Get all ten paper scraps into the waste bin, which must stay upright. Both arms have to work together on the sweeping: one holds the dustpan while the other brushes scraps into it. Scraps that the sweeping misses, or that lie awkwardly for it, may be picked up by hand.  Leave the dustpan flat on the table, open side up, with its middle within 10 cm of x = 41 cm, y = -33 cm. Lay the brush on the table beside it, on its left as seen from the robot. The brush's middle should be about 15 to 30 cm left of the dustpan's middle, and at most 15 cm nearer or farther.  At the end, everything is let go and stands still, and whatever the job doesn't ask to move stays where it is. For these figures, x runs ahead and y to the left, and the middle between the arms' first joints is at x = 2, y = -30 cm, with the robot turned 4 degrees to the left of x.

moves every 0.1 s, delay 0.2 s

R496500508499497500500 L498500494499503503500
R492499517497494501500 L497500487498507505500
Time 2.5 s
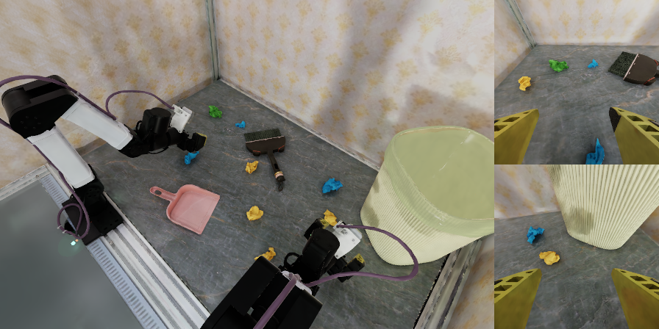C550 R566667328568544559562508422093 L456666431551546572580505440093

R486499529495489501490 L494500478497512510491
R482496541493485501490 L492496471497516512491
R487495534495488500495 L495496476498514509495
R485498534493487501493 L493502472497516511493
R482503534491486502493 L491508468495518514493
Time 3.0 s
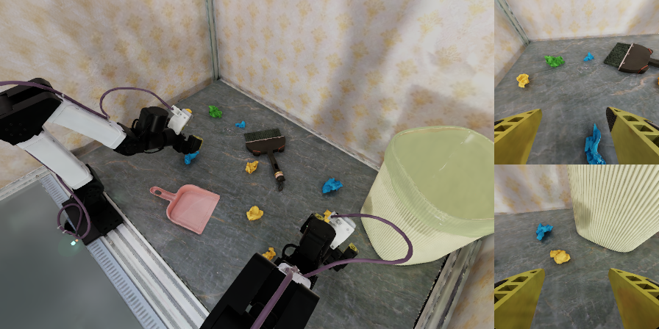C550 R563667334564547561567506426084 L455666427552552568575509435084

R484503532492487501500 L492507471496515513500
R482501536493485501493 L493503470496517513494
R481502537492484502493 L492503468495518514494
R483501532493486502500 L494500473496516511500
R481500536493485501493 L496494472497517510493
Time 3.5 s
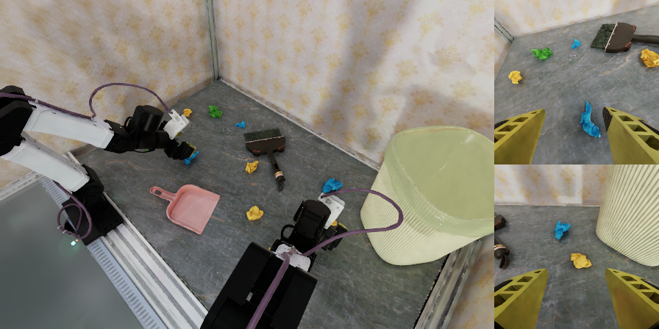C550 R558666346553552567578502437073 L451667417554563555561515422074

R478502537492484501493 L498491471497519511493
R481503532492486501500 L501489475498516508500
R479502534492484502493 L500490473497518509494
R478502535491483502493 L497492469496519511494
R481503531493486502500 L498491474497517509500
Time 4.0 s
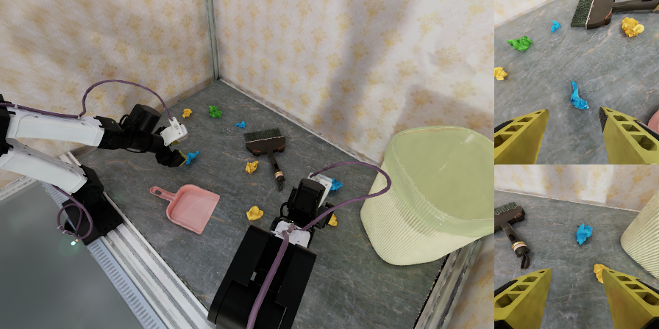C550 R552666359542558570587498450064 L447669408552574542545518412064

R477503534492484502500 L497490472497518509500
R476505534491483502500 L495491469497519510500
R480504530492485502500 L496490473497516508500
R477504532492484502500 L495490471496517509500
R475506533491483502500 L493491469496518510500
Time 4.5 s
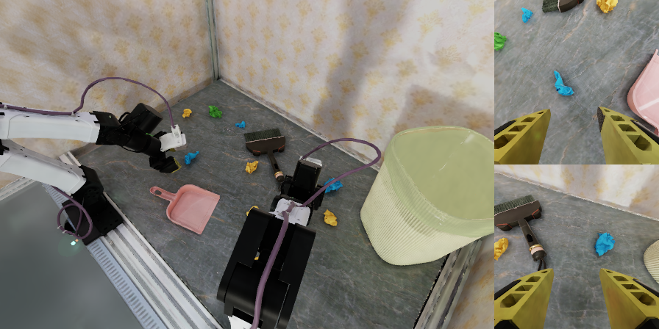C550 R546665372530564571593496465059 L445670399547584528525518405060

R478506529492485502500 L496490473496516508500
R475506531492484503500 L494491471496517509500
R474507531490483503500 L492492469495518510500
R478507528492485503500 L493492473496516509500
R474507529491483503500 L491494471495516510500
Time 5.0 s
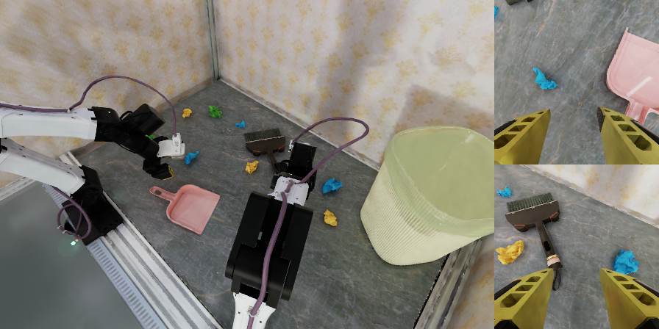C550 R541665384518569570598495480059 L443669390540590517507516401060

R472510526490483503500 L490495470494517512500
R476509525491485503500 L491496472494515511500
R475510522491485503500 L491496474494514510500
R477511516491486503500 L490496476495513509500
R479510516492487503500 L491496477495512509500
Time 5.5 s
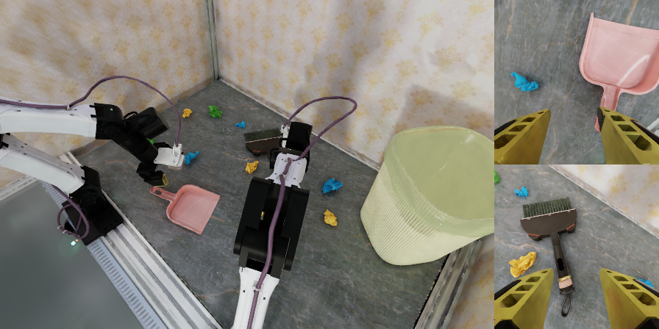C550 R535665397507574567600495496059 L441668381531595507488511401060

R479510513492488503500 L492495479495511508500
R481510508493490503500 L493495484495508506500
R482510506494491503500 L494494486496507505500
R483510505494492503500 L495494486496507505500
R485509507495492503500 L495494486496507505500
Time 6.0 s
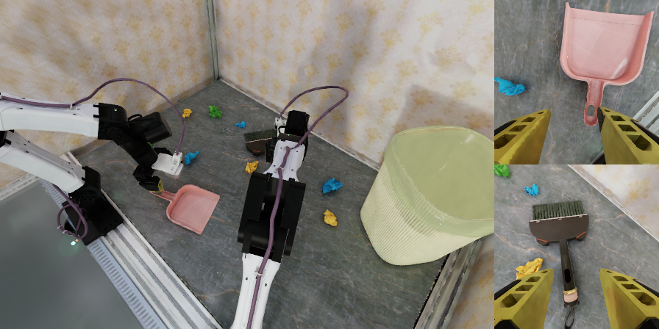C550 R531666403499578563600496506059 L439668376524597501477507403060

R485508508495492503500 L495494487496507504500
R484508507495492503500 L494494487496507504500
R484509506495493503500 L495494486496507504500
R484510502496494503500 L496494488496506504500
R486510500496495502500 L497494490497504503500
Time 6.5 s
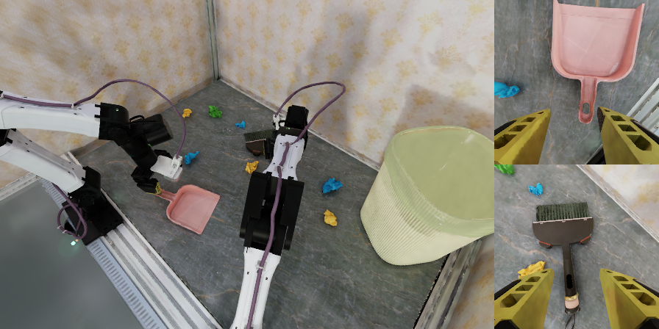C550 R530666407496579561599497511059 L438668374520598499472505404060

R487509499497495502500 L497494492497503502500
R489508500497496502500 L497494493497503502500
R490508500498496502500 L497494493497503502500
R490508500498496502500 L497494493497503502500
R491507501498496502500 L497495494497502501500
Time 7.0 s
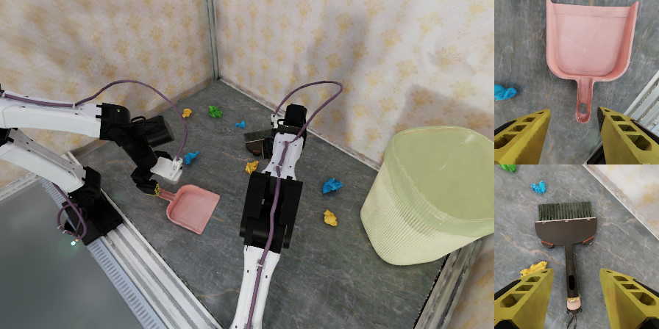C550 R529666407495580559599497513059 L438668372519598498470504405060

R493504501499497502500 L497498495498502501500
R496501501 L497500497
hold
hold
R501498500
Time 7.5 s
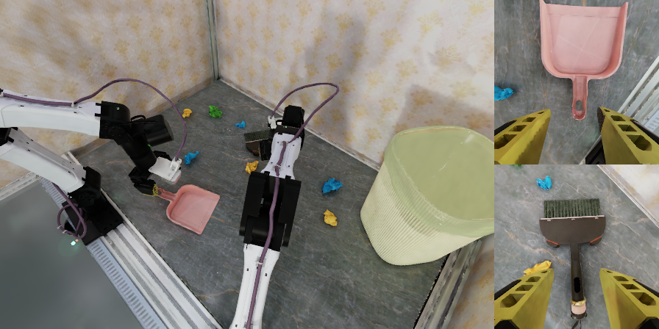C550 R526669407491581557599499517059 L437667371517598495468501405060

R501498500
R501498500
R501498499
R501498500
R501499500
R501499500
R502499500
R501499500
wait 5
R501504499500499499500 L500505499
R500508498500498499500 L499511497500501500500
R500516497500496499500 L498519496
R500522497500495499500 L497526495500502500500
R501515500502496500500 L497522496
R500514503503497500500 L500519498
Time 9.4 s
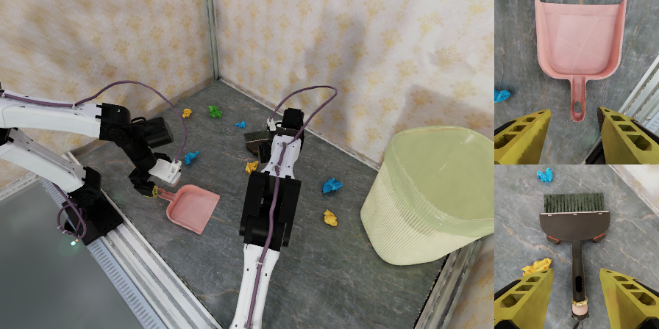C550 R525672406490583555598500519059 L437669370517598495466501406060

R501515505503498500500 L502516499
R502517504503498499500 L500517499
R502514504 L498516498
R502516503 L498515499
R502516503 L498515499
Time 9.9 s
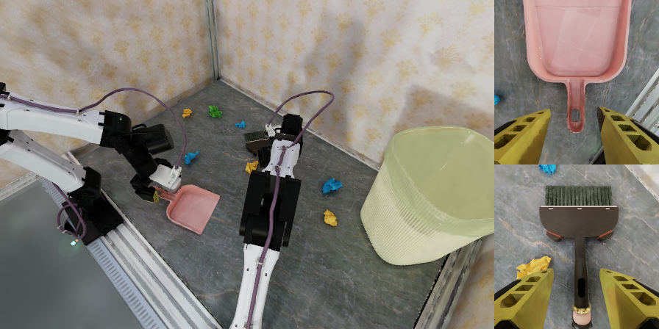C550 R525676405488582556598499522059 L437674369518598495465502406060

R502518503 L497516499
R502519502 L496516499499500503500
R502519502 L495515499499500503500
R501521501 L495515499499500503500
R501521500 L495514498499500503500
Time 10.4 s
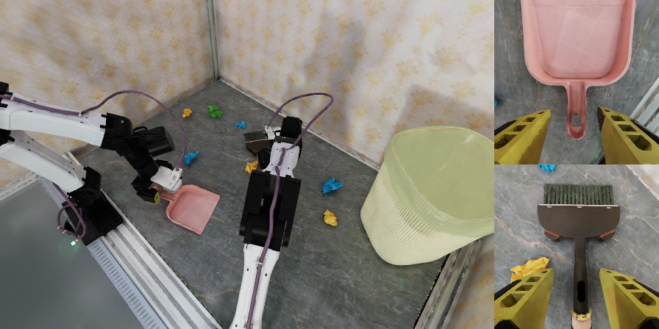C550 R525677406489581557597498522059 L438675369519598495465502406060

R501520500 L495513498499500503500
R501518500 L495512498499500503500
R501516501 L495512498499500503500
R501515501 L494512498499500504500
R501516500 L495509498499500503500
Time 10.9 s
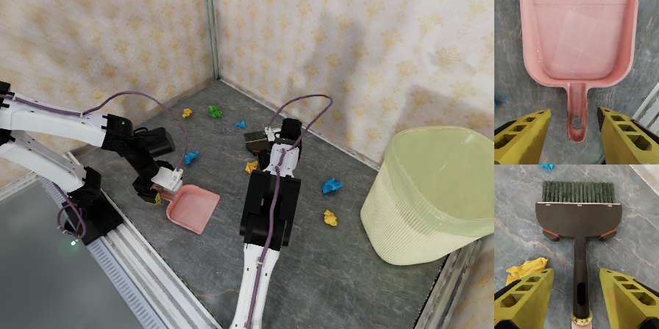C550 R525678406489581557597498522059 L438676369519598495465502406060

R501514499 L498504499
R501510499
R502503500
R502499501
hold
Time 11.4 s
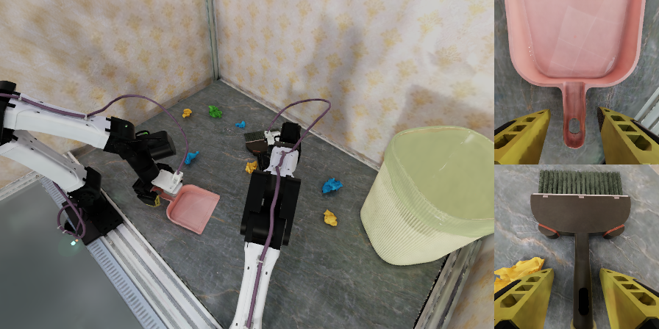C550 R524682406488581557597499523059 L437679369517598494465501406060

hold
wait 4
R500499500499500500460 L499501500500500500460
R500499500499500500460 L499501500500500500460
R500499500499500500460 L500500500500500500460
R501499500499501500478 L500500500500500500475
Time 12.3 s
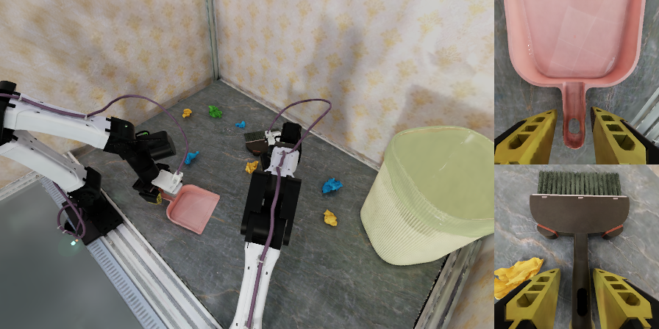C550 R525682406488581557597499523032 L437679369517598494465501406033

R501499500499501500479 L500500500500500500475
R501499499499500500479 L500500500500500500475
R501492499 L500496500
R500485498 L500492500
R499474499 L500486500500498500490
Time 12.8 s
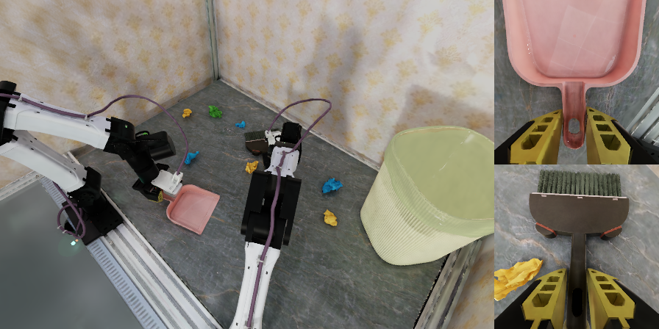C550 R525682406487581557597499523022 L436679369517598494465500406025

R498464500 L502479499
R493460502502499499490 L504475497500492499490
R488459504503498499490 L506472495500487498490
R481463505504497499490 L506476492500479498490
R476463507505496499490 L505479492501474499490
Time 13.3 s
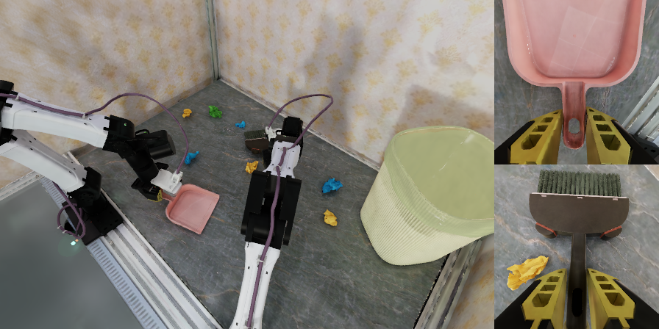C550 R525679405486583553597501523022 L437676368516598494466500406025

R470464510506495499490 L506482493501470500490
R466463512506494498490 L508482495502467499490
R467461513507494498490 L509482497502466499490
R469463513507495498490 L510483498502465498490
R471468511506496499490 L510484498502465499490
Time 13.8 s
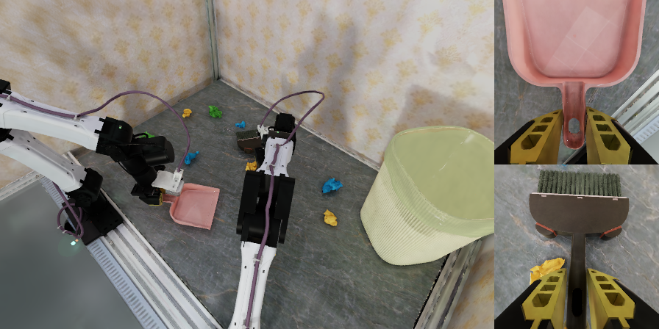C550 R517677406483584551596502528022 L438673362517599496490498401025

R472470510506496499490 L510486498502465499490
R471472510506496499490 L511488499502465500490
R471475510505496499490 L511490500503465500490
R470476510505495499490 L512491500503465499490
R470479510505496499490 L512491500503465499490
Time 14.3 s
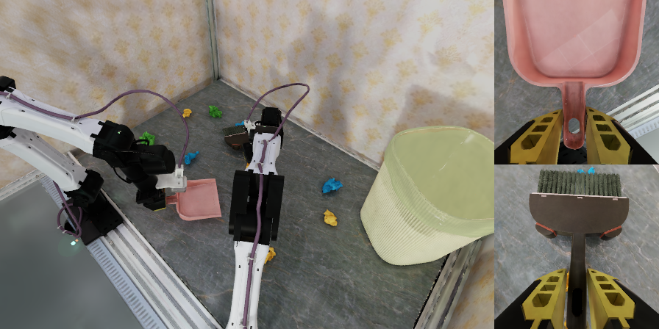C550 R507673408480584551594501534022 L441670357517599501525497403025

R470485509504496499490 L513491500503465499490
R470491508503496500490 L514491501504466499490
R470492509503496500490 L514493501504466499490
R471493509503496500490 L512493502504468499490
R478493507502497500490 L509493504504474499490
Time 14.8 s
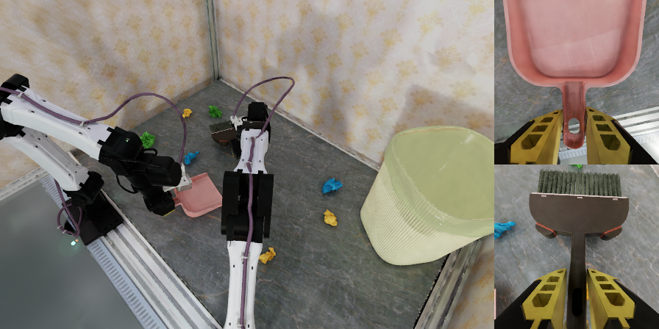C550 R497670410477582552591500540022 L445671353513599505557497418025

R480492506502498500490 L508493505505477498490
R482491506502498500490 L508493506505480499490
R483491505503498500490 L508493506505482499490
R482491505503498500490 L508493506505484499490
R485492504503499500490 L505493507505488499490
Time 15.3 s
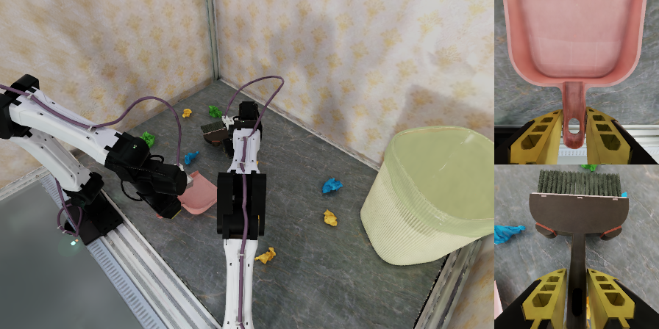C550 R491671411475583550590500544022 L447671351511599508576497436025

R485492505503499500490 L505493507505488500490
R485492506503499500490 L506493507505488500490
R484493506503499500490 L507493506505487500490
R486492506503499500490 L505493506506490500490
R488490505 L503492507506493500490
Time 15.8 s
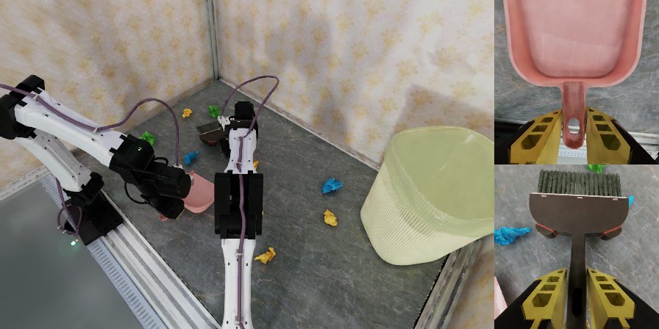C550 R488672412474583550589500546022 L449672350510599509584497446025

R491489506503500500490 L502492509506495500490
R493489505503500500490 L501492510506496500490
R493489505503500500490 L501493510506496500490
R493490504 L502492510506497500490
R493491504 L501494508505498500490
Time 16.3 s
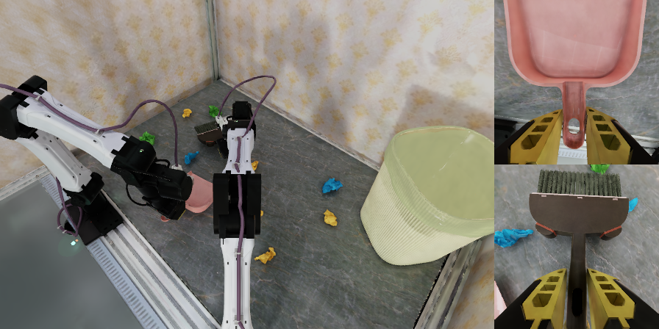C550 R486672412473583550588500547022 L450671349509599510587497450025

R495492503 L500496506503498500490
R498494502 L499499504
R501494503 L499500502
R503494503
R503494503
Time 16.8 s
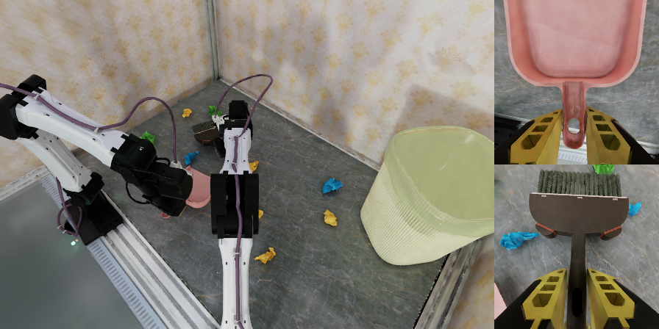C550 R484671412473582550588500548022 L450670352509598515588499452025

R502494502
R502494502
R502494502
R502494502
R501494502
R501494502
R501495502
R501495502
R500495501
R500496500
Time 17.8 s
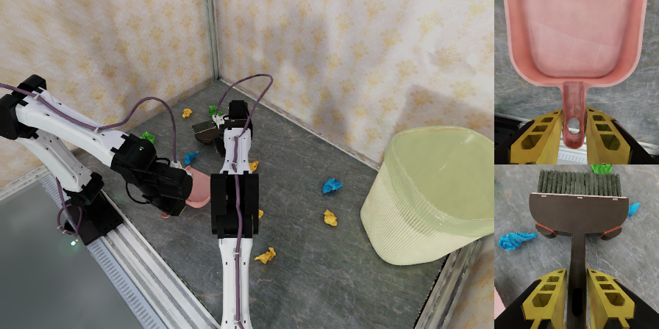C550 R484671413473582551588500547022 L450670352509598515588499452025

R500496500
R500496500
R500497500
R500497500
R501504500 L501505499
R501511501 L501509499
R501520501 L501516499
R501529500 L500521499
R501531499 L498524500
R501531500 L496524500
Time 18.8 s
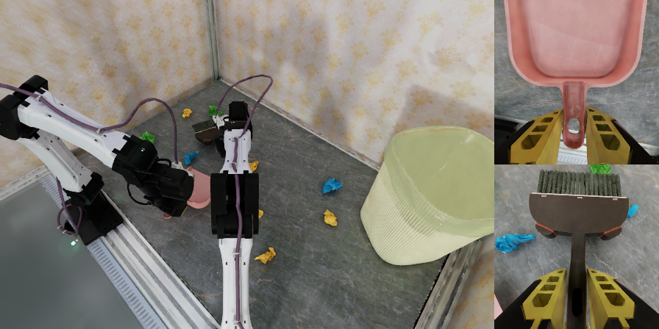C550 R484673414473581552588499547022 L451671351510598515588498452025

R501526500 L498519500
R501525500 L498516500
R501524498 L497512500
R501524496 L496510500
R501523495497500500533 L495509500500501501529
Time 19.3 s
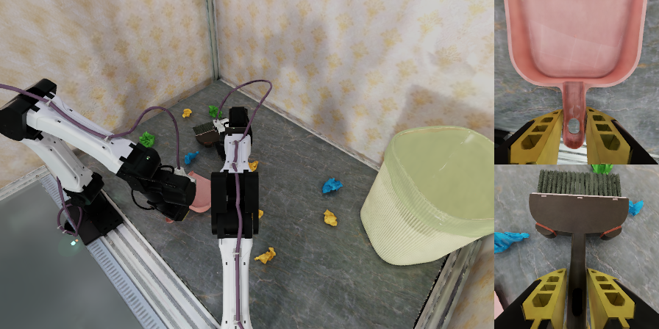C550 R484676415473580554588498547022 L451676351510598515588498453025

R501524495496500500533 L494508501501501502529
R501523494496500500527 L493508501501501502525
R501521494495500500500 L493508502
R501521493495500500500 L494507502
R501521492495500500500 L496504501
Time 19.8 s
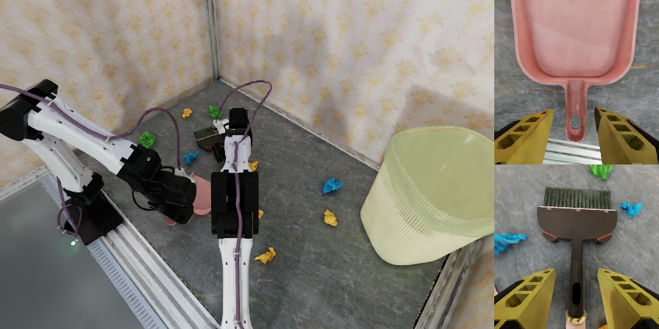C550 R484677415473579555588497547054 L451677351510598515588498453053

R501520493495500500500 L499502500
R501509494496500500500 L500494500
R501495497 L500487500
R502481494 L499476501
R503467492 L498466503500502501500
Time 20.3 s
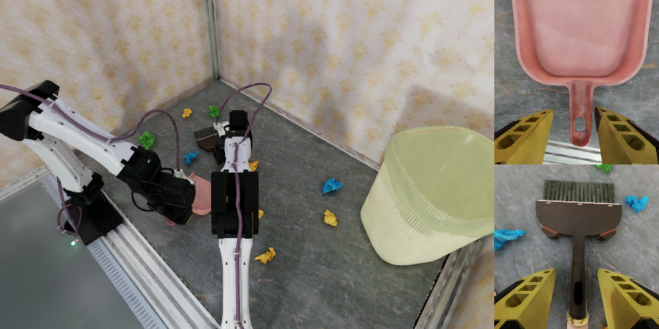C550 R484679414473580554588498547054 L450679352509598515588499453053

R507459487499502500500 L497462509500506501500
R510452483501504500500 L494463516500511501500
R515454475502508500506 L488472527500517504500
R518459470503511500506 L485478533501523506500
R519467471505513499500 L486483535500528507500
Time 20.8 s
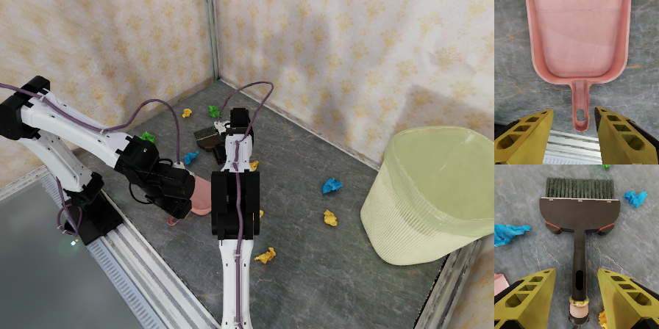C550 R486675410474582551589500546055 L450672354509598515586500448053

R520472476508514499500 L486485533500531507500
R519474480509515499500 L486488532500533508500
R518473482510515499500 L487489531499534508500
R516470484511516499500 L489489530499535508500
R515469484512516499500 L492488530499535507500
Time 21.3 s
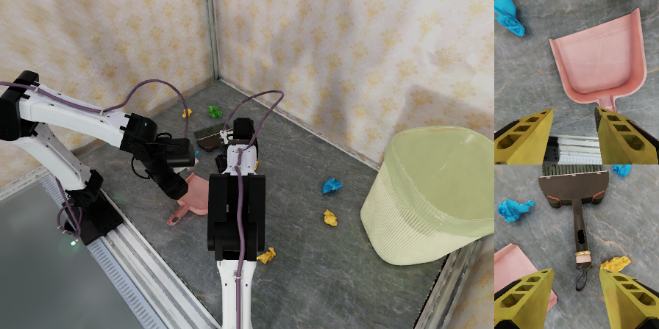C550 R491673394481584551594501534059 L446669370504599515569508428053

R512470484511516499500 L497488528499535506500
R509471484511516499500 L501488527499535506500
R505473485510516498500 L505489526499535507500
R502475484510516498500 L506492526499534508500
R495476484510515499500 L509492525499533508500
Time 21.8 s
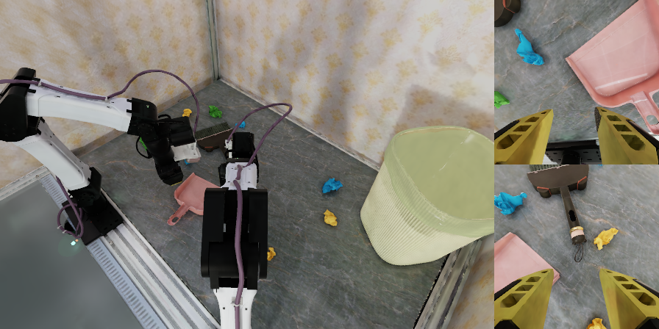C550 R495670382490582557599500517059 L444668383500599515539514409053

R490477484510515499500 L510492524499533508500
R487477485510515499500 L514492523499533508500
R486478486510516499500 L515492523499532508500
R483478485510516499500 L517493522499532508500
R481480485509517499500 L518493522500531508500
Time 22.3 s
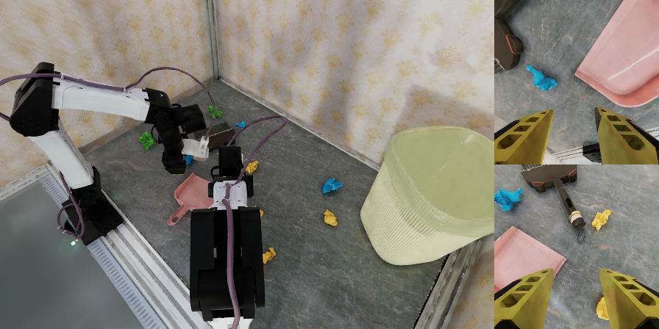C550 R492669372500580561600498502059 L449668393497599514502514401053

R478480485509518500500 L520494520500531509500
R477481485509518500500 L521494519500531509500
R475482484509519500500 L523495518500530509500
R474483484508519499500 L524495517500530509500
R471484483508520499500 L527495515500530510500
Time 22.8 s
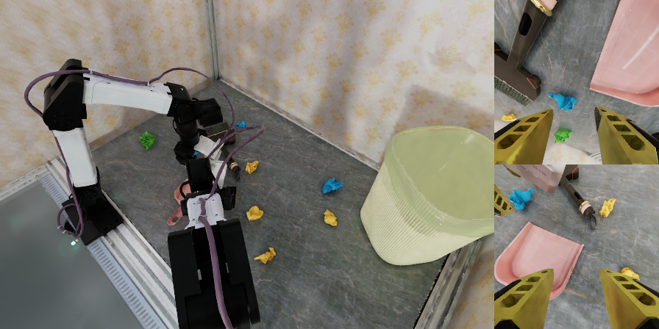C550 R481668364509577563599498488059 L459669401494599516466513407053

R471486480506520499500 L528495514500530510500
R485487486504517498500 L517495508500522508500
R485488489504517498500 L516496506499522509500
R483490489504517497500 L518496504499522509500
R485494489502515496500 L519496503499520508500
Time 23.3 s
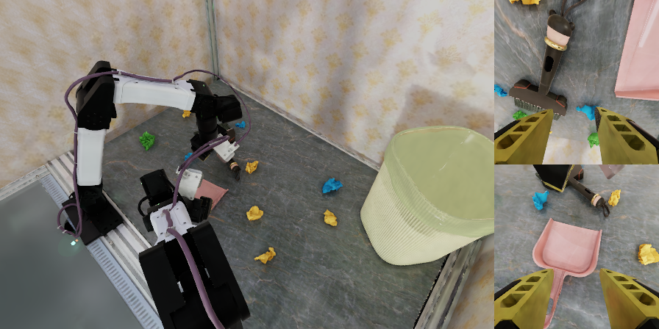C550 R466666358517574566597502474059 L470669408493598520438511422053

R482496487501512496500 L516498502499518508500
R489496489501512496500 L511497500499517509500
R491495490502512495500 L512496501499516508500
R490495490501510495500 L509497501499514507500
R495494492501508495500 L504497499499511507500
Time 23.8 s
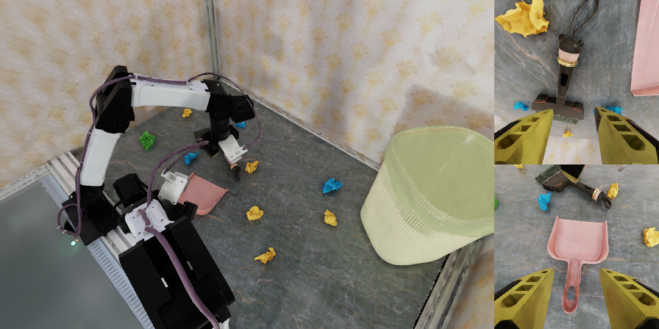C550 R456666355523573565593504462059 L480670411492597522423508437053

R499494493501508494500 L502497498499509506500
R501494494501507494500 L502496498499508506500
R499494494501506493500 L503497498499508505500
R497494494501505494500 L503497498499508505500
R497494494501505493500 L502498498499507506500
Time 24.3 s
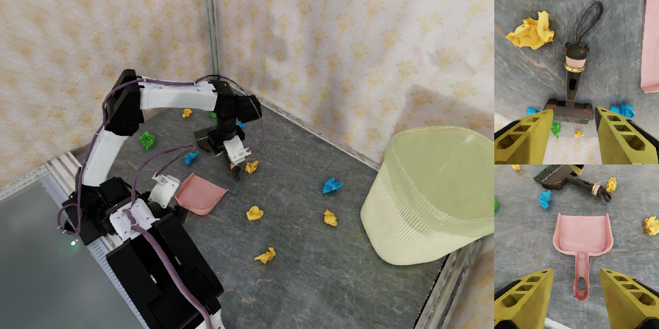C550 R452666353527573564590505456059 L483670412491597523417506444053

R498494494501505493500 L502498498499507506500
R501494495501504493500 L500498498498506505500
R504494495501503493500 L496498497498504505500
R506494497501502493500 L495497496498503504500
R506493498501502493500 L496496497499503504500
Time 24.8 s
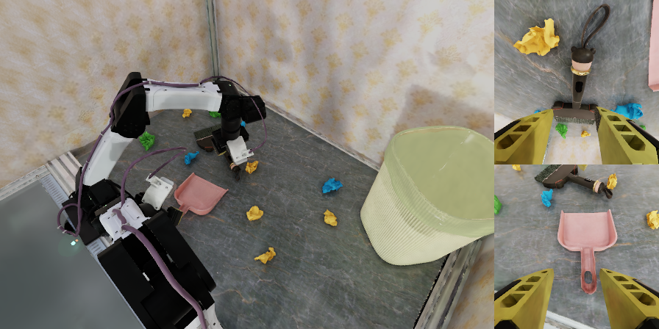C550 R448666352528572563588506453059 L486670413491597524414504450053

R505493498501502493500 L496497497499502504500
R505493498501502493500 L496497497499502504500
R505495498500501494500 L496498497499502503500
R505497497500501495500 L496499497499501502500
R504499498499500497500 L498500498
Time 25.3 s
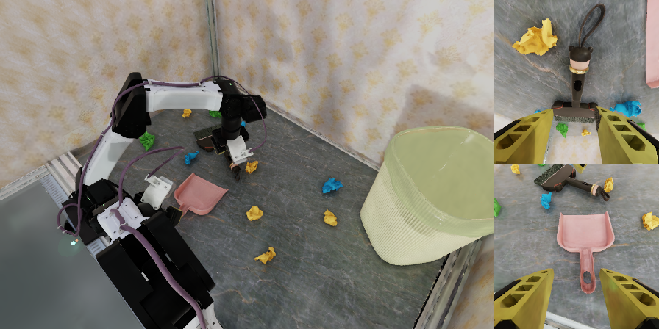C550 R448665352531571563588505452059 L486670412490597524413503451053

R502500499
hold
hold
hold
hold
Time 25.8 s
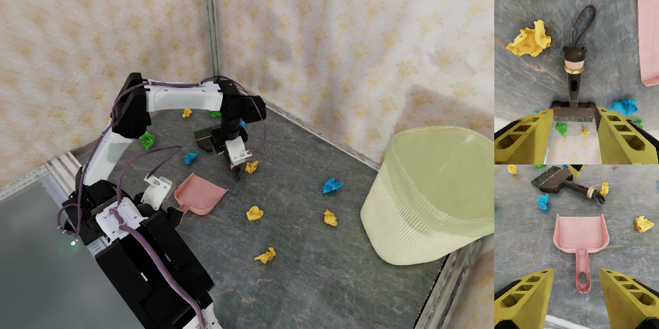C550 R450664351534570563587501451059 L485670412488597523412501452053

R503506503 L499504505500501500500
R507512505 L497509509
R512521507 L495517513500502500500
R514529507 L494525515
R514527507 L495523515
R509523506 L498522514501501498500
R503518506501498502500 L501521512501501497500
R502518504501498503500 L500523509
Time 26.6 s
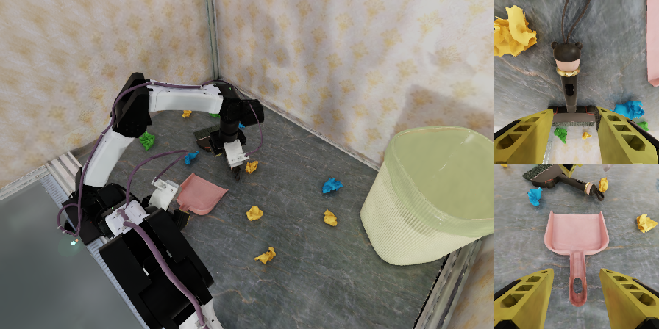C550 R453670352536570562587499451059 L483674413486597522411498455053

R504516503 L501517509
R504515502 L501516509
R503513502 L500516508
R503514501 L499517507
R503515500 L498518506
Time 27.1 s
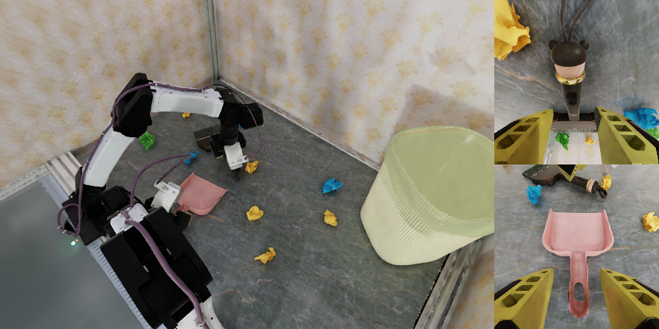C550 R454673353535569564588500452059 L484679415489597523410500457053

R504515500 L498517506
R503514500 L498517506
R504513500 L499514506
R504511500 L498511506
R504510499 L498509506
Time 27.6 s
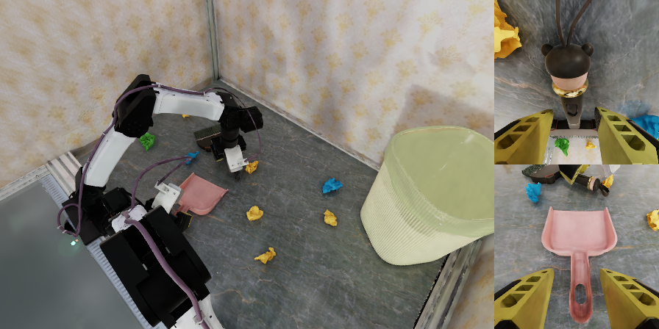C550 R453675354534569564588501452059 L484682415489597523410500457053

R504510499 L497508505
R504510499 L497508505
R503508499 L497508505
R500505500 L497506505
R498502500 L497506505
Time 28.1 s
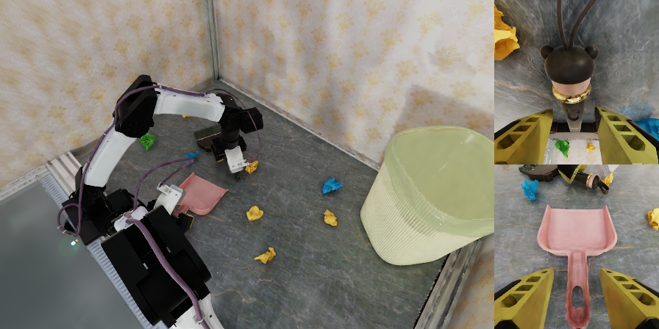C550 R455676353534569564588500452059 L484683415489597523410500457053

R498501500 L497506505
L497506505
L497506505
L497506505
L497506505
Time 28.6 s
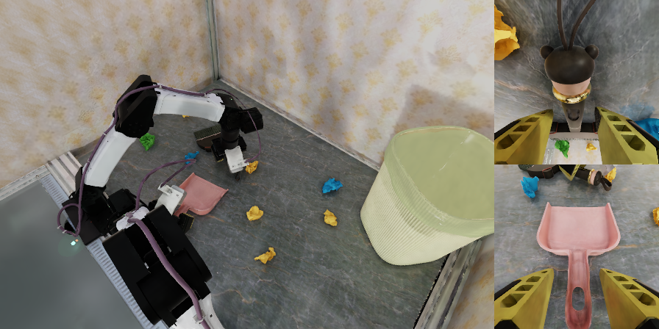C550 R454677354533570564588502453059 L484683415489597523410500457053

L497501505
L497495505
L497494506
L496493508
L496493509500498499500
L497493509
L498494507
L499494504
L500497503
L500500504
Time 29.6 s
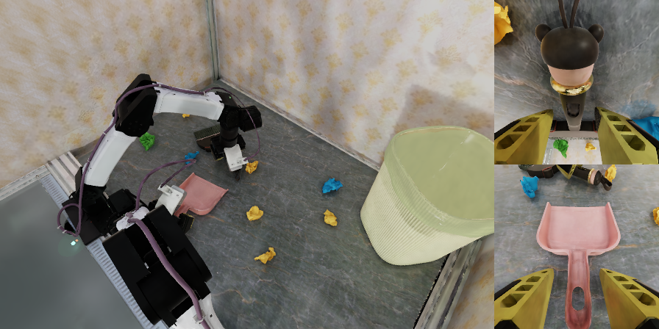C550 R454677354533570563588502453059 L483683417489597523410500455053

L500500503
L500500503
R501500499499500499460 L500500503501499499460
R501500499499500499460 L500500503501499499460
R501500499499500499460 L500500503501499499465
R501500499499500499475 L500500503501499499478
R501500499499500499476 L500500503500499499478
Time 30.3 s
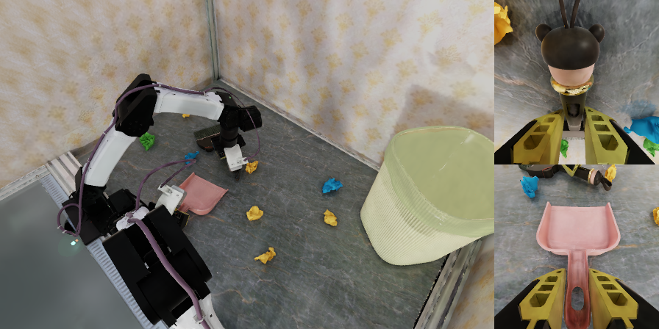C550 R454677354533570563588502453026 L483683417489597523410500456022

R501500500500500499476 L500500503500499499478
R500493500 L500493502
R500485500 L500486501
R500472500 L501473499
R500459500 L501460498
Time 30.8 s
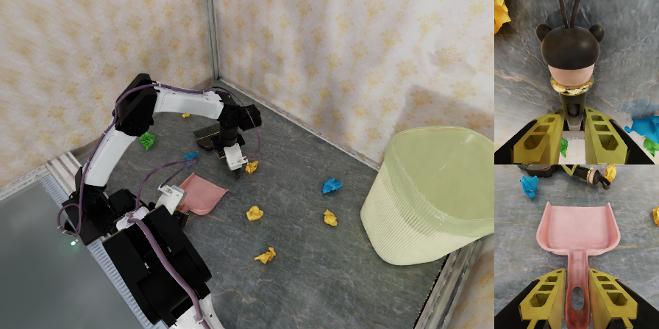C550 R454677354533570563588502453025 L483683418489597523411500455022

R500451501 L500452498
R498445503503500502490 L498451497
R496454504504500503490 L494461495
R497465504504500503490 L493470495
R498476502504500503490 L493477495
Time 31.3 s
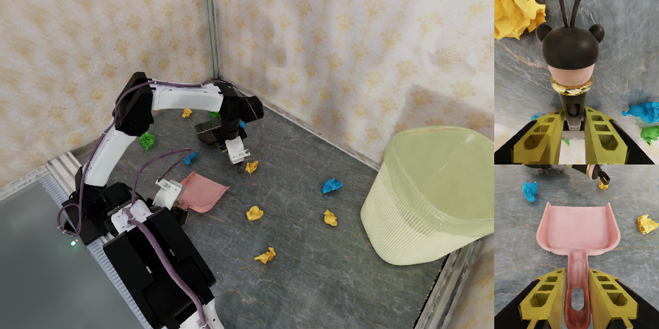C550 R455670353535571561588497453025 L485675419490597524411502455022

R498479503504500503490 L495478496
R496478504505500504490 L497478496
R496478505505500504490 L498478497
R496479505505500504490 L499480498
R496484505504500503490 L500482498
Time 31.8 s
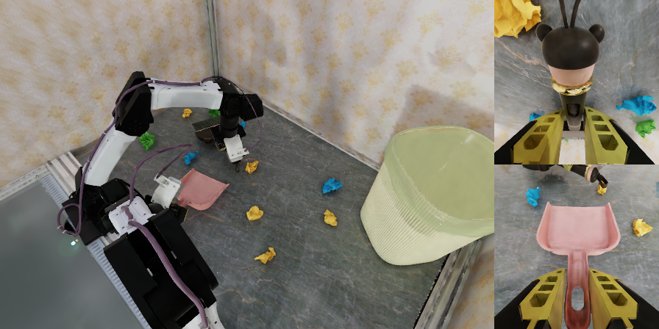C550 R455667352535572560588497453025 L483673418487597522411498455022

R497491504503500502490 L501486499
R499498502 L501492499
L501498500
L501503499
L501504499
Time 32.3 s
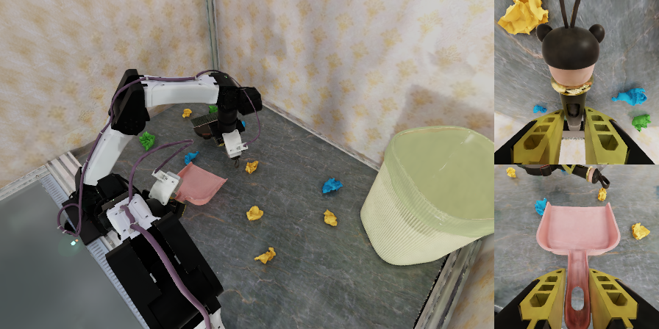C550 R454662353533570563588501453025 L483668418489597523411501455022

L501504500
L501503500
L501503500
L501503500
L501503500
L500503500
L500503500
L500503500
L501503500
L500503500
L500503500
L500503500
L500503500
L500503500
L500503500
R501502499 L500503500
R502501497 L508496495499499496490
R504499495501501498490 L516490491497497492490
R505497492502501498490 L526481486495495487490
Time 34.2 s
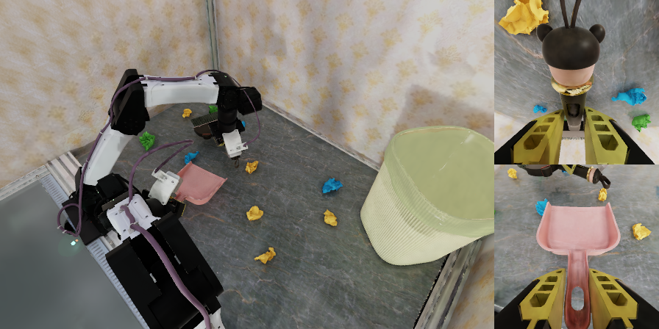C550 R454662353533570563588501453025 L483668418489597523411501455022

R506494491504501498490 L535472484494494483490
R505491492504502499490 L534472483494494484490
R503489493505501499490 L532473479492494485490
R502489492505501500490 L530476476490494485490
R502491491505501500490 L526480478490494487490
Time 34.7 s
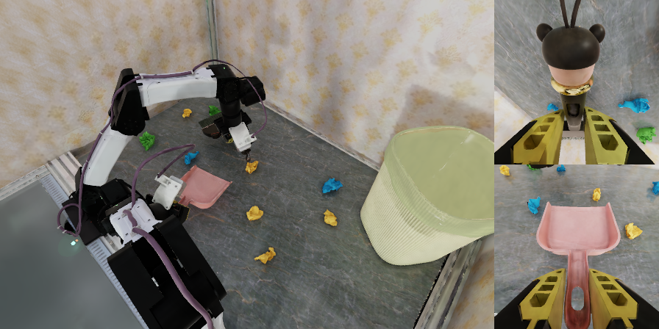C550 R458663351536569563588498452025 L492660415505598519414514450022

R503492490505502500490 L529480478490494486490
R503492490505502500490 L533477478489493484490
R502493491505502501490 L530480480490494486490
R503492491505502501490 L532481479489494484490
R504492490505503501490 L534482479488494483490
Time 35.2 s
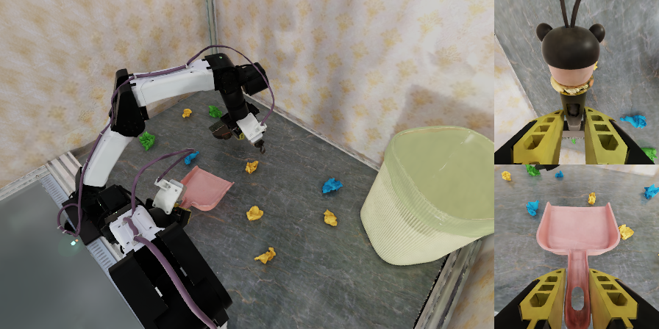C550 R460662348537566565588497452025 L502651410521597512421524444022

R502493492505502501490 L530485482490495485490
R503493490504502501490 L538476483490494480490
R505494489504502501490 L544468483490493476490
R503494491504502501490 L539470486492495479490
R504494490504503501490 L540465485492495476490
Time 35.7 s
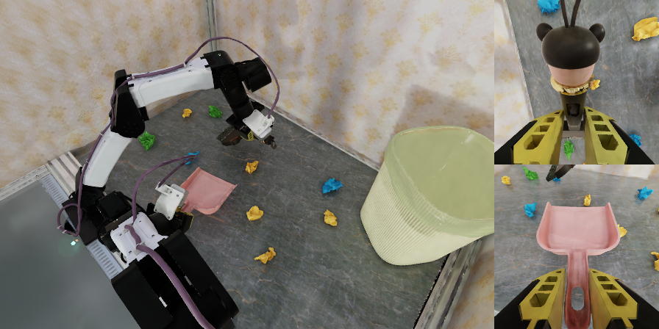C550 R462661345539564566587498451025 L509647404533594503429527435022

R504495489504503501490 L542460484491494474490
R507496485504503500490 L545455483490493470490
R509496483503503500490 L547447482489492467490
R509496483503503500490 L547440482489492464490
R510497483503503500490 L549435483489492462490
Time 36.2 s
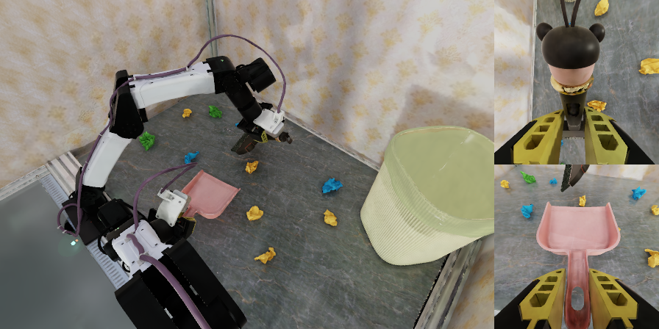C550 R464660340540562568586499450025 L520645400550586497442531424022

R511499482502503499490 L548435484490492461490
R511500481501503499490 L548436485490492461490
R511500481500503499490 L546438485489492461490
R512500481500503499490 L546436486489492460490
R510500485499503499490 L536437490493494466490
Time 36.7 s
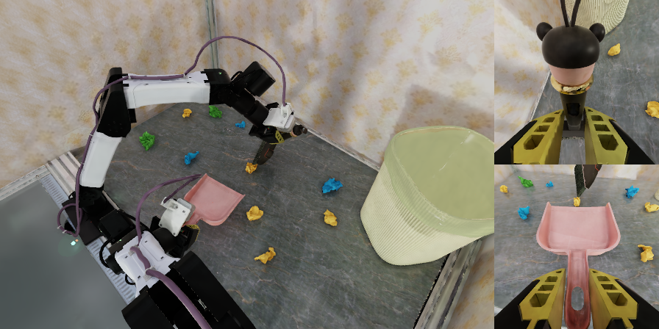C550 R467660335540560569585502448025 L532640395572570496462534414022

R511501483499503498490 L535434490493494465490
R512502482499503498490 L535433490493493463490
R514503478498503498490 L536438489492492461490
R515503478498503498490 L536440489491491461490
R515503478497504499490 L537441490491490459490
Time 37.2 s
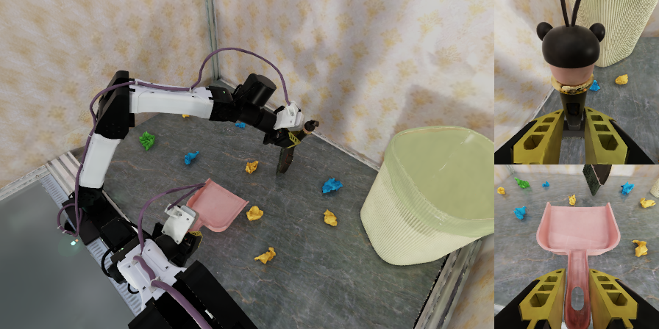C550 R469661331540561568584504446025 L543638392586550497480530407022

R515505477497504499490 L538449492490489459490
R516506476496504499490 L538465493489488461490
R516507475496503499490 L536480494488488465490
R516508475495503499490 L533487493487488466490
R515509475494503500490 L532481494488488464490
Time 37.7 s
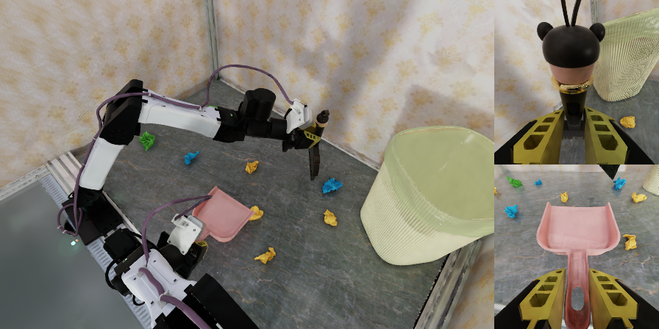C550 R474662325542562567582506444025 L555630387598519504500523403022

R514511476492503501490 L532471496489487464490
R513513477490503502490 L530468497489488467490
R511517480488502504490 L524481499490490476490
R510520483486502505490 L519489501491492483490
R508518486487501504490 L511489503494494487490
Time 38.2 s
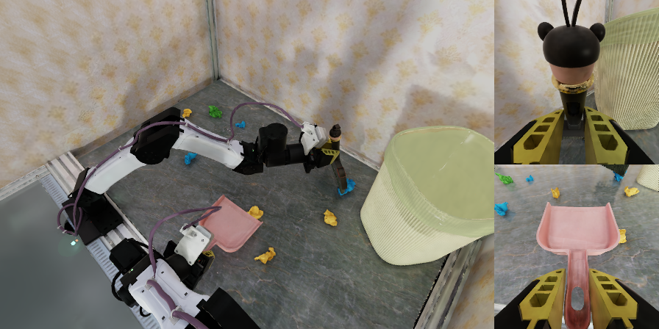C550 R477664320542564565581506442025 L569638383599497516516509402022

R505518490489500504490 L507495503496496491490
R501518492490499503490 L504501502497497493490
R500518493491499503490 L505504500498498494490
R499515495492499503490 L504506499498499494490
R499516495493499502490 L504509499499499495490
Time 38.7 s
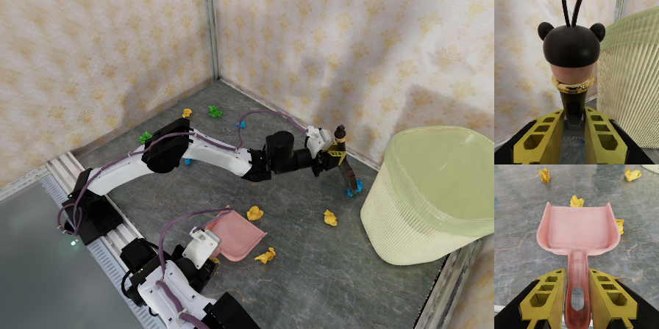C550 R480669317540571558580504440025 L573640384597493522522503402022

R500517495493499501490 L503511498499499495490
R500517495494499501490 L502513498499499495490
R500517495494499500490 L502516498499499496490
R499515495494500500490 L502516498499500497490
R499515495494500500490 L502518498
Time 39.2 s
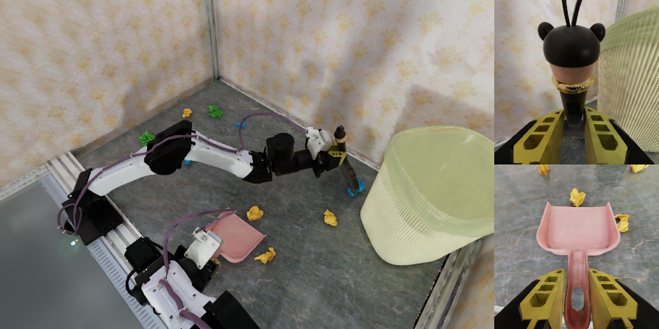C550 R480671317538573557580505440025 L573640385597491522523501403022

R499516495494500500490 L502520498
R500514494495500501490 L502520498
R501512494495500500490 L502519498
R501510494495500500490 L502519498
R500509495495500500490 L502519498
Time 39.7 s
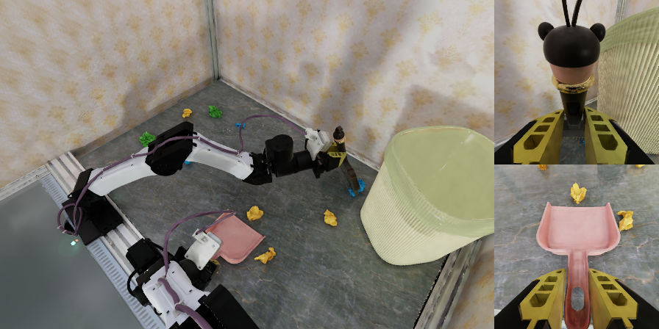C550 R480674318538574556580505440025 L573641385597489522523501403022

R500508495495500500490 L502519498
R501509494495500500490 L502519498
R501507495495500500490 L502518498
R501505496496500500490 L502517498
R501505495496500500490 L502516497500500504490
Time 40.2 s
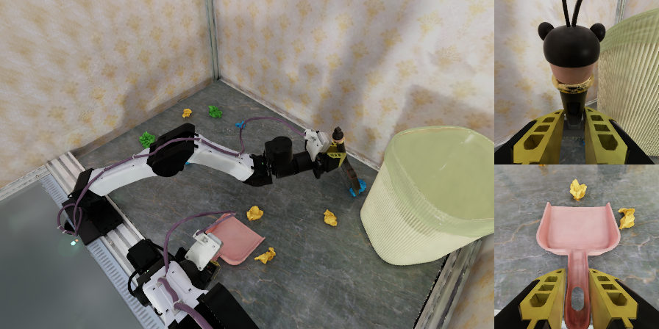C550 R480675317537574555580504440025 L573641385596486523523500403022

R500504496497500501490 L502515497500500504490
R499504497 L502515497500500505490
R499503497 L502514498500500505490
R499503497 L502514499500500505490
R499503497 L502513499500500504490
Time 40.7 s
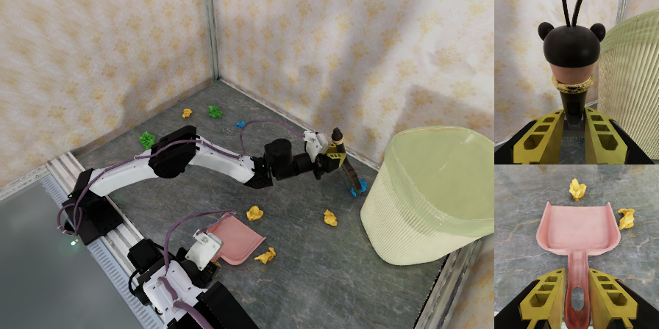C550 R480675317538575555580503441025 L573641385596484524524499403022

R499503497 L501512499500500504490
R499503497 L501511499500500504490
R499502498 L501511499500500504490
R499502498 L501511499500501504490
R499502498 L501511499500501504490
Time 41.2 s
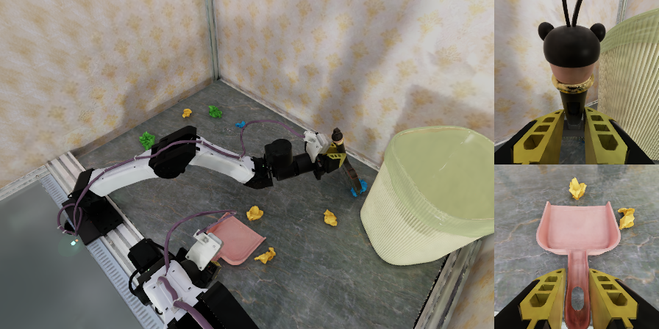C550 R480675317538575554580503440025 L573642385596484524524499403022

R500501498 L501511499500501504490
L501511499501501504490
L501511499500501504490
L501511499500501504490
L501511499500501504490
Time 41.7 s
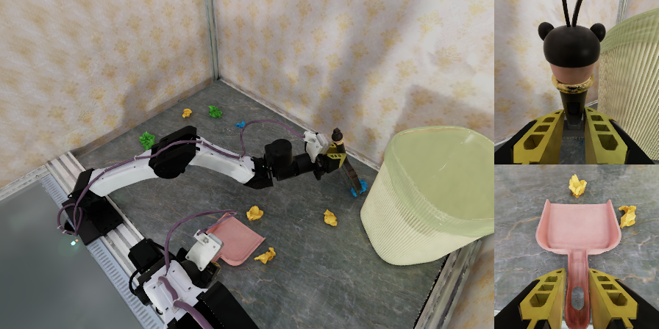C550 R480676317537576554580503441025 L573642385596484524524499403022

L501510499500501503490
L497509500500502504490
L493507500500504504490
L486506502500509506490
L479499504500513507490
L474496505501517510490
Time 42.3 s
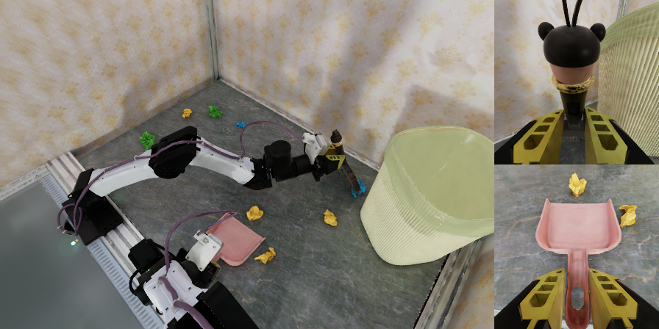C550 R480676317537576553580503441025 L572643385596485523523499403022

L471489506500519509490
L468480507500517507490
L466468506499515504490
L465466503499511503490
L466468501500508503490
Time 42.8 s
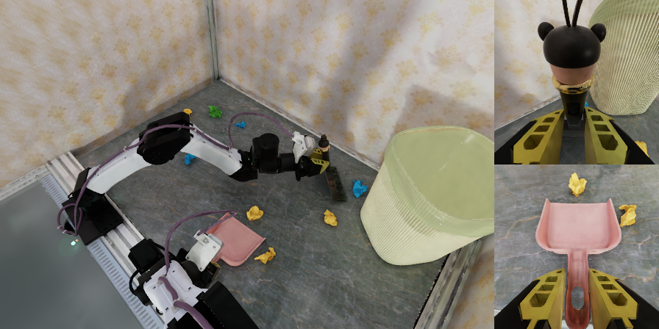C550 R480676317537576553580503441025 L563651385600500505505501400022

L470469500500505501490
L475469501500503500490
L482463503
L487458504
L492446505501498497490
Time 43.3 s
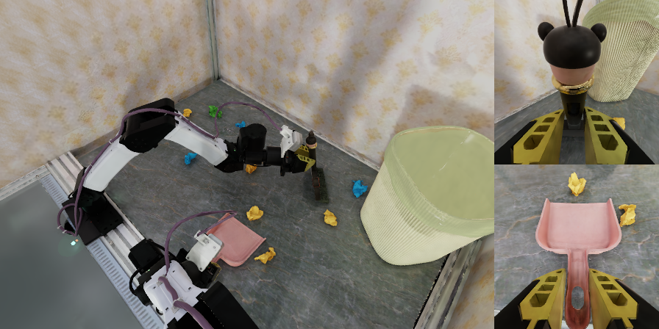C550 R480676316537576553580503440025 L553650384600507498498499400022

L496436504501495496490
L505430504501489494490
L514424507502483491490
L511430507502485490490
L512435509502485488490
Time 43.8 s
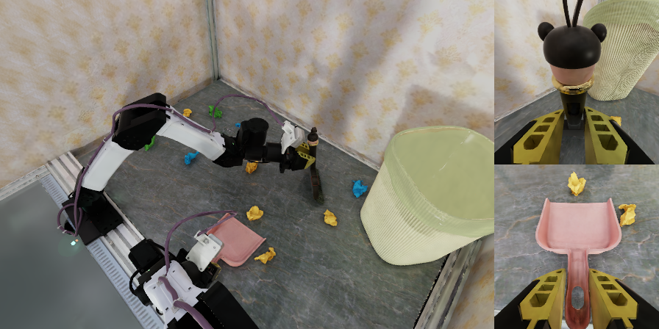C550 R480676316537576553580503440025 L554646383599514501501498400022

L514438513502484485490
L517437514502484483490
L516438514502485482490
L509438513502488482490
L507439513502490482490
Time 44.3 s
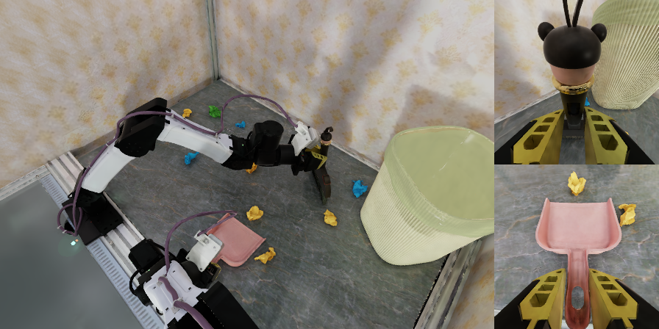C550 R480676316537576553580503440025 L560643382597518515515501401022

L506439513502490482490
L508438513502490482490
L508438512502490481490
L508438511501491481490
L505437510501492481490
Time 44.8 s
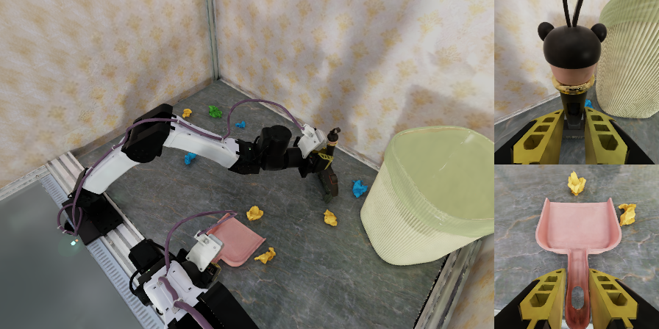C550 R480676316537577553580503440025 L564643383596517524524503403022

L502438510501494482490
L500438509501495482490
L499438509501496482490
L499438509501496482490
L499437509501497482490
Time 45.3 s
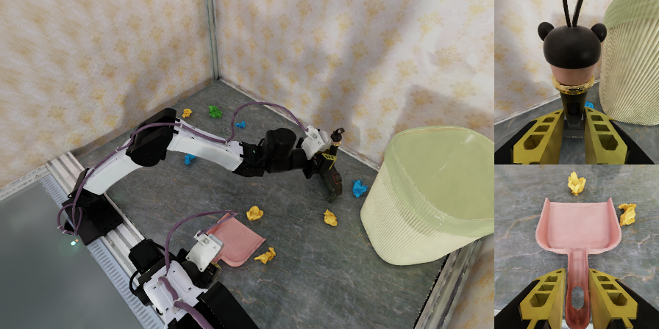C550 R480676316537577553580503440025 L566643383595516528528504404022

L499439508501497482490
L499442506501498483490
L499446504501499484490
L499450503501500485490
L499454501501500486490
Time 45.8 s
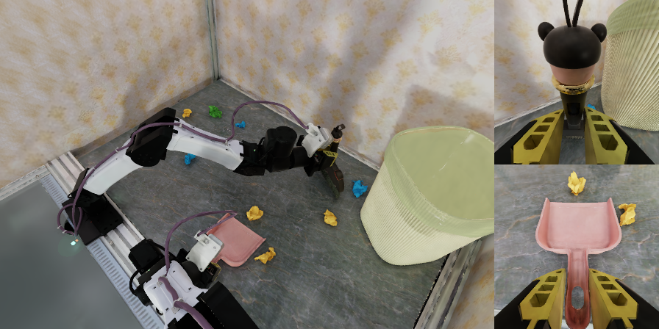C550 R480676316537577553580503440025 L566641384594514531531504405022

L498458500500501487490
L498463500500501489490
L498469499500501491490
L498476500500500494490
L499488500500500497490
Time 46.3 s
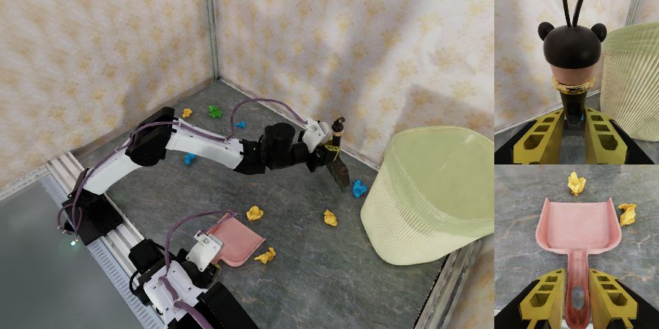C550 R480676316537577553580503440025 L567634384595506531531502405022

L500499500
L500507501
L501509500
L501509500
L501509500
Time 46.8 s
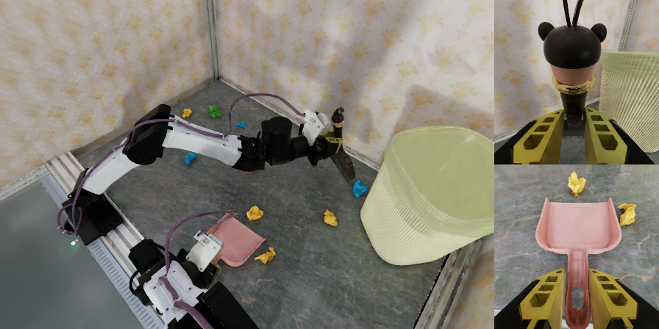C550 R480676316537577553580503440025 L566627384595500531531500405022

L501509500
L501509500
L501508500
L501508500
L501508500
L500507500
L500507500
L500505500
L500505500
L500505500
L500504500
L500504500
L506507502501502496490
L511511503502504492490
L520516504504506486490
L527523505505509481490
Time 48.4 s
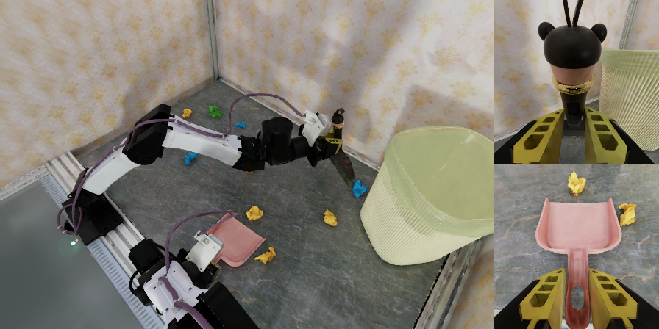C550 R480676316537577553580503440025 L566627384595501531531500405022

L529529504506510479490
L526530501507511479490
L519525496507510482490
L512519492506508485490
L505519490505506491490
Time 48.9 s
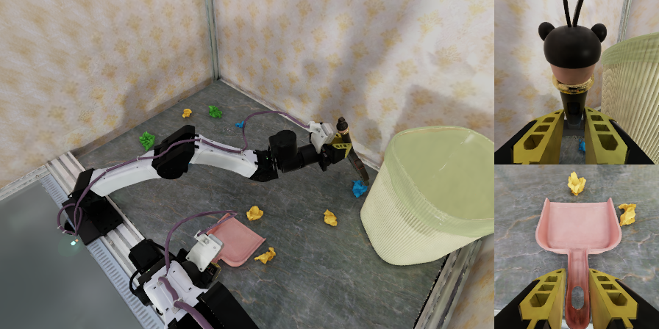C550 R480676316537577553580503440025 L577636389595480524524498403022

L503521490504504495490
L502529492503503500490
L503534493502503501490
L503538494502502503490
L503538494502502503490
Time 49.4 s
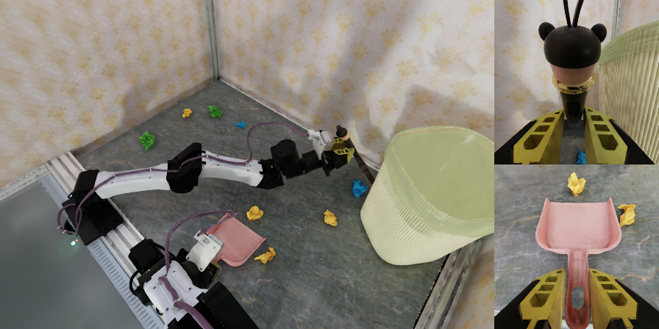C550 R480676316537576553580503440025 L579639388593469520520498402022

L503537494502502505490
L502533494502502504490
L500528494502502506490
L498526494501503507490
L493520495501504511490
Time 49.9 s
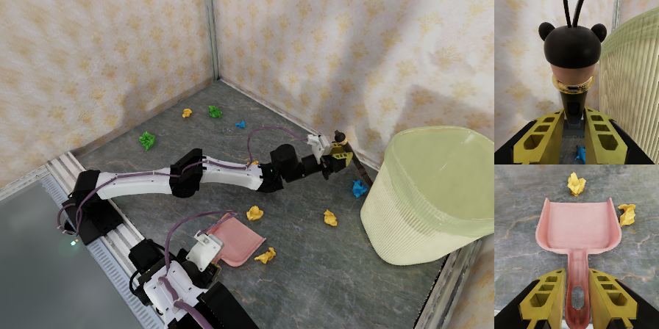C550 R480676316537576553580503440025 L579643388593468519520498402022

L489497496500506512490
L486495497500509518490
L483496499500512520490
L480501500499512521490
L477502499499512521490
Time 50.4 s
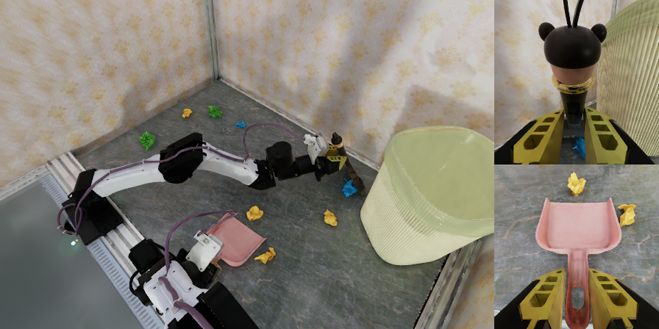C550 R480676316537576553580503440025 L575647387597482515515499401022

L475505495499510518490
L474507491499509516490
L477509489499507513490
L481511490500506511490
L488507492500504509490
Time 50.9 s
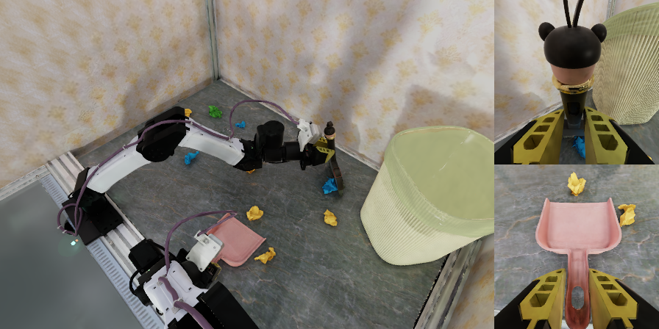C550 R480676316537576553580503440025 L566644388600501507507500400022

L493504495500503507490
L498494495500501506490
L501484495500500505490
L506473493500495503490
L510461491501490501490
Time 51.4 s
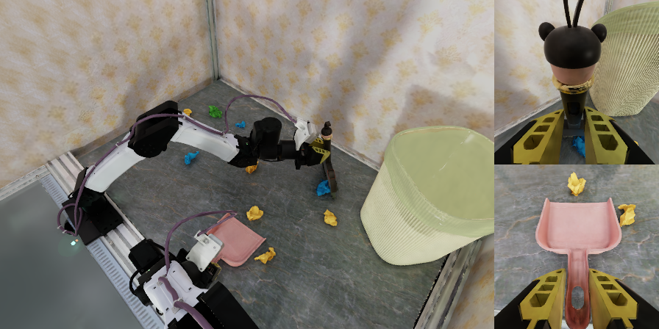C550 R480676316537576553580503440025 L563644387600507504505499400022

L512460488501485498490
L512463482502481496490
L509473484501482495490
L507485491501483495490
L505500500501485497490
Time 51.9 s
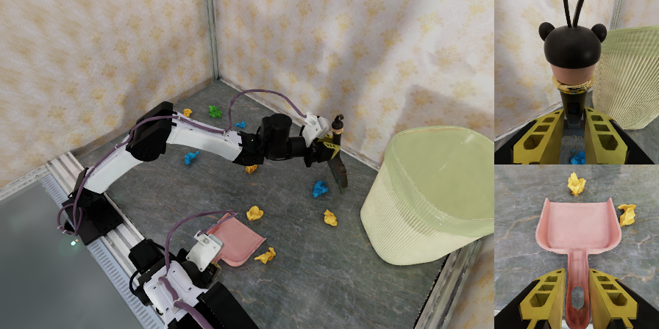C550 R480676316537576553580503440025 L568633383598506517517500401022

L504510505500489500490
L504519507500493502490
L504523505500496503490
L505523502500497503490
L505522500500498503490
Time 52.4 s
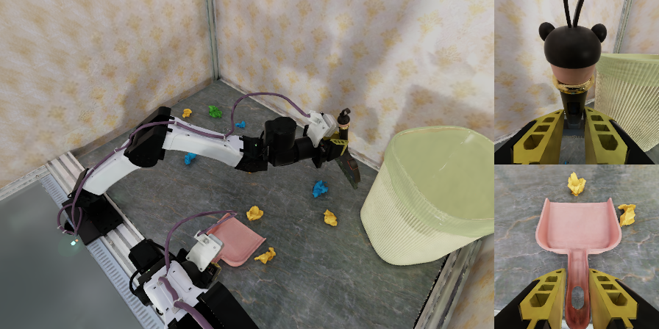C550 R480676316537576553580503440025 L568625381596500529529500404022

L505522500
L504520501
L503513500
L501502499
L500494500
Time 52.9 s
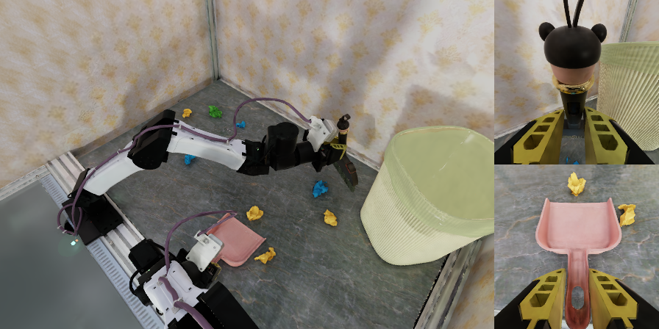C550 R480676316537576553580503440025 L569631382595503531531500405022

L500492500
L500493500
L499495499
L499497499
L499498500
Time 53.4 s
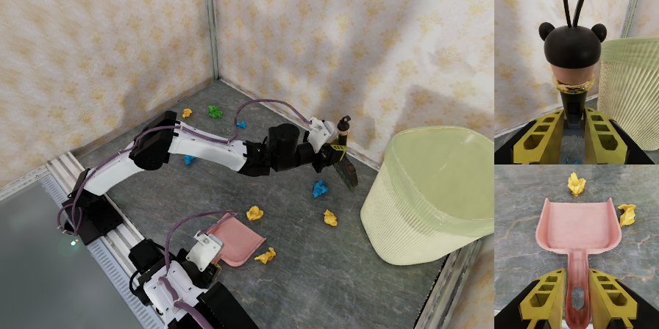C550 R480676316537576553580503440025 L570631382595503532532500405022

L499498500
L499498500
L499498499
L499498499
L499498500
L499498500
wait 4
L499503499500503502490
L499508498499506504490
L500517497498508507490
L502523494498510508490
R499499500498500501490 L503526497498507508490
R499499500496500501490 L503531499498505507490
R499498500495500502490 L502530500498504506490
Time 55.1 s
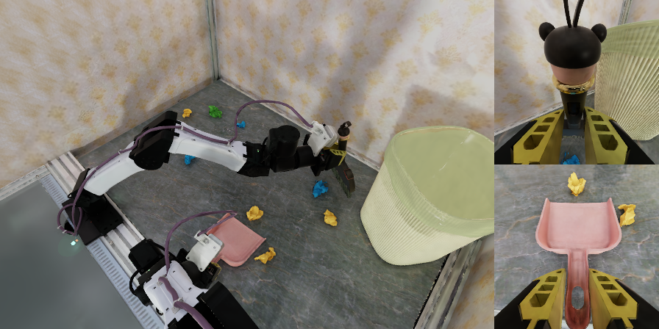C550 R480676316537576553580503440025 L570635380596507526526501404022

R499498499494500502490 L502531499498503505490
R499501497493499501490 L499531499498502505490
R499503495493498501490 L497530500498502505490
R499504495494498501490 L490526498498502504490
R499504495495499501490 L484516496
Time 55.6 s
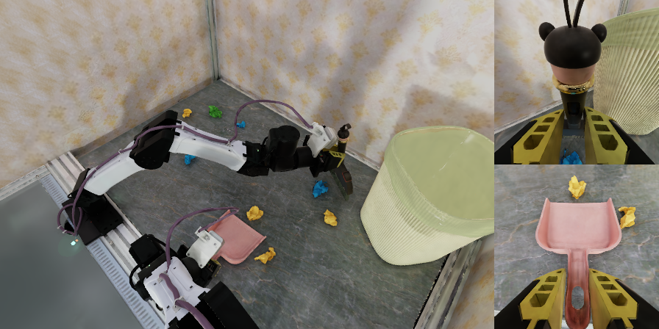C550 R480675318537577552579503439025 L570639380597510524524501403022

R499503496496499501490 L473505494
R499503496496499501490 L465501491
R499503496496499501490 L459499490
R499503496497499501490 L458499490
R499503496497499501490 L457499489500499500490
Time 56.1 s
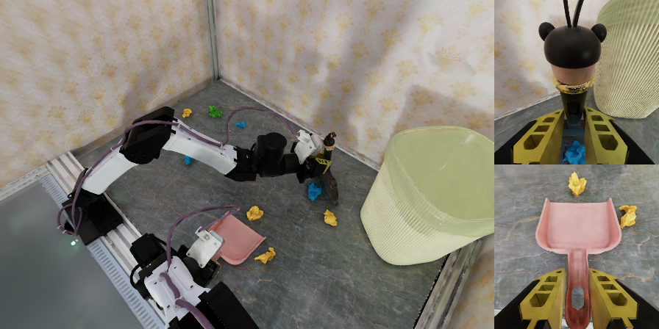C550 R480675317536578551580502440025 L560645379596513524524501403022

R499503496497499500490 L458500487499496500490
R499503496 L458499484499492500490
R499503497 L457499483499488500490
R500503497 L458500485498483500490
R500503497 L459500487498480501490
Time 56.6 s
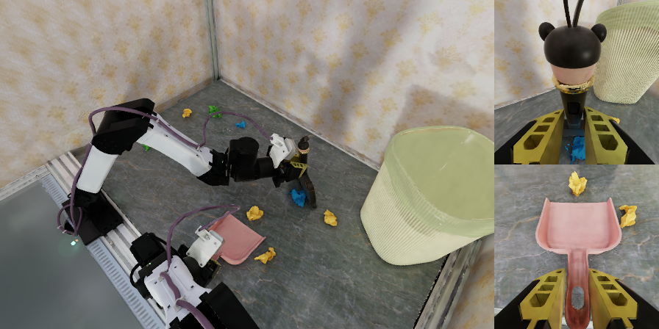C550 R480675317536579551580502440025 L543644375595513527527501404022

R500503497 L463500492496479504490
R500503497 L466501496494478508490
R500503498 L471502501492477513490
R500503498 L474504504490477517490
R501503498 L477504504488478519490
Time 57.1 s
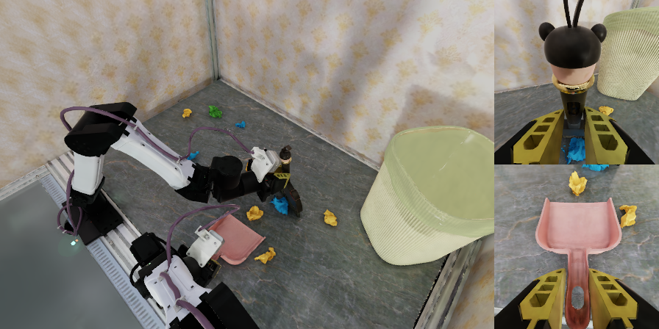C550 R480675317536579550580502440025 L530644368588517545545500411022

R501502498 L477507503487478520490
R501502498 L474510503486478521490
R500502498 L470512502486479521490
R500502498 L467517499487480521490
R501502498 L464525497488481522490
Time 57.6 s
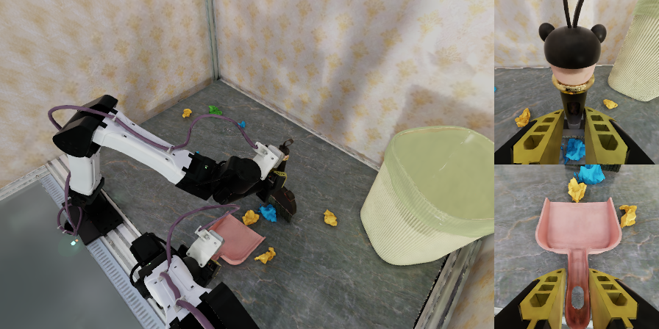C550 R480675317536579550580502440025 L526642367573536558563495423022

R501502498 L461532491492485521490
R501502498 L460536486496488520490
R501502498 L458534482500492518490
R501501499 L462525479502494514490
L466518480503495511490
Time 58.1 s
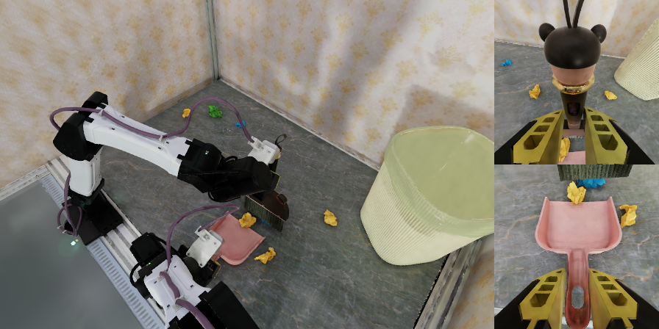C550 R480675317536579550580501440025 L518641361557556560576490436022

L467514482504496510490
L470512487504497510490
L473512491504498511490
L478508499503498512490
R502499500 L483503505503499512490
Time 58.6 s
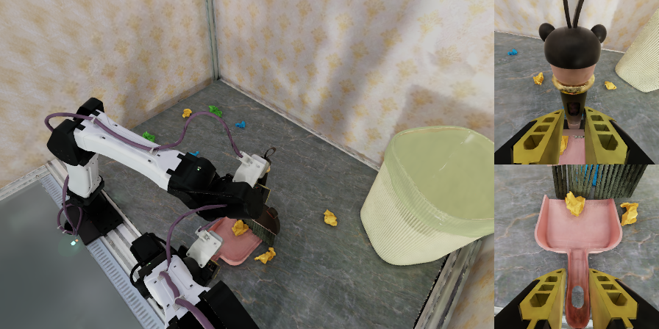C550 R479676317535580549580501440025 L512642353555557562579490439022

R502498501 L490494513504500512490
R502496501 L497486520504500511490
R501491501503501498490 L505477526504500509490
R500486501504501497490 L508474534505499509490
R500485503505501498490 L503488528506500511490
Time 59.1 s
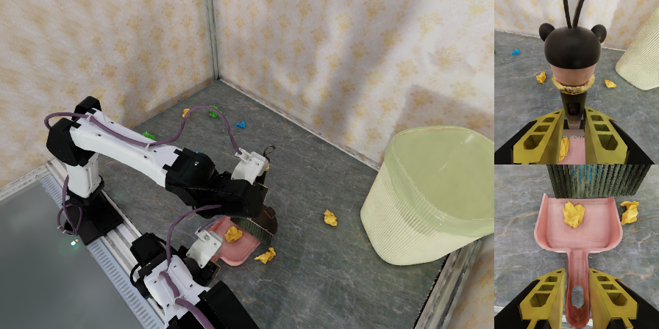C550 R480676316535580548580500441025 L512638353554559561579490440022

R497481506511501496490 L502498525507501514490
R494477510516502495490 L503506522507502516490
R491475514523502491490 L506505522506502515490
R491474521530503488490 L506504523505501513490
R491473525535504486490 L504504524505501513490
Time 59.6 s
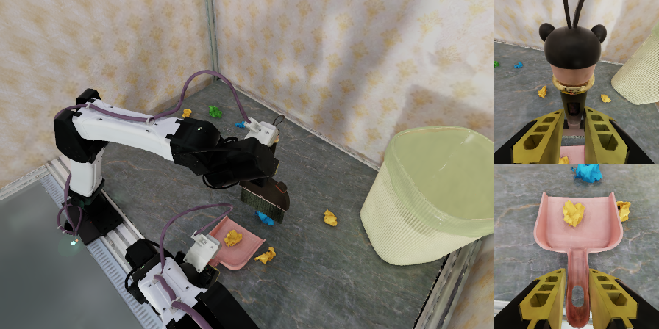C550 R479675312539579547582494443025 L518625362554557561580488441022

R491471526537504488490 L503507520505501513490
R491470526534504492490 L500512514505501514490
R491470525532503495490 L499515512505501514490
R491471523530502495490 L499516511504501513490
R490473520528501495490 L498516512504501513490
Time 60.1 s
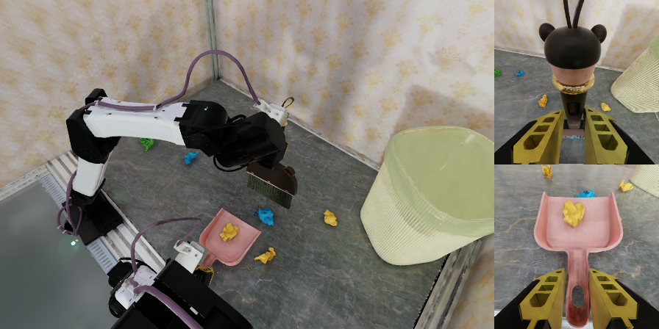C550 R477674314551561561581490442025 L522619369554557562580489441022

R490474518527500495490 L498515513504500512490
R491474517524500498490 L497516510504500512490
R491475516523499498490 L498516509504500512490
R489475516523498497490 L498517509504501512490
R488477515523497495490 L498517510503501512490
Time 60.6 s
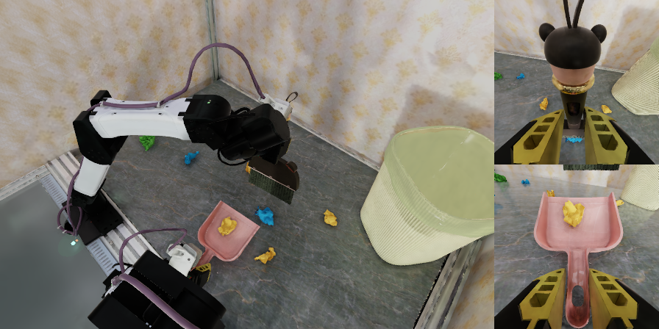C550 R477672316557547567579492439025 L524618372554557562580490440022

R489478514520497497490 L496518510503500512490
R491478513518497499490 L496518508503500511490
R491478513516497501490 L495520505503500511490
R490479512515497501490 L495521504503500511490
R490480512514497501490 L495521504503500511490
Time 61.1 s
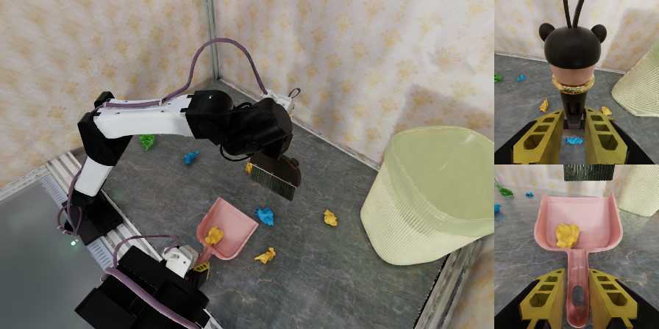C550 R476672317559539570578493438025 L525616373554557562579490440022

R491482511513497500490 L495521504503500511490
R495486508510497499490 L495519504503500510490
R497490506507497498490 L495513504503500507490
R498493504504498498490 L496504504502500504490
R499496502 L497499503
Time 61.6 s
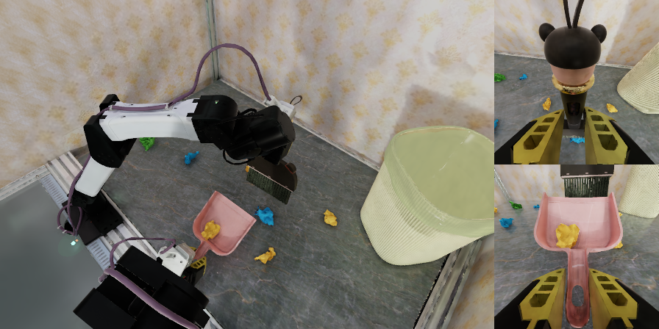C550 R474668319558533575579501438025 L524621374550560563579497439022

L498499502
L499498501
L499498500
L499498500
L499498500
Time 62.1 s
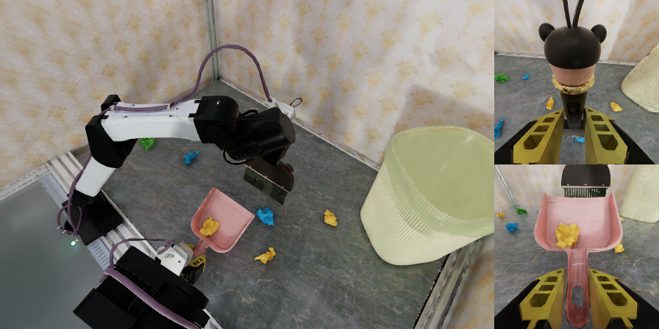C550 R474666320557529577580502440025 L523622374548561563579500439022

L499498500
L499498500
L499498500
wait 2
L500498500
L500497500
L500496500
L500496500
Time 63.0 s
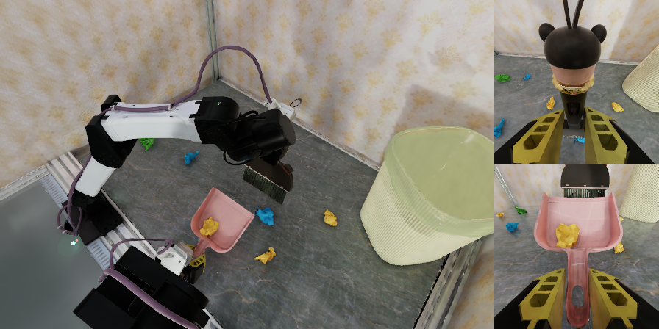C550 R474666320557529577580502440025 L523623374548561564579501439022

R500497500497502503490 L504498499500501499490
R500492500494504506490 L508500499500503499490
R501486501489506511490 L513503499500506499490
R502481502485509514490 L519506499500509498490
R505485503482510514490 L523509499499511498490
R507492503479510513490 L525505498498512497490
R509503502477509513490 L528498497498513495490
R508507503476509514490 L529498496498514495490
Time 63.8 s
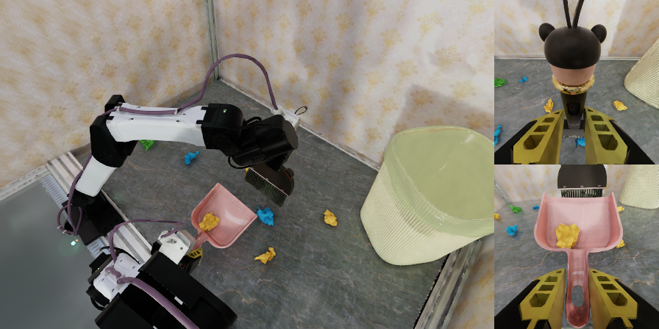C550 R472660322556546569574509433025 L526628375549561562575505435022

R506512505477508516490 L528505495497514496490
R504516506478507518490 L527510495497514497490
R502521504480505518490 L524520495497512497490
R499523504483503518490 L521526494497510497490
R493517505489500515490 L517520493497508497490
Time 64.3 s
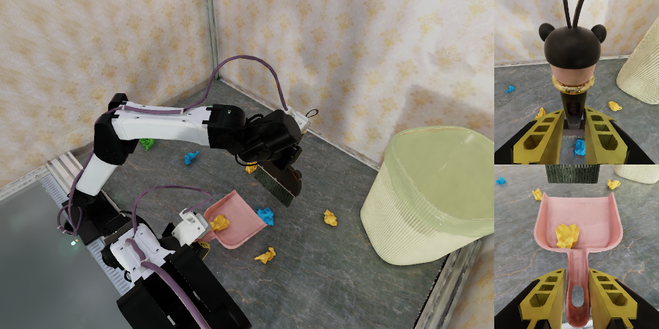C550 R477663325555570546563502423025 L533630376557561555567504426022

R490516507494499513490 L515513493497506495490
R490515507497499511490 L515507495497504493490
R492515507498500509490 L512511496497503494490
R495515505498500508490 L511508496497503494490
R497516503498500506490 L511503496497503494490
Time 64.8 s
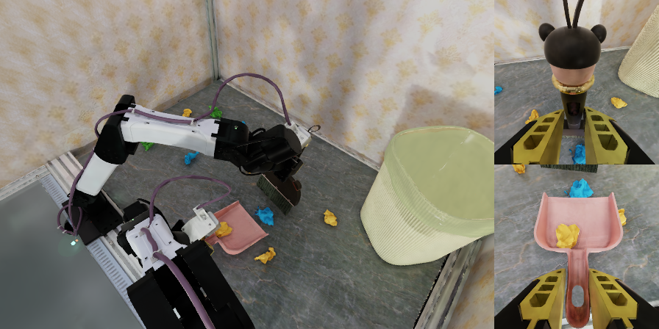C550 R477668325546581536562499422025 L535642375558562552564505423022

R498517502497500504490 L511500496497503494490
R498517503498501504490 L511499496497503494490
R499517503498501504490 L510501496497503495490
R500516502498501503490 L509500496497503495490
R500516502499501503490 L508501496497503496490
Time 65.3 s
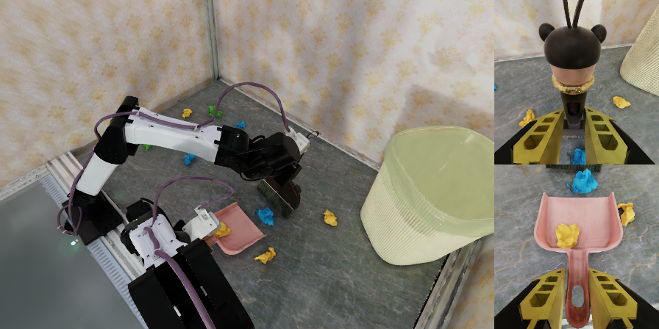C550 R476671326543583535563501422025 L536646375559562552564504423022

R499516502499501503490 L507503496498503497490
R499515502499501503490 L505502496498503498490
R499512502499501503490 L504502496498504499490
R499511502499501503490 L504502496498503499490
R500510501 L503502496498503499490
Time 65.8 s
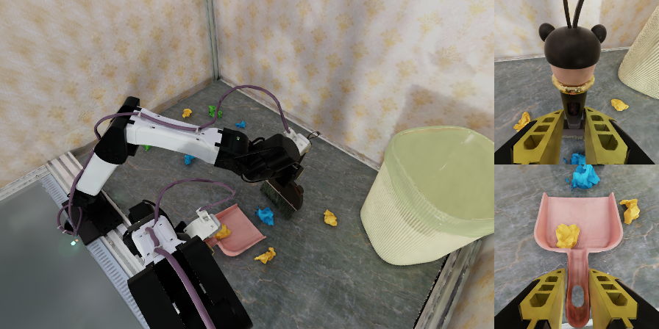C550 R476673326543583535563501422025 L537647375561560552564502423022

R500510501 L503502496497503500490
R500510501 L502502496497503500490
R500509501 L502501496497503500490
R499506500 L502501495498503500490
R500505498 L502501495498503500490
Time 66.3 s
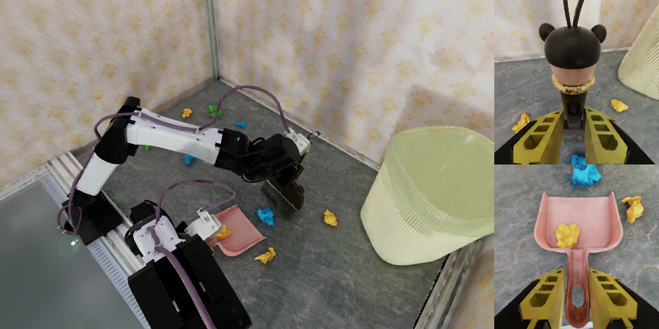C550 R476674327542584535562502422025 L538647375561559552563502423022

R500504497 L501501496
R500504497 L500501497
R499503497 L499501498
R499503497
R499502497
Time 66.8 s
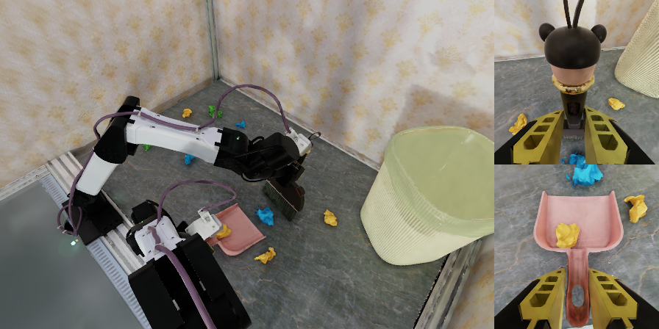C550 R476675327542584536562503422025 L538647374563560549561500421022

R500502497
R500501497
R500501497
R500501498
R500501498
R500501498
R500501498
R500501498
R500501498
R500500498
hold
R500500498 L498502500
R500501498499500501490 L496502498
R500501498 L491503494
R501501498498500502490 L487504491
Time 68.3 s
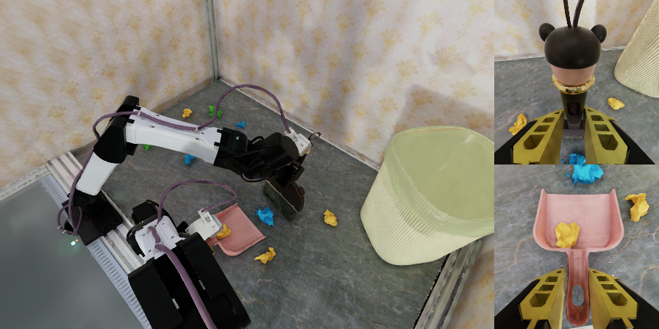C550 R476676327541584535562502422025 L538647374563560549561500421022

L479504485
L474505478
L469504473
L468504471
L469503474
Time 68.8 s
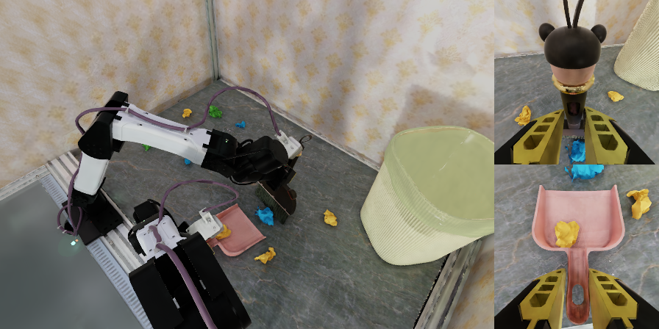C550 R476676327540585533562502421025 L531647370564560548560500420022

R501498500 L470502477500497500490
R501498501 L472501480500496500490
R500498501 L473499482501496500490
R500498501 L474499484501496500490
R501498501 L474499485501497501490
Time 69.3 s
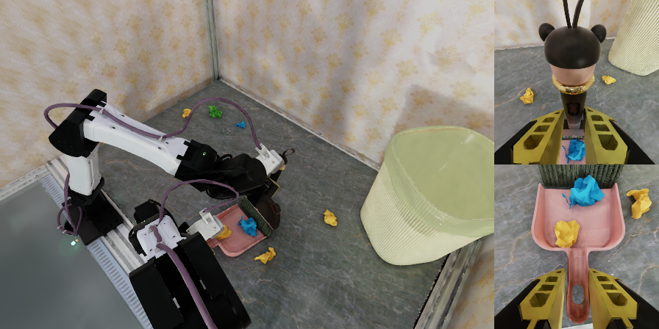C550 R476677326540586533562501422025 L519647359564560547560499420022

R501498501 L479499489501497502490
R501498501 L483499492501498502490
R501498501 L492495498501498502490
R500498501 L498490503501498502490
R500496501 L507480509501498502490
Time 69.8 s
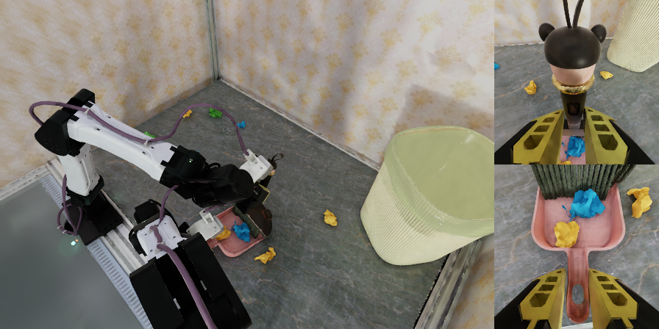C550 R476677326539586533562502421025 L513645355564560548561498421022

R500494501 L515469515
R501488501502500498490 L523463518
R501482502504500496490 L528467523
R500483504505500496490 L521485517503500504490
R500479509509500493490 L520494515503500505490
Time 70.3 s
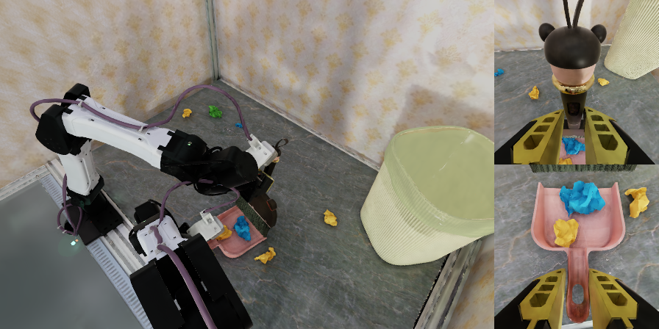C550 R477676325539586531562500421025 L517634358565559548562495421022

R499475514514500490490 L520495513503501506490
R501473518520500484490 L524490514503501504490
R503472523525501480490 L524487517
R506474526528502477490 L521489517503500502490
R508477525528502476490 L520492514
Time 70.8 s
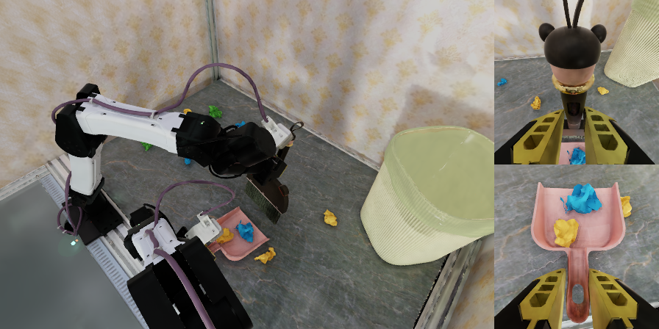C550 R478674323546583533563495423025 L524628363564560548562498421022

R507480523524502480490 L517497510
R505479521523501483490 L515499509
R504480520522500484490 L514500508
R503481518520499484490 L514499509
R502483516519499485490 L514499509
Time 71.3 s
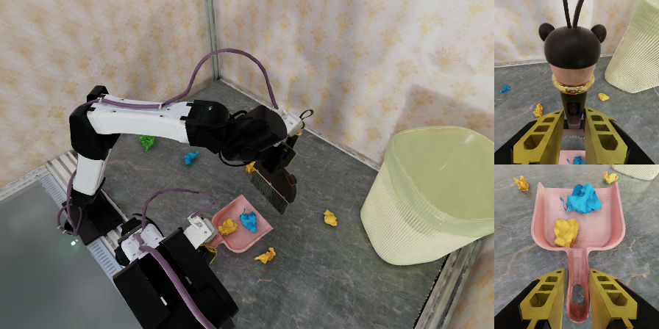C550 R481671326561566544561497421025 L528623367563561548561499421022

R501484515516499488490 L511500508
R500484514516499488490 L512500507
R500484514516498487490 L513500507
R499484514517498486490 L514499508
R498484514515497488490 L512501508
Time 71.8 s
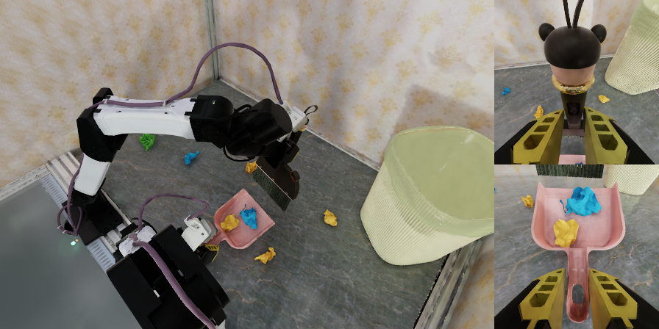C550 R482670327568555549560498420025 L530622369563561548561499421022

R496484513514497491490 L509504507
R495484513512497493490 L508505505
R495485512511497494490 L509505504
R494486512511497494490 L509504504
R494486512511497494490 L509503504
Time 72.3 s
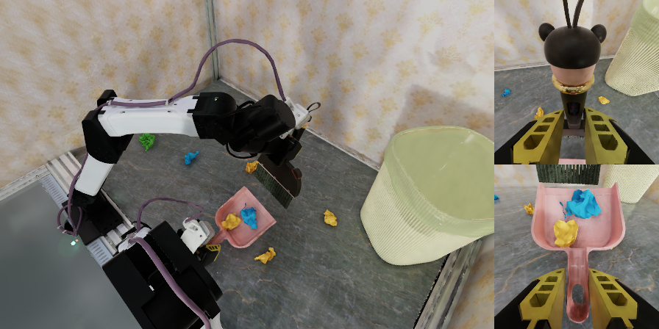C550 R484670328571549551559498419025 L532621370563561548561500421022

R494487511510497494490 L507503504
R496488510508497495490 L504501503
R497489509506498497490 L502498502
R499492506504499498490 L501496502
R499495504 L500497502
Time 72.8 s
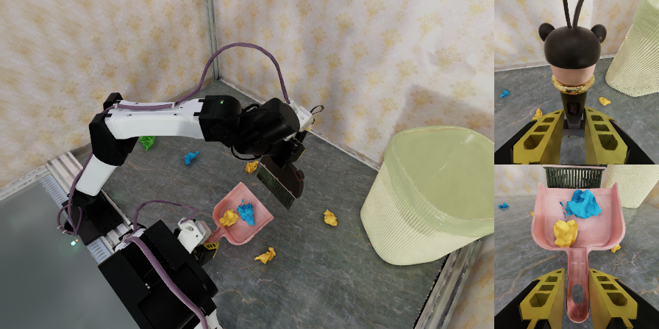C550 R482668329572543555561500421025 L534623371562562548561501421022

R500498502
hold
hold
hold
hold
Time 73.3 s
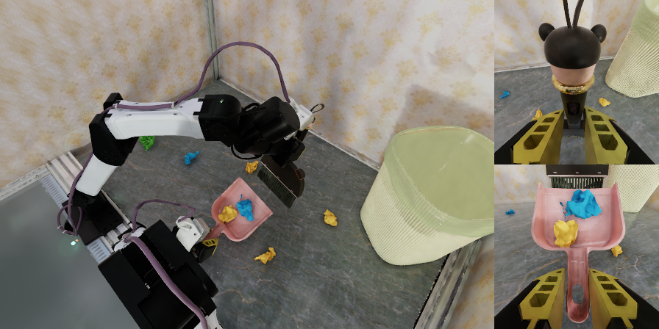C550 R482666331572539557561502421025 L534622371563561549561501421022

hold
hold
R497498499498501502490 L507499496500503497490
R494494498497501505490 L514499491501507494490
R489490497494502508490 L524498485502513490490
R486489494492504511490 L531493479503518487490
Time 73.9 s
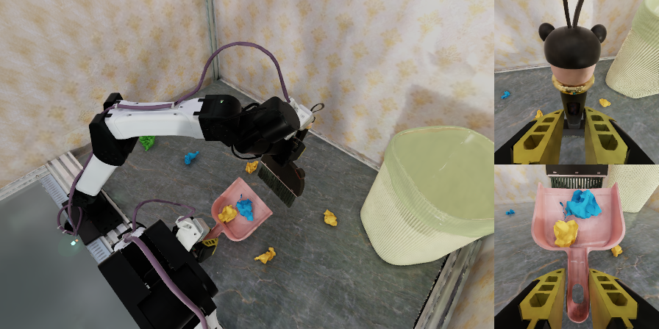C550 R482665331572539557561502421025 L534622371563560549561501421022

R483488492490505514490 L537479473502522481490
R483488490490505515490 L541466470502524476490
R485491488489505516490 L542461469501526474490
R486493487488505516490 L542459469502527474490
R485496488488505517490 L542460470502527474490
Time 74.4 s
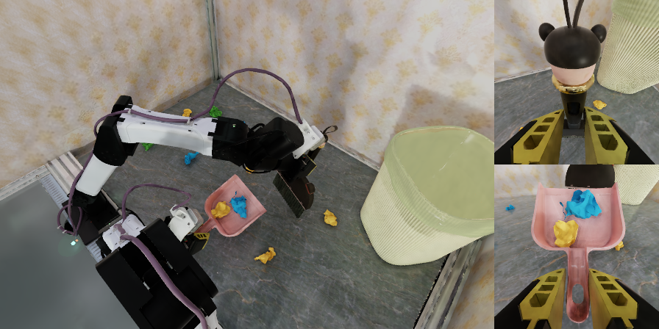C550 R476662332569551551558503419025 L545632366574554539545502411022

R485498489488506517490 L541466471502527474490
R487502490488506517490 L541479471503527476490
R488505491488506517490 L542494471503528479490
R490510492487506518490 L540506470504528481490
R491512493487505518490 L537506471504528481490
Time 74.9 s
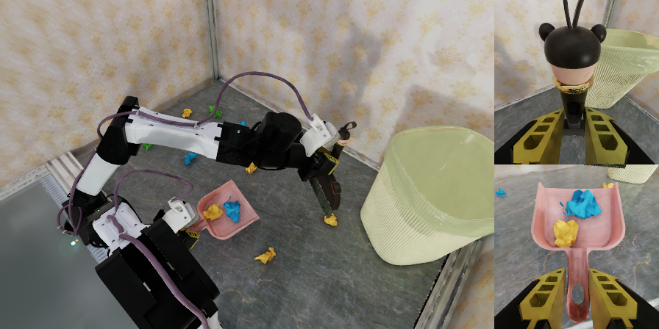C550 R470661331562566542554504416025 L559623360593532519521497402022

R492516494487504519490 L531499473503525481490
R491519496487502520490 L525490475502522479490
R490520499490501519490 L516487478501517481490
R489519500493500517490 L509490480500513484490
R489518499495499514490 L506494483500510487490
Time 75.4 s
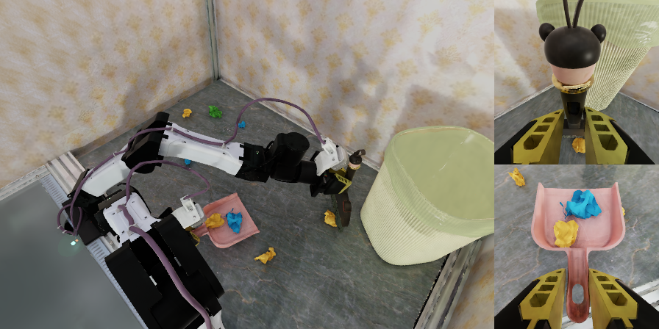C550 R470665330554579529547500412025 L569638356597525500500499400022

R491515498496498512490 L503496485499508490490
R492514498497499510490 L502502487499507492490
R493513499498499509490 L501508488499507495490
R493513499499499508490 L501510488499507496490
R494513499499499507490 L500511488500506496490
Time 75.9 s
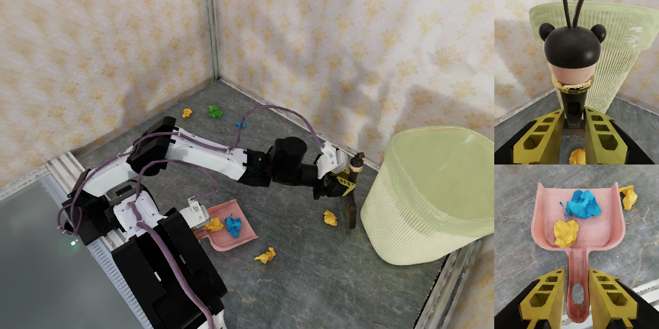C550 R469670330546586524547500412025 L572638355599515494494500400022

R495512499499500507490 L500509489500506496490
R495513499499500507490 L500508489500506495490
R495514499499500507490 L501507489499506495490
R495512498498500506490 L500505489499506496490
R494510498498499506490 L500503488499506496490
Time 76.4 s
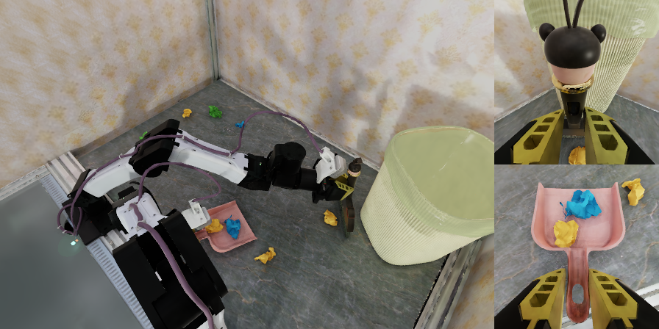C550 R469672331544586524547501412025 L572643354599515494494500400022

R494509498498499505490 L500500488499506496490
R495509498498500505490 L500500489499506496490
R495509498498500505490 L499500488499506496490
R495509498498500505490 L499501489499506496490
R496508498498500504490 L500501490499505497490
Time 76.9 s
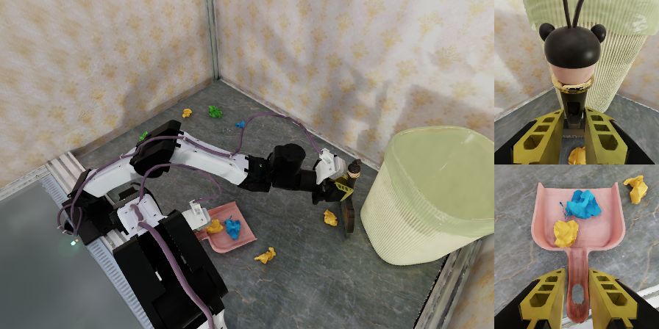C550 R468673331543587524547501412025 L572643354599514494494500400022

R498505498499500503490 L500500492500504498490
R498503499 L500499494
L500499497
hold
hold
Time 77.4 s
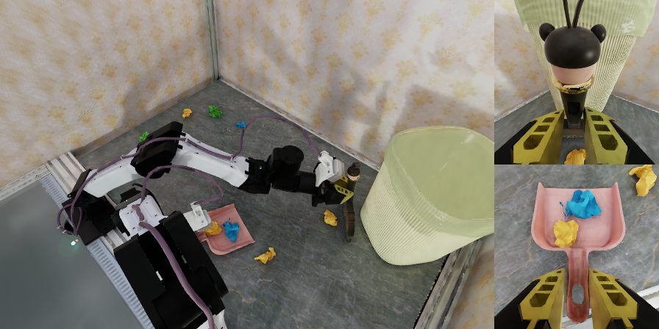C550 R467675330540588524547502412025 L572644352599511489489500401022

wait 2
L495501501500499503490
R499500499 L489502502501499505490
R500500499500500502490 L479502503501499510490
R499499499 L470502505502499517490
L461503506503499523490
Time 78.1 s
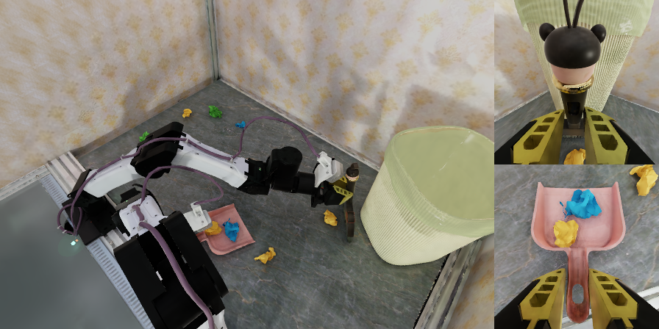C550 R467675330540588524547502412025 L571644352599510489488500401022

R499498499 L454503506503499527490
R499497499 L450506507503498529490
R500497500 L449509509503496530490
R499497500 L451511512502491529490
R499498500 L452512515501486528490
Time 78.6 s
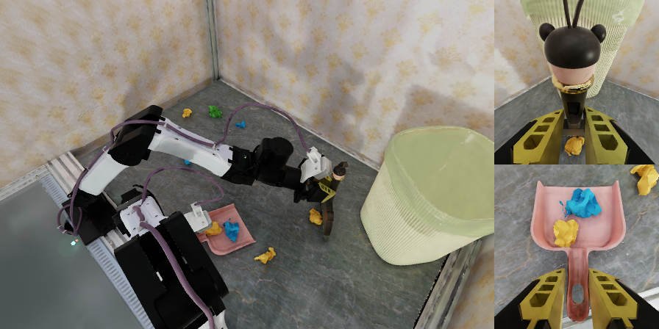C550 R467675330540589524548502412025 L559644352595529489488500401022

L454514518500480526490
L454515520499475524490
L453516517498473523490
L451517517497471523490
L447517517497470523490
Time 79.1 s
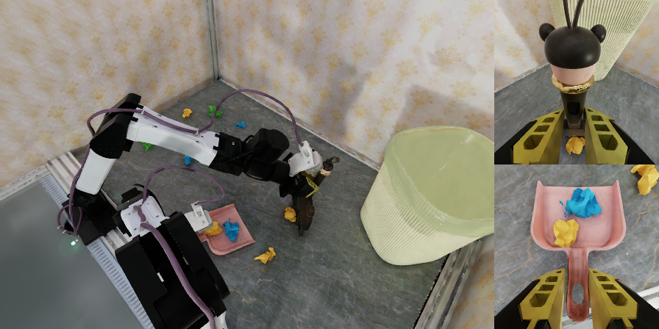C550 R467675330539589524548503412025 L548645357587548502504499400022

L443518518496469523490
L439518514496471521490
L435517511496473520490
L433516505497479518490
L432514500498484517490
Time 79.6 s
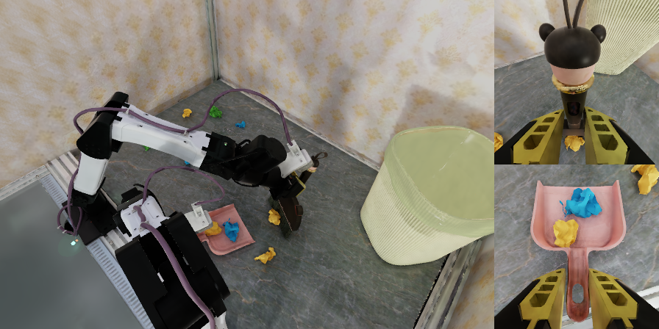C550 R467675330539589524548503412025 L538646359577560523532495405022

L435512496500489515490
L439510494500491513490
L444509494501493511490
L448507496501494511490
L457506499501495510490
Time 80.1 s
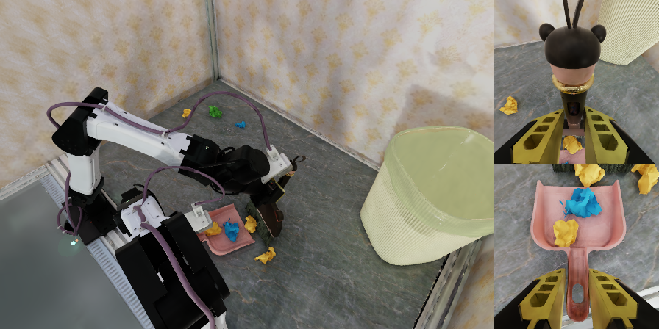C550 R467675330538589524548503412025 L524647355570565530543495410022

L464504503502495509490
L473498508502495509490
L480492511502496509490
R501497500 L489481516502496509490
R501495500 L499470520502496508490
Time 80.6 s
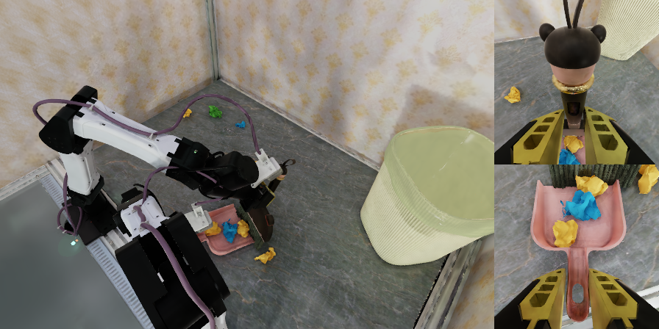C550 R467675330538589523547503412025 L518647352568566530545495411022

R500495500 L500474516502497507490
R501491500501499497490 L503478519502497507490
R502486500503499494490 L503483520503498509490
R503486501503499495490 L501489516503499509490
R505482502506497490490 L500485517504499507490
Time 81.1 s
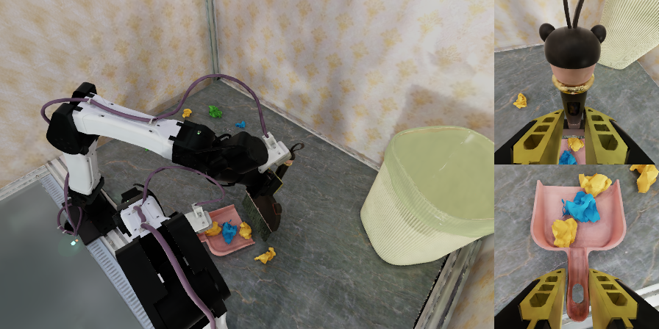C550 R467675329538590523546503411025 L523637355568567531546494412022

R509480503509495485490 L498485516504499506490
R514480504513493479490 L501482514505499504490
R519480505516492474490 L501482515505499502490
R525482504518492471490 L499483514505499502490
R527484503518492470490 L498484514505498502490
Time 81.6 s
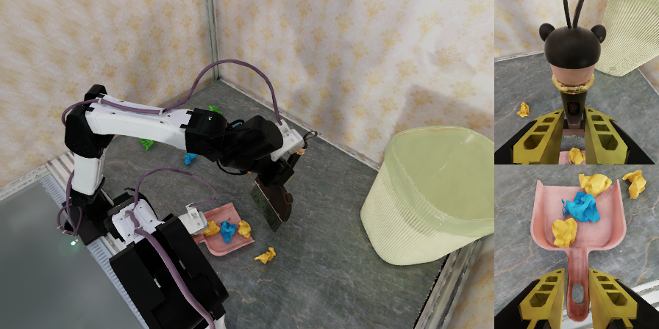C550 R467672328544585528549503413025 L529631359568566532546495411022

R523485505515494475490 L497487513505498502490
R519484507515494478490 L495489512505498503490
R517485508514494479490 L494490513505497503490
R517488505512494479490 L496488513504497502490
R514489506511494480490 L495488514504497502490
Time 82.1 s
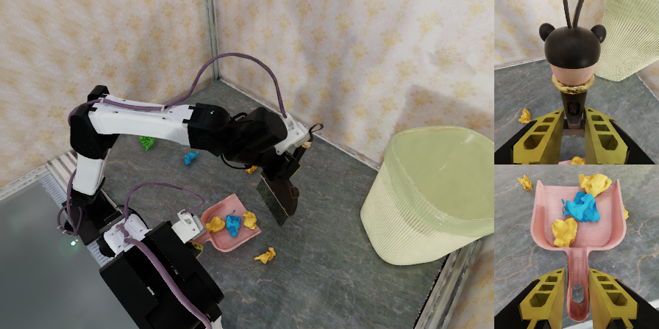C550 R472670327558570541554504416025 L532627360570563532545496411022

R513490506511494480490 L494488514504497502490
R513491505510493479490 L494489513505497502490
R512493504509493480490 L494490512504497502490
R510494504507494483490 L493492511504497503490
R508494505506495486490 L492493511504496503490
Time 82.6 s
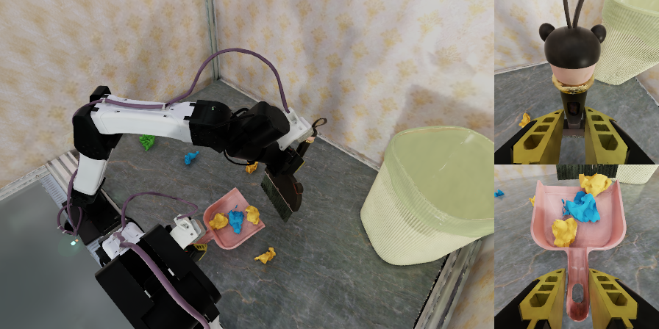C550 R475668327565558549557505418025 L534624362572561533544496411022

R506495506504496488490 L491494511504496503490
R505496505503496488490 L490495511504496504490
R505496505503496488490 L490496511504496504490
R505496505503496488490 L490495511504496504490
R504495504503496490490 L490497510503497503490
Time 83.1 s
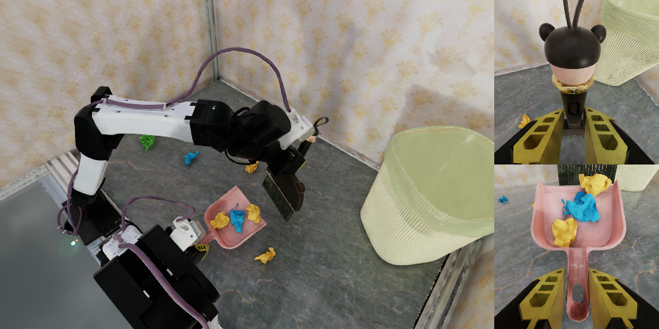C550 R476667327567554551558506419025 L535623362572561533544496410022

R503494503503496492490 L492499508502497503490
R503494502502497494490 L494500505501498502490
R502496502501498496490 L496499502
R502498501 L498497500
L500496499
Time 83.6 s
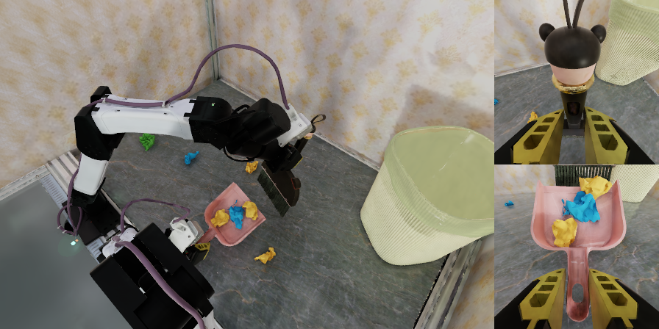C550 R477666328569547555561503421025 L533623364569562537547500412022

L500496499
L500496499
L500496499
L500496499
L500496499
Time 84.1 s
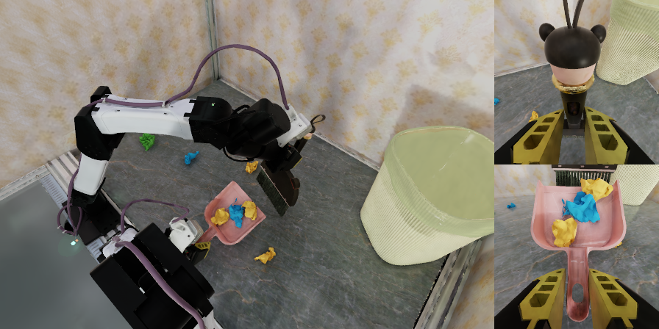C550 R477666328569545556562503421025 L533623365568563538547501412022

L500496499
L500497499
L500496499
L500497499
L500497499
L500497500
L500497499
L500497499
R508494493499502501490 L500497500
R517487486498502501490 L500497500
R530476477497503502490 L500497499
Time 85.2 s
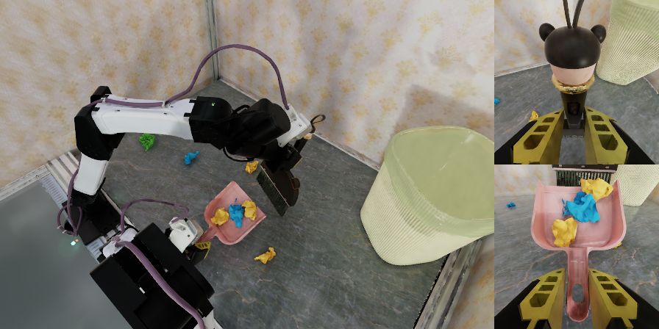C550 R477666328569545556562502422025 L533623365568563538547501412022

R539464471497504504490 L500497500
R547457470496505504490 L500497499
R551456469495504502490 L500497500
R553458469493503500490 L500498500
R553459470492501499490
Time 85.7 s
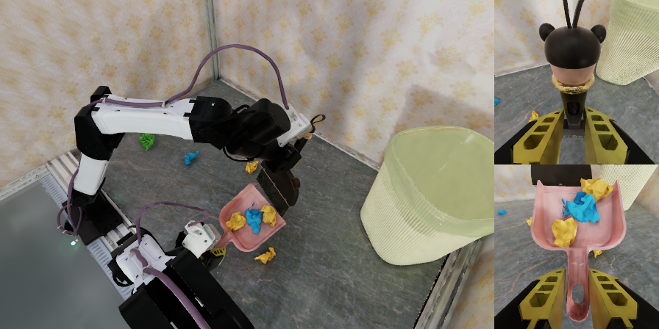C550 R490656320570548553559503419025 L533623365569562538547501412022

R553459472492500499490
R553460474492498499490
R552460477492496498490 L500502499
R550460481492494497490 L500502500
R546459489493491498490 L500502500
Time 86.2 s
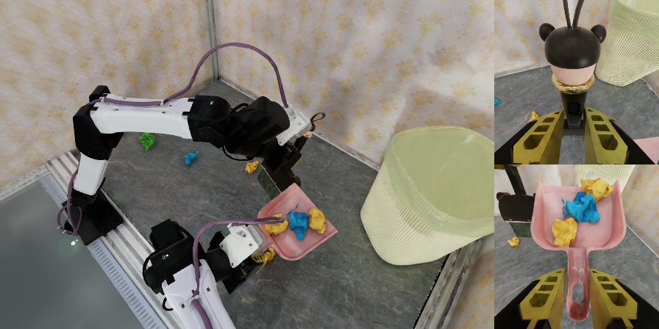C550 R510640311572551548554503416025 L533622365569562537548500412022

R543454500497488499490 L500502500
R540446512501485500490 L500502500
R539437524506480499490 L500502500
R539432535510476497490 L500502500
R523442539512475495490 L500502500
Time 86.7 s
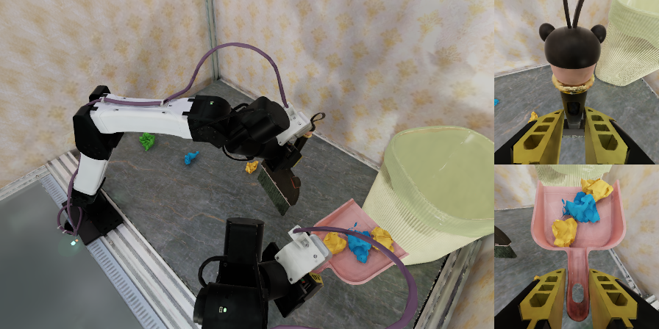C550 R537627295575558533546489412025 L533622364569562537547500412022

R525440544514474493490
R530435547516473492490
R529435538518481491490
R534428542520480488490
R518440539518481487490 L500502500
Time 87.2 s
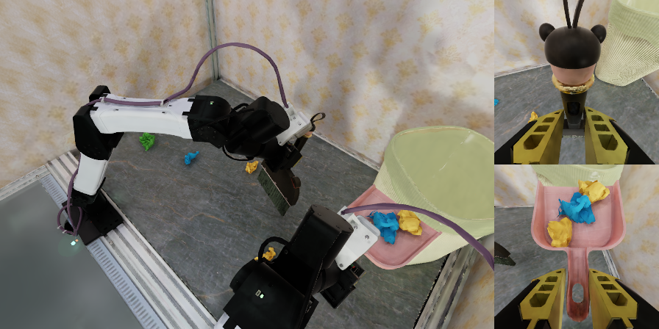C550 R551618298566565538557490418025 L533622364569562537547500412022

R530428539520481486490
R522435534518485486490
R533428539519483486490
R522438533517485486490
R526435535518485485490
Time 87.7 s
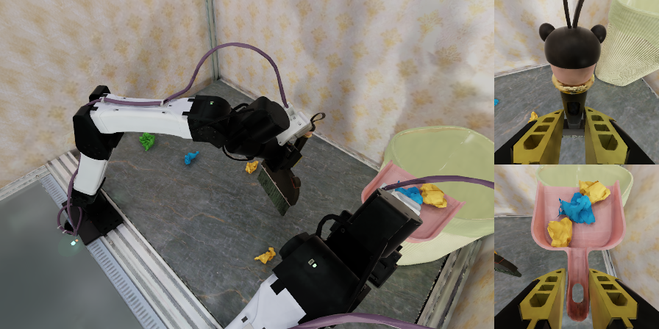C550 R561611306559564549567495426025 L533622364569562537547500412022

R526435536518484485490
R521439533517486485490
R525437534517486485490
R515443527516488485490
R521438533517487484490
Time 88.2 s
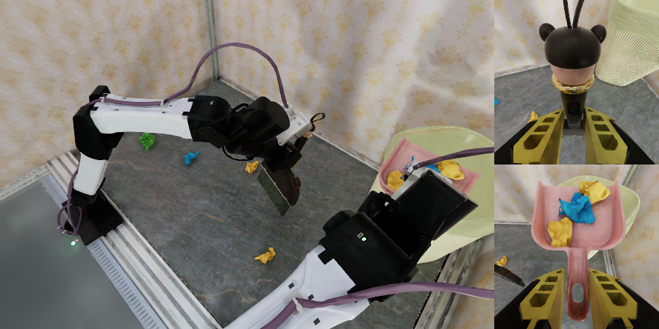C550 R570604313554561558574499433025 L533622364569562537547500412022

R524439537517485485490
R530434543518483485490
R523440534516486485490
R511448524515489485490
R508447526515488485490
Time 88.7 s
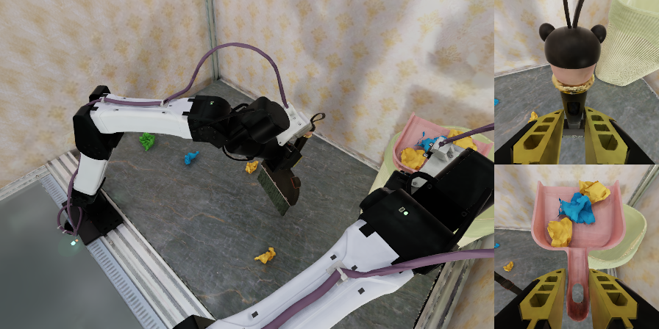C550 R579598322548557566580502440025 L533622364569562537547500412022

R514443532516487485490
R519441537517486485490
R516446535516486486490
R509451529515487486490
R506450526515488486490
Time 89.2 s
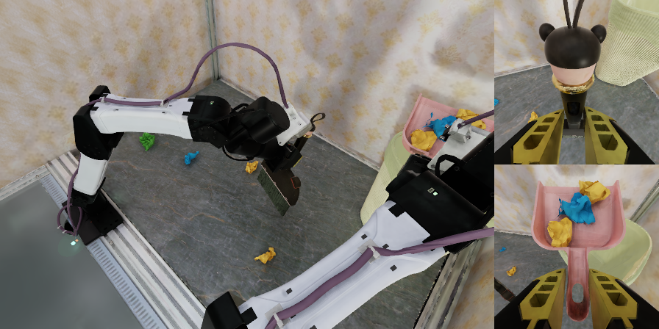C550 R585594329544553572584503446025 L533622364569562537547500412022

R504449524514489486490
R505449524514489486490
R504452523514490486490
R503457521513490487490
R503457521513490487490
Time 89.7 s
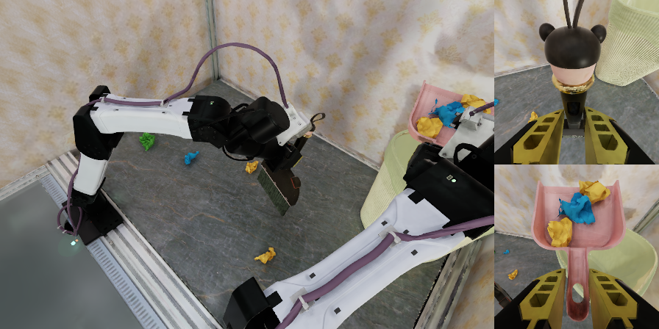C550 R589591334541550576587504450025 L533622364569562537547500412022

R503454522513490487490
R502454520513490487490
R499456518519497500490
R496459515524504513490
R496460514531513530490
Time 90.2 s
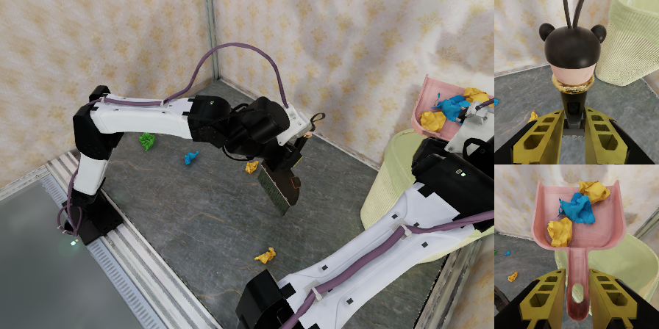C550 R591590336540548578588505452025 L533622364569562537547500412022

R497460514537520542490
R497460514541524551490
R497460514543526555490
R497460513544528558490
R498460513544528559490
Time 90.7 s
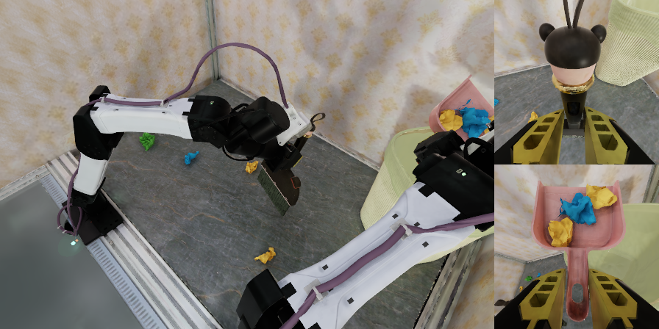C550 R591590337539548578557554438025 L533622364569562537547500412022

R498461513544528559490
R498461513544528558490
R498461512542527555490
R498461512540525552490
R499461512532516534490
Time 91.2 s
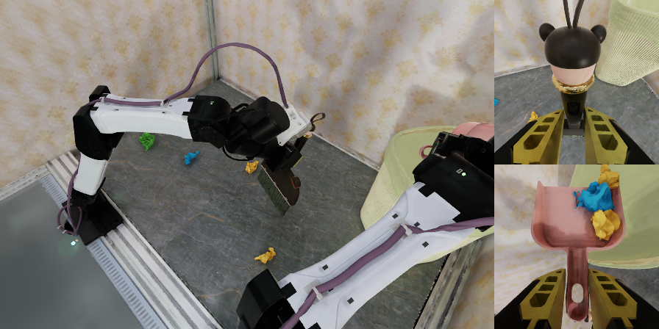C550 R590590337539548578471587461025 L533622364569562537547500412022

R498461512525508517490
R498461512518501504490
R498462512515498497490
R498462512514496493490
R498462512513496492490
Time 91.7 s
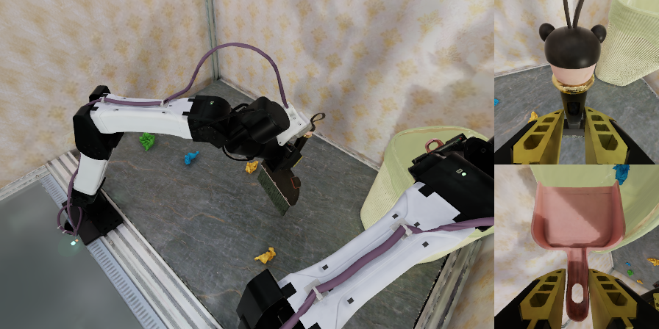C550 R590590337539548578431572490025 L533622364569562537547500412022

R498463511512495491490
R499467509509496491490
R500472507507497491490
R501481505505498492490
R501491503502499495490
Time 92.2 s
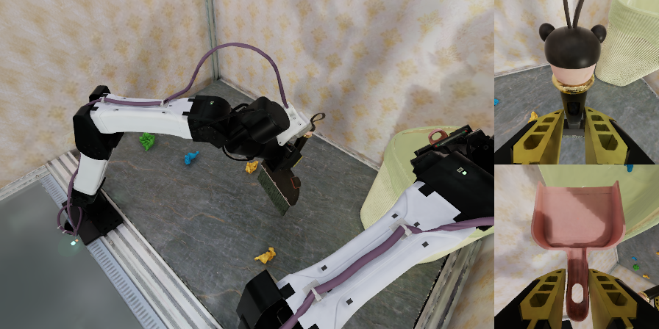C550 R590585339537543582431572494025 L533622364569562537547500412022

R500497501
R500500500
hold
hold
R500502499
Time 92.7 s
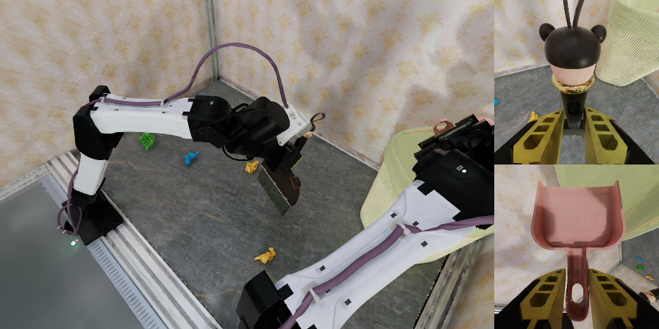C550 R590580340538536585436576496025 L533622364569562537547500412022

hold
R500502499
R500502499
R500502499
R500502498
R500501498
R501501498
R501502498
R500501498
R500502499493494484490
R500501499485487468490
R500501499478481452490
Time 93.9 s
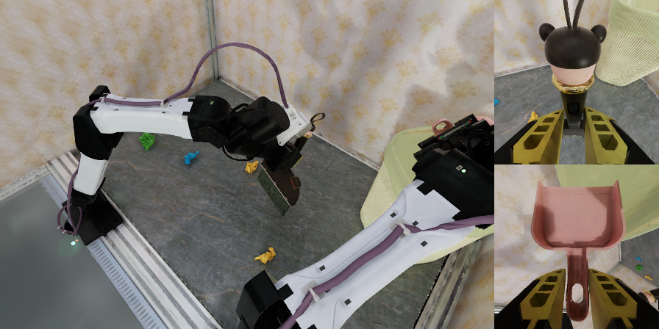C550 R590580341538536585437578495025 L533622364569562537547500412022

R500499499474476442490
R500499499471474435490
R500499499470472432490
R500499499469471430490
R500499499468471428490
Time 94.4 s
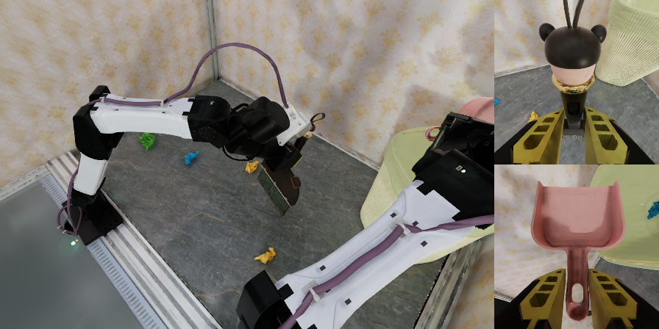C550 R590580341538536585494593463025 L533622364569562537547500412022

R500499499468471428490
R501499499468471429490
R500499499471474436490
R500499499474477442490
R493503495482482459490 L497501498500505499490
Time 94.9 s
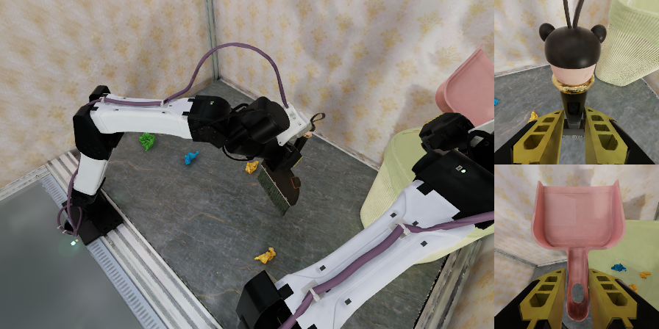C550 R590581340538536585574544449025 L533622364569562537547500412022

R485508490488485474490 L495501497500509498490
R475514484492486484490 L493497493499515495490
R469514480494486488490 L495477491498520489490
R474507484497488492490 L500459492498518484490
R475508482498488493490 L503452489498520481490
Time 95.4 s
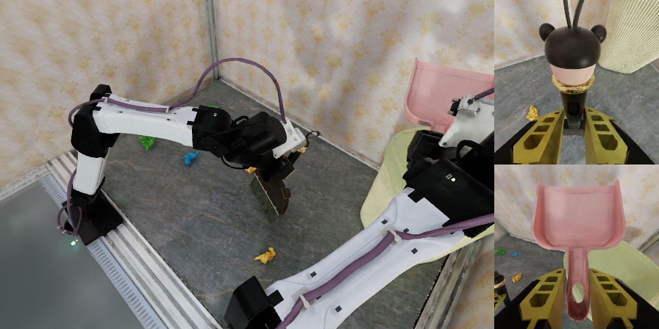C550 R585586338535540585593499462025 L529634364565569532541503409022

R473515481497487496490 L504456485498522481490
R474521483497488498490 L502466485499521485490
R472522482496488499490 L501469484499522485490
R469525480495487500490 L501468482499523484490
R471524481495488501490 L500467483499521485490
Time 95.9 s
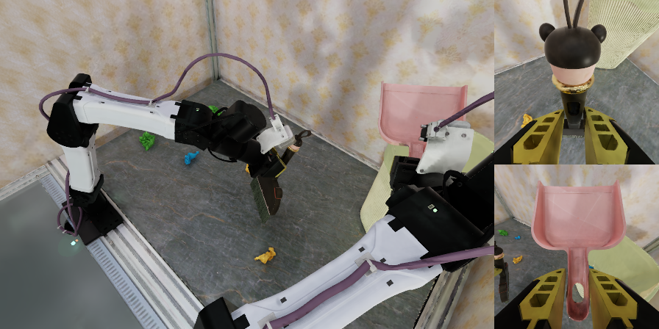C550 R578590331530541586595488472025 L526631362575564517525496403022

R469526479495488502490 L501463482499522484490
R467529479494488503490 L501461481499524482490
R469528480495489504490 L499463482499522483490
R468530479494489505490 L498464481499523483490
R467532478494489505490 L498464479499524483490
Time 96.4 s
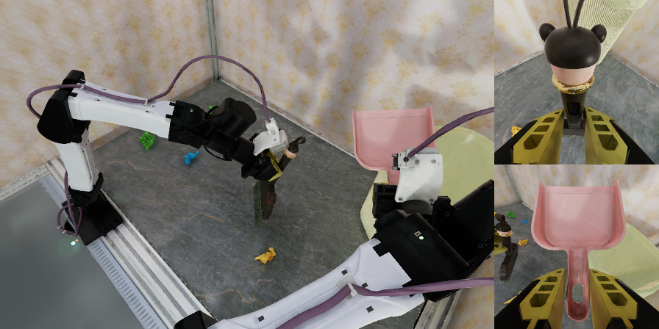C550 R569599323522548585597480485025 L524633358580560497502491400022

R468531479494489506490 L498464479500523483490
R467533478494489506490 L496465478500524483490
R466533478494489506490 L496464477499524482490
R466533479495490507490 L495465478499523483490
R466533478495490508490 L495465478499524482490
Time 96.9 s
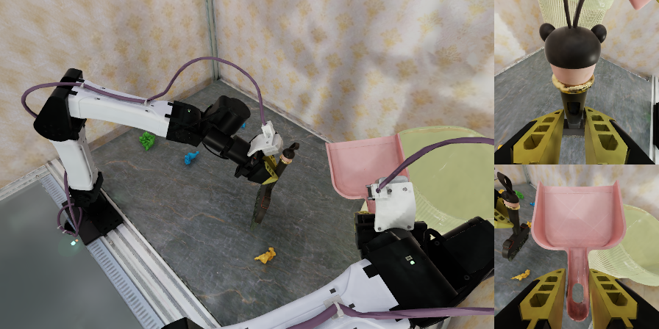C550 R561610314516556581597477497025 L522633354580555477481488403022

R467534478494491508490 L494465478499524482490
R467534478495491509490 L494467478499524483490
R466535478494492510490 L493469477499524483490
R467536477494492510490 L493471476499524483490
R468537476493493510490 L493475477499524484490
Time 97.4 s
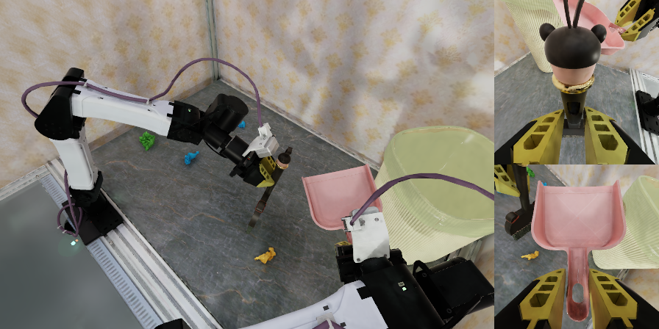C550 R554623306509564576597477509025 L520631349578548458460486409022

R469539475492493510490 L494480478499524485490
R469540474491494511490 L494484478499524486490
R468541474491494511490 L495488478499524487490
R468541474491494511490 L497490478499524488490
R469541475492495512490 L498489479499523488490
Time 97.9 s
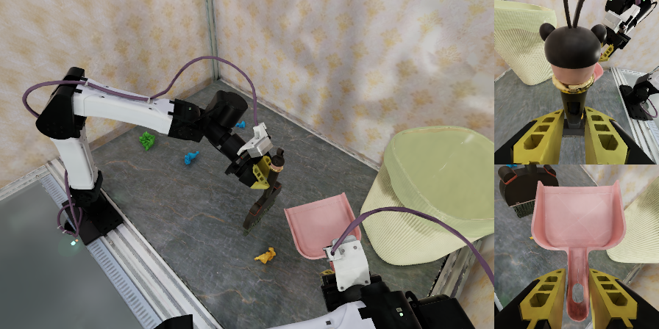C550 R548637297502572569596479519025 L518628343571539441440489421022

R469540475492495512490 L499485480499523487490
R474528482494496512490 L498484484499518489490
R475528483494497512490 L497487484498518490490
R476532482493497512490 L495492484498519492490
R474539480492498514490 L496495483498520492490
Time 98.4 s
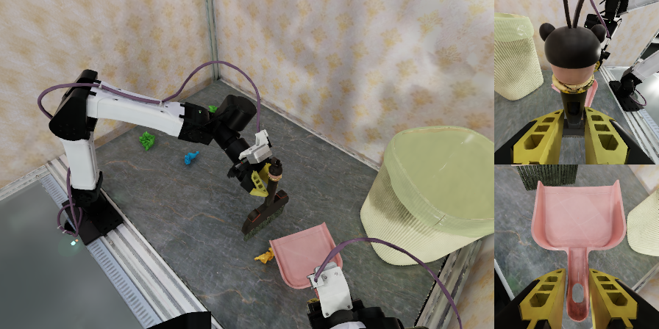C550 R543651288497580560595484527025 L518628337561533428425494434022

R478541481490498512490 L496505483498519493490
R481540484488499510490 L494513484498517494490
R485528489491500509490 L494510486498514495490
R487523493492501508490 L495513489498511496490
R488518498494502508490 L496514492498509496490
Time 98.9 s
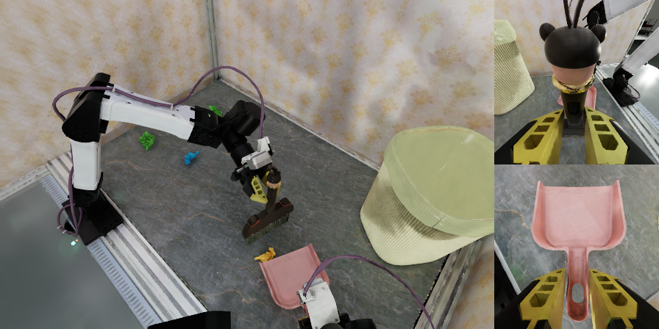C550 R538664282491586550594491532025 L518631334551530419416497446022

R485519500494503509490 L496518493497508496490
R484516500495504510490 L496518493497507496490
R485514500496505510490 L496517493498507496490
R485512499498505510490 L497512493498507496490
R484512499498504511490 L498509494498506495490
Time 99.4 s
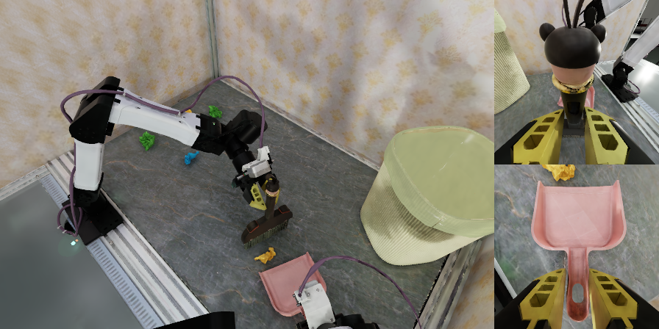C550 R539670281493590543593490535025 L517637333549530418414497448022

R483512500499504511490 L497509494498506496490
R483512500499504511490 L496511494498506497490
R484514500499504511490 L497511494498506497490
R484515499499503510490 L497511494497506497490
R485513499498503510490 L497509494497506497490
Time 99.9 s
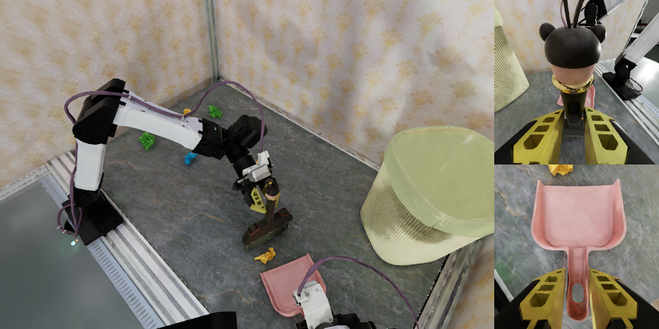C550 R539672281494591542594491533025 L518641333549529418414498448022

R485511498498503510490 L496506494498506497490
R485509498498502510490 L496503494498506497490
R484509497498502510490 L495501494497506497490
R484509497498502510490 L495501494497506497490
R484509497498502510490 L495501493497506497490
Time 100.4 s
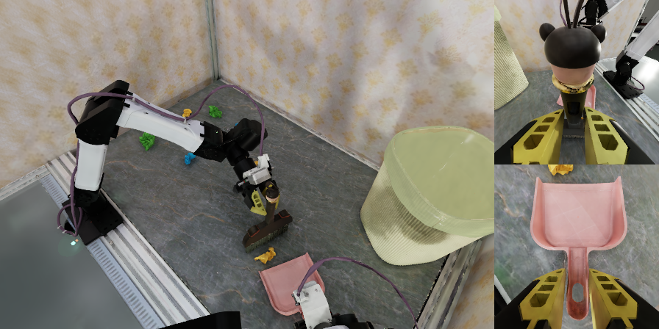C550 R539673282494590543594491533025 L518643334549529418414498448022

R487507497498502509490 L496501494498506498490
R489504497498502506490 L497501496499504498490
R492502498498501504490 L498500498
R493501498498500503490
R495499498
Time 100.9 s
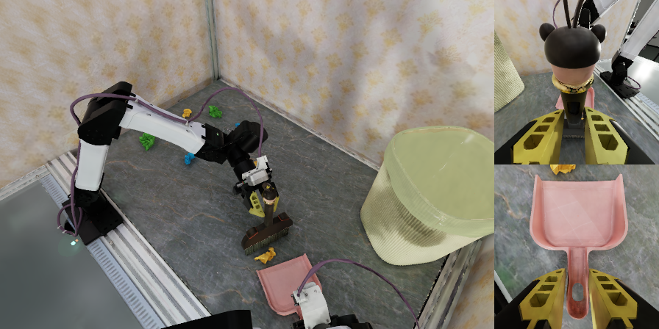C550 R537675281490590542595496531025 L517643332546526415412499452022

R495499498
R496499499
R497499499
hold
hold
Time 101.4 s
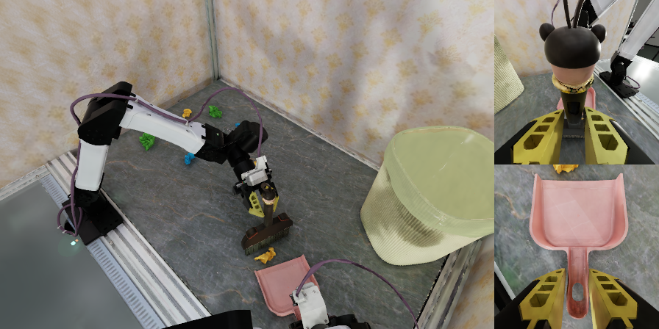C550 R535676281488590541595499531025 L516643332545526415412500453022

hold
R501499501
R502499501
R502499501
R501499501
R502499501
R501499501
R502499501
R502499501
R502499501 L501501499
R502499501499500499490 L502501497500501501490
R502499501498500498490 L504501493499503501490
R503499501497501498490 L506501488499505500490
R504499500497502498490 L506500482497509500490
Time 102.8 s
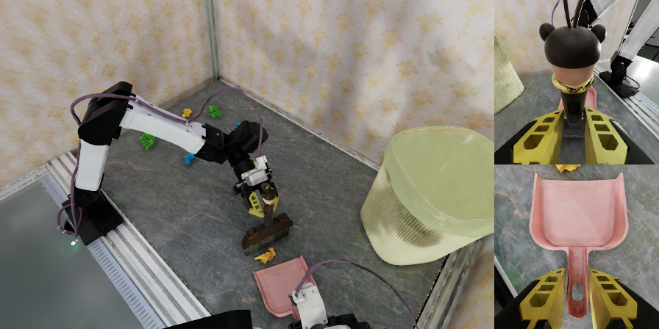C550 R535676281487591540595500532025 L517643332545526415412500453022

R504500499497502498490 L505500478495512499490
R504500498497502499490 L504500475493512499490
R505500498497502499490 L503499473492512498490
R505500498498502499490 L504497469493508499490
R505500499 L506497465495506500490
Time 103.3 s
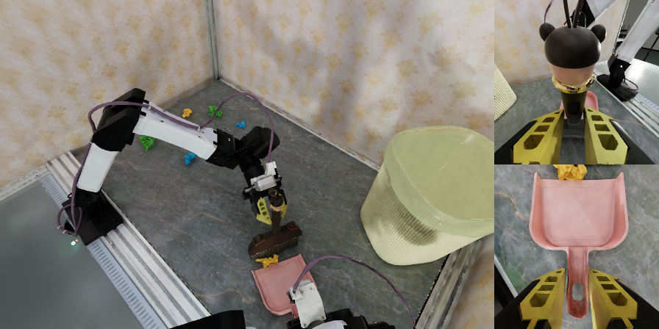C550 R534675282487591539595500532025 L521643326537521410408501462022

R506500499 L507495461497504501490
R506499500 L508495458498504500490
R506499501500500497490 L508497462
R506499501 L509497472
R506499501 L509498485499497502490
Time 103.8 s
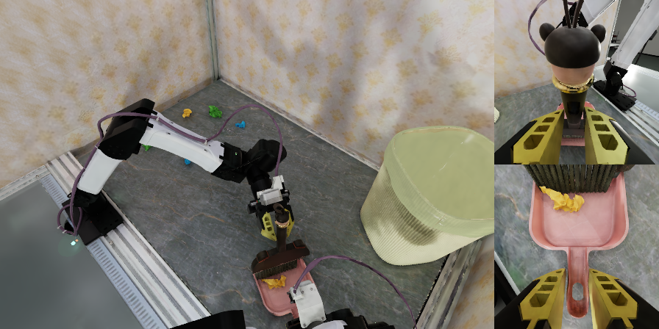C550 R534675281487592537595501530025 L523642314531516406405501469022

R505500500 L508497493499497502490
R504500500 L505492502499497502490
R503500500 L502487507
R503498500 L498477516
R503496500 L494467524
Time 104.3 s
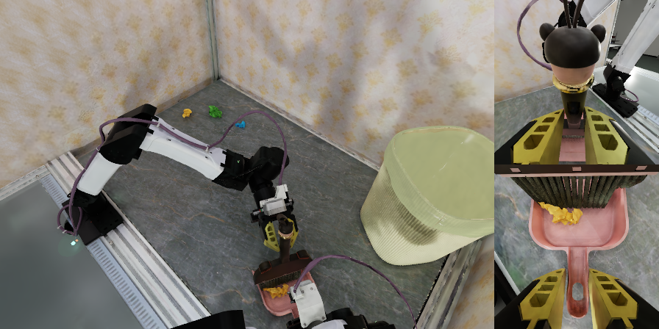C550 R534675281487592537595501531025 L524641310530516406405501470022

R503490500503500499490 L489458532
R502486501505500500490 L486448538
R499487501505499501490 L486450527
R493486505511499505490 L482449524500502497490
R486487508515498508490 L480451521500503496490
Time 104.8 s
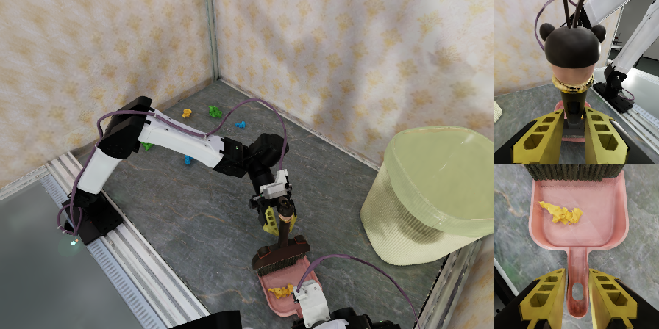C550 R538673280491593536595497530025 L524638319533517407406496466022

R482487510516499510490 L481455518500503496490
R478488515519498512490 L481455518500503495490
R476489517520497514490 L482457519500502495490
R476489517521498514490 L482458517500502496490
R477488518520498514490 L482460514499502496490
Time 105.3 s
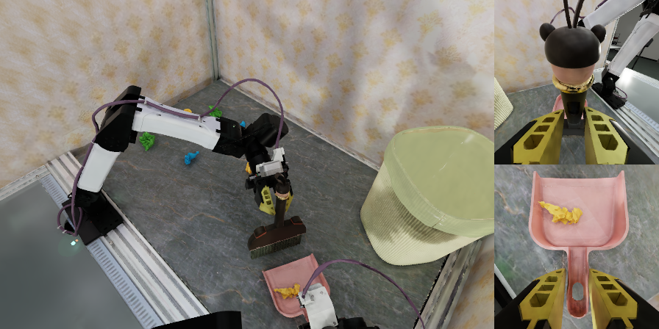C550 R540671279494590542595492530025 L522631327532518407406496467022

R478488517518499512490 L483461509499503495490
R479488517517499512490 L483463506499503495490
R480488516517500512490 L484463505499503495490
R479488515517500513490 L484464506499502495490
R480488515517500513490 L484464508499502496490
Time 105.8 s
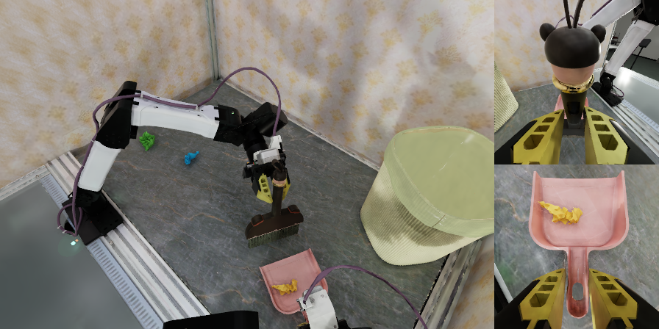C550 R539670281490585551594492532025 L520628332532518407406496467022

R480487516516500513490 L485464509499502496490
R481487515515501512490 L485464506499502495490
R481487514514501511490 L486469503498502496490
R481488513513502511490 L486475500498502497490
R481488513512502512490 L487475500498502497490
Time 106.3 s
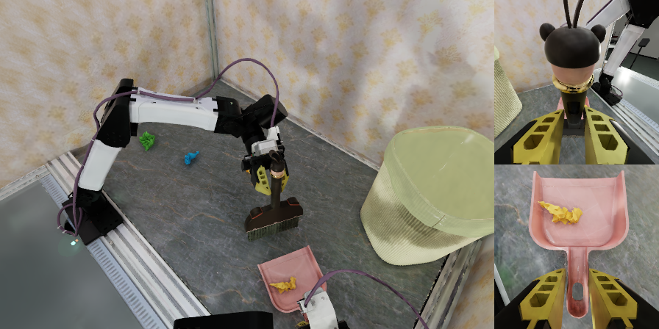C550 R539670282487582556594492533025 L519625335532519407406497467022

R480489513511502512490 L487475500498502497490
R482490512510502511490 L487475500498502497490
R485491510508501509490 L488476500499501497490
R488493507507501507490 L491480500499501497490
R491495505504501506490 L495490500
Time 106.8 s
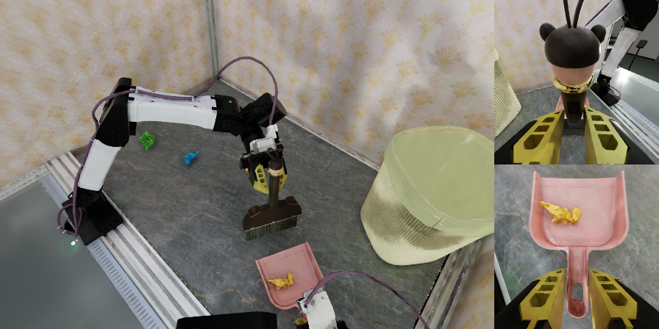C550 R537669283485579560594493533025 L518623335531518407405497468022

R494497503502501503490
R496499502 L502508500
R498500500 L503509501
L503509501
L503509501
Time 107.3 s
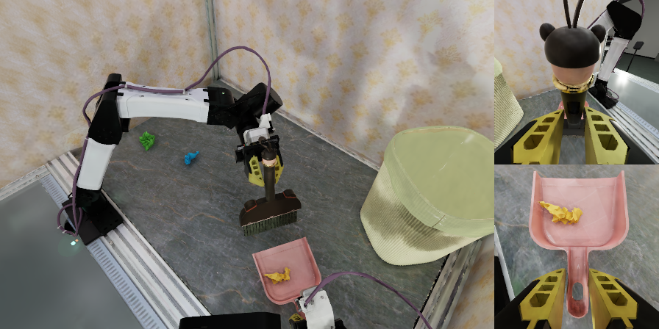C550 R534667285481574565595497531025 L515616335531515406405501469022

L503508501
L503508501
L502508501
L502508501
L502508500
L502507500
L502507500
L502505500
L502504500
L502502500
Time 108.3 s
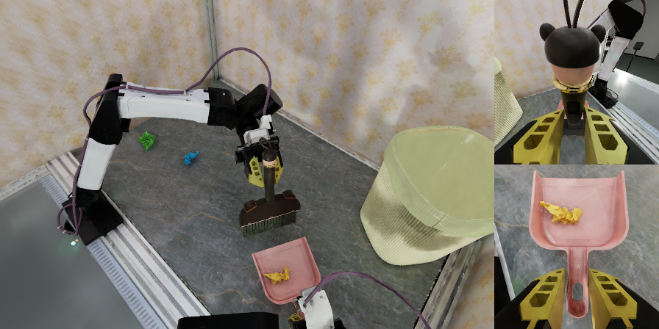C550 R534667285481574565595497531025 L515617335531515406405500469022

hold
hold
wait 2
R500500502 L501500501503497502490
R499499505500498500490 L501500502505494505490
R498498509 L502501505508490510490
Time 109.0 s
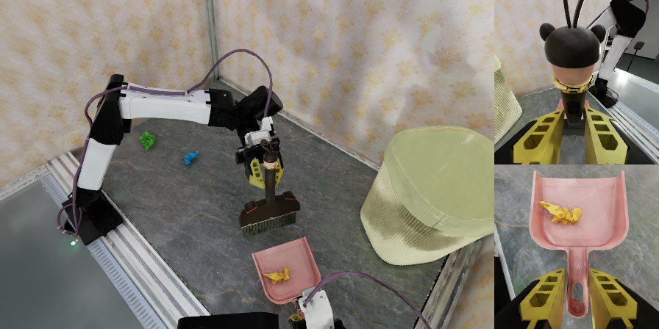C550 R534667285481574565595498531025 L516618335531516406405499468022

R498496512499496500490 L500499506510486514490
R498495514500497499490 L499496508511483516490
R500494515500497498490 L498490511511481516490
R501494516500498498490 L496484515511480514490
R502494517500498498490 L494478517511479513490
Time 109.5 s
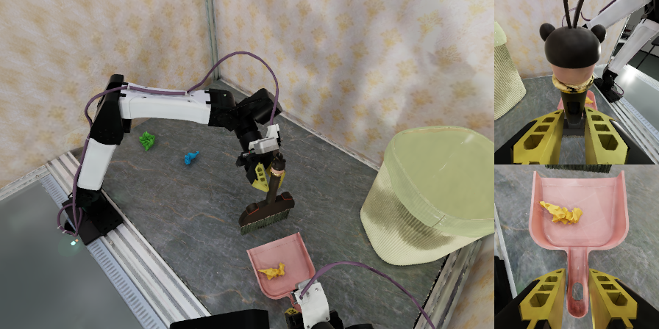C550 R531666288477574563594500535025 L518626339539531414411488455022

R504494517501498497490 L494477520510477512490
R506494517501499496490 L493478522509476512490
R507493518502499495490 L493481525508475511490
R507493519502499495490 L491485528508475512490
R507493520502499495490 L489488530507474512490
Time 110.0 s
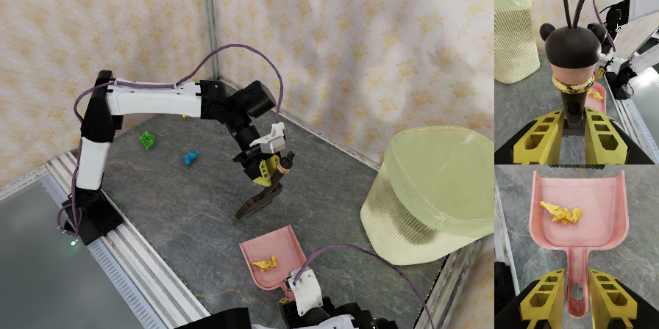C550 R528665293473575560592502539025 L519629346550551430429479433022

R507492521502499495490 L489489533507473511490
R507492521503499495490 L486488538506472510490
R508492521503499494490 L486486541506471508490
R509492521503499494490 L484484544506470507490
R509491522503499494490 L483484544506470506490
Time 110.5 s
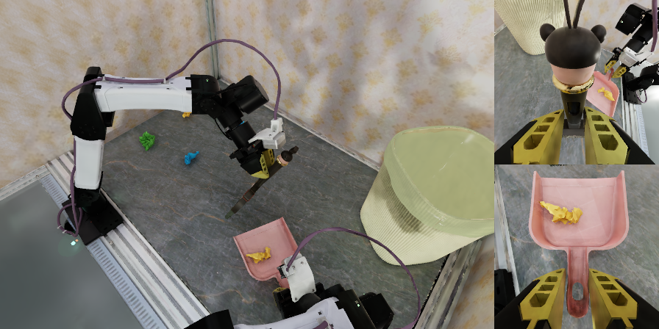C550 R525664298470576558591504542025 L517633356556567451455475414022

R509491522503499494490 L481483545506470505490
R510490523504499493490 L479483546505470504490
R511490523504499492490 L477483547505469503490
R511489524504499492490 L475482548505469503490
R511489524504499492490 L473481548505469502490
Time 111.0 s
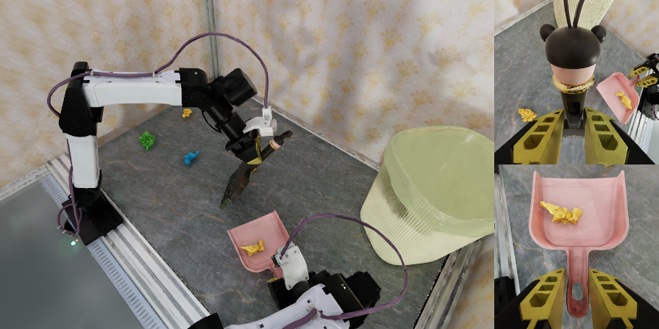C550 R521663303468577556589505545025 L511637371558577474488477403022

R512489524504499492490 L472480547506469501490
R515489521504500491490 L478479535505476499490
R515489522505500491490 L477478534505477499490
R514489523505499491490 L475478536505476498490
R514489522505499491490 L476479531505479498490
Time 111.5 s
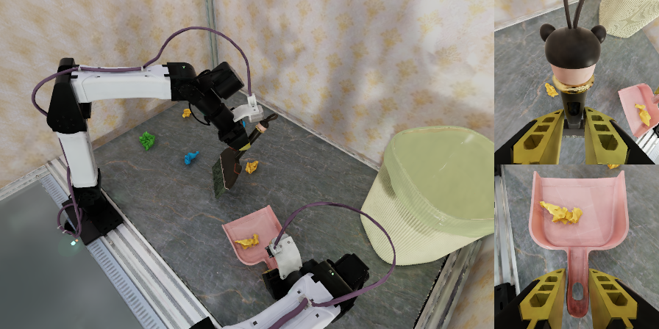C550 R519663307466577554588507546025 L503639387556583496521481404022

R513488523505499491490 L472478534505477498490
R513488524505499491490 L471477535506476497490
R513488523506499491490 L474477530505479497490
R513488524506500491490 L472477532506478497490
R513489524506500492490 L473477531506479497490
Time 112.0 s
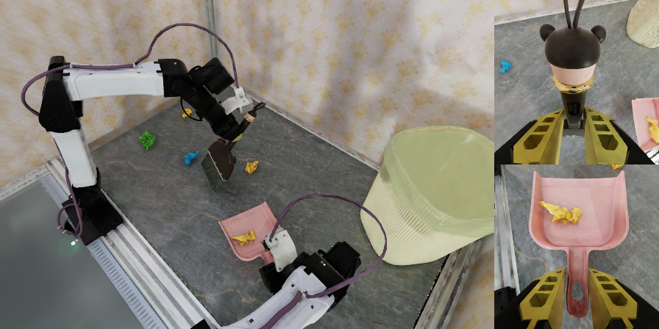C550 R517663310465579551587507548025 L494640397551585510544485411022

R513488524506499492490 L471478529506479497490
R515488522507499492490 L478477522505484497490
R515488522507500492490 L480477518505485496490
R514490521507500492490 L481477516505487496490
R513490521506499492490 L480477516506487496490
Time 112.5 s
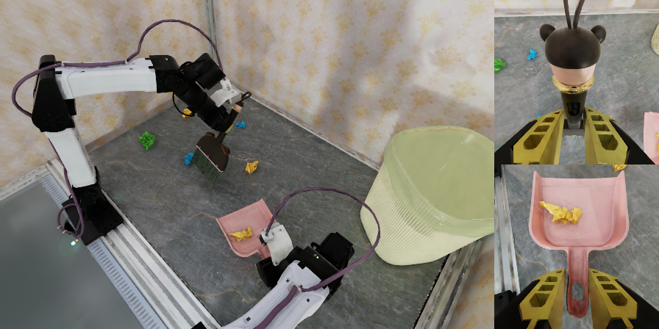C550 R515662313465579550587507548025 L487640406545586521560488421022

R514490521507499492490 L481476516506488496490
R514489520507499492490 L483477514506489496490
R515489521507499492490 L485478512506490496490
R514489521507499492490 L485478512505490496490
R514489521507499492490 L485478512505490496490
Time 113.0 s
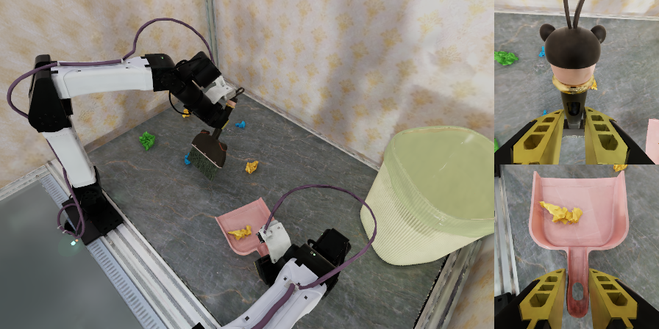C550 R515662314466580550587507548025 L483640410542587527568489427022

R514489520507499493490 L485477512506491496490
R515489520507499493490 L487477509506492496490
R516489519507499493490 L489477507506494496490
R515490519507499493490 L491477506505495496490
R515491518507499493490 L491478505505495496490
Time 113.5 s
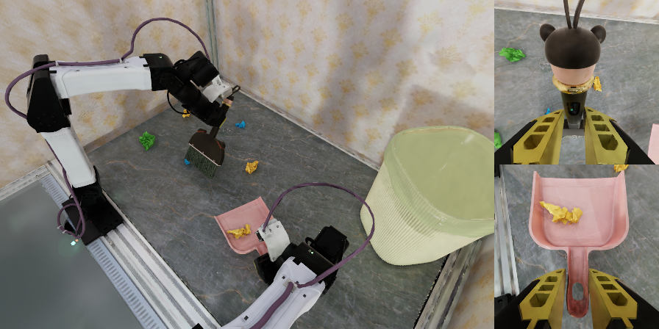C550 R514662314466580550587507549025 L481640412540587529572490431022

R513492516506499494490 L491477505505495496490
R509495511504500495490 L492477505505495496490
R505498507503500497490 L493479505505496496490
R502499503 L496486504503497497490
L498495503
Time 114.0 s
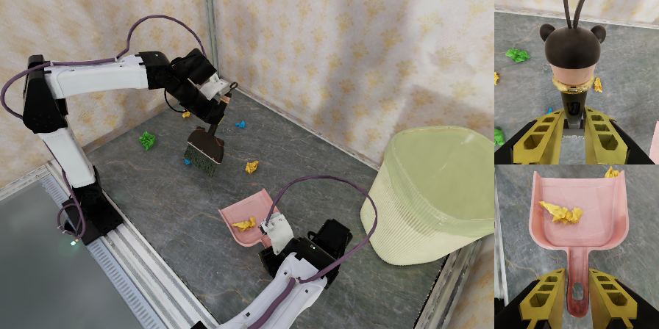C550 R518660319470579554587500550025 L479637413541585533573490433022

hold
L501502500
L502502500
L502502500
L502502500
L502502500
L502502500
L501502500
L502502500
L501502500
L502502500
L502501500
L501501500
L501502500
hold
L501502500
R497501502 L489502509501494501490
R494501506499499500490 L477502518501486501490
R494501507 L474502520501485501490
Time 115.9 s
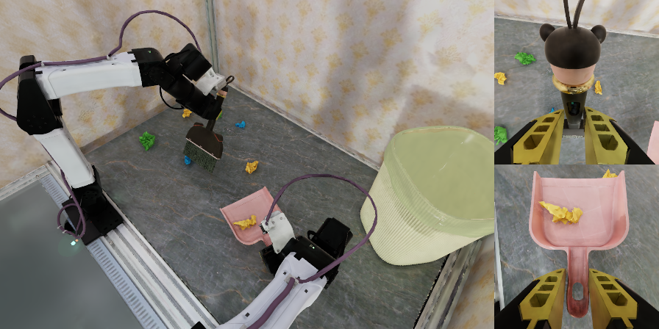C550 R518659320471578555587498549025 L478634414542584536575490434022

R494501510 L467499523503481501490
R497501512499500498490 L462495522504479501490
R498501511 L466492518504481500490
R498500513499500498490 L461488519505479500490
R499500515 L456486519506477500490
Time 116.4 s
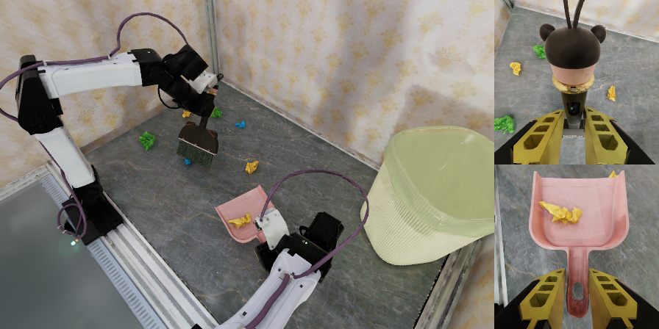C550 R515660321469579553586500551025 L469638422532585542586493449022

R500500514 L460488514505480500490
R500500516500500498490 L456489514505479501490
R500499518 L453489514505477501490
R501499517 L459490511505480502490
R501497519500500497490 L455489511506478502490
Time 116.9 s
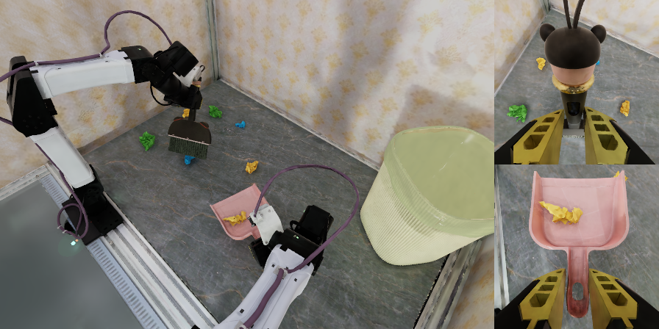C550 R511660324468580551586501552025 L458637429521583552595495470022

R501496521501500497490 L452489511507477502490
R502496520501499497490 L458490508506481502490
R501497520501500497490 L453488509507478503490
R500498521501500497490 L451487509507476503490
R500497519502500497490 L458489505506481503490
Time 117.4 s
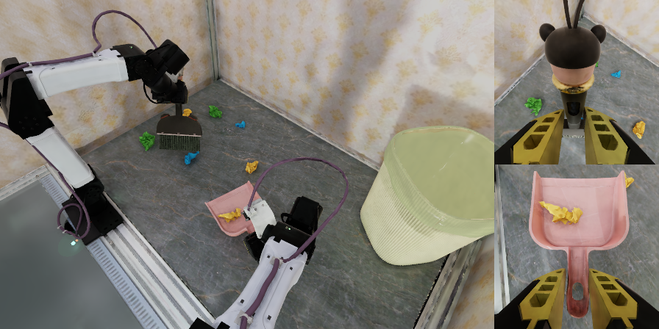C550 R509661327467581549585502553025 L445636435506581558600497494022

R500497521502500497490 L454489504507479504490
R500497523501501496490 L451488503508477504490
R497498526501500496490 L445486504510473505490
R496498527501500496490 L441485504511471506490
R496498527501501497490 L442484501512471508490
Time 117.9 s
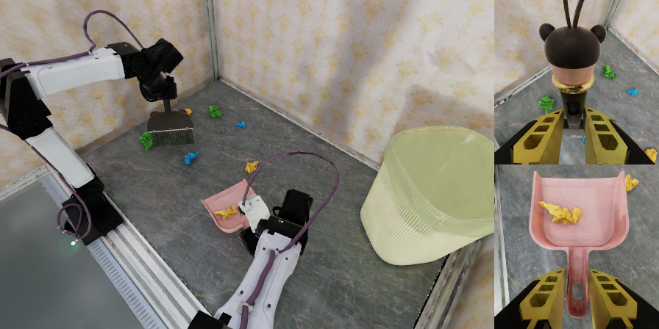C550 R505661330467582547584502554025 L433635439490578562598499517022

R495498527501501497490 L443484499513471508490
R494499528501501496490 L445484498514471510490
R494499528501501496490 L446484497514471511490
R493500529501502496490 L448485496514472513490
R493500530502502496490 L451487497514472515490
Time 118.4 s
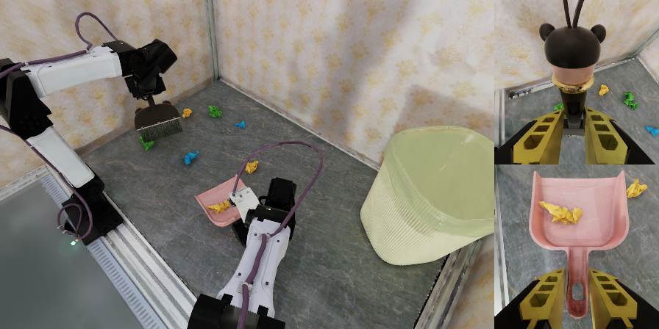C550 R501662335467583544583503556025 L419632442468570564589499545022

R492500530502502496490 L455488498514474517490
R491500531501502496490 L457486498515475519490
R490501532501502496490 L461483499516477520490
R488503532501503496490 L464480501517479521490
R490507529498503494490 L470487502515483520490
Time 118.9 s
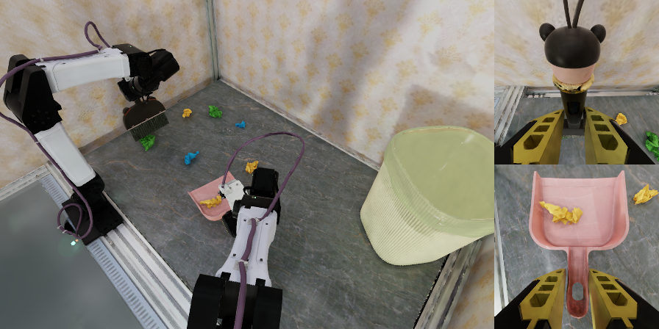C550 R494664341468585541582503557025 L404632443439555558569499573022

R492510527496503493490 L474495501513487519490
R498512524495503492490 L481503499509492516490
R501514517495503493490 L485507497506496514490
R504515511495503493490 L487510495503498513490
R504512508495502494490 L490506497502499511490
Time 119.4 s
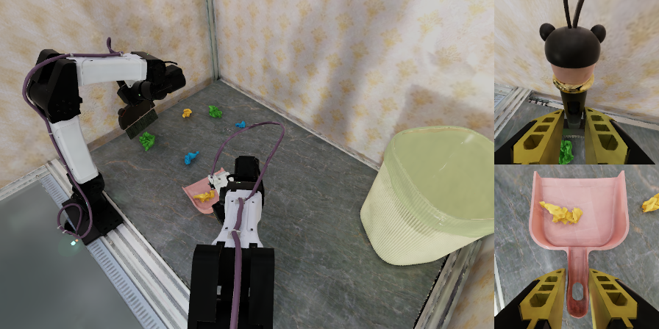C550 R489666348472588537583503556025 L398634445424539551554495584022

R503511508497501495490 L493504499502500510490
R503510507498501496490 L493503499502500509490
R502511506498501496490 L493503498501501509490
R502512506498500497490 L493502499500501509490
R502513507498500497490 L494502499500501509490
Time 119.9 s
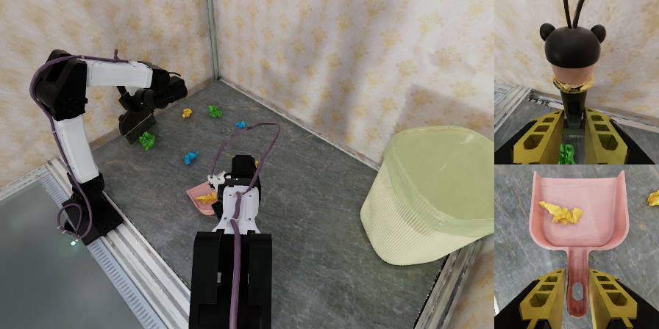C550 R489670349476591534584502555025 L397641444421536550551495586022

R502511507499500497490 L494499499500501510490
R502510508500500497490 L493500498499501510490
R502511508500500497490 L493503497499501509490
R502510508501500497490 L493503496498501509490
R502510508501500497490 L493502496498501508490
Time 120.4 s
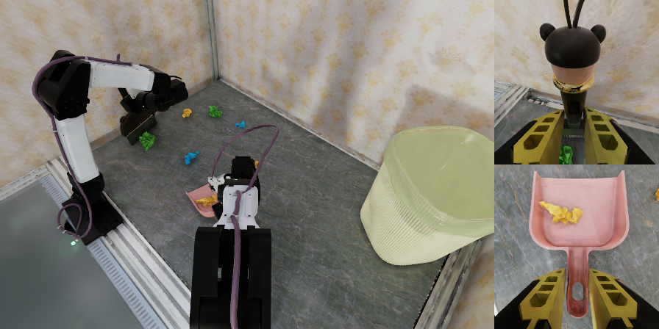C550 R489672349476592532584503554025 L397643445421534550552494585022

R502509508501500497490 L494502495497500507490
R501509507 L494502495496500507490
R501509506 L494502495496500507490
R501509506 L494502495496500506490
R502507505 L495502495496500506490
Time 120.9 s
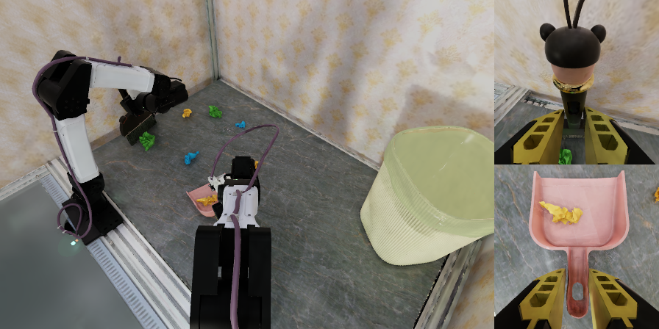C550 R489673350477592532584502554025 L396643445420532551552493585022

R502504504 L495502495496500505490
R501500503 L496502495496500504490
R501500502 L497501496497500502490
L499501497
hold
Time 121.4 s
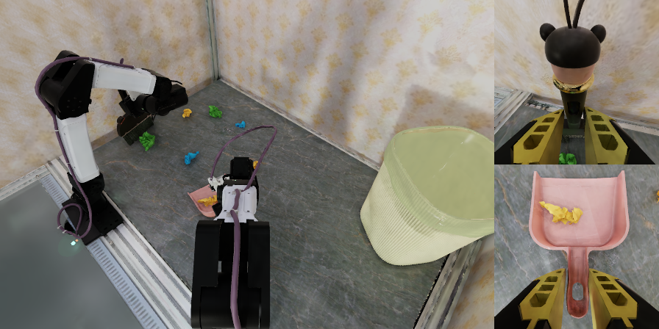C550 R490675351479592532584500554025 L395643444419528551553498585022

hold
hold
hold
hold
hold
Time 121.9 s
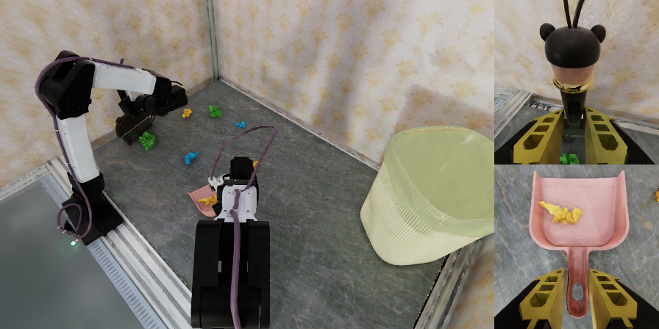C550 R490675351479592533584500554025 L395643444419528551553499585022

L505501498498500497490
L509502495497500494490
R499501500 L514504492494500490490
L520505489492500486490
L526507487491500483490
L528507485491500481490
L529508484491499480490
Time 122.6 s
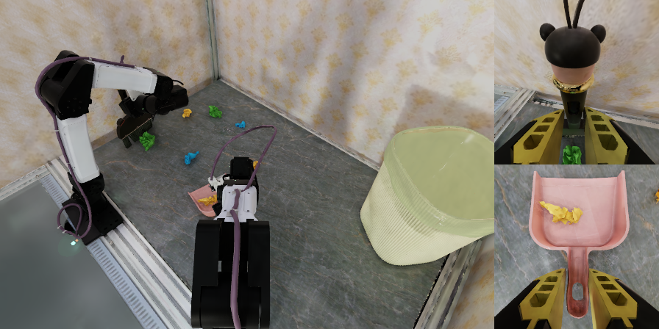C550 R490675351479592533584500554025 L397644442420534549553502585022

L529509483491499479490
L527511484489499477490
L526513485488499474490
L530513484488500474490
L535512483489502475490
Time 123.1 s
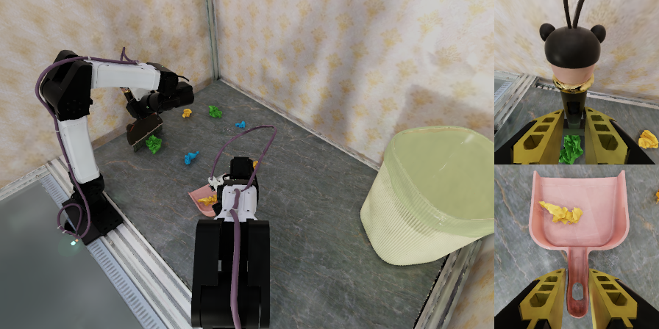C550 R490675351479592533584500554025 L404646438426550545552502585022

L545510481491506480490
L553509479493510484490
L558506478494514487490
L558506479495515489490
L556506479496515490490
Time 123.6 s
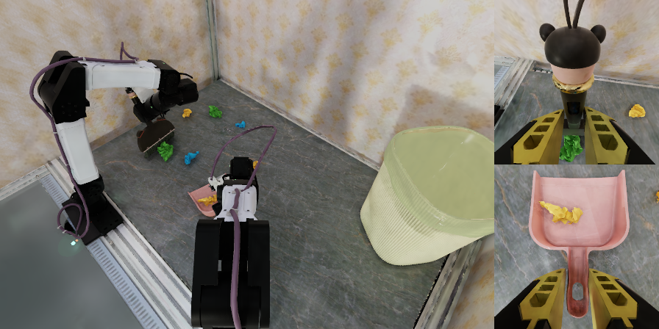C550 R489675351479592533584500554025 L414648432436564544558502582022

L555507478496516491490
L553508477496517492490
L552508477496517493490
L549510477494516492490
L546512477492514491490
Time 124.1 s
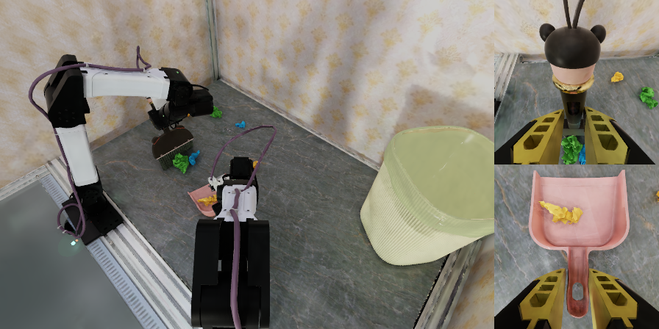C550 R489675351479592533584500554025 L431647423449567554574501568022

L541515477489511489490
L539517476487508487490
L537519475485505486490
L536519474484504485490
L536518474484504486490
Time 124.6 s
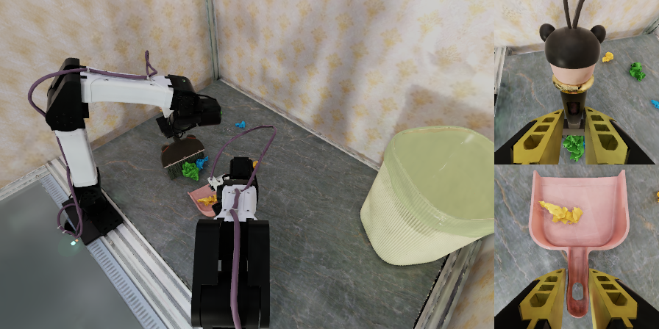C550 R489675351479592532584500554025 L441650416459573555581501558022

L535517473485504486490
L536513471488504488490
L537510469491503490490
L537508468492502491490
L535509468492501490490
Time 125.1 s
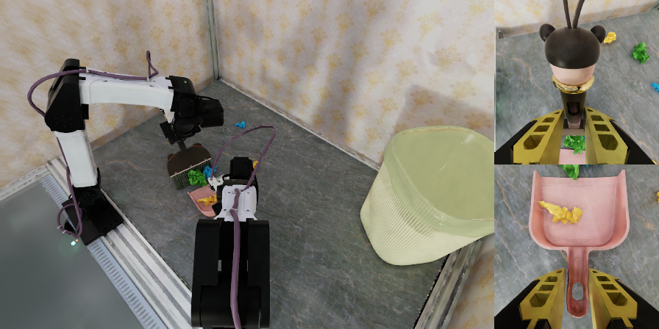C550 R489675351479592532584500554025 L446652409466581548582502557022

L530509475489501488490
L527509480487501486490
R501499501 L521504490484501485490
R501498501 L515497499481501483490
R501493501502499500490 L510488508481502482490
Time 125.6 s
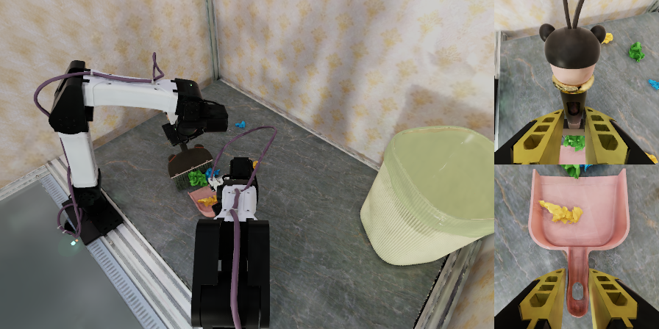C550 R489675351479593532585501553025 L447651407464579549582502557022

R501489501503499501490 L507479514484505482490
R501488501503499501490 L507473516493506485490
R501484501508499504490 L504465522498507486490
R501479500512499507490 L501462525501507488490
R500477500519499511490 L498464527501506489490
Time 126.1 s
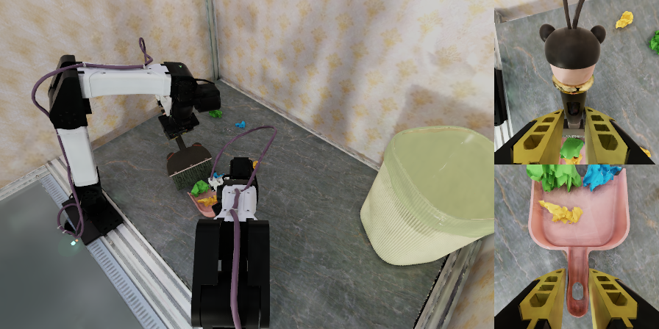C550 R489675351479593531584501554025 L445652410469590529580508560022

R500476503525499514490 L494466528501505490490
R499476509530499516490 L492469525501506491490
R497475514531499516490 L493470521501507491490
R496474517528498513490 L497471516502507491490
R496470519527498512490 L499471514503506491490
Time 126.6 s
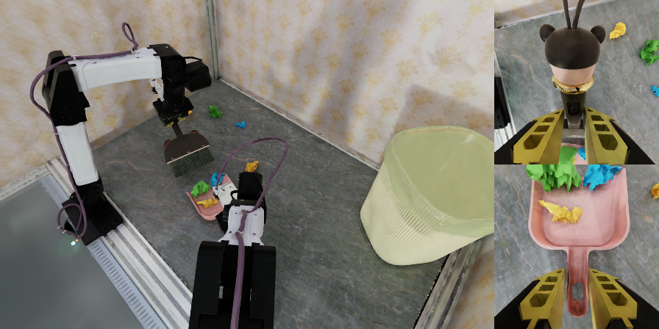C550 R490675346470585543585503553025 L441647419475594524580506559022

R497469518526498511490 L500471513503506492490
R498471514524499511490 L500472514504505492490
R498473512522499510490 L499473514504504492490
R498473512519499508490 L501476510504504493490
R499472511518499508490 L501476510504504493490
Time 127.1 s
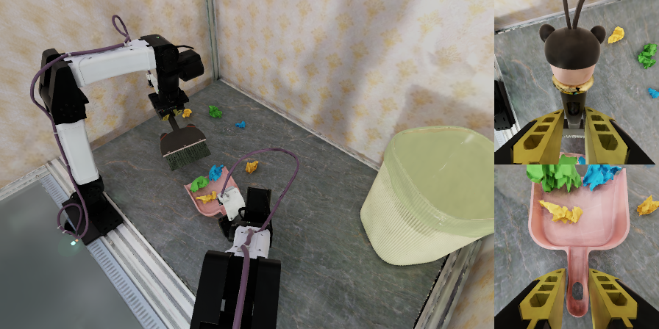C550 R490674348461572558584502554025 L439645423479596520581506558022

R499473510518500508490 L502477511504505493490
R500475508518500509490 L500477513505504493490
R499476507516500507490 L501478512505504494490
R500475508514500506490 L503479509505504494490
R500476508512500504490 L505479507506504494490
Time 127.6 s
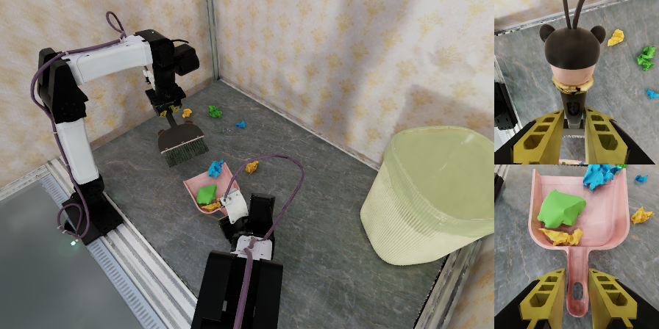C550 R489673348457563565584501554025 L437644425480596518582506558022

R500478506510500504490 L505480507506504495490
R500481504509500504490 L505481507506503495490
R500481503509499504490 L505480507506503495490
R500483503508499503490 L504482506506503495490
R500486504506499501490 L502486504505502496490
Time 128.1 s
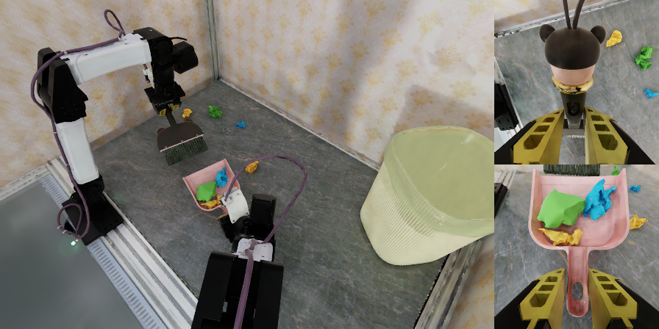C550 R489671349456558568584501554025 L437642426482597519582505556022

R500492503504500501490 L501490503503501497490
R500498501 L501495503
L502499503
R501502499 L501502502
R501502500 L502502501
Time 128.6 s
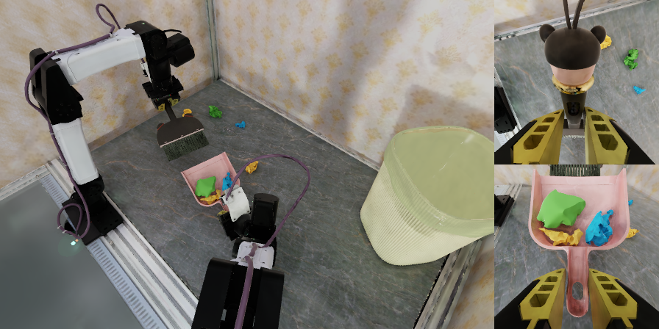C550 R489666351454552572584499555025 L437638427486596523584499555022

R501502500 L502502501
L502502501
R501502499 L502502501
L502502501
L501502501
L501502501
L501502501
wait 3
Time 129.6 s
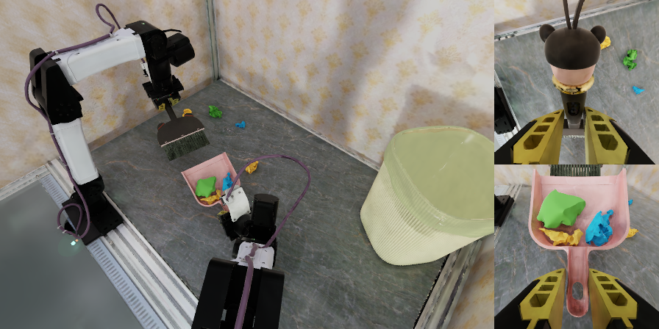C550 R489666351454552572584499555025 L438638427486596523584499555022

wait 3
R510493498500502499490
R519485495501504499490
R532472491502507500490
R538462488503508500490
R541457486503507500490
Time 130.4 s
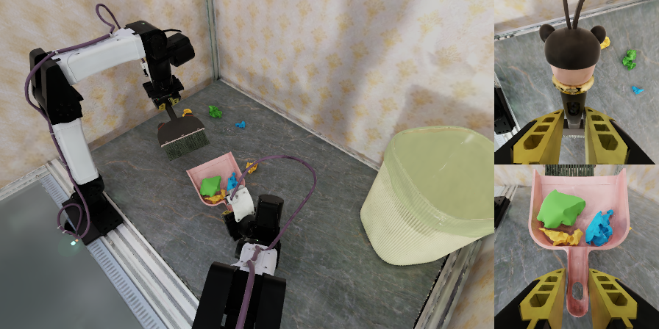C550 R494664350458552574586499550025 L438638428487596523584498555022

R541454487503506501490
R540452489503506501490
R539452488503505502490
R537452488502505502490
R538451488502505502490
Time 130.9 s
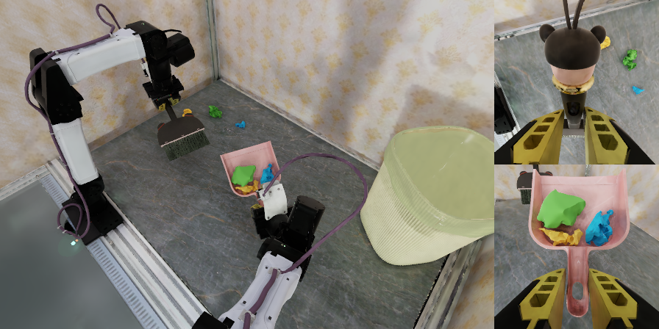C550 R515648345473548584594495533025 L438638427486596523584499555022

R537450488503505502490
R536450488504505502490
R536450489504505502490
R536450491504505503490
R538452493503506503490
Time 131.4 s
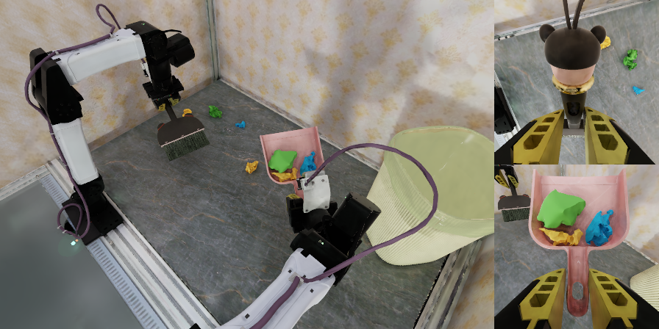C550 R536630341487544589598494517025 L438638427486596523584499555022

R540456495502506504490
R540459495502507505490
R541458496503507506490
R541457496503508506490
R542456497503508507490
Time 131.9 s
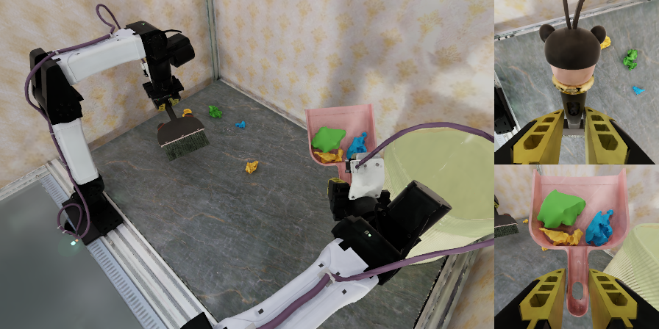C550 R556610337502538592600491502025 L438638427486596523584499555022

R542456498504508507490
R543457498504509507490
R543460499503509508490
R543461500503509508490
R538469500502508507490
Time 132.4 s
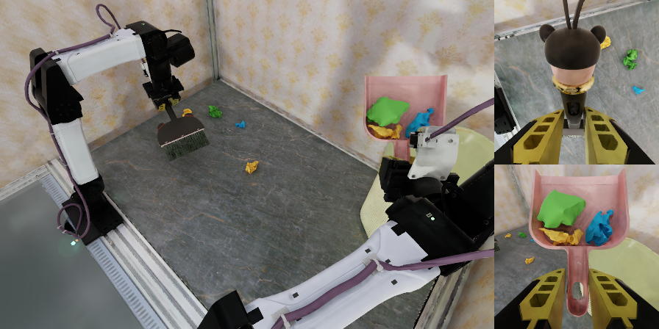C550 R576591335515532593599491487025 L438638427486596523584499555022

R532477499502508508490
R519492500503510522490
R511501500506512535490
R506507501509517552490
R506507501513520564490
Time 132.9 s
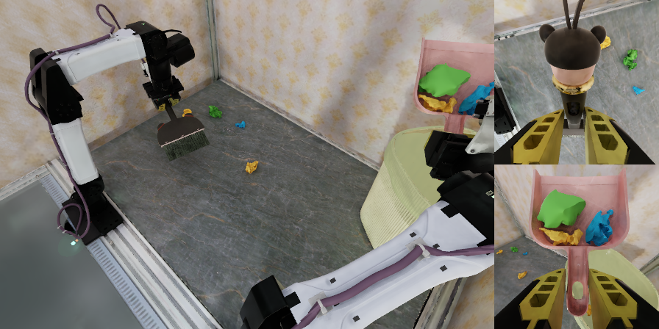C550 R588578335522527594597501477025 L438638427486596523584499555022

R506506501515523572490
R506504501517525576490
R507504501517525578490
R507504501518526579490
R507504501518526579490
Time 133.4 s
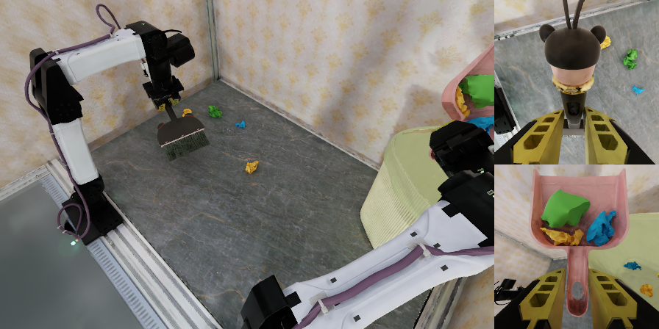C550 R587578335522529593562569464025 L438638427486596523584499555022

R507503501518526578490
R507503501517524574490
R507504501516523570490
R507504501511517550490
R506504502506511531490
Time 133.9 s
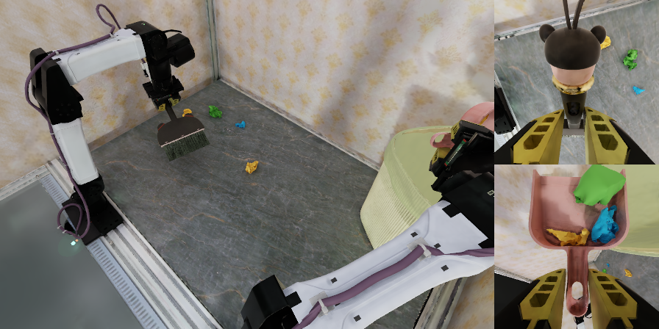C550 R587578335522529593472593477025 L438638427486596523584499555022

R506504502502506516490
R506504501500504509490
R506504501499502505490
R506504501499502503490
R506503501
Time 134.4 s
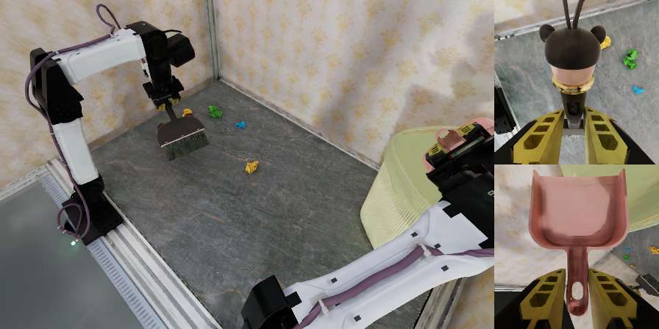C550 R588578335522530593441580489025 L438638427486596523584499555022

R504503501
R503501501
hold
hold
hold
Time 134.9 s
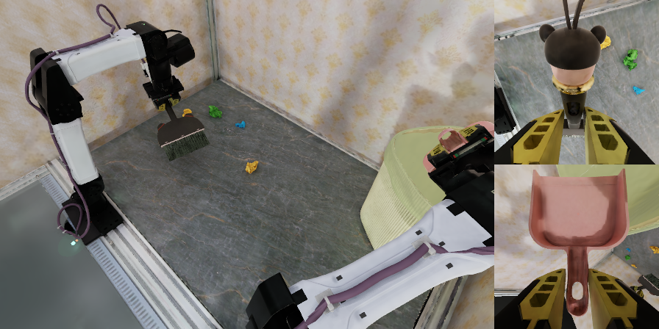C550 R589580335523531592438578489025 L438638427486596523584499555022

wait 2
R499500501496494482490
R499500500491488465490
R500500500487482447490
R499500500484479435490
R499500501482476428490
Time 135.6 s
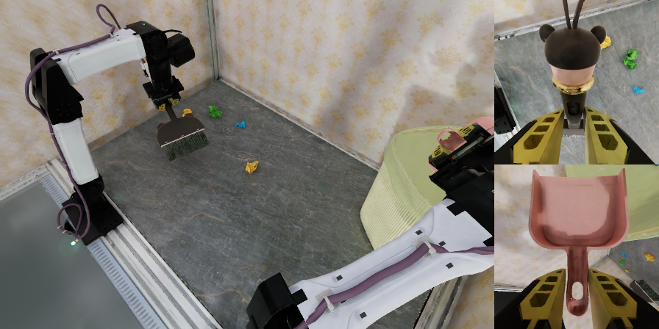C550 R589579335523531592453587483025 L438638427486596523584499555022

R499500500481475424490
R499500500480474421490
R499499500480474420490
R499499501480474420490
R499499500481474421490
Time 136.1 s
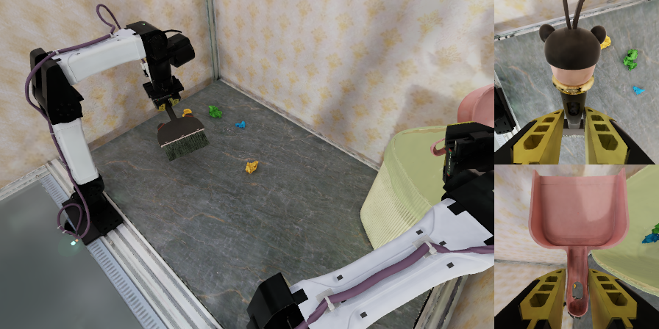C550 R589580335523531592537585462025 L438638427486596523584499555022

R500499500482477428490
R499498500484479435490
R488505503488484455490 L505498507502503500490
R476511504491489472490 L510497514504507499490
R464518506492492485490 L515496521506510498490
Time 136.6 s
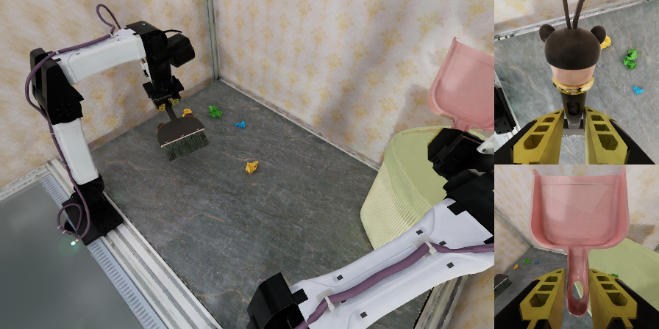C550 R590580335524531592594518470025 L438638427486596523584499555022

R454514507494493489490 L520491528509513497490
R452505506497494490490 L522487531511514496490
R453505505498496491490 L523485533512515495490
R456507506498496491490 L523484533513516496490
R457510507497497492490 L523484534513516496490
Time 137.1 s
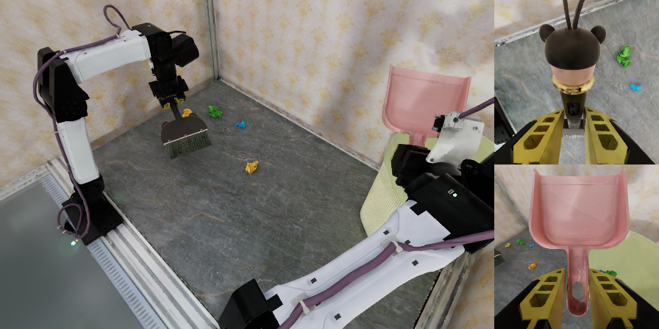C550 R577591338518540590597505478025 L442640432489596526589498545022

R470505505499498493490 L519484528511513497490
R471506504499498493490 L519483529512512496490
R469507505499498494490 L521483529512513496490
R461512507498497495490 L523482532513514495490
R468505505500498495490 L521482528512512496490
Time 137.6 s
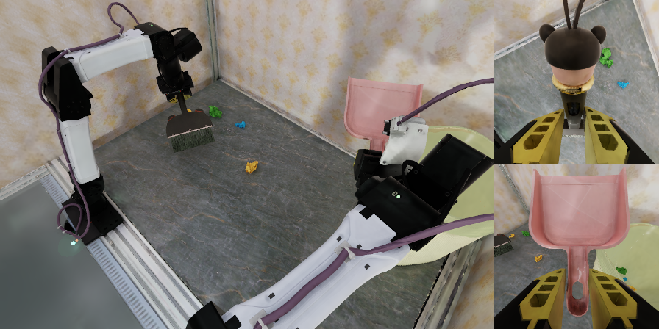C550 R563597340515545588598502482025 L447639439496594534595493531022

R470504504500499495490 L522482528512512495490
R470506504500500495490 L524480528513513494490
R462512507499499497490 L526479531513515494490
R471507504 L523480526512512494490
R474506504501500497490 L525480527512513493490
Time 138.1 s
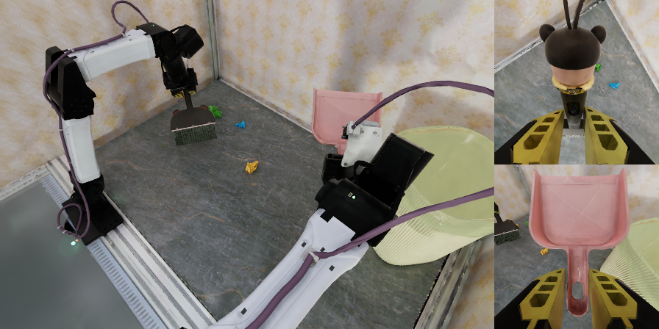C550 R549604343512551585599499487025 L452639446503592540598490517022

R473507505501501497490 L526479526512514493490
R463512508500500498490 L528479529513515493490
R471507505 L525480525512512493490
R475505505501501498490 L526478525513513493490
R475506506501502498490 L527475526513514492490
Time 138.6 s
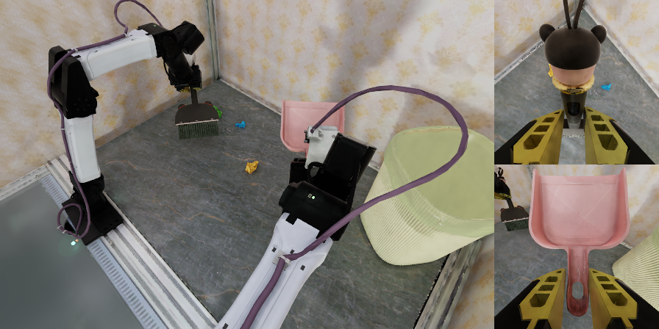C550 R535612346508557582600498492025 L456638452511589545599487503022

R466511508500500498490 L529475528514515492490
R472508505 L525477525513512492490
R476507505502502499490 L526475525513513492490
R475507506502503498490 L528473525514514491490
R466510509502501499490 L529473527515516491490
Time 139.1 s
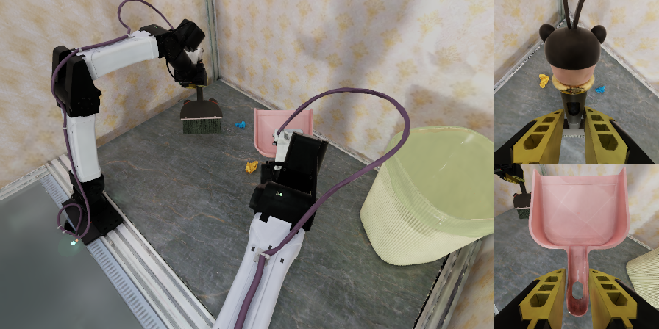C550 R523618348505562578600498496025 L461638457519586548598484489022

R474506506 L526474524514513492490
R478506506502503499490 L527473524514513492490
R477507508502503499490 L528472524514514491490
R467512511501501500490 L529471526515516491490
R475513510 L526470523515513491490
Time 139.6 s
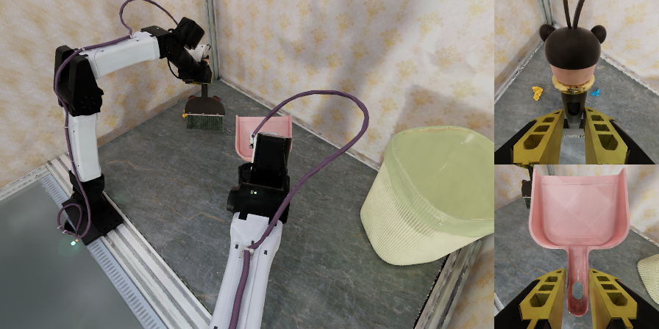C550 R511623351504566575600497498025 L465637461528582549595483475022

R477518511499503501490 L526468523515513490490
R476519511498503500490 L528466523516514490490
R467521513498502500490 L529467524516516490490
R476515511 L526469522515513491490
R477513512501503501490 L526468522516514490490
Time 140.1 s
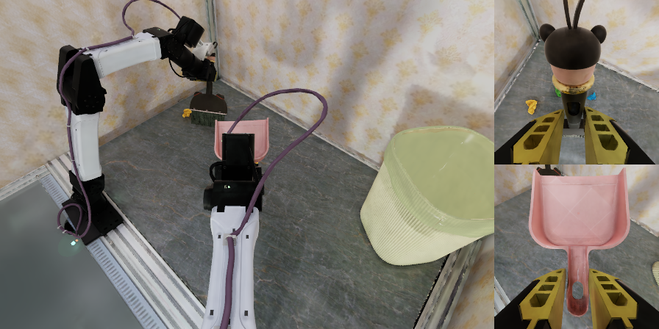C550 R499628353501569573600497501025 L469637465536579550591482463022

R476512513501503501490 L527466522516515490490
R466515515500502501490 L528464523517516489490
R473511513 L525466521516513490490
R474506515502502502490 L525466520516514490490
R474501518503503502490 L526464520517515490490
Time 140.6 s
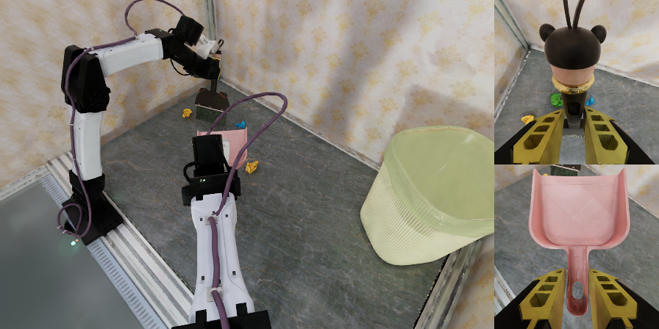C550 R485639356499575566600496506025 L474637469546575548584482448022

R465503521503501502490 L527464521518517489490
R471502517503501502490 L523465519516514490490
R473505516502502502490 L523464518517514490490
R472505517502502501490 L524462519517515489490
R464508520501501501490 L525462519518517489490
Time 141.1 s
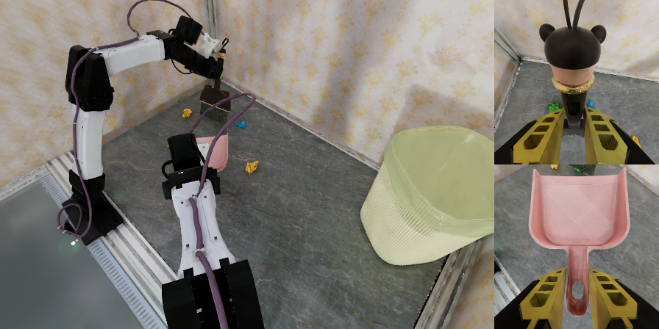C550 R473646360497579561600497508025 L477637472554571545576482437022

R471507515 L523463518517514489490
R472508514501502502490 L522464517517515490490
R472508514500502502490 L522464516518516489490
R464510517500501502490 L523463517519518489490
R471509512 L520464515517514490490
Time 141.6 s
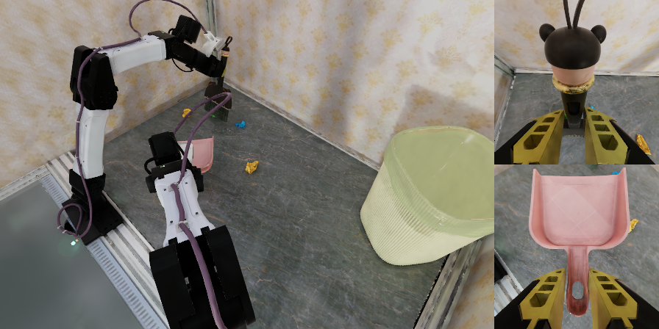C550 R461651364495581558599498510025 L480636476563566542566484427022

R472512509498501500490 L520463515517515490490
R472512511497502500490 L520463514518516489490
R465515514497501500490 L521464515518518489490
R474515506496501499490 L518466513517515490490
R476519503494501498490 L517469512517515490490
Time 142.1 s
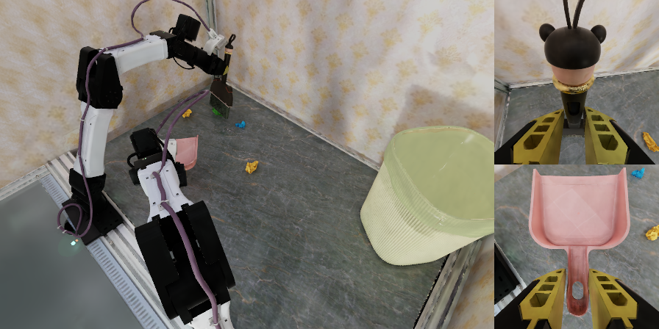C550 R450655370493582556599500513025 L483635479570561537556486418022

R475520504492501498490 L517472510517516490490
R472519508492501499490 L518471511517516490490
R473525503489500498490 L519480513516515491490
R478529498485500497490 L519489512515514493490
R487528495485500498490 L520496510513511496490
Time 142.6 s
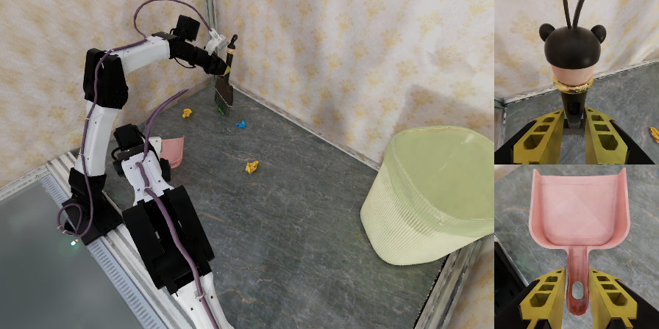C550 R435661377491585552599502514025 L485636482577556530542490410022

R494526490486500498490 L520499509511509497490
R500523485488500498490 L520495508510507498490
R501517487490500499490 L518489506510506497490
R500515490493500500490 L515487505509505498490
R500515491494501500490 L515489502507504498490
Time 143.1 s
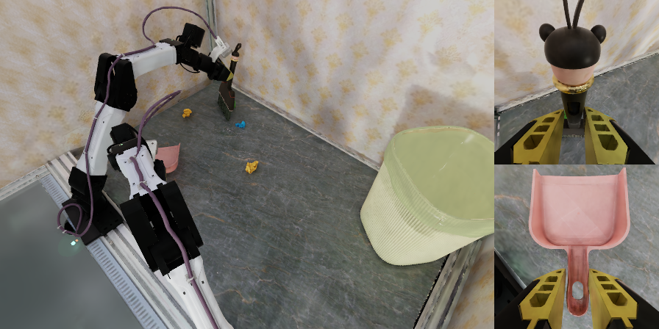C550 R431669379493591542599501515025 L488645485578556526536494407022

R500515492495501500490 L515492502507504499490
R501517492495501499490 L515494501506503499490
R501518493495501500490 L514496502505503500490
R501516493495501500490 L513495502505503499490
R501517493495501500490 L511498502505503499490
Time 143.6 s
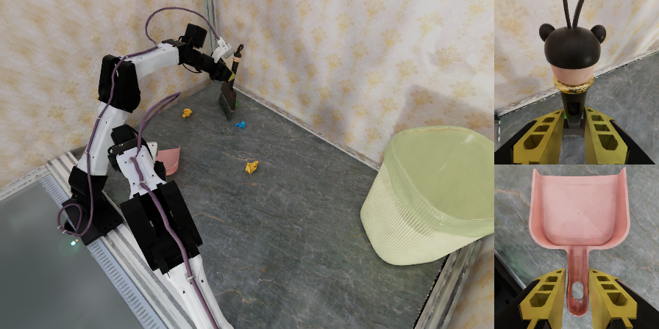C550 R431670378493591540599501515025 L490646486578557526535496406022

R500518493495501500490 L509500501504502499490
R500517493496501500490 L509500501504502499490
R500515494496501500490 L509500501504502499490
R500513494496501500490 L509500501504502499490
R501513494496501500490 L509500501504502499490
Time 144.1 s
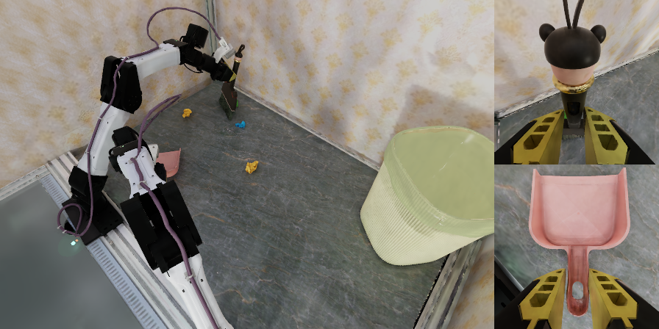C550 R431672378494592539599501515025 L490646487578557526534496406022

R500512494497501500490 L508500501504502499490
R500511494497501500490 L507499502504502499490
R500511494497501500490 L504499502503501499490
R501510495 L502499502
R501509495 L500499502
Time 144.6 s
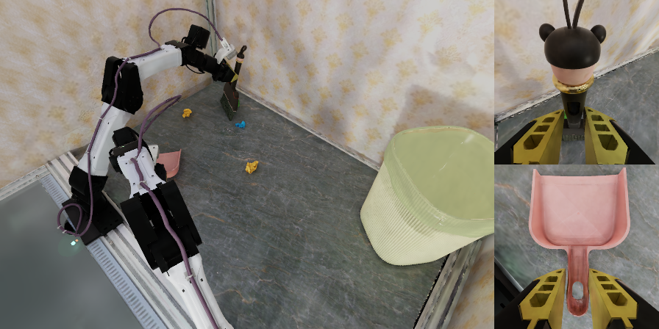C550 R431673378494592538599501514025 L492646486579556526533498406022

R501506497
R500502498
R501501498
R501501498
R501501498
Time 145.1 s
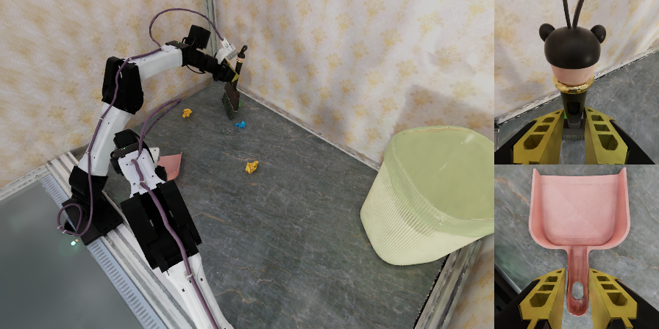C550 R431675377494593537599501514025 L493646487579555527532500405022

R501501498
R501501498
R501501498
R501501498
R501501498
R501501498
R501501498
R501501498
R501500498
R501501498
R501501498
R501500498
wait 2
L499493499
R500498500 L499485499
R500497500 L497470500500498498490
R500497500500500501490 L495456500501496496490
R500496500 L493444502503492492490
R500497500 L492433503504489489490
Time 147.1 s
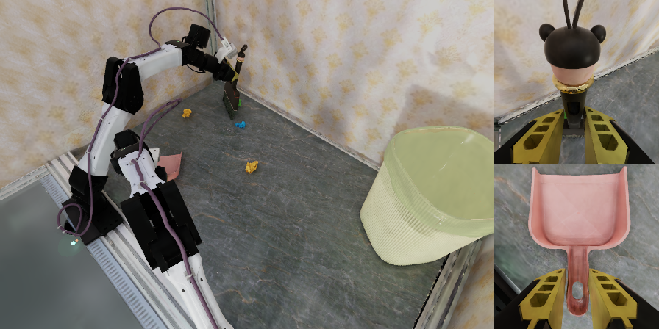C550 R431675377494593537599501514025 L493645487579555527533500405022

R500496500 L493431502505490489490
R500496500 L494421506509487485490
R500496500 L496424506511490486490
R501496500 L496424508512488484490
R500496500 L499428507512492486490
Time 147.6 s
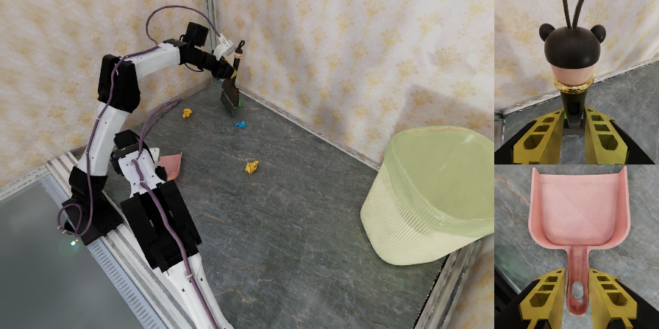C550 R431675377494593537599501514025 L491642488577554534542496409022

R500496500 L499431505511493487490
R501496500 L500430508514489484490
R501496500 L500431510515485482490
R500496500 L499431509515486482490
R500496500 L503426506515491484490
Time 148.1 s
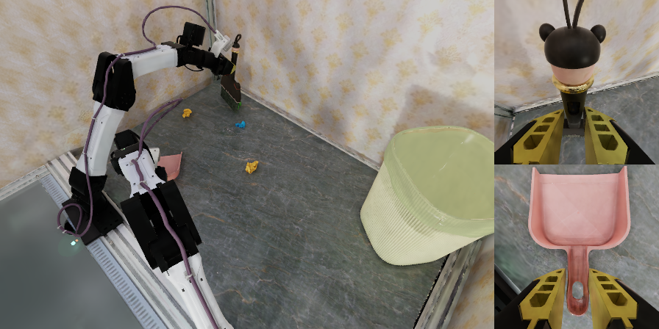C550 R431675377494593537599501514025 L489640492576548544552497415022

R500496500 L504424502514495486490
R500497500 L503425499513497488490
R500496500 L502428497512498489490
R500497500 L504431499513495487490
R500497500 L505436501514493486490
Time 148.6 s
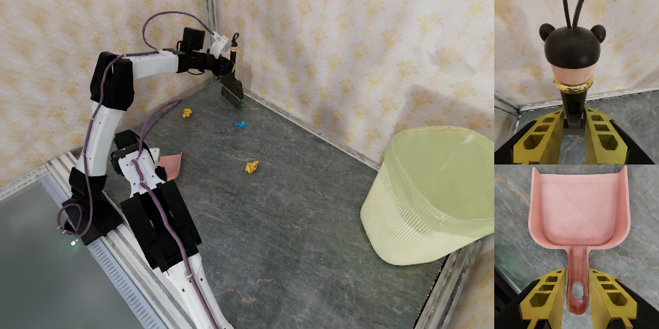C550 R431676377494593537599502514025 L489639495573542554560498420022

R499497501 L505450504513490486490
R500497501 L503467505510491489490
R500497502 L501479507508490491490
R500497502 L500481509508490491490
R499497502 L500480509508490492490
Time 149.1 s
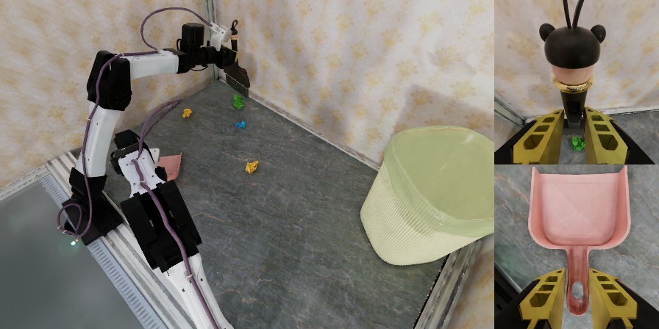C550 R431675376493593536599502514025 L492628496572527563566500425022

R499498502 L500482506506493493490
R499498502 L500486504504496495490
R500498502 L499491503502498497490
R499498502 L499494502
R499498502 L499495502
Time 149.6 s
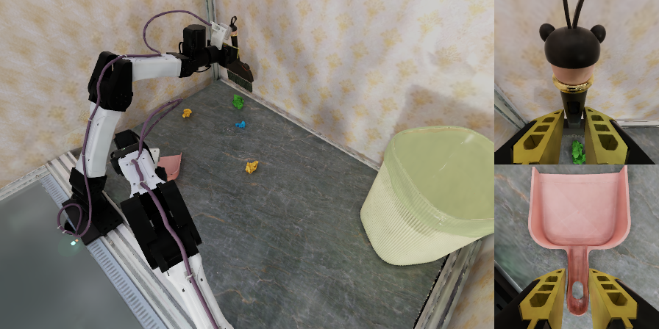C550 R431675376493593536599502514025 L492624497569519570572500430022

R499498502 L499495502
R499498502 L500496501
R499498502 L500497501
R499498502 L500498501
R499498502 L500498500
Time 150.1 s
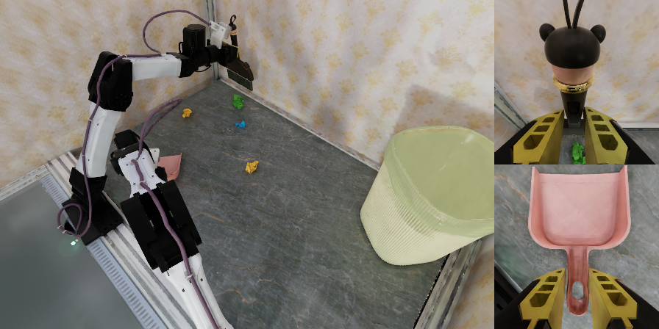C550 R431675376493593536599502514025 L492623498568518571572499431022

R499498501 L500498500
R499498501
R500498501
R500498501
R499498501
hold
hold
R500498501
R500498501
R499498501
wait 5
L504501503
L507502506500500501490
L512507510499500502490
L516519512497500503490
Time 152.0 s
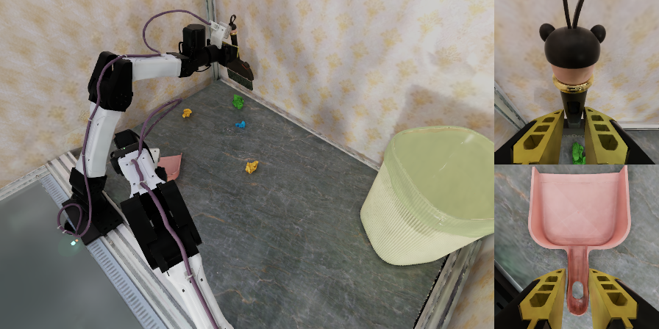C550 R431675376494593535599502514025 L492622498568517571572500431022

R500499502 L515545511494501506490
R499499502 L514567508491501508490
R499500502 L510575506490501508490
L507569504492500507490
R500501501499500500490 L505559501494500505490
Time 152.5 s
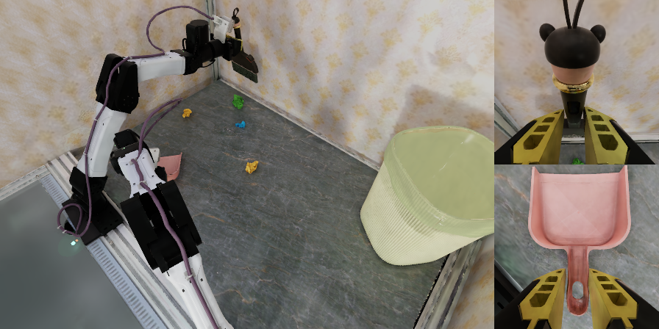C550 R431675376493593536599502514025 L496620502569512572572500431022

L504547500496500504490
R500502500 L504545500497500504490
R500507498 L504545500497500504490
R501508497 L503547500496500504490
R501508498 L503548500495501504490
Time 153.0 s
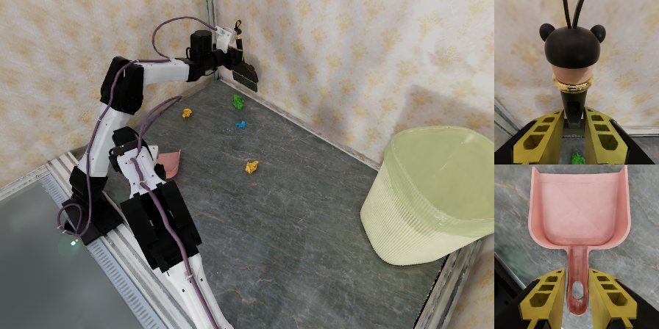C550 R430673377492593537599503514025 L497629502568515571572500431022

R501508499 L503549500495501504490
R501507499 L503545499496501504490
R500508500 L502544500496500504490
R500508500 L502544500496500504490
R500508500 L502543499496500504490
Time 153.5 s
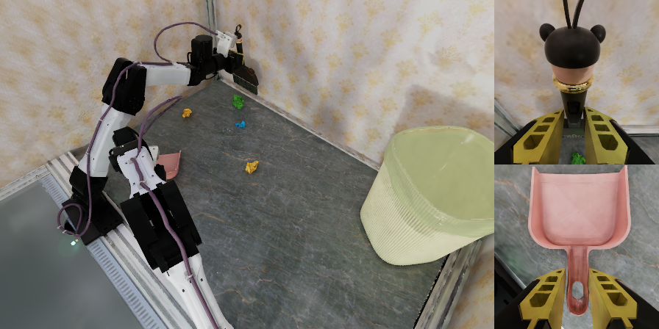C550 R430673376493593536599503514025 L497633503568515572572500431022

R501507500 L502542499495500505490
R500505500 L502541499495501505490
R500502500 L502539498495501505490
L502539499495501505490
L502539499495500505490
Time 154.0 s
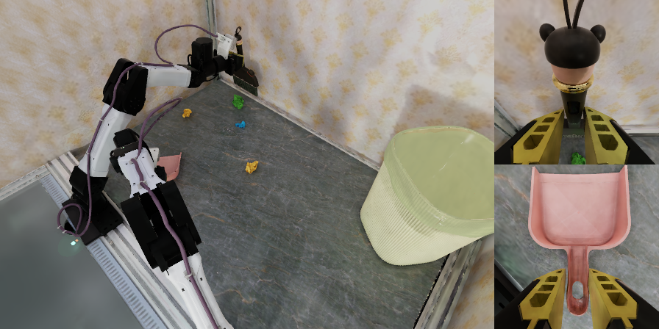C550 R430675376493593535599502514025 L497634503568514572572500431022

L502536499495500504490
L501526498496500504490
L501510498
hold
hold
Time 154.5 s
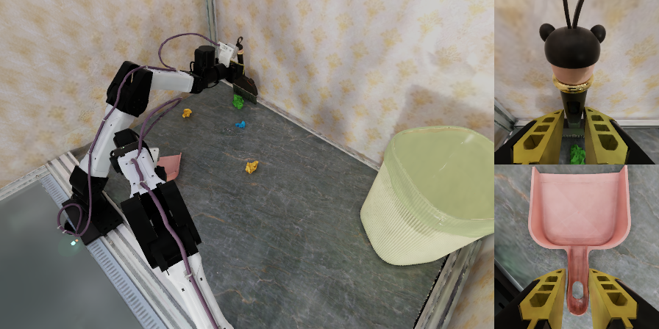C550 R430675376493593535599502514025 L497644502568519571572499431022

hold
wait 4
R500501500 L494501496498504502490
R500501501 L490502492497508504490
R500502501 L481503484495513507490
R499503501 L477504476492519510490
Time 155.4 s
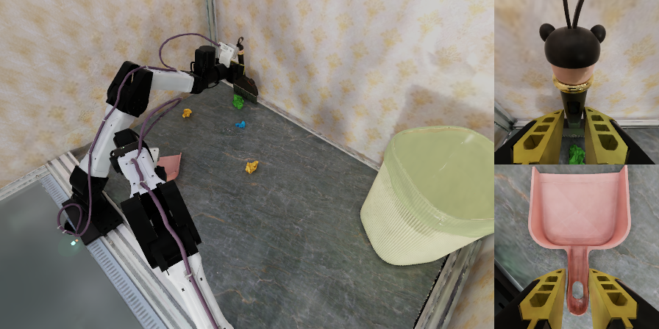C550 R430675376493593535599502514025 L498644502569520570572500430022

R499503500 L469504471490521513490
R500503500 L464504468488522514490
R500503500 L460506465487521516490
R500503500 L459507463487519517490
R500504499 L457509462487516516490
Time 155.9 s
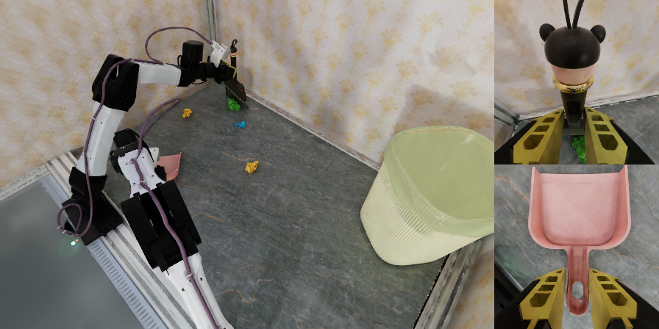C550 R430675377493593535599502514025 L489644496577531555557503418022

R501503499 L456510461488513515490
R501504499 L454510462489509513490
R501502499 L452509464490505511490
L451508467491501507490
L450507469492499505490
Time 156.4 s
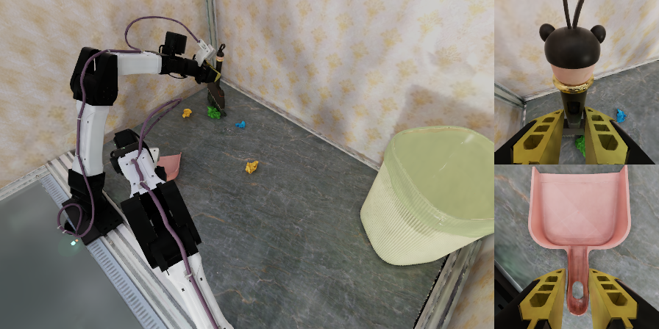C550 R430675377493593535599502514025 L473645486577548542545504411022

L451506473493494502490
L453505477494490501490
L456504481495484500490
L458503486495478500490
L458503490495473499490
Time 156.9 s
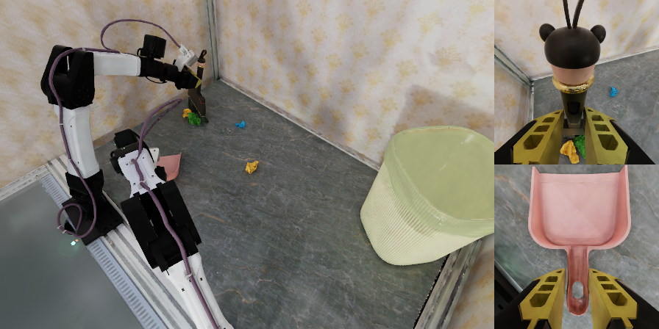C550 R430675377493593536599502514025 L456645477572553544550503413022

L456503492495469498490
L456503491496467498490
L456503490496466498490
L457503487496466499490
L458504485496466499490
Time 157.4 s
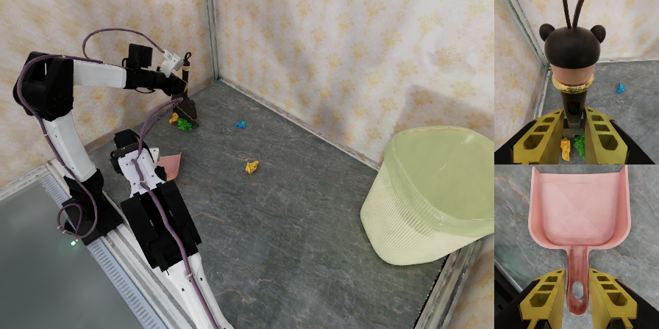C550 R430675377493593536599502514025 L443645471558553562572502431022

L461505483495466499490
L463505483494466499490
L464506483492466500490
L464509481490466500490
L464510478489466500490
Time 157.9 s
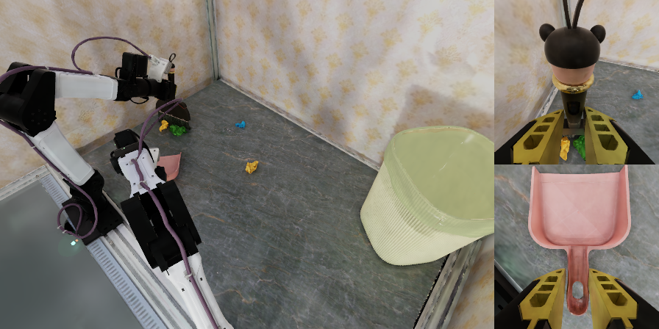C550 R430675377493593536599502514025 L432645465533554578592501460022

L464510475488466500490
L465511471487468500490
L467512468486469501490
L472512461486475501490
L477513455486479501490
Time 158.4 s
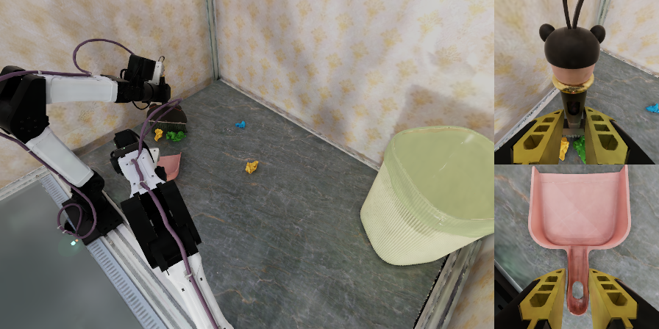C550 R430675377493593536599502514025 L425646459506560579600498493022

L483512449488485501490
L487511446489489501490
L488509447492492501490
L488507450494493501490
L487505455495493502490
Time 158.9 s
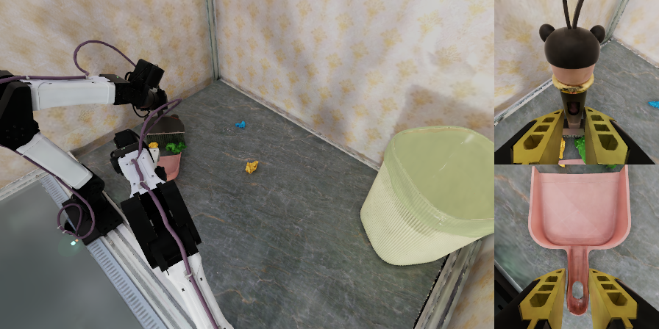C550 R430676377493593536599502514025 L424648445495568573600498508022

L488504459496493502490
L487503466497493502490
L485503471497493502490
L484501481496494502490
L484498489496495502490
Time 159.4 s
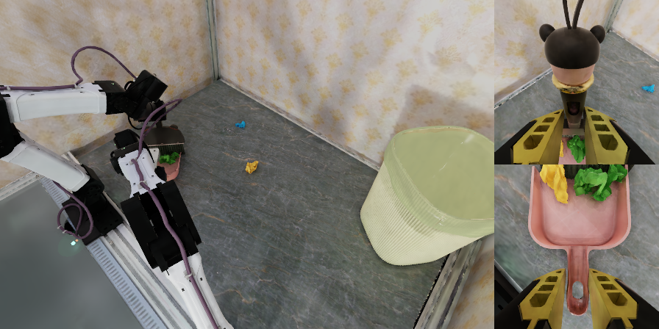C550 R430676377493593535599502514025 L426647432494569572599498510022

L484487500497496503490
R501499500 L485476508497497502490
R501494499501499500490 L486465518498497501490
R500490499503499500490 L489461524
R500489500503499501490 L493472519
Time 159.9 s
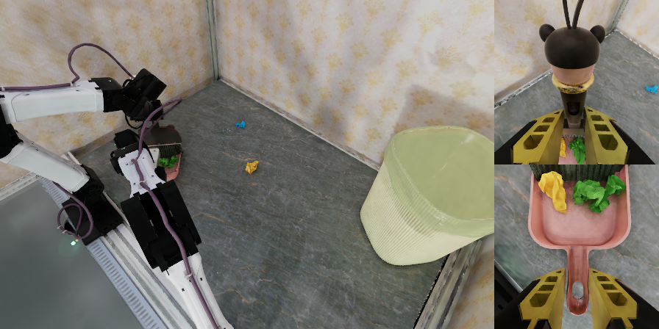C550 R430676377493593535599503514025 L423644431491570571599499514022

R501483500508500501490 L494477519498501502490
R501476500513500502490 L493479520497501502490
R501473501521500502490 L493477523
R498470506528501503490 L494475524
R493468513534501504490 L495478521
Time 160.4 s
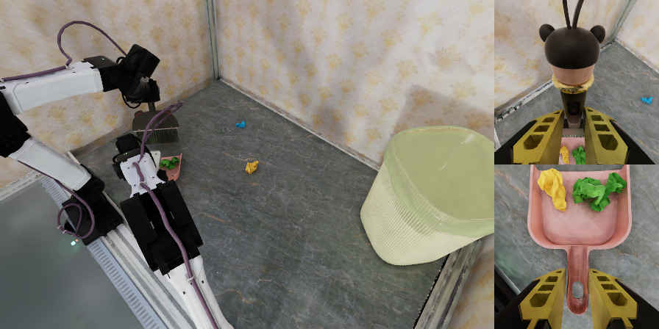C550 R432677374492592538599502514025 L421634440490571570599500515022

R489465519536501506490 L496481518
R488463523532501506490 L496485513
R488460525530501507490 L496486511
R488458525529502507490 L496486510
R489456522528502508490 L496486511
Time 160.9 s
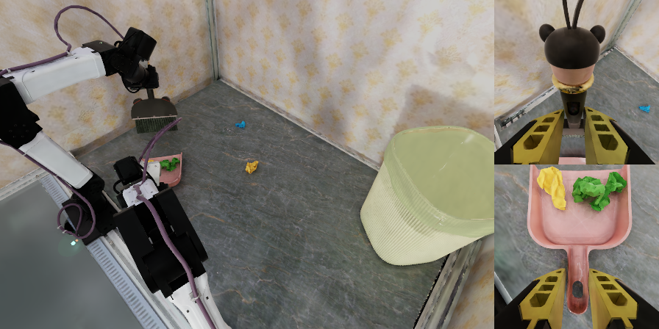C550 R434679370493582557599498516025 L420629448490571570599500514022

R489454521527502508490 L496486510
R489453521523502508490 L497488507
R488451521523502508490 L496488507
R488450520524502508490 L496488508
R488449519526502509490 L496487510
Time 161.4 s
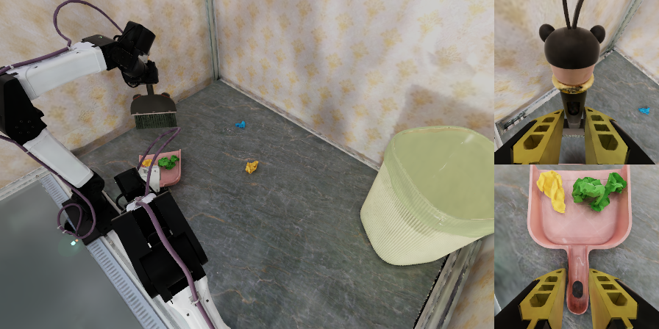C550 R434680371492573568599496516025 L420627451490571569599501513022

R487448519523502509490 L496488508
R487447520521502509490 L497489505
R487447520518502509490 L497491502
R488449519517502509490 L497491502
R489450517516502509490 L497490503
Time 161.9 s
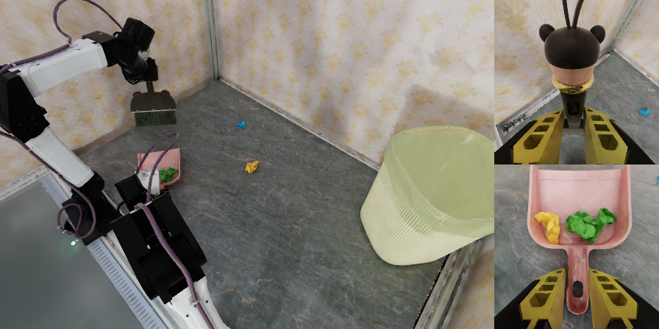C550 R434680371492567574599495516025 L419626453490572569599501513022

R489451517516502509490 L497490503
R489455516515502509490 L497492502
R491466513512501507490 L498496501
R494481509507501505490
R497494505503500502490
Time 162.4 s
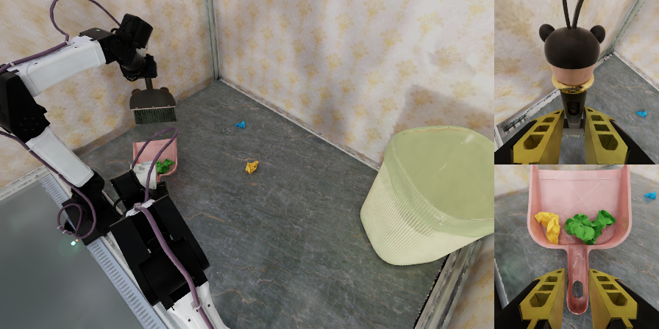C550 R432670374489559580599498515025 L419624454490571570599500514022

R498499502
R499500502
hold
hold
hold
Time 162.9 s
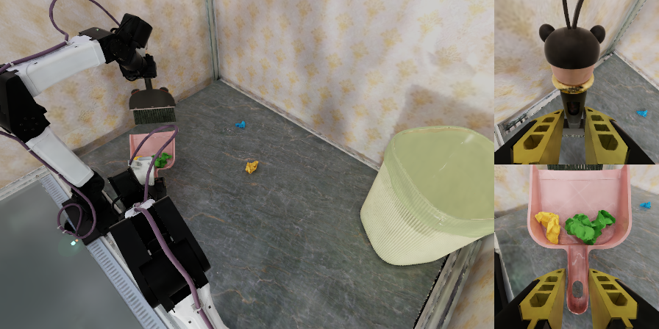C550 R431667376488555583599500514025 L419624453490571569599500514022

hold
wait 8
R500502500
R500503499
R499503499
R499503499
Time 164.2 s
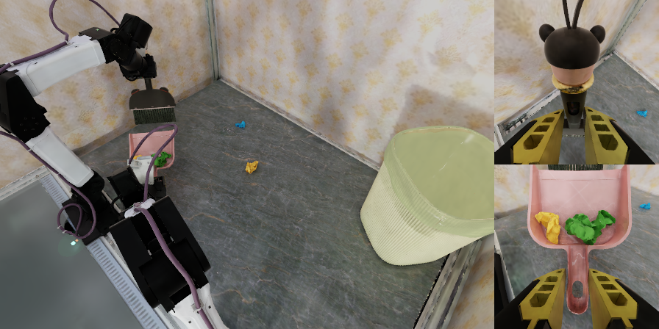C550 R431666376488554583599500514025 L419624454490571569599500514022

R509500495497501500490 L512499502503501501490
R519497491495502500490 L525497504506501501490
R529495486492503500490 L536495507509501501490
R538490482490505501490 L546491510512501500490
R542488480490505501490 L543488512514499499490
R541492478489506501490 L541486513515498499490
R541499475488505501490 L540485513516498499490
R541504472486505501490 L542485512516498499490
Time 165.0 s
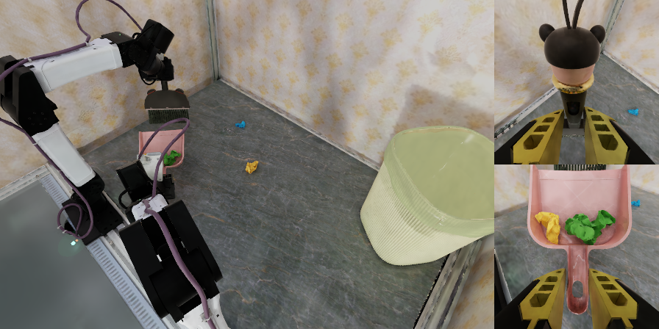C550 R440662375491559580599501511025 L433625455492567574600502509022

R543506471486505501490 L544485512516498499490
R543505472486505501490 L544485511516498498490
R542504472486505501490 L544485511516498498490
R541506472486505501490 L543485510516498498490
R541508471486504501490 L544485510516498498490
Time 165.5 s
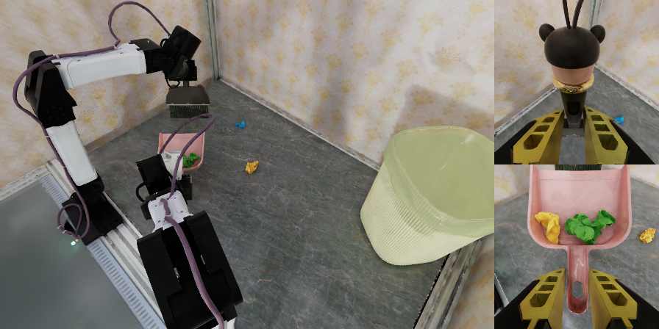C550 R454659370495567574600502505025 L451624458494557582600502506022

R541511469486504500490 L544486509516498499490
R541513469485504500490 L545486508516498499490
R539513469485503500490 L545486507516498500490
R539513469485502500490 L544486507515499500490
R539514469486502500490 L544487506515499501490
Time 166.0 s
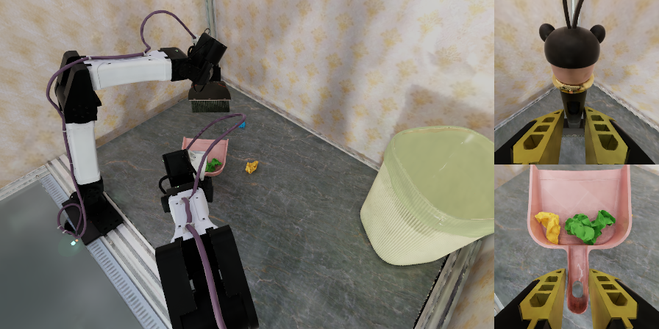C550 R470659366499575567600504497025 L470623462496544589600500504022

R539516468486502500490 L544488505515499501490
R537517468485501500490 L544489505515499501490
R536518468485501500490 L544493506513499501490
R535518468486501500490 L543496508511500501490
R524514472488500500490 L531496506509499501490
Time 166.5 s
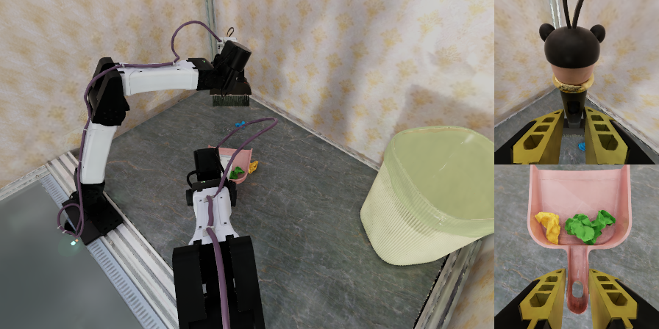C550 R486661362503582557599503490025 L488622465498531595600500502022

R516513474489499501490 L521506507504499501490
R509513477488498501490 L515514508499499501490
R505515480487498502490 L511524511495499501490
R503517484485499502490 L505537511492499503490
R500515488487499502490 L501538506491500504490
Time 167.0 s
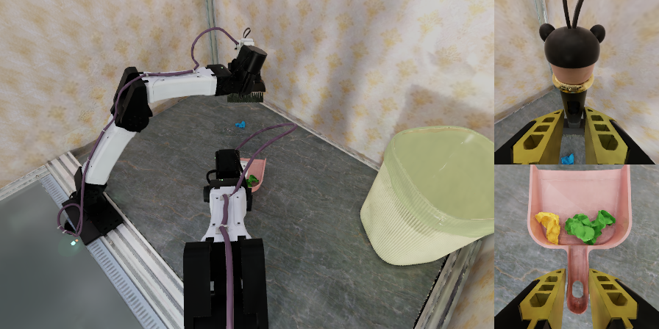C550 R495664358505586550599502488025 L499623469499525597600498501022

R499519489488499502490 L498540507491500504490
R500521486488499502490 L498535507491500502490
R500521487488500502490 L500530507492500501490
R500519488490500502490 L500525505494500501490
R500516488491500502490 L500524503494500501490
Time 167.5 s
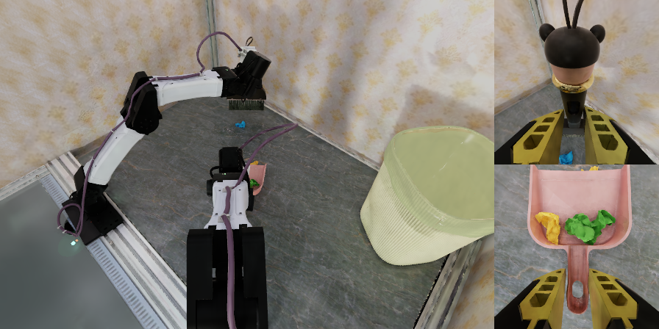C550 R496668357504591542599501488025 L501633473499533594600500501022

R500515487492500502490 L500523502495500502490
R501515488493500502490 L500521502495500502490
R500516488493500501490 L499520502496500502490
R500516488493500501490 L499519502496500502490
R500517489494500501490 L499518501497499502490
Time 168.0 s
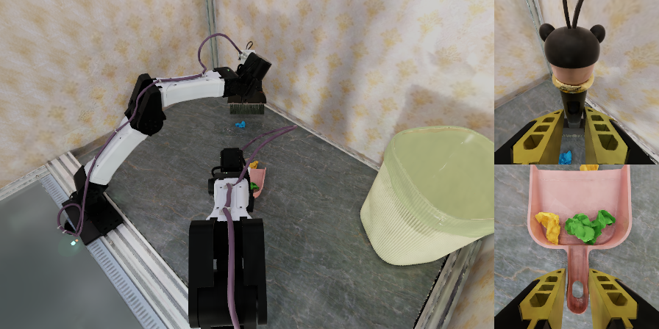C550 R496671357503592539599501488025 L501638475499538592600499501022

R500517489494500501490 L499520500497499502490
R500516489495500501490 L499518500498499502490
R500515489495500501490 L499515499
R500514490495500501490 L498513499
R500514489495500501490 L498513499
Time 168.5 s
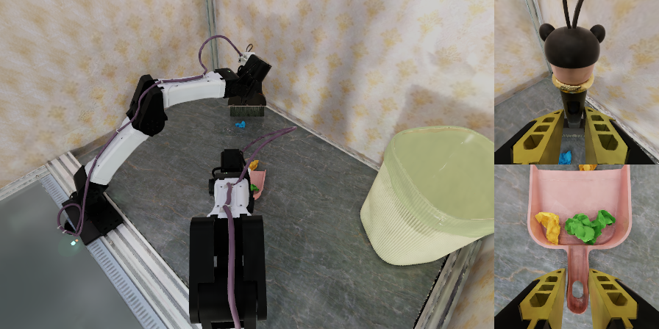C550 R496672357503593538599501488025 L501641475499540592600499501022

R500514489495500501490 L498513499
R500513489495500501490 L498513499
R500512489495500501490 L498513499
R500510491496500501490 L498512499
R500506493 L499511499
R500503496 L499507500
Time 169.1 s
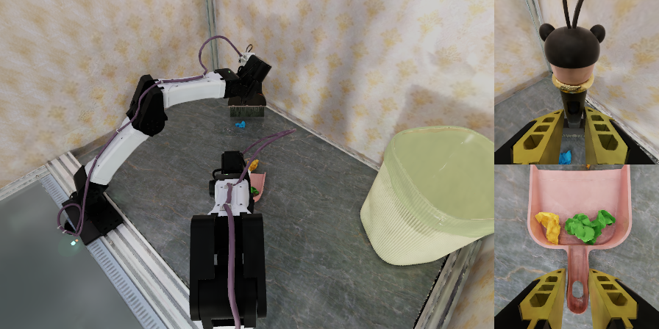C550 R496675356503594535599501488025 L501642475499540592600499501022

R500501498 L499502500
R500500498
R500500498
R500500498
R500500498
R500500498
R501500498
R501501498
R500500498
R500501498
R500500498
R500501498
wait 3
R500501498 L500501497
R500501498 L500502494
R500501498 L500502487
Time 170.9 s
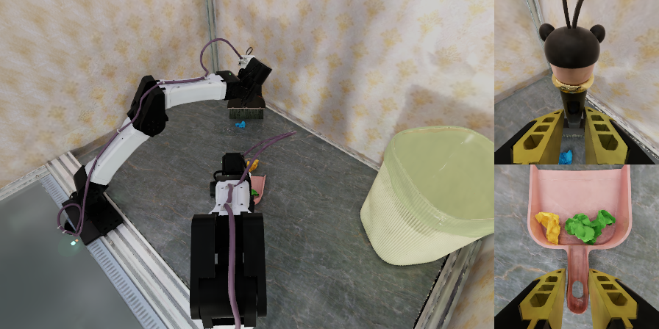C550 R496676355502594534599502488025 L501644475498540591600500502022

R500501498 L500503480
R501501498499500501490 L500504468495502501490
R501501498 L501504458493503501490
R501501498 L501505451489503501490
L501506446485504501490
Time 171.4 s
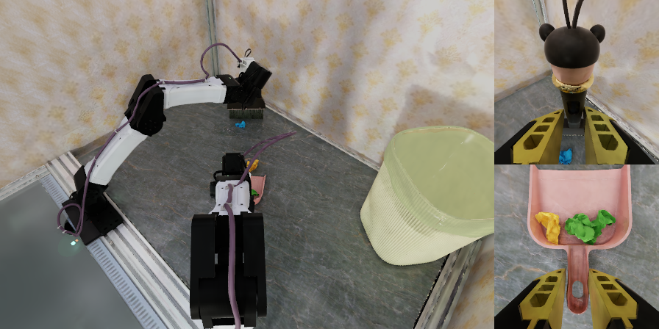C550 R496676355502594534599502488025 L500644472496537593600498505022

L501507443481504502490
L500508440478504502490
L500509439477504502490
L499512438475505501490
L500515437474508502490
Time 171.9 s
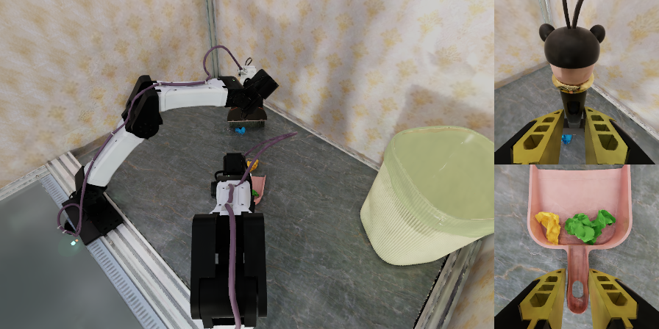C550 R496676355501594534599503488025 L501645457496547588600499506022

L501517436473510502490
L503517434474514503490
L504517431475516503490
L501516431478514503490
L499516431481512503490
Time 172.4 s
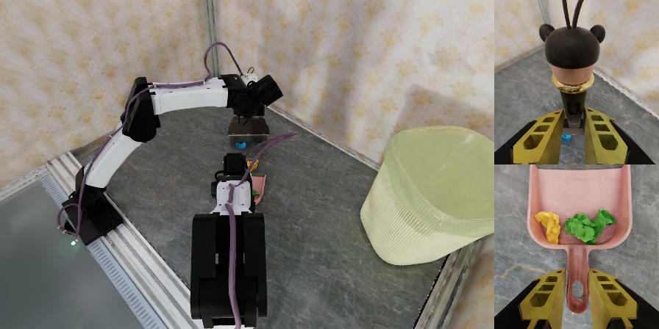C550 R496676355501594534599503489025 L503647441501560580600498500022

L496514435484508503490
L493512439486506503490
L492510443487504503490
L490509447487503502490
L489508455488502503490
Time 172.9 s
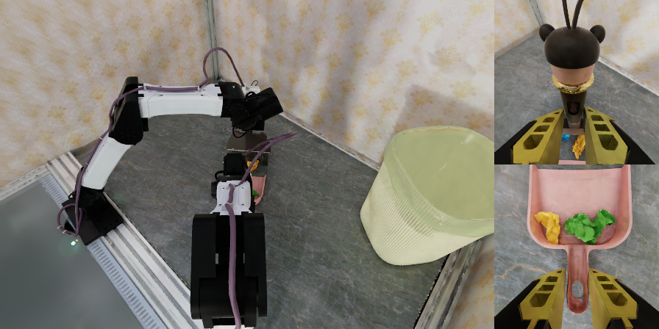C550 R496676355501594534599503489025 L504647424508566574600499491022

L488507461489502503490
L489503472490502503490
L490498479490502503490
R499498500 L491486487491502503490
R499496500 L492475493492502503490
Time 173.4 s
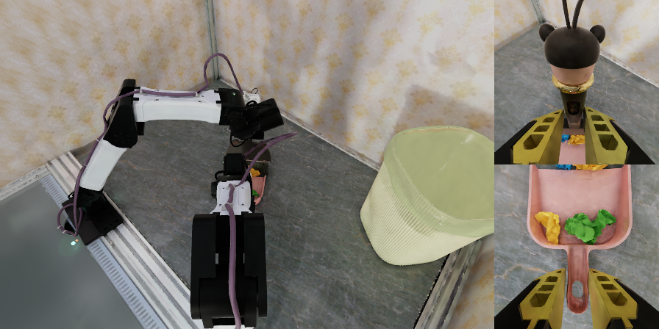C550 R496676355501594534599503489025 L504648415508568573599498490022

R499491500503500499490 L494462500498501501490
R499486500505500499490 L497453508504501500490
R499487500505500499490 L495465507504501501490
R499482501510500499490 L493468510508500502490
R499478504515500498490 L492469512512500503490
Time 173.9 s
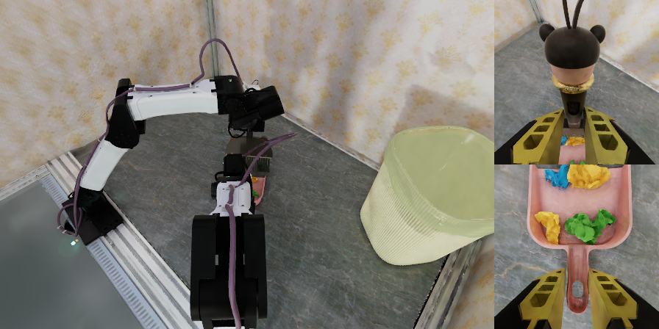C550 R496676354501594534599503489025 L505639414511570570599496488022

R499477506523501496490 L494465512514500502490
R499474515530501495490 L495462512515500500490
R500471524537501494490 L497460510515500498490
R498466533539501494490 L499459509514500496490
R498464536535501495490 L499462507512500496490
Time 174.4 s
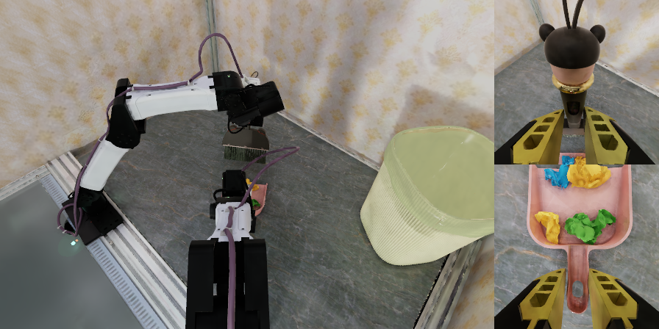C550 R497677345503591541599502489025 L503634417508563577599502488022

R498461538534501496490 L498463507511500495490
R499460537533501496490 L497463506510500495490
R498461532532501496490 L497462505510500495490
R498461531530501497490 L496459504509500494490
R497459530530501497490 L496457503510500493490
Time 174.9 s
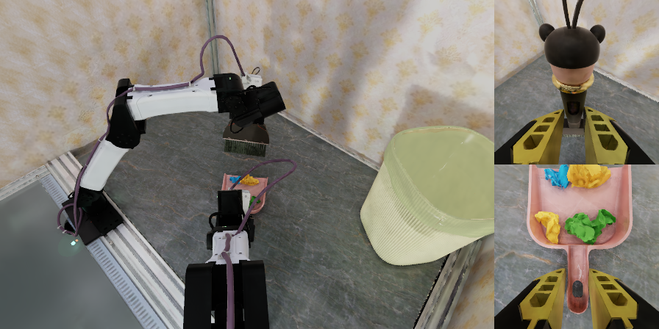C550 R497678346507580559599500489025 L504631420507556583599505489022

R498457530531501497490 L495457503510501493490
R497458529528501497490 L495457502509501493490
R497458529525501498490 L495455501507501491490
R497457529522501499490 L496453500506500490490
R498461525519501499490 L495456499505500491490
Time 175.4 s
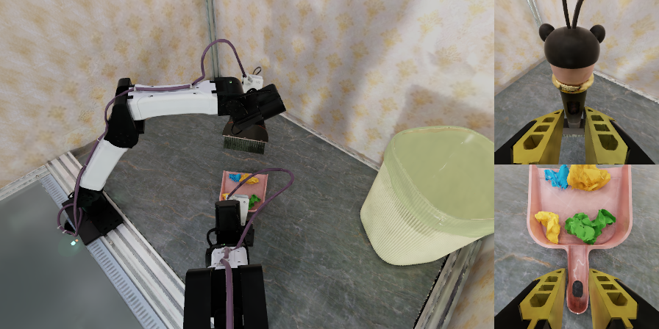C550 R497678347508571570599499489025 L504631422506551586599508488022

R498465522517501499490 L494458499505500492490
R498466521516501499490 L495459499505500492490
R498468519515501499490 L495461499504500492490
R498474516512501500490 L497468498503500493490
R499481512509500500490 L500480498502500495490
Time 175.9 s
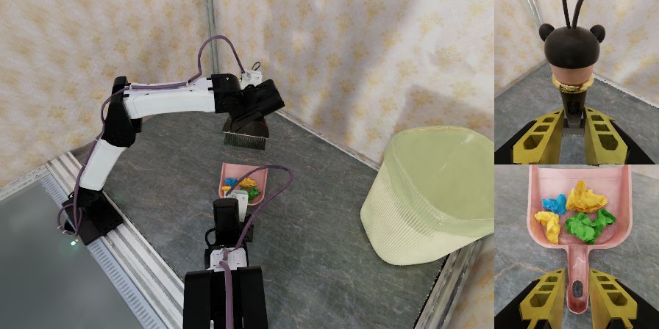C550 R497673350509564576599499488025 L503626422507549587599506488022

R499489509506500500490 L502493498
R499493506503500500490 L502504498
R499496504 L502506499
R499498502 L501506500
R499499502 L501506500
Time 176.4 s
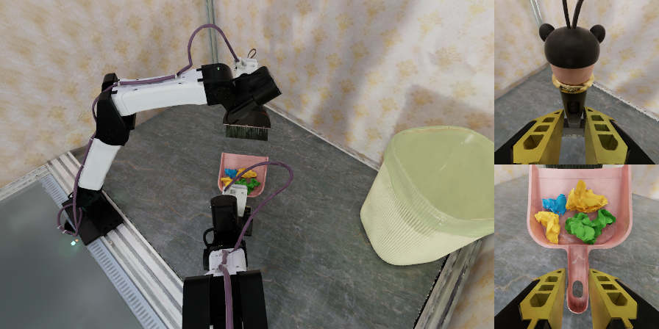C550 R496668353510557581599500488025 L502618421510545589599500489022

R499499502 L501506500
R500499502 L501506500
R500499502 L501505500
L501505500
L501505500
R500503498 L501505500
R500503498 L501505500
R500503498 L501505500
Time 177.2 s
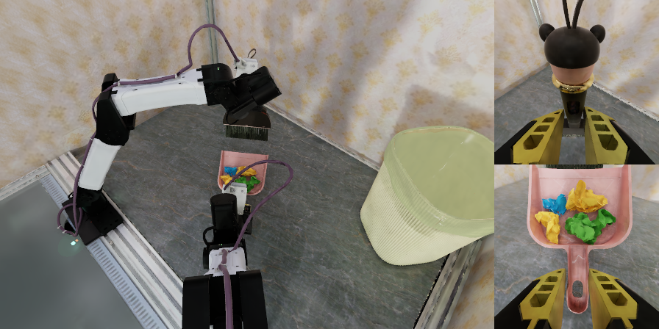C550 R496667354510556582599500488025 L503618421510545589599500489022

R500503498 L501505500
R500503498 L501505500
R500503498 L501505500
R500503498 L501505500
R509493496500500500490 L498508502495502502490
R517483493 L494511504491503503490
R525472491502501500490 L490514505487504505490
R529465491504501500490 L485514507485504507490
R527466491 L481513508484504508490
R525469490501498500490 L481511506483505507490
R525471490 L482509503483506506490
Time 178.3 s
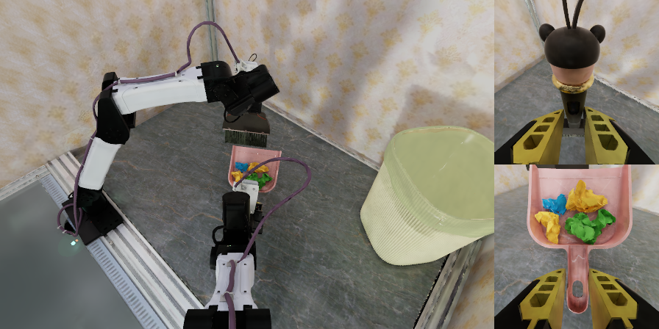C550 R505658352515553583599499483025 L502624422512556582599501485022

R524471489500497501490 L483508501482506505490
R515480492500496501490 L486501500486505503490
R513480491500495501490 L486501499486505503490
R515478491500495501490 L486504499486506503490
R523471491502497501490 L484508498484506504490
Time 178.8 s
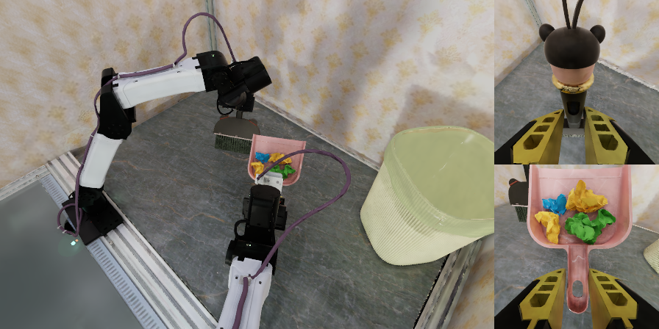C550 R518646349518551584598498480025 L497630424511572569598504481022

R516473494503497501490 L485505499487505504490
R514474494503496501490 L484507497486505504490
R515475493502495501490 L485509496485506504490
R523470492502496501490 L485512495483507504490
R516474494503496501490 L486509496486505504490
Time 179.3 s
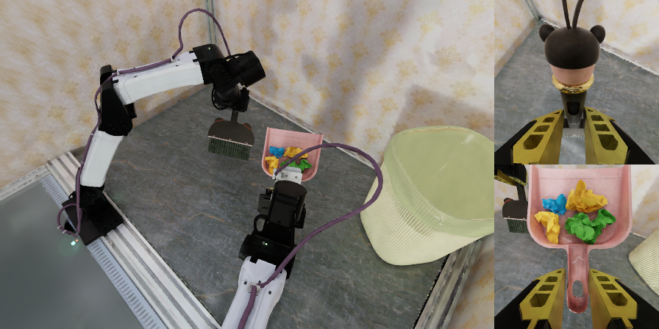C550 R527637346519550585598498479025 L493635425510582556597504476022

R513474495503495501490 L486512494486506504490
R514477494502494502490 L486517492484506505490
R522472492502496501490 L485522492482507506490
R516477496502496501490 L485520493485505506490
R514482497501495502490 L484525491484506507490
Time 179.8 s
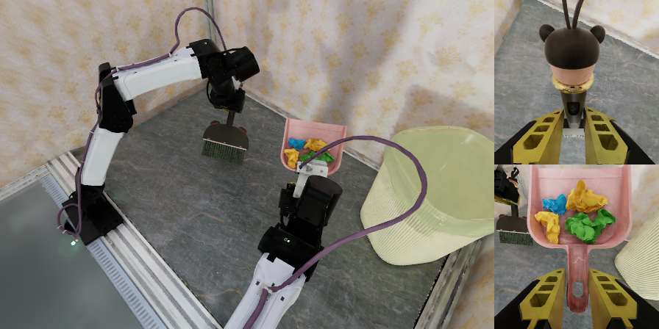C550 R538625343521547586597497477025 L490639425511590543596502471022

R516485497500494503490 L484530488482506508490
R524480494500496504490 L482536486479507509490
R518483496501496503490 L484531488482506508490
R515483497502495503490 L482532486482506508490
R516484497501494503490 L482533484481506508490
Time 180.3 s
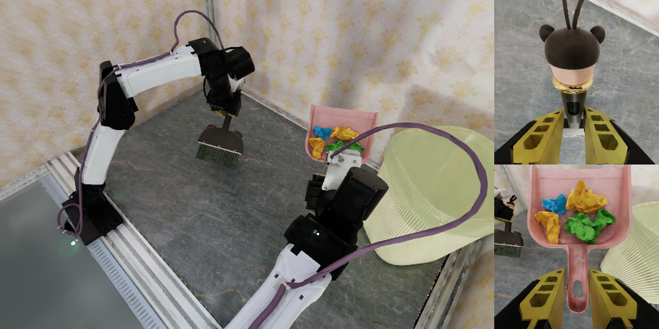C550 R550614340524544587597496475025 L487645424510595528594500467022

R524480495501495503490 L480535482479507508490
R517484497502496503490 L483529484482505507490
R515484497502495503490 L481531482481505507490
R516484497502495504490 L481532480480506507490
R526479496502496504490 L479535477478506508490
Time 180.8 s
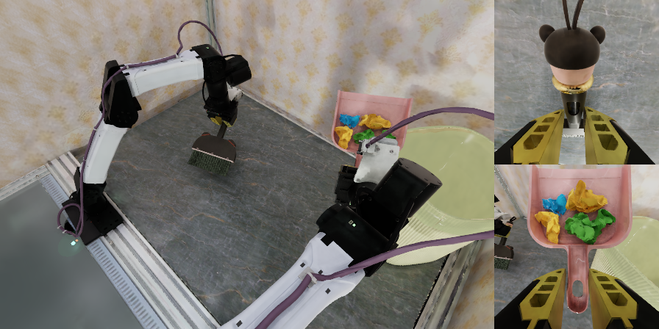C550 R560604338525541588597495475025 L483654423506599514593500462022

R519485496502496504490 L482529481481505507490
R517487497502495504490 L482530480481505508490
R517487497501494505490 L481530479481504508490
R526481496502495504490 L480534477480504509490
R519487497502496504490 L480529479482503508490
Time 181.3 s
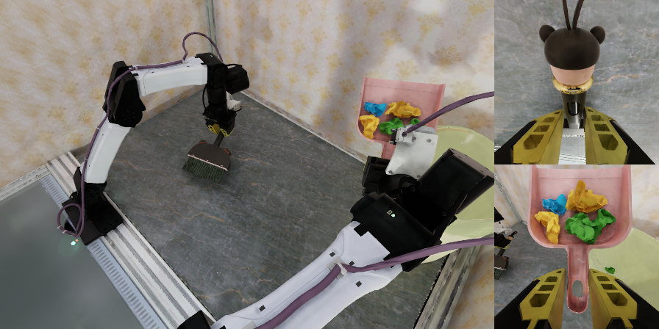C550 R570595336526539588596495474025 L480663420502600499590498457022

R517490496502495505490 L482528481484502508490
R518489497502495506490 L484528483485502508490
R527483496502496505490 L486530484486501508490
R529484495502496506490 L487534485487501509490
R526487495502496507490 L488533487488500508490
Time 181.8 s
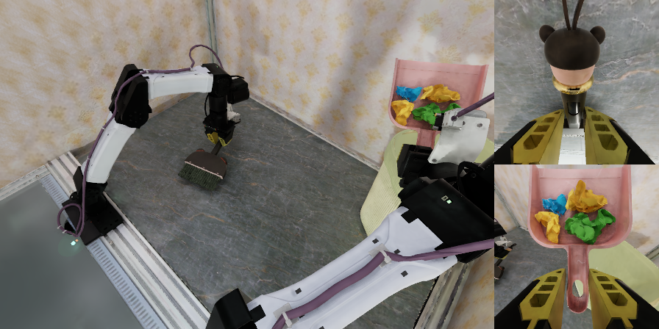C550 R582584334527536589596493473025 L477673417496599489589499455022

R513498497505500521490 L489525488490500506490
R503509499508505535490 L491518489491500504490
R495515501513512554490 L491513491493500503490
R496512502517518566490 L491513491493500503490
R498511502520522575490 L491513491493500503524
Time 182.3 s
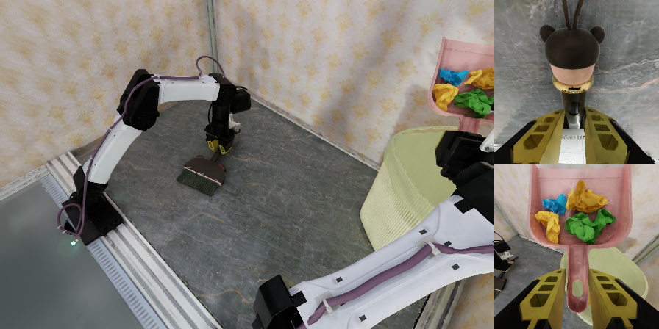C550 R591577332528534590595506468025 L476680416490598483589501454022

R499510502521525579490 L492512492493500503524
R500509502522526581490 L492511493494500503521
R500509502522527582490 L492508493494499503500
R501508502523527582490 L494504494495499502500
R501509502522527582490 L495501495497500501500
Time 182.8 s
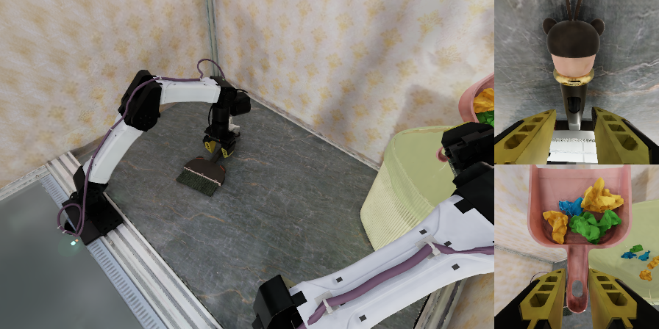C550 R590578332527536590547576456025 L476683415489598481589501454045

R501508502521525578490 L496495495
R501509502520524574490 L496488496498500501500
R501508502515516554490 L497477497500500499500
R502508502510509535490 L497465498501500497500
R502508502506503521490 L498450499503500494500
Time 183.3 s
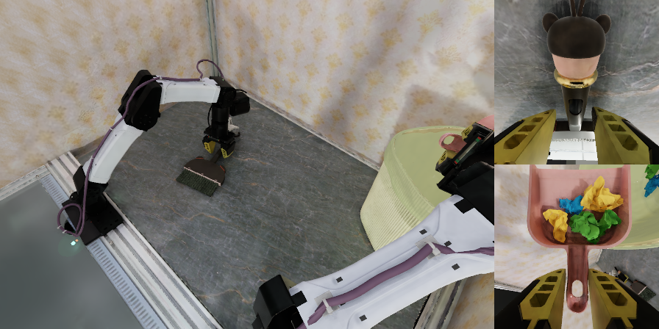C550 R589578332526536589459588476025 L475683415490597479589500454045

R502508502504500513490 L499436500505500491500
R502508502503499510490 L500435502506500490500
R502509502502499508490 L501433502507500488500
R503509501502499506490 L501439501507500489500
R502507501501499504490 L500445500507500490500
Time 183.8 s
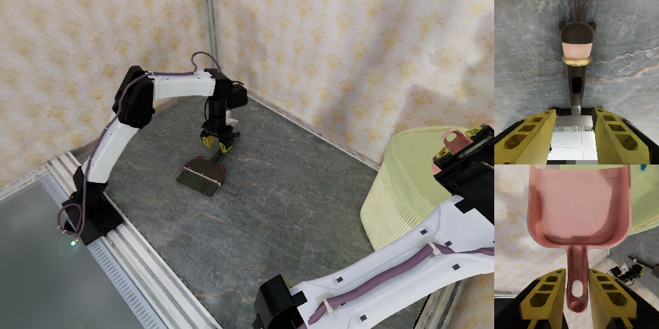C550 R589578332525536590441579485025 L475675415494598481589497454045

R502506501 L499449499506500491500
R501505501 L498456499505500492500
R501505501 L498460499505500493500
R501503500 L498462499504500493500
L498463498504500493500
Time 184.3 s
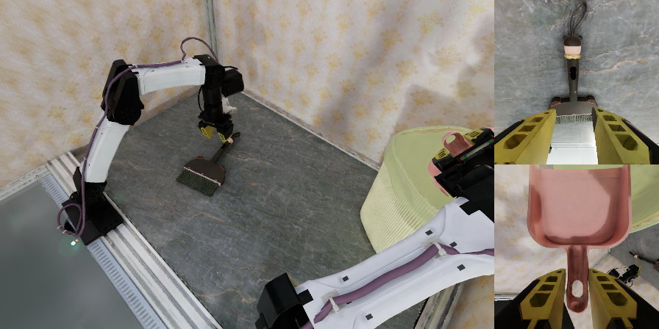C550 R589580333522536591437576485025 L476664416502599487588492454045

R501497500 L497462499504500493500
R501497500 L497461499505500493500
R501497500 L498462498505500493500
R501497500 L498463498504500494500
R500498500 L497467498504500494500
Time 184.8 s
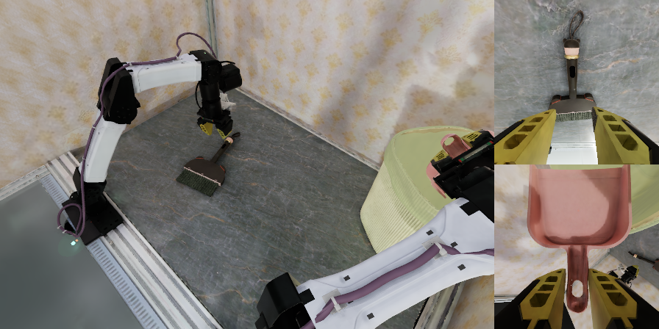C550 R590581333522536591437576485025 L476661417506599488588490454045

R500498500 L498469498503500495500
L498470498504500495500
L498470498504500495500
L498470498504500495500
L498470498504500495500
L499473499503499495500
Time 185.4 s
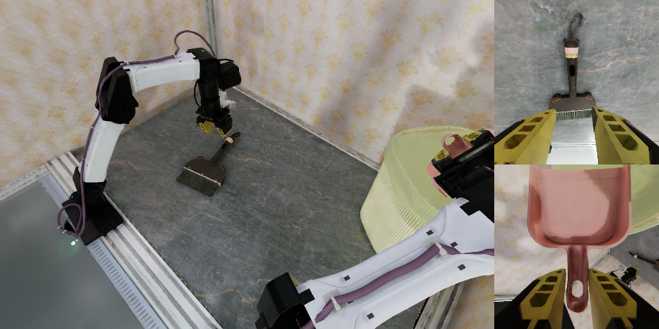C550 R590580333522536591437576485025 L476659417506599489588489454045

L500480499503499496500
L501490500
L502498501
L502501501
L502501501
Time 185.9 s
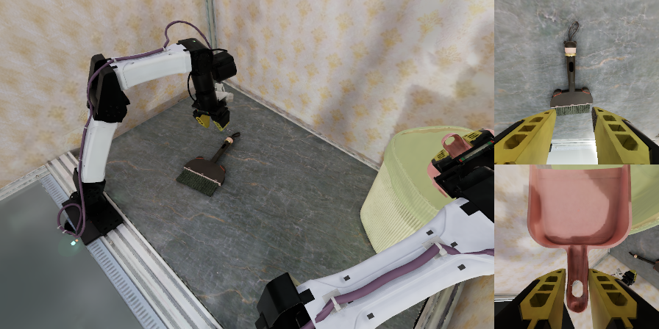C550 R590580333522536591437576485025 L475652416511599492587487453045

L502501501
L502502501
L501502501
L501502501
L501502501
L501502501
L501502501
L501502501
L501502501
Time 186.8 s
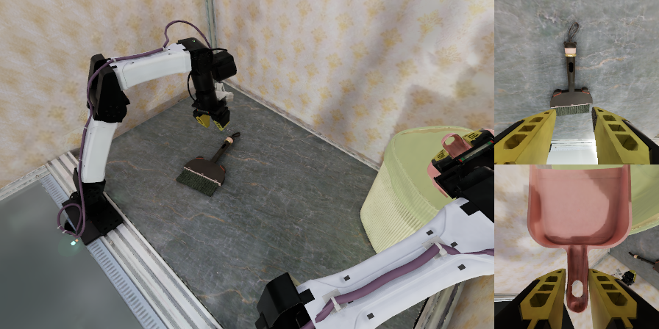C550 R590580333522536591437576485025 L476651416511599492588487454045

L501502501
L501502501
L501502501
L501502501
R500499499496493482490 L501502501
R500499499491487465490 L501502500
R500499500487480448490
R500499500484476438490
R500501500482473432490
R500504500481472429490
R501508500480472428490
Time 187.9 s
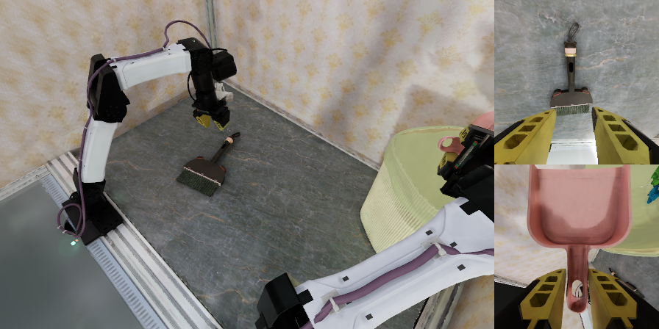C550 R590578332523535591485594468025 L476651416511599492588487454045

R501511501479471428490
R501511501479471428490
R501511501479471428490
R501510500481474435490
R501510500483477442490
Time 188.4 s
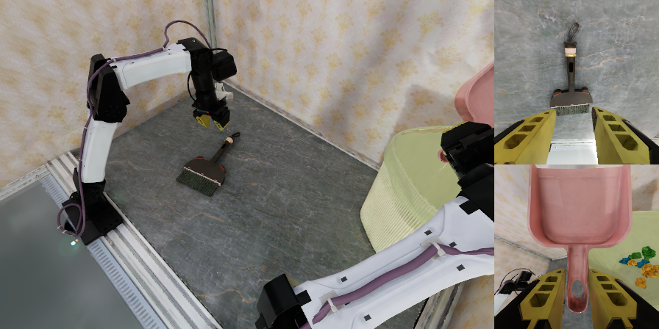C550 R590577332524534591572557460025 L476651416511599492588487454045

R489515504486487463490
R478520508489496480490
R466524510491505493490
R457516512494508497490
R460507509496511497490
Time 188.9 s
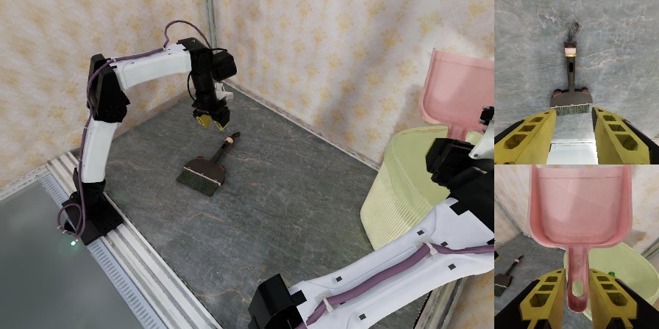C550 R588584333525539589596505471025 L476651416511599492588487454045

R466509507497514500490
R470516507497516503490
R471524508497517506490
R483519504498515505490
R484518503498516505490
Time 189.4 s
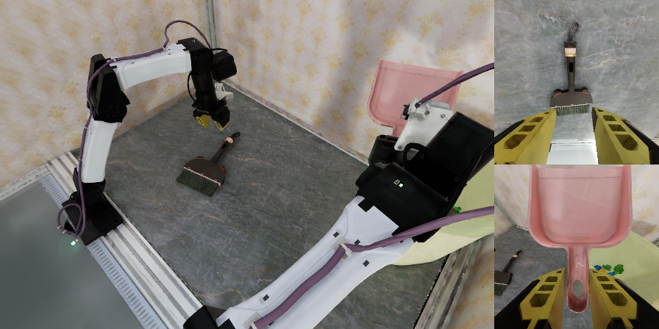C550 R569589339533545583593498464025 L476651416511599492588487454045

R481517504499517505490
R471523507498517506490
R478516503499513505490
R483516501500516505490
R483519501499518505490
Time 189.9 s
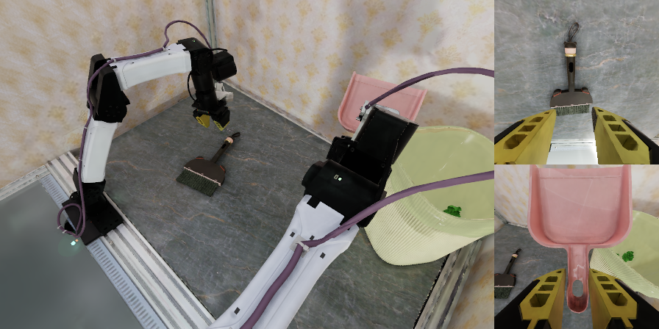C550 R557597344539552576589500454025 L476651416511599492588487454045

R474527504498519506490
R480520503499514505490
R484521499499516505490
R484523499498518506490
R476532503497519507490
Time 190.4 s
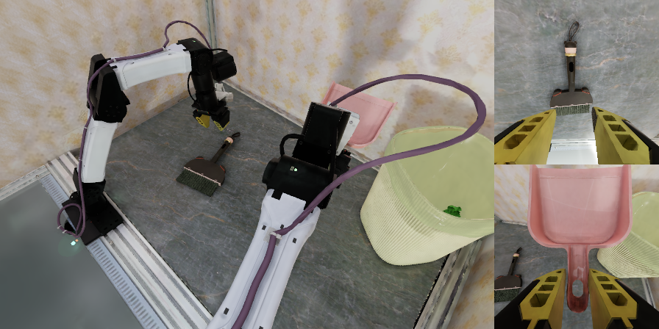C550 R546604348545556569583502445025 L476652416511599492588487454045

R481529501497515507490
R485539500493517508490
R486545500491519509490
R478551502489519509490
R482540499491515507490
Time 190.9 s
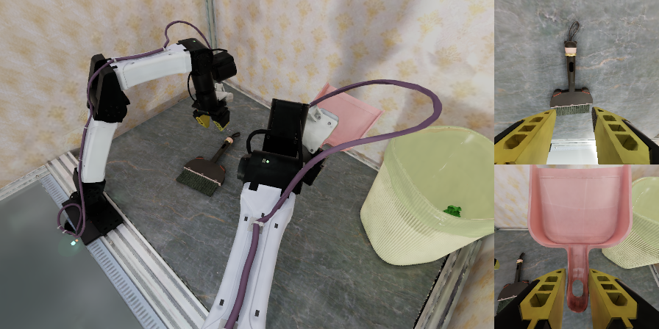C550 R538608352550558564575507434025 L475652416511599492588487454045

R485535496493516507490
R486532496494518506490
R479536501493519507490
R483531499493515506490
R486533497492516506490
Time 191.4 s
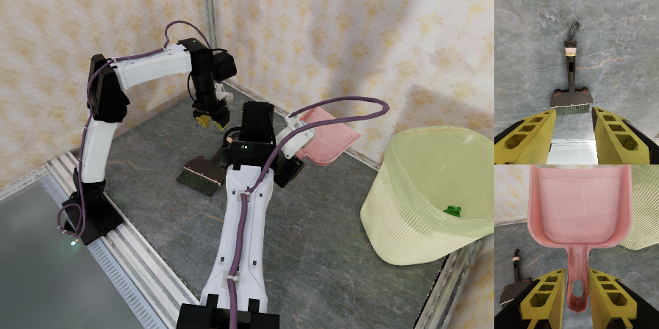C550 R530620356552567554566509426025 L475652416511599492588487454045

R487533495492517506490
R481537499491518506490
R485534495491514505490
R487536493489515505490
R488536492489516505490
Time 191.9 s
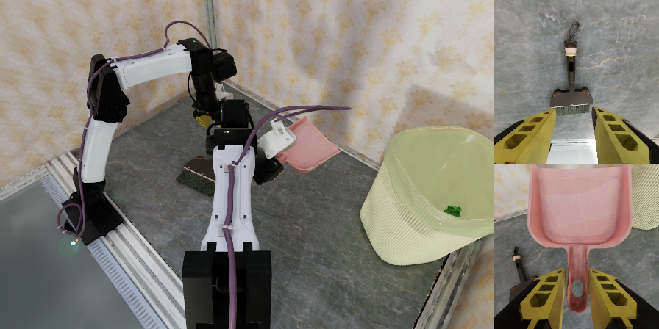C550 R519632362550575543555511417025 L475652416511599492588487454045

R483541497489516507490
R486537492489513505490
R486540489488513506490
R486540490488513507490
R482546494487514509490
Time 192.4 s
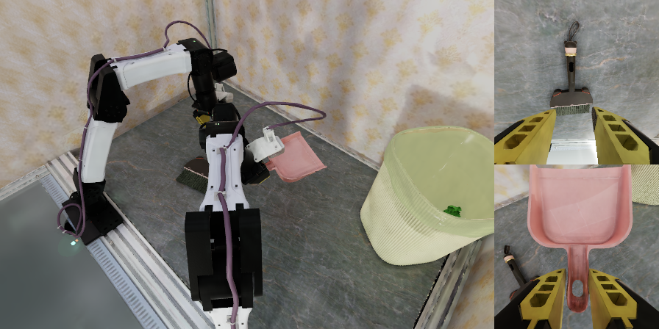C550 R513644366548582532542510410025 L475652416511599492588487454045

R485540490487511507490
R486543486487510507490
R488544483487510507490
R488544486488510507490
R490551486488508506490
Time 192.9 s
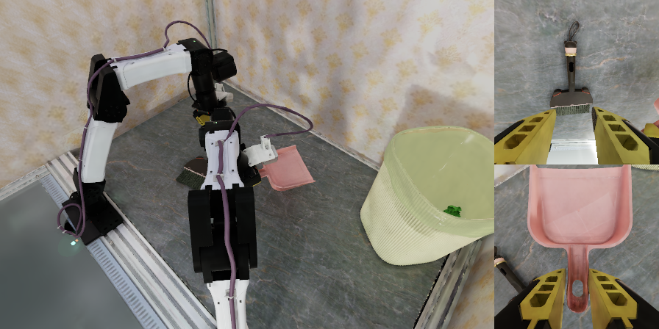C550 R509655371544587524532510406025 L475652416511599492588487454045

R492553484489507504490
R494548484491505502490
R497547482491504501490
R497541482491503500490
R498535482492503500490
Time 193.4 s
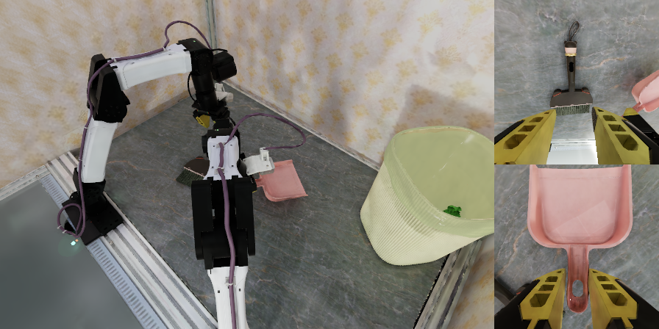C550 R506669371539591517525508404025 L475652416511599492588487454045

R498527482492503500490
R499523480492503500490
R499521480491503499528
R499521478490503499528
R499521477490502499524
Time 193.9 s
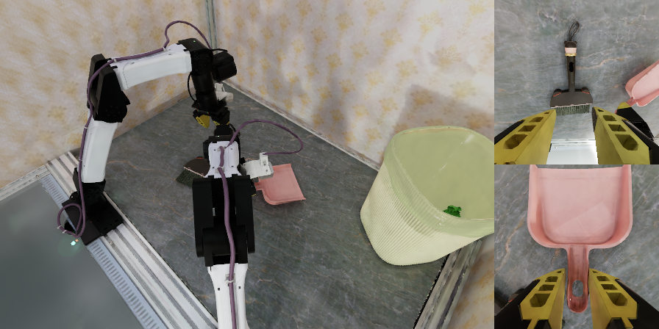C550 R506673372538591518525509404026 L475652416511599492588487454045

R499521477490502499500
R499519479490502499500
R499513485493501499500
R499499489495501499500
R499487491497500499500
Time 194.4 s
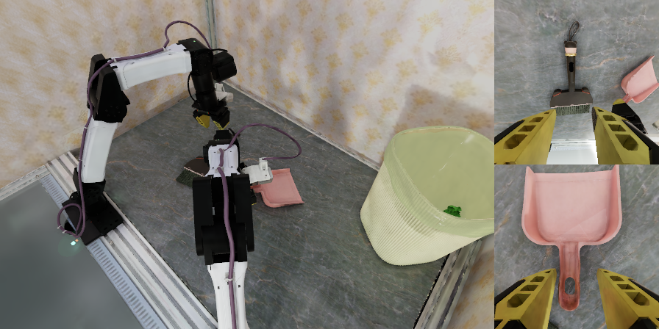C550 R505678370538591514523505403052 L475652416511599492588487454045

R499474493
R497462496
R496446500
R495433502505500500500
R496425500506500500500
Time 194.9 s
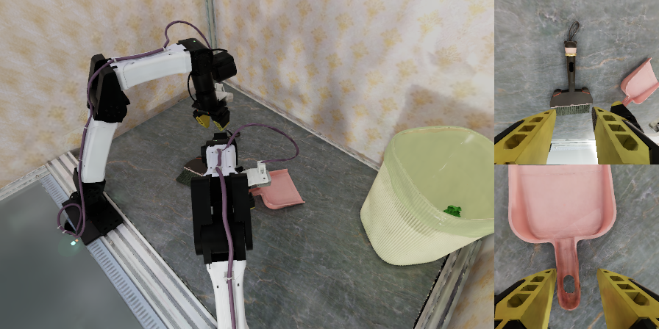C550 R504677366539592508523499403052 L475652416511599492588487454045

R497420495506500500500
R498423494506500499500
R498429493505500499500
R500448491504500499500
R502463491
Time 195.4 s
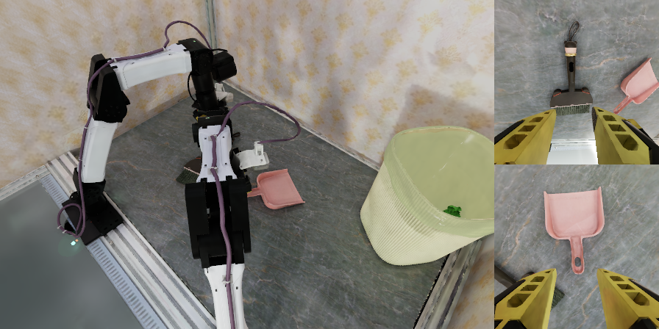C550 R501658368538592512523503403052 L475652416511599492588487454045

R504473491
R504475494503500499500
R504474496504500499500
R504476498505500499500
R503480501505500499500
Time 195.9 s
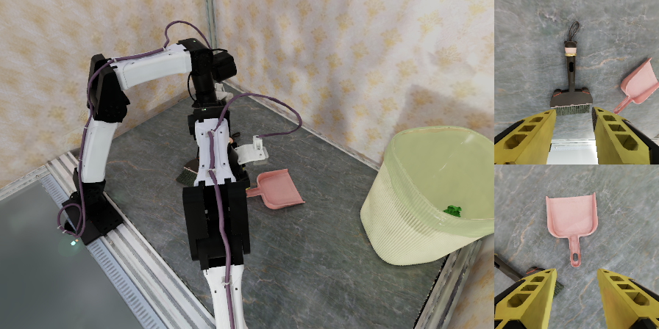C550 R501653366538592511523502403052 L475652416511599492588487454045

R503488502503500499500
R502497502
R502504501
R502505501
R501506501
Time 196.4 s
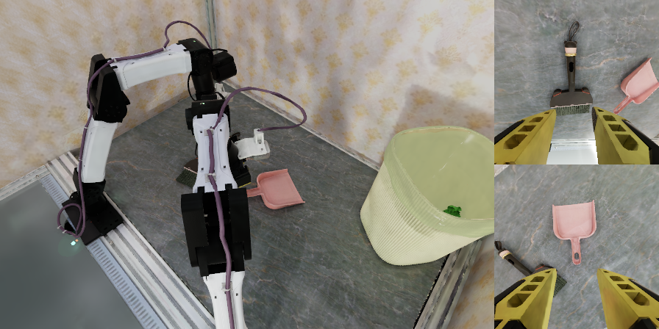C550 R501646366538591515523507403052 L475652416511599492588487454045

R501506501
R501505501
R501505501
R500505501
R500505501
R500505501
R500505501
R500505501
R500504501
R500502501
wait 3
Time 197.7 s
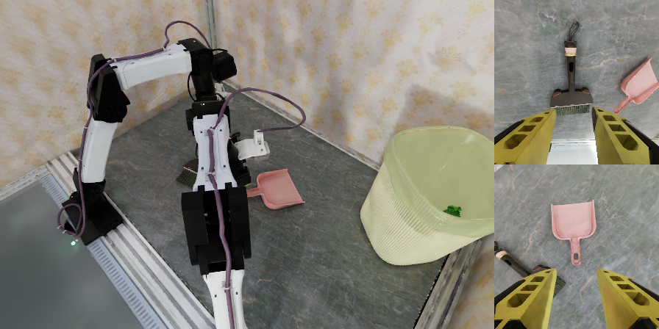C550 R501647366539591514523505403052 L475652416511599492588487454045

hold
hold
hold
hold
hold
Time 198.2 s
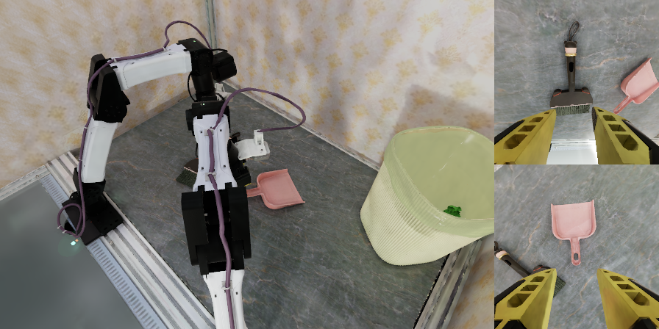C550 R501647366539591514523505403052 L475652416511599492588487454045

hold
hold
hold
hold
hold
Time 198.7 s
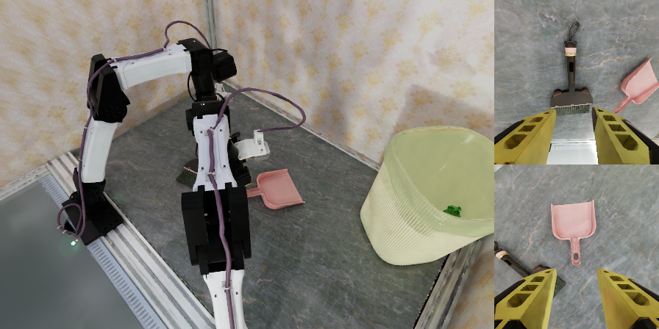C550 R501647366539591514523505403052 L475652416511599492588487454045

done
